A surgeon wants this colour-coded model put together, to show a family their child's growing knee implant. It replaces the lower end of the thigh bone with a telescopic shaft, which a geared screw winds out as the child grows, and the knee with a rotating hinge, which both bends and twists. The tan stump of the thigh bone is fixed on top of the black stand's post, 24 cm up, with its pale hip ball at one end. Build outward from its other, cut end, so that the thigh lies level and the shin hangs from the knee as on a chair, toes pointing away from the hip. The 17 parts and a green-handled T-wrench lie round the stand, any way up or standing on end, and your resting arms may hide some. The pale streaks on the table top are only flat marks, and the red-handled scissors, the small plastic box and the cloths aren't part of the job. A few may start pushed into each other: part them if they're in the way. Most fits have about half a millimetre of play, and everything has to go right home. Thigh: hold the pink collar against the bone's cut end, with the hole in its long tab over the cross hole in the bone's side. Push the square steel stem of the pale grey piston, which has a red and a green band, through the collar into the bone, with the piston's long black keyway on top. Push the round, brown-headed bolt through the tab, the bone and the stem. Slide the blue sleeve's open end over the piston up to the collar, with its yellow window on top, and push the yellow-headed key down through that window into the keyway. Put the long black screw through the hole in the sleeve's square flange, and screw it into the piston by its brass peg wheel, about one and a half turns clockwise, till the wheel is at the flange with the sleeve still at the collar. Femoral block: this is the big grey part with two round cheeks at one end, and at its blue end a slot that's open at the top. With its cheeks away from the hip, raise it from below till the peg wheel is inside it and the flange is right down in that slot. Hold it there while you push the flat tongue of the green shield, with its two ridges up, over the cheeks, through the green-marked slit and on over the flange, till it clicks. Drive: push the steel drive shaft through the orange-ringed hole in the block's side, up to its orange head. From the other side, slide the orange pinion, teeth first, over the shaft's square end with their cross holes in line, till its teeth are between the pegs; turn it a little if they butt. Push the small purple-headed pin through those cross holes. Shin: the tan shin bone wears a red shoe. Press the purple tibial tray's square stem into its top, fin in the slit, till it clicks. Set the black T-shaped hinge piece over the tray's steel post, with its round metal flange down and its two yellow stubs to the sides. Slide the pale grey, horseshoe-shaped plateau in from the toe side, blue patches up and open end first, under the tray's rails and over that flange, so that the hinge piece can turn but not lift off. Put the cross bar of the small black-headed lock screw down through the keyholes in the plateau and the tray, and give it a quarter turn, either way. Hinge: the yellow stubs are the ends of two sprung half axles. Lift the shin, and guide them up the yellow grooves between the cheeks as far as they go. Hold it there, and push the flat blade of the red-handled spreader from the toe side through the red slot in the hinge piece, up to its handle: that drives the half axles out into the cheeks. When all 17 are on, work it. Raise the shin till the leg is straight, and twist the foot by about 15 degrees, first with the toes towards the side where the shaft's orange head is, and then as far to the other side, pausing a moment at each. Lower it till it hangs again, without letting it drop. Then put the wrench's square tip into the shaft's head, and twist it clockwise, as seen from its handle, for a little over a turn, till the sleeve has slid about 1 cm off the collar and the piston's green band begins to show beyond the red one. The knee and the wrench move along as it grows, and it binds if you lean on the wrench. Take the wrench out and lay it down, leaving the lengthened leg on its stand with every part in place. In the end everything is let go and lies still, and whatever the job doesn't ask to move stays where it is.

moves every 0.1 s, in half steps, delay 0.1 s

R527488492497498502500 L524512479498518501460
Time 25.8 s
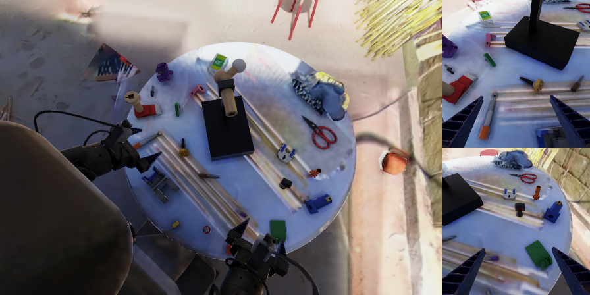C571 R531679250542555572587498450104e470619146 L442682317559558555567502426103e357620234

R554476485494498505500 L549524458494534502460
R572464483494496502500 L563530440494548505460
R572462483492496503500 L566532432495554506470
R570466482491498502500 L564530426494556509482
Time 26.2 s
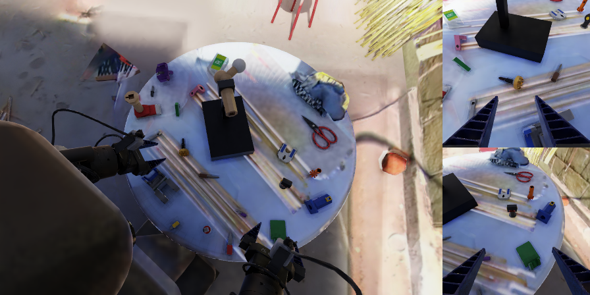C571 R540676247538560570588500452104e484617142 L451687307570562536546500411052e351621248

R562468486494498502500 L561528421497558512494
R550476487494498502500 L560522417500560513500
R548480487496498501500 L558522414500560513500
R527488492 L554518412504560515500
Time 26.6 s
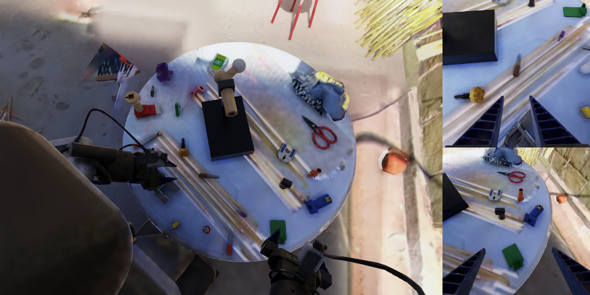C571 R551670244535564568589501453104e499612139 L464692290573569504505500400040e353627271

R512496496 L550516410505560516500
L551510409505556516500
L551508411506554515500
L547506417505550514500
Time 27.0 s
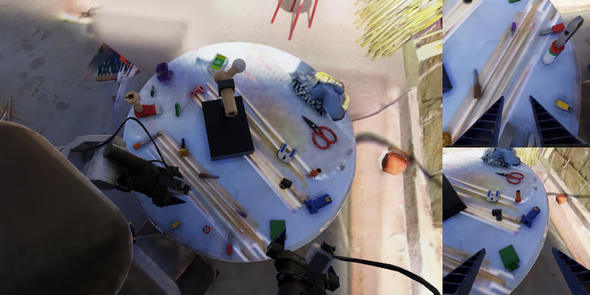C571 R554669243535565568589500454104e502610138 L473696271559577478464501407040e368636287

L543506425508544514500
L537504437508536511500
L534502442507532510500
L526504455506524508500
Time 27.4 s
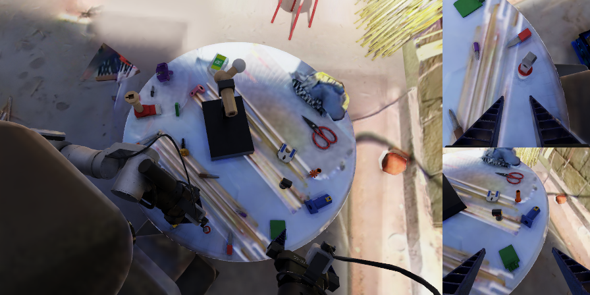C571 R554669243535565568589500454104e502610138 L482697256543584466438500421040e389643291

L524500462506520505500
L513502480505512504500
L506500495
hold
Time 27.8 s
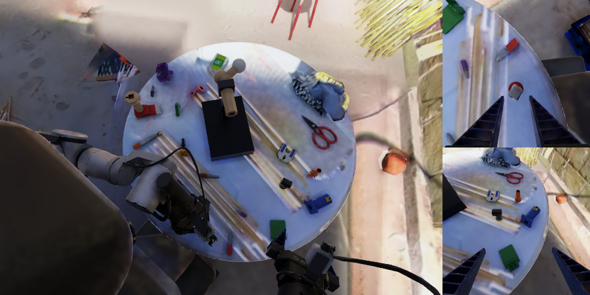C571 R554669243535565568589500454104e502610138 L486697250537586464430500429040e400645291

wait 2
L506520495
L514540489
L512538486
L508528487
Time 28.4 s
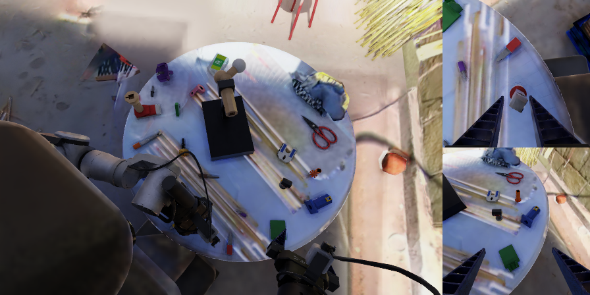C571 R554669243535565568589500454104e502610138 L487702249537586465430501429040e401645290

L506518491
L504512495
L502506496e507496510
Le506496511
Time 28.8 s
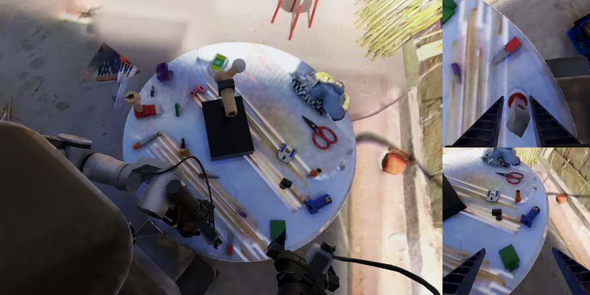C571 R554669243535565568589500454104e502610138 L489705247536586465430500429040e402646289

L498500501501500502460
L498500501501500502460
L500500500500500500474
L502500499500500500477
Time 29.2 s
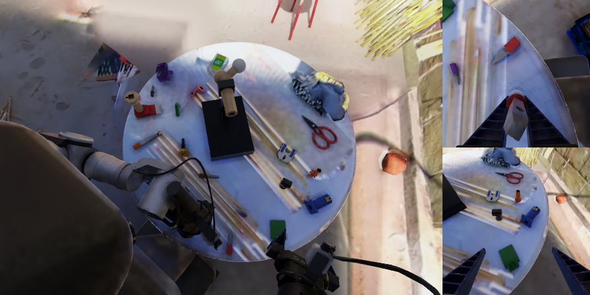C571 R554669243535565568589500454104e502610138 L488705247536587465430500429024e403645290

L500500500500500500477
L500500500500500500477
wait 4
L500486500
L500470500
L503460500
L504460502
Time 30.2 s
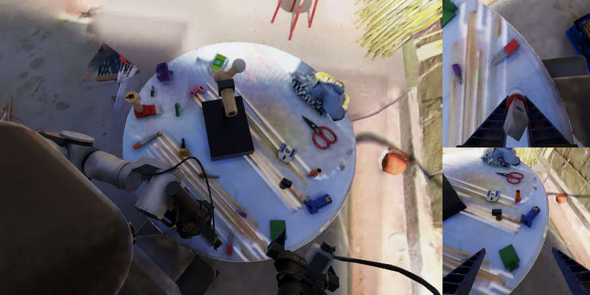C571 R554669243535565568589500454104e502610138 L488702247535587465430500429024e403645290

L507468510483484508490
L512474516465468514490
L516478528456456521490e496496511
L515478529450452523490e496496511
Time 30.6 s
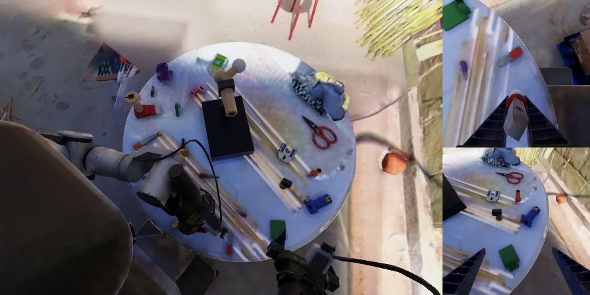C571 R554669243535565568589500454104e501610138 L489695249535582455442482421024e404645291

R476488501502486483460 L519476538450452523490
R450476500506472465460 L517478535448450524490
R426482498511464459460 L517478532448448527490
R421490495515462456470 L516478531447450525490
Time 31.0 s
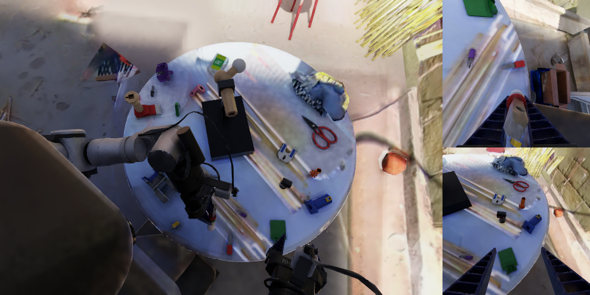C571 R548665244536555575593485466065e495606135 L493690255540569440477444421024e403645292

R417508490516462458482 L516476531447450525490
R420516490519462458494 L514478532447450525490e482500496
R422526496520460460500 L515476529447450525490e478500497
R423530501519460458500 L513480533449450526490
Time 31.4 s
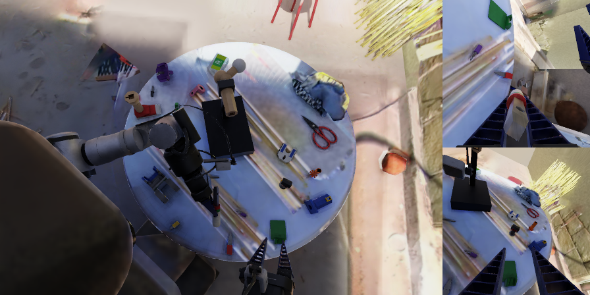C571 R531665243527532591590457489041e489599133 L496684260553552432516416448024e400646289

R428532514519460458500 L512480529451454522490
R430534523520460460500 L512480526454458519490
R437530533518462461500 L513484523460464517490e479502489
R443530538516466465500 L510484520466468515490e477498493
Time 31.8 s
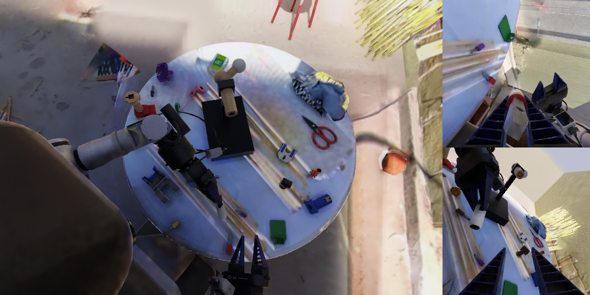C571 R516671247505513599573432505041e493608136 L499680266567538436541409488024e396646285

R453522543513470470500 L504492515472476513490
R460520543509472473500 L504490512477480510490
R467514540509476478500 L506494508488488504490
R473512538507480482500 L501496502
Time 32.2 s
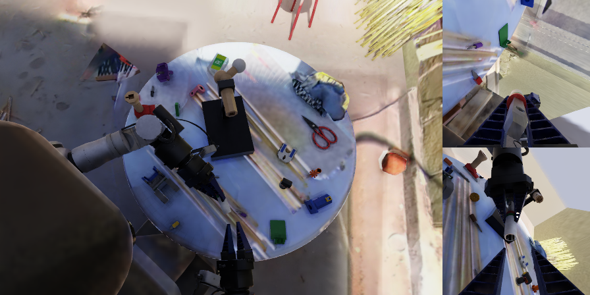C571 R506675254486506599555417513041e498619143 L500678269574534441549414512024e393646284

R487504522504490489500 L500496500e490496513
R499498508 Le490496513
hold
hold
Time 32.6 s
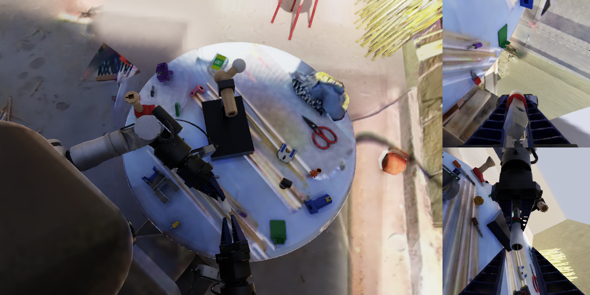C571 R503676258480504598549414514041e501622146 L500678269574533442549414513024e392646285

hold
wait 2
R497500512
R494502525503500498500
R490502530
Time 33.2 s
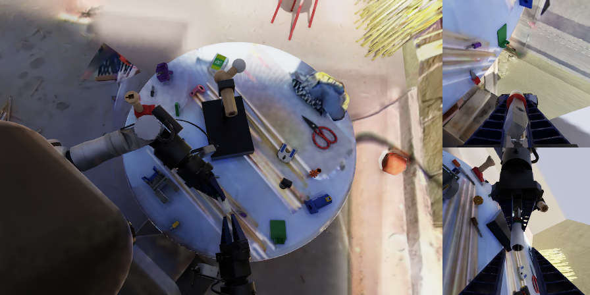C571 R503676260480504598548414514041e501623147 L500677269574533442548413513024e392646284

R492502529502502496500
R493502528
R493500528
R496500521
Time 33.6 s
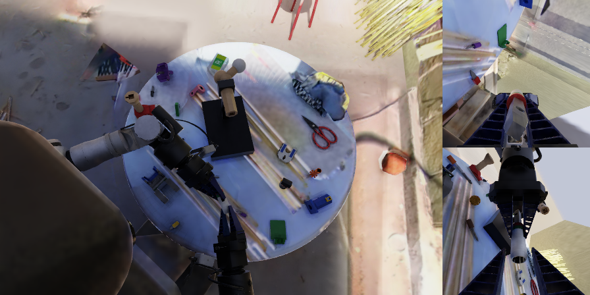C571 R502677265481503598547412512041e499626149 L500677269574533442548413513024e392646284

R495498514
R498498507
R498498504
R498500501500500503460
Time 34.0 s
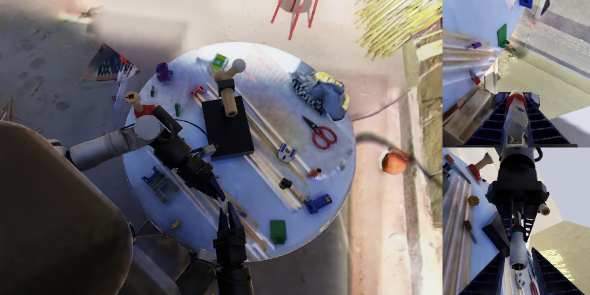C571 R501677267481503598546412512041e499628151 L500677269574533442548413513024e392646284

R498500501500500503460
R500500500500500500474
R500500500500500500478
R500500500500500500478
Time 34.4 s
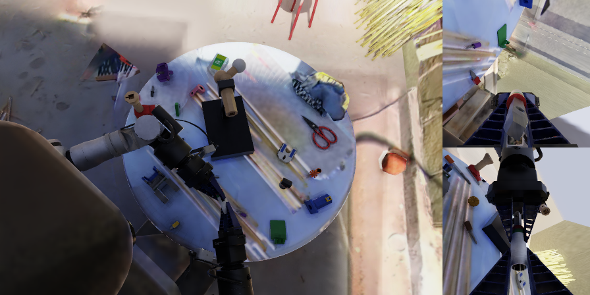C571 R501677267481503598547413512024e499628151 L500677269574533442548413513024e392646285

R500500500500500500478
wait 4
L500500500500500500514
L500500500500500500513
L500500500500500500511
hold
hold
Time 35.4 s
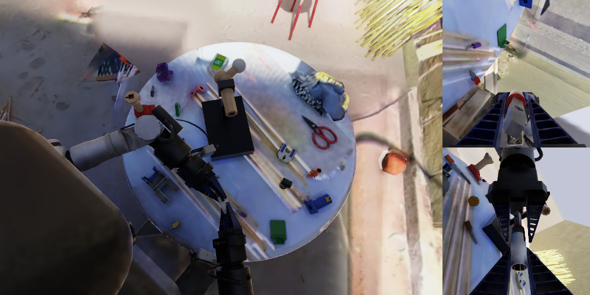C571 R501677267481503598547413512024e499628151 L500677269574533442548413513035e391646285

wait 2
L482492513
L465484529
L453484538
L453482538
L454484552493490518500
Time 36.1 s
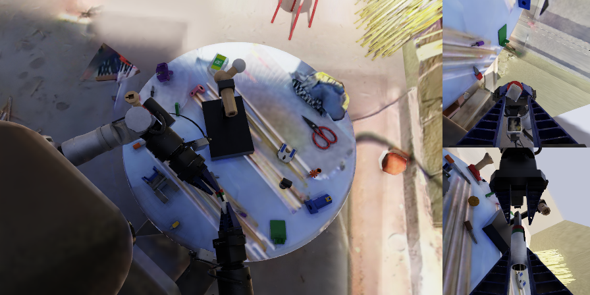C571 R501677267481503598547413512024e499628151 L494674275574532441548413513035e387644287

L458484567487480532500
L457486583486474541500
L456488591485470546500
L462492602489466548500
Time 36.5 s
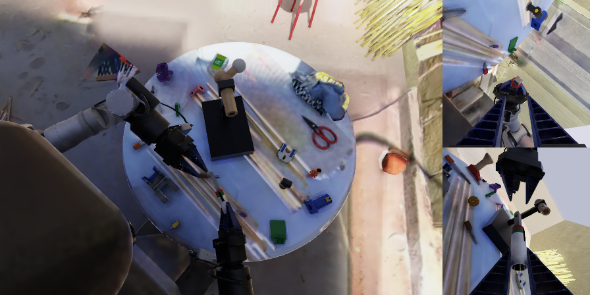C571 R501677267481503598547413512024e499628151 L485671289573545449565431531035e379639294

L466496604489464548500
L470502606491462547518
L474506608493462548518
L479514609494458545510
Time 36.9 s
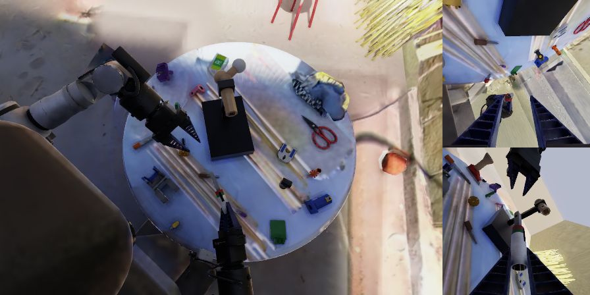C571 R501677267481503598547413512024e499628151 L478671310565567463573461556048e377632305

L485518609495456544500
L487526605497454540500
L491528607499452536500
L490536603499450531500
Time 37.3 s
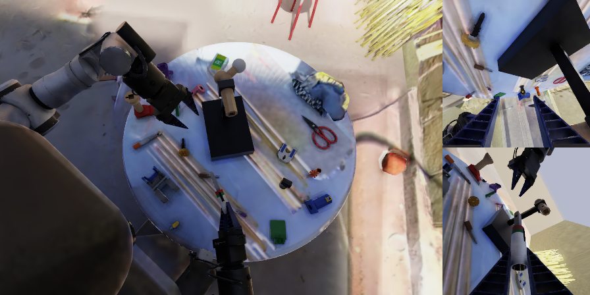C571 R501677267481503598547413512024e499628151 L475675333551583480558484580053e382626314

L493536603501450527500
L495544599500448520500
L498546597500446517500
L498552590500444510500
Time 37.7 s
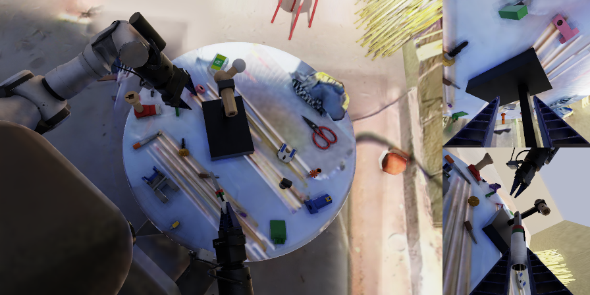C571 R501677267481503598547413512024e499628151 L473684354540592498525491596053e390624319

L501550587500444503500
L496554578498446497500
L499550571497450492500
L496548558496456491500
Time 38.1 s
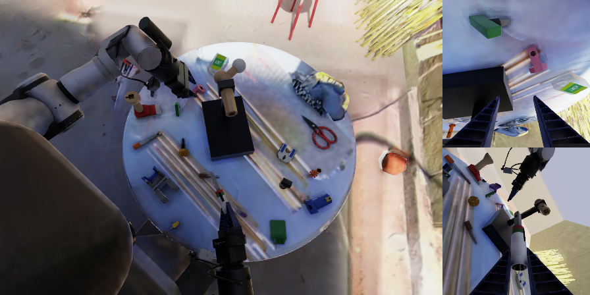C571 R501677267481503598547413512024e499628151 L473694372537592512486492599053e397626318

L496542551494458489500
L496536541493464488500
L497532532495472486500
L496518518497484492500
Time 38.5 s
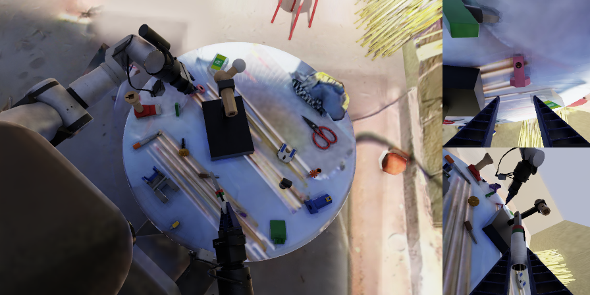C571 R501677267481503598547413512024e499628151 L473702381540589520459498591053e401628316

L497506502
hold
hold
hold
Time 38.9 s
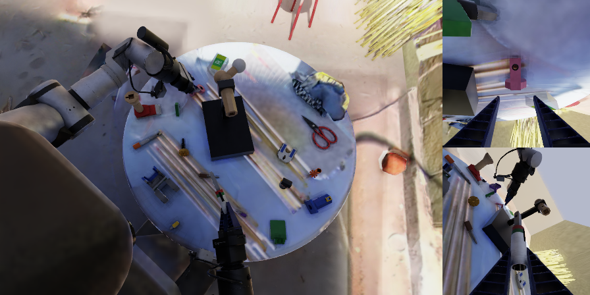C571 R501677267481503598547413512024e499628151 L473703383541589521455500589053e403629316

hold
L507522502
L514542505
L514540505
L511528504
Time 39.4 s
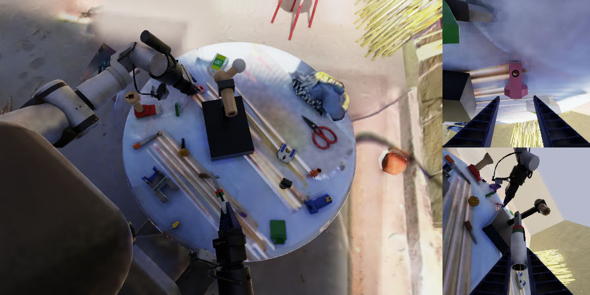C571 R501677267481503598547413512024e499628151 L475708383541589521455500589053e406629316

L508516504
L507512502
L502506503
hold
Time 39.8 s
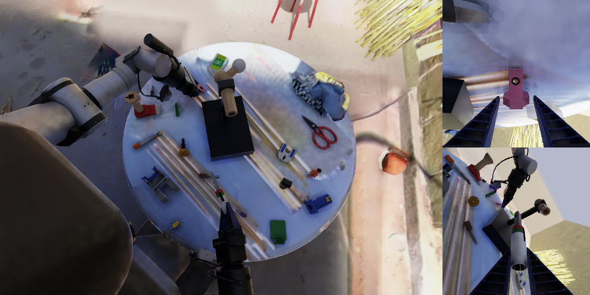C571 R501677267481503598547413512024e499628151 L476712384541589521455500589053e410628317

L500500500498500501460
L501498502498500501460
L503498500500500500460
L499500498500500500463
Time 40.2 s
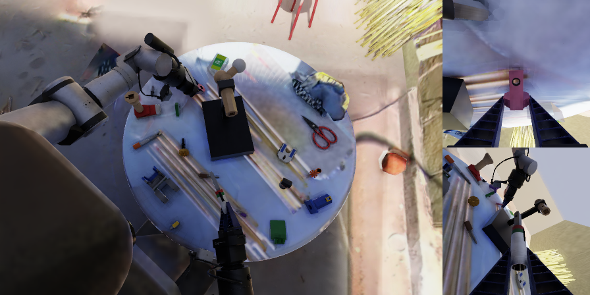C571 R501677267481503598547413512024e499628151 L476711384541589520455500589038e411627317

L499502498500500500463
L498502501501500502463
hold
hold
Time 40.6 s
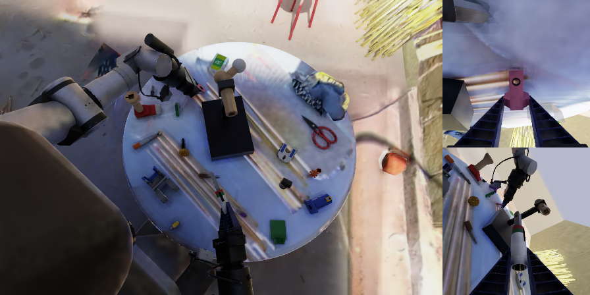C571 R501677267481503598547413512024e499628150 L476712384540589520455500589038e411627317

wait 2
R514476522497506500490 L500484500
R530454543494514499490 L500470500
R538434557495520496490 L497464502
R541432557493522498490 L497466500
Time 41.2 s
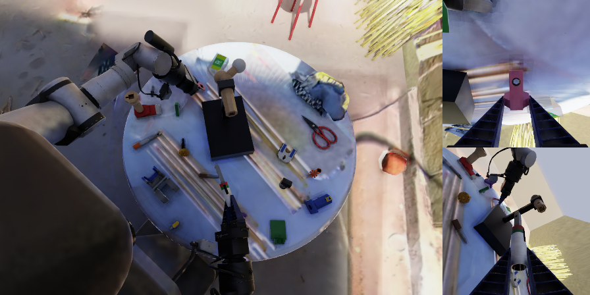C571 R505672273487507599547412512024e499627150 L476708384540589521455500589038e408628317

R535434553496520498490 L494452479510516500490
R531442547496516498490 L491438459523532500490
R527452539496514498490 L491430442530544500490
R521456534499512498490 L495424431533550497490
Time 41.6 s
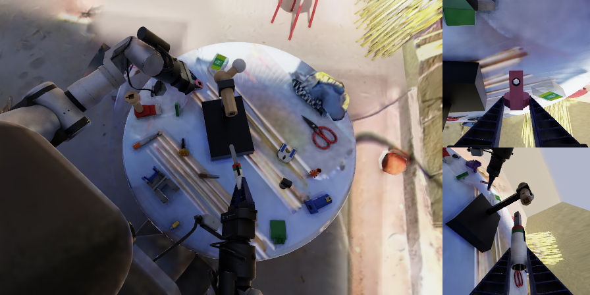C571 R512660283501511599547412510024e498628151 L475697379544587524469490594038e397630314

R510476520 L495424424538550497490
R502490506 L494428419538548497490
L499434416538548494490
L500436414540548493490
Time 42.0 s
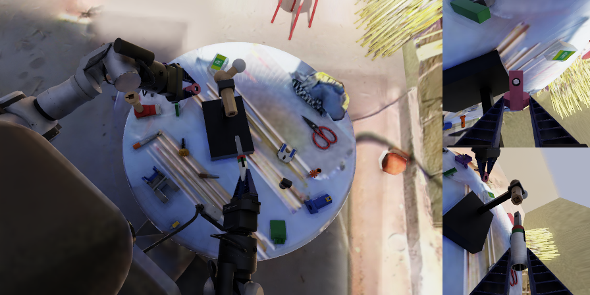C571 R514656287505511599547412508024e498630153 L475682364555578528503464593038e379630308

L501442409541546491490
L504444406542544489490
L511454402542542486490e446498438
L517462400545540483490e453502435
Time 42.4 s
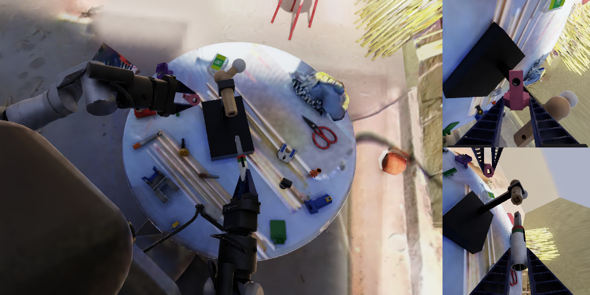C571 R514656287505511599547412508024e498630153 L476669346571564530528436572037e365628299

L528470401546532478490
L535476403546528475490
L547482417543520475490
L555486433542512473490
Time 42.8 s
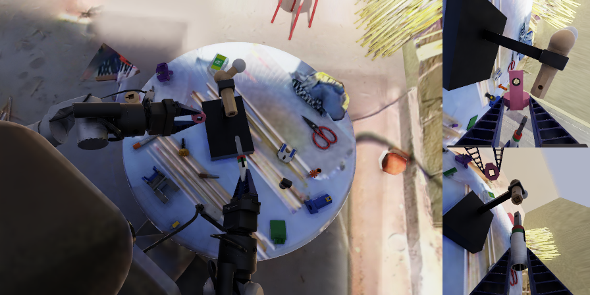C571 R514656287505512599547412508024e498630153 L483662327586540531528411537037e360631285

L561490458537502472490
L563494480531496474490
L560492500526492478490
L557490509521490481490
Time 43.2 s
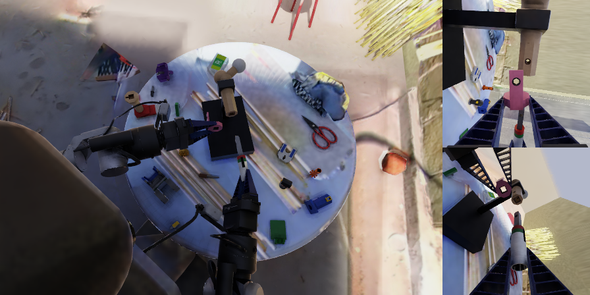C571 R514656287505512599547412508024e498630153 L496658320592513537510401510037e369640273

L546492515515490486490
L540492517513492490490
L521496511506494495490
L505500506
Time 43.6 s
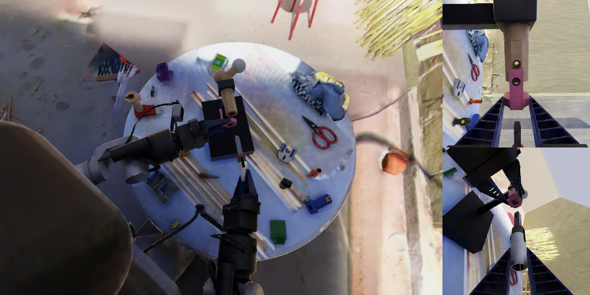C571 R514656287505512599547412508024e498630153 L505656322590500544500400500037e380645268

L498504504
L497504502
L497502502
hold
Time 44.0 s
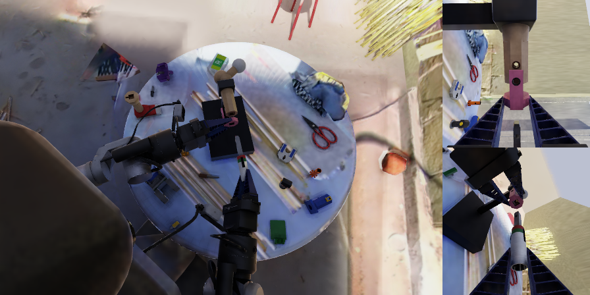C571 R514656287505512599547412508024e498630153 L506656323590499544500400500037e381646267

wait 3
R497500512 L502500509
R495500524 L505500516
R491498532 L506500521
R493500530 L507500520498502501490
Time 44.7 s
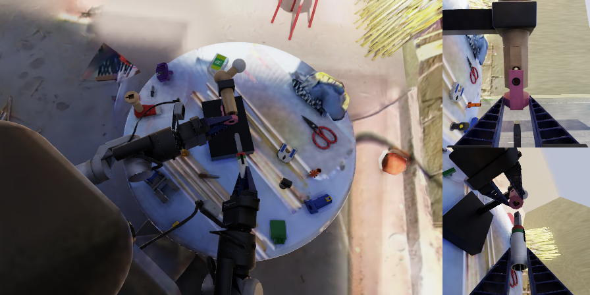C571 R514656289505512599547412508024e498632155 L506656325589499545499400499037e381646269

R495500529 L504502512
R494500525 L500500507
R494500519498498501490 L500502503
R497500512
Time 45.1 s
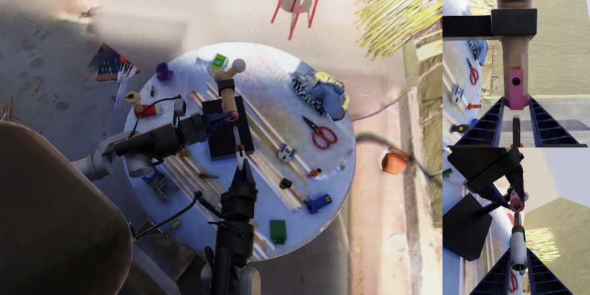C571 R513656294505512599547412508024e499635159 L506656327590500544500400500037e382646271

R497498510 L501502502
R494498512 L502502503
R495498514 L501502504
R496500515
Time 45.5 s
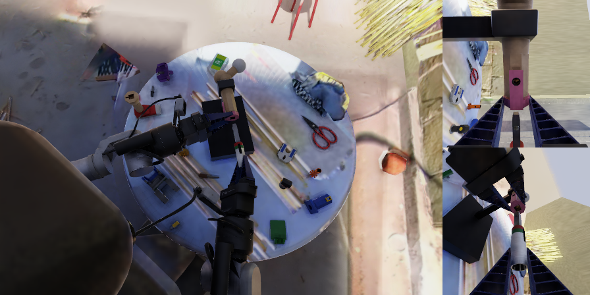C571 R512656296505513599547412509024e501636161 L506656327590500544500400500037e382646272

R498500514
R497500510
R498500504
hold
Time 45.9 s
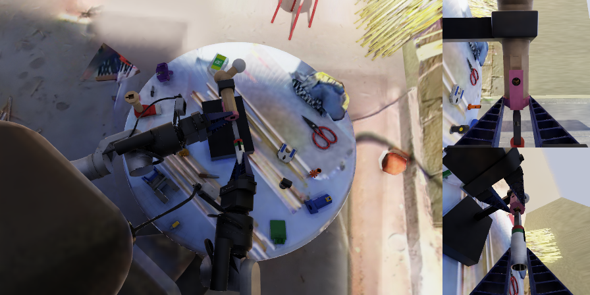C571 R512656298505513599548412509024e501637162 L506656328590500544500400500037e382646272

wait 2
R496500511
R495500516
R496500515
R498500511
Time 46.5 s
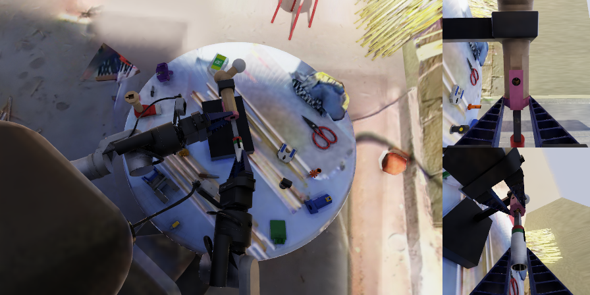C571 R512656300504513599548412509024e501638164 L506656328590500544500400500037e382646272

R499500508
R497500510
R499500508
R499500508
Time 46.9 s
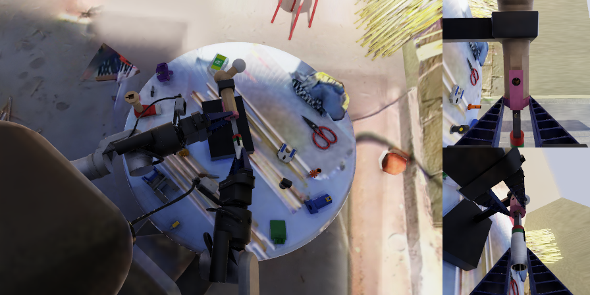C571 R511656302504513599547412509024e501639166 L506656328590500544500400500037e382646272

R498500507
R496500508
R497500510
R499500506
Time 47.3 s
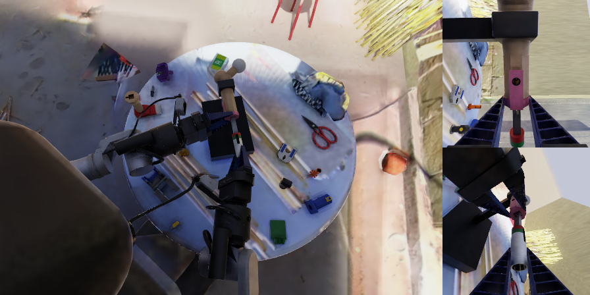C571 R511656303504513599548412509024e501639167 L506656328590500544500400500037e382646272

hold
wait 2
R498500511
R496500521
R495500526
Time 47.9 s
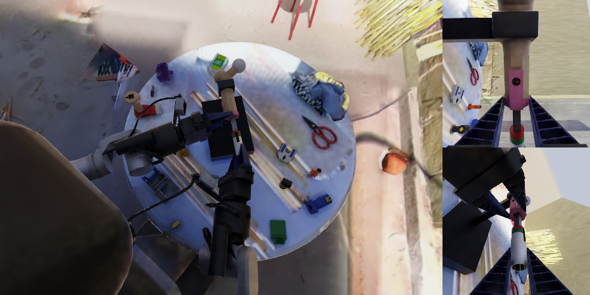C571 R511656305504513599547412509024e502640169 L506656328590500544500400500037e382646272

R495500526
R495500526
R494500525
R496500515
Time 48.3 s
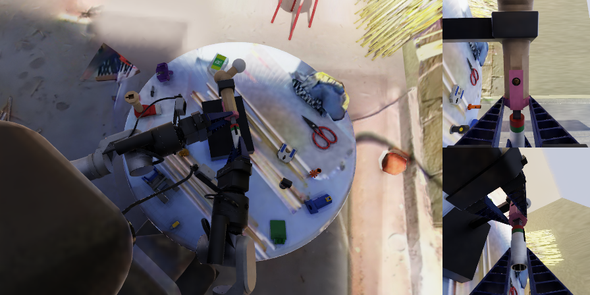C571 R510656310504513599547412509024e502642174 L506656328590500544500400500037e382646272

R496500515
R496500515
R496500515
R497500510
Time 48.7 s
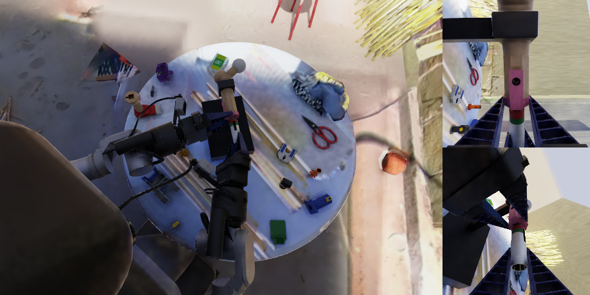C571 R509656313504513599547412509024e502643177 L506656328590500544500400500037e382646272

R498500507
R498500507
R497500510
R497500510
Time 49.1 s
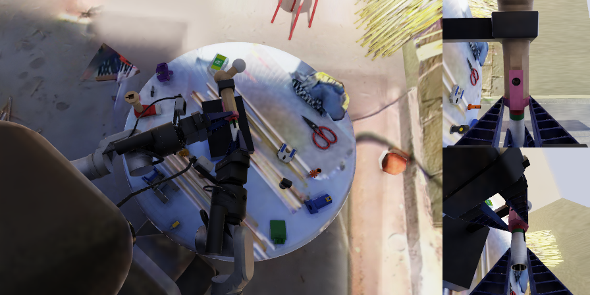C571 R509656315504513599547412509024e501644178 L506656328590500544500400500037e382646272

R499500508
R499500508
R498500507
R499500506
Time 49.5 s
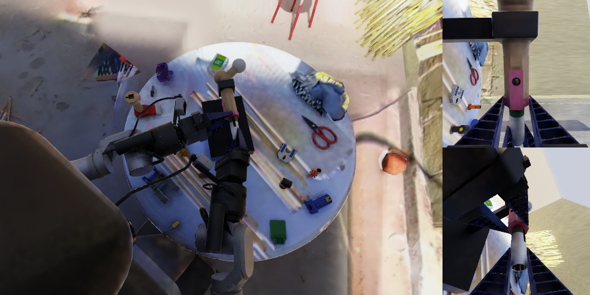C571 R509656316505513599547412509024e502644179 L506656328590500544500400500038e382646272

R498500504
R500500500
R500500500
R503500490
R501500492
R501500494e498498494
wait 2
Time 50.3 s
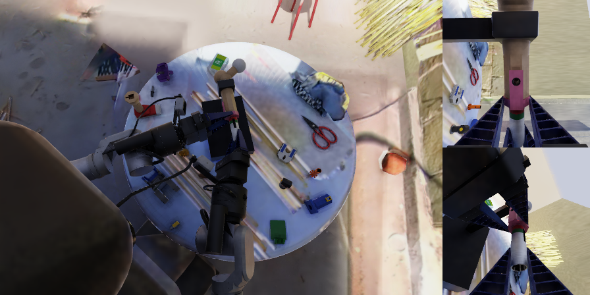C571 R509656315504513599547412509024e502644178 L506656328590500544500400500038e382646272

hold
R498500501
R498500504
R499500506
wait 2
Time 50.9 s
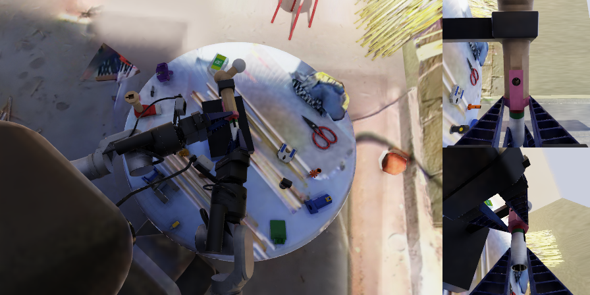C571 R509656316504512599547412509024e501644179 L506656328590500544500400500038e382646272

hold
hold
hold
R500500503
hold
R500500503
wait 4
R498500501500500500514 L500500500500500500514
R498500501500500500514 L500500500500500500513
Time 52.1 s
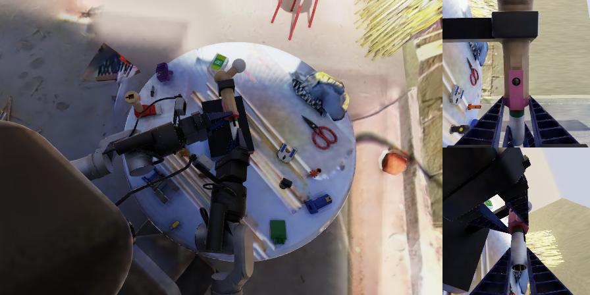C571 R509656316504512599547412509024e501644179 L506656328590500544500400500038e382646272

R500500500500500500511 L500500500500500500511
hold
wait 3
R500498480 L481500492
R498496461 L464500482
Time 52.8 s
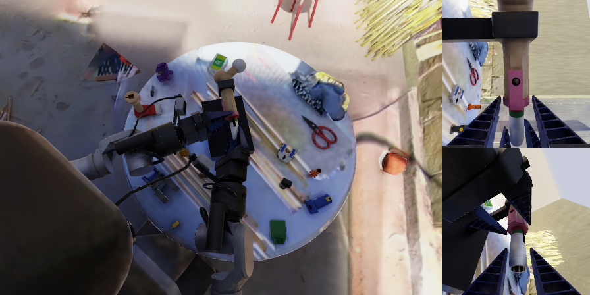C571 R509656316504512599547412509036e501644178 L506656327590500544500400500049e381645272

R497494450 L456500478
R498492451 L457498477
R521500441496512515500 L468516474511514512482
R542508433495522529500 L481534472525526523482
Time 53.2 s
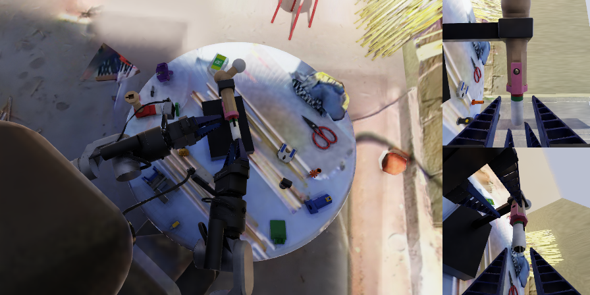C571 R509655306505513599549413509036e499641169 L497657323591501542502400498045e373642271

R557516419492530539500 L485542471534536532489
R564518409491534544500 L486550465538540537500
R567516406489536546500 L485554466539542538500
R569516405489534546500 L485552464539542538500
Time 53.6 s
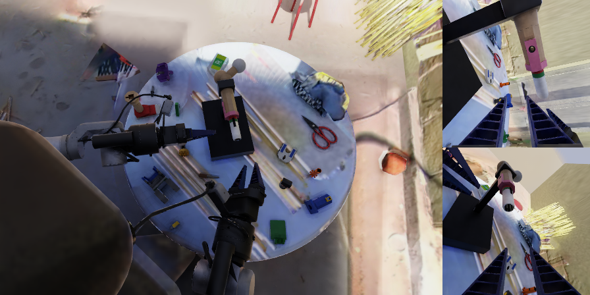C571 R520659289521523595573432501036e491635158 L493667317597516520522407471031e365632290

R569516405489534546500 L483552465541542537500
R570518404488536544500 L484550462541542537500
R567514406491536544500 L482552463539542538500
R567514406490534543500 L482550463539544538500
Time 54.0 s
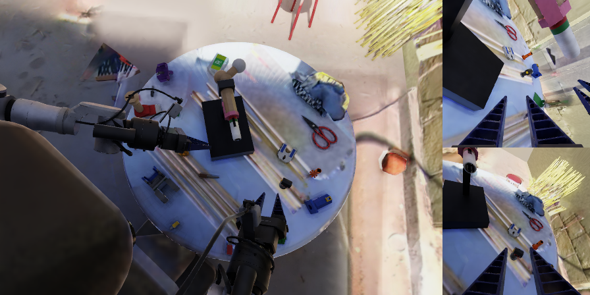C571 R534663270533540585590460484036e488627149 L489679310591541500532428438031e367618312

R564514412490530540500 L483552465539544538500
R560512420492528536500 L483552465541542537500
R552512430490526530500 L481552464539542535500
R548510438492522526500 L481550464538542537500
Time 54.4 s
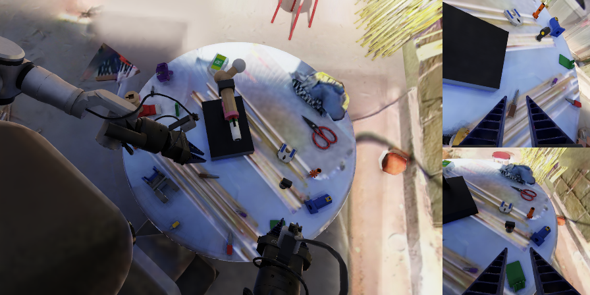C571 R546667253536556575593487465036e494619142 L485691304574566490525459412031e382605327

R538506451494518522500 L483546468535540536500
R535510453493516518500 L487542470531536531500
R519504476497508510500 L486536475528530527500e572508503
R509502488 L487534480525526523500e562516496
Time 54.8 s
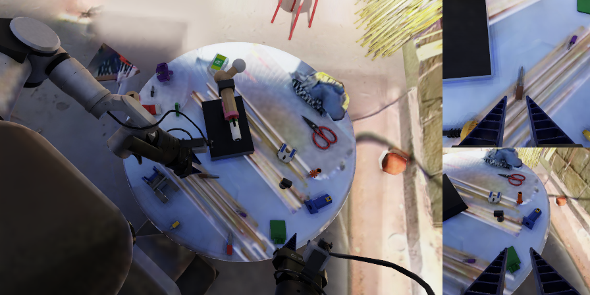C571 R553668244535564568589499455036e499614140 L481700297553584492506486401031e401601333

L492528483520520520500
L493522488518518517500
L496512495509510508500
Le500506497
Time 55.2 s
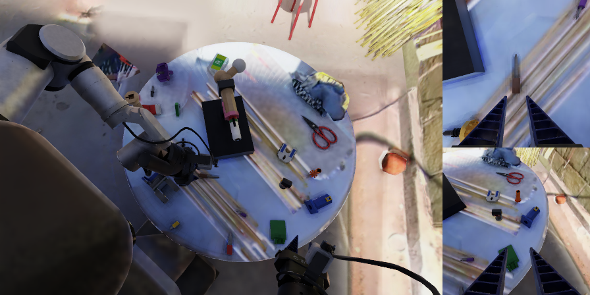C571 R554668243535565568589499454036e500613139 L479706294541591497493500400031e411603332

hold
hold
hold
hold
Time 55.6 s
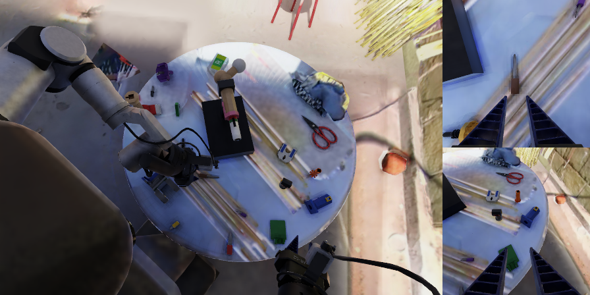C571 R554668243535565568589499454036e500613139 L479706294540591497492500400031e411604331

L507520502
L515538504
L514538499
L510528500
L508518497e497524490
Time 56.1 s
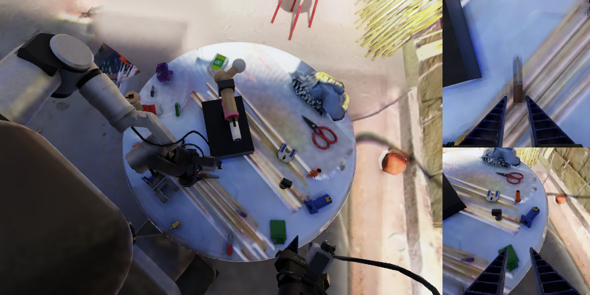C571 R554668243535565568589499454036e500613139 L481712295540592497493500400031e413608330

L505512496e493522490
L502506496
L502502496
L502500496500500500469
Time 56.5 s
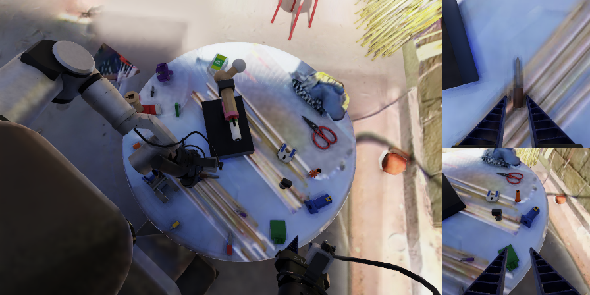C571 R554668243535565568589499454036e500613139 L482714295540592497493500400031e413611328

L503500498500500500469
L503500498500500500483
L500500497500502500486
L500500497500502500486
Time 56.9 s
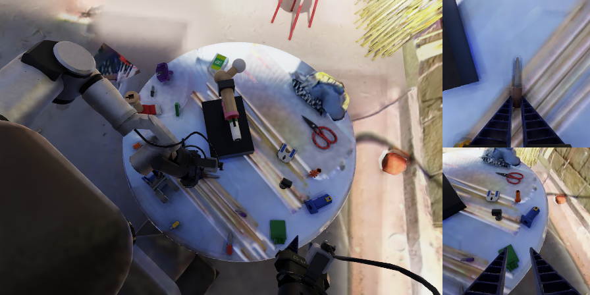C571 R554668243535565568589499454036e500613139 L482714295540592497493500400014e413611328

L499500498500500500486
hold
hold
hold
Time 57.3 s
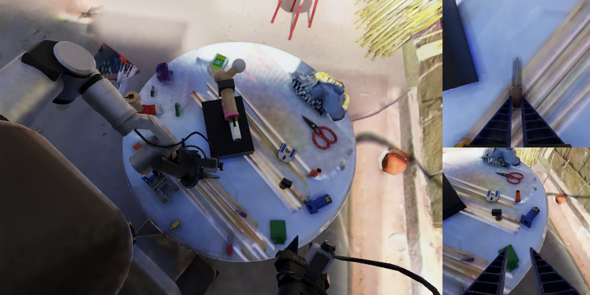C571 R554668243535565568589499454036e500615141 L482714295540592497493500400014e413610328

hold
R513520510490516503500 L500484500
R529540521479530506500 L500470500
R542544546479534506513 L502460503
R559554551479538506513 L502460503
R566554558484536505508 L503446518493496498490
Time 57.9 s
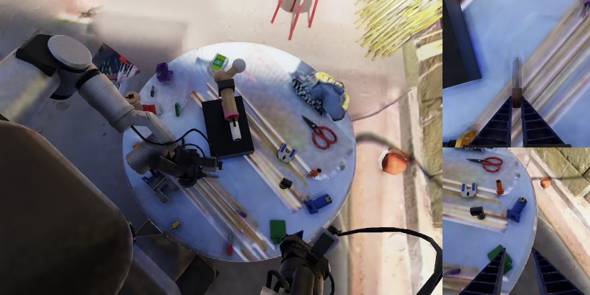C571 R562677246546575547576494435044e505630156 L481709294539592497492500400014e412606330

R570554560485534504500 L505430534484492495490
R573552557492530503500 L506412551480488493490
R572550558497526502500 L505406554477488493490e440422520
R561552554503524500500 L505402559474486489490e437422513
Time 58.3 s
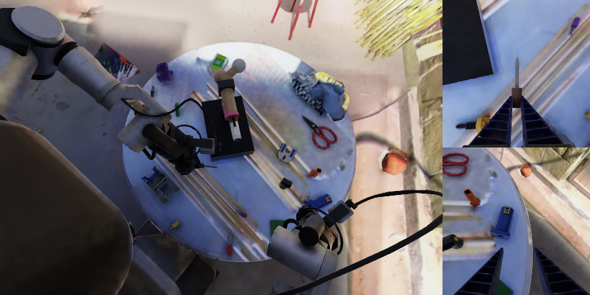C571 R577689257554579529558489420049e514641181 L480694301541590488498487401014e405594335

R546552558508520501500 L502402562473484491490
R517556545511518502500 L500414566472486493490
R502530526507510500500 L503444548481490494490
R487532522507508502500 L504438555478486494490
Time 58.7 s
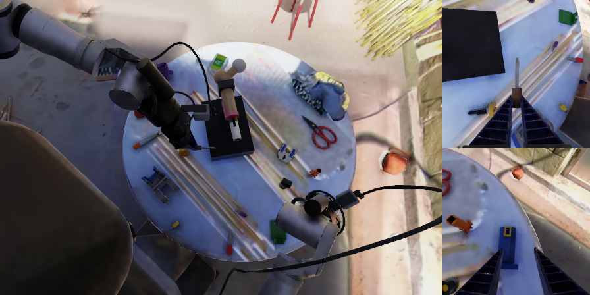C571 R585699266558578525546494411049e515643194 L480677310547584474505467406014e394581336

R483530523510510500500e490504507 L499428558468484494490
R467534520510508503500e488504501 L501426574465482494490
R480518507 L505442566464484495490
R492508503 L510452563466484495490
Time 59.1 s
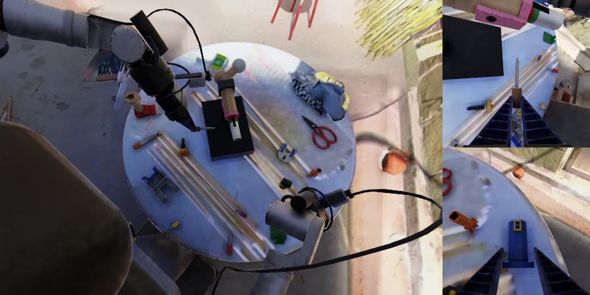C571 R581704270558577526541500409049e512644195 L479663321553574459512446417014e388581335

L513468548469486496490
L516478541475490497490e521538501
R498498504e514494495 L508490524486494498490
R498498504e514494495 L505496514
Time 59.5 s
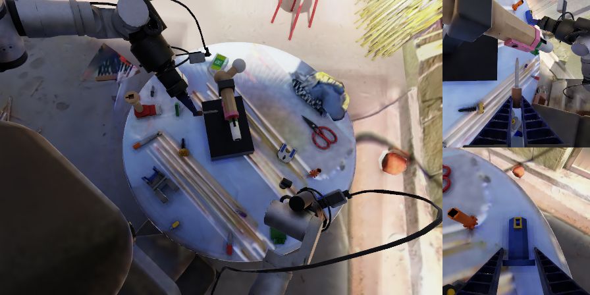C571 R581705270558577526540501408049e512644195 L481657329558564449516430431014e391587335

hold
hold
hold
hold
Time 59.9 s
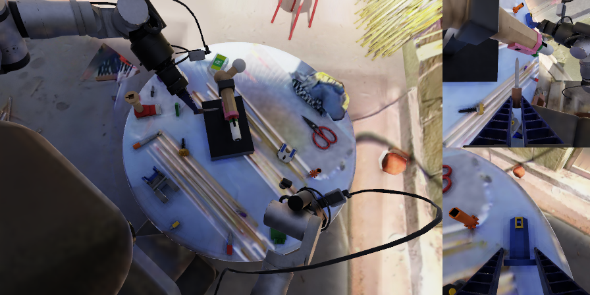C571 R581705270558577526541500409049e513644195 L482657330558563449517429432014e392588335

hold
hold
hold
hold
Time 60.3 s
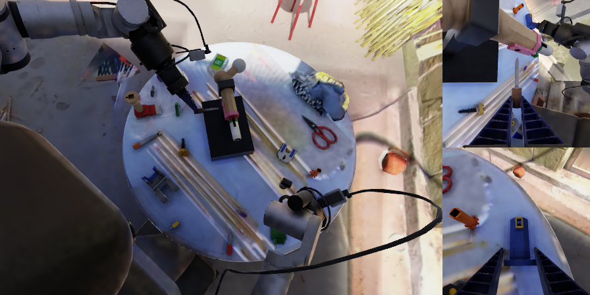C571 R581705270558577526541500409049e514644195 L482657330559563449517429432014e392588335

L508500501502498499490
L514500502502498496490
L514500502
L508500501
L507500502
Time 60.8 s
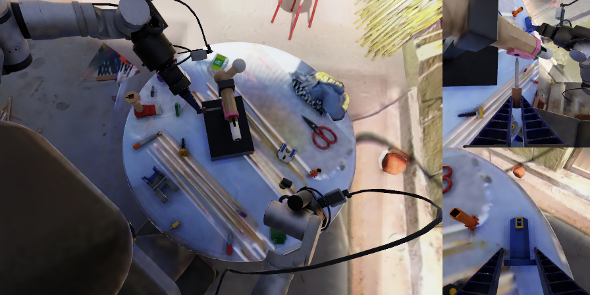C571 R581705270558577526541500409049e514644195 L484657330560562450516429431014e392589335

L508498501
L510498503
L508500504
L508500504
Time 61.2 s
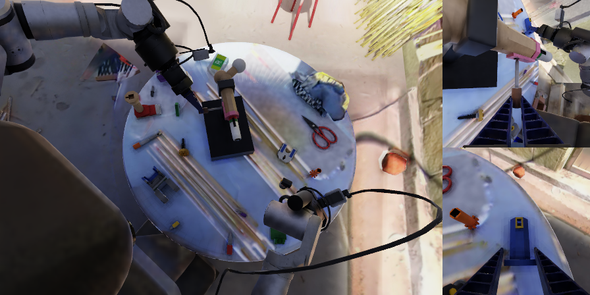C571 R581705270558577526541500409049e514644195 L485657330560562450516429431014e393589335

L507500502
L504500502
hold
hold
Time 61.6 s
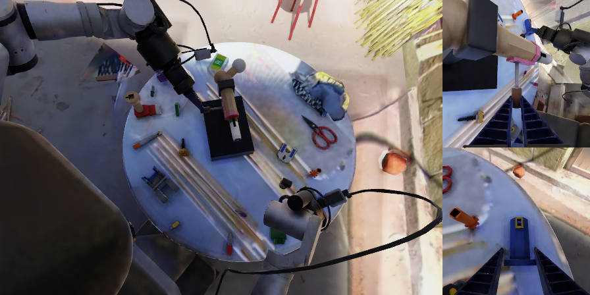C571 R581705270558577526541500409049e514644195 L486657331560562450516429431014e395589335

hold
L510500503
L521500504502498499490
L526500505
L526500505
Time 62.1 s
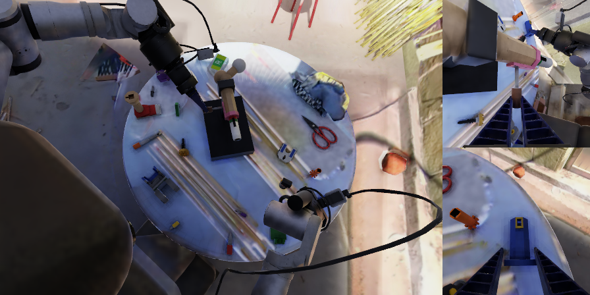C571 R581705270558577526541500409049e514644195 L489657331561562450516429431014e396590335

L516500505
L512500506
L514500505
L515500504
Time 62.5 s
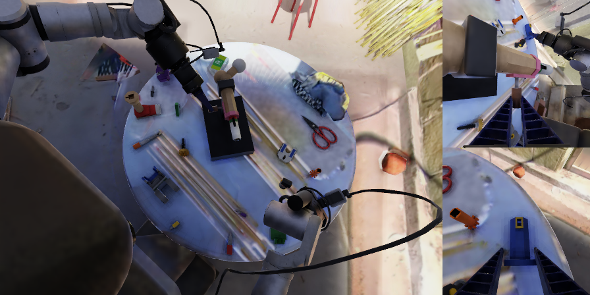C571 R581705270558577526541500409049e514644195 L493657332561562451516429431014e400591335

L510500503
L508500504
L508500504
L510500503
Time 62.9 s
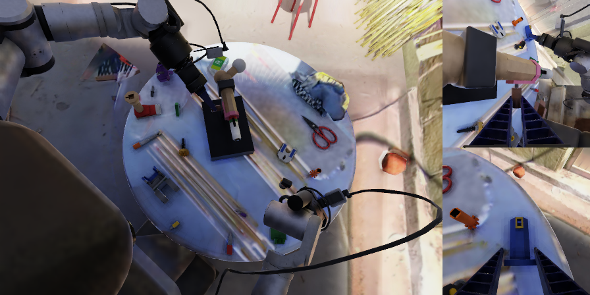C571 R581705270558577526541500409049e514644195 L495657332561562451516429431014e402591335

L508500504
L507500502
L505500504
L504500502
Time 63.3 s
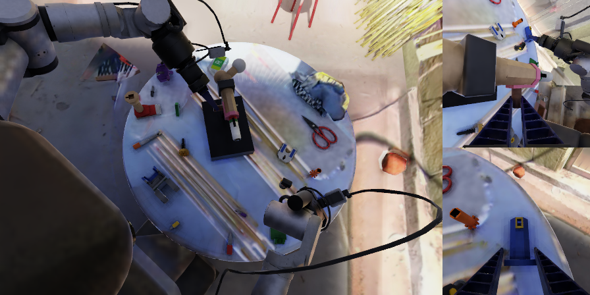C571 R581705270558577526541500409049e514644195 L496657332561562451516429431014e404591335

hold
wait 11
L502500503500500500514
L502500503500500500513
L501500502502500499510
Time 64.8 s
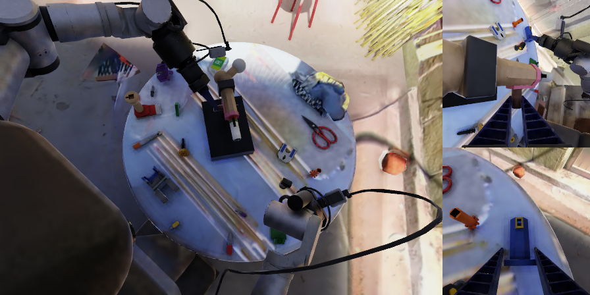C571 R581705270558577526541500409049e514644195 L496657332561562450516429431021e404591335

hold
hold
hold
L487488510
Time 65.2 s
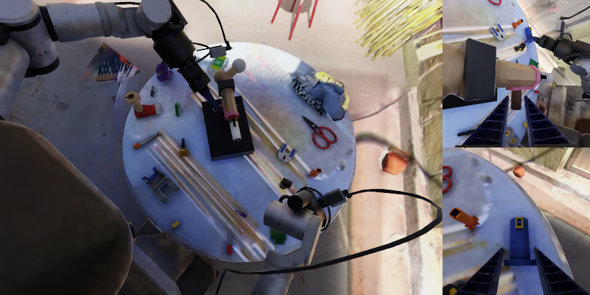C571 R581705270558577526541500409049e514644195 L497657333561562451516430431026e404591335

L474476519
L472468526
L474466525
L485478516
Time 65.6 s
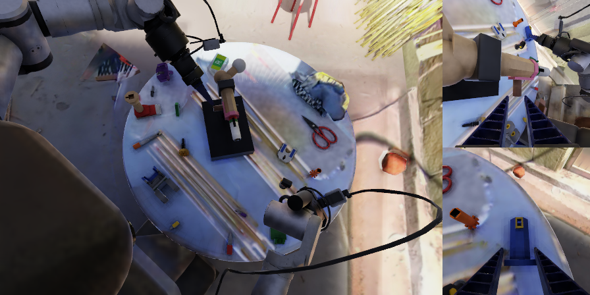C571 R581705270558577526541500409049e514644195 L492653336560562451516430431026e401589336

L498490507
L503496500
L503496500
L502496499
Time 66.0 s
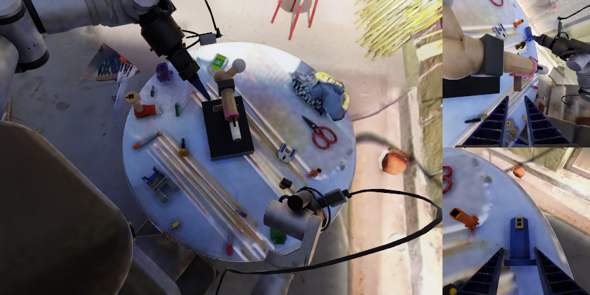C571 R581705270558577526541500409049e514644195 L490651338561563451516430431026e400588336

L503496498
hold
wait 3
R512514503
R525530506
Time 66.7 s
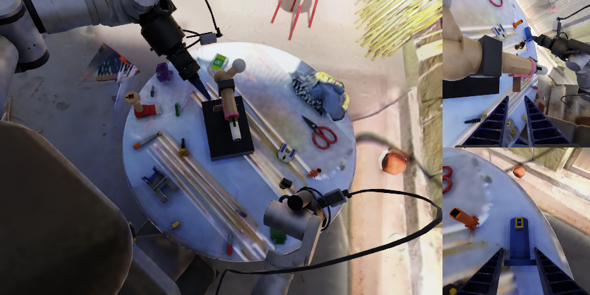C571 R581705270558577527541501409049e514644195 L490651338561562451516430431026e400588336

R526530505
R520524503
R512516503
R508512501
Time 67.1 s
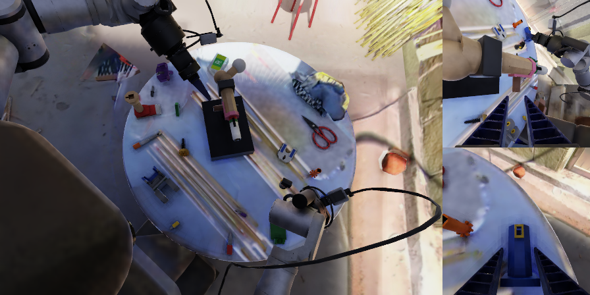C571 R585710271558577526541500409049e516643197 L490651337561562451516430431026e400588336

R504506502e511494502
Re510496500
R500500500497500500460
R500502500497500500460
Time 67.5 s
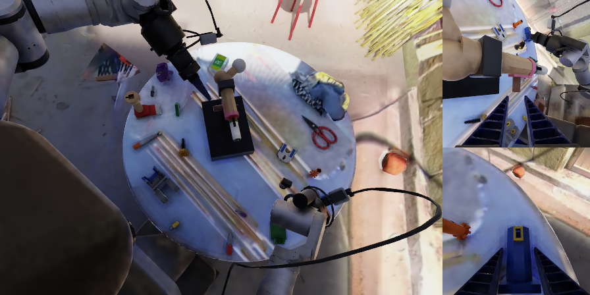C571 R586711272558577526541500409042e517642198 L491651337561562451516430431026e400588336

R498502501500500500465
R497502500500500500469
R499502498500500500469
R499502498500500500469
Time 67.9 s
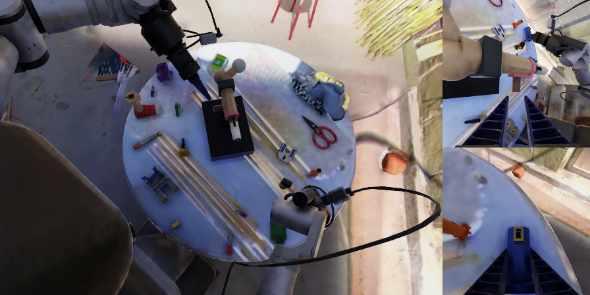C571 R586711272559577526541500409033e517642198 L491651337561562451516430431026e400588336

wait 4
R499486498
R499470498
R505456504
R508454504
R476452515503484498490
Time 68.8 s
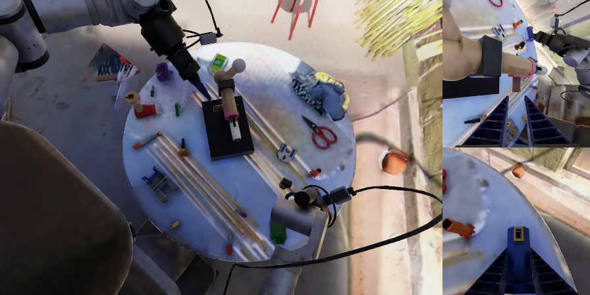C571 R585706271558577525540500409033e518642196 L491651337561562451516430431026e400588336

R445448527505468496490
R421446532503458498490
R414440535504454495490
R411434538505452494490
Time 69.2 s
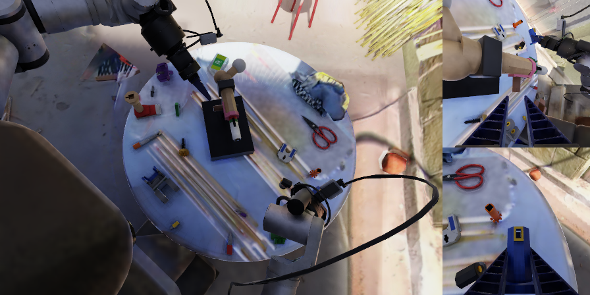C571 R573696277551576540560501420033e518641189 L491651337561562451516430431026e400588336

R405436537505450496490
R408434537505450496490
R407434536505452496490
R407434536505452496490
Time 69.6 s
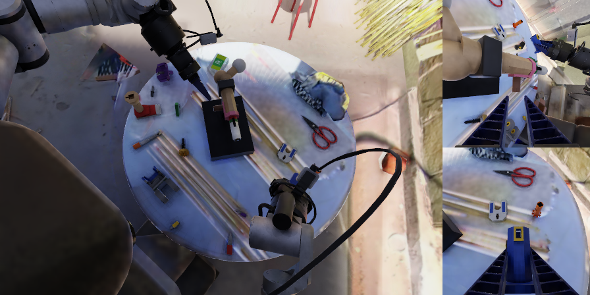C571 R553684284535574558584502446033e521638182 L491651337561562451516430431026e400588336

R408434537504450495490
R409432539505450494490
R409434539506452495490e530486520
R415438534505456496490
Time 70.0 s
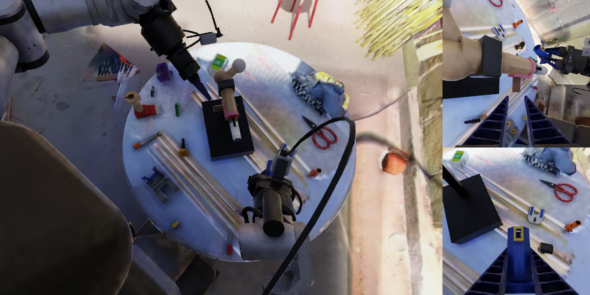C571 R533672291514572568598501479033e527634183 L491651337561562451516430431026e400588336

R424442532505458496490
R436448528506464495490
R444456525504468495490
R452464519502474496490
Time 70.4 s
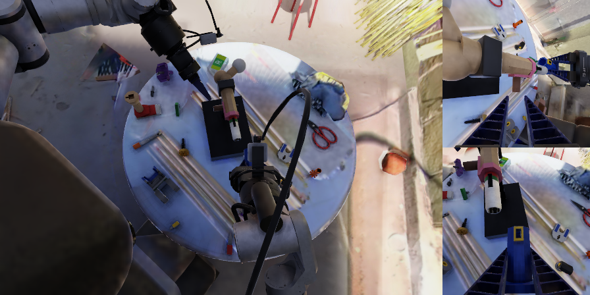C571 R518662296495570571600501507033e533632189 L491651337561562451516430431026e400588336

R463468518505478496490
R480482510503488498490
R496490505
R501494502
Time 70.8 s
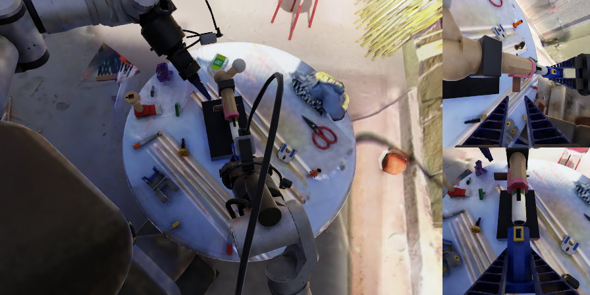C571 R511658299487569571598499519033e535631193 L491651337561562451516430431026e400588336

R501494502
R501496502
R501496502
R501496502
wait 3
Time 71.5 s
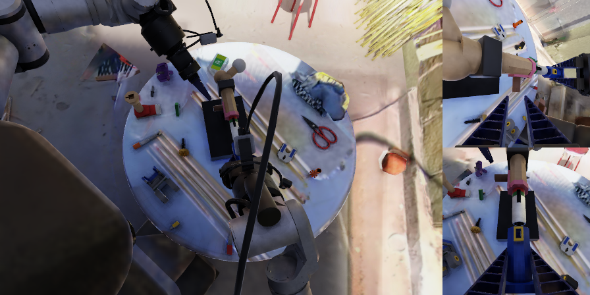C571 R511657299487569572598499519033e536630194 L491651337561562451516430431026e400588336

hold
R500500507499500498490
R500500513496500498490
R498500514
R498502511
R499504508
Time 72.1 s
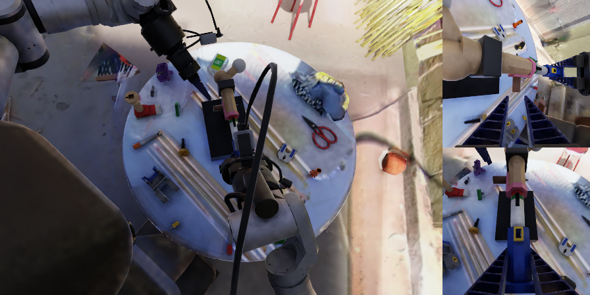C571 R511657301488570571598498519033e536630197 L491651337561562451516430431026e400588336

R499502508
R499500508
R496500508
R496502508
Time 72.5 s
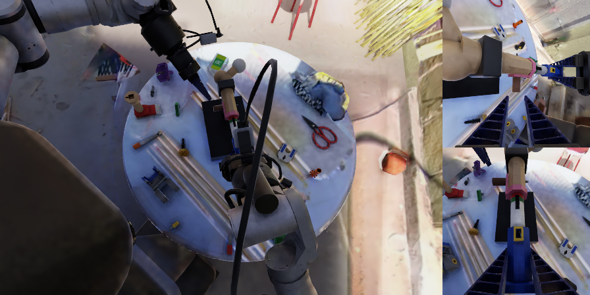C571 R511657302488570570598498519033e536630198 L491651337561562451516430431026e400588336

R499502506
hold
hold
hold
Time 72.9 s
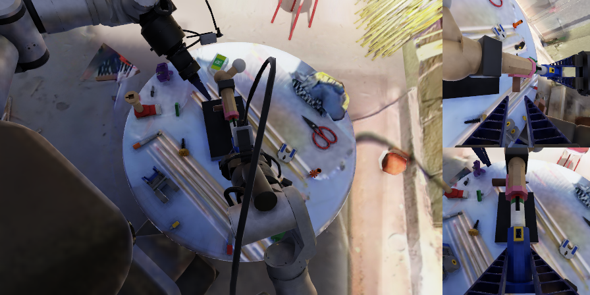C571 R511657303488570570598498519033e536630200 L491651337561562451516430431026e400588336

R497500512
R494500522
R495500526
R495500526
R495500526
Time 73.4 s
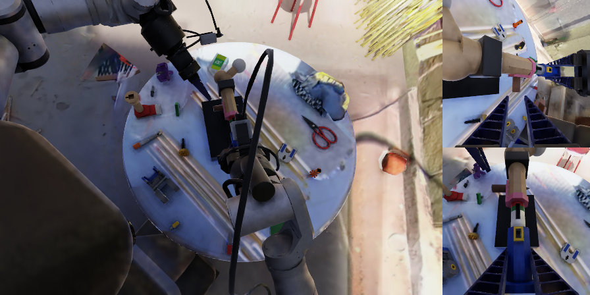C571 R510657307488570571598498519033e535631204 L491651337561562451516430431026e400588336

R495500526
R495500526
R497500525
R496500515
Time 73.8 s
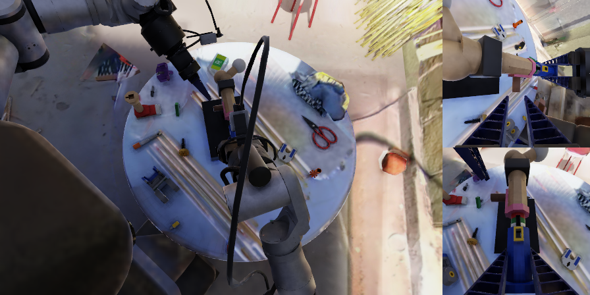C571 R509657313488570570598498519033e535631209 L491651337561562451516430431026e400588336

R497500512
R498500514
R496500515498500501490
R498500511
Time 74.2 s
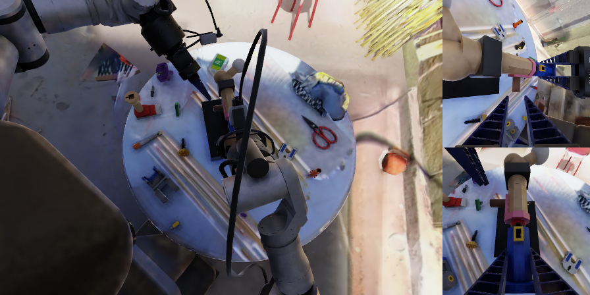C571 R509657316488570570598498519033e534630212 L491651337561562451516430431026e400588336

R499500508
R497500510
R497500510
R499500508
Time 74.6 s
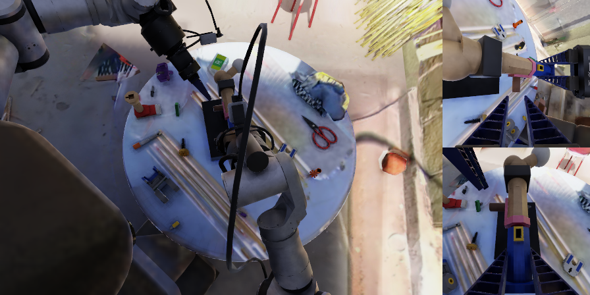C571 R508657317487570570598499519033e534630214 L491651337561562451516430431026e400588336

R500500507
R499500506
R498500504
hold
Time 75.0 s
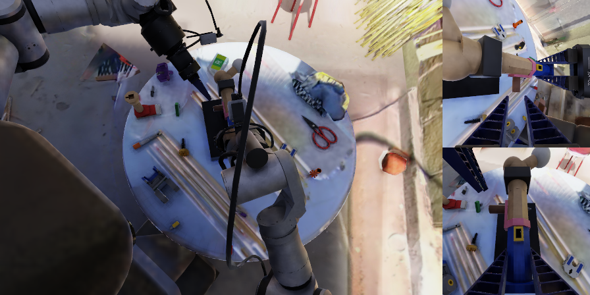C571 R508657318487571570598499519033e534630215 L491651337561562451516430431026e400588336

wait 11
R500500503500500500514
R500500503500500500514
R500500503500500500511
hold
hold
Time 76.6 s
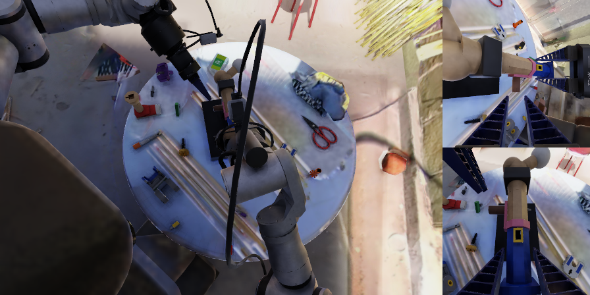C571 R508657319488571570598499519045e534630215 L491651337561562451516430431026e400588336

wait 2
R502486486
R504472472
R509464466
R508466464
R480462470490504500483
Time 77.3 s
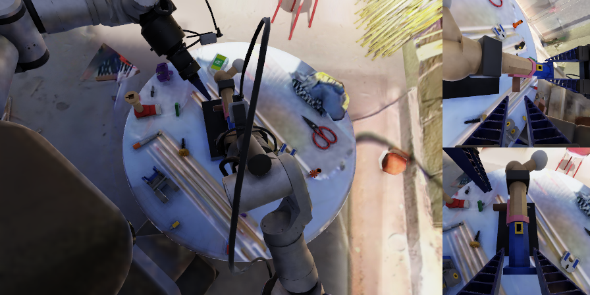C571 R509651314487571570598499519045e535628215 L491651337561562451516430431026e400588336

R451458479481506502483
R423466471475510507490
R420486450466518511500e488462584
R422516436464522515500e495466559
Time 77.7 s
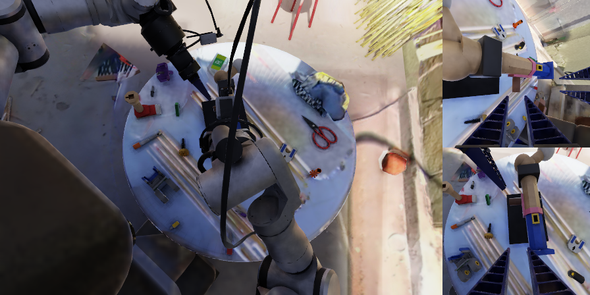C571 R498645307489581558599506510028e534624226 L491651337561562451516430431026e400588336

R438536434464526515500
R443558428460528517500
R451564429463528518500e500498503
R458572429462528516500e496512491
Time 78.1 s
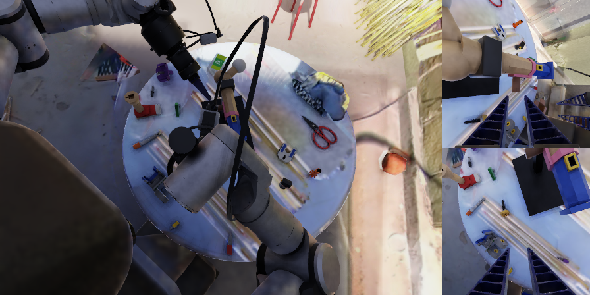C571 R484654293487592537597519486028e533620233 L491651337561562451516430431026e400588336

R464576432462528516500
R464582432462528516500
R464584432461528515500e493524475
R465586434459528516500e499514478
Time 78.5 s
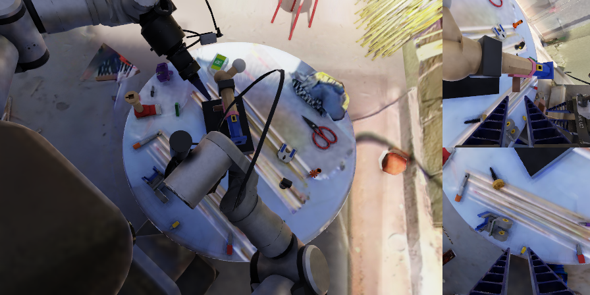C571 R476669279481597515589523461028e530625230 L491651337561562451516430431026e400588336

R474588437460526513500
R474588439458526511500
R471584442460524510500
R474576449464522509500e495506494
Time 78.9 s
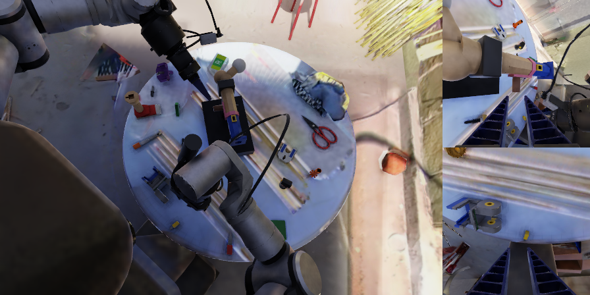C571 R470686268473596492578517439028e528630226 L491651337561562451516430431026e400588336

R478570454466520508500e500500500
R492562463472516503500
R486552468474514505500
R487542472478510504500
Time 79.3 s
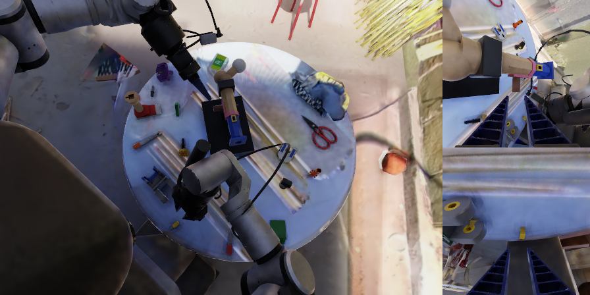C571 R466700259465590475568506427028e526632225 L491651337561562451516430431026e400588336

R489536478482508503500e493500510
R494520485490506503500e502496506
R505508496
hold
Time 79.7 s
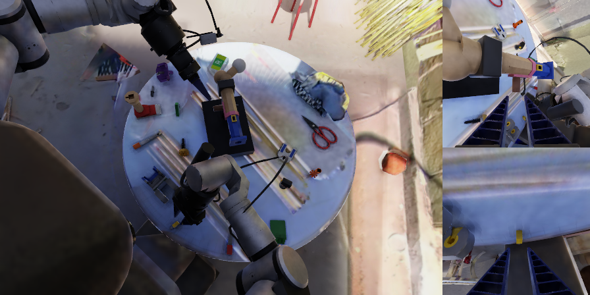C571 R464706256462587468565500424028e523633226 L491651337561562451516430431026e400588336

hold
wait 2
R494518492
R488536487
R484536482
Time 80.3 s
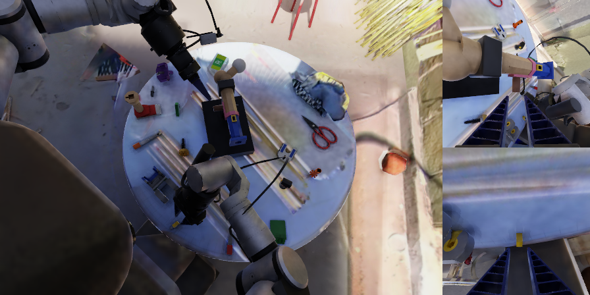C571 R464708256462587469564500423028e523633226 L491651337561562451516430431026e400588336

R485526486
R490516490
R493510490
R496506495
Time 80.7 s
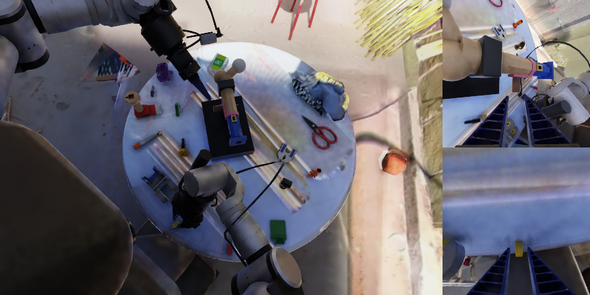C571 R461713254462587468564500423028e521635225 L491651337561562451516430431026e400588336

R496504495
R496502498500500500472
R496500498500500500472
R496500498500500500486
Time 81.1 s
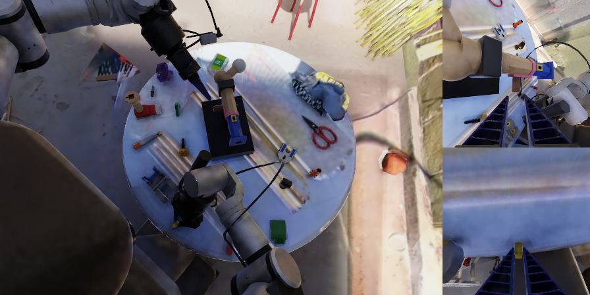C571 R461713253462587468564500423013e521635225 L491651337561562451516430431026e400588336

R498500497498500501491
R498500497498500501491
R499500498500500500491
hold
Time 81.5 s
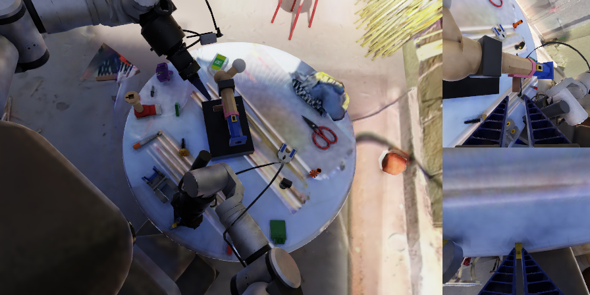C571 R461713253462587468564500423010e521635225 L491651337561562451516430431026e400588336

hold
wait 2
R500484500 L485510496499482508500
R500470500 L470518493499464516500
R501462504 L446540481497454525500
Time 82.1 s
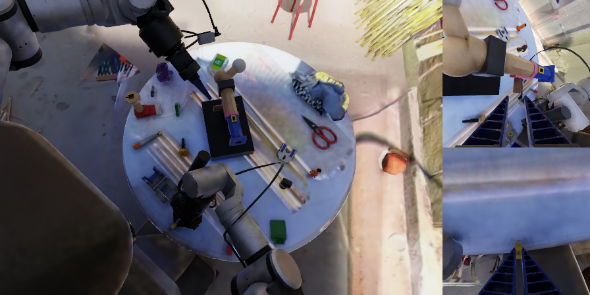C571 R461711253462587468564500423010e521635224 L489651338563564457526430433026e396585335

R502460506 L440552470493450530500
R510444523513492498491 L434568462490448533527
R516428541525486496491 L434574460489448531527
R522412559535482493491 L437584457486452531515
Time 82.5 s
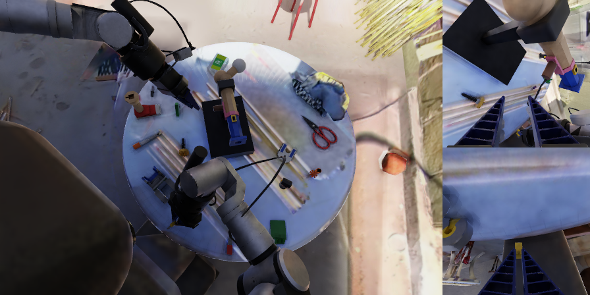C571 R462702255463588471566503425010e525632226 L477663334560577479564437455044e383577333

R526406563537480492491e543444537 L445586457483456530500
R526404568538476491491e542434546 L453588458482460529500e514518505
R529406571539476488491 L459588459481462527500e518534507
R528408574540474487491 L468584461481466524500
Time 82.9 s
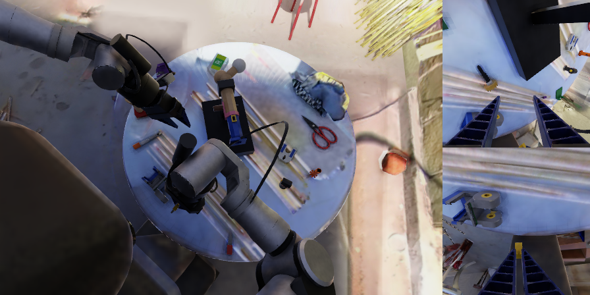C571 R467683268472595490577516438010e533622232 L467681327548587487586451488052e383577333

R531410577542474489491 L473580465481472522500
R535412579542474489491e532424529 L478572474483476518500
R539414581542474486491e533420523 L480564480486478515500e512550499
R543420583545472483491 L488552484490484513500e508548497
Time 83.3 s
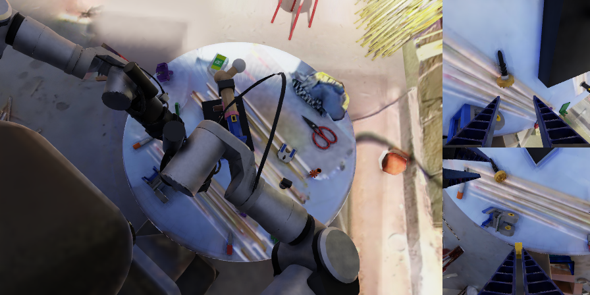C571 R473665283479597513588524460011e538609238 L462696320538591484592463512052e389585335

R543422583546470485491 L492544483488486511500
R548428584548470484491 L495524494494492505500
R552430586550472483491 L496510501
R557440582551474481491 L498502504
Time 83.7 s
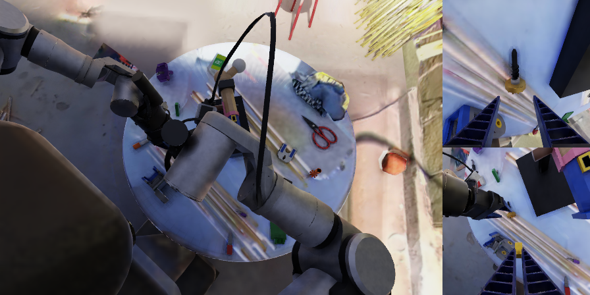C571 R483650300485590541597522488011e544600236 L461703317534592481593470521052e391591334

R563446583554474482491
R562466566549478485491
R563478553546484488491
R553492537541488491491
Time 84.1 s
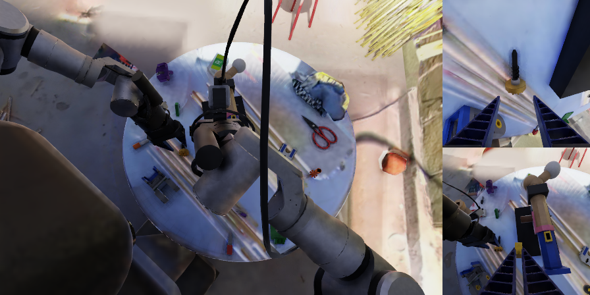C571 R496641317485570570599509512010e551599225 L461703317534592482593470521052e390591334

R549498528535492493491
R539504518528494497491
R536506515523498497491e497534447
R523506507513500498491e495526471
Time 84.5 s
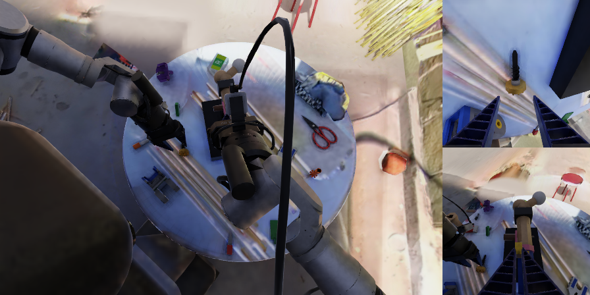C571 R505640322483551584598500519011e553604211 L461703318534592482593470521052e390591334

R508504501
hold
hold
hold
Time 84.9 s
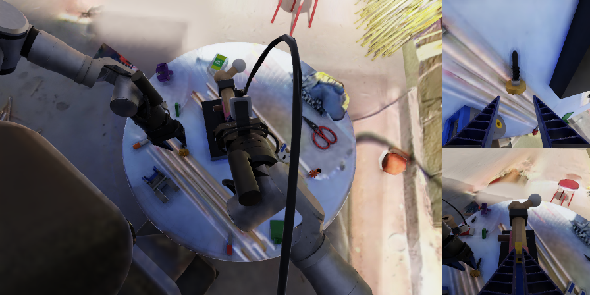C571 R507640323484549586598499519011e552606208 L461703318534592482593470521052e390591334

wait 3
R502506499
R504512499
R503516498
R502512499
R499510498
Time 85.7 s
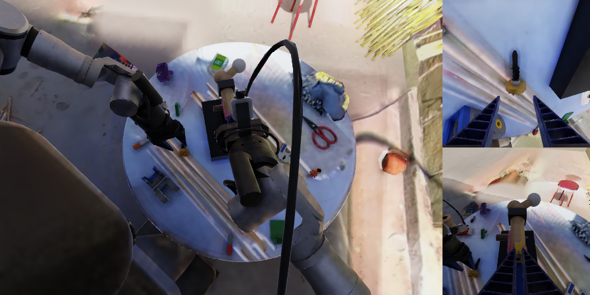C571 R507642323484548586598499519011e552607207 L461703318534592482593470521052e390591334

R499510498
R499512498
R499512498
R497508500
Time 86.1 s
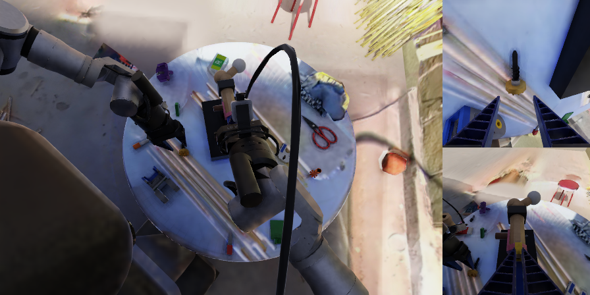C571 R508644323484548586598499519011e552608207 L461703318534592482593470521052e390591334

R497504500
hold
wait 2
R500506500500502503491
R503508500499502506491
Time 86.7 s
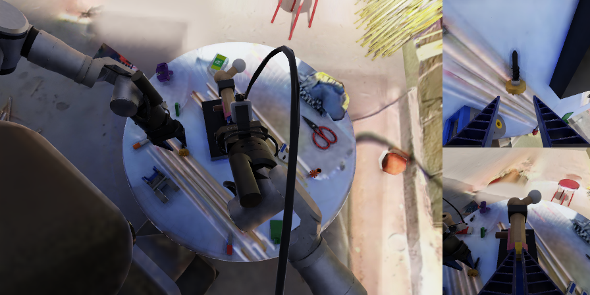C571 R507644323484548586598499519011e552609207 L461703318534592482593470521052e390591334

R503510500499500506491
R503508500499500506491
R503508500
R503506500
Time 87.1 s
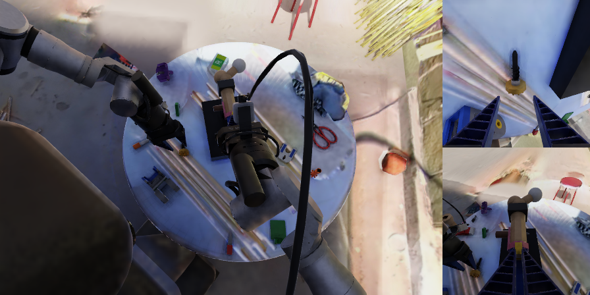C571 R507646323482548586598503519011e551609206 L461703318534592482593470521052e390591334

R502506499
R502508499
R502508499
hold
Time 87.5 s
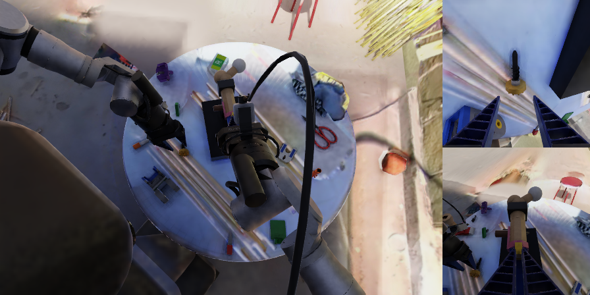C571 R507647323482548586598503519011e551609206 L461703318534592482593470521052e390591334

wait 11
R502502499
R500500500
R500500500500500500514
R500500500500500500514
R500500500500500500511
hold
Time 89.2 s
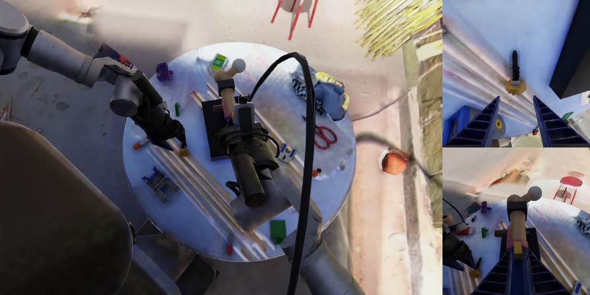C571 R508647323482548586598503519022e551609206 L461703318534592482593470521052e390591334

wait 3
R502490486
R506484475
R508484474
R504492485
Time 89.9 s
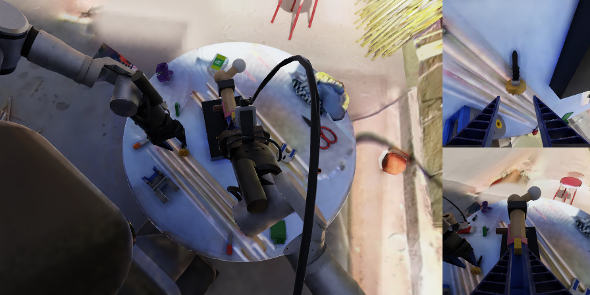C571 R508645320482548586598503519023e552608203 L461703318534592482593470521052e390591334

R502492489
R503492488
R505492486
R503494488
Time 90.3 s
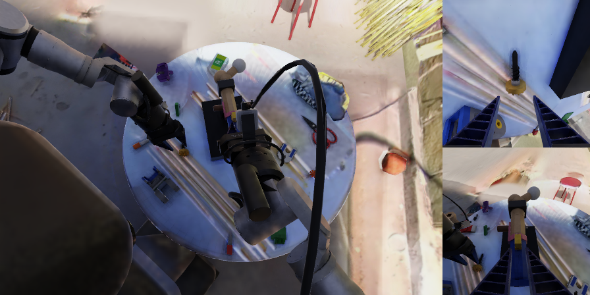C571 R509644317482548586598503519023e553606201 L461703318534592482593470521052e390591334

R503492488
R502492489
R502492489
R500494493
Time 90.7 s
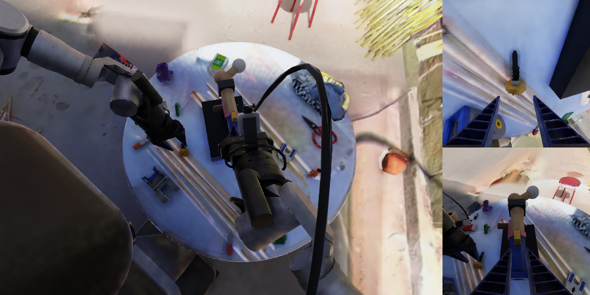C571 R509643315482548586598503519023e554605198 L461703318534592482593470521052e390591334

R500496497
hold
hold
L506520495
L511538492
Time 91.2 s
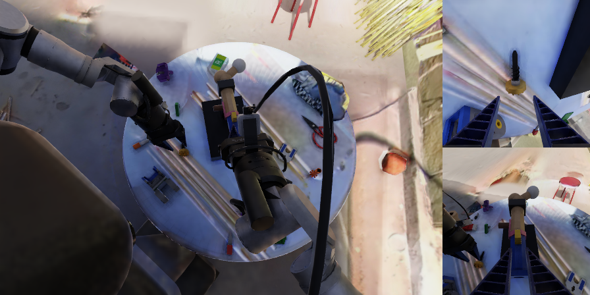C571 R509642314482548586598503519023e554605198 L461704318534592482593469521052e391592334

L510538490
L508530494
L506520495
L502514496
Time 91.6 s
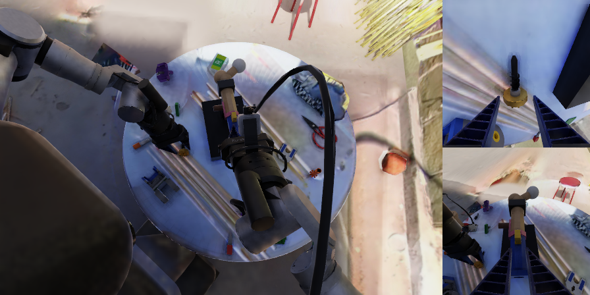C571 R509642314482548586598503519023e554604198 L463710316535592482593469521052e394596334

L500506497
L500502497
L499502496500500503460
L499500496500502503460
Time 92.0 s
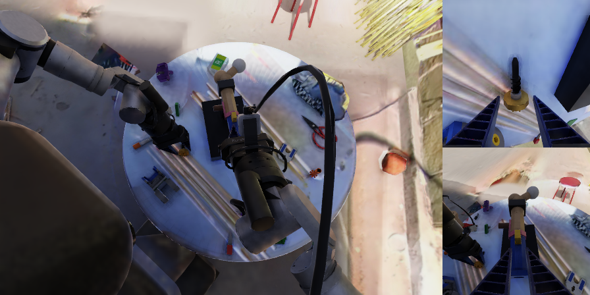C571 R509642314482548586598503519023e554604198 L463711316534592482593470522046e395597334

L500500497500502500461e496506498
L502500499500500500464e493506498
L500500500500500500464
L500500500500500500464
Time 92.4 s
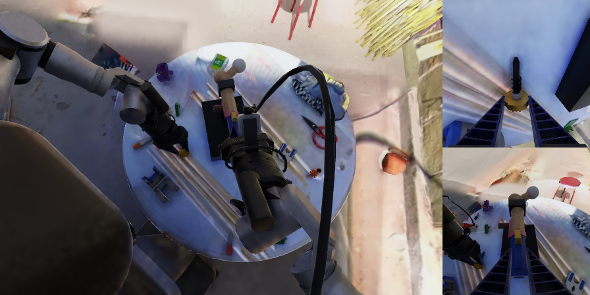C571 R509642314482548586598503519023e554604198 L463711316534592482593470521037e395598333

hold
hold
hold
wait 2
R527504477498506504500 L500484500
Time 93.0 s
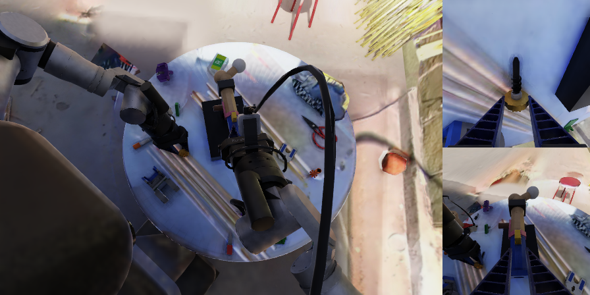C571 R509642314482548586598503519023e554604196 L463711316534592482593470521037e394598333

R555510453496512508500 L500470500
R572518433494520509500 L504460502
R572520423493524508500 L504460499
R570524414492526503500 L535458486499508486490
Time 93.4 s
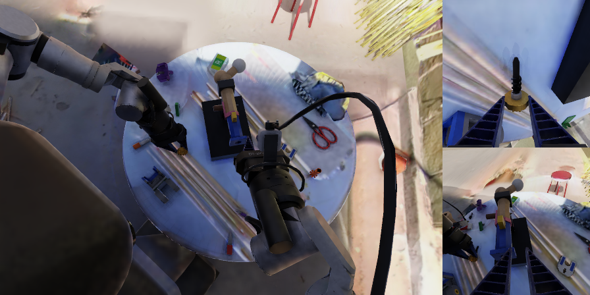C571 R521644304489549586599509508023e554599184 L463706316533592482593471521037e393595334

R569526412494526502500 L564456472501514472490
R563532407493526500500 L580452457500514460490
R562536406492526499500 L582452443499514456490
R552538403489526498500 L582450436499510453490
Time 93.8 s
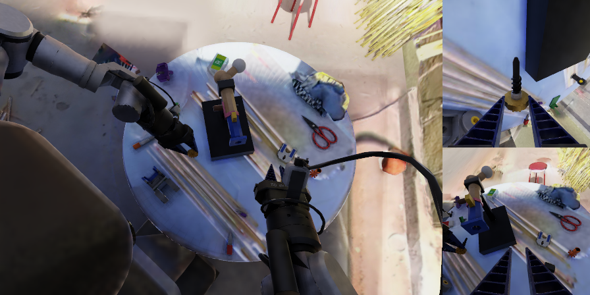C571 R535649286505553585599510488023e550590167 L476697310551583479586451513037e390595333

R551540401488526497500 L583450427500508450490e473560478
R546542402489524496500e454480437 L575448423500502447490e444602449
R545546401489524496500e449490436 L570446427501494444490
R539544405490522497500 L563444437502488446490
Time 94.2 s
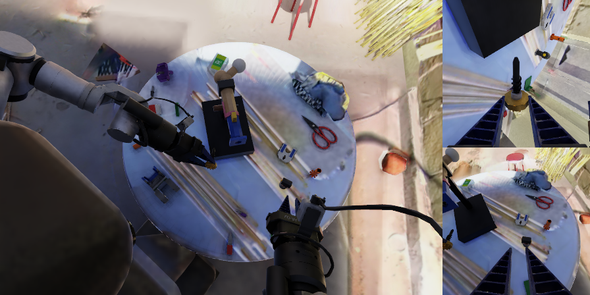C571 R546657266521558578595506470023e542584155 L492686297577560478562422507037e384609326

R532542413489518498500 L559444448503484445490
R526538425489516498500 L548444464506482445490
R523534435490514497500 L539450475507478450490
R519528446493512498500 L536450488508476451490
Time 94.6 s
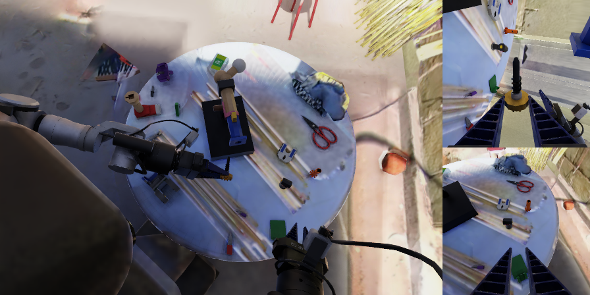C571 R551665250531563571591502459023e534582146 L504674287596525489526404507037e376631304

R518526454494510499500 L534450495509474453490
R511514474 L526456505509474458490
R507506490 L523460507507476462490
Re494506495 L518466511507480470490
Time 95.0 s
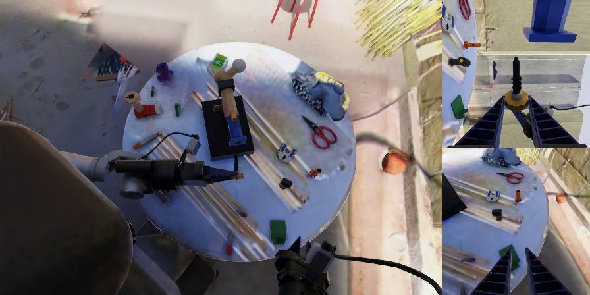C571 R554668243535565568589500454023e530582143 L511664286599492507492400501037e379642286

L517470512507482472490
L512474513506484478490
L513480510504488482490
L508486507502494489490
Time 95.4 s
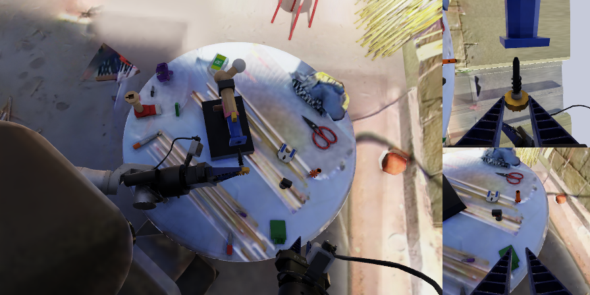C571 R554668243535565568589500454023e530583142 L514658288595474518474404495037e387646278

L504496502
hold
L503496500
L503496500
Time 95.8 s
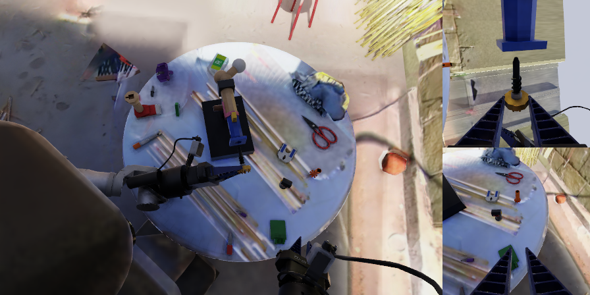C571 R554668243535565567589500454023e530583142 L514657289594471520472404494037e389647277

L502494499
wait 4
L499498506
L497500510
L496500515
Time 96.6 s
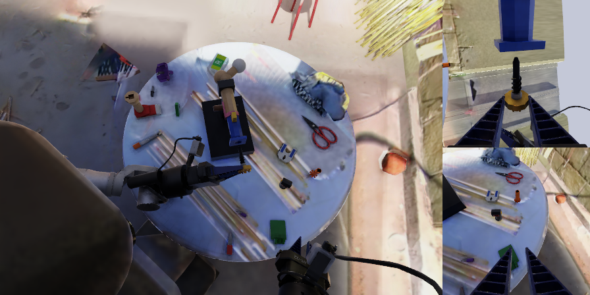C571 R554668243535565567589500454023e530583142 L514656289593470520471404494037e389647277

L496500515500498500490
L496500511
L496500508
L497502510
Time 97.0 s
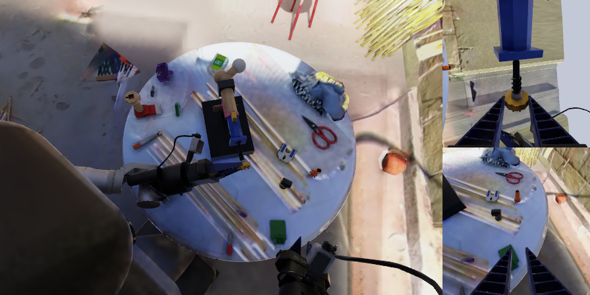C571 R554668243535565567589500454023e530583142 L514656291593470520471405493037e389647278

L497502510
L497502510
L498502511
L498502511
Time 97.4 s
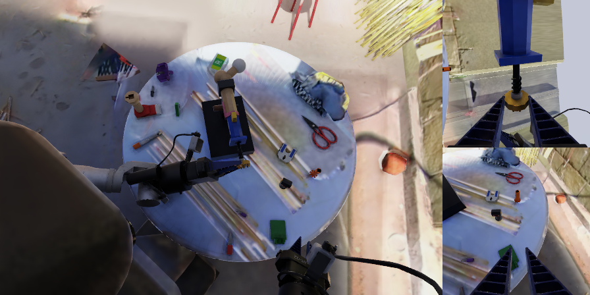C571 R554668243535565567589500454023e530583142 L513656292593470520471405494037e388647279

L499502508
L498502504
L500502503
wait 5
L499502508
L496502515
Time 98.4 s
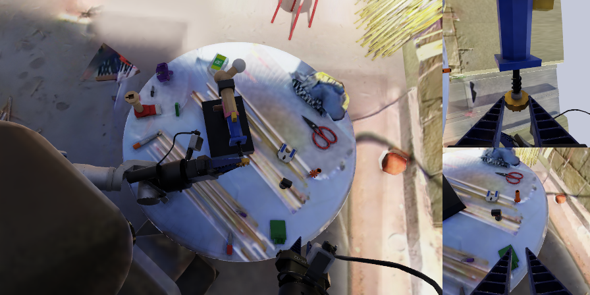C571 R554668243535565567589500454023e530583142 L513656294593470520471405494037e388646280

L496500521
L496498518
L498498511
L497500510
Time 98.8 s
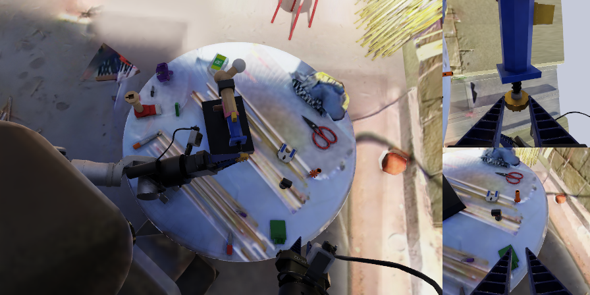C571 R554668243535565567589500454023e530583142 L513656297593471520471404494037e388646282

L497500512501502502490
L497500512
L498500511
L499500508
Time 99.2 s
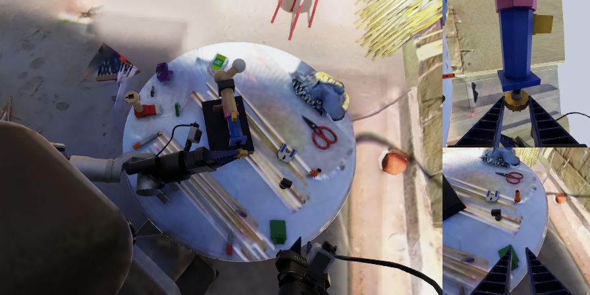C571 R554668243535565567589500454023e530583142 L512656299594471519472404493037e387645284

L499500508
L499500508
L499500506
hold
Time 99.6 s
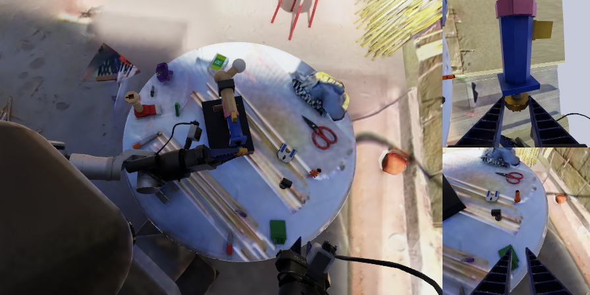C571 R554668243535565567589500454023e530583142 L512656301594471519472404493037e387645285

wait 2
L498500501500498500514
L498500501500500500511
L499500498500500500509
hold
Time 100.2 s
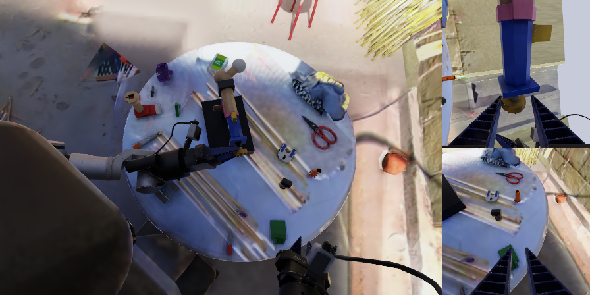C571 R554668243535565567589500454023e530583142 L512656301594471520472404493047e387645285

hold
hold
L492502496
L485504494
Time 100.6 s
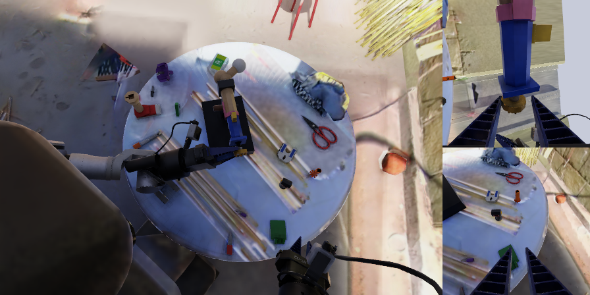C571 R554668243535565567589500454023e530583142 L512656301594471520472404493047e387645285

L484506495
L486506498
L488504497
L488504497
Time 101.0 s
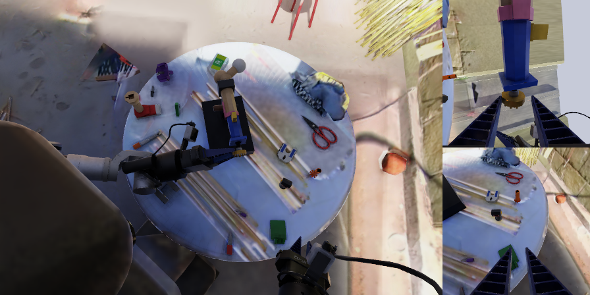C571 R554668243535565567589500454023e530583142 L509657300594471520472404493047e385644285

L488504497
L489504498
L493504498
hold
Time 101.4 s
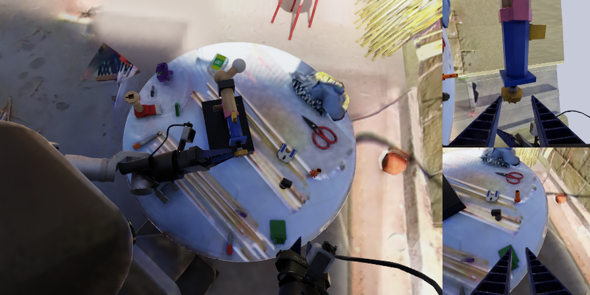C571 R554668243535565567589500454023e529583142 L507658300594471520472404493047e384644285

hold
hold
R497498520504482485500 L468506517512500516500
R497496540509466468500 L439512532524500532500
R493498550513460460500 L418510547533498543500
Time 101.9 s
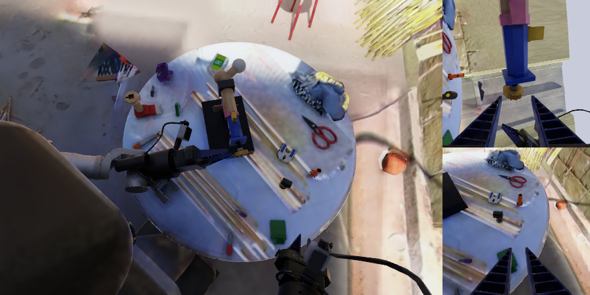C571 R554668246534561572592493462023e528586142 L503659302596478518480403487047e378641286

R490498553513458455500 L412506546535498546500
R482498556513456450530 L405504550538498547500
R478498557514458449530 L405506550539498548500
R472498559516460448518 L403506551537498549500
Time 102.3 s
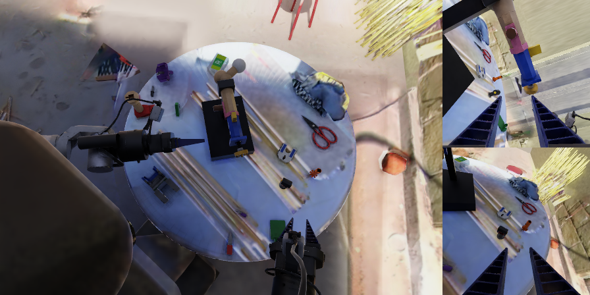C571 R551666258526542587592462491043e520601141 L484663312598507517514409461047e357625290

R468500557517462447500 L403506551537498549500
R462498559519464446500 L403508551537498549500
R462498559522466446500 L403510551537498549500
R455494559525468446500 L405510550540500550500
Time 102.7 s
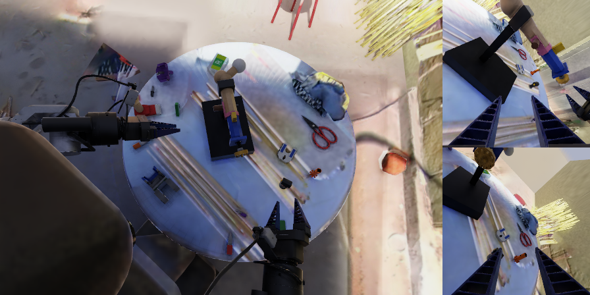C571 R542666270511521597569428508053e503622147 L463665323590537525544434440047e344608289

R452492559525472446500e443576581 L405508550539500548500
R446490558529474448500 L412506546534498545500
R441488557531474451500 L420508543531498541500
R443490551530478457500 L432506536528498537500
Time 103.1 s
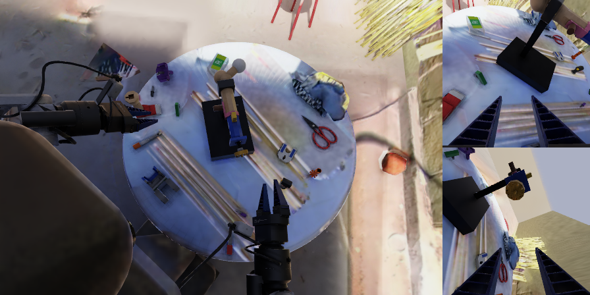C571 R530664282494500600533405502053e491638164 L444668333573557538561470427047e338596286

R445486547530482460500 L439506532524498532500
R452488539527486467500e521518547 L451502527519500526500
R455488534525488473500e531512537 L457504523516500521500
R459494526519490478500 L477500513510500513500
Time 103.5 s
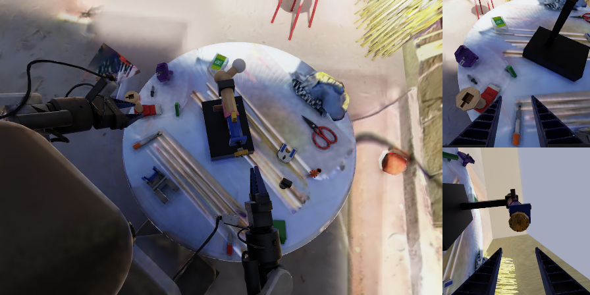C571 R519661291480483596505401484053e491644177 L432669339559564548565497424047e337592284

R464492522517492482500 L494500505
R481496512510496490500
R495498506e514500502
Re511498494
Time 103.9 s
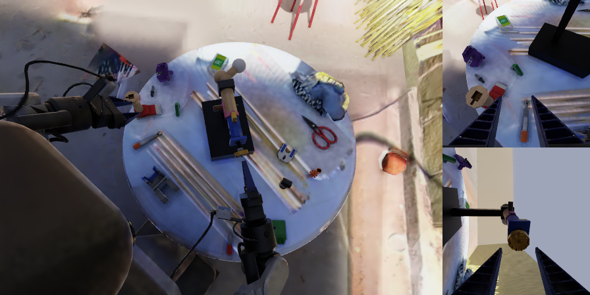C571 R514660294474476593496403474053e493646182 L431669340557565550566501424047e337592283

hold
hold
hold
hold
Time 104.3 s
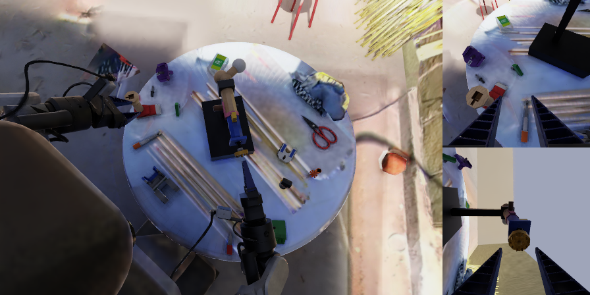C571 R514660294473476593496403474053e494646181 L431669340557565550566501425047e337592283

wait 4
R499498508
R494494519
R491492524
R490494523e517498502
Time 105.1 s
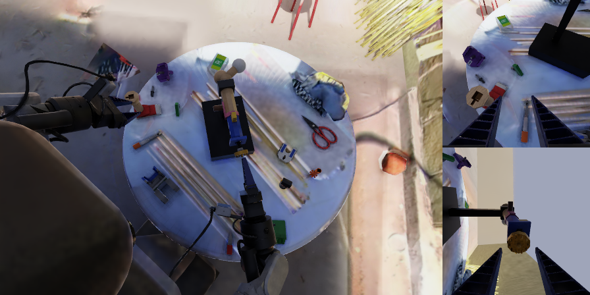C571 R513659297473476593496403474053e495646182 L431669340557565550566501425047e337592284

R495496516e520498497
R493500510
R496498505
hold
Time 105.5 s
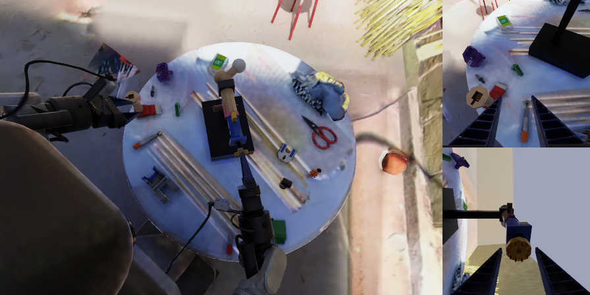C571 R512658300473476593496403474053e497646183 L431669340557565550566501425047e337592284

R498500501499500498460
R498502501499500498460
R499502498500500500461
R499502498500500500465
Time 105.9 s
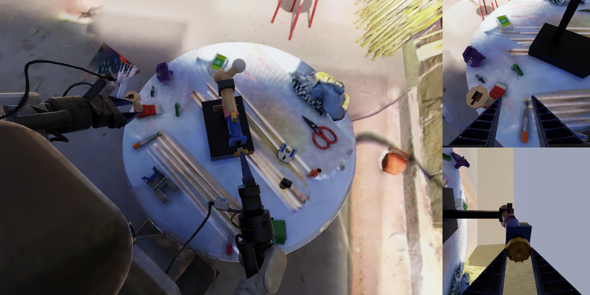C571 R512658300473477593495403475037e497646182 L431669340557565550566501425047e337592284

R500502500500500500465
R500502500500500500465
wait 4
R500498500492502499490
R500496500483506498490
R498494497480508497490
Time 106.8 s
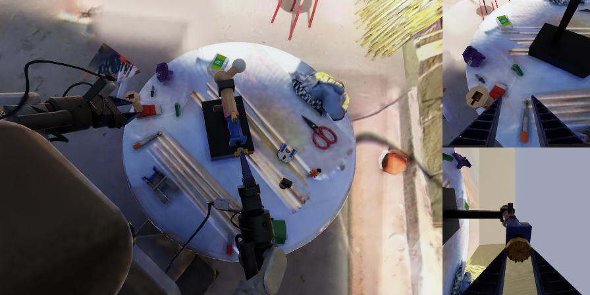C571 R512658300474480594495403478037e497645180 L431669340557565550566501425047e337592284

R496494498482508496490
R498494497482508496490
R498494497483508498490e525478456
R498496497490506500490
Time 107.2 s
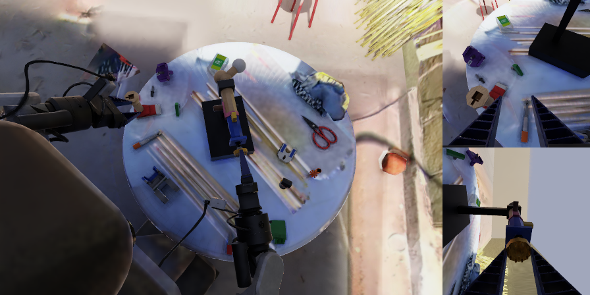C571 R512656300479493598492401492037e497642172 L431669340557565550566501425047e337592284

R498500497
hold
hold
hold
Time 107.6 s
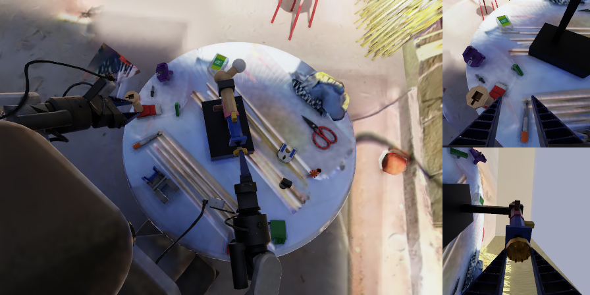C571 R511656300481496598492400495037e500641169 L431669340557565550566501425047e337592284

R500500503493498528490
R499500506488498557490
R498500507488498564490
R498502504488498564490
R498502501486498564490
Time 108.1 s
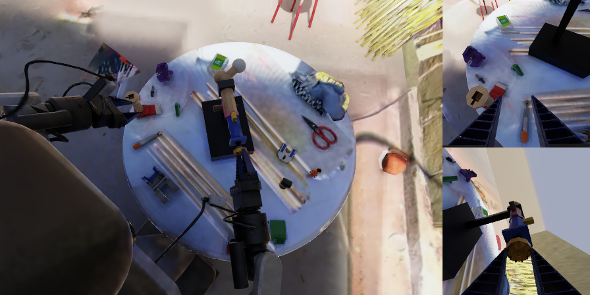C571 R511656301481496598532405502037e505639168 L431669340557565550566501425047e337592284

R500502500486500564490
R498502501486500564490
R498502501487498565490
R498502501487498565490
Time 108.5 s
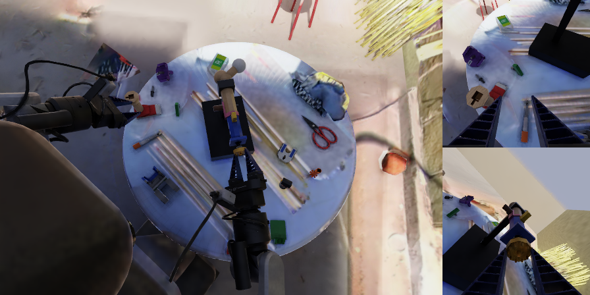C571 R511656301483497598573432511037e512636167 L431669340557565550566501425047e337592284

R498502501486498564490
R497502500486498564490
R497504500486498564490
R498504501487498565490
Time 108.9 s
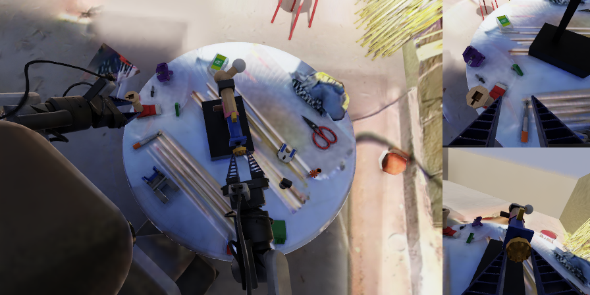C571 R511656301483498598596476516037e519633167 L431669340557565550566501425047e337592284

R500504500486500564490
R499504498486500564490
R499504498487498565490
R499504498487498565490
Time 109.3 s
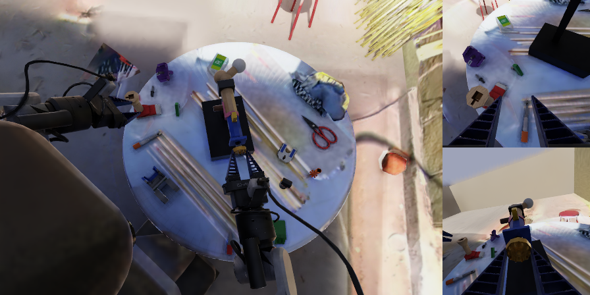C571 R511656302483499599595526516037e525630168 L431669340557565550566501425047e337592284

R499506498486498564490
R499506498486498564490
R499506498486498564490
R499504498487498565490
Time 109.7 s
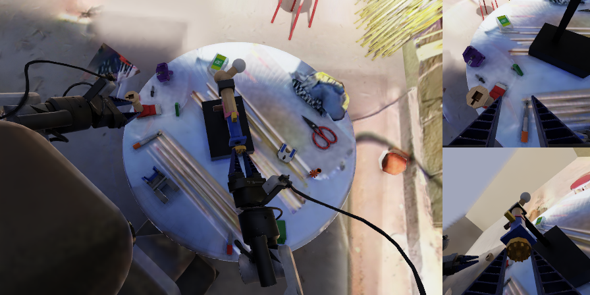C571 R511656302483500598571570513037e530627171 L431669340557565550566501425047e337592284

R499504498487498565490
R499504498491498537490
R498504497496498508490
R499504496
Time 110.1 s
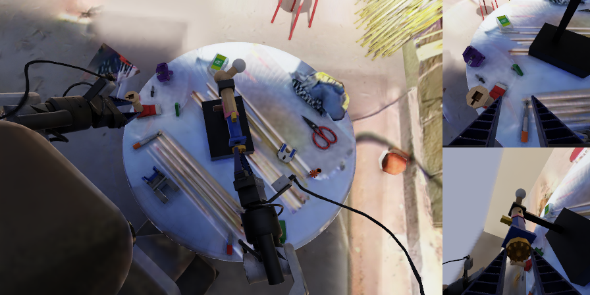C571 R511656302481501598542590507037e534625173 L431669340557565550566501425047e337592284

R500504497
R499504498
R498504497
R499504496
R500504497
R499504498
R498504497
R499504496
R500504497
R499504498
R500504500495500529490
R500504503489500561490
R500504503488500570490
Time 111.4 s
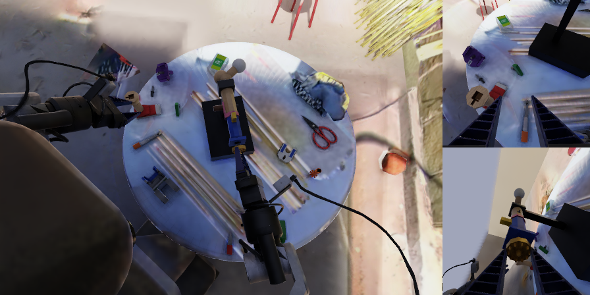C571 R511656302481501598527596505037e536624174 L431669340557565550566501425047e337592284

R500504503486498568490
R498504501486498568490
R498504501488498567490
R498504501488498570490
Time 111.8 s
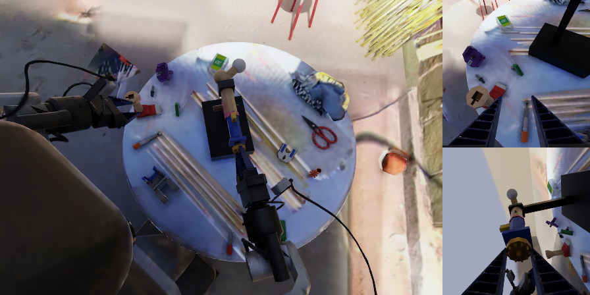C571 R511656302481500598475597495037e539622178 L431669340557565550566501425047e337592284

R498504501486498568490
R497504502486498568490
R497504502486498568490
R497504502486498568490
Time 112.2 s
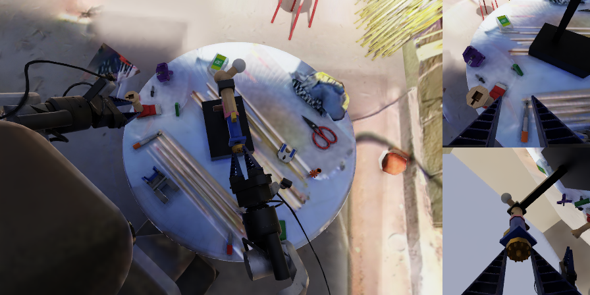C571 R511656303480499598430570487037e541622181 L431669340557565550566501425047e337592284

R497504502488498570490
R496504501488498570490
R496504501486498568490
R496504501486498568490
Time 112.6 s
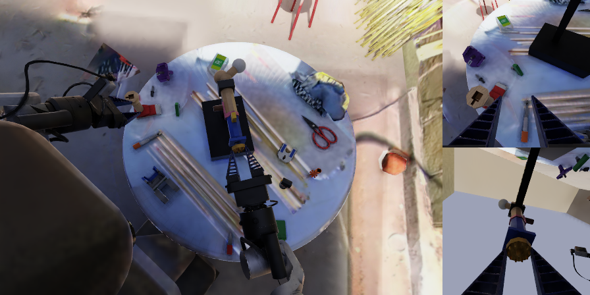C571 R511656303480497598405523481037e541622184 L431669340557565550566501425047e337592284

R494504502488498570490
R494502502488498570490
R494502502485498569490
R494502502486498571490
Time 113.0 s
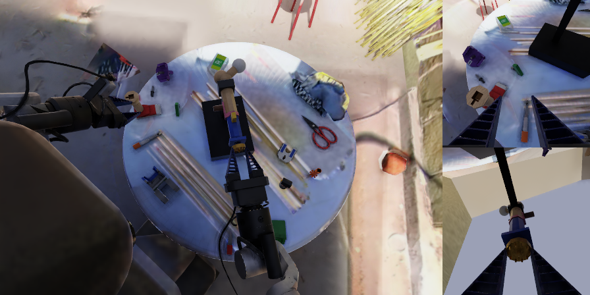C571 R511657303481496598406470481037e541623185 L431669340557565550566501425047e337592284

R494502502488496570490
R494502502488498570490
R494500502486498568490
R494500502486498571490
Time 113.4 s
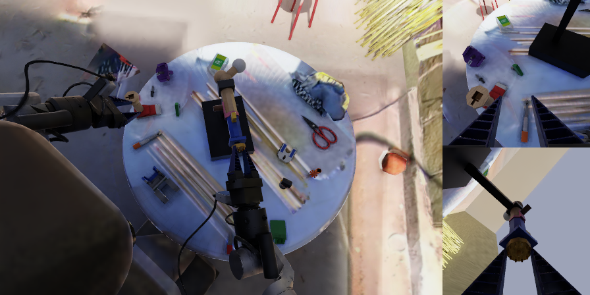C571 R510656304482495598435426485037e542623186 L431669340557565550566501425047e337592284

R494500502486496571490
R494500502488496570490
R494500502486498568490
R494500502492498539490
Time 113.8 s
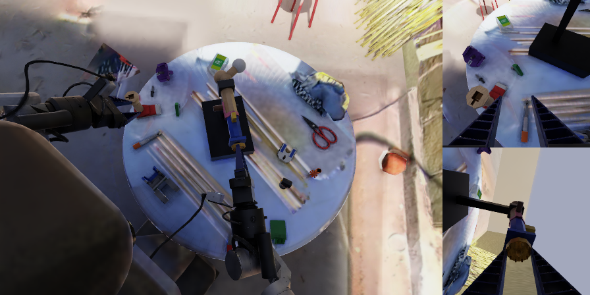C571 R510656304483495598482402492037e542622186 L431669340557565550566501425047e337592284

R496500501497498510490
hold
R496500501
R496500501
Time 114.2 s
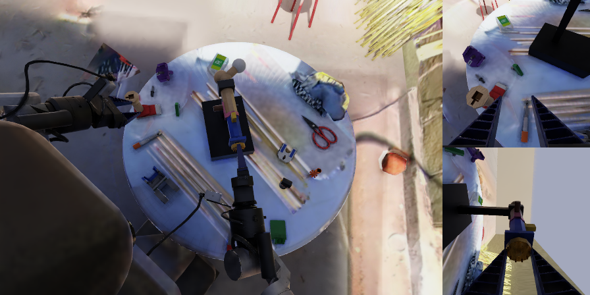C571 R510656304483496598492400495037e542622186 L431669340557565550566501425047e337592284

R496500501
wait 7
R497500500500500500518
R497500500500500500518
R498500501500500500515
hold
hold
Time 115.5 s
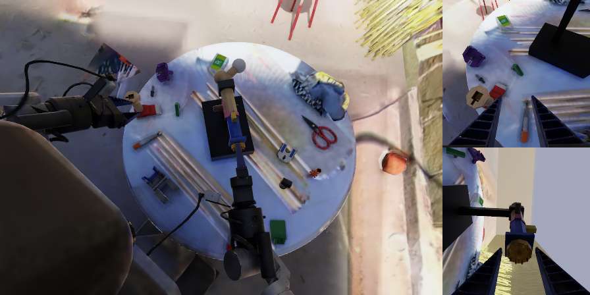C571 R509656304483496598492400495053e542622186 L431669340557565550566501425047e337592284

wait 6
R500500500507502457500
R500500500516502412500
R502502499517504400500
R504504499518506398500
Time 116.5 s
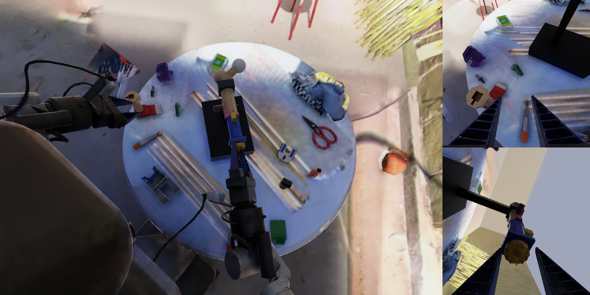C571 R509656304482496598452413488053e541623185 L431669340557565550566501425047e337592284

R500504500517504400500
R503504500517504400500
R502502499517504400500
R502504499517504400500
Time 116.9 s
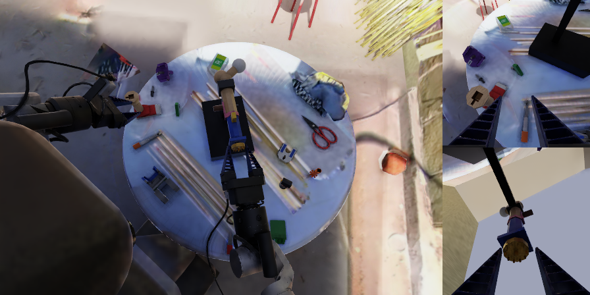C571 R509656304482496598405474482053e539625184 L431669340557565550566501425047e337592284

R502502499517504400500
R503502500518506398500
R501502502518504401500
R501502502517504400500
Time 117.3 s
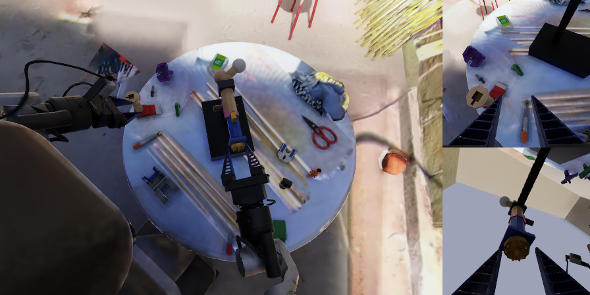C571 R509656304482496598414550487053e537626181 L431669340557565550566501425047e337592284

R503500500518506398500
R500498500518504401500
R500500500517504400500
R502498499517504400500
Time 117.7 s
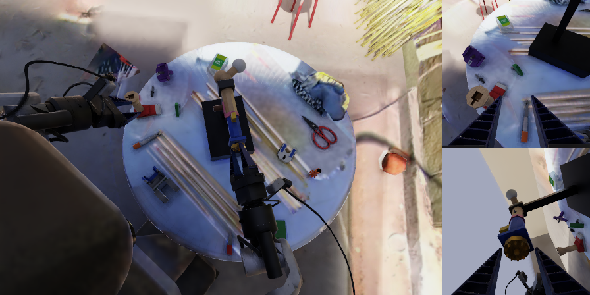C571 R510657304482496598474597499053e535627178 L431669340557565550566501425047e337592284

R499498498511502444500
R500496500503502488500
hold
hold
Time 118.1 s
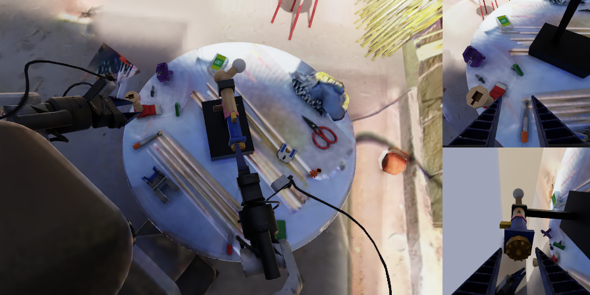C571 R510656304483496598508600505053e533628176 L431669340557565550566501425047e337592284

hold
hold
R503500500499500506500
R506498501497500510500
R506498501499500506460
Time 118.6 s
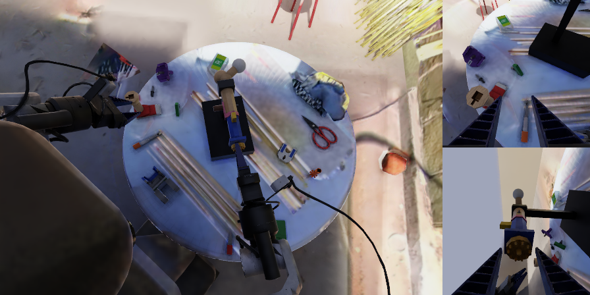C571 R510656304483496598505600505053e532628176 L431669340557565550566501425047e337592284

R503498500500500500460
R500500500500500500461
R500500500500500500465
R500500500500500500465
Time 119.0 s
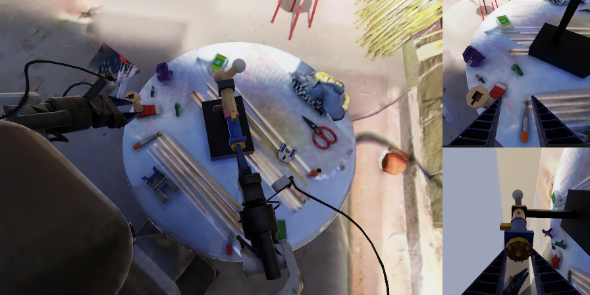C571 R511656304483496599504600504037e533628176 L431669340557565550566501425047e337592284

R500500500500500500465
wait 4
R500500503493498528490
R500500503488496557490
R500500503488496564490
R500500503488498564490
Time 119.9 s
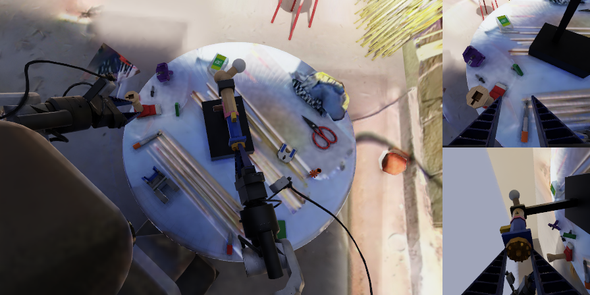C571 R511656304483497598476597499037e535627177 L431669340557565550566501425047e337592284

R498502504488498564490
R500502503488498564490
R500502503488498564490
R500502503487498565490
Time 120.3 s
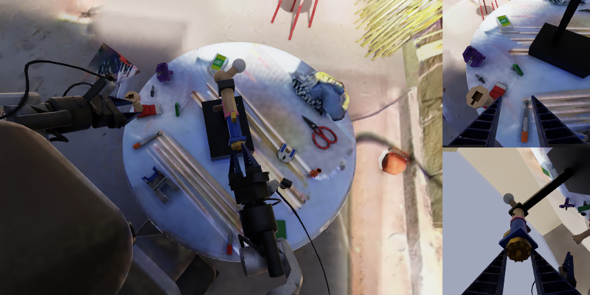C571 R511656305483497599433574491037e537626180 L431669340557565550566501425047e337592284

R497502502487498565490
R497502502488498564490
R497504502490498566490
R497504502488500567490
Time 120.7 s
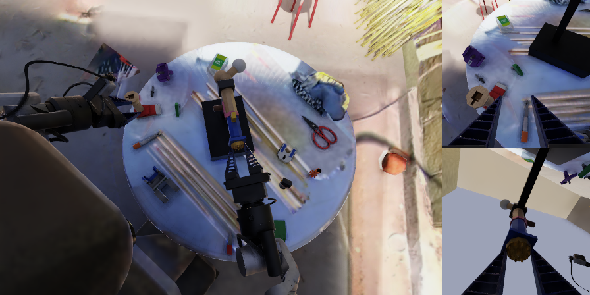C571 R510656305483498599406532485037e538625182 L431669340557565550566501425047e337592284

R497504502487500565490
R497504502487498565490
R497504502487498565490
R497504502487498565490
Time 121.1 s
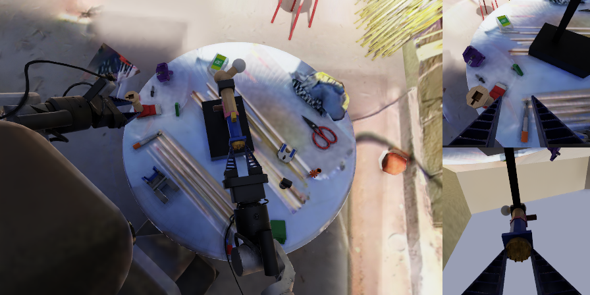C571 R510656305484498599403481484037e538625183 L431669340557565550566501425047e337592284

R495504504487498565490
R495504504487498565490
R494504502487498565490
R494504502487498565490
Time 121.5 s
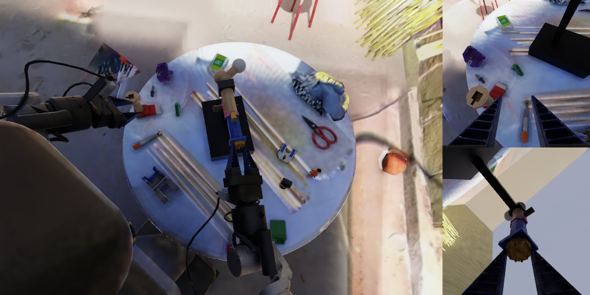C571 R510656306484499599424436487037e539625183 L431669340557565550566501425047e337592284

R494504502487498565490
R496502501487498565490
R496502501492498536490
R496504501498498507490
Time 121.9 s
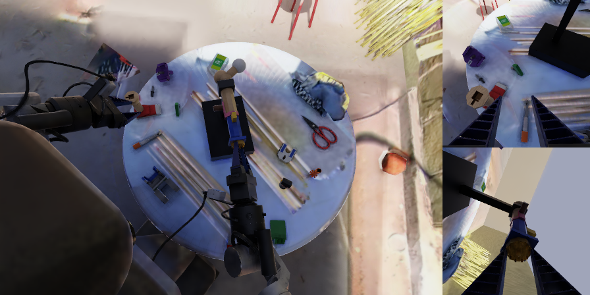C571 R510656306484499599460409493037e540624183 L431669340557565550566501425047e337592284

R496504501
R496504501
R496504501
R496504501
R496504501
R496504501
R496504501
R496504501
R496504501
R496504501
R496504501
R496502501
R498500501
R498500501500500500518
R498500501500500500518
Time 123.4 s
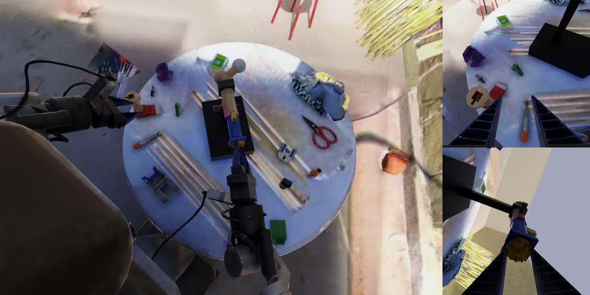C571 R510656306484500599461408493037e540624183 L431669340557565550566501425047e337592284

R498502501500500500515
hold
hold
hold
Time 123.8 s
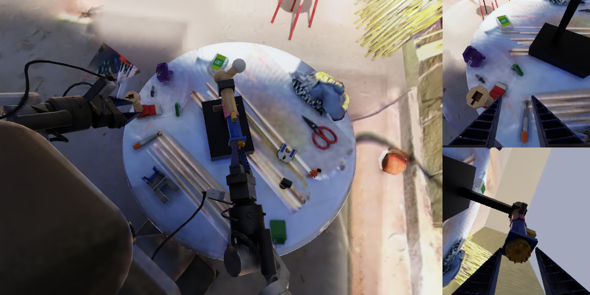C571 R510656306484500599462408493053e540624183 L431669340557565550566501425047e337592284

hold
R502500486
R503500475
R504500472
R501500484
R502500486
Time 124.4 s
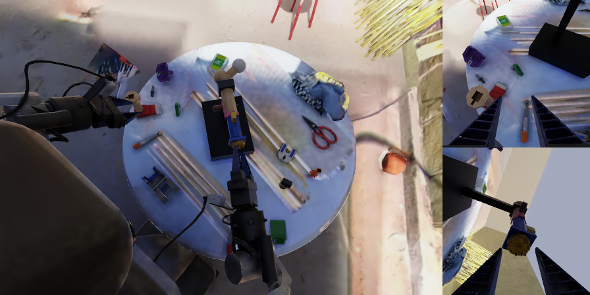C571 R510657302484500599461408493053e540622181 L431669340557565550566501425047e337592284

R502498486
R504498485
R502498486
R502500486
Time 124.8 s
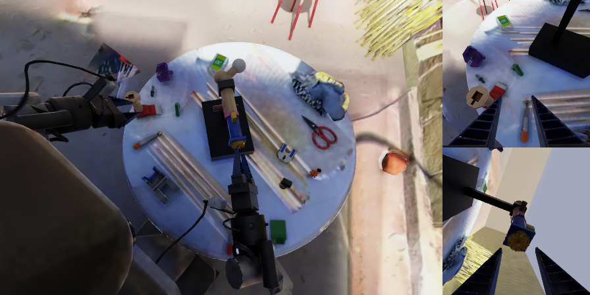C571 R511656299484500599461408493053e541621179 L431669340557565550566501425047e337592284

R499500486
R500498490
R501498494
hold
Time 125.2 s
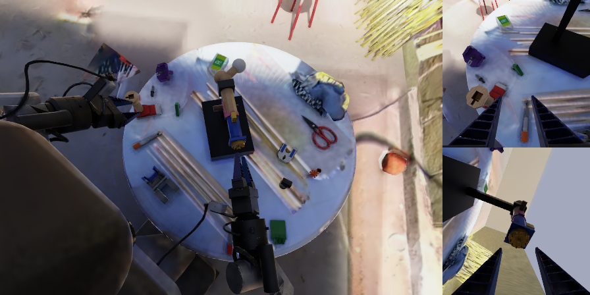C571 R511657297484500599461408493053e541620178 L431669340557565550566501425047e337592284

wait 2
R473518491500486483500
R446540481498472464500
R432560476495464451500
R426564476496462445500
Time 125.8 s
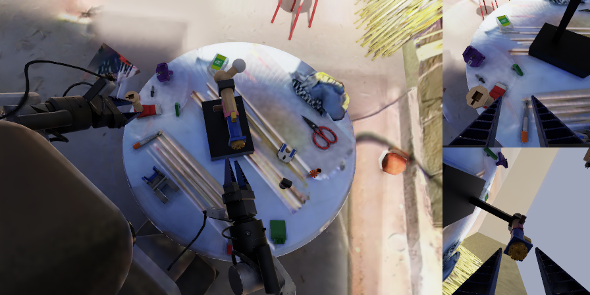C571 R503662294471504596447416488053e543619180 L431669340557565550566501425047e337592284

R423566475496460445536
R421566475496458445536
R418564474497458442522
R418562474498458444500
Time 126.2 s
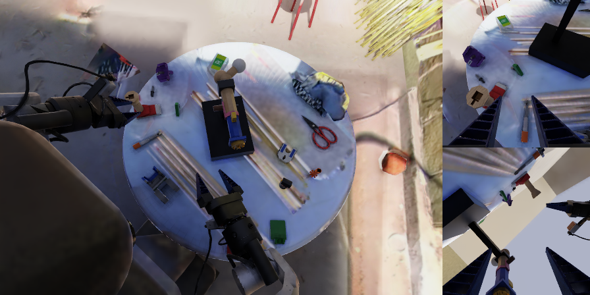C571 R487676289449524583424443470086e545618186 L431669340557565550566501425047e337592284

R416558476497458447500
R417558477496458445500
R422552476497460450500
R428544482499464456500
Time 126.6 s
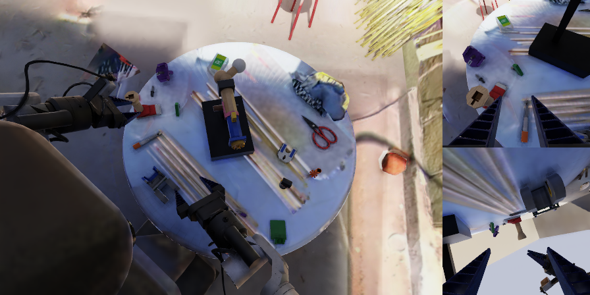C571 R470690282441549564419474447088e545620191 L431669340557565550566501425047e337592284

R438540484500470460500
R445534487501472464500
R455528487499478473500
R463524491499482476500
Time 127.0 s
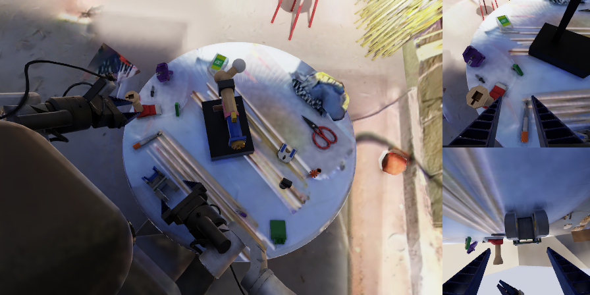C571 R458698279445566551429495430088e541626196 L431669340557565550566501425047e337592284

R479512496500490487500
R490500500
hold
hold
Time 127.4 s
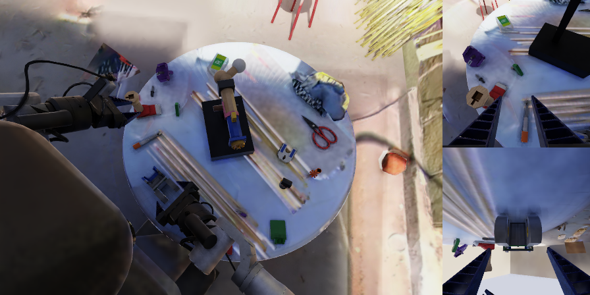C571 R454700278447570548433501426088e538628199 L431669340557565550566501425047e337592284

hold
R490516510
R480530520
R479528519
R487524512
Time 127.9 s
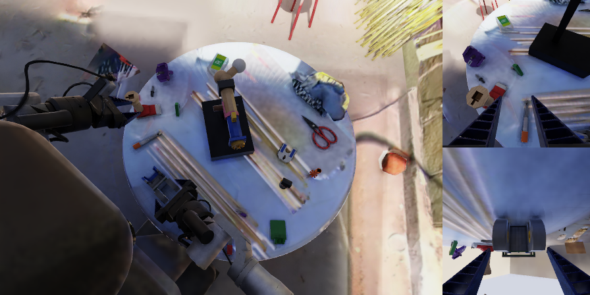C571 R452704280447570548433501426088e536631201 L431669340557565550566501425047e337592284

R490516507
R492510503
R496504501
hold
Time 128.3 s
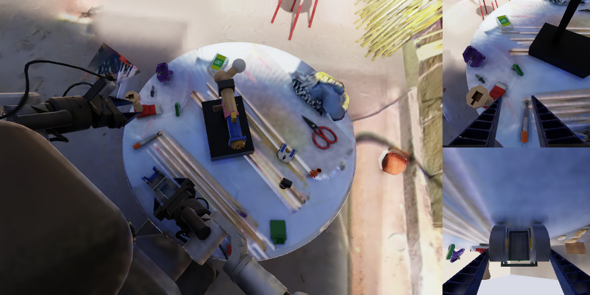C571 R450707282448570548433501426088e533633203 L431669340557565550566501425047e337592284

R498500501499500498460
R498500501499500498460
R498498501500500500460
R498498501501500502460
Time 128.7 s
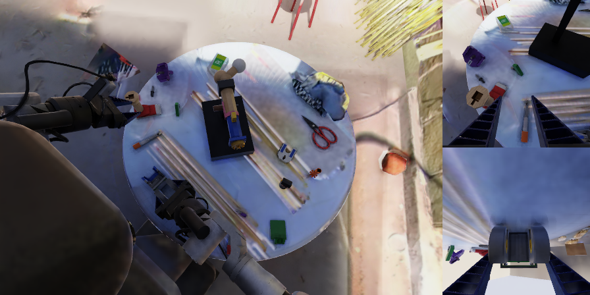C571 R450707282448571548433501426072e533633203 L431669340557565550566501425047e337592284

R498498501500500500460
R500500500500500500460
hold
hold
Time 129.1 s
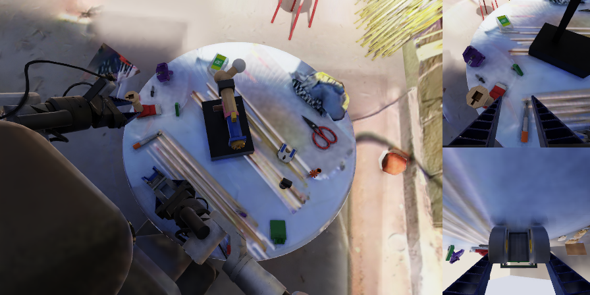C571 R450707282448571548433501426072e533633203 L431669340557565550566501425047e337592284

hold
hold
R500486500
R500470500
R498460501
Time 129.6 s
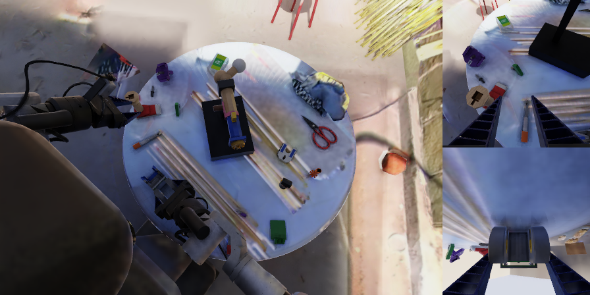C571 R450705282448571548433501426072e533632202 L431669340557565550566501425047e337592284

R498460501
R526456485511508504490
R554450472523514507490
R572448456531524511490 L523502470492508486500
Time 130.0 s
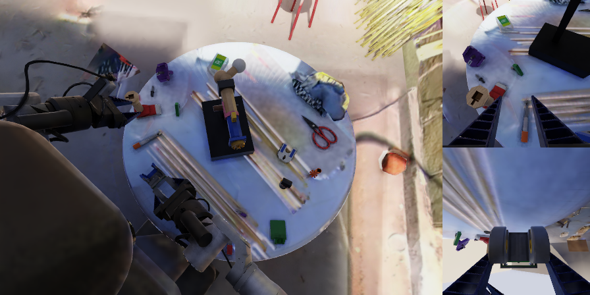C571 R454696281448566554431505428072e534630194 L431669340557565550566501425047e337592283

R573434454538530514490 L547504439485518474500
R571440451537534512490 L557512419480522467500
R566444458538538511490 L562514413478524464500
R559454463538540511490 L567512409477526463509
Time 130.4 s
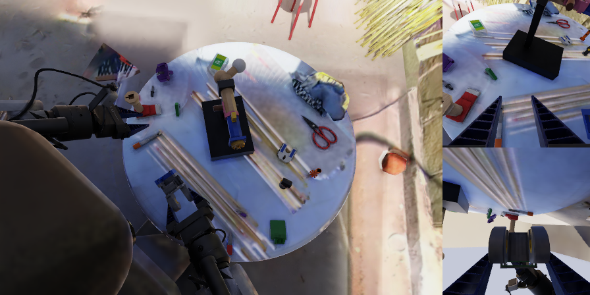C571 R468683272458543580416516447072e526625164 L441669327575556535553481417047e337593283

R556466465536542511490 L568512411477526463509
R549476473534544509490 L570512410477526463505
R545482476533546507490 L570512410477528463500
R541494481526544508490 L570510410477528463500
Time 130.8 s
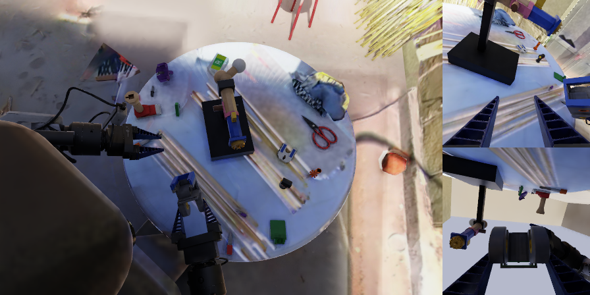C571 R479675267483515597404520480072e503625149 L456671308593536510527455415055e341602289

R540502487523542507490 L570512410479526463500
R540508493518538507490 L566510415481524464500
R538516494512534506490 L561510421480524467500
R536518495506528505490 L552510433484522472500
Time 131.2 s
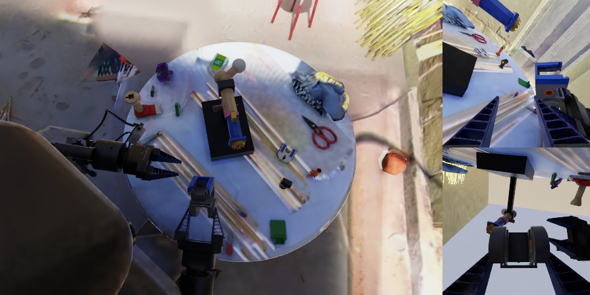C571 R487674264512499599402516512072e486629151 L470672290599509488497439421055e351617294

R519512498502516503490 L526508465492512486500
R504504499 L507506492
hold
hold
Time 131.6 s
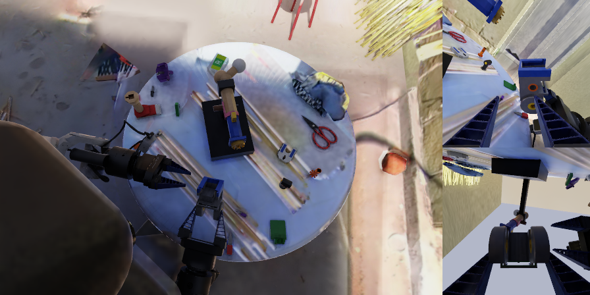C571 R491676264522497598403514522072e480631154 L475673284598500481485435425055e359625295

hold
L507502477494502492500
L513504455491504484500
L514508452491504484500
L511508462490502487500
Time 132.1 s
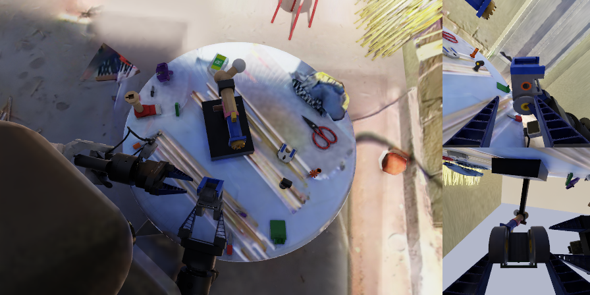C571 R491676264522497597404514522072e480631154 L476673278598492479479433428055e362629292

L507506480495502494500
L502504493
hold
hold
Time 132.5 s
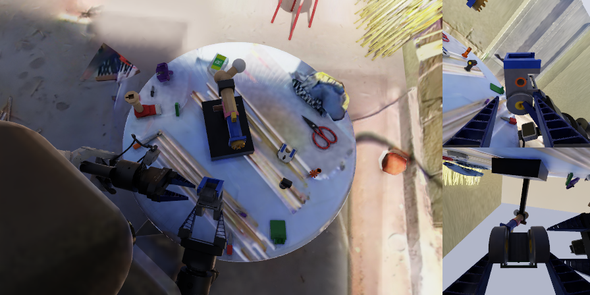C571 R491676264522497597404514522072e480631154 L478674274597487479476432431055e365633290

hold
L519496496
L540492493
L541490491
L530492493
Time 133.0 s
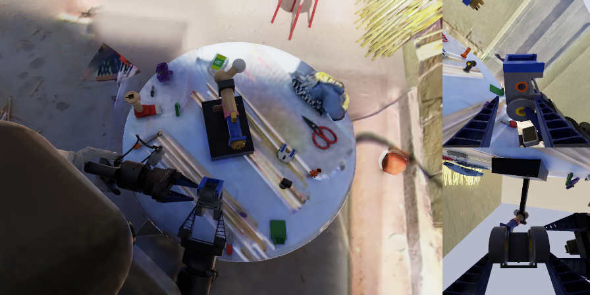C571 R491676264522497597404514522072e480631154 L482674274597487479476432431055e367634290

L519496496
L515496496
L508498497
hold
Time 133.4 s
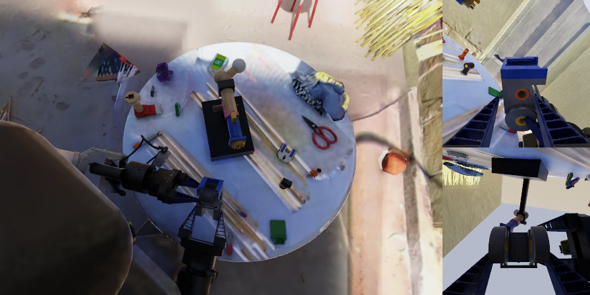C571 R491676264522497597404514522072e480631154 L486673273597487479476432431055e369635290

L502500499500498500460
L502500499502498499460
L502498499500500500460
L500500500500500500461
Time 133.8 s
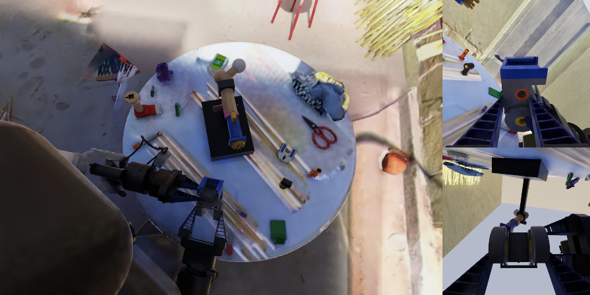C571 R491676264522497597404514522072e480631154 L486673273597487479476433430040e369636290

L500500500500500500461
L500500500500500500461
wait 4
R500500500500498500514
R500500500500498500513
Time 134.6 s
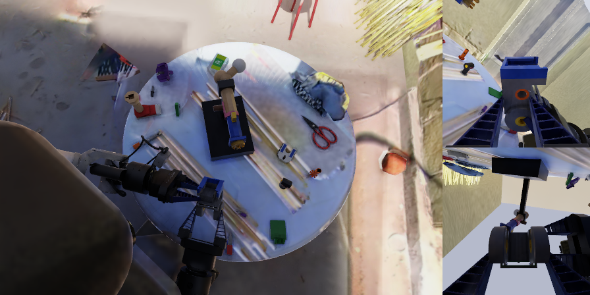C571 R491676264522497597404514522072e480631154 L486673273597487479476433430040e369636290

R501500502500500500511
hold
hold
hold
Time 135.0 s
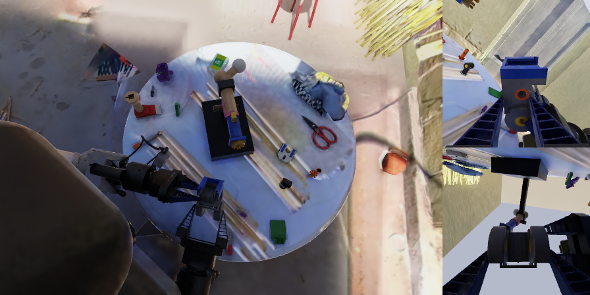C571 R490676264522497598403514522083e480631154 L486673273597487479476432430040e369636290

R496502475
R490502450
R484508436
R484506436
R514508449496492478466
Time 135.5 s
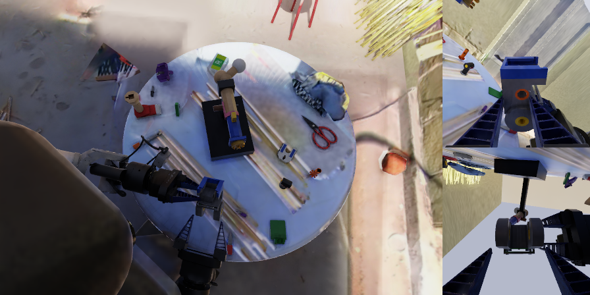C571 R489676255522496597404514522083e482628151 L486673273597487479476432430040e369636290

R541510459495484454466
R569510462496482435478
R572514463494484429500
R573518464496486425500
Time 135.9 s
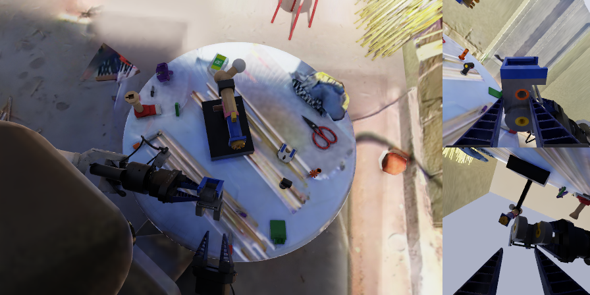C571 R498678246510494599413548512050e491627149 L486673273597487479476432430040e369636290

R572520466496488422500
R571524468495492421500
R567524469495494421500
R563526474495496421500
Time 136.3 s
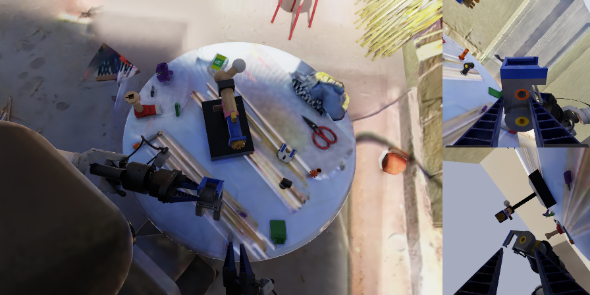C571 R512682240498495600453588504049e501627150 L486673273597487479476432430040e369636290

R563528477494496422500
R560530480494496422500
R558530481495498421500
R554534485494498422500
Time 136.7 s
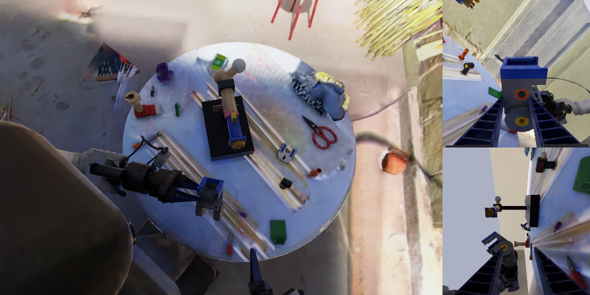C571 R524688235494501600510599499049e507627152 L486673273597487479476432430040e369636290

R553536487492498423500
R553538490490498424500
R550540493490496424500
R546540495490496424500
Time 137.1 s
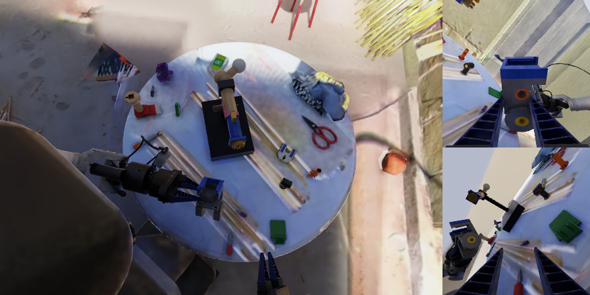C571 R534695233494510599563577495049e509628154 L486673273597487479476432430040e369636290

R545542496490496427500
R539540498489494436500
R536538498490494440500
R530532500491494449500
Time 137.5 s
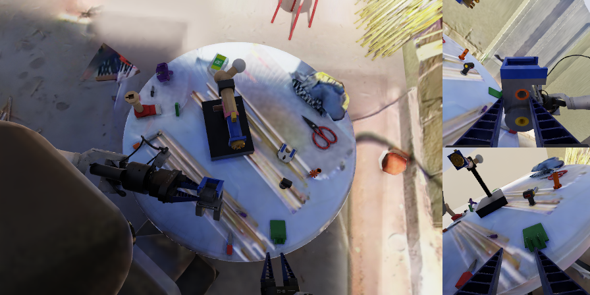C571 R542703232498520598594535495049e510630157 L486673273597487479476432430040e369636290

R524532499492494456500
R522526499494494462500
R519524498494496469500
R510512500496498485500
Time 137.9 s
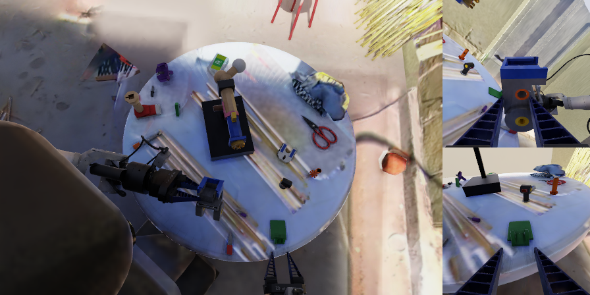C571 R547709232500525597600503499049e510633160 L486673273597487479476432430040e369636290

R503504500
hold
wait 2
R498506517
R495510536
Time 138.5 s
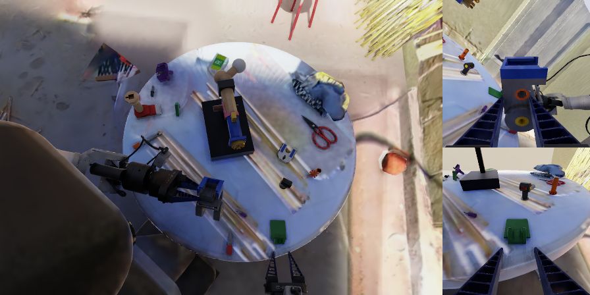C571 R548711233501527596600499500049e510633161 L486673273597487479476432430040e369636290

R496508541
R499504531
R499504518
R497504512
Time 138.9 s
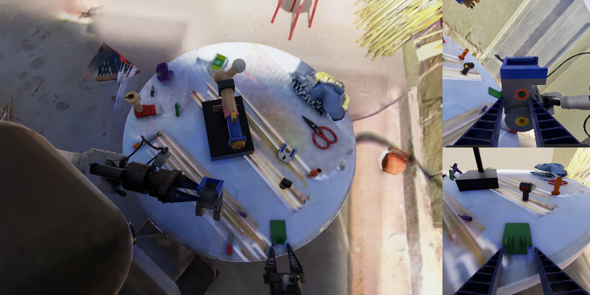C571 R548712239501526596600499500049e510635164 L486673273597487479476432430040e369636290

R498502507
hold
R498502501500502500460
R498500501500502500460
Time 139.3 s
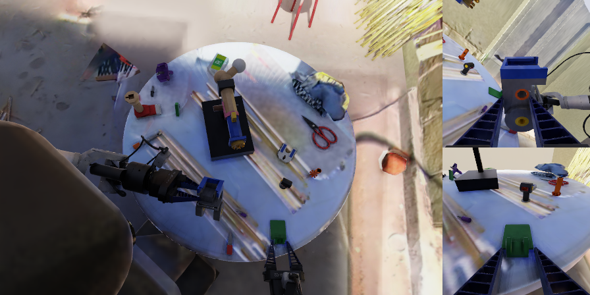C571 R548712240501526596600499500042e510635164 L486673273597487479476432430040e369636290

R497500500500500500465
R499500498500500500469
R500500500500500500469
R500500500500500500469
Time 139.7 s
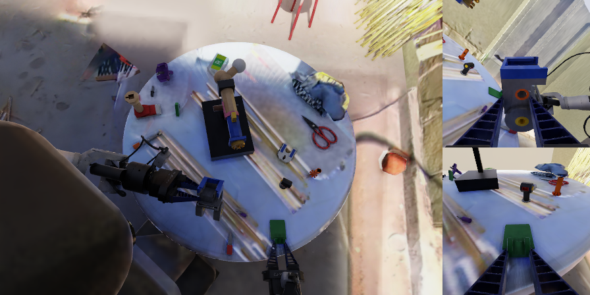C571 R547712240501526597600499499033e510635163 L486673273597487479476432430040e369636290

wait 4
R500486500 L495512529485492504490
R500470500 L491524557472486509490
R499462498 L493536573459480516490
R499462498 L496538574450478520490
R486448511500498500490 L513534560447478523490
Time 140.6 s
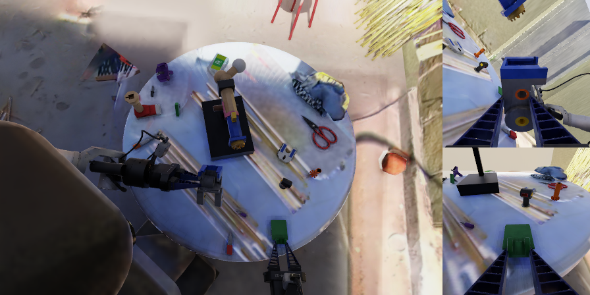C571 R547707240501526596600499499033e508631158 L485678284599491492489416447040e369636290

R472432526500496500490 L529524548449478521490
R458414537503492500490 L551496531451480512490
R452408539503492500490 L564480524456480505490
R449404541503492500490 L562470516468484497490
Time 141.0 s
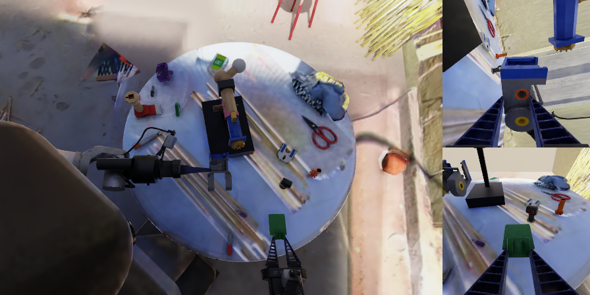C571 R542693245498526596600500502033e507623148 L493682294599505509507402481040e370637288

R449402541501490502490 L554468512477486493490
R449400541500490500490 L543474510482490493490
R449400541502492499490 L536474511487492492490
R449400541503492500490 L519486508495496496490
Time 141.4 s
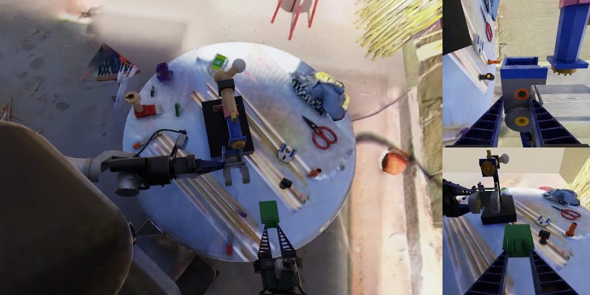C571 R533673253493526596600500507033e509611141 L503676296599503517504400498040e375641283

R451402542501492502490 L508494504
R455410539501492502490
R457416535503492500490
R465428529502494499490
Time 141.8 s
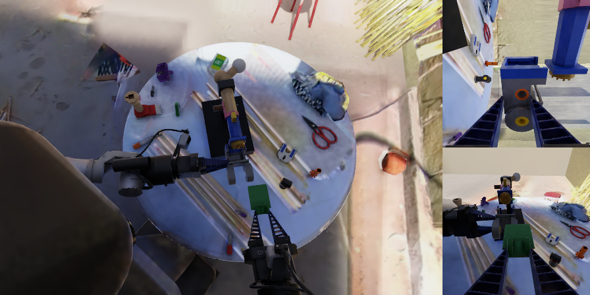C571 R524655262488526596599501512033e516600138 L505675297598503518503400500040e376642283

R467436525500494500490
R473448521
R476456518
R487474510
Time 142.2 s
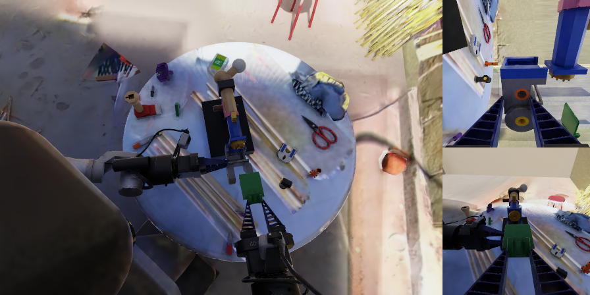C571 R518643266485526596599501515033e523592139 L505675297598503518503400499040e376642283

R494490502
hold
hold
hold
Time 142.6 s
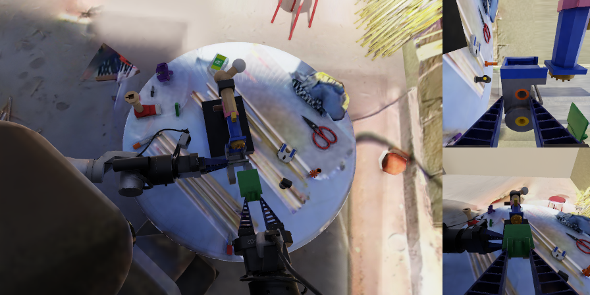C571 R517641267485526595599501515033e524590140 L505675297598503518503400499040e376642283

L500492500
L501482502
L500484500
L497492500
L497496500
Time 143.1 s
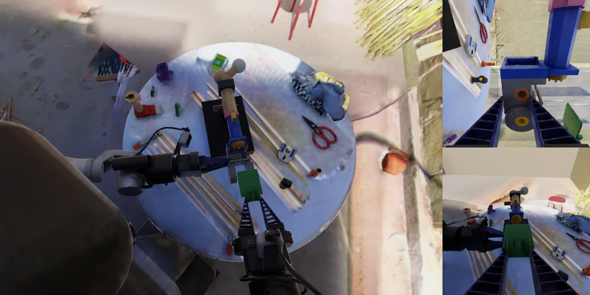C571 R517641267485526595599501515033e524590140 L505672297598502518502400499040e376642282

L497496502
L496496501
L496496501
L497496500
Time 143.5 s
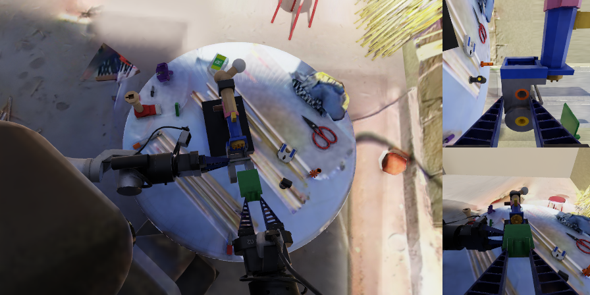C571 R517641267485526596599501515033e524590140 L505670297598502518502400499040e375641282

L497496500
hold
hold
L497504502
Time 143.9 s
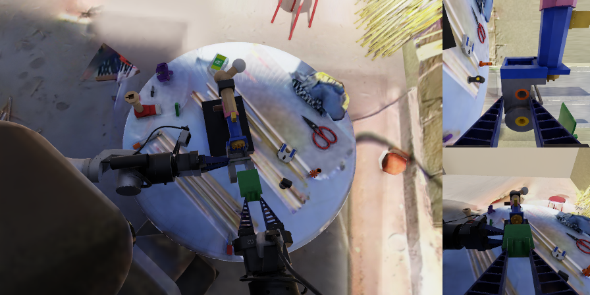C571 R517641267485526596599501515033e524590140 L505669297598502518502400499040e374641282

L497504502
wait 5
L500492500500498500490
L500482500
L503472498
L503470498
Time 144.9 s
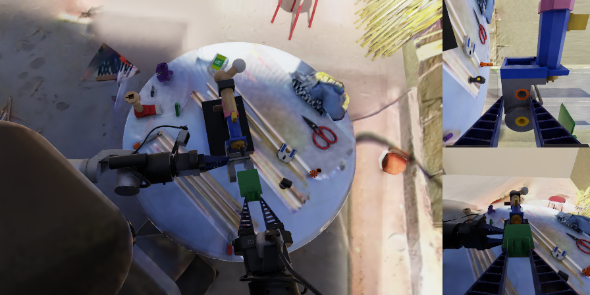C571 R517641267485526596599501515033e524590140 L505668297598503519503400499040e373641280

L503472498
L503472498
L503472500
L502472499
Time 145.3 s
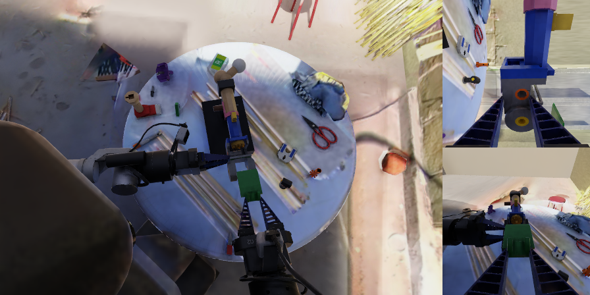C571 R517641267485526596599501515033e524590140 L505663297598503519503400499040e372641279

L502476499
L503482500
L503486500
L502488499
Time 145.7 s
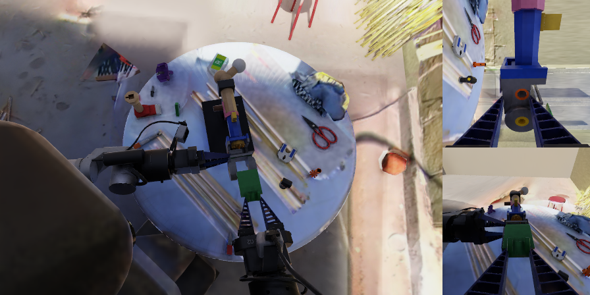C571 R517641267485526596599501515033e524590140 L505660297598503518503400500040e371641278

L502488499
L502490499
L503492500
L502494499
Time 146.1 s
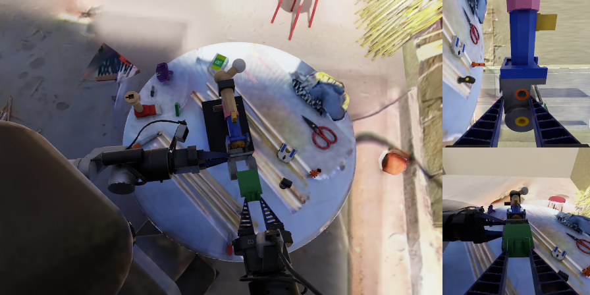C571 R517641267485526596599501515033e524590140 L505659297598503519503400499040e371641278

L502494499
L502494499
L503496500
hold
hold
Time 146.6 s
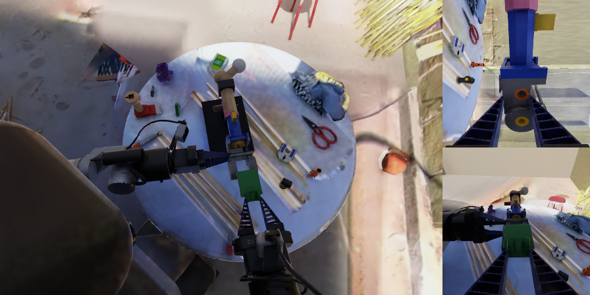C571 R517641267485526596599501515033e525591140 L505658297598503519503400499040e371641278

R496512521501498502490
R492526539
R494530542
R493526538
R499514521
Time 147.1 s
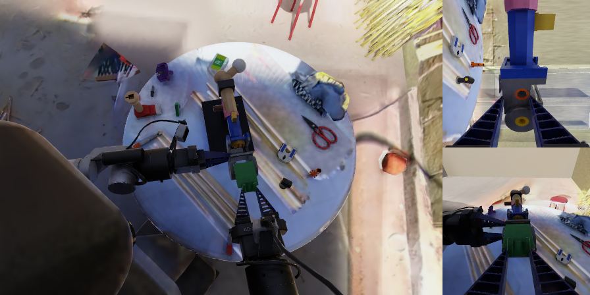C571 R515645274484525596599502516033e530597145 L505658297598503519503400499040e371641278

R500506507
R503504500
R504502499
R504502499
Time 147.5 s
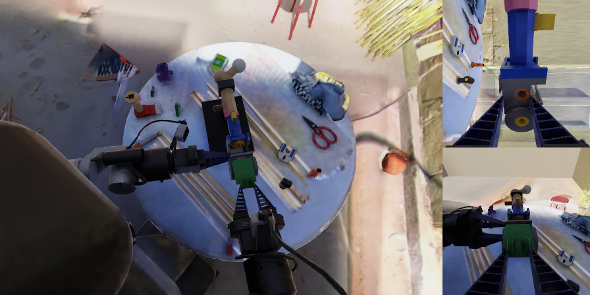C571 R515646276484525596599502516033e532599147 L505658297598503519503400499040e371641278

hold
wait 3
R499504506501500502490
R498506511
R498506514
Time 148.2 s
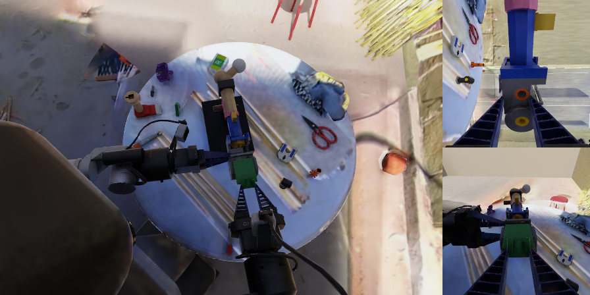C571 R515647276484525596599502516033e532599148 L505658297598503519503400499040e371641278

R501506514
R500504510
R499500508
R499498508
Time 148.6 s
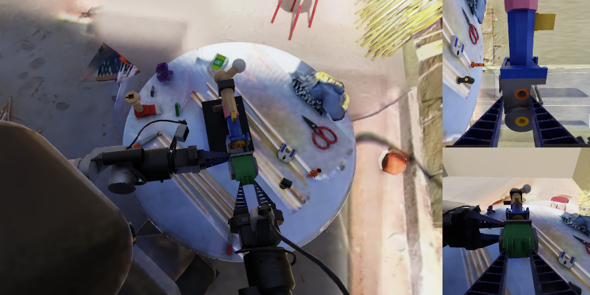C571 R515648278484524596599502516033e533601150 L505658297598503519503400499040e371641278

R500498510
R499498508
R499500508
R499500508
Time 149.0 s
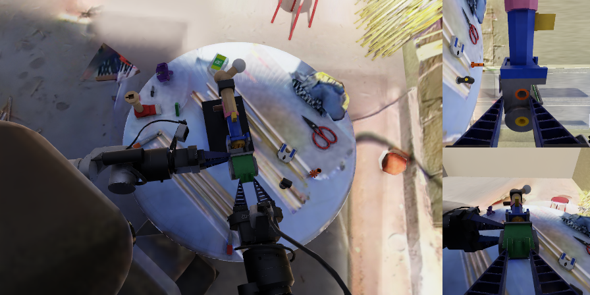C571 R515648280484524596599502516033e534602151 L505658297598503519503400499040e371641278

R499500506
hold
hold
hold
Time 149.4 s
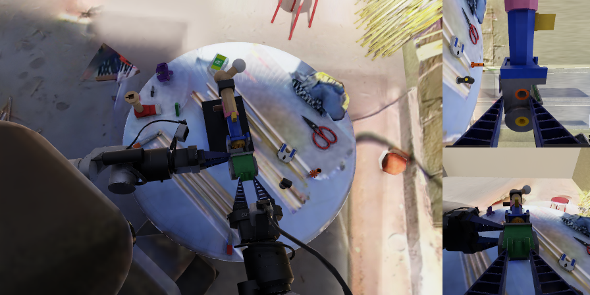C571 R515648281484524596599502516033e535603152 L505658297598503519503400499040e371641278

R497500510
R496500518
R496498521
R496498521499500498490
R495498524
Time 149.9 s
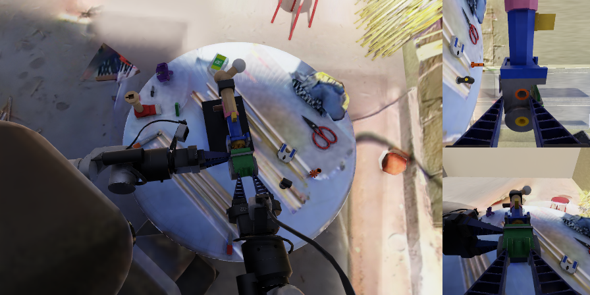C571 R514648284484525596599502516033e538603156 L505658297598503519503400499040e371641278

R495498524
R497500522497500500490
R497500522
R496498521
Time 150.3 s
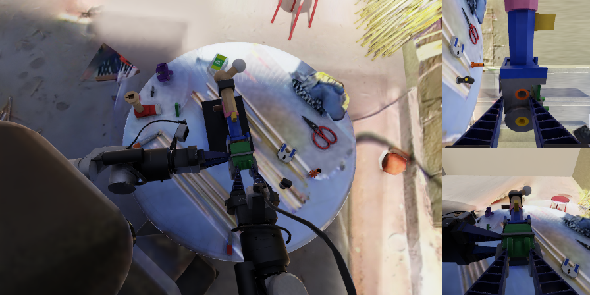C571 R513648288484526595599502516033e542604161 L505658297598503519503400499040e371641278

R496500518
R498500514
R498498511
R497498510
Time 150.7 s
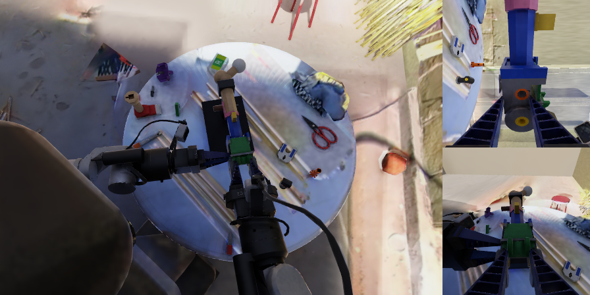C571 R513648291484526595599502516033e544605165 L505658297598503519503400500040e371641278

R497498510
R499498508
R499498508
R498498507
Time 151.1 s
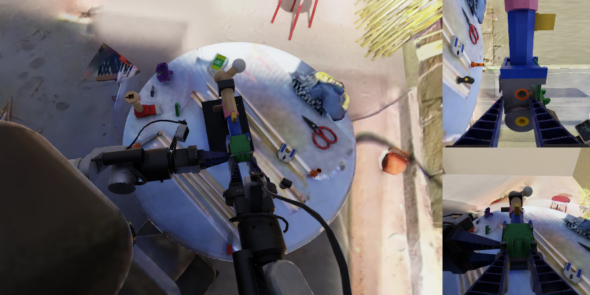C571 R512648293484527595599502516033e545606166 L505658297598503519503400500040e371641278

R499498506
R499498506
R499498506
R499496506
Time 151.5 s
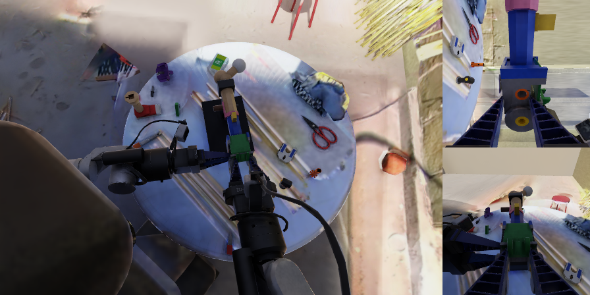C571 R512648293484527595599502516033e545606167 L505658297598503519503400500040e371641278

R499496506
R499496506
R499496506
R499496506
R499496506
R499496506
R499496506
R498496504
R498496504
R498496504
R498496504
R500498503 L500500500500498500514
R500498500 L500500500500498500507
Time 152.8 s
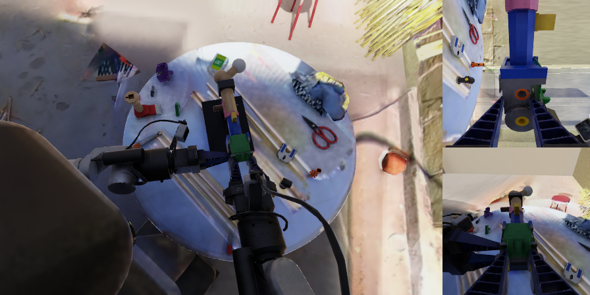C571 R512648294485527595599502516033e545606167 L505658297598503519503400499040e371640278

R500498500500500500514 L479500496500500500505
R498498501500500500513 L460502493
R502494486500500500511 L454504489
R503490475 L462510489
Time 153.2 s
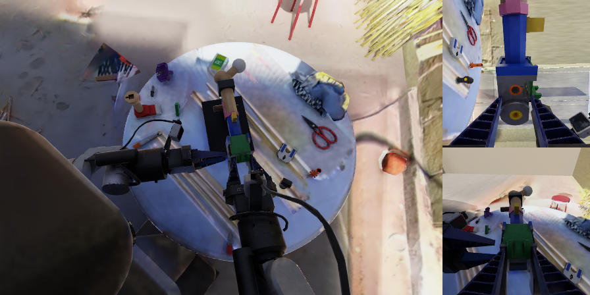C571 R513648293485527595599502516044e545605167 L501656296598501519501400498046e368638277

R504490472 L467514490
R501492484 L480514493
R500494487 L492514496
R499494486 L496514498
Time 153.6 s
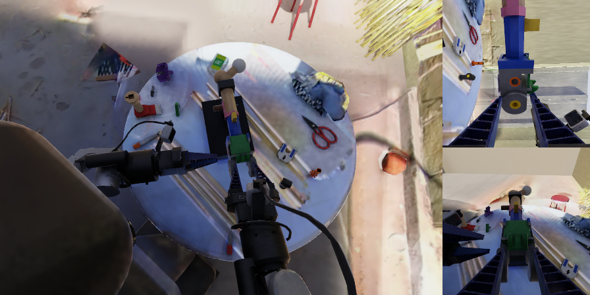C571 R513647289485527595599502515044e543603162 L496656295598501519501400498046e363636277

R499494486 L496514498
R500494487 L496514498
R500494487 L498514497
R499494488 L498512497
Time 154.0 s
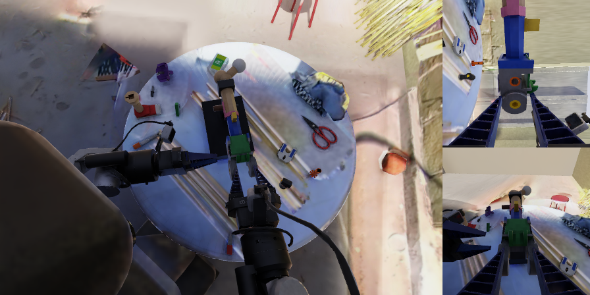C571 R514646286485527595599502515044e542601159 L496656295598501519502400498046e363636277

R500494490 L499508498
R500494493 L500504500
R499496496
R497498500
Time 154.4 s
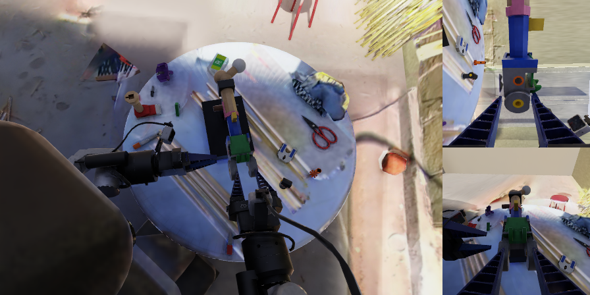C571 R514646284485527595599502515044e541600157 L496657295598502519503400499046e363635277

hold
hold
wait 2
R528504484497510502489 L468506511513498508487
R559510465494522505489 L438512524528498514487
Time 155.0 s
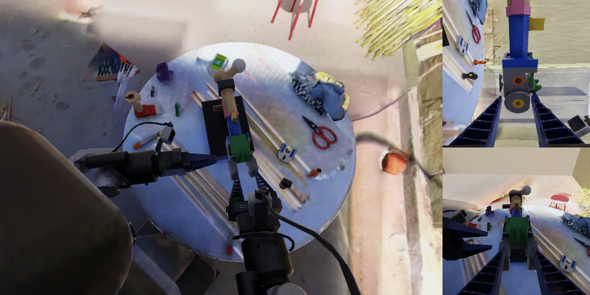C571 R515646284486527595599502514042e540599156 L495658295598503519504400497043e361634277

R582524456489530506494 L414520532537496519493
R592530456488534507500 L407520533541496521500
R597540462488536507500 L403528531541496524500
R599550468488538507500 L404532532541496524500
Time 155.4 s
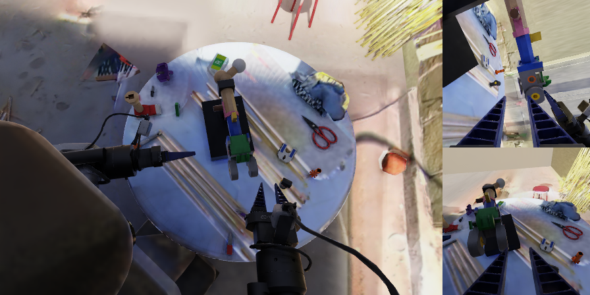C571 R531650276504533594600507493034e535597150 L477663301596512523519406471034e351624275

R596560480488538507500 L405538530540496523500
R592566488489538506500 L403544528540498523500
R584572504491536504500 L402552526539498525500
R579578515491536504500 L405554527538498527500
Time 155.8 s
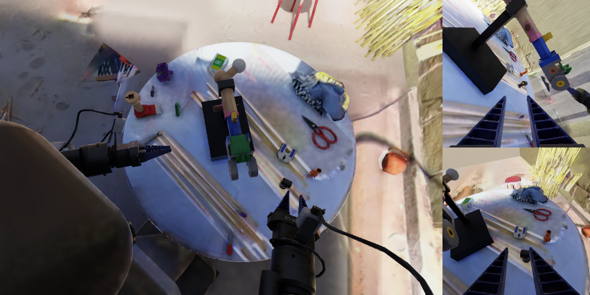C571 R550663273527541587593510466034e533604152 L458671307593520530534423446034e343614271

R572578528491534502500 L408558524537498525500
R567580535491534502500 L410560523538498524500
R559580541493534500500 L412564519538498524500
R554578545492532499500 L413566521537498525500
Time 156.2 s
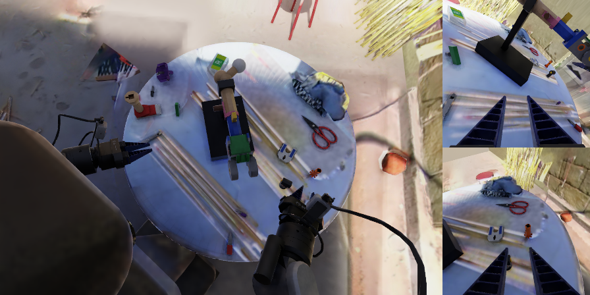C571 R565678279547547575582509443034e531621164 L440683312589526538546448428034e341611264

R545572546490528497500 L417568520535498523500
R542564546492526496500 L420570518534498522500
R533556540492524496500 L429566516530500520500
R528550534493520498500 L439560516529500518500
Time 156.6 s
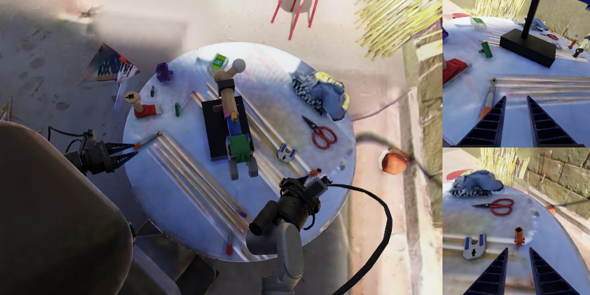C571 R574692288562549561569504427034e524636183 L423697315584530545553476418034e344615258

R522540529495516496500 L451552515525500516500
R521534521495516496500 L456548511521500514500
R513520510497510500500 L466538511518500511500
R507506502 L472534509514500509500
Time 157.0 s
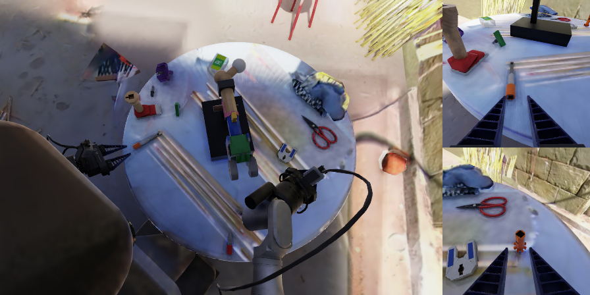C571 R578699294569549553560500420034e520641196 L413707317580531551554497416034e349622257

R505502496 L485518506508502504500
L496504505
L502498503
L502498503
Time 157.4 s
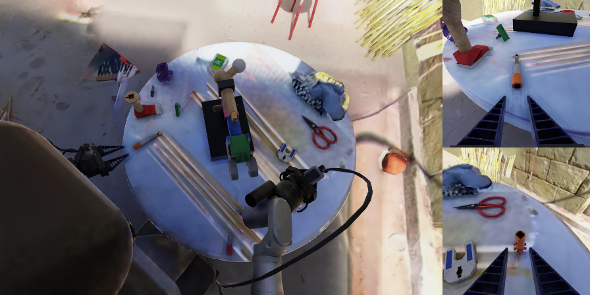C571 R578700294570550552560500420034e519641197 L410711318580531552554502416034e351625257

L501498502
L503496500
hold
hold
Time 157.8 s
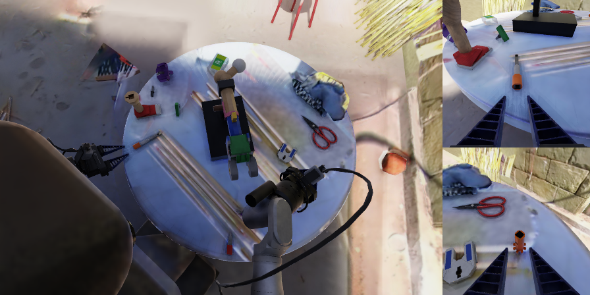C571 R578700294570550552560500420034e519641197 L410710318580531552554502416034e351625258

hold
hold
L518506511
L536510521
L541506521
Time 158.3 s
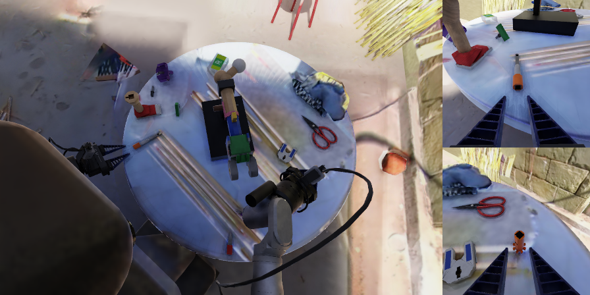C571 R578700294570550552559500420034e519641197 L412711319580532552554502416034e351625258

L531506514
L519506508
L514504505
L506504501
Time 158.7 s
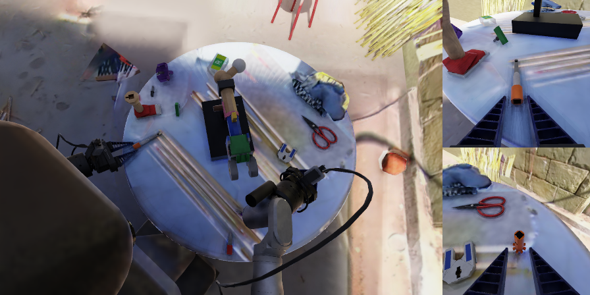C571 R578700294570550552559500420034e519641197 L417712322580531552554502416034e353628260

hold
L503502500502500499466
L503502500502500499466
L503500500500500500481
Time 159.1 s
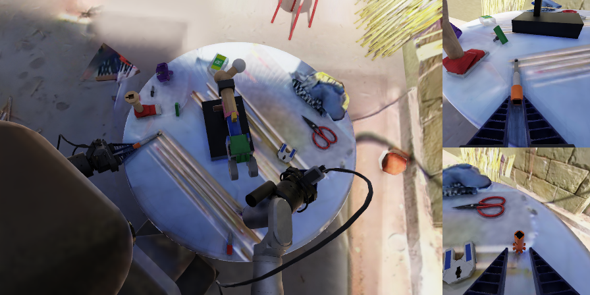C571 R578700294570550552559500420034e519641197 L418713322580531552554503416019e354628260

L500500500500500500483
L499500498500500500483
L499500498500500500483
hold
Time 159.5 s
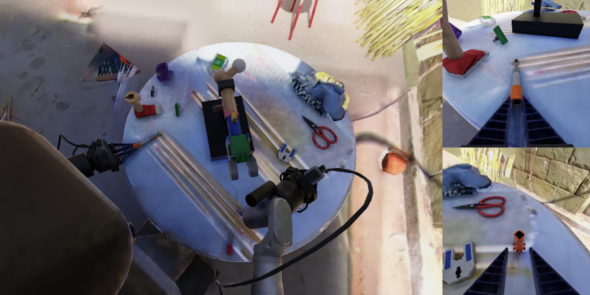C571 R578700294570550552559500420034e519641197 L418713322580531552554503416018e354628260

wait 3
L500486500
L500470500
L498462501
L500460503
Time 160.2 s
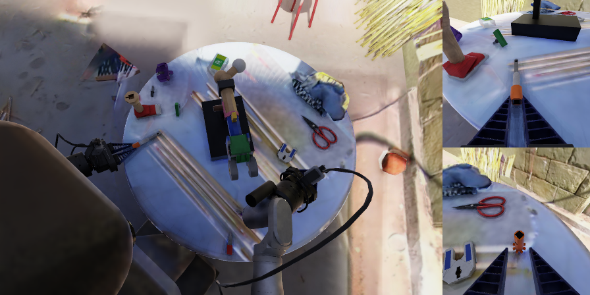C571 R578700294570550552559500420034e519641197 L418709322580531551553503415018e352626259

L500476503
L500490503
hold
hold
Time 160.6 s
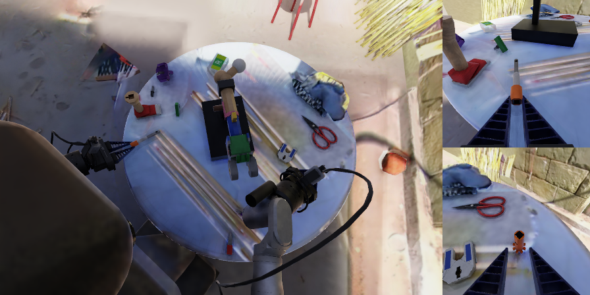C571 R578700294570550552559500420034e520641197 L418705322580531551553502415018e349623258

L498498504
L498498504
L500500503
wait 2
R514510509
R530520520
R527518522
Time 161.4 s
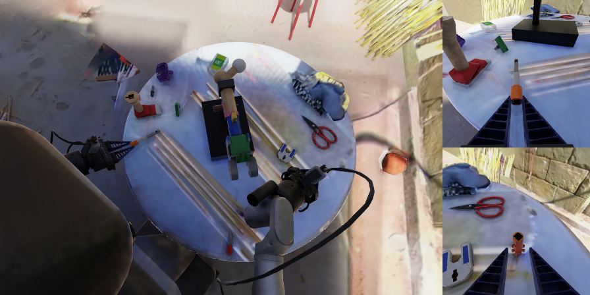C571 R580701295570550551559500419034e520641199 L418705322580531552553503416018e349623258

R519514516
R510510510
R506506508
R500502507
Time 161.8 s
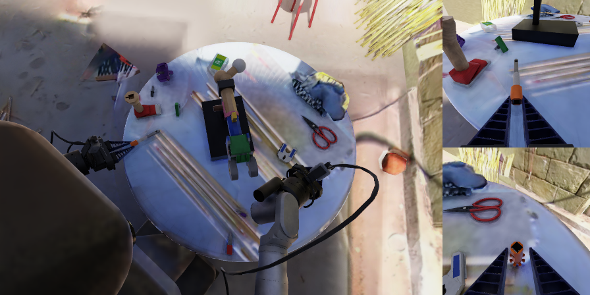C571 R585704297570550551559500419034e521640203 L418705322580531552553503416018e349623258

R499500506
R496500505502498499466
R496500505502498499466
R496502501500500500481
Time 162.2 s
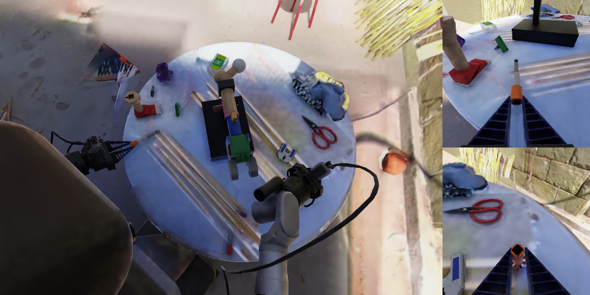C571 R585704298570549552559500420019e521640204 L418705322580531552553503416018e349623258

R497504500498500501485
R497502500498500501485
R497502500500500500484
hold
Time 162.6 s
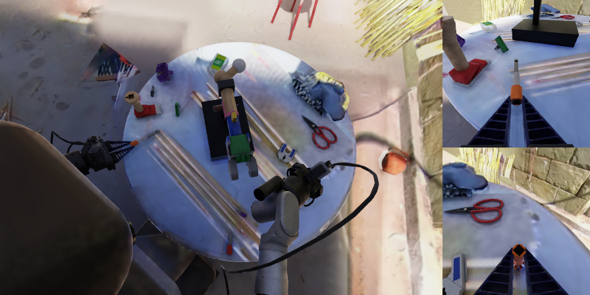C571 R585704298570549552559500420017e521640204 L418705322580531552554503416018e349623258

hold
hold
hold
R497486500 L517486492477498490490
R498472501 L534470482454498482490
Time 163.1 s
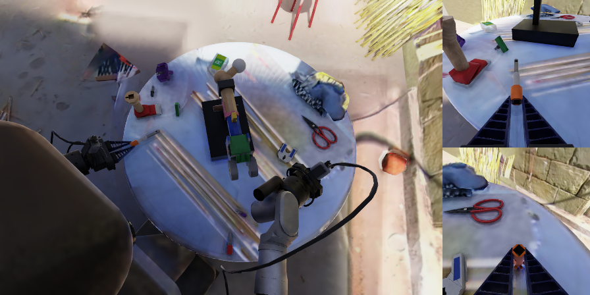C571 R584704298570549552559500420017e521640204 L418705322580531551554499416018e348621259

R504458502 L550456470442502476490
R507452502 L553454465434502472490
R489454506503496518490 L556454465431502472490
R470456510505490536490 L559452465431502472490
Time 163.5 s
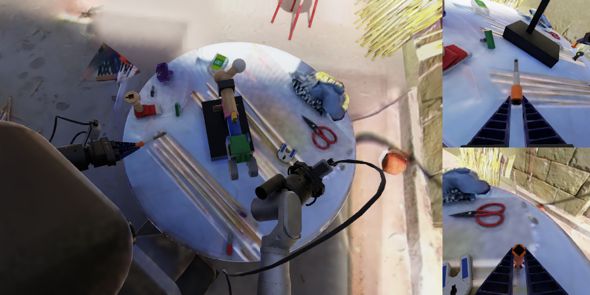C571 R583698298568552552560502420017e524639201 L427697318585536538552453428018e342613270

R464444515507488545490 L559452465431500472490
R459438519506486548490 L557452467431500472490
R459432521507486550490 L557450467430502470490
R458434517507486552490 L556450468430502470490
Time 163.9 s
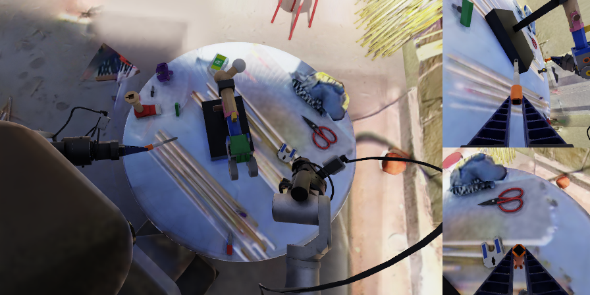C571 R573690300539571558562527426017e534632196 L438688312592533520538414465018e342607286

R459436516507486552490 L553452467431500472490
R464438515504486552490 L551454469431500472490
R462442513504486552490 L553454470433500471490
R464442515505488554490 L551454471433500471490
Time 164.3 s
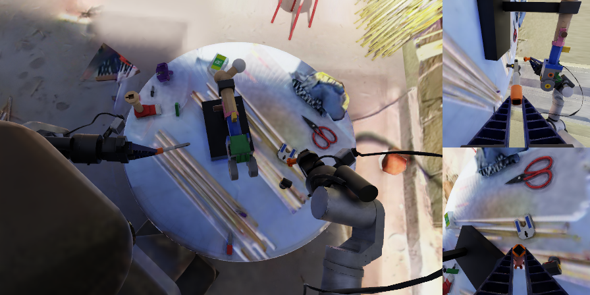C571 R561679303501577563553553434017e543623198 L450678306598519508518403515018e347608296

R461446512504488555490 L553452470431500472490
R458446514504488555490 L553454470431500472490
R461450515503490550490 L551454471431498472490
R465454514503490548490 L548456471431498472490
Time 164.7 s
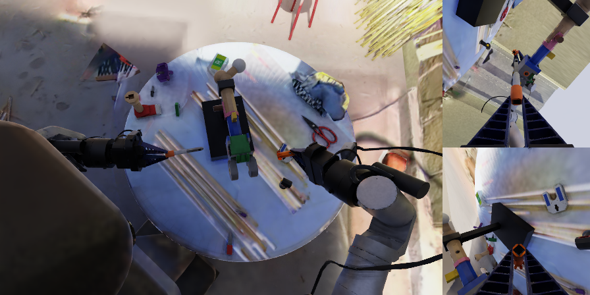C571 R551669305464568564533573440017e545619207 L461668300600501504498422562018e353615299

R468458511504490542490 L545458473438498474490
R473462511504492535490 L542462476445500477490
R479470509502494529490 L534464479453500481490
R480474507501494524490 L531468481458500481490e512530473
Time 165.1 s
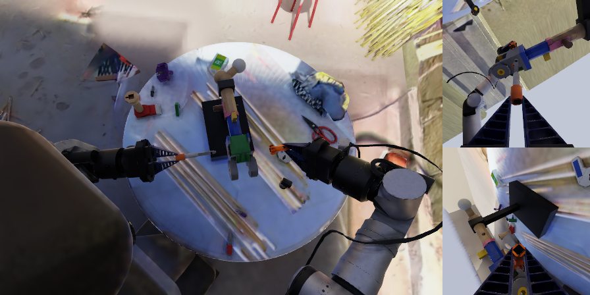C571 R544662306442553562515581444017e545615218 L470660296599486508486458590018e358623297

R491482504502498513490 L525474483465498484490e509528473
R499490506 L519480488473498488490
R501496502 L508488491485500494490
L502492496
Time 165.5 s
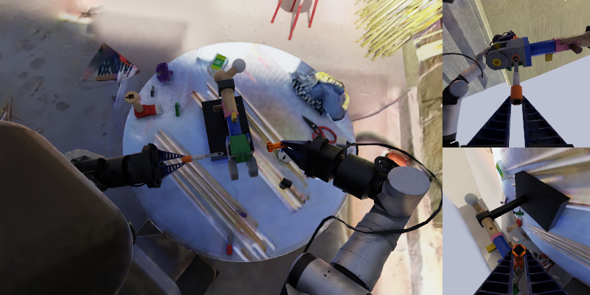C571 R541659307436547561508583445017e545613223 L475656293597479513483481597018e361628293

R503498500
R504496502
hold
hold
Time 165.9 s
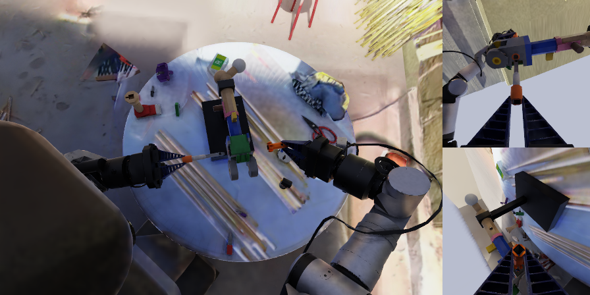C571 R542659307437547561508583445017e545613223 L475655293597478513483482597018e361628293

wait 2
L507502500
L514504502
L517504502501500502490
L512502503
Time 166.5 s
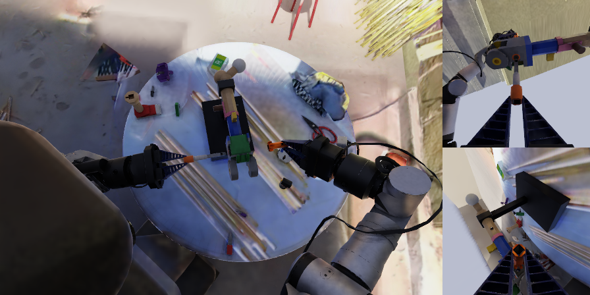C571 R542659307437547561509583445017e545613223 L476655293597479513483482597018e361629293

L510498503
L510498503
L510498503
L510500503
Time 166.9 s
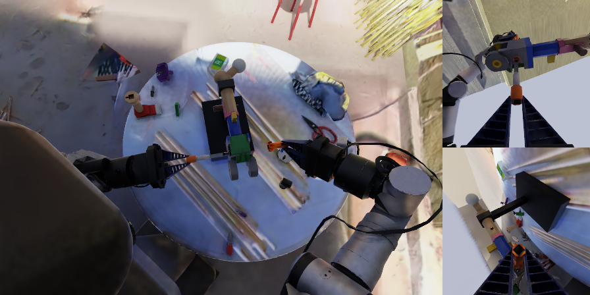C571 R542659307437547561509583445017e545613223 L478656293597479513483481597018e362629293

L510500503
L510500503
L510502503
L507502502
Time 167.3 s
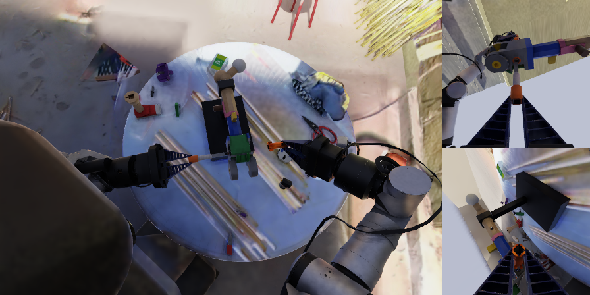C571 R542659307437547561509583445017e545613223 L479655293597479513483481597018e363630293

L504500502
hold
hold
hold
hold
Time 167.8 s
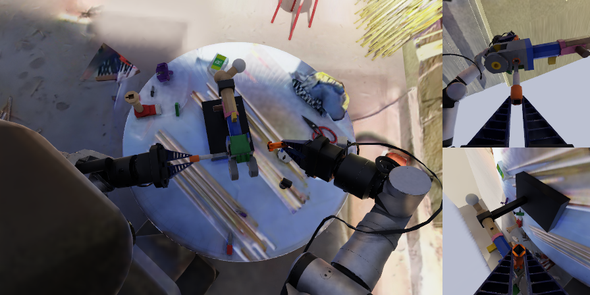C571 R542659307437547561509583445017e545613223 L480656294597479513483481597018e364630293

hold
L511500504
L521502504
L526502505
L526502505
L525502506
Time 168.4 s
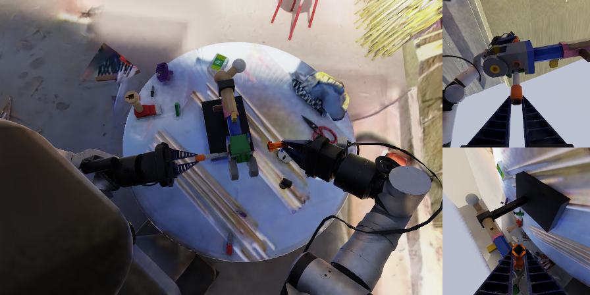C571 R542659307437547561509583445017e545613223 L484656294597479513483481597018e366632294

L524502505
L524502505
L525502506
L526502505
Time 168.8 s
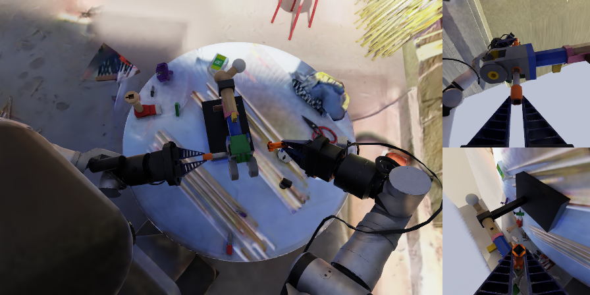C571 R542659307437547561509583445017e545613223 L489656295597479513483481597018e369634294

L526502505
L524502505
L524502505
L515502504
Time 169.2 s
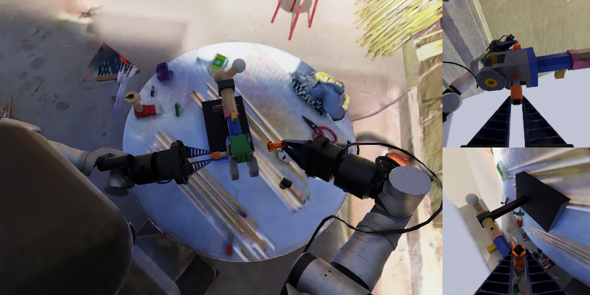C571 R542659307437547561509583445017e545613223 L494656296597479513483481597018e373636294

L512502503
L512502503502498499490
L514502502
L510500503
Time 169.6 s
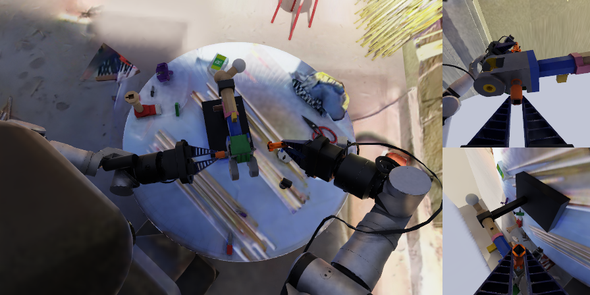C571 R542659307437547561509583445017e545613223 L497656297597478514482481596018e375637294

L507500502
L507500502
L508502501
L507502502
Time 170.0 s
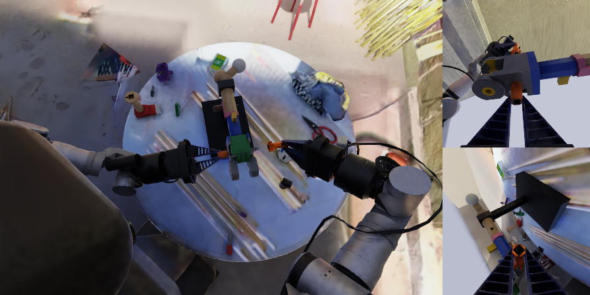C571 R542659307437547561509583445017e545613223 L499656297597478514482481596018e377638294

L507500502
L506500501
hold
hold
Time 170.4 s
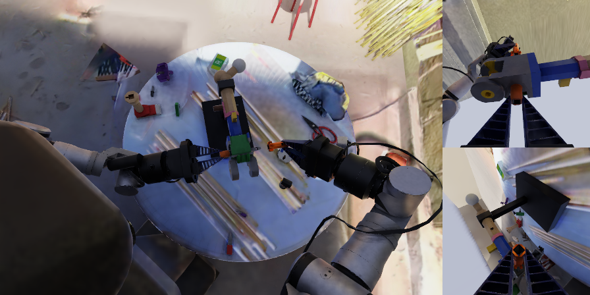C571 R542659307437547561509583445017e545613223 L500656297597478514482481596018e378639294

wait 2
R489500498
R476500498500498500490
R482502496
R493502500
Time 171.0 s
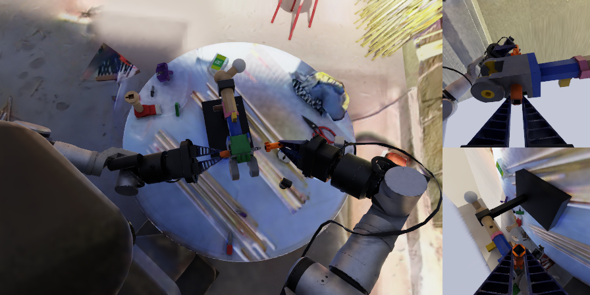C571 R539659307436547561509583445017e544615221 L500656297597478514482481596018e378639294

hold
hold
R492502499499502498490
R486502498
R488502494
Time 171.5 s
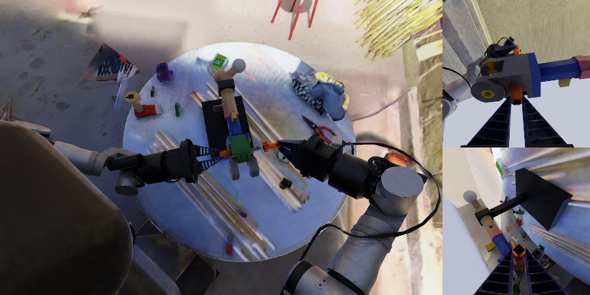C571 R538659307437548561509583444017e544617219 L500656297597478514482481596018e378639294

R492500496
R493500498
R494500499
R494502499
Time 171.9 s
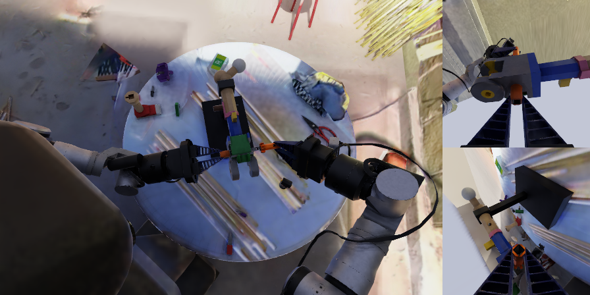C571 R536659306437548561510583445017e543619217 L500656297597478514482481596018e378639294

R494502499
R493502498
R493500498
R493500498
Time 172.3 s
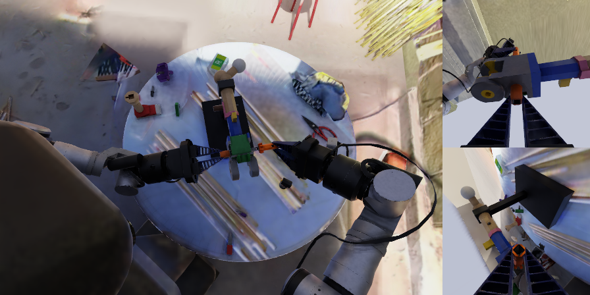C571 R535659306437548561510583445017e543619216 L500656297597478514482481596018e378639294

hold
hold
hold
hold
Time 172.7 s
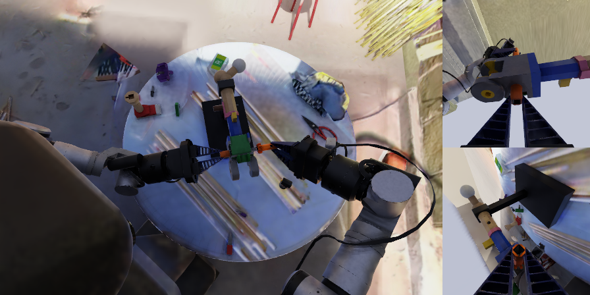C571 R534659306437548561510583445017e543620215 L500656297597478514482481596018e378639294

R492500499
R483500498
R479500496
R478500494
R476500495
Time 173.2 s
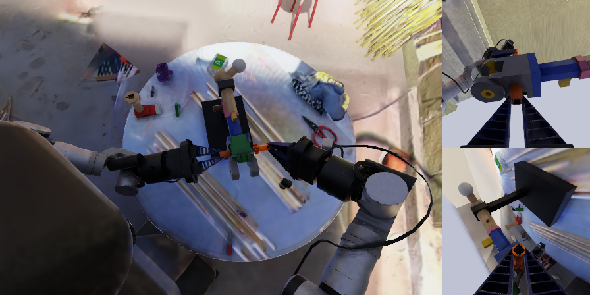C571 R531659305437548561509583444017e542622212 L500656297597478514482481596018e378639294

R476500495
R479500496
R482500496
R483500498
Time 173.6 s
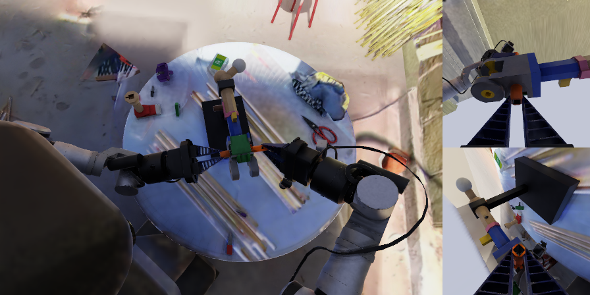C571 R527658304437548561509583445017e541624210 L500656297597478514482481596018e378639294

R485500496
R485500496
R486502498
R488502497
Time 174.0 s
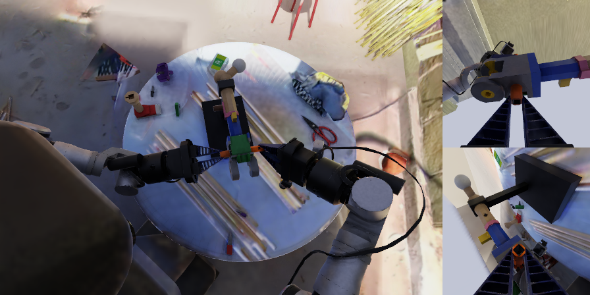C571 R525658304437548561510583445017e540625208 L500656297597478514482481596018e378639294

R490500497
R492500499
R493502498
R494502499
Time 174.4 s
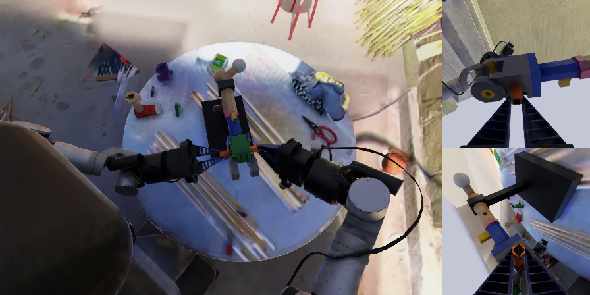C571 R524658304437548561510583445017e540626207 L500656297597478514482481596018e378639294

R494502499
R494502499
R494502499
R496502498
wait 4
R497500500500500500514 L500500500500500500514
R497500500500500500514 L500500500500500500513
R499500498500500500511 L500500500500500500510
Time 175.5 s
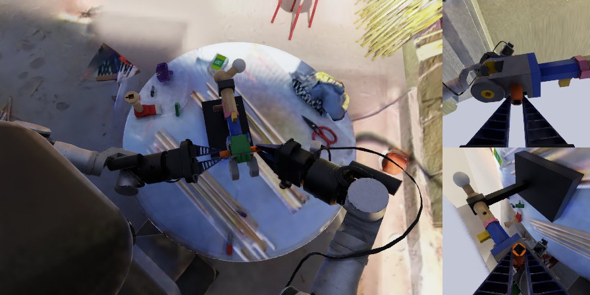C571 R523659304437548561509583445023e540626207 L500656297597478514482481596024e378639294

R507498502
R507498502
R504498502
R504498502
R514488489 L480504497
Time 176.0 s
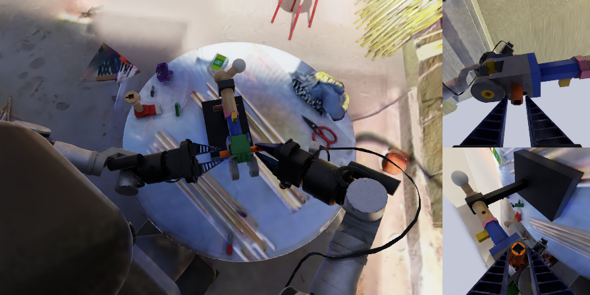C571 R523659303437548561509583444029e540626207 L500656297597478514482481596029e377638294

R527478477 L461510495
R531476469 L450514493
R530480470 L451514492
R537498479498512484500 L471508495
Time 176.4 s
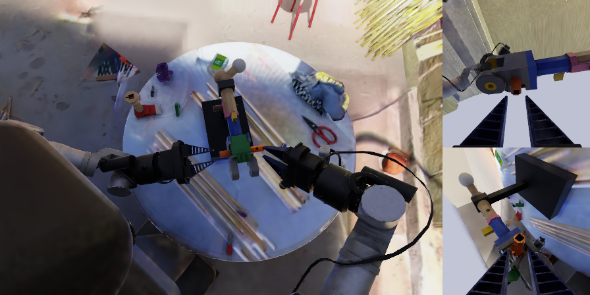C571 R528654299437548561510583445029e542624203 L493658297597478514481480596029e374637294

R546514488496522468500 L489504496
R550518483499526458500
R556518478501528454500
R560518470504528452500
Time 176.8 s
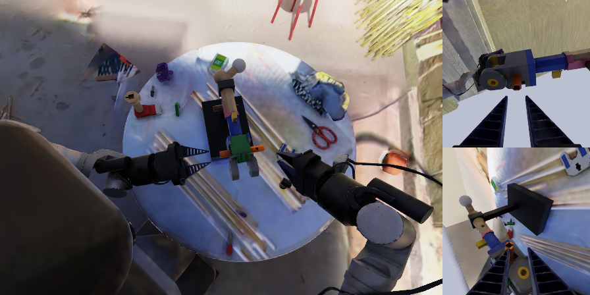C571 R540657296462562569519578440029e542623192 L491659296597478514482480596029e372636293

R560512467505526451500
R560506460506522448500
R560500457509520446500
R558494454513514445500
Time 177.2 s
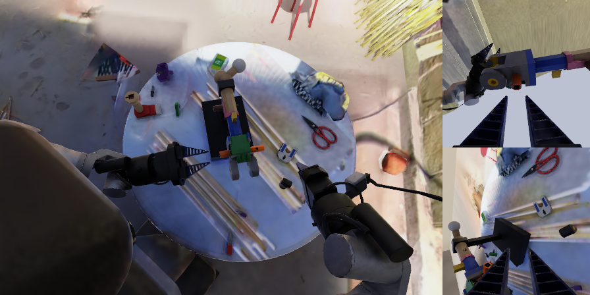C571 R554659289501566575536570438029e537623176 L491659296597478514482480596029e372636293

R554490452515510444500
R547482452517502440500
R538478454518494438500
R523476457520484440500
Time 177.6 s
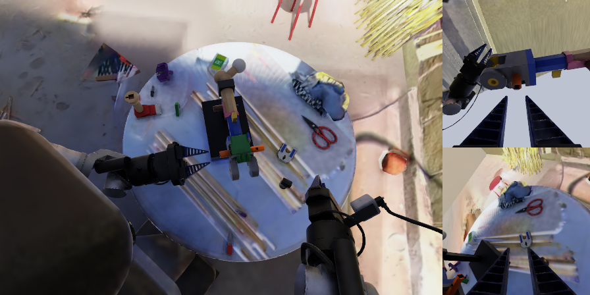C571 R566656280531548582562555444029e526623161 L491659296597478514482480596029e372636293

R508478461519476443500
R490488467516466448500
R475498474511460452500
R460512480507454457500
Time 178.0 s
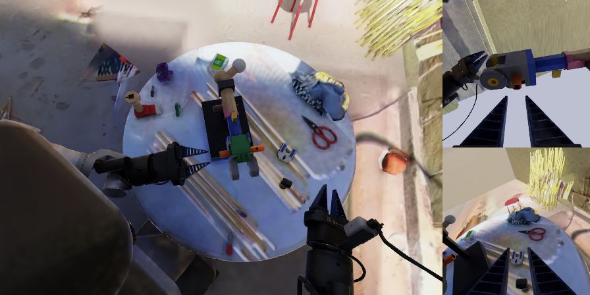C571 R567649274527521594590529468029e526611150 L491659296597478514482480596029e372636293

R446522485504450462500
R440532490502446466500
R435538494500446470500
R434552492494446472500
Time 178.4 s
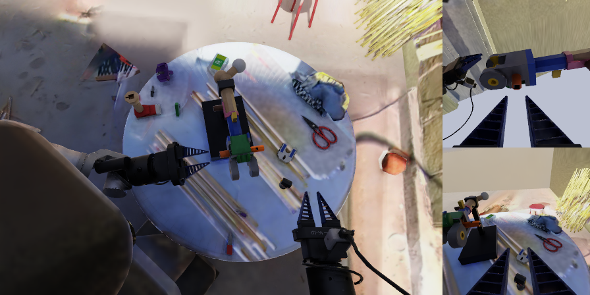C571 R555653272495514599600502505029e541595155 L491659296597478514482480596029e372636293

R431556492491446474500
R433566491487446477500
R433576488486448478500
R436586486483450480500
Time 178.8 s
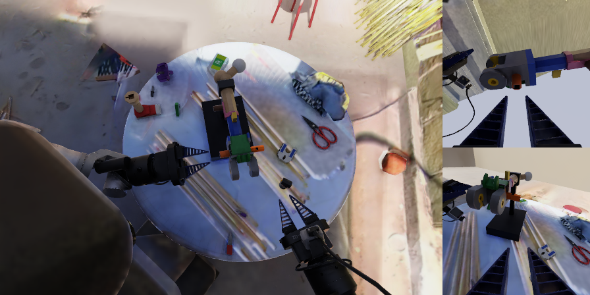C571 R539665270460525588588486545029e548596165 L491659296597478514482480596029e372636293

R438590482478450481500
R450594480476454481500
R457594477474458479500
R469590476473466481500
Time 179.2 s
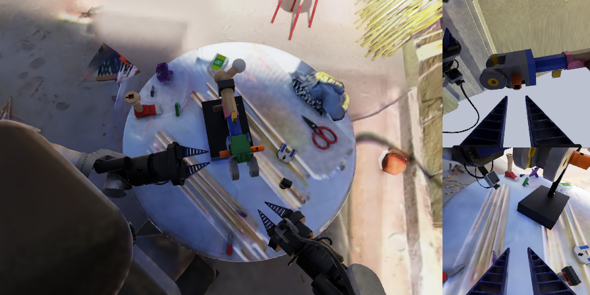C571 R527685265437545564565485575029e552601178 L491659296597478514482480596029e372636293

R477582477474472482500
R488572481475478484500
R494562482476482485500
R500550487480488487500
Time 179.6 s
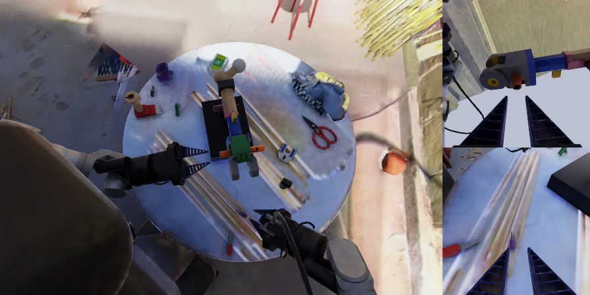C571 R523701260434563540548494588029e553604189 L491659296597478514482480596029e372636293

R502540489484492489500
R504522495492496493500
R502506499
hold
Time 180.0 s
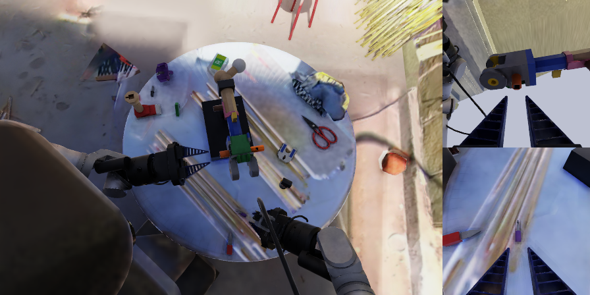C571 R523707258436570531543499590029e554605195 L491659296597478514482480596029e372636293

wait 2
R485516506
R470530513
R468530511
R481524504
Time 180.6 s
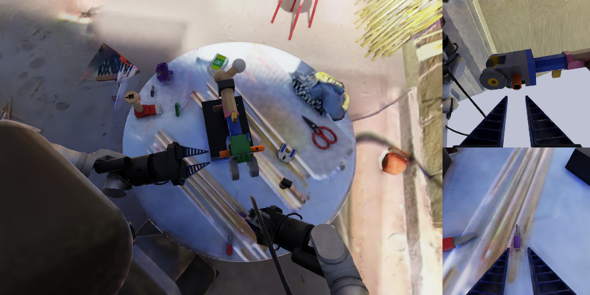C571 R520711260436571531543498590029e553607196 L491659296597478514482480596029e372636293

R490516503
R490512500
R496508498
R498504497
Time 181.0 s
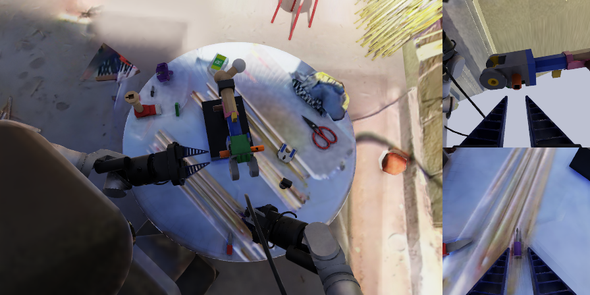C571 R518713261436571531543499590029e552609198 L491659296597478514482480596029e372636293

R499502498498500501471
R499502498498500501471
R499502498498500501485
R497500500500500500491
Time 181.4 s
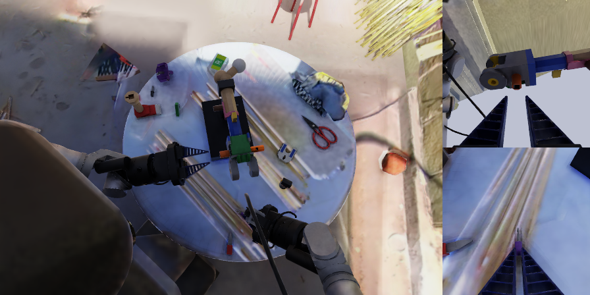C571 R518714261436571531543499590010e552609198 L491659296597478514482480596029e372636293

R497500500500500500491
R499500498500498500491
hold
hold
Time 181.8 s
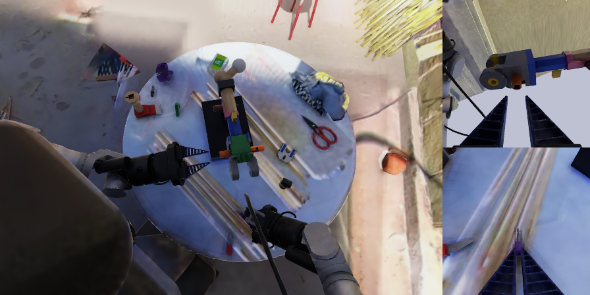C571 R517714261436571531543499590010e552609198 L491659296597478514482480596029e372636293

hold
hold
R500486500
R500470500
R500462500
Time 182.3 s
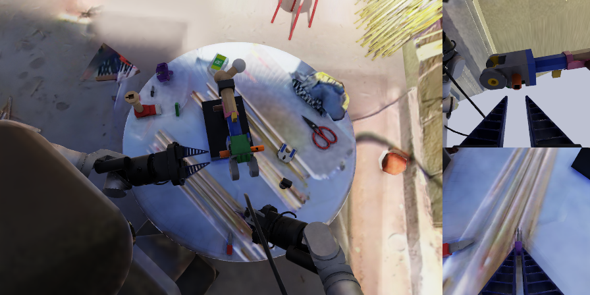C571 R518712260436571530542499591010e552608197 L491659296597478514482480596029e372636293

R498462501
R514450519506518508491
R533436540512536516491
R548428544513546520491
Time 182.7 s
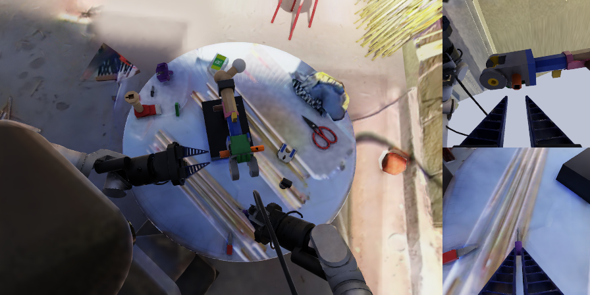C571 R520702264436567538550499586010e554603193 L491659296597478514482480596029e372636293

R551422547513550523491
R555418546514554525491
R555416543512554526491
R558416537509554528491
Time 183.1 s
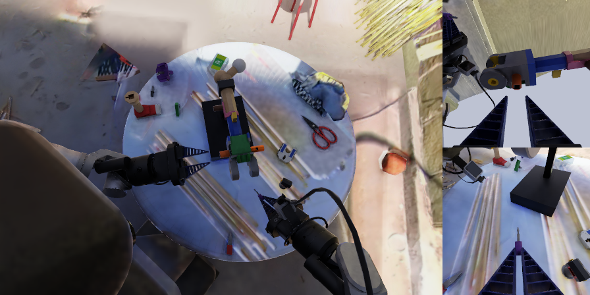C571 R531686274446552566579503562010e554599182 L491659296597478514482480596029e372636293

R559416535507554530491
R559418528504556532491
R559418525504556535491
R557424519501554537491
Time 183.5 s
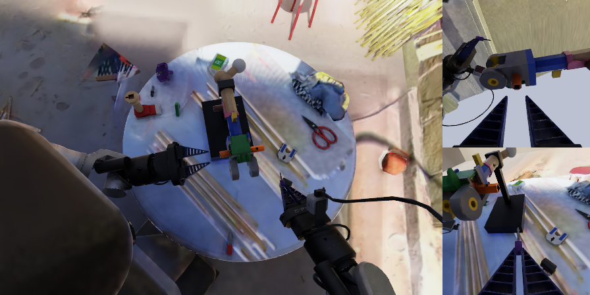C571 R544668281468538587594521526010e552594173 L491659296597478514482480596029e372636293

R555428516497554540491
R551432511495554544491
R546434508495552546491
R538444501492550549491
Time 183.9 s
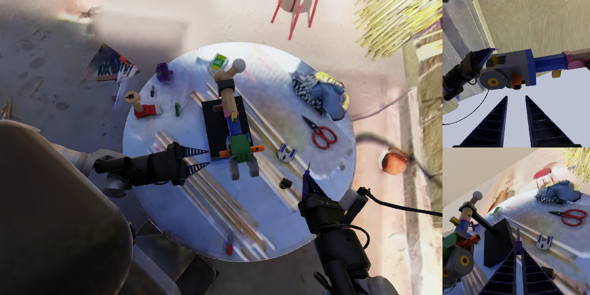C571 R557654284495535594586549486010e550588166 L491659296597478514482480596029e372636293

R533450500490548550491
R519460498487544555491
R509466498485542556491
R496476498483538558491
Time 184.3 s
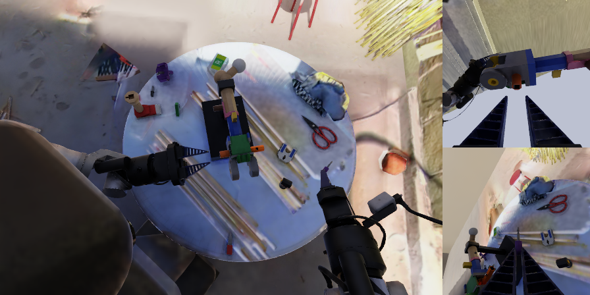C571 R564645284512545588549575455010e549580164 L491659296597478514482480596029e372636293

R484478502483534560491
R475490504481526557491
R478494504488512534491
R474498505487512540491
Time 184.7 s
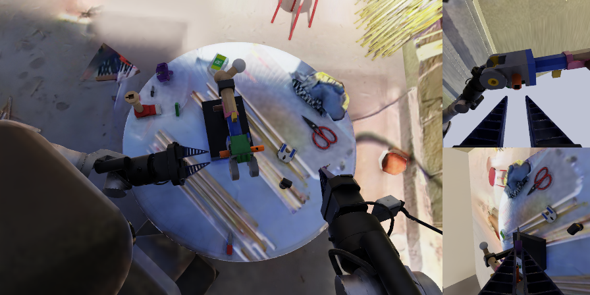C571 R560643284509560579505579439010e551572168 L491659296597478514482480596029e372636293

R457502510482516556491
R444498519482516562491
R437498526482510562491
R433498531482506559491
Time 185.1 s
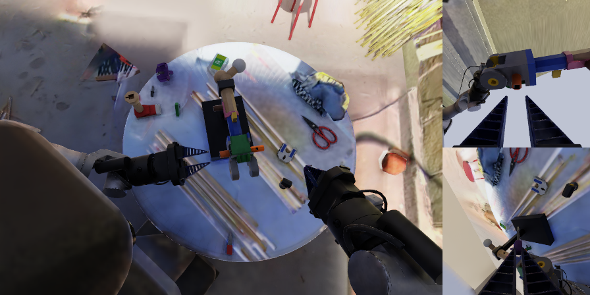C571 R550644286490571570469564430010e554577173 L491659296597478514482480596029e372636293

R433498534483502558491
R433500534482500556491
R441502535485498549491
R445498534488496544491
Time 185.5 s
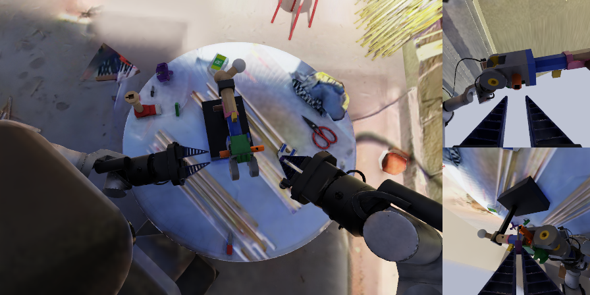C571 R535644292461569561447537424010e556589184 L491659296597478514482480596029e372636293

R456500528491496537491
R462500526491496532491
R471500522492496526491
R476500518494496522491
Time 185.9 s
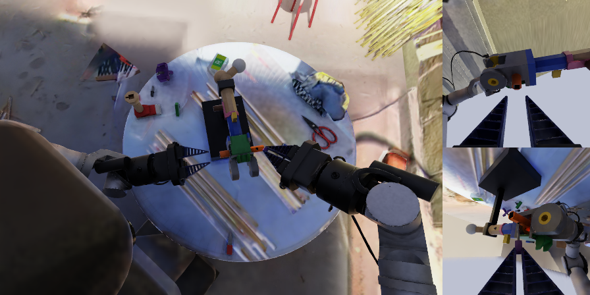C571 R526644298442560554443516420010e556598195 L491659296597478514482480596029e372636293

R490500510496498511491
R498500504
hold
hold
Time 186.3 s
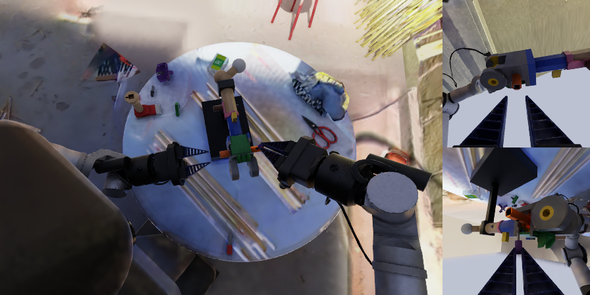C571 R524644299437557552443511419010e555601199 L491659296597478514482480596029e372636293

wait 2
R498506501504500502491
R498512501
R500516500504500502491
R501508502
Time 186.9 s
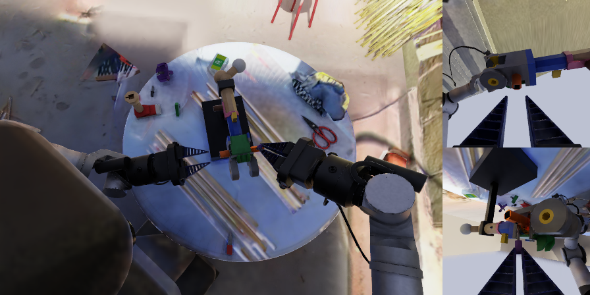C571 R523646299436556553443512418010e555602199 L491659296597478514482480596029e372636293

R501506502
R501506502
R501508502
R501508502
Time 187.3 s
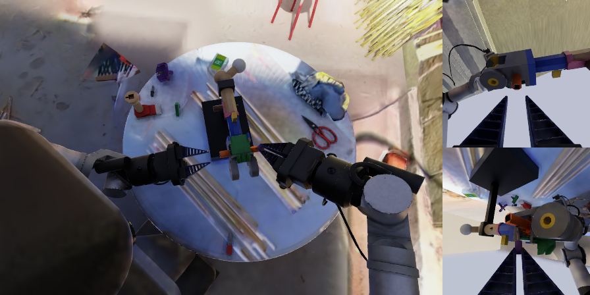C571 R523647300436555553443512419010e554603199 L491659296597478514482480596029e372636293

R498508501
R498510501
R500508500
R499506498
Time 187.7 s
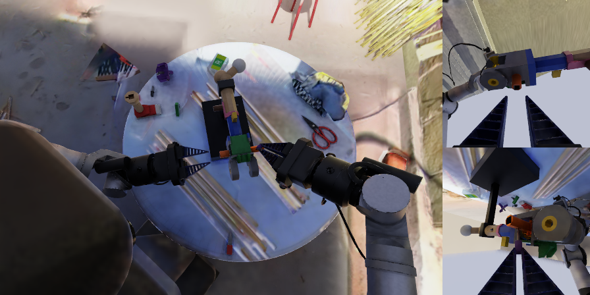C571 R523648300436555553443513419010e554604200 L491659296597478514482480596029e372636293

R499504498
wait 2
R498508501
R498512501500500503491
R498516501
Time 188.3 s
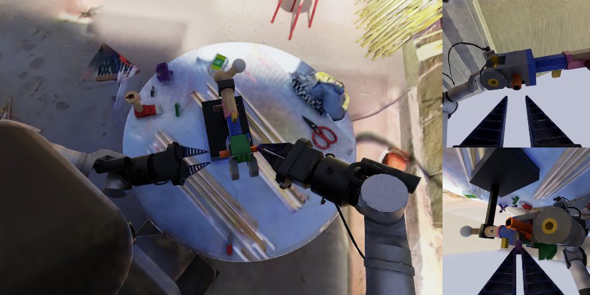C571 R523649300436555553443512419010e554604200 L491659296597478514482480596029e372636293

R498514501497500502491
R498510501
R498506501
R498506501
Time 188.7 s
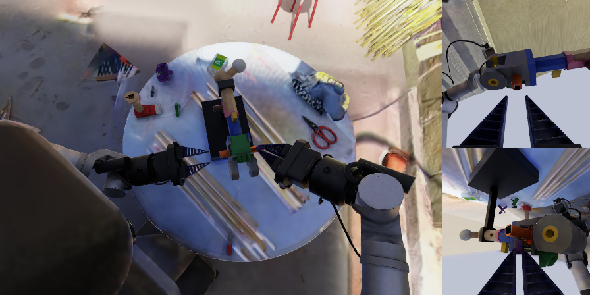C571 R523652301435555553443511419010e553606201 L491659296597478514482480596029e372636293

R498506501
R498506501
R498506501
R498506501
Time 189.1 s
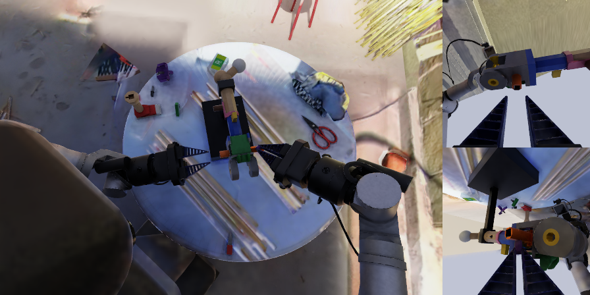C571 R523653301435555553443511419010e553606202 L491659296597478514482480596029e372636293

R497506500
R497508500
R497508500
R497506500
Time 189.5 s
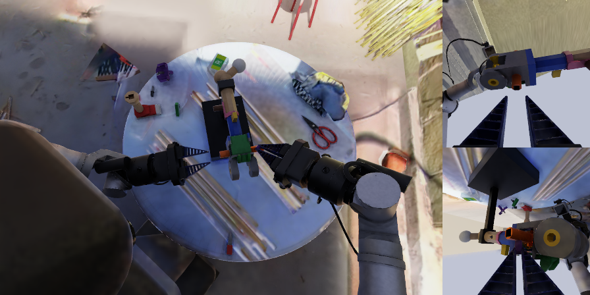C571 R523653301435555553443511419010e553607202 L491659296597478514482480596029e372636293

R499506498
R499506498
R497506500
R497506500
R499506498
R499506498
R497506500
R497506500
R499506498
R499506498
R499506498
R499504498
R499502498
R499502498500500500514
R499502498500500500514
R499502498500500500511
hold
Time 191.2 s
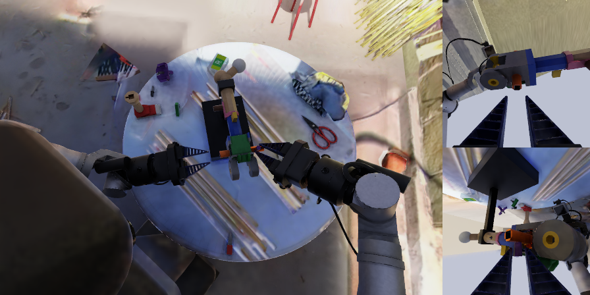C571 R523654301435555553443511419022e553607202 L491659296597478514482480596029e372636294

hold
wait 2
R513488490 L480512513505508516500
R526478481 L460524523511514532500
R535472473 L447528533519516541500
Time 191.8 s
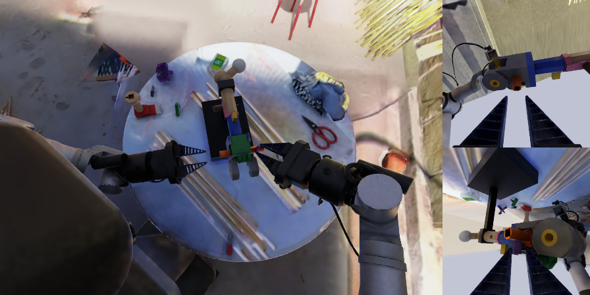C571 R524652300435555553443511419023e553606201 L488661298599486510487477596029e369631297

R535472473 L444528532521518544500
R524484485 L439528536525520546500
R509496496 L441526535525520546500
L441524535527520545514
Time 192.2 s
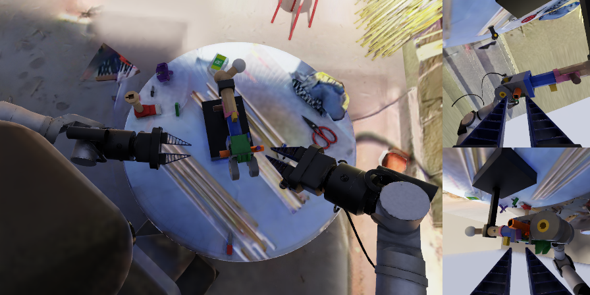C571 R529648296435555553443511419023e554604198 L475668305598519497510461592029e359611309

L440524533529520545514
L441526535532520546508
L443524533531518544500
L442524536531518544500
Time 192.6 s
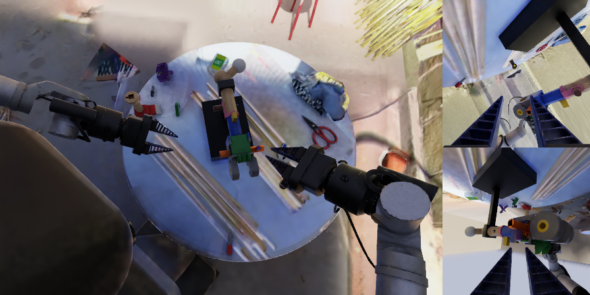C571 R530648296435555553443511419023e554604198 L461675312585553492538451578043e357590318

L442524536534518545500
L444524542537516545500
L446522541535516543500
L449522541537516542500
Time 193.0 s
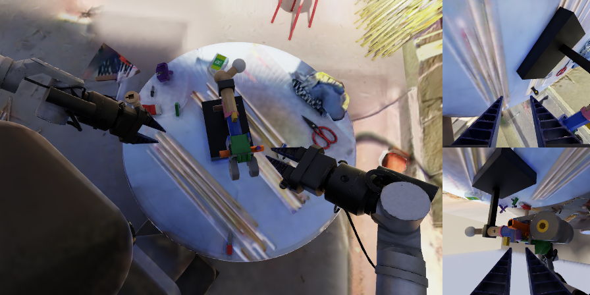C571 R530648296435555553443511419023e554604198 L448681321561579500563451560043e361576322

L450522543537514542500
L453522543537512542500
L455522544537512542500
L459522546539510541500
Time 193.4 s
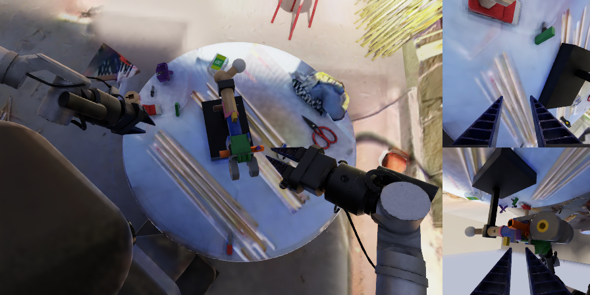C571 R530648296435555553443511419023e554604198 L436686331533592520583461541043e366574325

L463524548540510540500
L465524547536508538500
L465524547535506539500e545570516
L469522549534502535500e544572512
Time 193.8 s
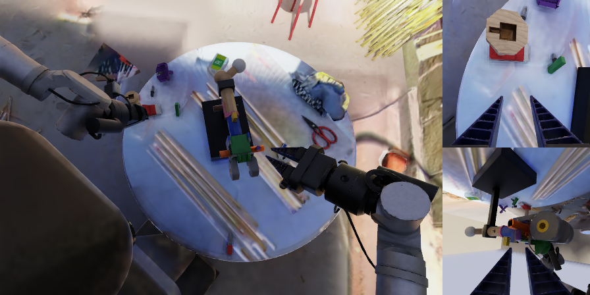C571 R530648296435555553443511419023e554604198 L427691341508589544594479527043e374584330

L473524541529500528500
L473520538525500526500
L475518534522500526500
L483516528519500518500
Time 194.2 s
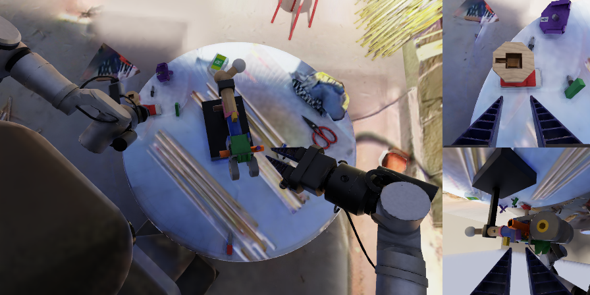C571 R530648296435555553443511419023e554604198 L422695349490578562597494523043e383596331

L485514524516500515500
L490508513507500510500
L498502504
hold
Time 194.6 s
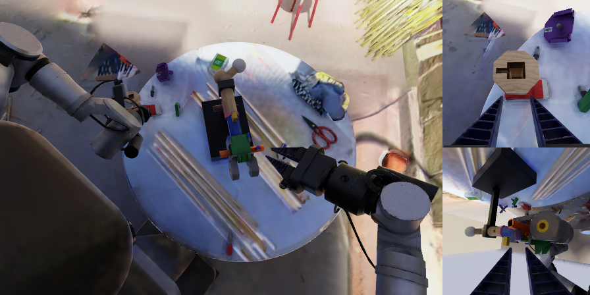C571 R530648296435555553443511419023e554604198 L420697353484572568597500523043e388602331

hold
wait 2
L498512517
L493526530503498500500
L490526530
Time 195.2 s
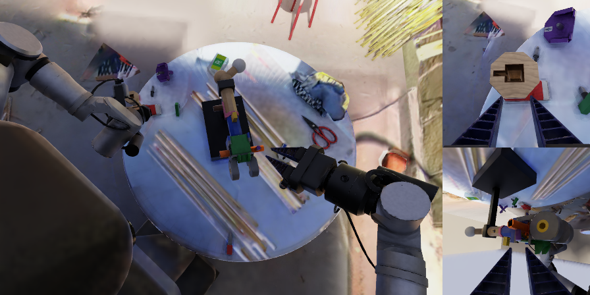C571 R530648296435555553443511419023e554604198 L420699355484572568597500523043e388602331

L492524516
L494516509
L496512505
L498506501
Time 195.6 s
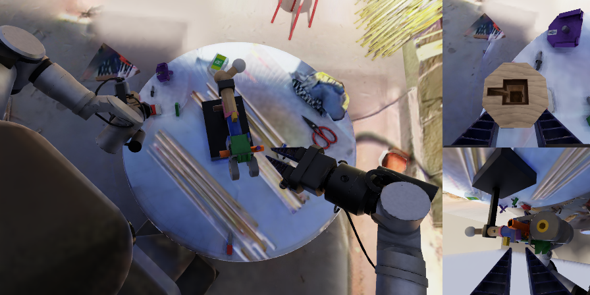C571 R530648296435555553443511419023e554604198 L418702359483571569597500524043e388603331

L499504498
L498504497498502501460
L498502497498502501460
L499502498500500500471
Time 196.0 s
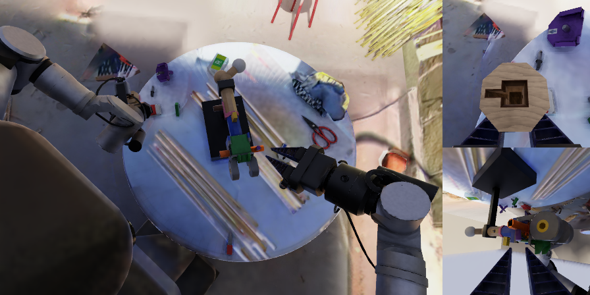C571 R530648296435555553443511419023e554604198 L418703359483571568597501523028e388604330

L499502498500500500474
L499502498500500500474
L499502498500500500474
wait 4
L499486498
L499470498
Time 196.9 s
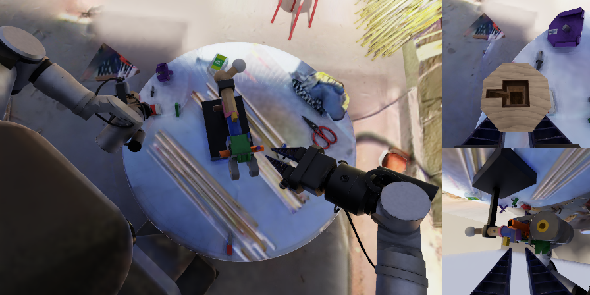C571 R530648296435555553443511419023e554604198 L418703359483571568597501523027e388603331

L502460503
L506458505
L521468481502518496490
L534478459500538493490
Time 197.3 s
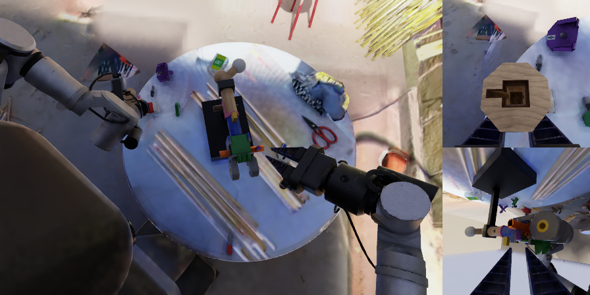C571 R530648296435555553443511419023e554604198 L419696358485571569598500521027e385599331

L536486432496552495490e458498487
L539484425499556498490e452504483
L544488416500558500490
L547488417501562502490
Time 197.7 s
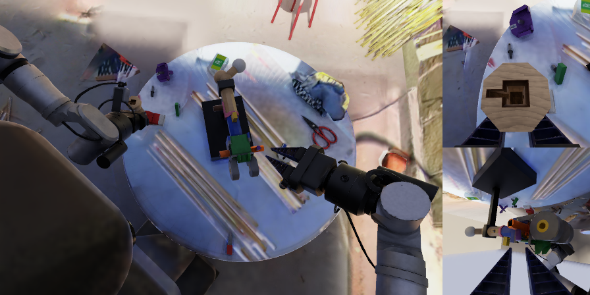C571 R530648296435555553443511419023e554604198 L428692346514570570598498483027e379598329

L550498414501564504490
L557504417502562506490e470522480
L562512426501556504490e473528478
L560516437498548501490
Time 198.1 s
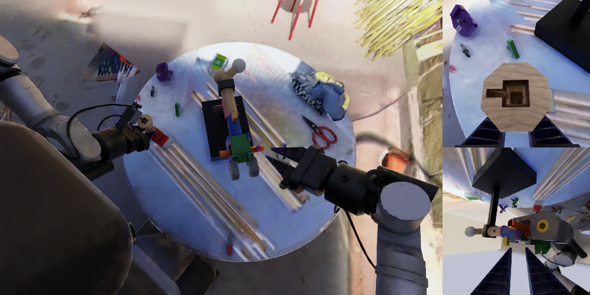C571 R530648296435555553443511419023e554604198 L439692329542571557580502440027e375601327

L558520454500540500490
L553522465499534498490
L546518475499526498490e498518491
L538516481499520498490e492518489
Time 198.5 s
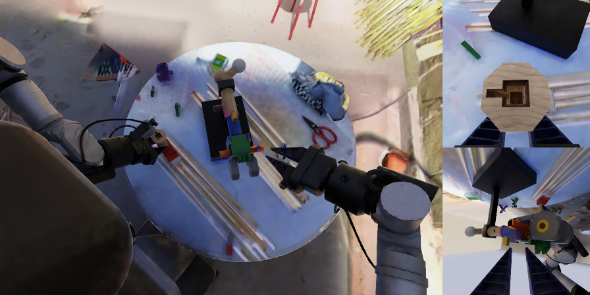C571 R530648296435555553443511419023e554604198 L450697319556571542560501420027e376604326

L520508490499508498490
L507502500
L502498503
L502498503
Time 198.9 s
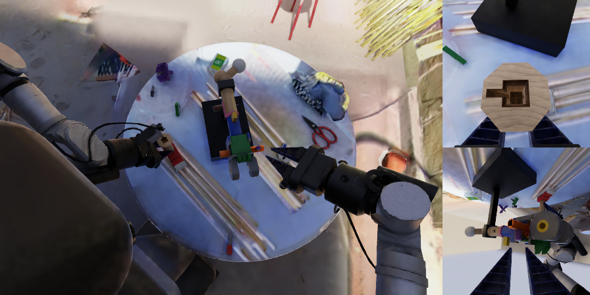C571 R530648296435555553443511419023e554604198 L454698316559571538555500416027e375606325

L502498503
L502498503
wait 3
L501506502
L501512502
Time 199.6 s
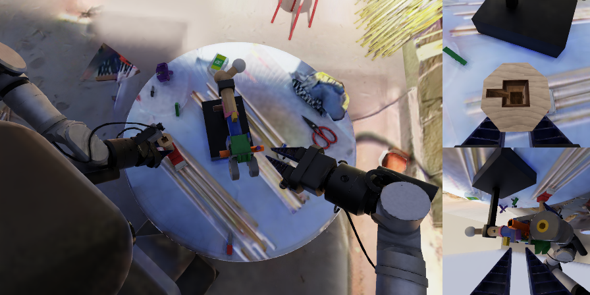C571 R530648296435555553443511419023e554604198 L454698317559571539555500416027e375606325

L500514500
L502514499
L502512499
L500512497e490508490
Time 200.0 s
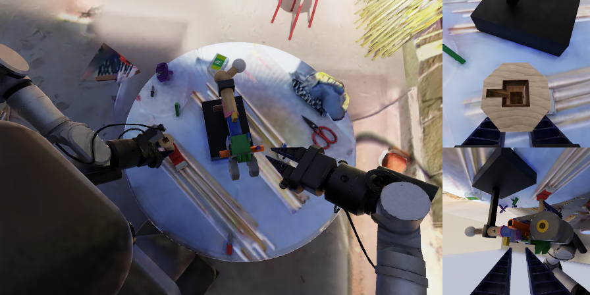C571 R530648296435555553443511419023e554604198 L454701317558571539555501416027e376608324

L499512498e487510490
L499508498
hold
hold
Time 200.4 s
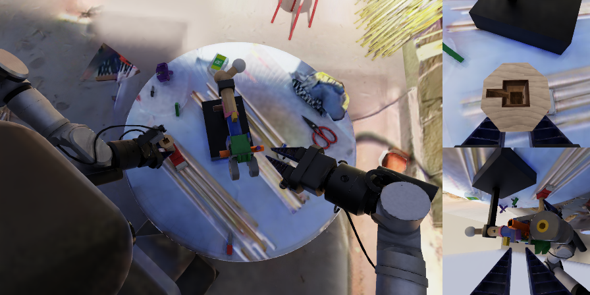C571 R530648296435555553443511419023e554604198 L454703317558571539555500417027e375609323

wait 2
L500500497499502498514
L500500500500502500513
L497502502500500500511
hold
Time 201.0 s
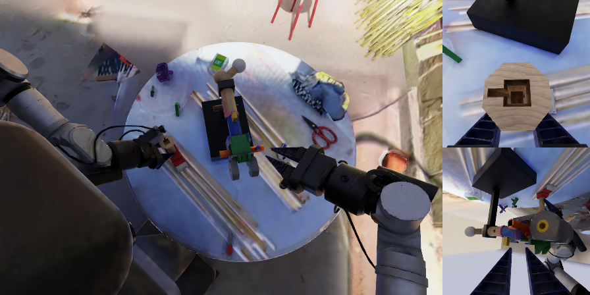C571 R530648296435555553443511419023e554604198 L454703317559571538554500416038e375609323

hold
hold
hold
L488486491
L476472485
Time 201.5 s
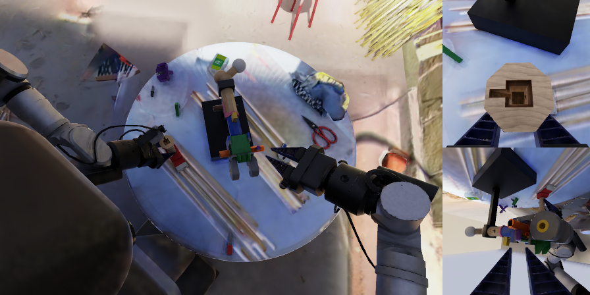C571 R530648296435555553443511419023e554604198 L454702317559571538554500416038e374609323

L471466479
L470464477
L484478485
L497494492
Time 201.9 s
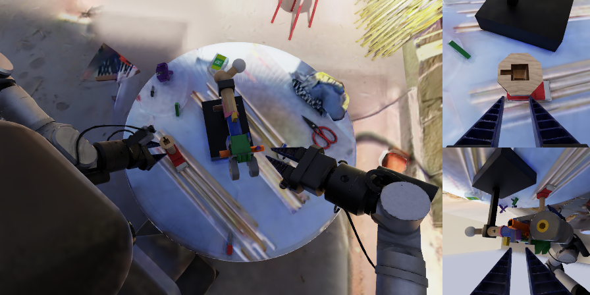C571 R530648296435555553443511419023e554604198 L449696314559571538554500416038e370604323

hold
hold
L485494504499506518500
L469488509496514538500
L461474527498520544500
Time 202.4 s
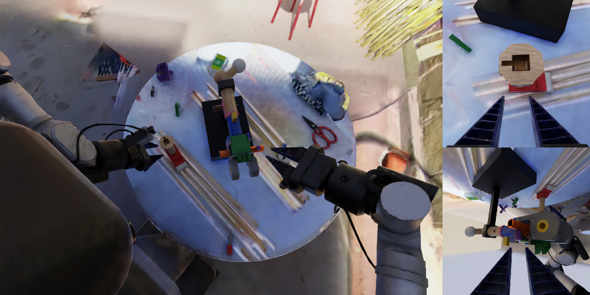C571 R530648296435555553443511419023e554604198 L445696314552578535551505414038e370600324

L453472541499524548500
L447474565501522544540
L447476585505522536540e488430501
L446486601509518528535e476448491
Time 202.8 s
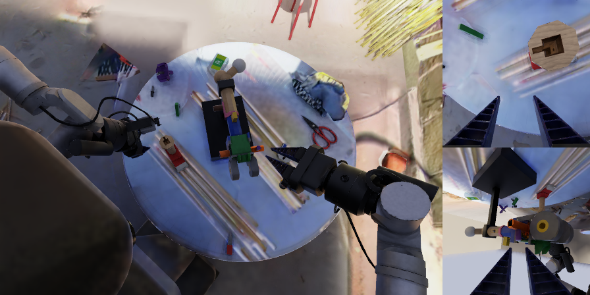C571 R530648296435555553443511419023e554604198 L433692323527592527532518407062e373585329

L457490605510514517516
L465496612513512510506
L466500614513508508500
L473504613515506504500
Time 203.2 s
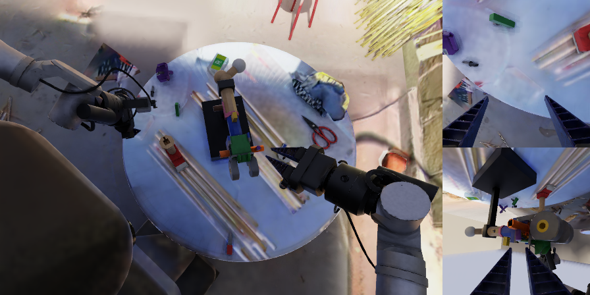C571 R530648296435555553443511419023e554604198 L424691344519593531518528406087e369577327

L481506614516504501500
L491510614514504499500
L503512616516502498500
L516516611517500500500e525540513
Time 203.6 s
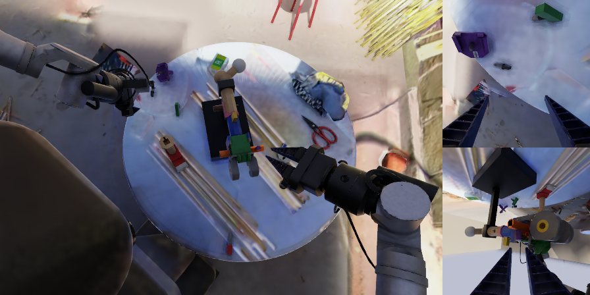C571 R530648296435555553443511419023e554604198 L421693367520589540515538409087e371578328

L528518607516498501500e534550515
L539518591512496503500
L542516581512496506500
L548512564509498506500
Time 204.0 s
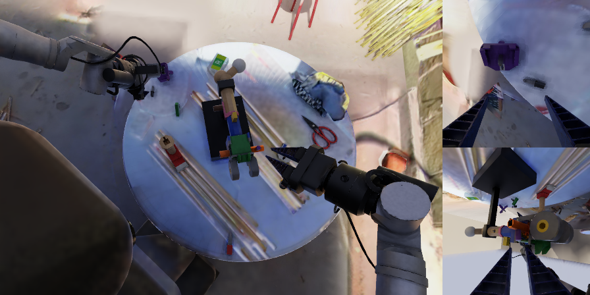C571 R530648296435555553443511419023e554604198 L427697386517586549515547413087e378586331

L545512553509498508500
L542510539506498508500
L539508528503498508500
L519502518502498506500
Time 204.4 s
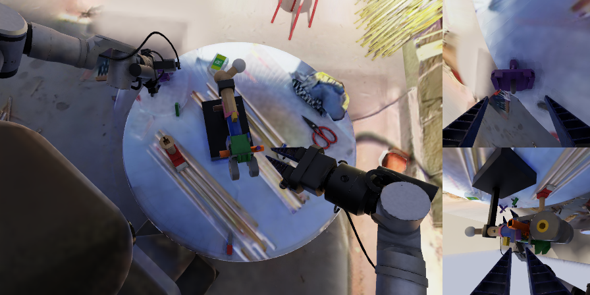C571 R530648296435555553443511419023e554604198 L436700395512584553513551415087e390593334

L507498510
L498498504
hold
hold
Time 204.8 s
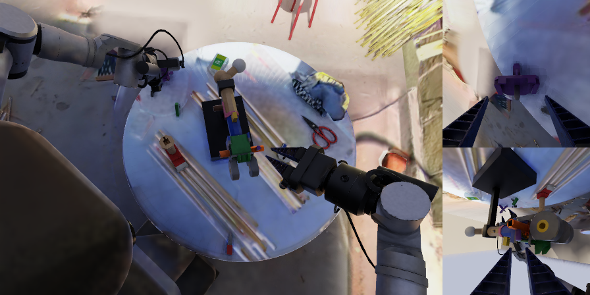C571 R530648296435555553443511419023e554604198 L437700397510584553513552416087e394595334

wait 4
L503518510
L506536521
L499536521
L493526518
L496516511
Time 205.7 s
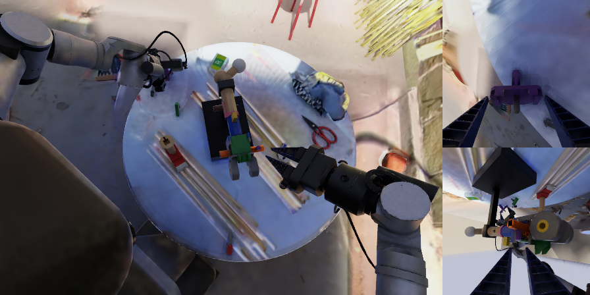C571 R530648296435555553443511419023e554604198 L439706400511584553512552416087e398599333

L498512507
L498506504
L496504501
L497502500500500500460
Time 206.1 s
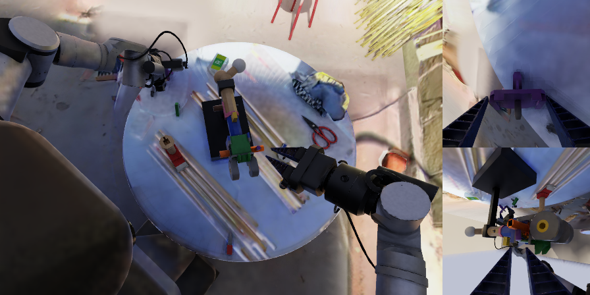C571 R530648296435555553443511419023e554604198 L439707401510584554513552416087e399601333

L497502500500500500460
L497502500500500500460
L497502500500500500460
L497502500500500500460
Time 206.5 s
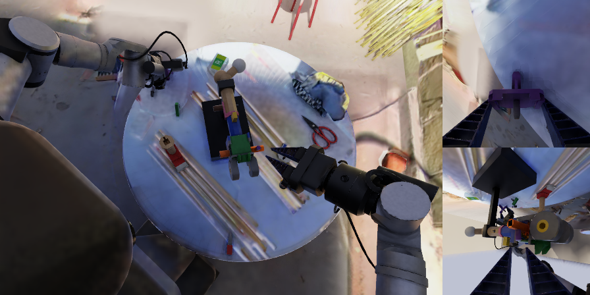C571 R530648296435555553443511419023e554604198 L438707401510584554512552416072e399601333

L497502500500500500460
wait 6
R526516498506508488500 L499486498
R551532494513516475500 L499470498
R551558481514520462520 L505458504
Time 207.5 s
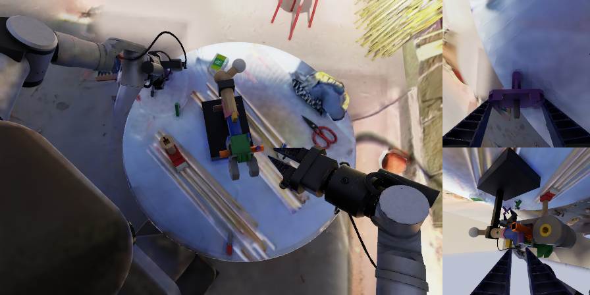C571 R533650296441557557441517421023e554604195 L437706401510584553512552416072e398599333

R536576475516518455520 L511456504
R519590466515512454511 L511450479492484496490
R514596462511510454500 L515442454484466495490
R511596464506508455500 L527432437480458493490
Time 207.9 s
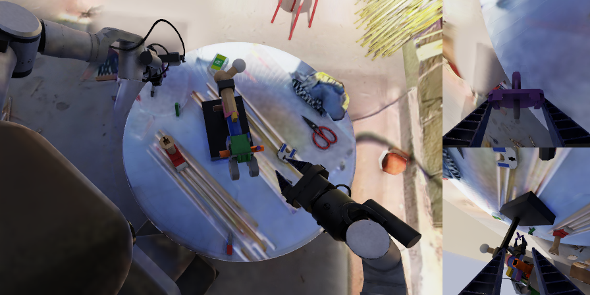C571 R542667291470565570442545433042e551604181 L437698398505586550521548415072e396593335

R513596468505506456500 L527428429477452493490
R515588474502504463500 L526428422474448492490
R515582476501504469500 L527430419474446492490
R518568484501504472500 L526434418474446492490e504484502
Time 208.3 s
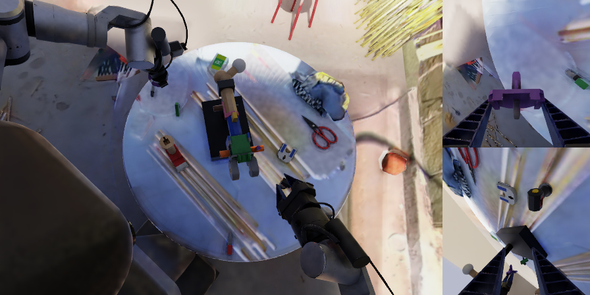C571 R547685286494568573456564437042e548607175 L440685381493594532555530422072e397585336

R521562484499504476500 L524438419474444492490e500490500
R523546490500504480500 L523448415471442492490
R521540491501504484500 L520454414471442492490
R514522495500502493500 L521458419471442492490
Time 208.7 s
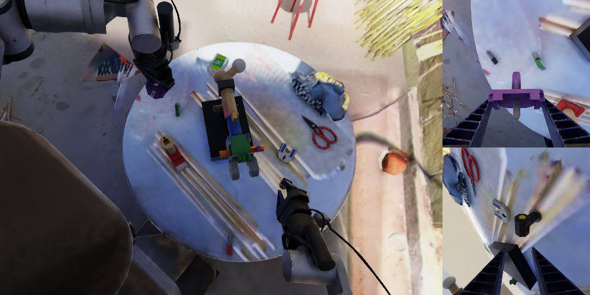C571 R550697283507568573467571438042e542616173 L444675362490599507585513448072e397582336

R506508498 L520464417471444492490
L520474417472444493490
L516480415471442495490
L518486414471444492490
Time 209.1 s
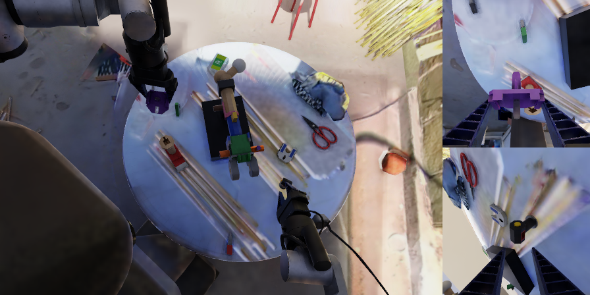C571 R551699282509568573467571438042e540618173 L448669344497598482599501489072e393581336

L517492417472446493490
L515498424475452494490e454514489
L515502431477456493490e453514488
L513502438480462493490
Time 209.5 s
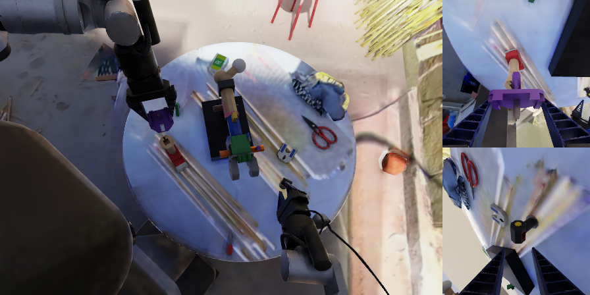C571 R551699283509568573468571438042e540618173 L451668328512593465596498528072e385582334

L509504446482466496490
L509504456485472496490
L508506461488476497490
L504502479493488498490
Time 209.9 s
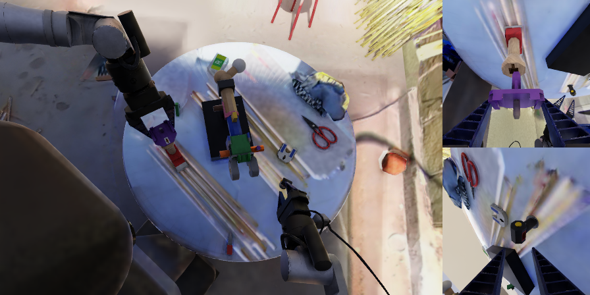C571 R552699283509568573468571438042e541618173 L454669317525587458586500551072e378583332

L500500493
hold
hold
hold
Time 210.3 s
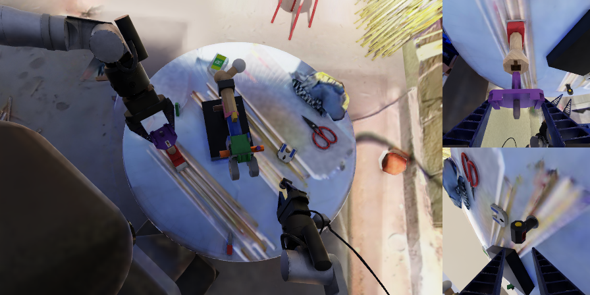C571 R552699283509568573468571438042e541618173 L454669315527586457584501554072e377583331

hold
L500506500
L498514501503502500490
L498514501
L500510500
L500510500
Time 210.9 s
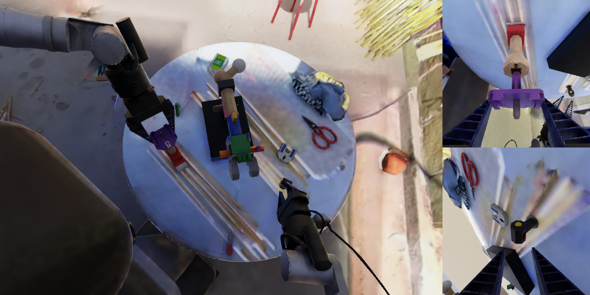C571 R552699283509568573468571438042e541618173 L453671316526587458585500553072e377584331

L500510500
L500510500
L500508500
L500510500
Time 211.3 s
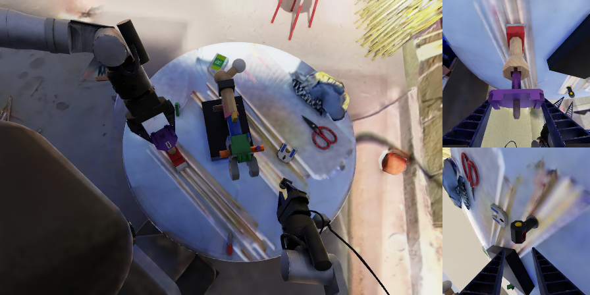C571 R552699283509568573468571438042e541618173 L453673316526587458585500553072e377584331

L502510499
L502510499
L500506500
hold
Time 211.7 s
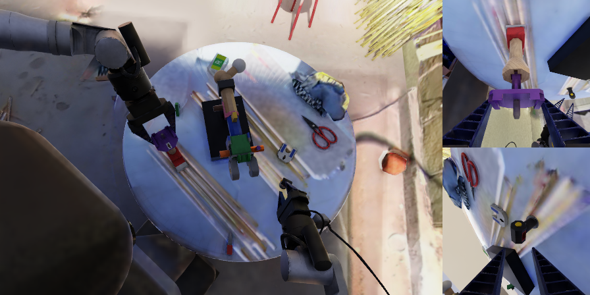C571 R552699283509568573468571438042e541618173 L453674316526587458585500553072e378585331

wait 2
L500510500
L500518500
L500522500
L500522500
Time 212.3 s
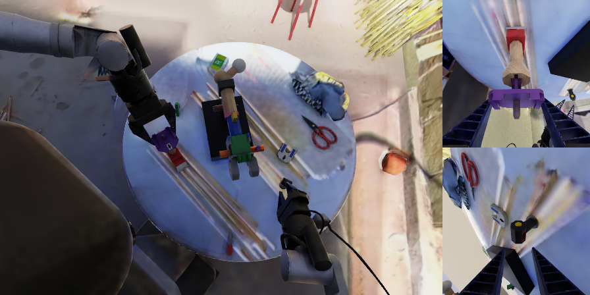C571 R552699283509568573468571438042e541618173 L453677316526587458585500553072e378587331

L500520500
L500516500
L500514500
L500512500
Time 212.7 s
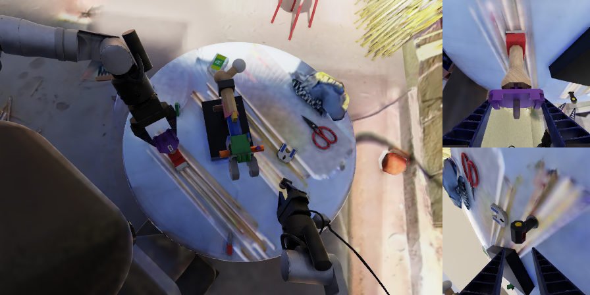C571 R552699283509568573468571438042e541618173 L453680316526587458585500553072e379589331

L500512500
L500512500
L498510501
L498508501
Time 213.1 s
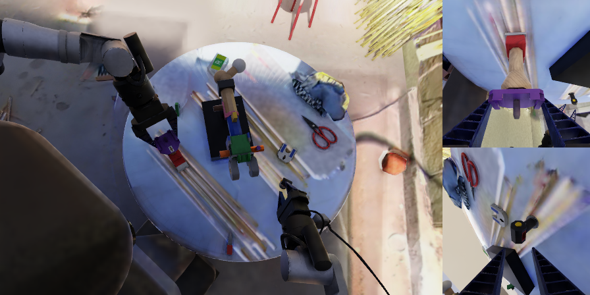C571 R552699283509568573468571438042e541618173 L454682316526587458585500553072e379590331

L498508501
L500506500
hold
hold
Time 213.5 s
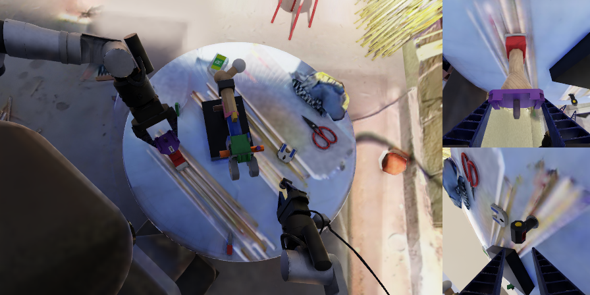C571 R552699283509568573468571438042e541618173 L453683316526587458585500553072e380590331

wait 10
L500502500
L500500500
L500500500500500500514
L500500500500500500513
L500500500500500500511
hold
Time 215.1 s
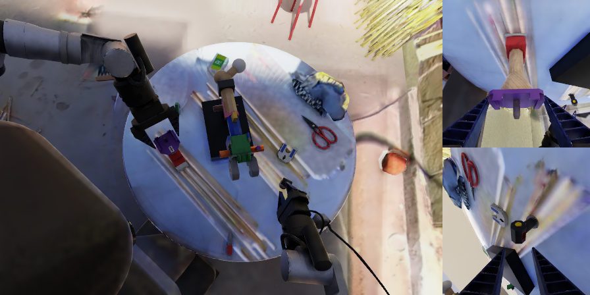C571 R552699283509568573468571438042e541618173 L454683316526587458585500553083e379590331

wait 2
L494484509
L490466517
L490456523
L490454520
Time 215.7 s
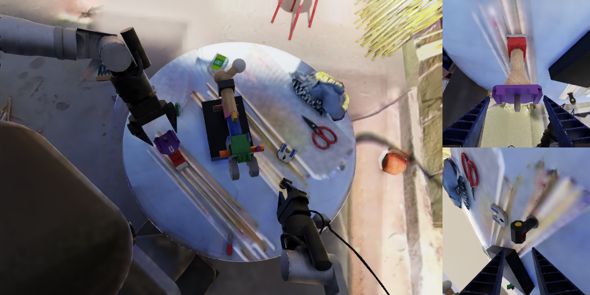C571 R552699283509568573468571438042e541618173 L452679318526587458585501553083e378588331

L494472512
L501488504
hold
hold
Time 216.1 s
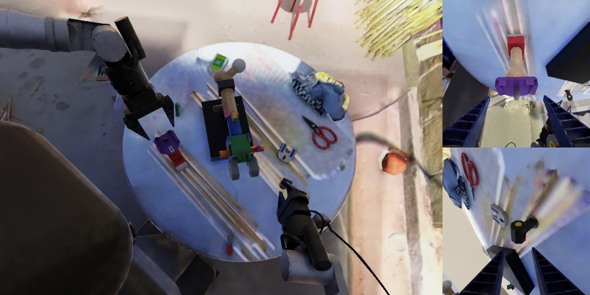C571 R552699283509568573468571438042e541618173 L451675320526587458585500553083e377585331

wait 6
R501514514
R503528530
R500526530
R503520520
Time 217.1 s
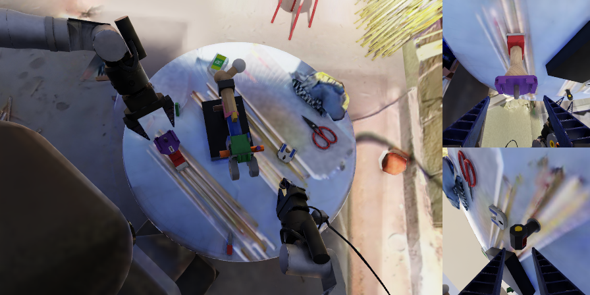C571 R552702286509568573468571438042e540620177 L451674320526587458585500553083e377585331

R502514513
R500508510
R499504506
R498502504
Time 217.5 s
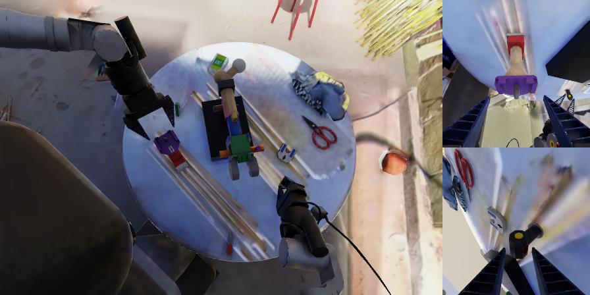C571 R553705289509568573468571438042e541622180 L451674320526587458585500553083e377585331

R497500502500500500460
R497500502500500500460
R497500500500500500473
R496502498500500500476
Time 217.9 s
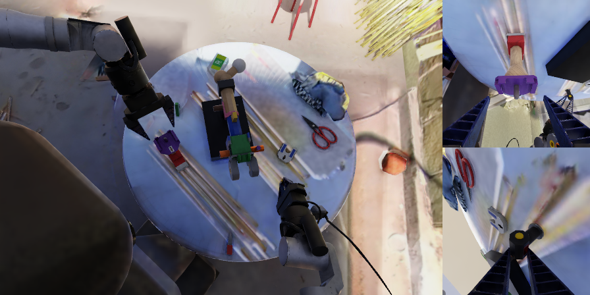C571 R553705289509568573468571438026e540622180 L451674320526587458585500553083e377585331

R497500500500500500476
R497500500501500502476
hold
hold
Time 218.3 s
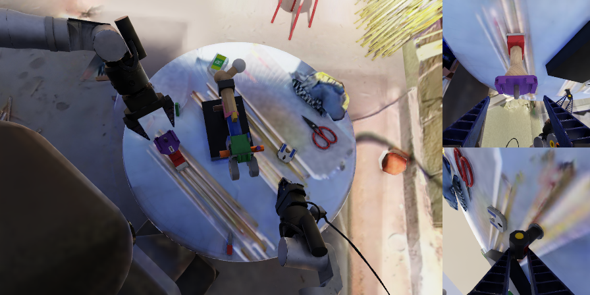C571 R552705289509568573467571438026e540622180 L451674320526587458585500553083e377585331

hold
hold
hold
R500486500 L483494510517514500500
R500470500 L465488524533528497500
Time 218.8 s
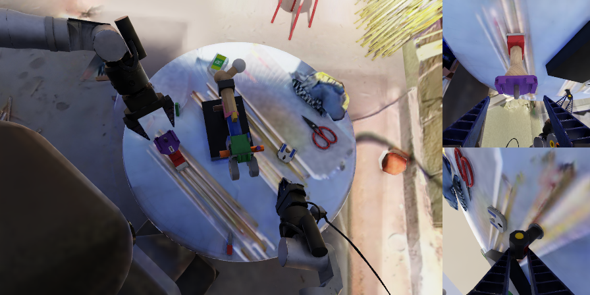C571 R552704289509568573468571438026e540622180 L450674321525588460586499551083e376584331

R497458502 L463486528544534495500
R497458502 L465490529548536491500
R488438501502490499490 L471490525550538487500
R484416499502480499490 L473494523552538486500
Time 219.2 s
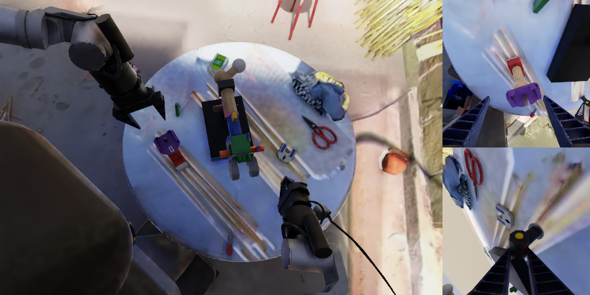C571 R552697288508568573468571437026e542618177 L443671328523596485595481526083e370575327

R481396502500472497490 L474496519552538489500
R476388505500470497490 L475498517550536490500
R470386507502472496490 L477498513550538490500
R466390505502472496490 L474500509551538491500
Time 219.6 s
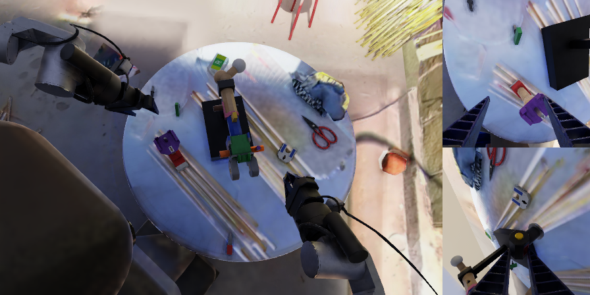C571 R549677288496568573481571432026e551601176 L439670336532593517594469488083e362567321

R460390507500472497490 L475500507549538495500
R461388512501474494490 L475500507552542496500
R454390515502474496490 L477502503549542498500
R448394514502474496490 L476504498548542501500
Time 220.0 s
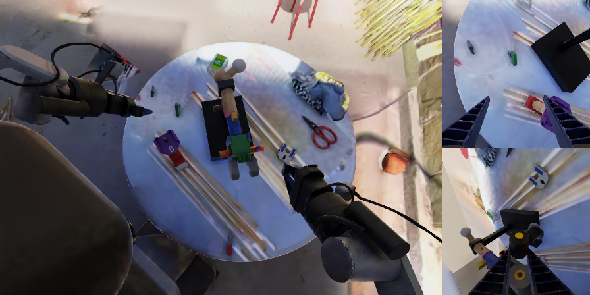C571 R541655289484569571496571430026e554589176 L435668340544581539585476454083e358564317

R440400517502474496490 L476506495542538503500
R433404521502474496490e510492530 L478508494535532503500
R422414526502474496490e511502542 L481510494525524503500
R412422529503476498490 L483510498521518504500
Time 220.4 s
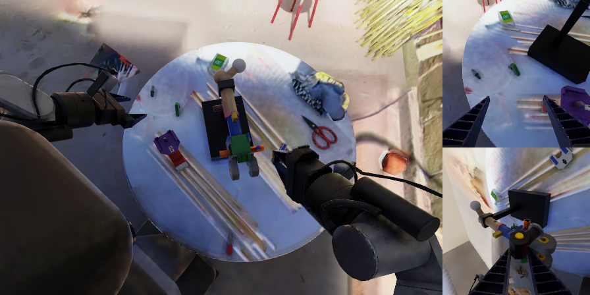C571 R529636292473570566511571430026e556585181 L432668340555568549570494429083e356565316

R401440532503478498490 L489510498511510504500
R396458531502478499490 L493508498
R389480532502478499490 L498504497
R390496533502480499490 L498504497
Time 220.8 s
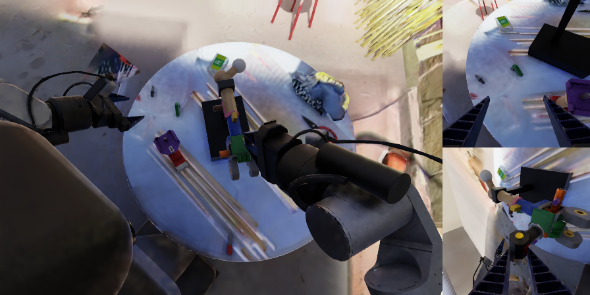C571 R510625299465569563521571433026e558587195 L431669340557565550565501424083e356566316

R387516530500480500490 L499504498
R392528529500482500490e482546589 L499504498
R395542524498482501490e474554582 L499504498
R398548524498484504490
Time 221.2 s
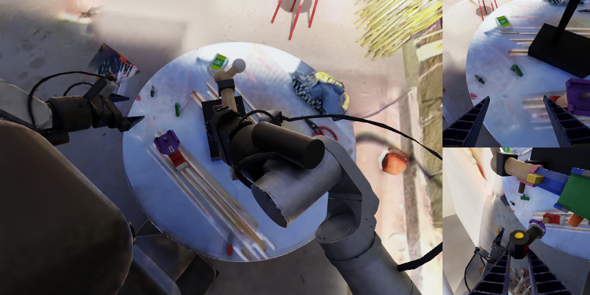C571 R488630306457569558530571437026e556594212 L431669340557565550565501424083e356566316

R407558523498486504490
R409564522498484504490
R416568518498484504490
R422568519498486504490
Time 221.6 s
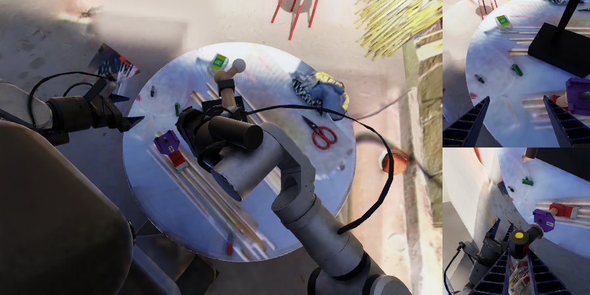C571 R470642311450569552536571440026e548604225 L431669340557565550565501424083e356567316

R434566515498488504490
R443562511498488504490e457548525
R453552508498490504490e462542519
R459546506497492502490
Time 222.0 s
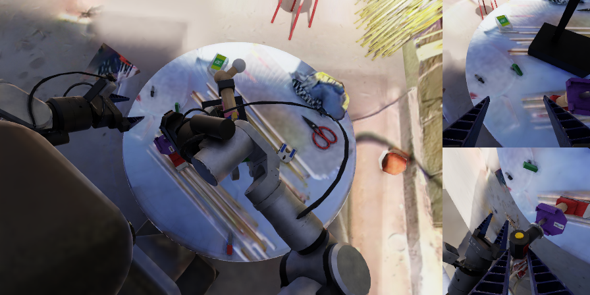C571 R457655314444568547540572443026e540612232 L431669340557565550565501424083e356567316

R468536507500494503490
R471532505500494503490
R484518502
R493504500
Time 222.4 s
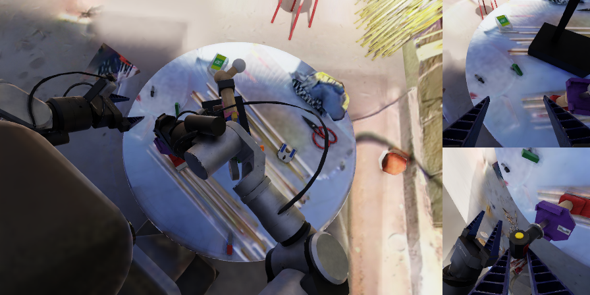C571 R451662315441568543542572444026e535616235 L431669340557565550565501424083e356567316

R496498501
R496498501
R496498501
hold
hold
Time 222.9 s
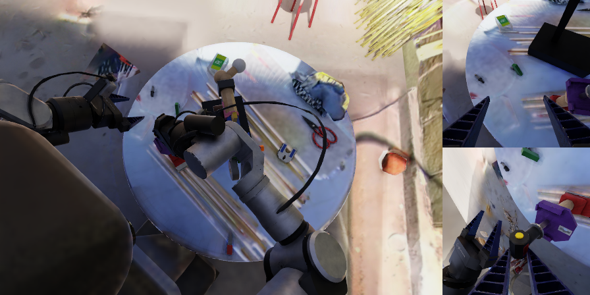C571 R451662315441568543542572444026e535617235 L431669340557565550565501424083e356567316

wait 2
R502506499
R502512499
R502516499500502500490
R502510499
R499506498
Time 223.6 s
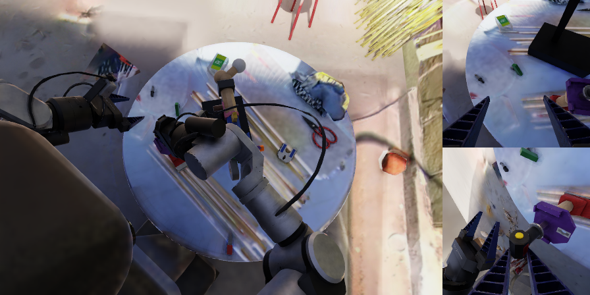C571 R451664315441568544541572444026e535618235 L431669340557565550565501424083e356567316

R500506500
R500508500
R502510499
R500508500
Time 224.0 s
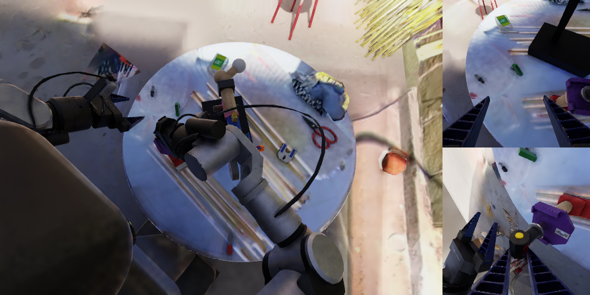C571 R451665315441568544541572444026e534618234 L431669340557565550565501424083e356567316

R500508500
R500506500
hold
hold
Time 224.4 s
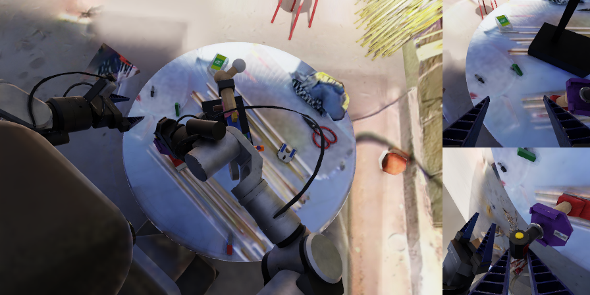C571 R451666315441568544541572444026e534619234 L431669340557565550565501424083e356567316

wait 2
R500508500
R500514500
R499514498502502499490
R499510498
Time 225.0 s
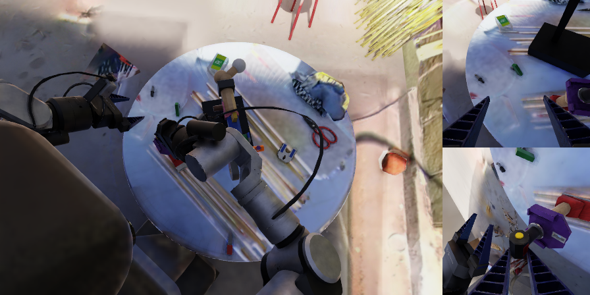C571 R451668315441568544541572444026e534619234 L431669340557565550565501424083e356567316

R498506497
R499506498
R500508500
R500508500
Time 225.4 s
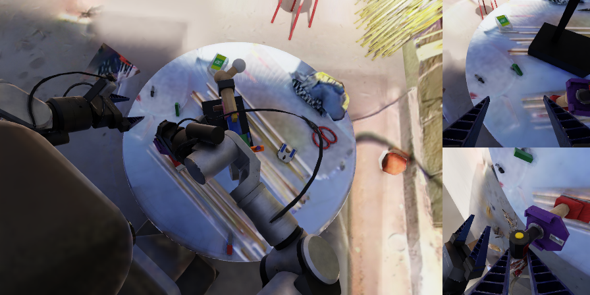C571 R451670315442568545541572445026e533620233 L431669340557565550565501424083e356567316

R500506500
R500506500
hold
hold
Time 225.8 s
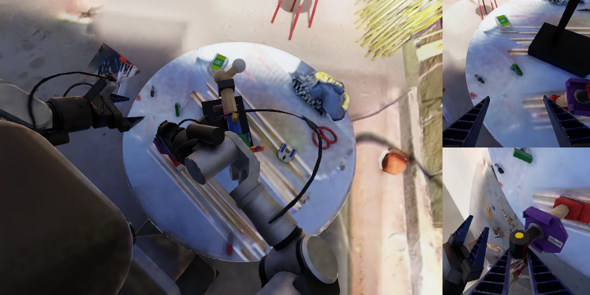C571 R451671315442567545541573445026e533621233 L431669340557565550565501424083e356567316

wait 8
R500502497499500498514
R500502497500500500514
R500500497500498500511
R501494504
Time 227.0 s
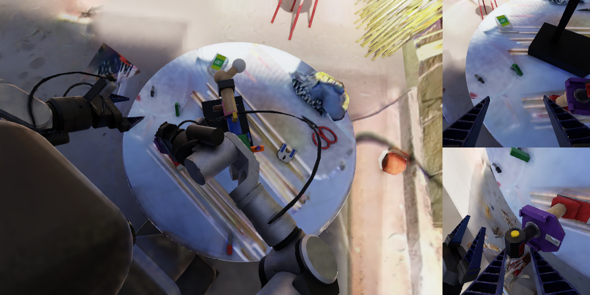C571 R450672314442568544541572444038e533621233 L431669340557565550565501424083e356567316

R502494506
R501494504
R500494503
R511482492
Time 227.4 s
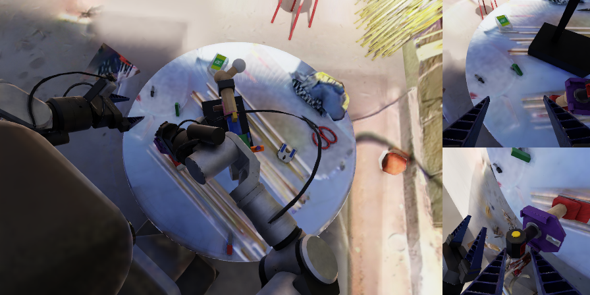C571 R451672315442568545541572444038e534621232 L431669340557565550565501424083e356567316

R521472481
R529468478
R526466478
R534444485506498495500
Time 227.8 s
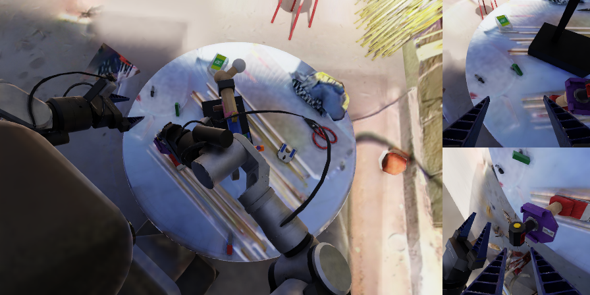C571 R455666311441568545541572445038e538618229 L431669340557565550565501424083e356567316

R538420491516494491500
R545404496522490486500
R551402494524490485500
R559400495525490483500e535458473
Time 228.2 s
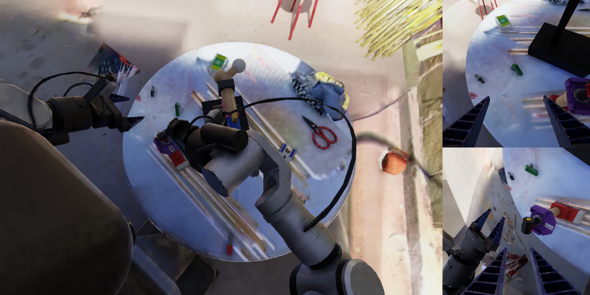C571 R464650310444566550548575455038e545610225 L431669340557565550565501424083e356567316

R565404493526490481500e531460469
R571408494526492481500
R575414493527492479500
R585422493529494478532
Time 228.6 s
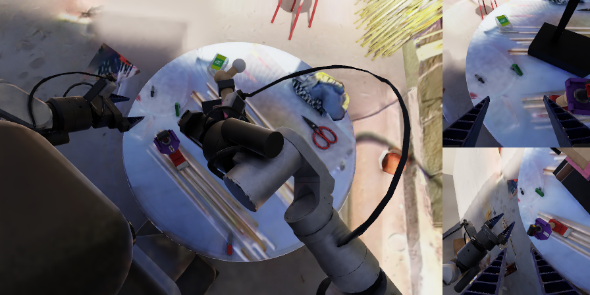C571 R478631308449564558561574472038e552600218 L431669340557565550565501424083e356567316

R591430494530496477532
R598444494530498477519
R602454493531498474500
R611474491529502473500
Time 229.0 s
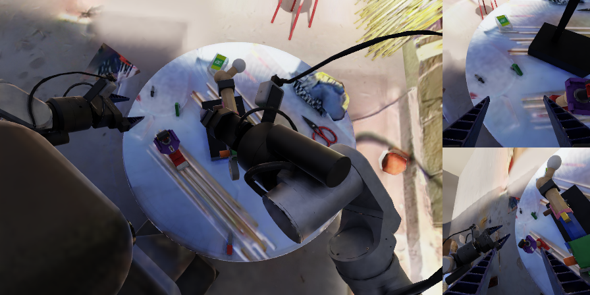C571 R498617307458557570574566491069e557592204 L431669340557565550565501424083e356567316

R613488490529504473500e496506412
R610518489527508472500e489520416
R610534492525512471500
R598560491519514473500
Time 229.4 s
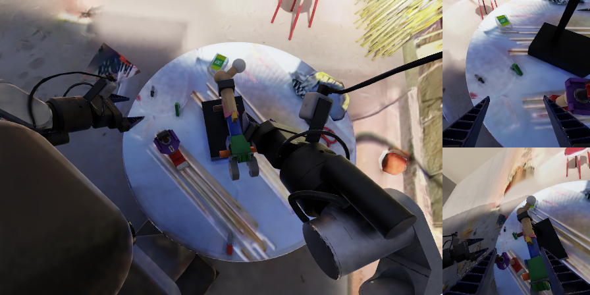C571 R521616306472547584587549501069e556593187 L431669340557565550565501424083e356567316

R591574491516514475500
R576590490511516479500
R571600494510520480500
R554608495505520484500
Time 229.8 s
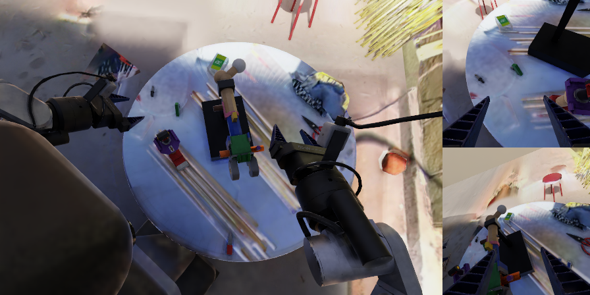C571 R539630306491540591595530496069e551600177 L431669340557565550565501424083e356567316

R548614494501520484500
R538616497498520487500
R533620497496522488500
R526622498494522489500e415600514
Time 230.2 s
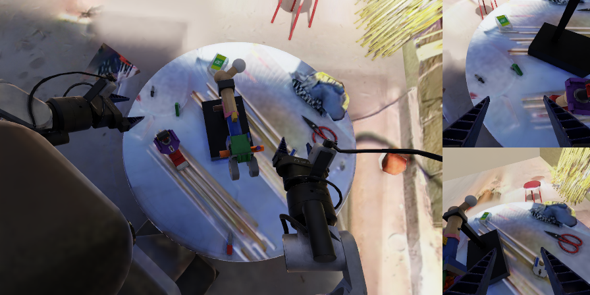C571 R549651306510537592597518483069e541619176 L431669340557565550565501424083e356567316

R520624497491522492500
R516624498491522494500
R512626499488522494500
R504622499486522495500
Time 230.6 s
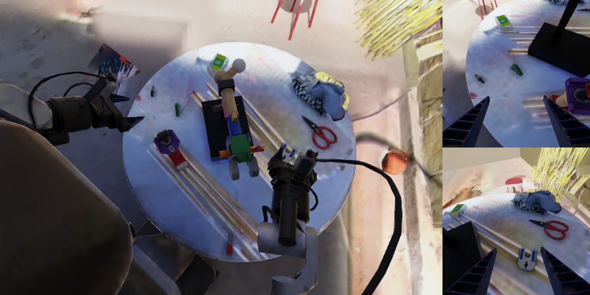C571 R554675306527540588594509467069e523636181 L431669340557565550565501424083e356567316

R500612500488520497500
R502598499490516497500
R500588497489514498500
R498572497490512500500
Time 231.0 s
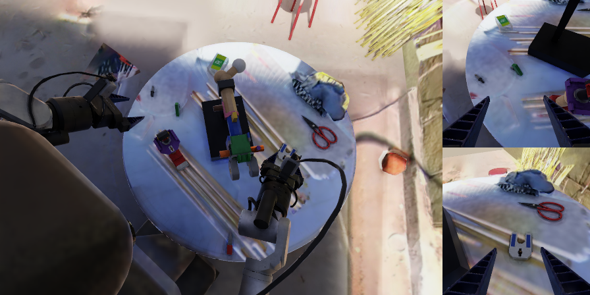C571 R554695307539545580589503455069e507645190 L431669340557565550565501424083e356567316

R496558501493510500500
R498548501494510499500
R497544500494508502500
R497526500497504502500e501500512
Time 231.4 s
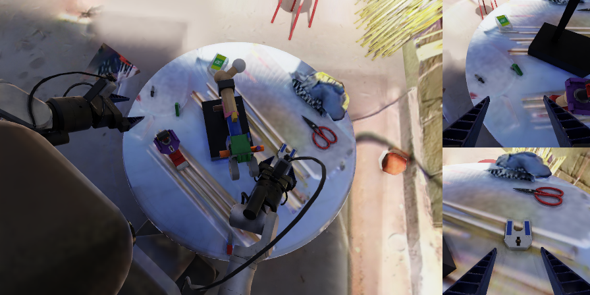C571 R554706307545549575586499448069e499647197 L431669340557565550565501424083e356567316

R502510499e510498503
hold
hold
hold
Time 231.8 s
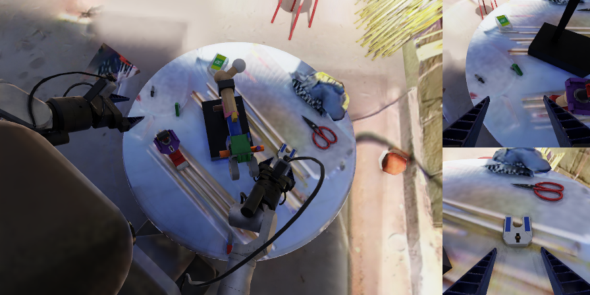C571 R554709307546550574585500447069e500647199 L431669340557565550565501424083e356567316

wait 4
R508510517
R517520532
R520518530
R517516520
R511510512
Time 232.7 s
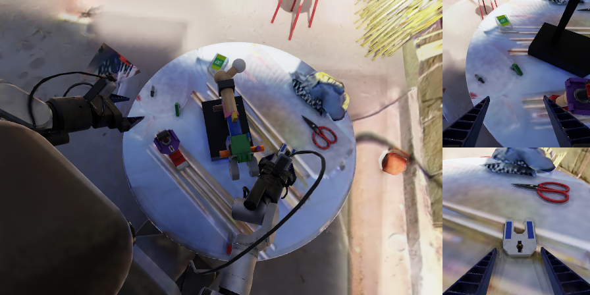C571 R557712312546549574585500448069e501647205 L431669340557565550565501424083e356567316

R506506508e522496509
R502504503e518496501
R502504499
R500502497500500500460
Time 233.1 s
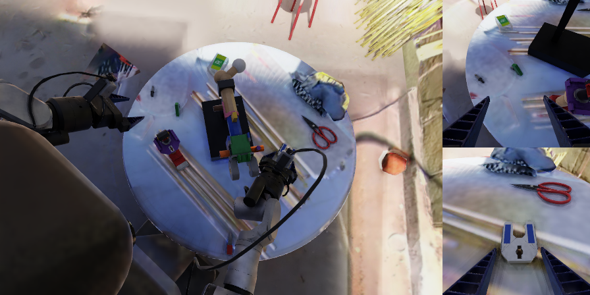C571 R558713314546549574585500448069e504646207 L431669340557565550565501424083e356567316

R502500499500502500460
R502502499499502498460
R500502497498500501460
R500502497498500501460
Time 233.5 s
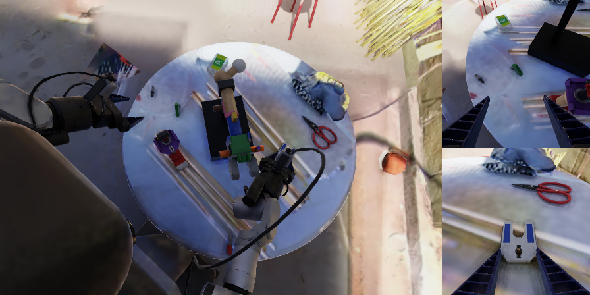C571 R558713314546549574585500447053e504646207 L431669340557565550565501424083e356567316

R500502497499500498460
R500502500
R500502497
hold
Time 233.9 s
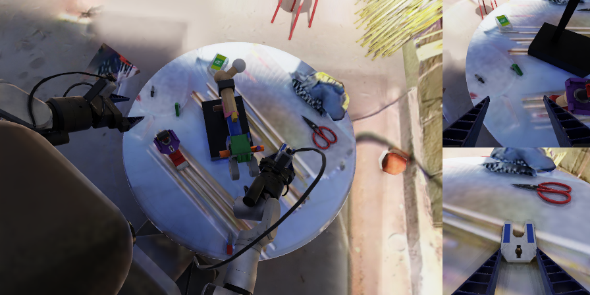C571 R558713314546549574585499447053e504646207 L431669340557565550565501424083e356567316

hold
R500486500 L500518470502506496460
R500470500 L501538442504512492460
R498458504 L494558419506514491474
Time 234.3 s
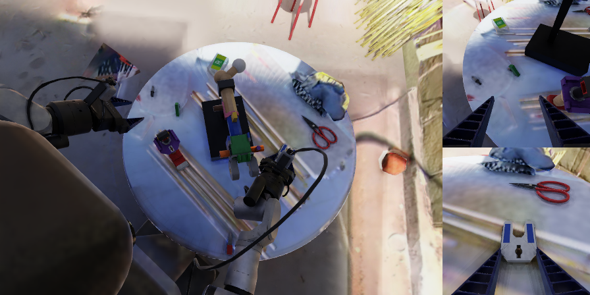C571 R558712313546550573585499447053e505646206 L432671336561563549562501422060e355571316

R498456507 L493560415510516490493
R496472505e525494486 L497566410514512489500
R498486504e524494492 L505566414520508487500
R498494507 L526566435522502483500
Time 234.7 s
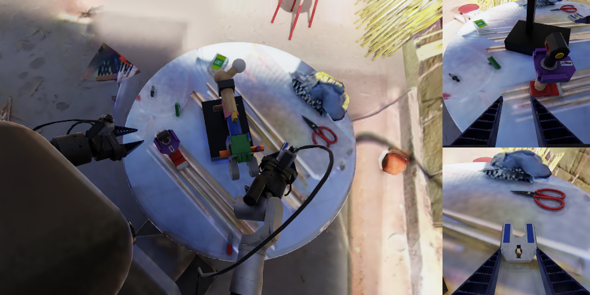C571 R558706313546550573585500447053e508646203 L433682319571552548554504416044e355592314

R499492508 L542564463523496477500e518640438
R500492507 L550554490515496476500e526606448
R499494506 L545548506506496481500
R499494506 L541536514504498485500
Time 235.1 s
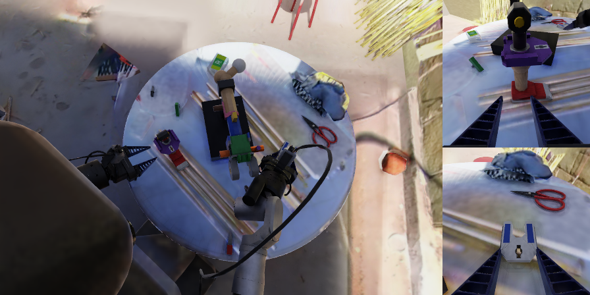C571 R558706313546550573585499447053e509645203 L442695311577534554556504417044e359618305

R498496504e519494498 L538528511500500487500
R500496503e519494498 L520514510500500493500
L508502507
hold
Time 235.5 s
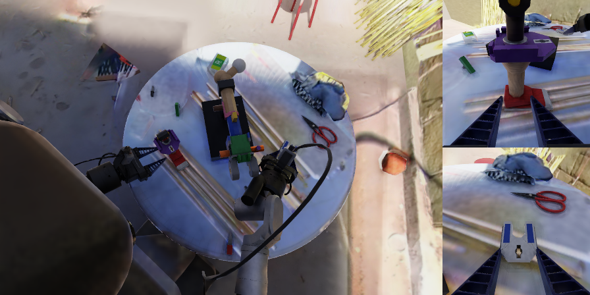C571 R558705314546550574585499447053e511645202 L447699312579529554556500417044e364625302

hold
hold
hold
hold
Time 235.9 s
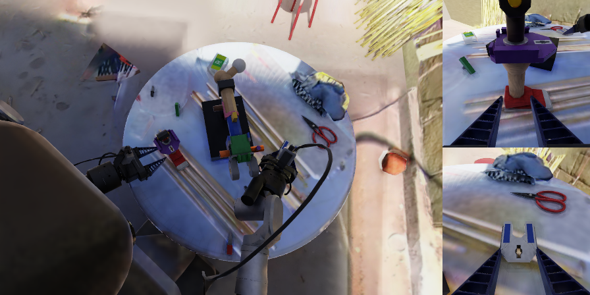C571 R558705314546550574585499447053e511645202 L448699312579528554556500417044e364625302

hold
hold
L518506511
L535510523
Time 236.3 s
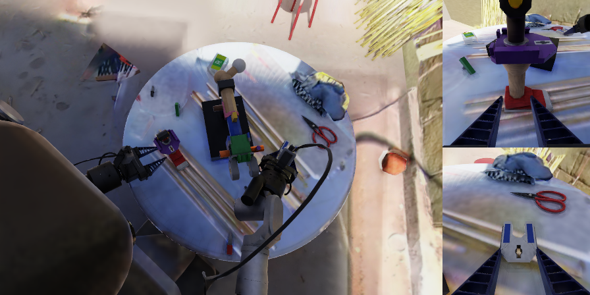C571 R558705314546550574585499447053e511645202 L448699313579529554556500417044e364625303

L535508523
L525508516
L514506509
L509504506
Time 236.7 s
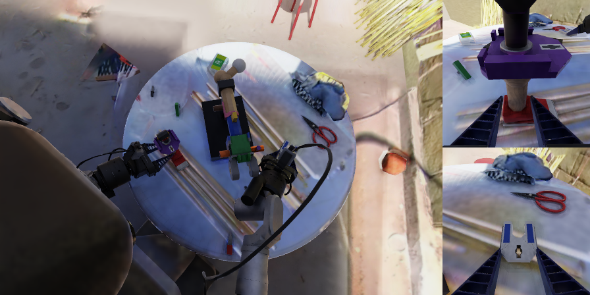C571 R558705314546550574585499447053e511645202 L454701317579528554556500417044e367626304

L504502502
hold
L502500499501500502460
L502500499501500502460
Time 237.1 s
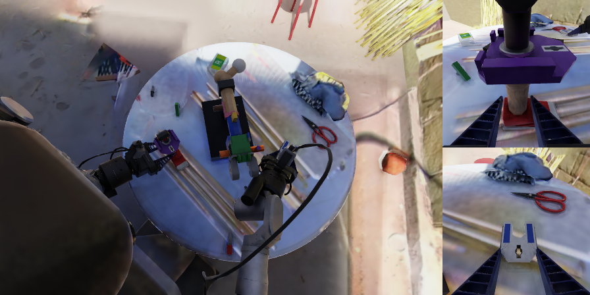C571 R558705314546550574585499447053e511645202 L455701318579528554556501417037e368627304

L502500499500500500471
L502500499500500500474
L502500499500500500474
L502500499500500500474
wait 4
R494466482507494502490
R488430461512486503490
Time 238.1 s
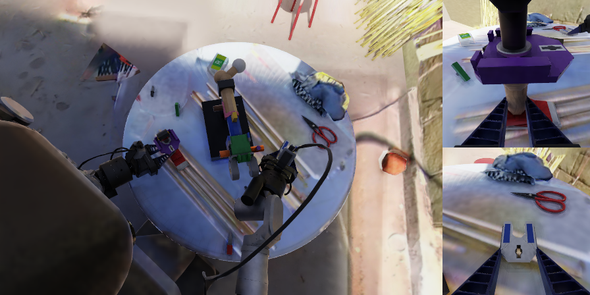C571 R557704313545549575585500448053e513644200 L455701317579528554556501417027e368627304

R483412445515482504490
R475404447518482507490
R471400449519480506490
R471400449519482506490
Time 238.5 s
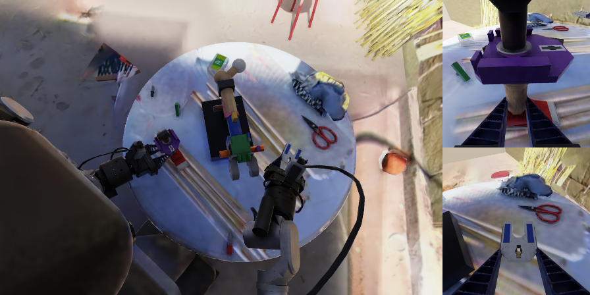C571 R554686303534541584591509459053e522637181 L455701317579528554556501417027e368627304

R470400447520482507490
R467398450520482507490
R467402450520484507490
R464402452520484507490
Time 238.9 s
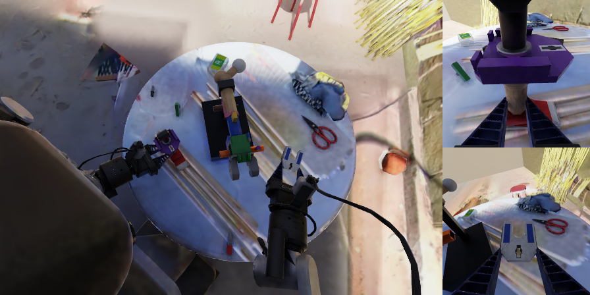C571 R548665293521530593595518473053e527624163 L455701317579528554556501417027e368627304

R463404451522482506490
R458402451522482506490
R455408451521482504490
R449406453521482504490
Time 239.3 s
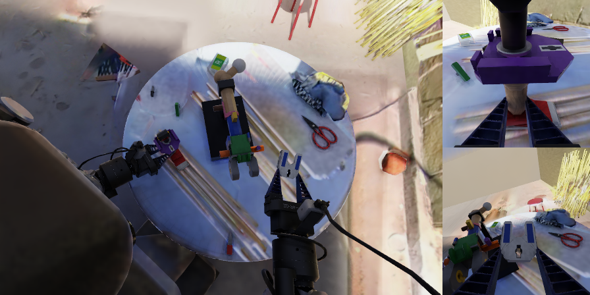C571 R540645283507515599596526489053e527611150 L455701317579528554556501417027e368627304

R445412454521480504490
R439414456521478501490
R431422459520478500490
R423426461519476498490
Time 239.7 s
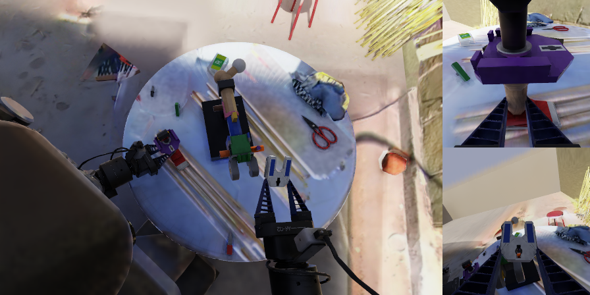C571 R527626274491499600596528508053e523600142 L455701317579528554556501417027e368627304

R407444467516472491490e503450488
R398462474512468486490e516456498
R393496491501468484490
R394524505494470479490
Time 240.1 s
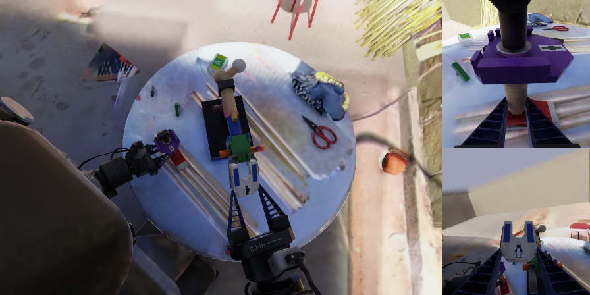C571 R508616269470492595593518531053e525592141 L455701317579528554556501417027e368627304

R403548521490474477490
R413564531486478478490
R425576537483482480490
R433580541481484482490
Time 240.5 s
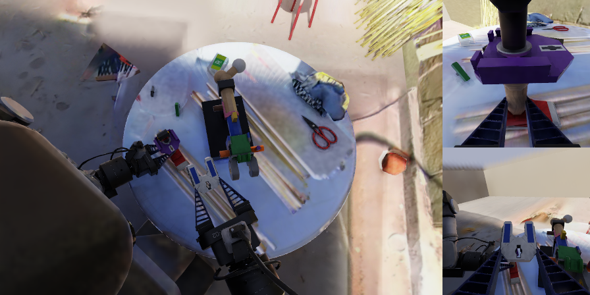C571 R489628274454506589589507545053e536595151 L455701317579528554556501417027e368627304

R441588545481486482490
R447590545482488483490
R451592547482490483490
R455596549482490483490
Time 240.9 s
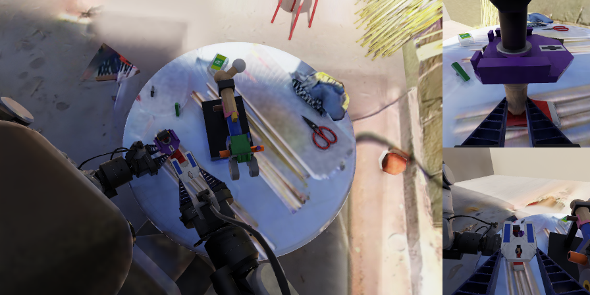C571 R478646283449524582585503552053e548604172 L455701317579528554556501417027e368627304

R459590549484490485490
R465586547484494485490
R473574541488496487490
R477566535489496488490
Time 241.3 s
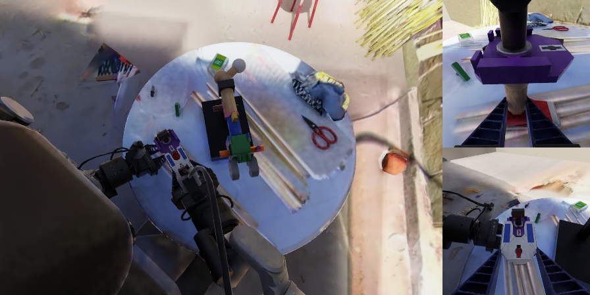C571 R470664292448539576583501556053e550612194 L455701317579528554556501417027e368627304

R485554529491496492490
R487542525494496495490
R489538521494498495490
R489536521494498495490
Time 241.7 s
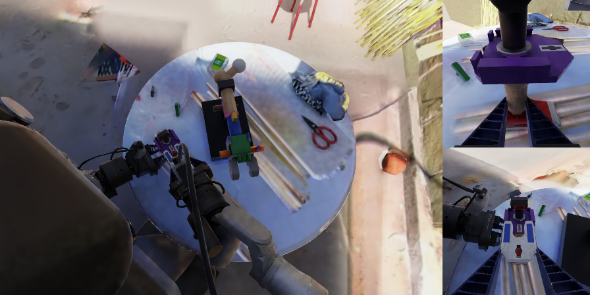C571 R466674298449547572581500558053e548616205 L455701317579528554556501417027e368627304

R494522512
R501508504
hold
hold
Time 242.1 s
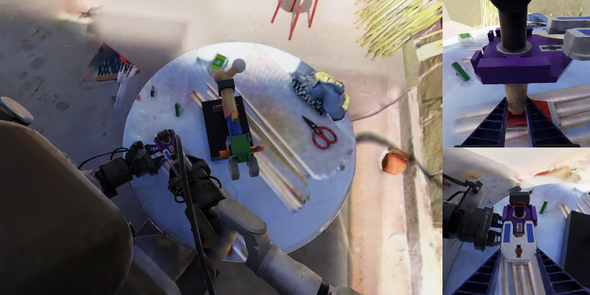C571 R465677300449549571581500559053e546617210 L455701317579528554556501417027e368627304

R496504505
R494508509
R494508512
R496508511499502498490
R495502506
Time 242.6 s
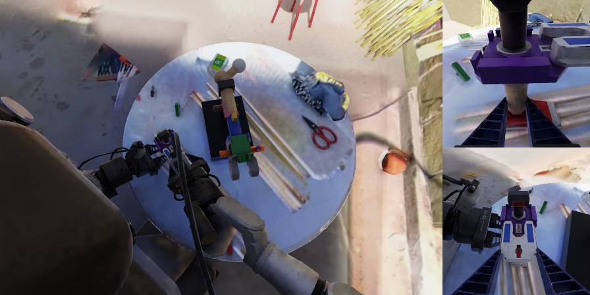C571 R464679302449549571581500558053e545618211 L455701317579528554556501417027e368627304

R496500505
R496500505
R496500508
R498500507
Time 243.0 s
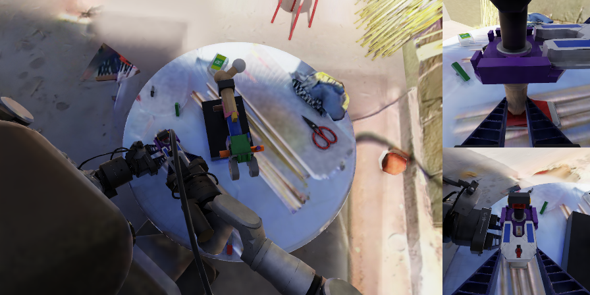C571 R463679303450550571581500558053e545619212 L455701317579528554556501417027e368627304

R498500507
R498500507
R496500508
R496500508
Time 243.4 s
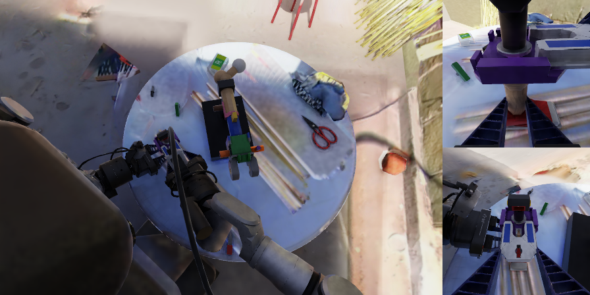C571 R463679304450550571581499558053e544619214 L455701317579528554556501417027e368627304

R498500504
hold
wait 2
R496500508
R489500516
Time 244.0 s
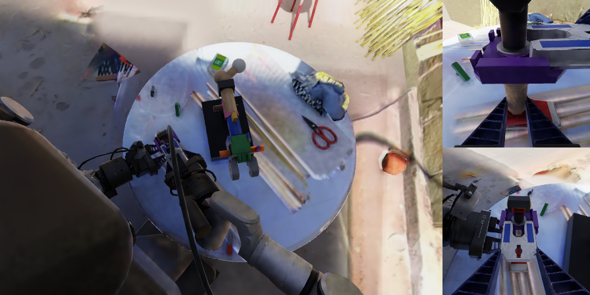C571 R462679305450550571581500558053e544619215 L455701317579528554556501417027e368627304

R486500518
R488500517500502500490
R493500510
R492500509
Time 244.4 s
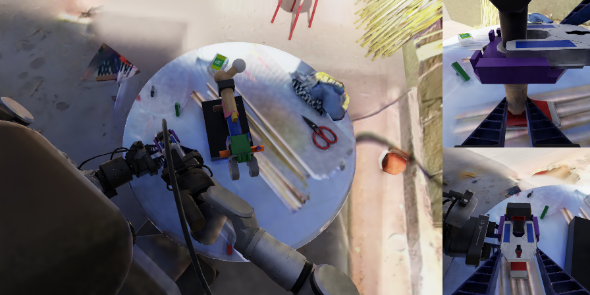C571 R460679308450550571582499558053e542620218 L455701317579528554556501417027e368627304

R493500510
R491500512501502502490
R492500509
R493500508
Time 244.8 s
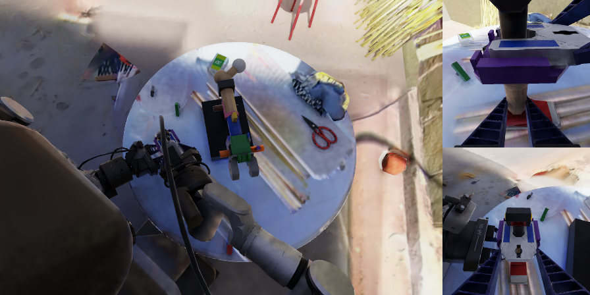C571 R458679310451549572582499557053e540621219 L455701317579528554556501417027e368627304

R495500506
R495500506
R496500505
R496500505
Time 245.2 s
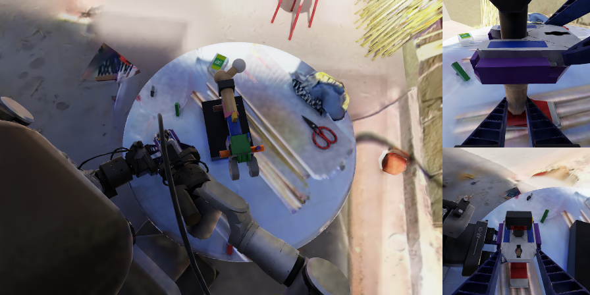C571 R457679311451549572582499557053e539622220 L455701317579528554556501417027e368627304

hold
hold
hold
hold
R498500501500500500514
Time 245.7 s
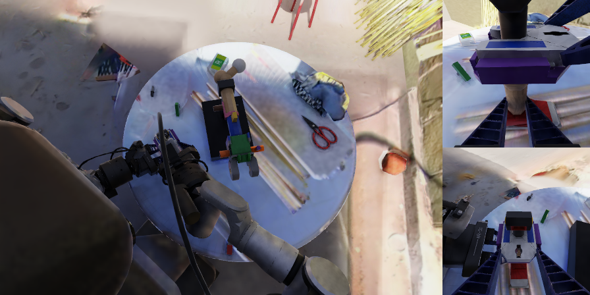C571 R457679312451549572582499557053e539622221 L455701318579528554557501418027e368627304

R498500501500500500514
R498500501500500500512
hold
hold
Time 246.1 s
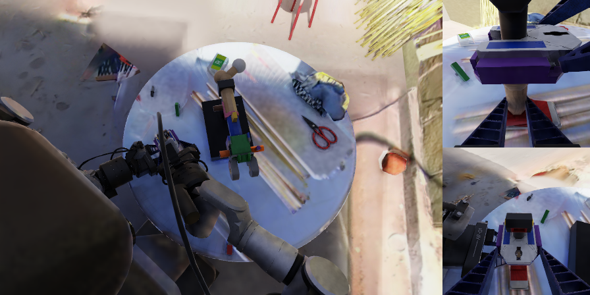C571 R457679312451549572582499557065e539622220 L455701317579528554556501417027e368627304

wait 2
R509490486
R520480470
R524476462
R521476461
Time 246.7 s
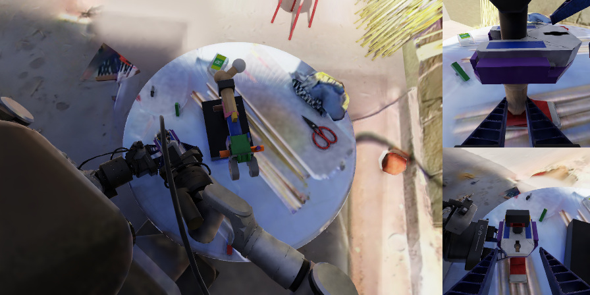C571 R460676308451549572582499557065e542620218 L455701317579528554556501417027e368627304

R510484477 L498500501500500500514
R502494493 L498500501500500500513
L500500500500500500511
hold
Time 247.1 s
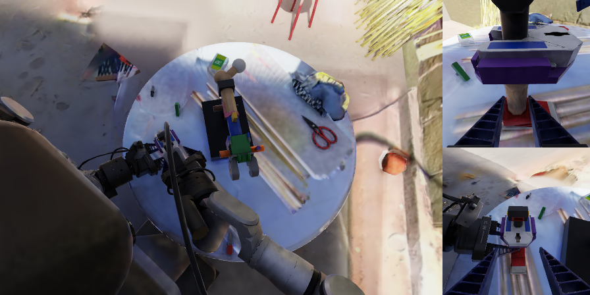C571 R462674305451549572582499557065e545618214 L455701317579528554556501417038e368627304

hold
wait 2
R518492471504506505469 L484496489
R541486444509514508469 L469490479
R552490420510520510481 L457490470
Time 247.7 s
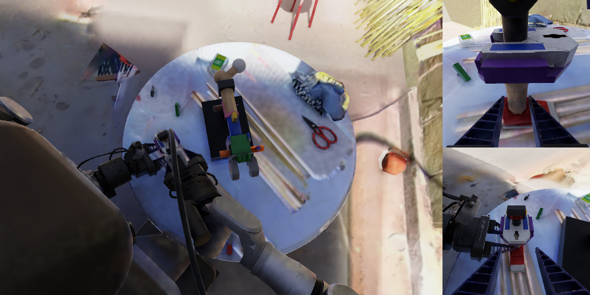C571 R465673302453547575584499554045e544619206 L453700316579528554556501417038e367626304

R555490413511522512500 L458488471
R560500410510522510500 L446508481489490498484
R562506410509524508500 L433528491480482497484
R561518409506524508500 L427530526481466502491
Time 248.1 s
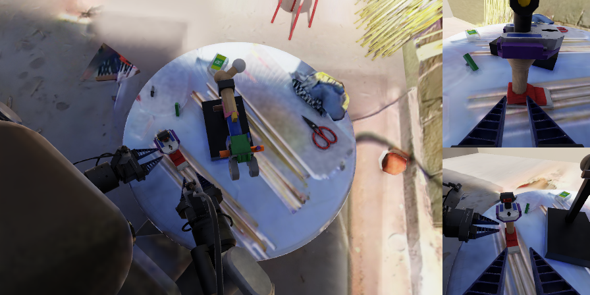C571 R477671285462536585591500541035e538620174 L444700312577530556560496420028e362624301

R561528409506524508500 L428522557484454505500
R561544411504526505500 L451506585492450503500
R560554410500526503500 L466502598501450504500
R554562412499524498500 L484502605507452502500e518526484
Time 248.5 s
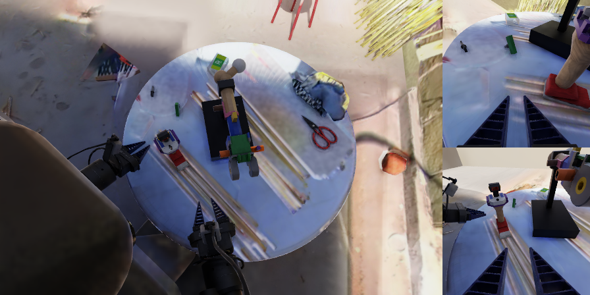C571 R488676267475530592597502526035e515617147 L430705325554538575583492444023e361625299

R549568413499522498500 L491504607510456503500e526534485
R540572414497520500500 L488510607511460504500
R538574414496520498500 L491510607512462503500
R532572416498520497500 L494512598511468502500
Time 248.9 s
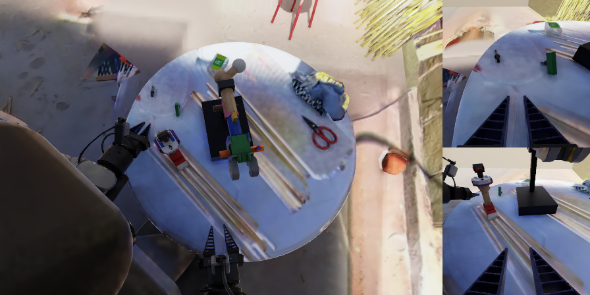C571 R497689250488529595599501512035e492616140 L428707347527534590596497472023e367631297

R529570415496518498500 L495512589511472502500
R524564422496516498500e468514511 L494514575510476503500
R520558430498514497500 L497512565508480501500
R514550442497510500500 L497512552506484501500
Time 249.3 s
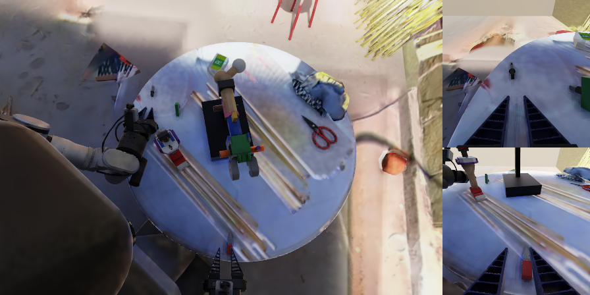C571 R502701234500531595600498500035e482618142 L426709363509528596600499491023e378637297

R515542451497510500500 L497510545506486501500
R514532459499508498500 L499504526503492500500
R508528464499506498500 L500500510
R507516482
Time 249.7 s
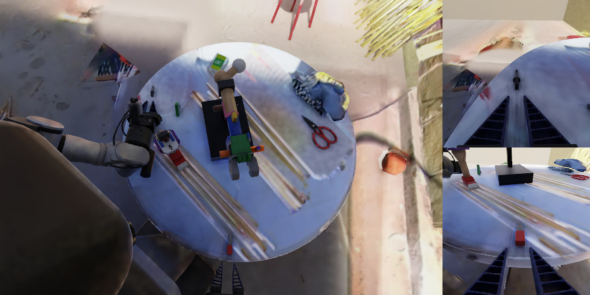C571 R505709224506532595600498494035e480621145 L426711370501525597600500499023e385639297

R502506496 Le498504491
Le498504491
L498504497
hold
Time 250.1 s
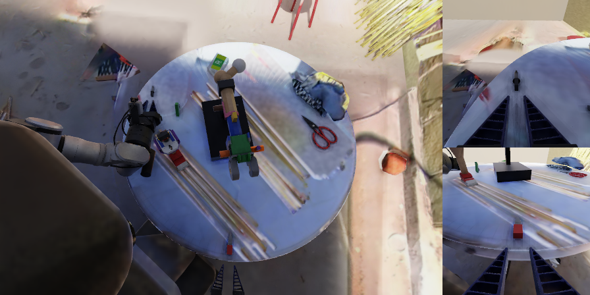C571 R505710222507532594600497493035e480622145 L426711370501525597600500499023e384640297

hold
hold
hold
hold
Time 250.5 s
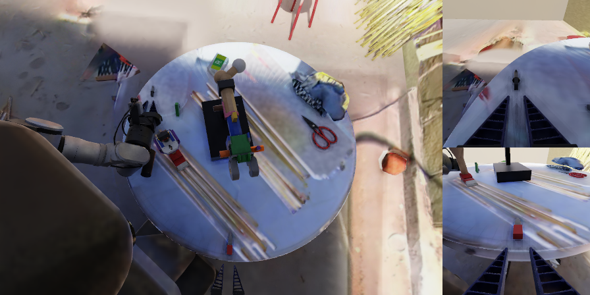C571 R505710223507532594600497493035e480622145 L426711370501525597600500499023e385640296

hold
L500506520
L500510540
L500506543
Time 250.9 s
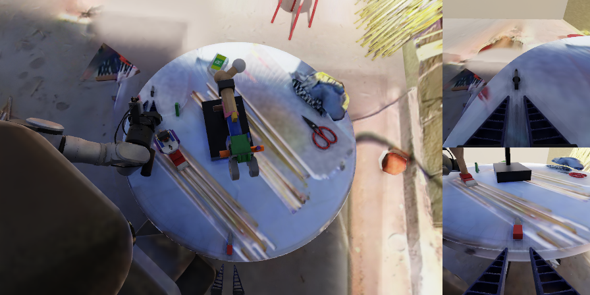C571 R505710223507532594600497493035e480622145 L426712372501526597600500498023e385640297

L501504532
L502502519
L502500516
L502500509
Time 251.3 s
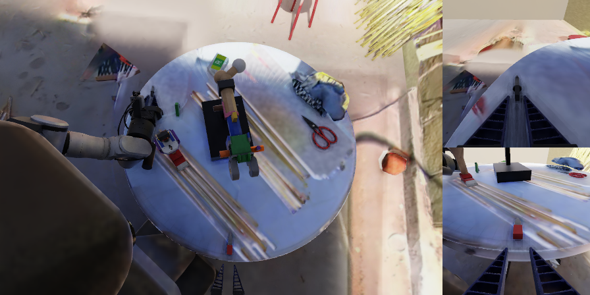C571 R505710223507532594600497493035e480622145 L426713378501525597600500499023e388640298

L501498504
L501498502500500500477
L501498502500500500477
L503498500500500500490
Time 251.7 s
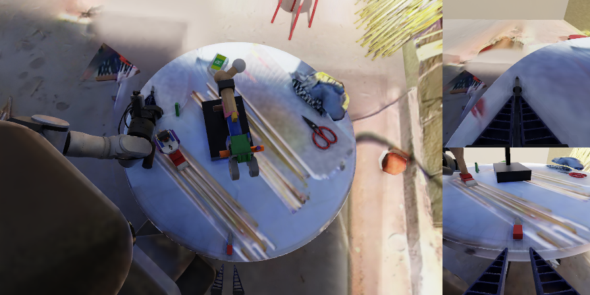C571 R505710223507532594600497493035e480622145 L426713379501525597600501499008e389640299

L501498502502500499494
L501498502502500499494
L501500502500500500494
hold
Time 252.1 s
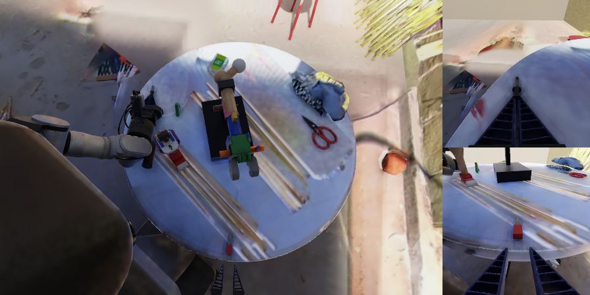C571 R505710223507532594600497493035e480622145 L426713379501525597600500499006e389640299

hold
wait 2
L502484499
L500470500
L494462502
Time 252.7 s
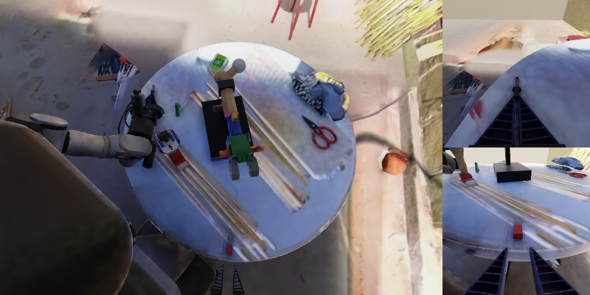C571 R505710223507532594600497493035e480622145 L427711379502525597600500498006e387639300

L494464499
L514458495489514498494
L531454491479530499494
L548442484473542501494
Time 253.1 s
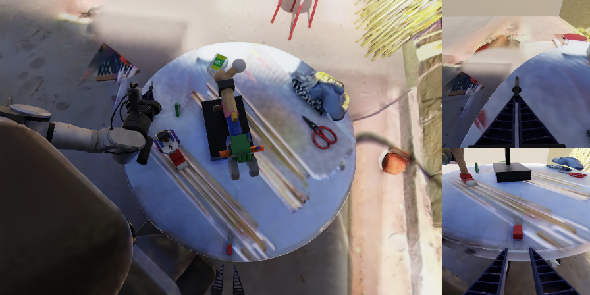C571 R505710223507532594600497493035e480622145 L428703379508530595600500491006e378632304

L557440472470546503494
L562436463472550509494
L570436457474554512494
L573436447479556516494e480400540
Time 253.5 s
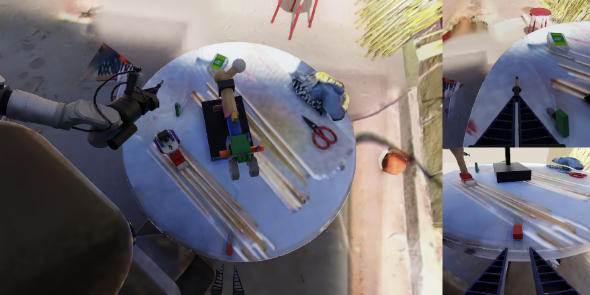C571 R505710223507532594600497493035e480622145 L439692373536551578591500458006e365612315

L570438440484558522494e492406536
L570438430489560526494
L572436426493562528495
L566442415497562530494
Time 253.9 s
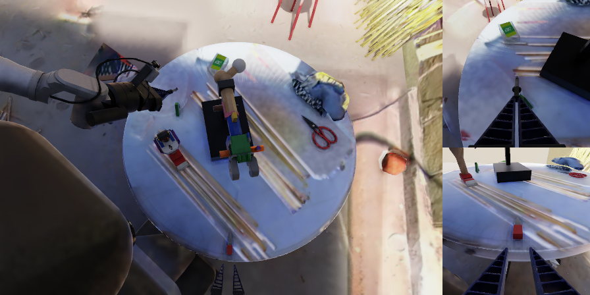C571 R505710223507532594600497493035e480622145 L453680359553567552564508424006e364592323

L560440414503562530494
L550448407508564534494
L546448408512564536494
L533456405515564539495
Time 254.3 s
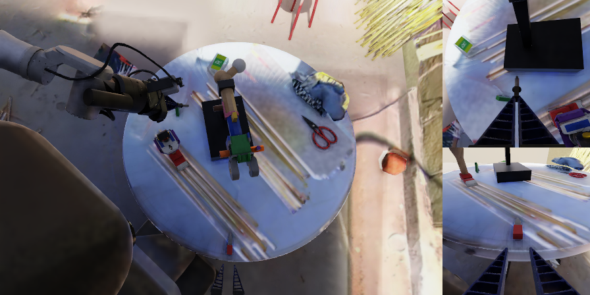C571 R505710223507532594600497493035e480622145 L464670341552580529519521404006e373581329

L526460408517564540495
L509472416518560544495e585510526
L500478424518558544495e600516522
L493484438517554545495
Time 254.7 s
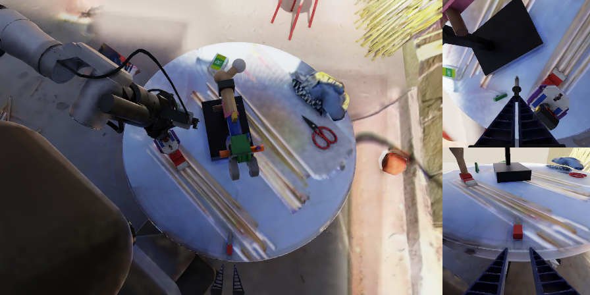C571 R505710223507532594600497493035e480622145 L466664322534592518467530410006e389580334

L486490448515550546495
L481500464513542543495
L479504479510536540495
L478506487508528537495
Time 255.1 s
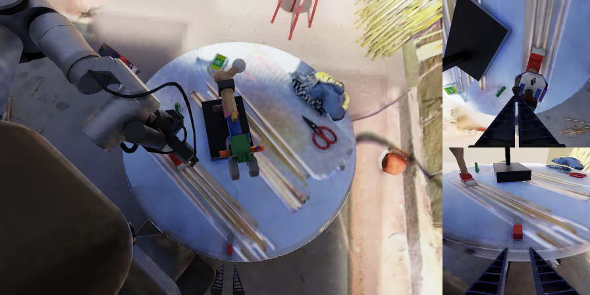C571 R505710223507532595600497493035e480622145 L463663312509598520430520431006e409581336

L481508492507522532495
L482508496504516525495
L486508498501514522495e537482489
L491504502501506512495e524480495
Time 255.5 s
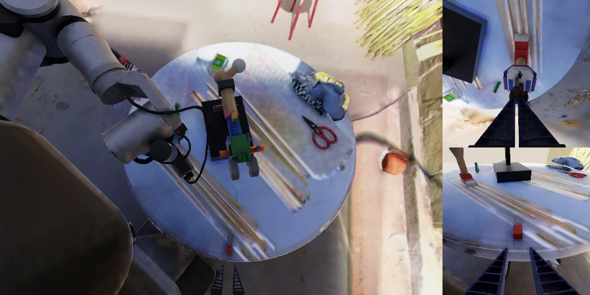C571 R505710223507532595600497493035e480622145 L459665309492597522417506444006e421582334

L501500504
hold
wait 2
L501508502
L500514503
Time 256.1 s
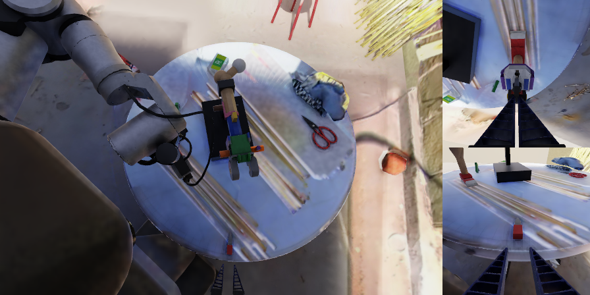C571 R505710223507532595600497493035e480622145 L458665310489597523416504445006e423580333

L497516500500500503495
L499512498e509490498
L499508498e508484497
L498506501
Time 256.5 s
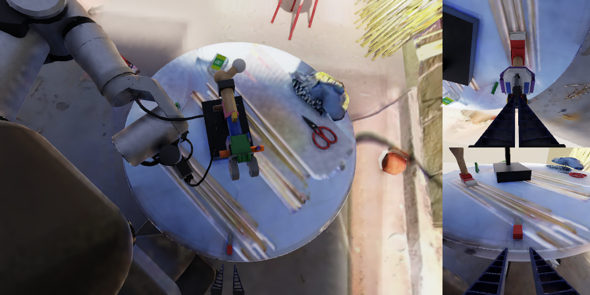C571 R505710223507532595600497493035e480622145 L458668310488597523416503445006e424580333

L499508498
L500508500
L500508500
L499508498
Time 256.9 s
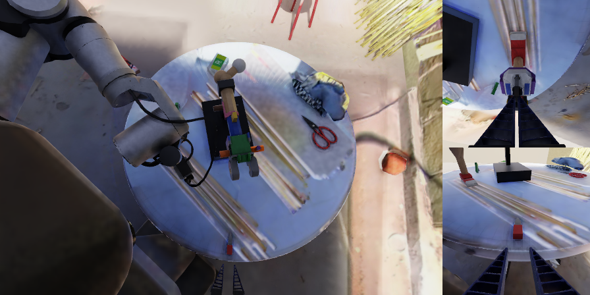C571 R505710223507532595600497493035e480622145 L458669310488596524416503445006e425579333

L499510498e504492499
L499506498e502492499
hold
hold
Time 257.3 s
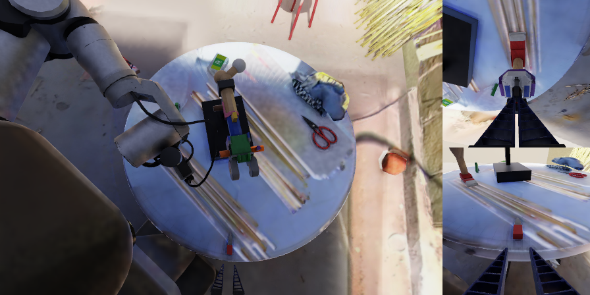C571 R505710223507532595600497493035e480622145 L458670310488597523416503445006e426579333

hold
L500506500
L500512500498496501495
L498516501
L500514500
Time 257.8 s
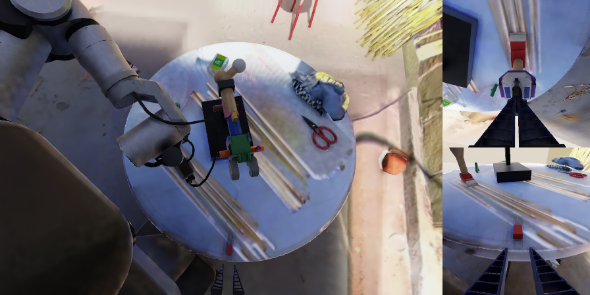C571 R505710223507532595600497493035e480622145 L459671310488597523417503444006e426579333

L500510500500498500495
L500510500
L500510500
L499510498
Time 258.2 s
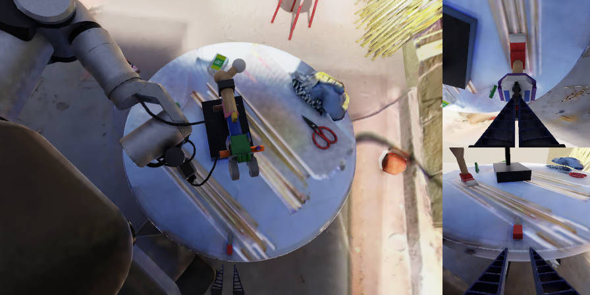C571 R505710223507532595600497493035e480622145 L459673310488597523418503443006e426581332

L497510500
L497508500
L499506498
L500504500
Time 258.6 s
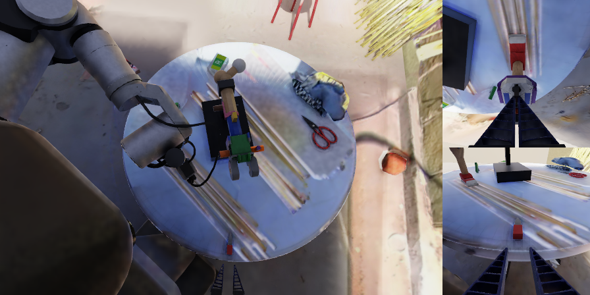C571 R505710223507532595600497493035e480622145 L459674310488597523418503443006e426581332

hold
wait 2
L500502500497484500495
L501500502497470500495
L501500502497464500495
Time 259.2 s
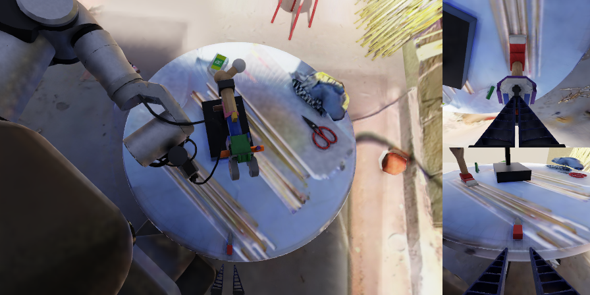C571 R505710223507532595600497493035e480622145 L459675310486597521422502437006e426582332

L501500502500464500495
L500500500500464500495
L500500500500464500495
L501500502500464500495
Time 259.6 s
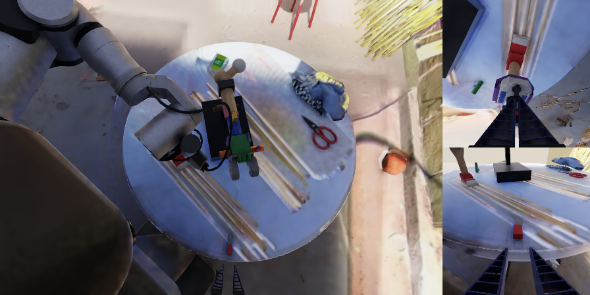C571 R505710223507532595600497493035e480622145 L459675310481597516441502419006e426583332

L501500502500464500495
L501500502500464500495
L501500502500464500495
L501500502498462501495
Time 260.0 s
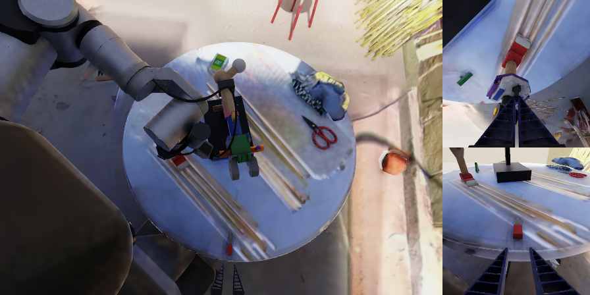C571 R505710223507532595600497493035e480622145 L459675310478597510464502407006e426584332

L501500502498462501495
L501500502500464500495
L501500502500464500495
L501500502500464500495
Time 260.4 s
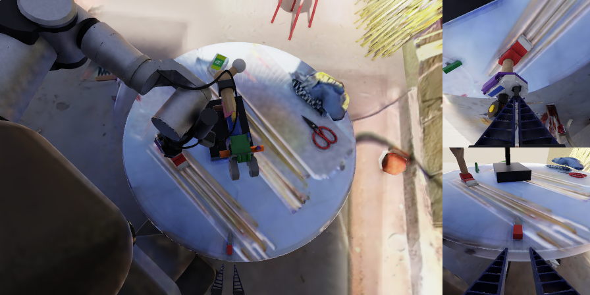C571 R505710223507532595600497493035e480622145 L459675310475597504491501400006e425585333

L501500502500464500495
L501500502500462500495
L501500502500462500495
L501500502500464500495
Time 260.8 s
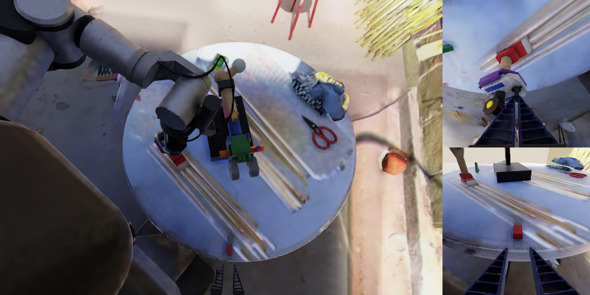C571 R505710223507532595600497493035e480622145 L459675310475597497518501402006e423585333

L501500502500464500495
L501502502500464500495
L501502502500464500495
L501500502500464500495
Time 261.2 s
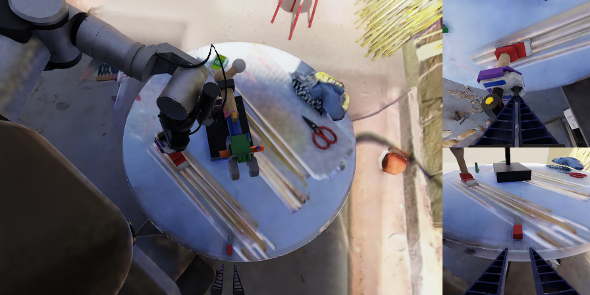C571 R505710223507532595600497493035e480622145 L459675310476597490543502410006e420586334

L501500502500462500495
L501500502499478498495
hold
hold
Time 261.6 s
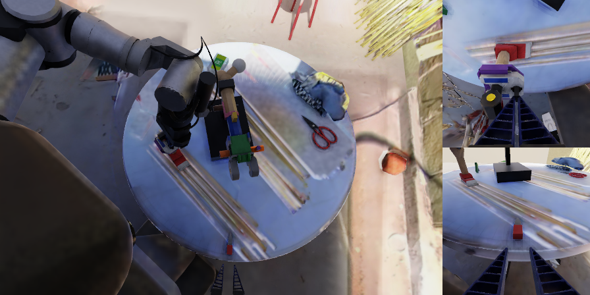C571 R505710223507532595600497493035e480622145 L459675310478597485559501419006e417586335

hold
hold
L501502502502500499514
L500502500502500499507
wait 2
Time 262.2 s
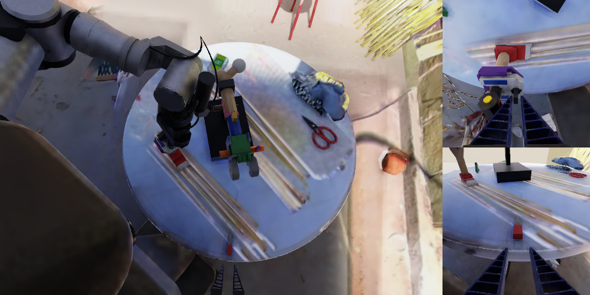C571 R505710223507532595600497493035e480622145 L459675310479597486559501420014e417586335

hold
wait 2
L505480504
L508460507
L516450511
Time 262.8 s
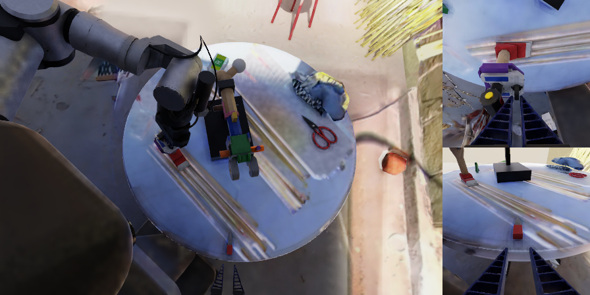C571 R505710223507532595600497493035e480622145 L459673310478597485560501420012e417585335

L516450511
L499460541513496500500
L481470574524492499500
L463476591532492499500
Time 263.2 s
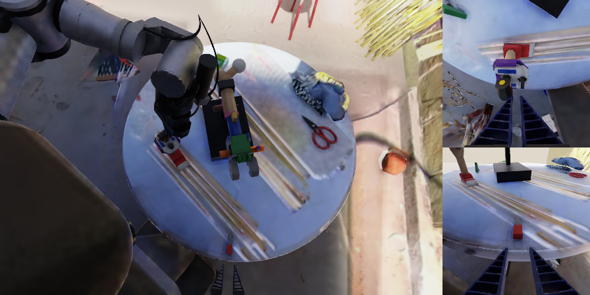C571 R505710223507532595600497493035e480622145 L459664317479597491561506421012e415579335

L457476595534492499500
L447484595539496498500
L443490593540498497500
L433506581540502493531
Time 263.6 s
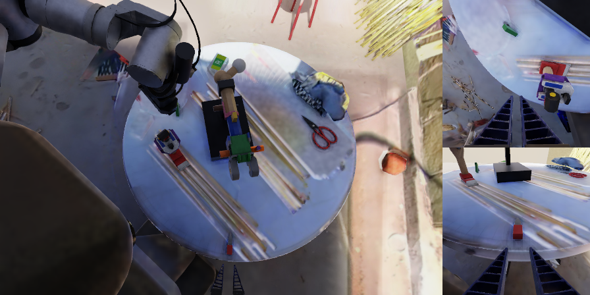C571 R505710223507532595600497493035e480622145 L449660337480597516565526429012e404573336

L427518573540508490531
L417542543538516487518
L417560520536522481500
L425580477524528472500
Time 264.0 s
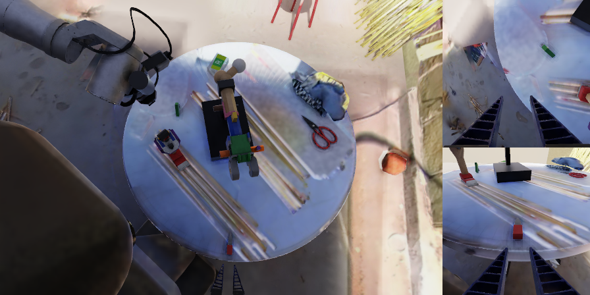C571 R505710223507532595600497493035e480622145 L435665353493588547564540435043e387572334

L439590449516532468500e394538460
L459594423508532464500e411550459
L471598409504530459500e423560458
L489598393499528453500e439576459
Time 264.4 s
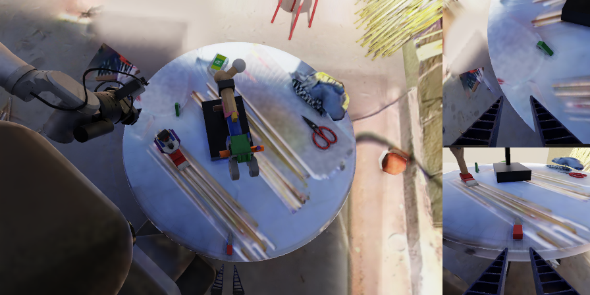C571 R505710223507532595600497493035e480622145 L427679347522579557560535428043e370580327

L503596385497526450500e449596456
L525588378499522446500e463618451
L539578380499518443500e475634441
L553558397505512446500e490632437
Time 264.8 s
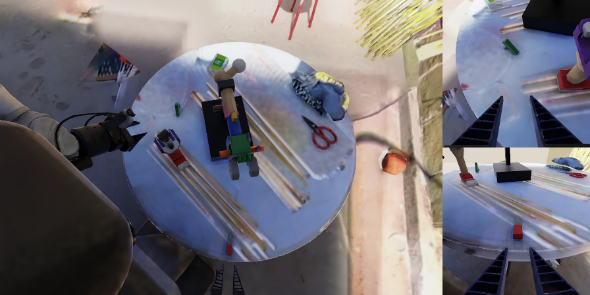C571 R505710223507532595600497493035e480622145 L431693329555565553558517420043e362596320

L553540425508504454500e504620436
L550518457511500464500
L547506477513498470500
L541500484512496476500
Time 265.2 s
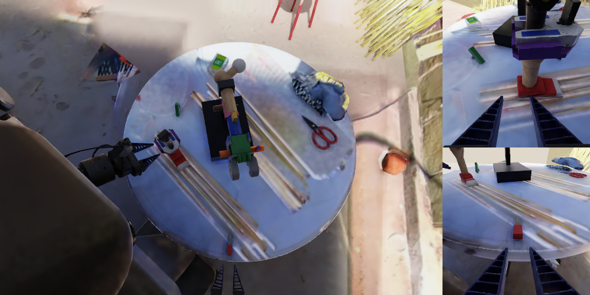C571 R505710223507532595600497493035e480622145 L443699315574541553558502418043e363617309

L534498489511496482500
L518498497506498491500
L506500501
hold
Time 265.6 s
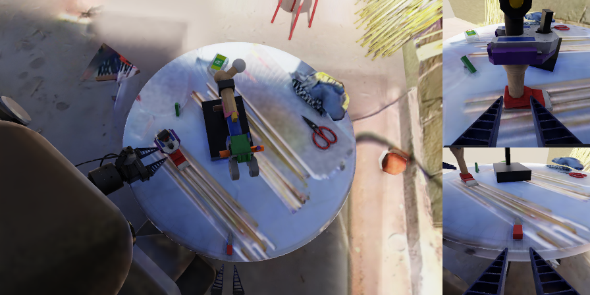C571 R505710223507532595600497493035e480622145 L448699312577530557559500419043e367626304

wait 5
L517506512
L534512525502500499500
L537508525
L526506518
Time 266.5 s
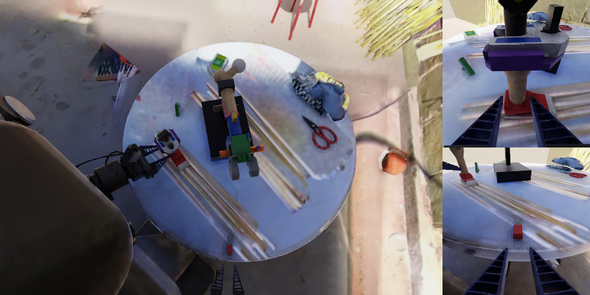C571 R505710223507532595600497493035e480622145 L452701316577529557559501420043e369627305

L516504511
L513502508
L507502502
L504500499
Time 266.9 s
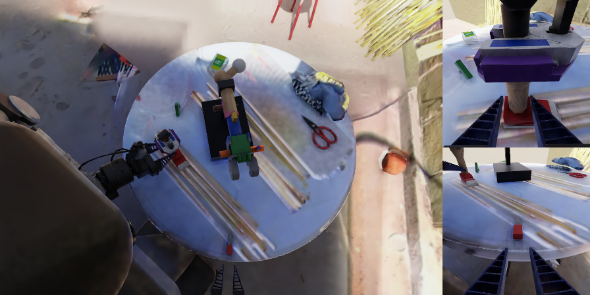C571 R505710223507532595600497493035e480622145 L455702318577529557559501420043e371628306

L503498500500502500460
L503498500500502500460
L502498499500500500472
L502498499500500500474
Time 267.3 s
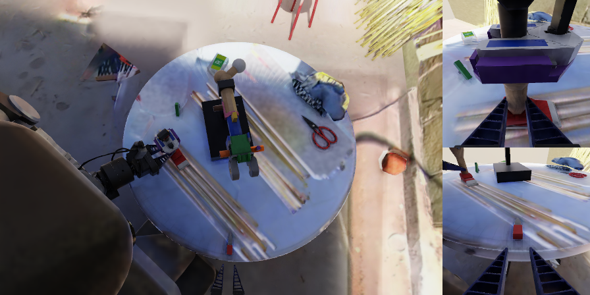C571 R505710223507532595600497493035e480622145 L455702318577529557559501419027e371627306

L502498499500500500474
L502498499500500500474
hold
hold
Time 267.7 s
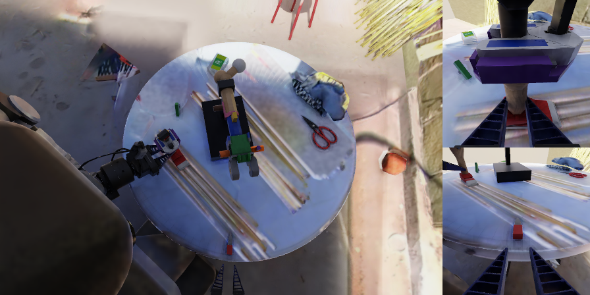C571 R505710223507532595600497493035e480622145 L455702318577530557559501419027e371627306

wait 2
L500484500
L501470502
L501462502
L502462503
L502476503
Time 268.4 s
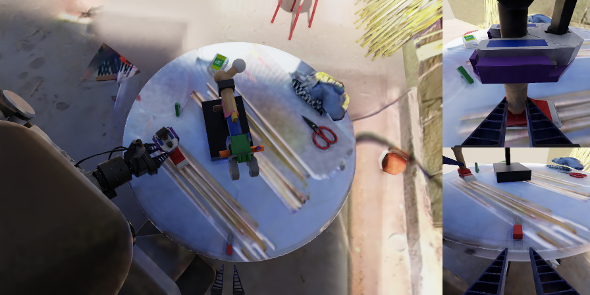C571 R505710223507532595600497493035e480622145 L455696317577530557559501419027e369625307

L502490503
hold
hold
R501502522492502503500
R501506544485504504500
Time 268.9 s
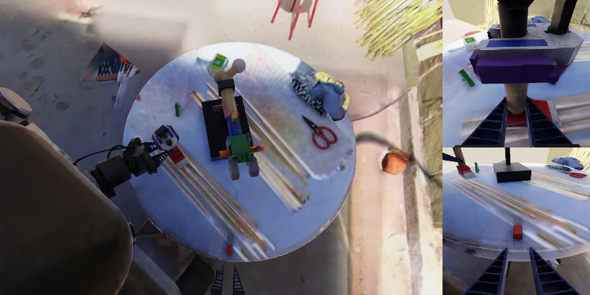C571 R505711223508533594600498493035e480622145 L455694318577530557559501419027e368623308

R498502544491502502500
R497502530
R500506517
R501504514
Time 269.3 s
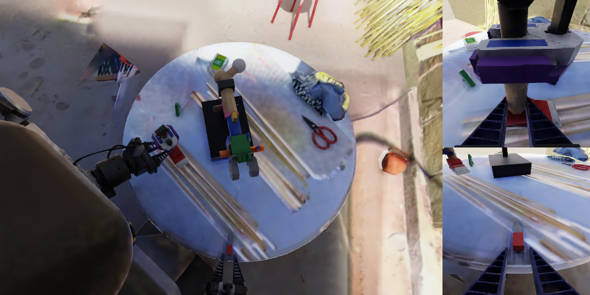C571 R506712230509538592600498491035e479621145 L455694318577530557559501419027e368623308

R500502507
hold
R500502500501500502466
R500500500501500502466
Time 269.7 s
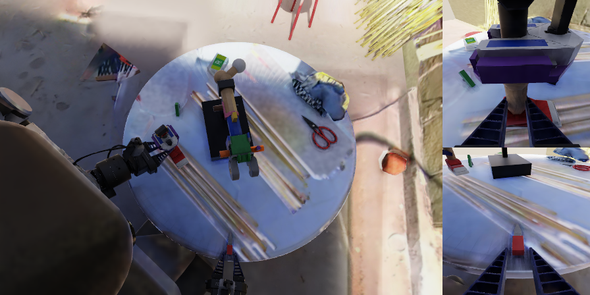C571 R506712232508538592600499491028e479622145 L455694318577530557559501419027e368623308

R500500500500500500480
R499500498500500500484
R499500498500500500484
R499500498500500500484
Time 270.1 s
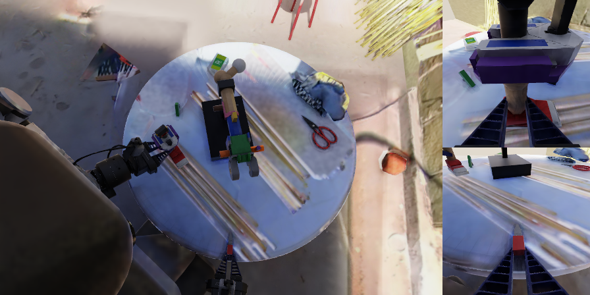C571 R506712232508538592600499491018e480622145 L455694318577530557559501419027e368623308

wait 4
R500486500 L496492468500512493490
R500470500 L493482435498526487490
R501462502 L522502426498536497490
R501460502 L559518435499542506490
R510450513503496500490 L592518456500538507490
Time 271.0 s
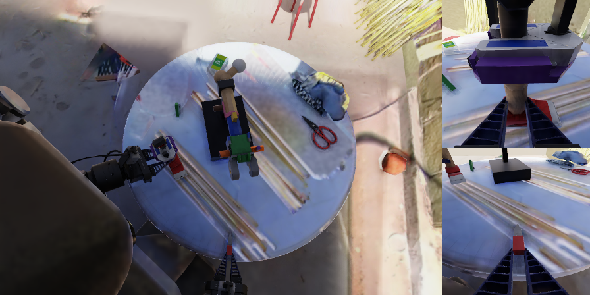C571 R506707232508538592600499491018e480618142 L459693306588527540542498409027e368622309

R518440524506492501490 L599524465500530510490e542516513
R525424536507488502490 L605520470502524509490e548524507
R525416539508488504490 L606516475500520507490
R525410543510488503490 L605514473499520506490
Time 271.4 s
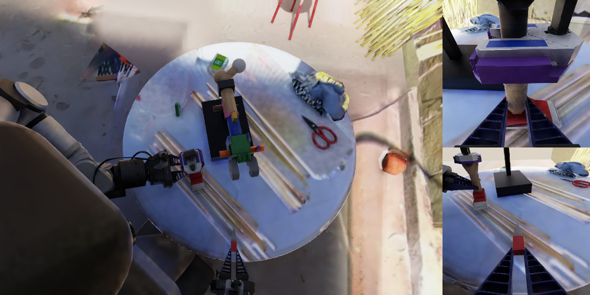C571 R509694236502535594600501497018e487611138 L479698299592533521522500403027e378625313

R527410542510486503490 L603512470500518503490
R527410542510486503490 L593508470501516502490
R527412542508486501490 L584506472501514502490
R523420540508488501490 L570504477500510500490e543520487
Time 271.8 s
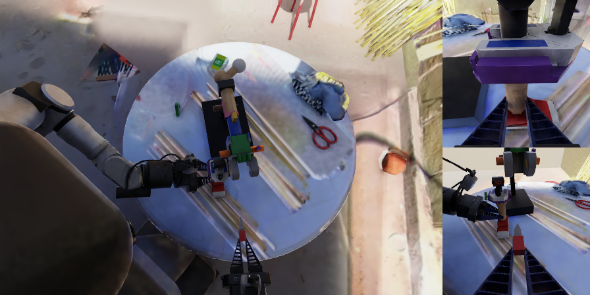C571 R514676244493529595600504506018e500604135 L499700293593535510510501401027e392630314

R523426537508490501490 L562504476499508498490e536520485
R520436533507490502490 L548506481498506501490
R517442530506490501490 L541504481498506501490
R514450525506492501490 L523500490
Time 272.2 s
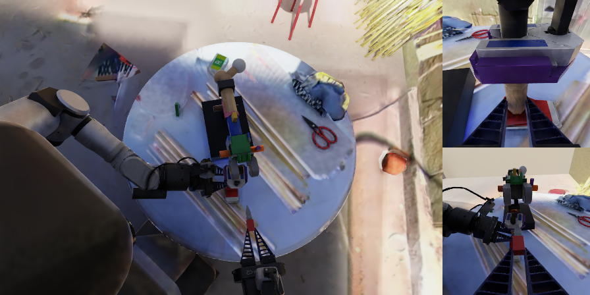C571 R519663251485524596599506514018e510599136 L511700289593535505505500400027e400632312

R511456522506494501490 L506502495
R505476514
R502490506
R498496501e508494501
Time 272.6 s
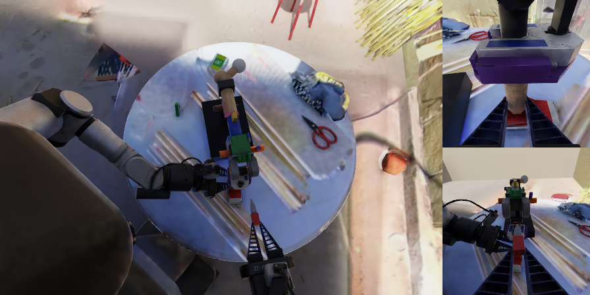C571 R521656254482522596598506517018e515596137 L513700288594535504504500400027e402633312

hold
hold
hold
hold
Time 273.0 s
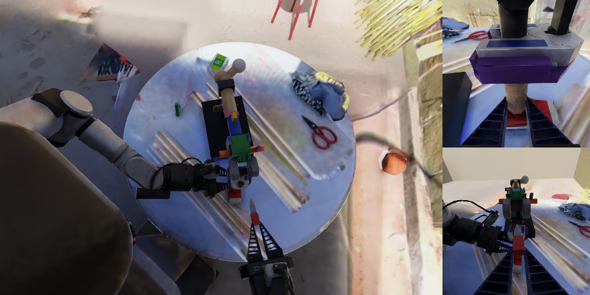C571 R520656254482522596598506517018e515596137 L512700288593535504504500400027e402633312

hold
L501494502504498499490
L501488504510498500490
L500486500507498500490
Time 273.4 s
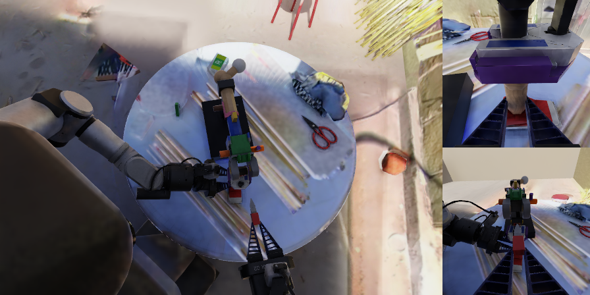C571 R520656254482522596598506517018e515596137 L513700289593535505505502400027e402633312

L500490497
L498494501
L498492501
L498492501
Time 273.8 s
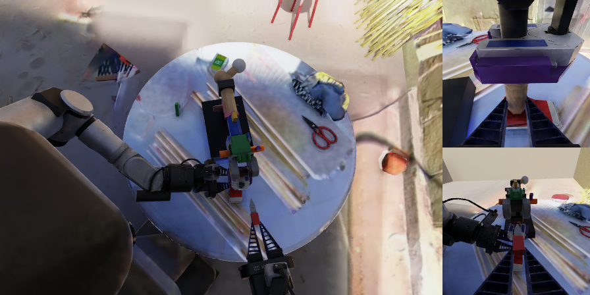C571 R520656254482522596598506517018e515596137 L513698289594535506505504400027e402632312

L500492500
L498492501
L500492500
L499492498
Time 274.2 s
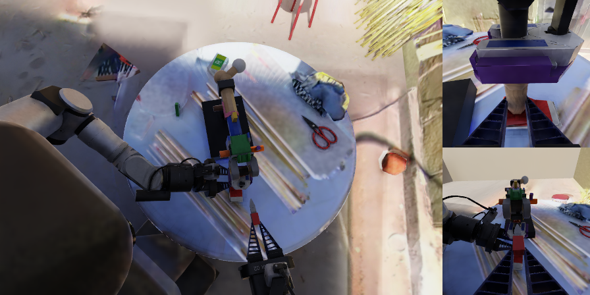C571 R520656254482522596598506517018e515596137 L513696289594535506505504400027e402632313

L499492498
L498494501
hold
hold
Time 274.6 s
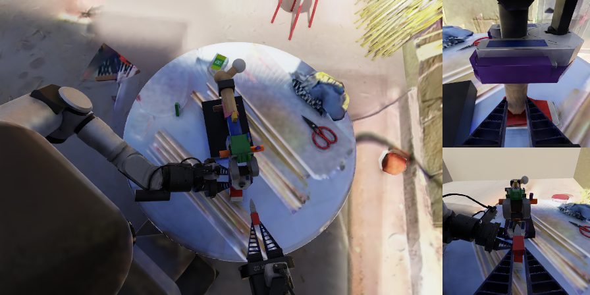C571 R520656254482522596598506517018e515596137 L513695289594535506505504400027e402631313

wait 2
L500490500500492500490
L501480502500484500490
L502474493499482498490
L504472495500482497490
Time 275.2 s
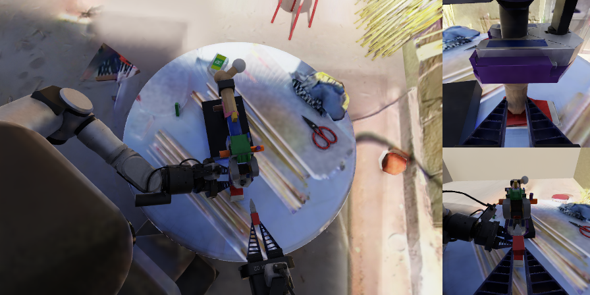C571 R520656254482522596598506517017e515596137 L513693290593535514513506401027e402632313

L502480496499488498490
L501488494
L500492497
L500492497
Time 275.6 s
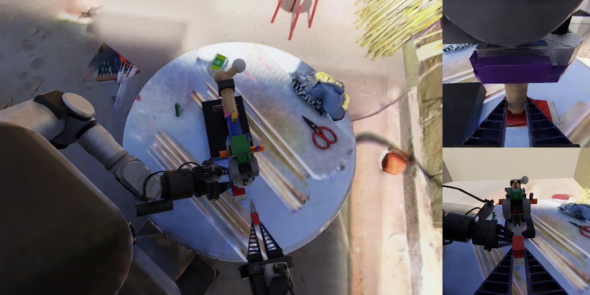C571 R520656254482522596598506517017e515596137 L513689289592534520520505402027e402634311

L502492499
L502492499
L502494499
L502496499
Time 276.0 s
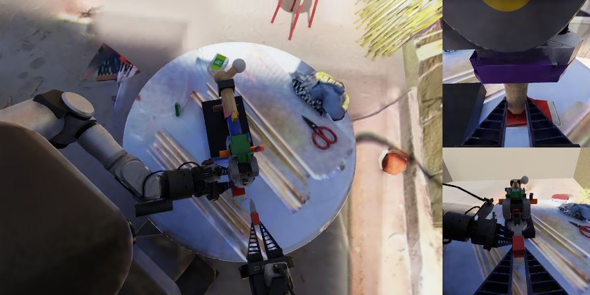C571 R520656254482522596598506517017e516596137 L513688289592535520520505402027e402633311

L502496499
L502496499
L502496499
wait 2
R495502524
R491504544
R487502552
R486504548
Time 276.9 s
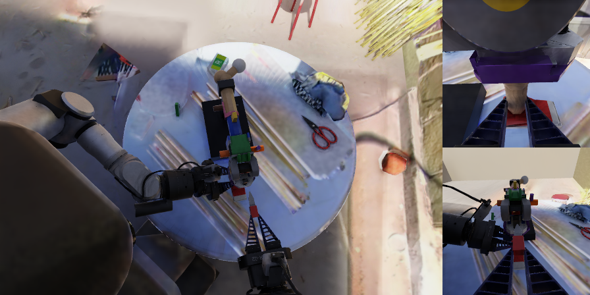C571 R520657259482522596598506517017e518599139 L513688289592534520520505402027e402633311

R489502541
R489502536
R493500520
R498498507
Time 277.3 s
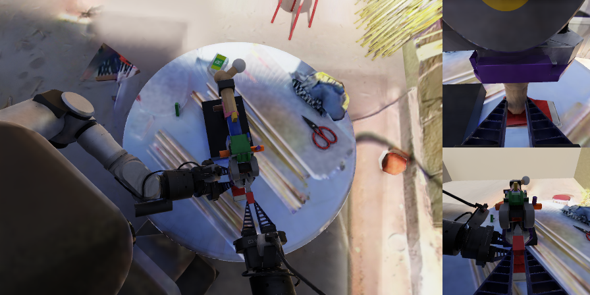C571 R518657267482522596598506517017e522603143 L513688289592534520520505402027e402633311

hold
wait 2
R499500508
R498498517
R496496515
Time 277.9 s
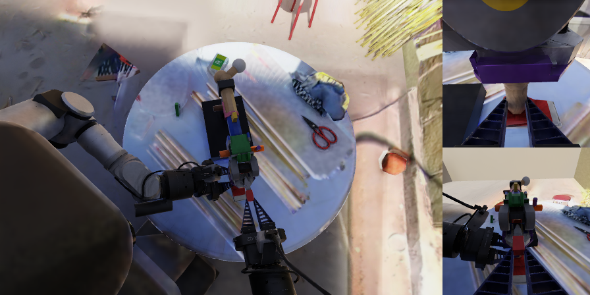C571 R517657269482522596598506517017e523604144 L513688289592534520520505402027e402633311

R497498510
R498500507
R498500507
R498500507
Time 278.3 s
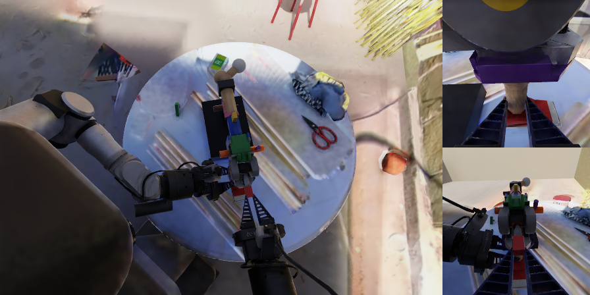C571 R517657271482522596598506517017e525605145 L513688289592534520520505402027e402633311

R496500508
R497500510
R499498508
R499498508
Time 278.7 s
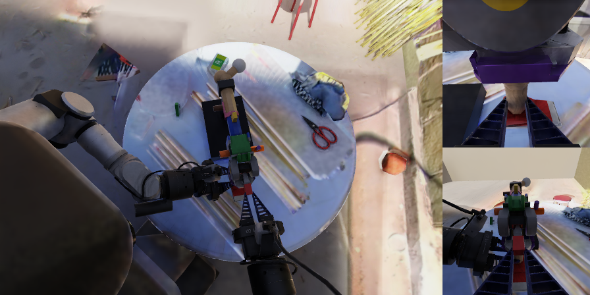C571 R517657273482522596598506517017e526606146 L513688289592534520520505402027e402633311

R498500504
hold
hold
hold
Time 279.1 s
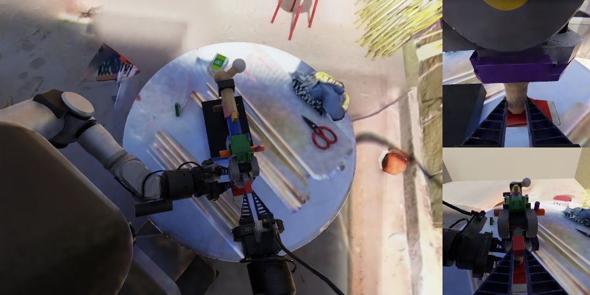C571 R516657273482522596598506517017e526606147 L513688289592534520520505402027e402633311

R497500510
R497500520
R497498522
R496498518500498500490
R496498515
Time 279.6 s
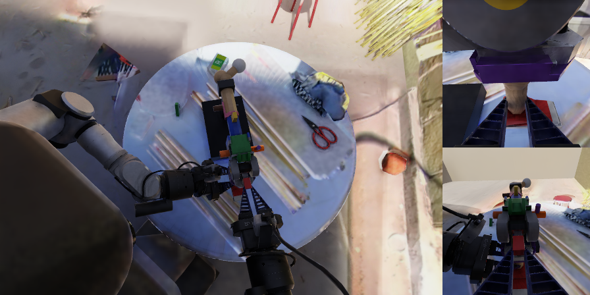C571 R516656277482522596598506517017e528608149 L513688289592534520520505402027e402633311

R498498511
R498500511
R499500508
R499500508
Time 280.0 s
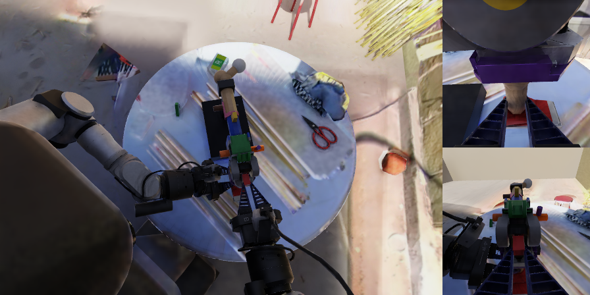C571 R515656279481522596598506518017e530609151 L513688289592534520520505402027e402633311

R499500506
R499500506
R499500506
R499500506
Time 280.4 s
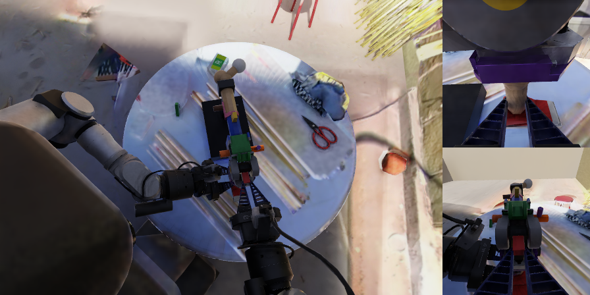C571 R515656280481522596598506518017e531609152 L513688289592534520520505402027e402633311

R501498504
R501496504
R501496504
R501496504
R501496504
R501496504
R501496504
R501496504
R501496504
R501496504
R501496504
R501496504
R501496504
R501498502
hold
R501498502500500500514
R501498502500500500514
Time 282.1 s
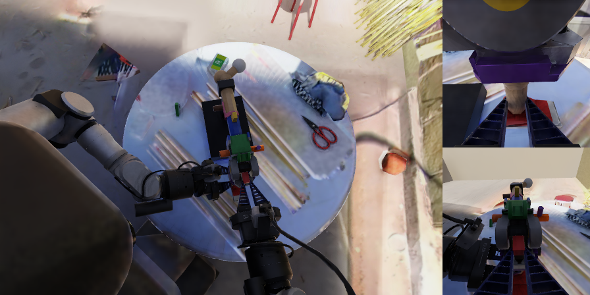C571 R515657280481522596598506518018e531609152 L513688289592534520520505402027e402633311

R501498502500500500511
L500504503
L500504503
L498504504
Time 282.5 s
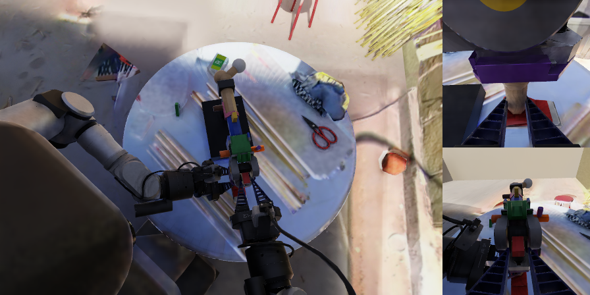C571 R515657280481522596598506518030e531609152 L513687288592534520519505402027e402633311

L498504504
R505494476 L500502503
R508490451
R511490439
R513488440
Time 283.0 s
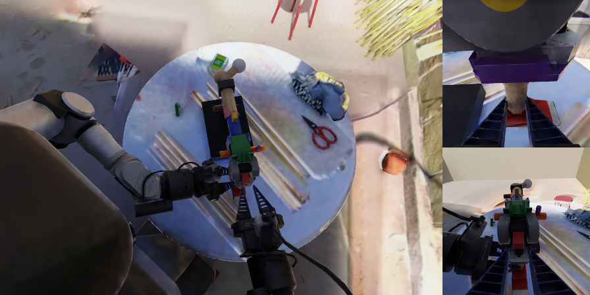C571 R516655274481522596598506518030e528605148 L513688289592534520519505402027e402633311

R534502439491516502500
R553516437484530502500
R567522429480538503500
R575524420478544504500
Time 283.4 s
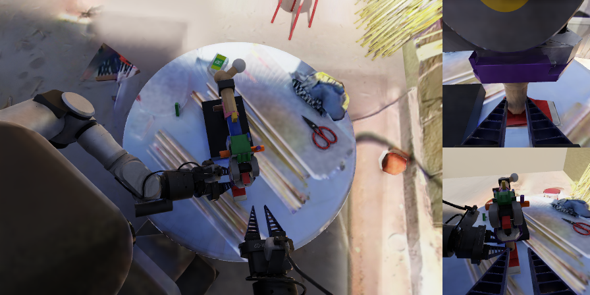C571 R525656262494529595600508504030e519597139 L513688289592534520520505402027e402633311

R580526417475546504500
R579526415475546504500
R577524416475546504500
R579524415476546505500
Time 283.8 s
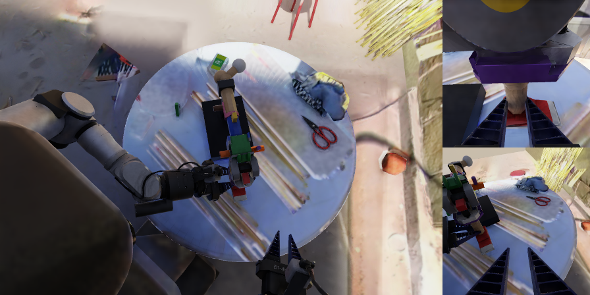C571 R541661245523545586595509469030e509589133 L513688289592534520520505402027e402633311

R572520423478542504500
R568520428480538503500
R557516439482532503500
R552516446484530502500
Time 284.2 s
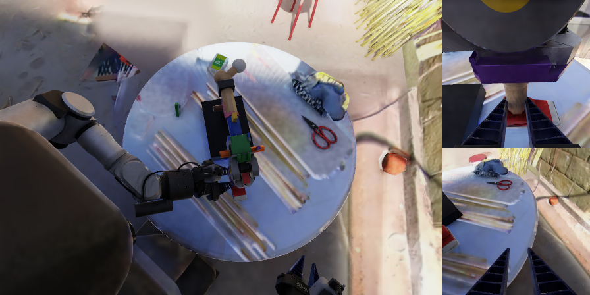C571 R556666230545559567581505442030e506585132 L513688289592534520520505402027e402633311

R542512456486524501500e503506500
R536508465488520501500
R520502483494510499500
R506500498
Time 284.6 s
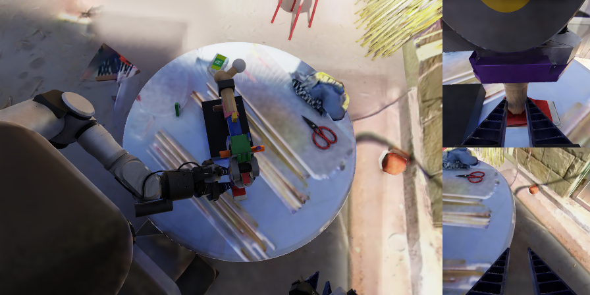C571 R564669221554565553570500429030e507585132 L513688289592534520520505402027e402633311

hold
hold
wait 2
L502500486488500497490
L504500472475500494490
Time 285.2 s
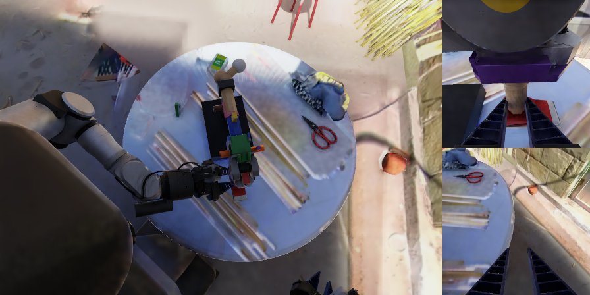C571 R564668221554565553570499429030e508585132 L513688288592534520520503402027e402634311

L506498465470500493490
L506496465471498495490
L506492468471498495490
L506490465470500493490
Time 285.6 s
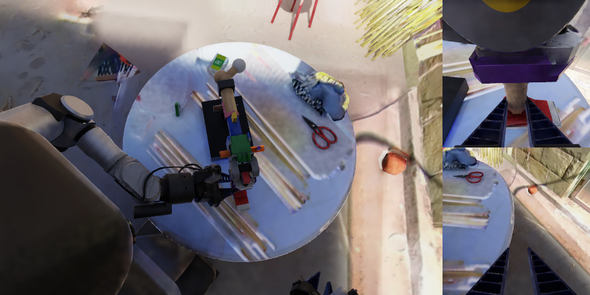C571 R564669221554565553570499429030e508585132 L515687282593533514520482404027e401635309

L507488467470500493490
L506488468470500493490
L506486468470500493490e480514477
L506484468470498493490e481516474
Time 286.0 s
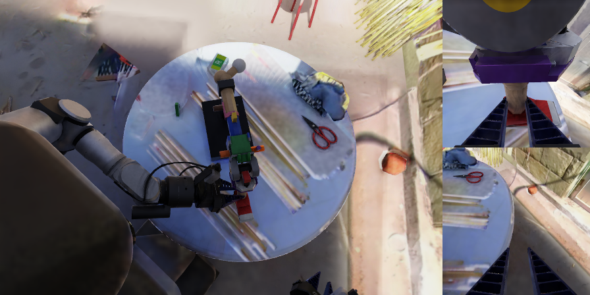C571 R564669221554565553570499429030e508585132 L516685275595531506519461410027e400636307

L505482471468498494490
L505480471470498493490
L505478474470498493490
L505480474468498494490
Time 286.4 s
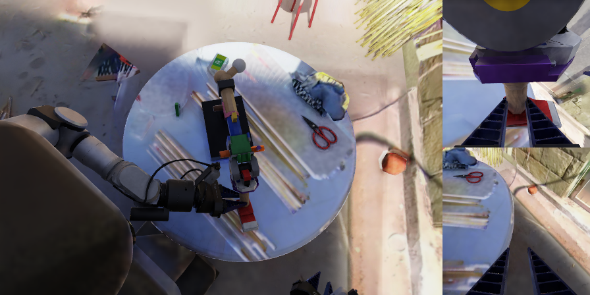C571 R564669221554565553570499429030e508585132 L518682269596527501518441421027e397639303

L506476475470500493490
L505474476470500493490
L504474479470498493490e480514470
L504472479470498493490e479514466
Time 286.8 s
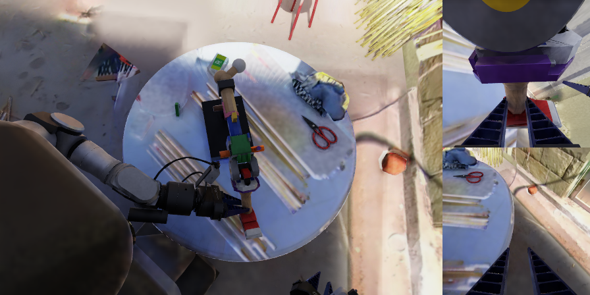C571 R564669221554565553570499429030e508585132 L519677264597522496515424436027e395641299

L504470482468498494490
L504470482468498494490
L504470485468498494490
L502470486471498495490
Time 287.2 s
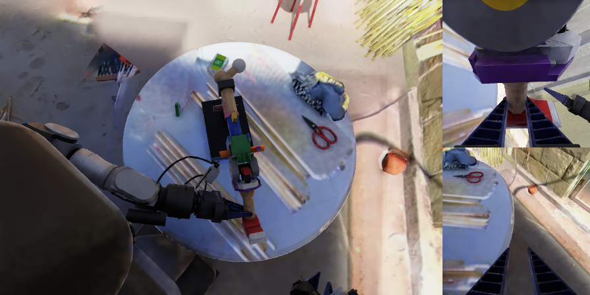C571 R564669221554565553570499429030e508585132 L520671261598517493512411455027e391643293

L502468489471498495490
L502466489468500494490e481510459
L500466490468500494490e482510456
L500466493467498493490
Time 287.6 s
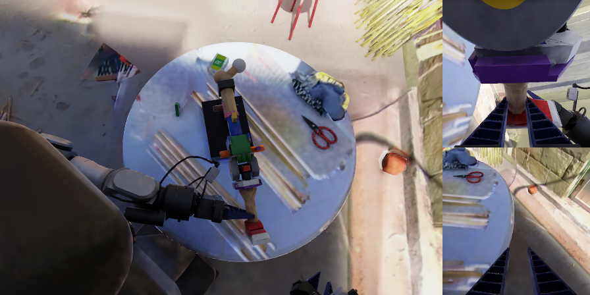C571 R564669221554565553570499429030e508585132 L521664258599511491508403475027e389645287

L501466494470498493490
L500468497470498493490
L499480498480500497490
L497494500493500500490
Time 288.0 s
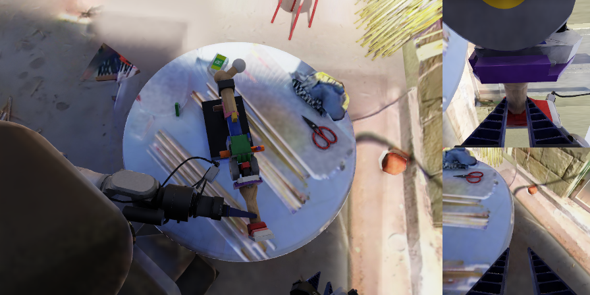C571 R564669221554565553570499429030e508585132 L521658258599504490504400496027e387646280

L498500497
L498500497
L498500497
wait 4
L499502498503500490490
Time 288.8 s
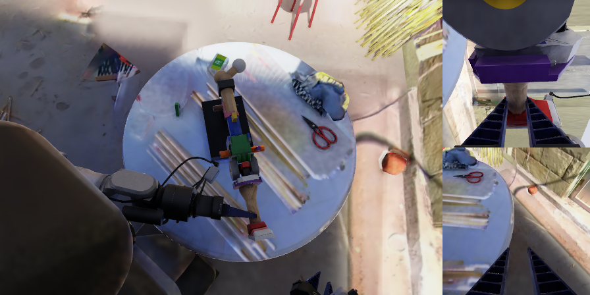C571 R564669221554565553570499429030e508585132 L521658257599504490504400497027e387646278

L500504500507500480490
L501508502506498478490
L500506503503500478490
L498504501505500476490
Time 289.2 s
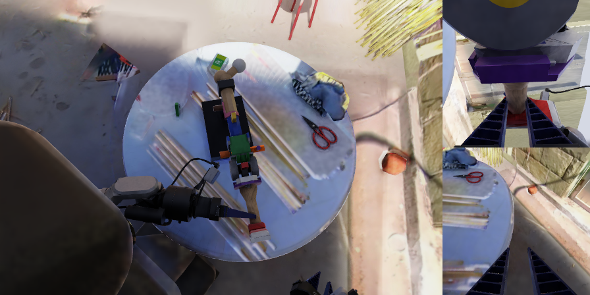C571 R564669221554565553570499429030e508585132 L521657257599491490490401492027e388647262

L500504500505500476490
L501504502500500487490e518504504
L501504502e502504519
L500502497
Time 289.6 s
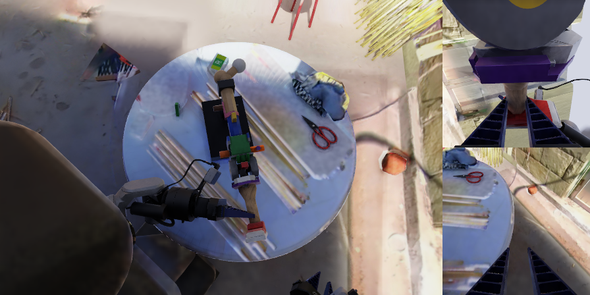C571 R564669221554565553570499429030e508585132 L521658258597478490477403490027e393647255

hold
hold
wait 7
L500502500498500511490
L497504500495500524490
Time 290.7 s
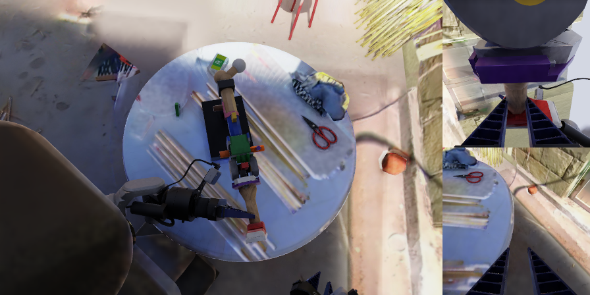C571 R564669221554565553570499429030e508585132 L521658257597480489479403490027e392648257

L497494500497500525490
L499494498497500525490
L502492499497500525490
L500492497497500525490
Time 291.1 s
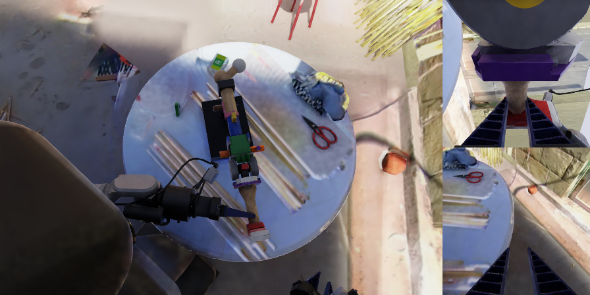C571 R564669221554565553570499429030e508585132 L521659258600500490499400495027e387647271

L500492497497500525490
L500492497497500525490e539476598
L500492497498500524490e540476573
L500492497497500525490
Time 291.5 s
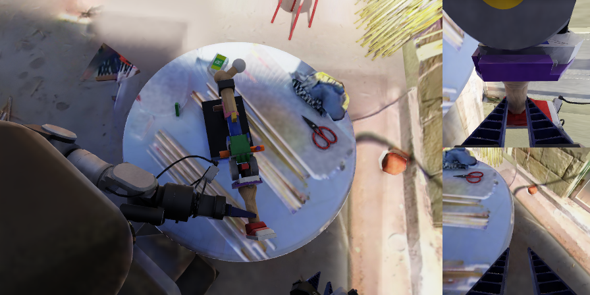C571 R564669221554565553570499429030e508585132 L521660258598520491519402498027e392642294

L502490499498502514490
L502490499
Le495502494
L500496500
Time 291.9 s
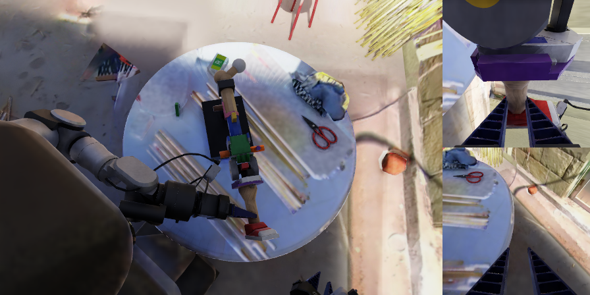C571 R564669221554565553570499429030e508585132 L521659257595528490528404499027e397640302

L501494502
L503494500
L503494500
L501496502
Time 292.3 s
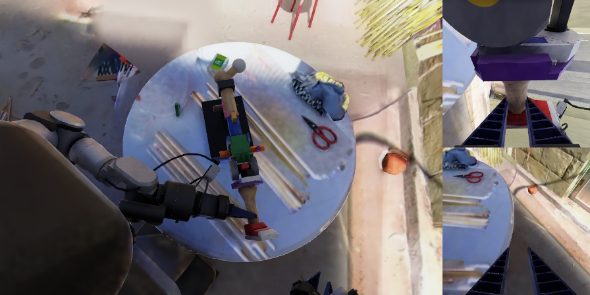C571 R564669221554565553570499429030e508585132 L521659257595528490528404499027e396640301

hold
hold
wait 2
L501514502514498495490
L501528502526498491490
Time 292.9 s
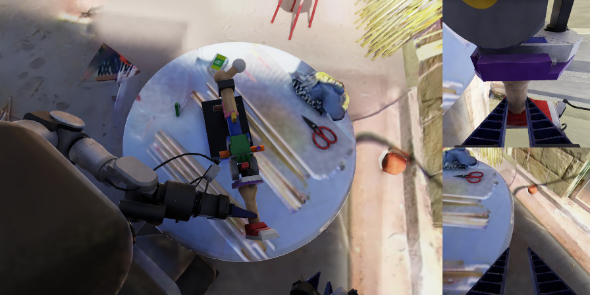C571 R564669221554565553570499429030e508585132 L521659258596527491527404497027e396640300

L498538501528500494490
L498536504529502495490
L498534507530502493490
L498534507530504493490e483510468
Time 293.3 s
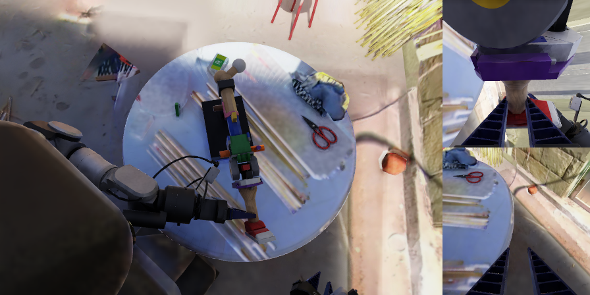C571 R564669221554565553570499429030e508585132 L521665259597522496521405477027e393643295

L497534510529504495490
L498530514528504494490
L496530515528506494490
L496532515529506495490
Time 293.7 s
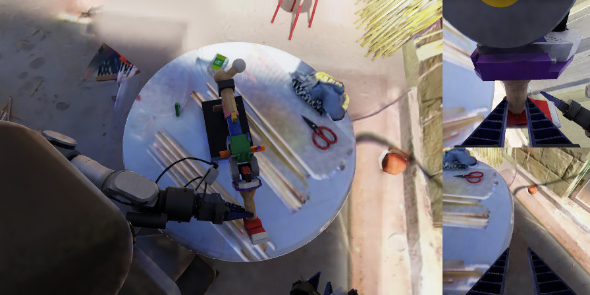C571 R564669221554565553570499429030e508585132 L520670261598518496514411456027e390644289

L498532517529504498490
L497530520528502501490e495504486
L496528521531502504490
L495528524529500505490
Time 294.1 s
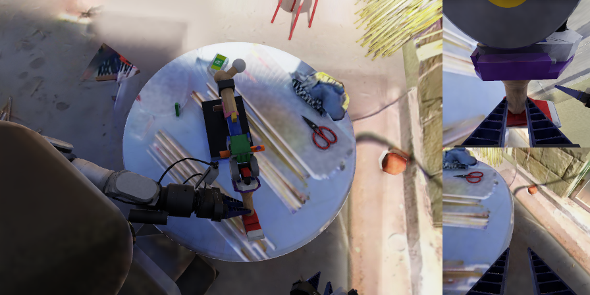C571 R564669221554565553570499429030e508585132 L520676264598517497512423438027e389645287

L497526525532500506490
L495526526532500506490
L495524526530500507490
L493522528530500507490
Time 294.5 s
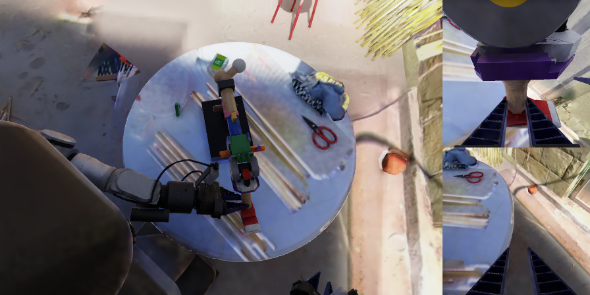C571 R564669221554565553570499429030e508585132 L519681269598522501514439422027e390644291

L496518528531500504490
L496518531532500506490e503498508
L494518532532498506490
L494514532529498505490
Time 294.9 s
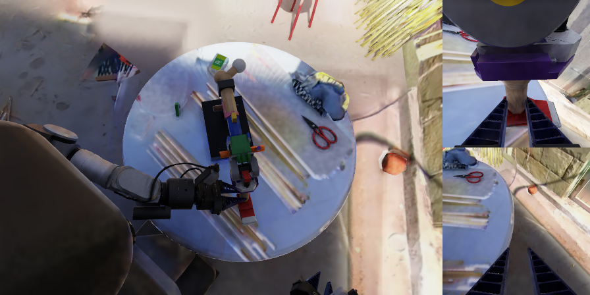C571 R564669221554565553570499429030e508585132 L518685275597525506517459410027e391643294

L494512532530500507490
L495510534530500507490
L495506534531500504490
L493506533532500506490
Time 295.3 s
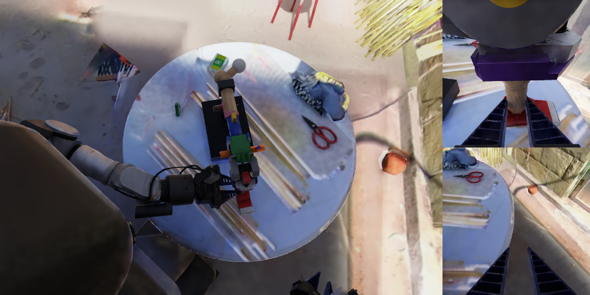C571 R564669221554565553570499429030e508585132 L516687281596527512518480404027e392642296

L496504521518500504490
L498500517514500502490
L497500520520500503490
L497500522521500504490
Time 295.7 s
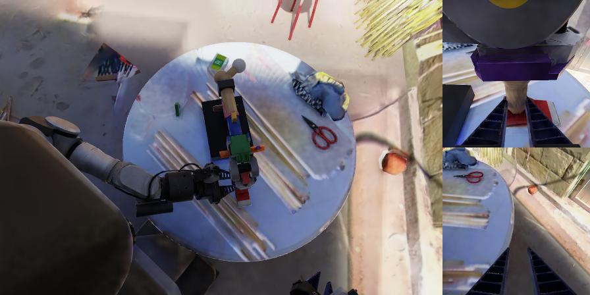C571 R564669221554565553570499429030e508585132 L515688286595527517519495402027e392641298

L498500511511500502490
L499498508508500501490
L498500511511500502490
L498498511511500502490
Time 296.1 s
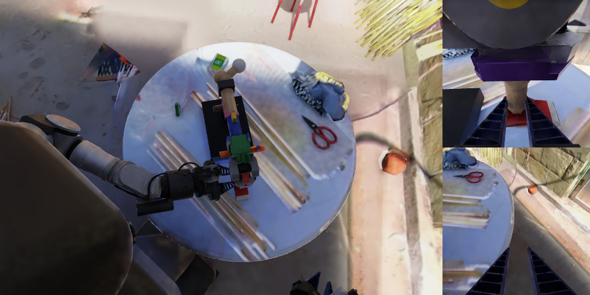C571 R564669221554565553570499429030e508585132 L515688289594528519519505402027e393641299

L498498511511500502490
L498498511511500502490
L498498511511500502490
L500498507506500501490
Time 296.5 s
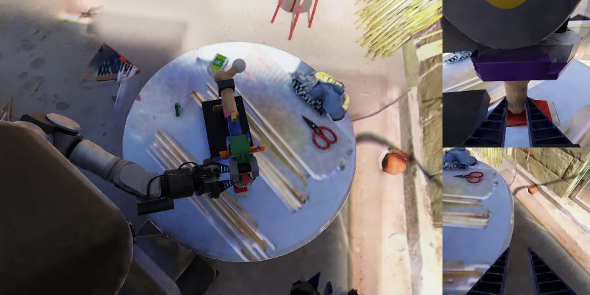C571 R564669221554565553570499429030e508585132 L514688291594527521519512402027e393640300

L501498504
hold
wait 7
L500500500500500500505
L502502499
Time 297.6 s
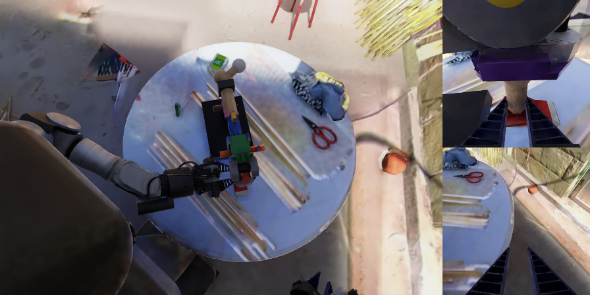C571 R564669221554565553570499429030e508585132 L514688292594527522518513403027e393640300

L502502499500500500507
L500504497
hold
hold
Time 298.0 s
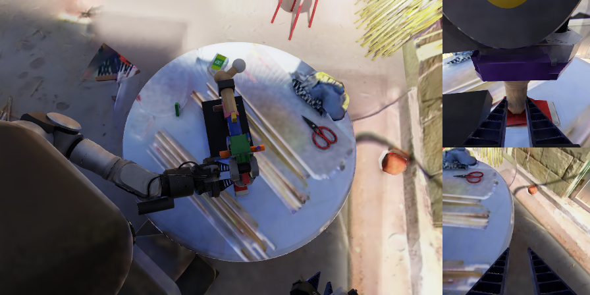C571 R564669221554565553570499429030e508585132 L514688292594527522519514403027e393640300

L500502497500500500508
L500502497
L499502498
L499502498
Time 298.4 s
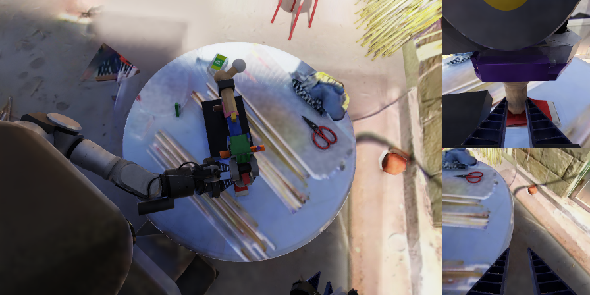C571 R564669221554565553570499429030e508585132 L515688292594527522519514403027e393640300

L499502498500500500514
hold
L498506501498500501507
L497506502
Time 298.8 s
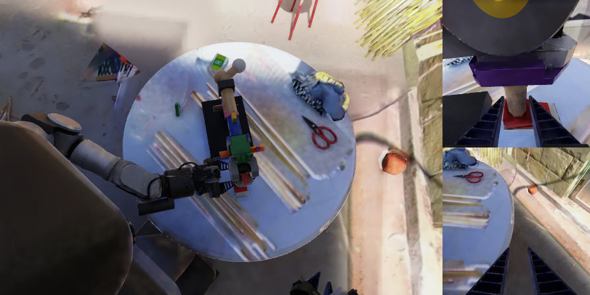C571 R564669221554565553570499429030e508585132 L515688291594526522518514403040e393640300

L497504502
L497504502
hold
L483498498
L470492493
L467490490
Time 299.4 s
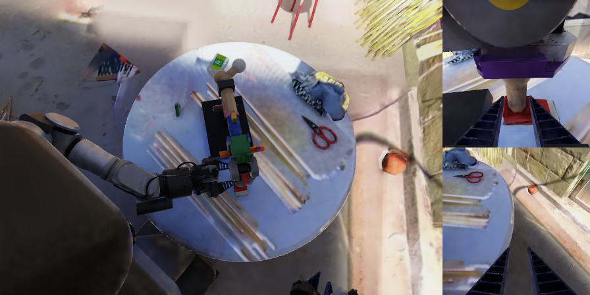C571 R564669221554565553570499429030e508585132 L512688292594527522519514403040e392640300

L481492492
L485494494
L485494494
L484496495
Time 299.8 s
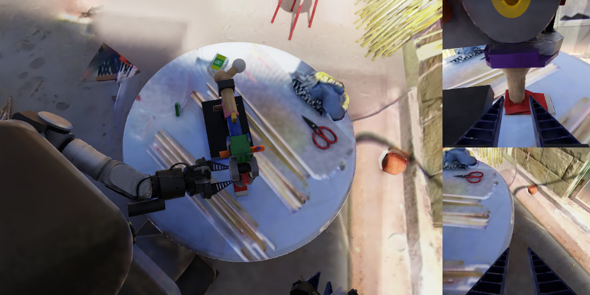C571 R564669221554565553570499429030e508585132 L508686290594527522518514403040e388639300

L486494495
L488496494
L490496493
L489496496
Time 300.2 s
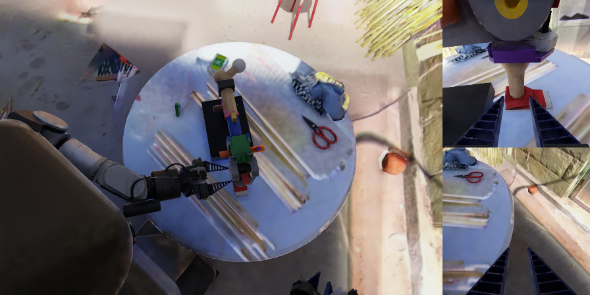C571 R564669221554565553570499429030e508585132 L506686290594527522518514403040e385638300

L489494496
L493496498
L498498497
hold
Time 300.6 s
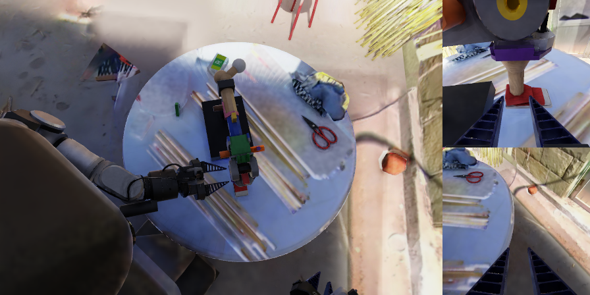C571 R564669221554565553570499429030e508585132 L504685289594527522518514403040e384638300

hold
L477514523501494504488
L455530547499488508488
L440542566498482511493
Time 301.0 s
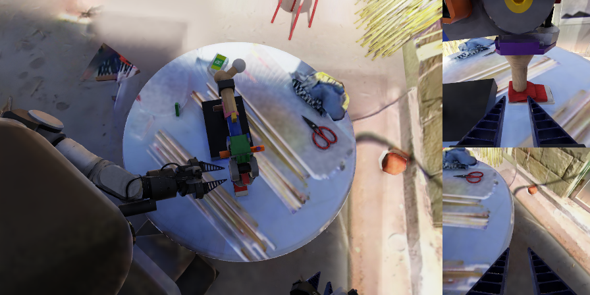C571 R564669221554565553570499429030e508585132 L501687292593529524521514403032e382637300

L436544571498480511500
L434546575497478512500
L432544576497478512500
L434540578496476511500
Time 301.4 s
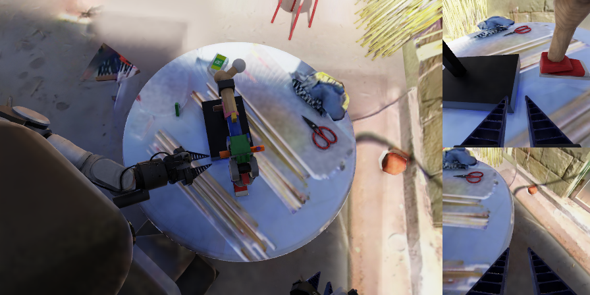C571 R564669221554565553570499429030e508585132 L488696306586537536533514407028e376634301

L432540579494474509500e472492486
L433536581492468506500e476498481
L430534583488462507500
L440518580482454503500
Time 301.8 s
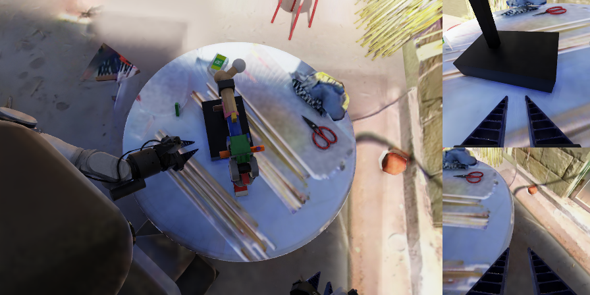C571 R564669221554565553570499429030e508585132 L474704322574544550551511415028e371632299

L452502576479446499500
L472488559481442494500
L483482550481442494500e529532468
L487486545485444496500
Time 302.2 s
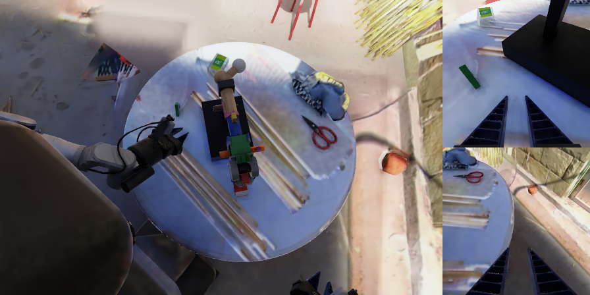C571 R564669221554565553570499429030e508585132 L464705337550553568580501441028e373635296

L480488550492444499500
L479498549496452501500
L477502550498456501500
L477506545500462503500
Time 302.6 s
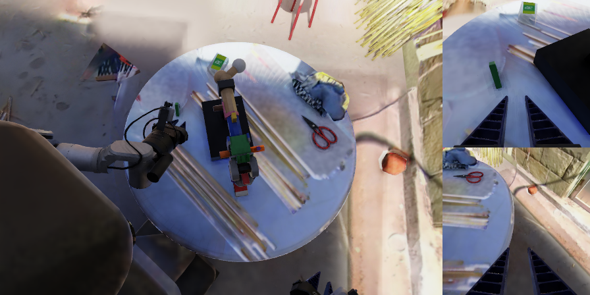C571 R564669221554565553570499429030e508585132 L460704346522557579597498475028e382641291

L480506540501468504500
L481508534502472503500
L485508529502476503500
L490504517502488503500
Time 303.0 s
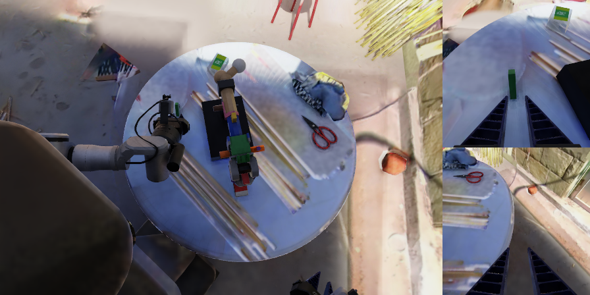C571 R564669221554565553570499429030e508585132 L455705353503557582600500497028e391644290

L499500508
L501500502
hold
hold
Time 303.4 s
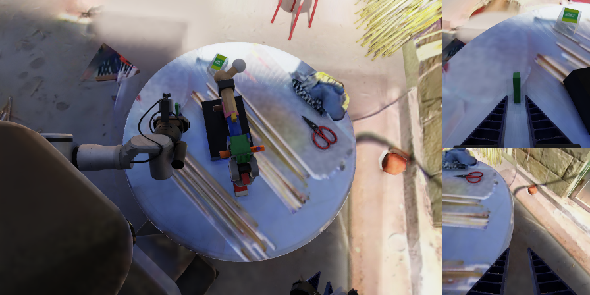C571 R564669221554565553570499429030e508585132 L454706355499557583600501500028e394645290

hold
L503510518
L501524534
L498522534
L497516525
L499510516
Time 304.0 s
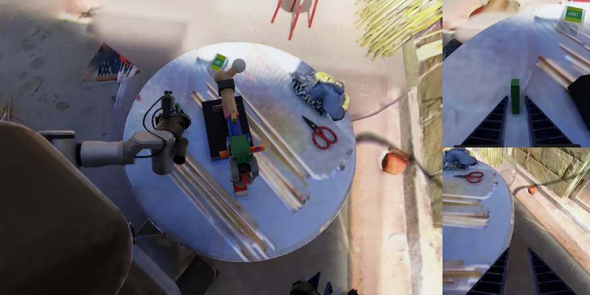C571 R564669221554565553570499429030e508585132 L455709360499556583600501500028e395644292

L498508511
L500504507
hold
L500500500499500498472
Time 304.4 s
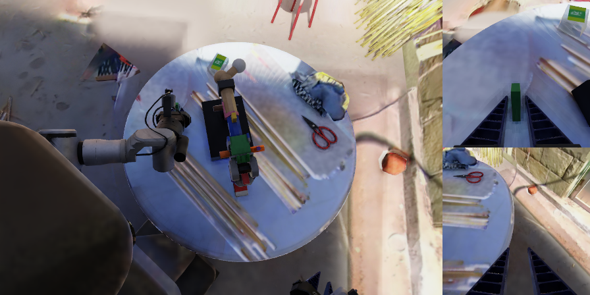C571 R564669221554565553570499429030e508585132 L455710362499556583600501500028e396644293

L500500500499500498472
L500500500499500498486
L498500501500500500488
L498500501500500500488
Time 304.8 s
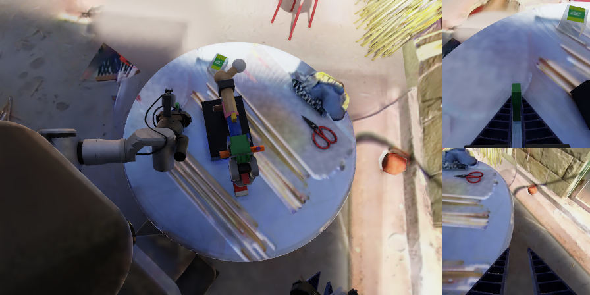C571 R564669221554565553570499429030e508585132 L455710362500557582600501500012e396644293

L500500500500500500488
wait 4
L500486500
L502470499
L502460499
L502462499
L515470474502508483490
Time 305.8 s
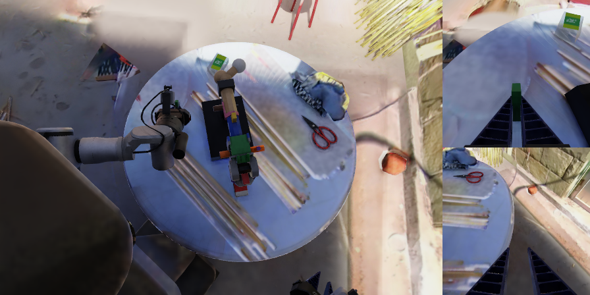C571 R564669221554565553570499429030e508585132 L455705362500557582600501500013e393643293

L530478447504518469490
L535482421503524460490
L539476415503526455490
L537470407502526453490
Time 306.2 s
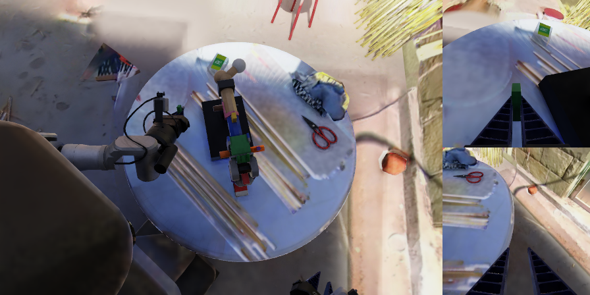C571 R564669221554565553570499429030e508585132 L461699352523551583596477487013e382642288

L532468403501526454490e431484445
L526460402499526456490e432480446
L518458404497526457490
L517450407496526458490
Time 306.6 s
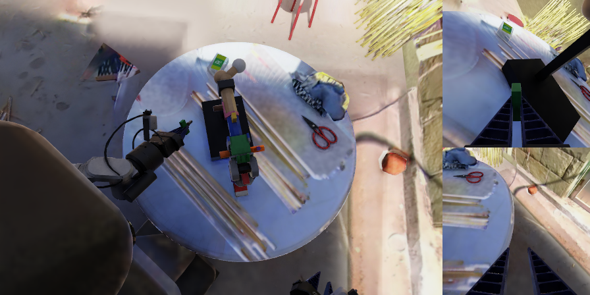C571 R564669221554565553570499429030e508585132 L468690333554536576579446470012e368638279

L513448408493528460490
L515440414489530463490
L517438417487532467490
L526434422483534468490
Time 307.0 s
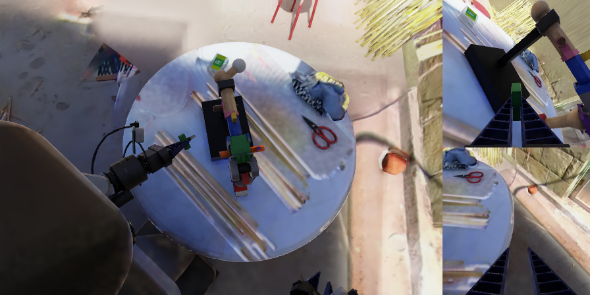C571 R564669221554565553570499429030e508585132 L472678315577520561552424460012e358631279

L533434427480536470490e481470542
L541436444481534474490e496478548
L543444455480532477490
L543452465483528480490
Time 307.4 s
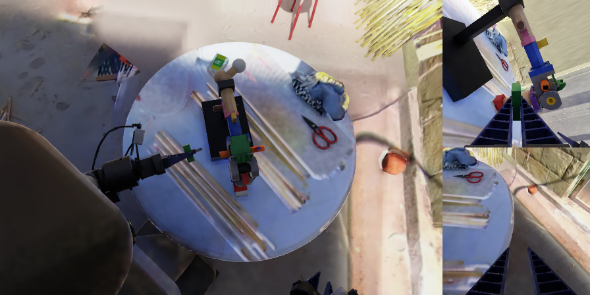C571 R564669221554565553570499429030e508585132 L479665301592510538525410464012e355626287

L541460471485526484490
L536466478488522487490
L531474484490518490490
L516488491495510494490
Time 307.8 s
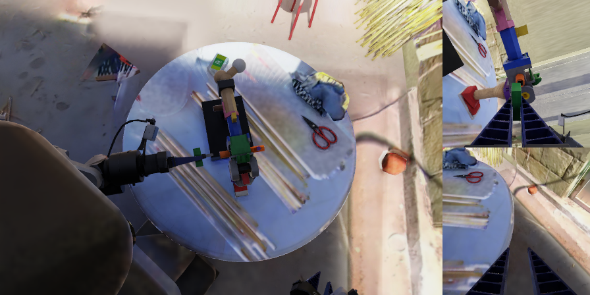C571 R564669221554565553570499429030e508585132 L486657296598503521509404472012e359624297

L505496496
hold
hold
hold
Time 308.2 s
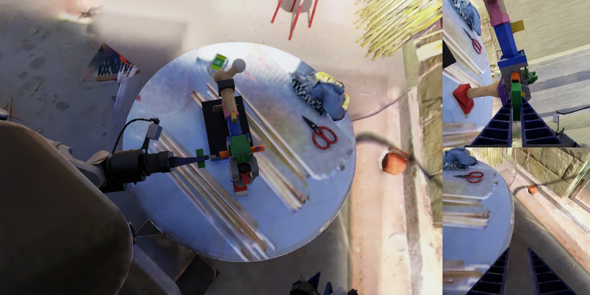C571 R564669221554565553570499429030e508585132 L488656295598501518506404473012e361624299

L508502501
L514502505
L515502504
L512500503
L510500503
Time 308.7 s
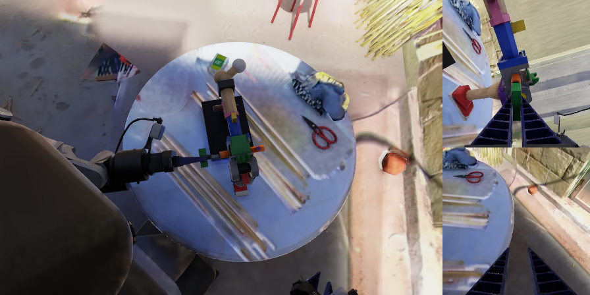C571 R564669221554565553570499429030e508585132 L490657295598501518506404473012e362625299

L510500503
L510500503
L510500503
L510500503
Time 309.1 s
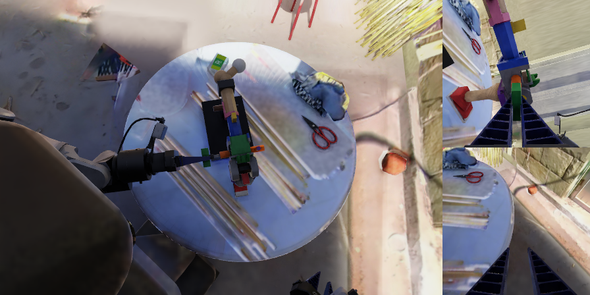C571 R564669221554565553570499429030e508585132 L491657296598501518506404473013e363626299

L506500501
hold
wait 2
L506500501
L511500502
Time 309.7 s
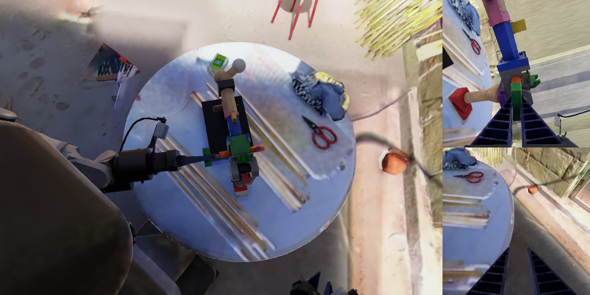C571 R564669221554565553570499429030e508585132 L492657296598501518506404473013e364627299

L511498502
L511498502
L511500502499498498490
L511500502
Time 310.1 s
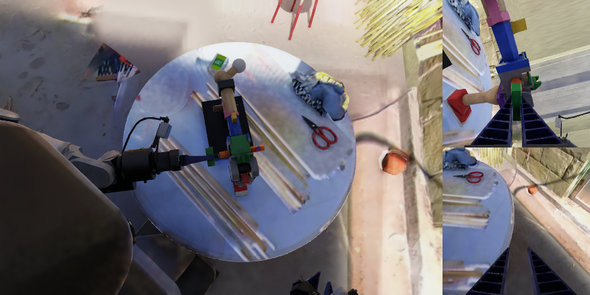C571 R564669221554565553570499429030e508585132 L494657296598501518506404473012e365628299

L506498501
hold
hold
hold
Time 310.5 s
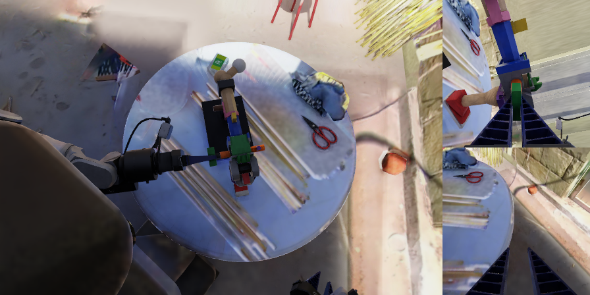C571 R564669221554565553570499429030e508585132 L495657296598501519506404473012e366629298

L503498500500500500514
L503498500500500500510
L500498500500500500507
hold
hold
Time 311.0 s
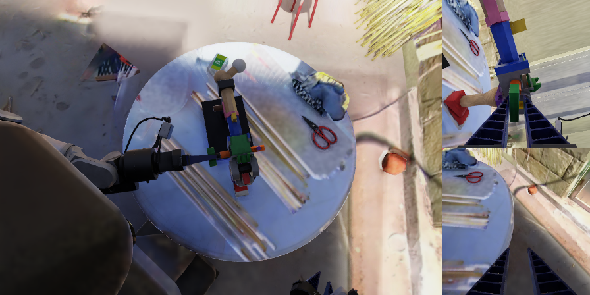C571 R564669221554565553570499429030e508585132 L496656296598501519506404473022e366629298

hold
L492502499
L483502498
L482500496
L486500495
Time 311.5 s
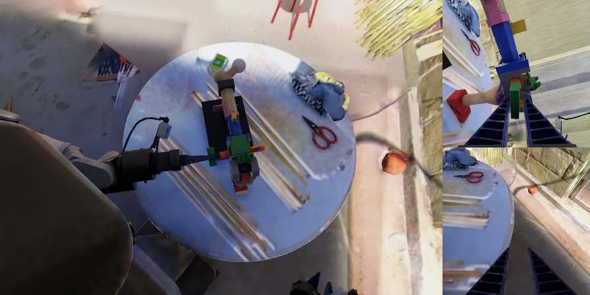C571 R564669221554565553570499429030e508585132 L494657296598501519506404473022e365628298

L488500497
L488500497
L488500497
L489500496
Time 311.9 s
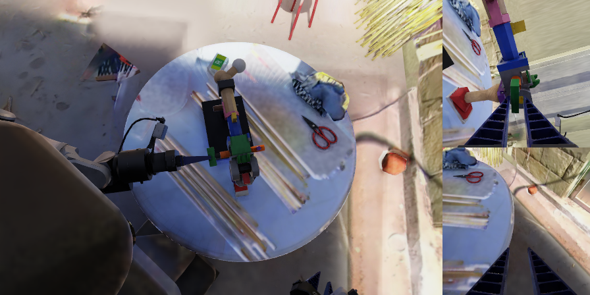C571 R564669221554565553570499429030e508585132 L491657296598501519506404473022e363627299

L493502498
L496500498
hold
hold
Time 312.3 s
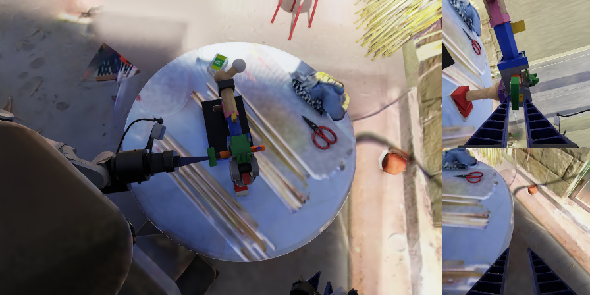C571 R564669221554565553570499429030e508585132 L490657296598501519506404473022e362626298

hold
L499500506482492506500
L497500512467482513500
L494488509451478515500
L490482507441478515500
L484472499430482510540
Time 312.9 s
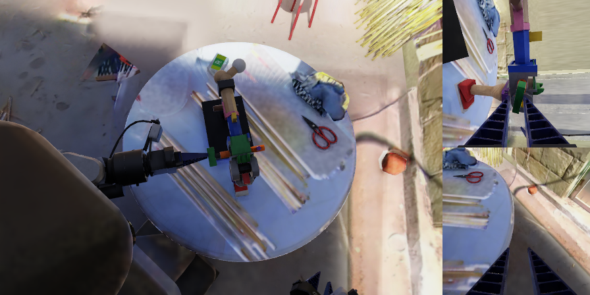C571 R564669221554565553570499429030e508585132 L489657298594517529517402500022e359626293

L482466489424486505540
L487462482427492490531e474472502
L490464483429496479512e464480469
L490486490434496472500
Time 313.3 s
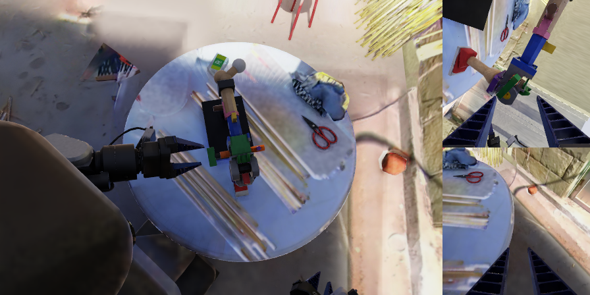C571 R564669221554565553570499429030e508585132 L486651295593530522515417553065e356622295

L496496495440494467500
L500518503446492468500
L503526508454490469500
L503534510462488473500
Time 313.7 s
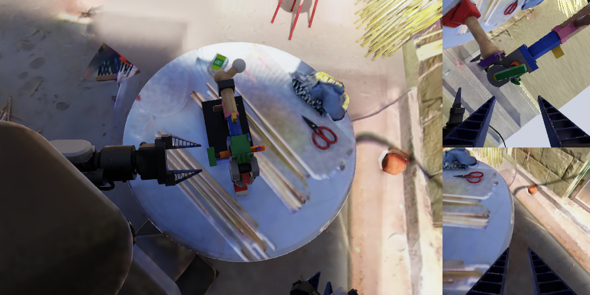C571 R564669221554565553570499429030e508585132 L486650293598515515496445584067e353626276

L506534511466490475500
L504532509474490479500
L504530509480490483500
L502520506488494491500e520512483
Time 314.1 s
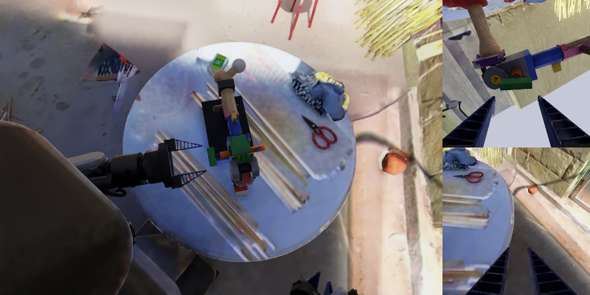C571 R564669221554565553570499429030e508585132 L488655294598501519482467593067e360634258

L500510503e502502503
hold
hold
hold
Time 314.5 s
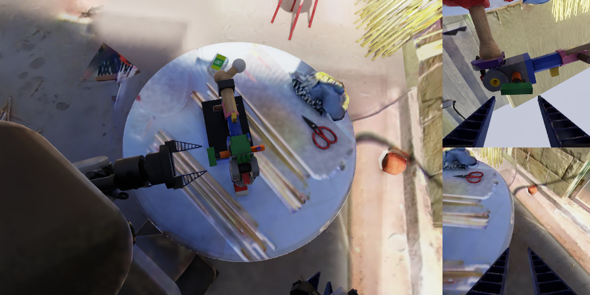C571 R564669221554565553570499429030e508585132 L488657295598499521480470593067e363635256

hold
L512502503499502498500
L522504506
L526500505
L525498503
L520498503
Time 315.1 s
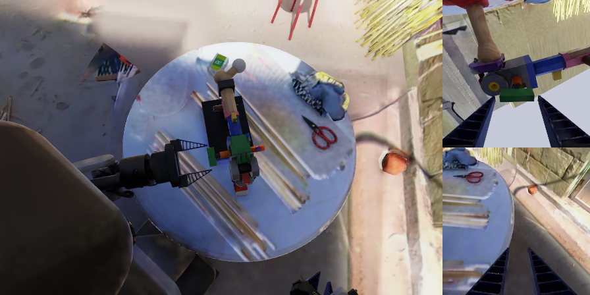C571 R564669221554565553570499429030e508585132 L491657295598499520480471594067e365637258

L512500503
L507500502
hold
L502500499499500498460
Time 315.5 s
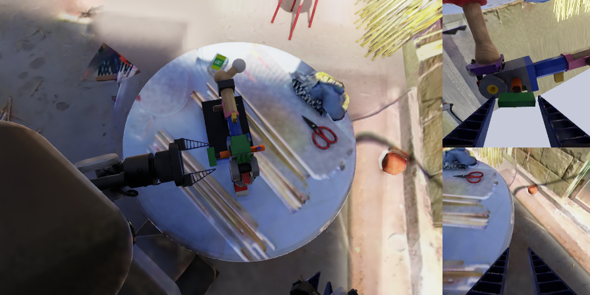C571 R564669221554565553570499429030e508585132 L494657296598499520480471594067e367638259

L502500499499500498460
L500500500500500500460
L500498500500500500460
L500498500500500500460
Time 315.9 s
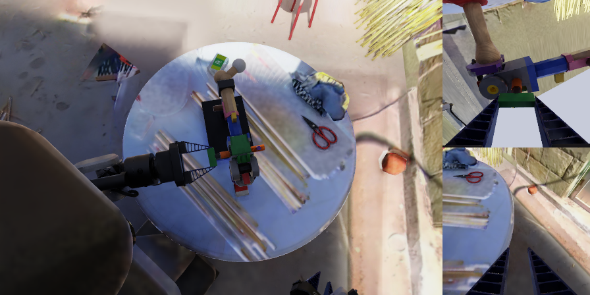C571 R564669221554565553570499429030e508585132 L494657296598499520480471594051e367639259

L500498500500500500460
hold
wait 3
L500500500529502505490
L500498500560506513490
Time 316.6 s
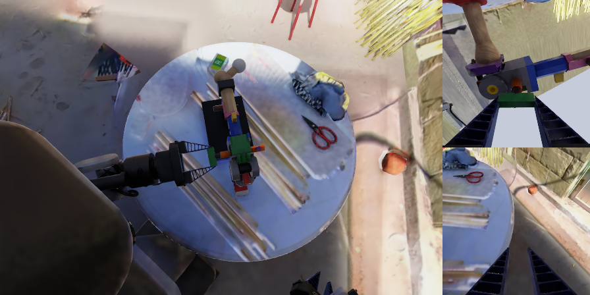C571 R564669221554565553570499429030e508585132 L494657296598499520481467592051e367639260

L501498502569504515490
L501498502571502514490
L500498500570500512490
L500498500568500514490
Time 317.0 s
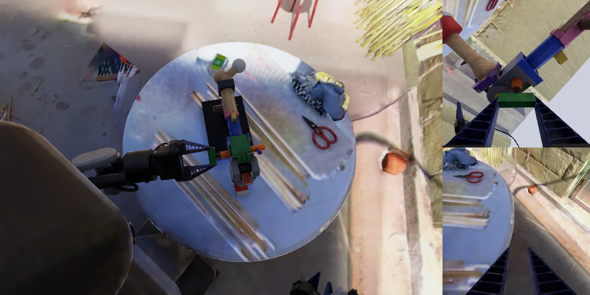C571 R564669221554565553570499429030e508585132 L494657296598500518488424564051e366638261

L500496500568500514490e495498504
L499496498570500512490
L500498497567500512490
L500498497567500512490
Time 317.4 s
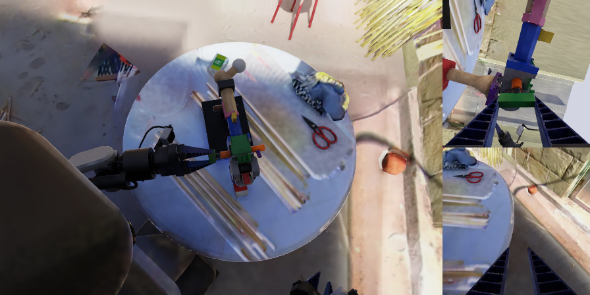C571 R564669221554565553570499429030e508585132 L494657297598501518498402518051e366638260

L500498497568500514490
L500498497568500514490e494496499
L500498497568500514490e496498498
L501500494568500514490
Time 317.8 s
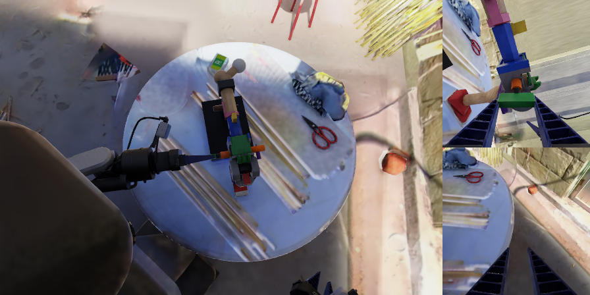C571 R564669221554565553570499429030e508585132 L494657297598501519508406467051e366638258

L501500494568500514490
L499500496568500514490
L500500497568502514490
L500500497567502512490e502498489
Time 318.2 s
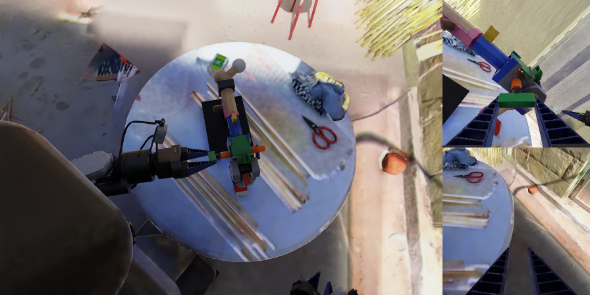C571 R564669221554565553570499429030e508585132 L494656296598502520516437424051e367638254

L501500494568500514490e502498486
L501500494568500514490
L501500494567500512490
L499500496567500512490
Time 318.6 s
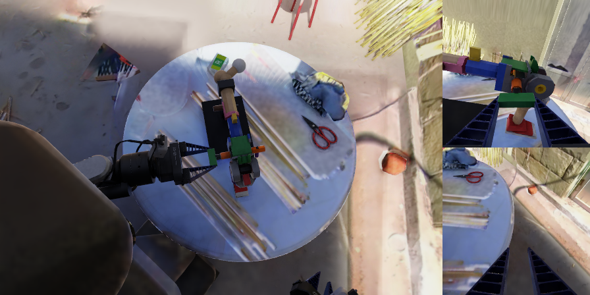C571 R564669221554565553570499429030e508585132 L494656296598501520520486403051e368637250

L499502496566500515490e505498486
L500502497566500515490e501498494
L502500496538500507490
L500502497506500501490
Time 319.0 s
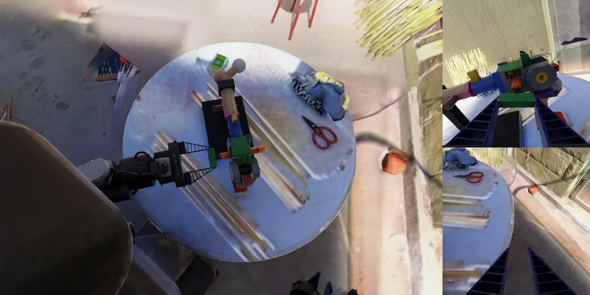C571 R564669221554565553570499429030e508585132 L494656295598501521519533408051e370637246

hold
hold
hold
hold
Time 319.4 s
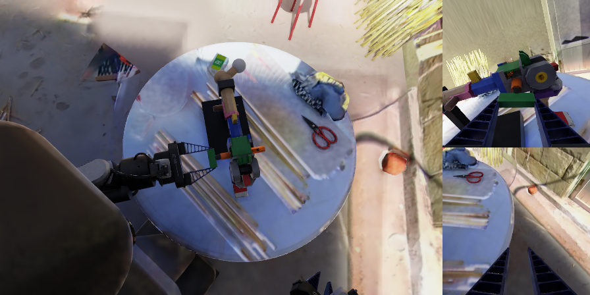C571 R564669221554565553570499429030e508585132 L494656295598501521519534408051e370637245

L502502499500500500517
L502502499500500500517
L502502499500500500514
hold
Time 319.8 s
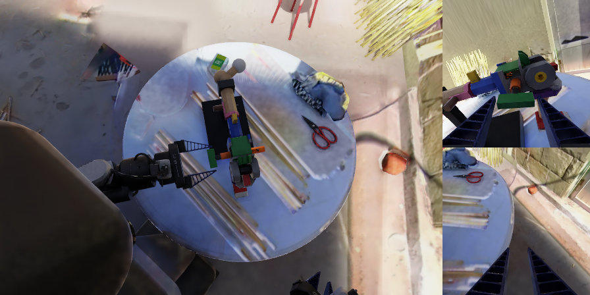C571 R564669221554565553570499429030e508585132 L494656295598501521519534408066e370637245

hold
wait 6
L498500501456500491500
L498500501413500481500
L502498499401500479500
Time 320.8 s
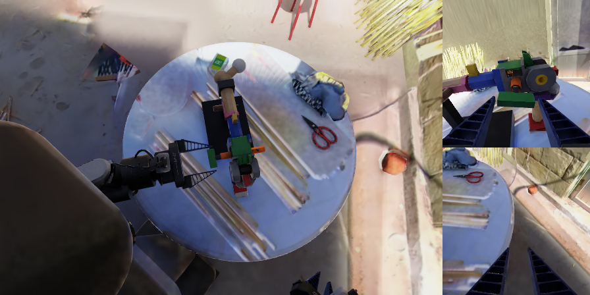C571 R564669221554565553570499429030e508585132 L494656295598501521521510403067e369637248

L500500497401500479500e472498566
L500500497401500479500
L500504497400500480500
L500502497400500480500
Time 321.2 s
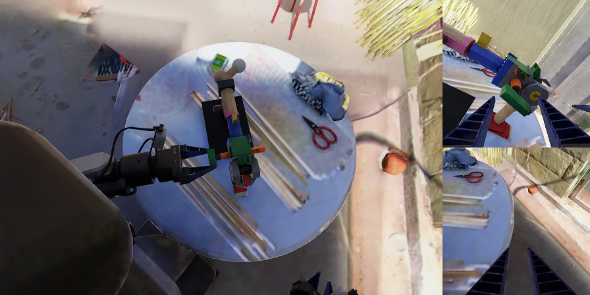C571 R564669221554565553570499429030e508585132 L494656295598501521517437424067e364637259

L500502497400500480500
L502504499400500480500
L499504498400500480500
L499504498401500479500
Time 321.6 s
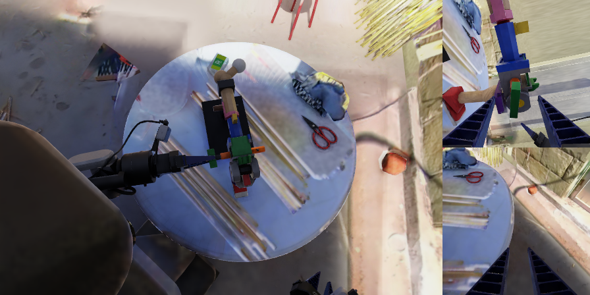C571 R564669221554565553570499429030e508585132 L494656295598501521503401490067e363637264

L500502497400498478500
L500504497399498479500
L501502494399500479500e497498520
L499502496400502480500e497498525
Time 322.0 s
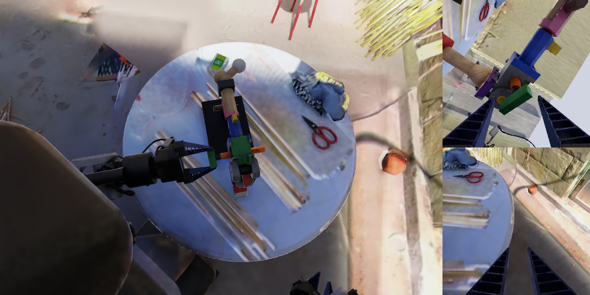C571 R564669221554565553570499429030e508585132 L494656295598501522487422561067e364637266

L501502494400502480500
L500502497443500488500
L499502496488500497500
hold
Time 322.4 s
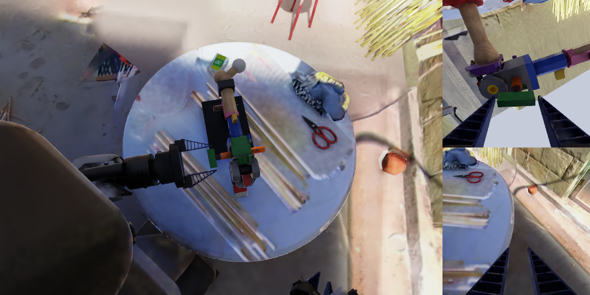C571 R564669221554565553570499429030e508585132 L494656295598501521481466592067e363637269

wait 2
L499502498498500497500
L499504498492500493500
L500506500494502495460
L501500502499502498460
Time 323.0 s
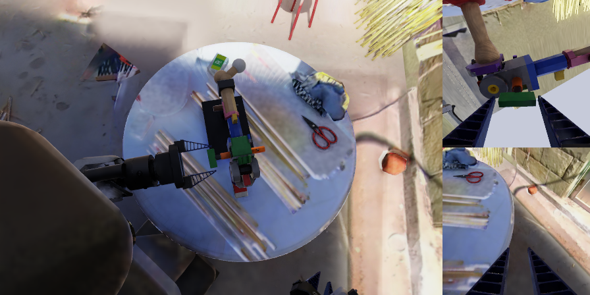C571 R564669221554565553570499429030e508585132 L494657295598499521480469593060e364637268

L501500502500500500460
L500498500500500500460
L498498501500500500460
L498498501500500500460
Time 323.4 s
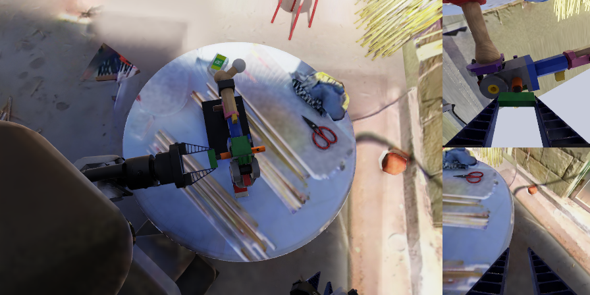C571 R564669221554565553570499429030e508585132 L494657295598499520480469593052e364637270

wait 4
L500500500529506505490
L501498502558512511490
L503498500572510513490
L502498499574504514490
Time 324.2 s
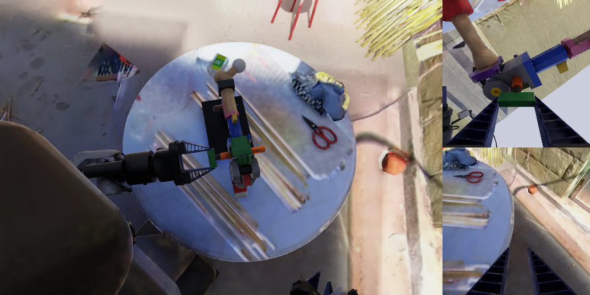C571 R564669221554565553570499429030e508585132 L494657295599500515487444582052e363636273

L502496499571502514490
L500496497571502514490
L500496497572502513490
L500496497572502513490
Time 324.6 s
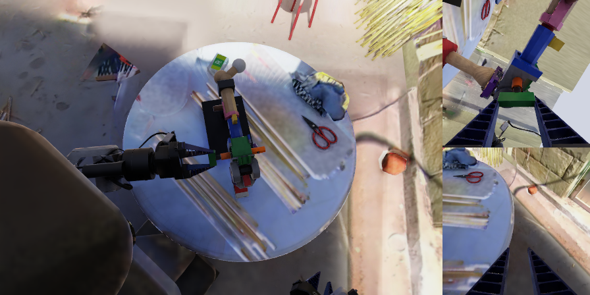C571 R564669221554565553570499429030e508585132 L494657295599503514497409540052e362635274

L500496497572502516490
L502496496572502516490
L502496496571504514490
L502498496571504514490
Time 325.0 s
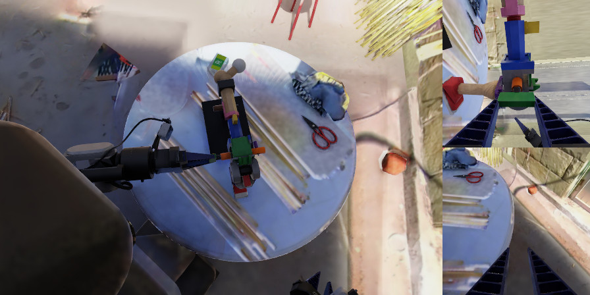C571 R564669221554565553570499429030e508585132 L494657295599506515508401487052e361635274

L502498496572502513490
L501498494572502513490
L501498494571502514490
L502498493571502514490
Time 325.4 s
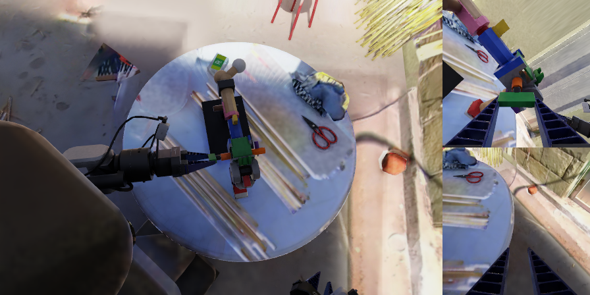C571 R564669221554565553570499429030e508585132 L494656295598508518517424437052e360634274

L502500493571502514490
L502500493571502514490
L502500493571502514490
L502500493569502515490
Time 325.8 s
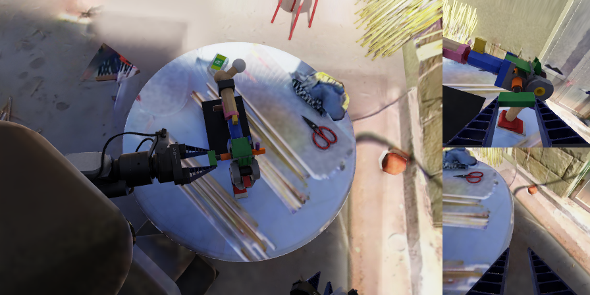C571 R564669221554565553570499429030e508585132 L494656295597508521522470407052e360634273

L501500494569502515490
L501500494572504516490e506508458
L502502496572504516490e508510438
L502502496571502514490
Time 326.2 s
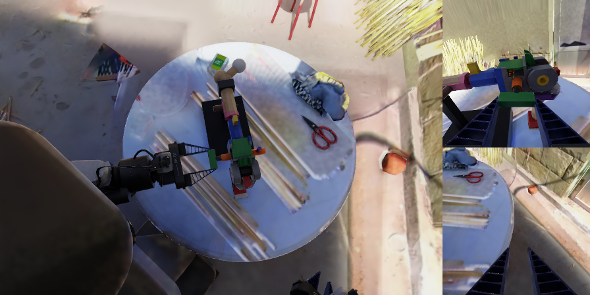C571 R564669221554565553570499429030e508585132 L494656294597507523521524405052e361635270

L501504494571502514490
L499504496571502514490
L500504497540500507490e497500532
L502502496511502502490
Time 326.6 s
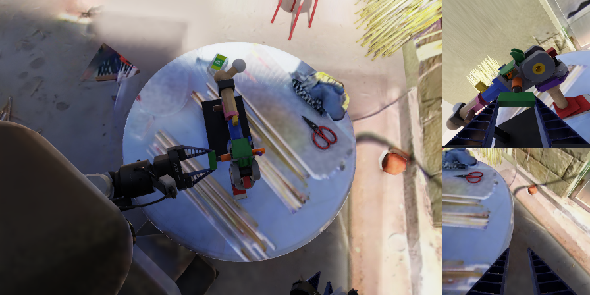C571 R564669221554565553570499429030e508585132 L494656293597504525516568428052e362636264

hold
hold
hold
hold
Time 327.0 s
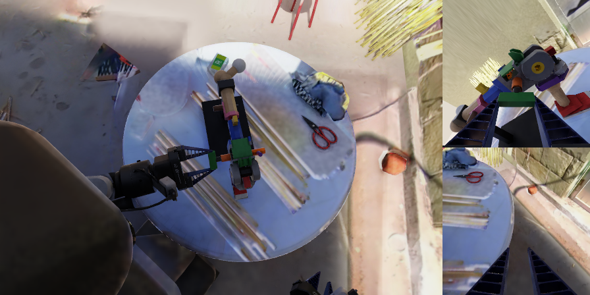C571 R564669221554565553570499429030e508585132 L494656293597504525515569430052e362636266

L491502494
L480500493
L474500489
L474500489
L473500491
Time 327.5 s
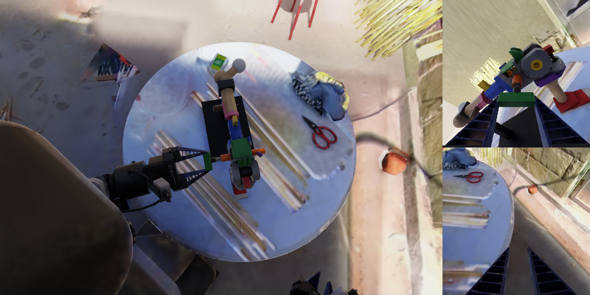C571 R564669221554565553570499429030e508585132 L490656292597504525515569430052e359633269

L474498492
L471520512491496504490
L469542531480494507490
L477534530486496505490
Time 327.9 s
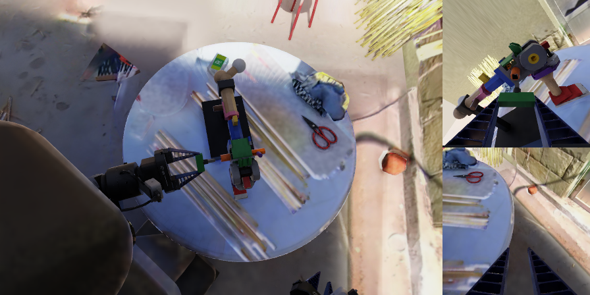C571 R564669221554565553570499429030e508585132 L485658293596507526515566426052e355629273

L479536529486496505490
L473544538480494507490
L471548542480492510490
L473548541479494509490
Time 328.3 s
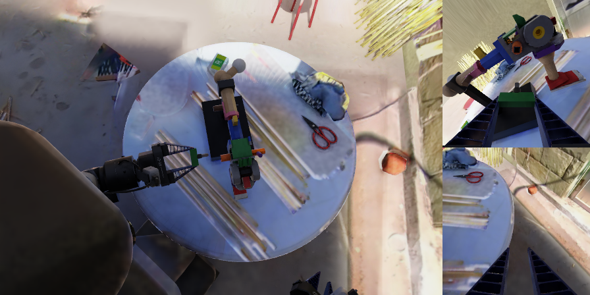C571 R564669221554565553570499429030e508585132 L480667299595515528515556418052e353627276

L469552541478494507490e494486532
L468552544482494509490
L470550543480492510490
L470552543479494509490
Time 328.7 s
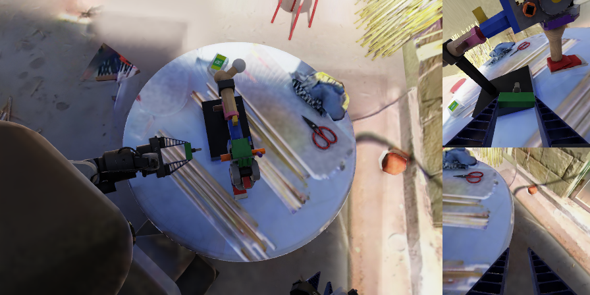C571 R564669221554565553570499429030e508585132 L473677307592526529516542411052e352624281

L470550543479494509490e501488537
L469550546480494510490
L471550545479494509490
L471548542480494507490
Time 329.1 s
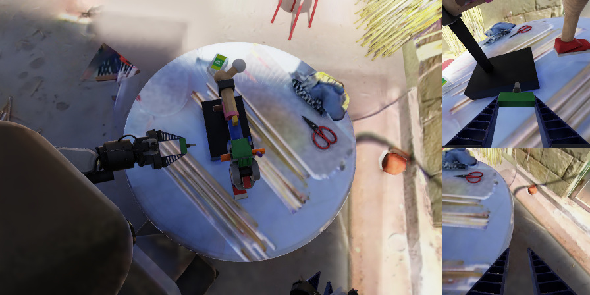C571 R564669221554565553570499429030e508585132 L467688315589536528519527406052e352622287

L470548543480494507490
L468550544479494509490
L477538533488496507490
L482534529488498507490
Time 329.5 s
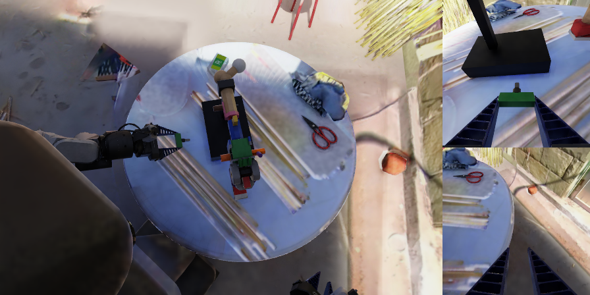C571 R564669221554565553570499429030e508585132 L461698323586544526522513403052e353620294

L479540531483496508490
L476538538488496507490
L479532529489496506490
L488524517495500504490
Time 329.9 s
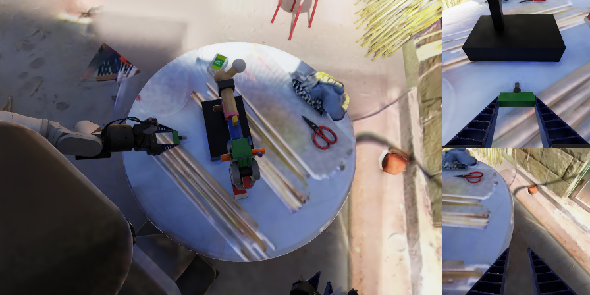C571 R564669221554565553570499429030e508585132 L457705329583551523525502403052e357617303

L498518507
L501518504
L501516504
L501516504
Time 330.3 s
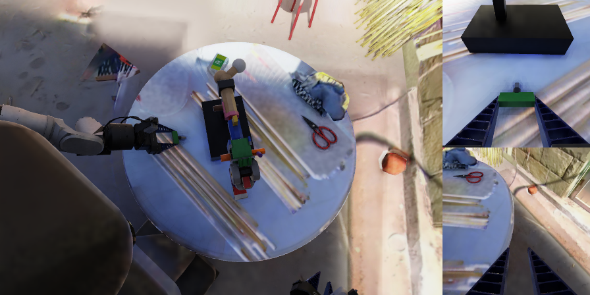C571 R564669221554565553570499429030e508585132 L456709330583552522525501403052e360617306

L500516503
L498520501
L496522501
L496516501500498503514
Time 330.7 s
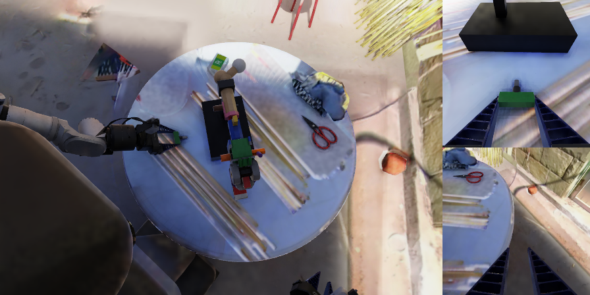C571 R564669221554565553570499429030e508585132 L457712330583551522525502403052e362619307

L496508501500498503512
L496504498498500501510
hold
hold
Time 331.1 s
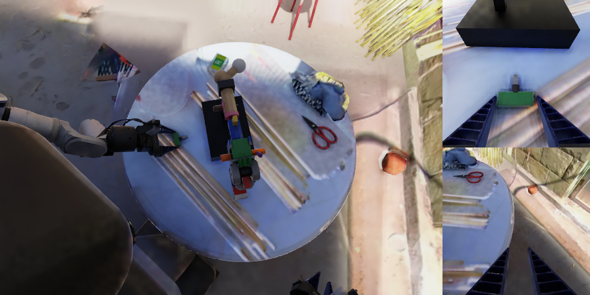C571 R564669221554565553570499429030e508585132 L456714330582552522525501403062e362620306

L499498506
L487490502
L475482497
L470482487
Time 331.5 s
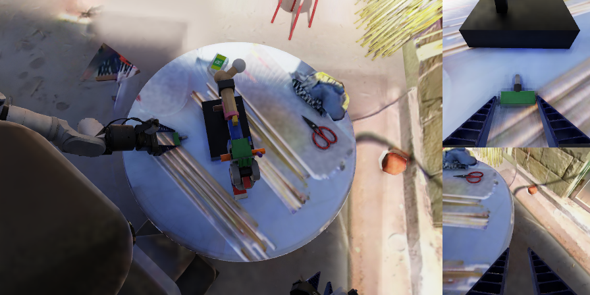C571 R564669221554565553570499429030e508585132 L455712330582552522525502403062e361618307

L472482486
L478450491
L482418493
L488402491
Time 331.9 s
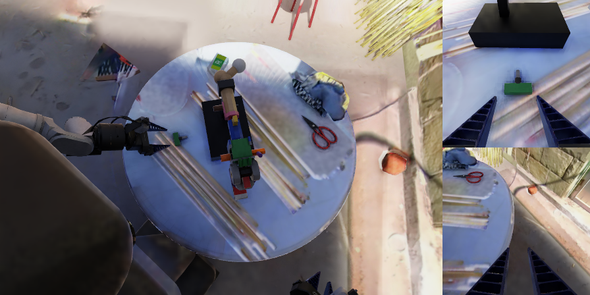C571 R564669221554565553570499429030e508585132 L449705329582553523525502403062e355611306

L488404487
L494444489
L501482492
L499500496
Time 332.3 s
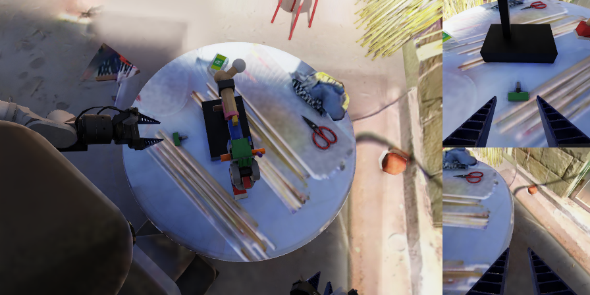C571 R564669221554565553570499429030e508585132 L447690328582552523525502403062e349599306

hold
hold
hold
hold
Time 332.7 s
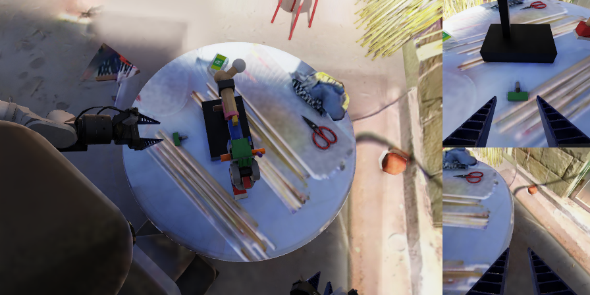C571 R564669221554565553570499429030e508585132 L447690328582552522525502403062e349599306

hold
hold
hold
hold
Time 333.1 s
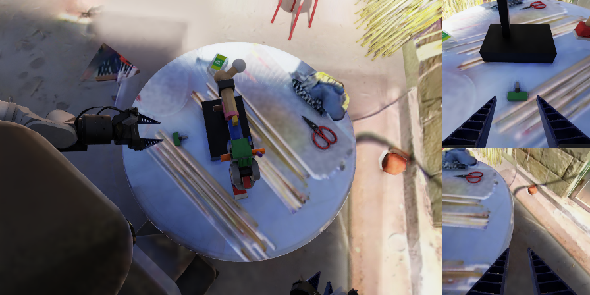C571 R564669221554565553570499429030e508585132 L447690328582552522525501403062e349599306

hold
hold
hold
hold
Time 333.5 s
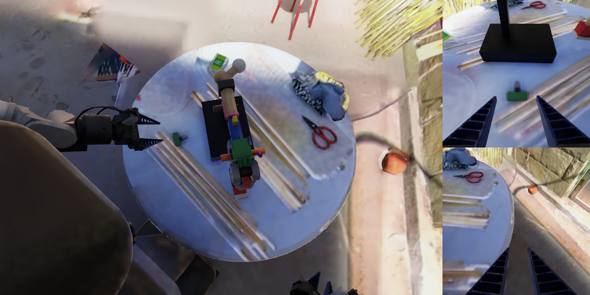C571 R564669221554565553570499429030e508585132 L447690328582552522525501403062e349599306

hold
hold
hold
hold
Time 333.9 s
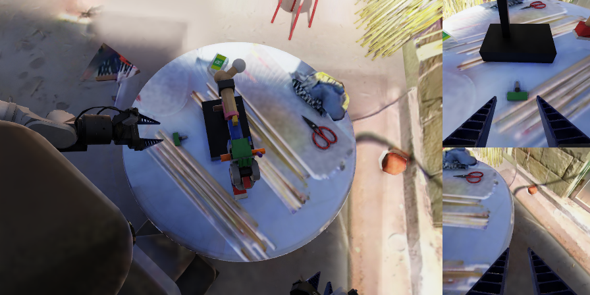C571 R564669221554565553570499429030e508585132 L447690328582552522525501403062e349599306

done
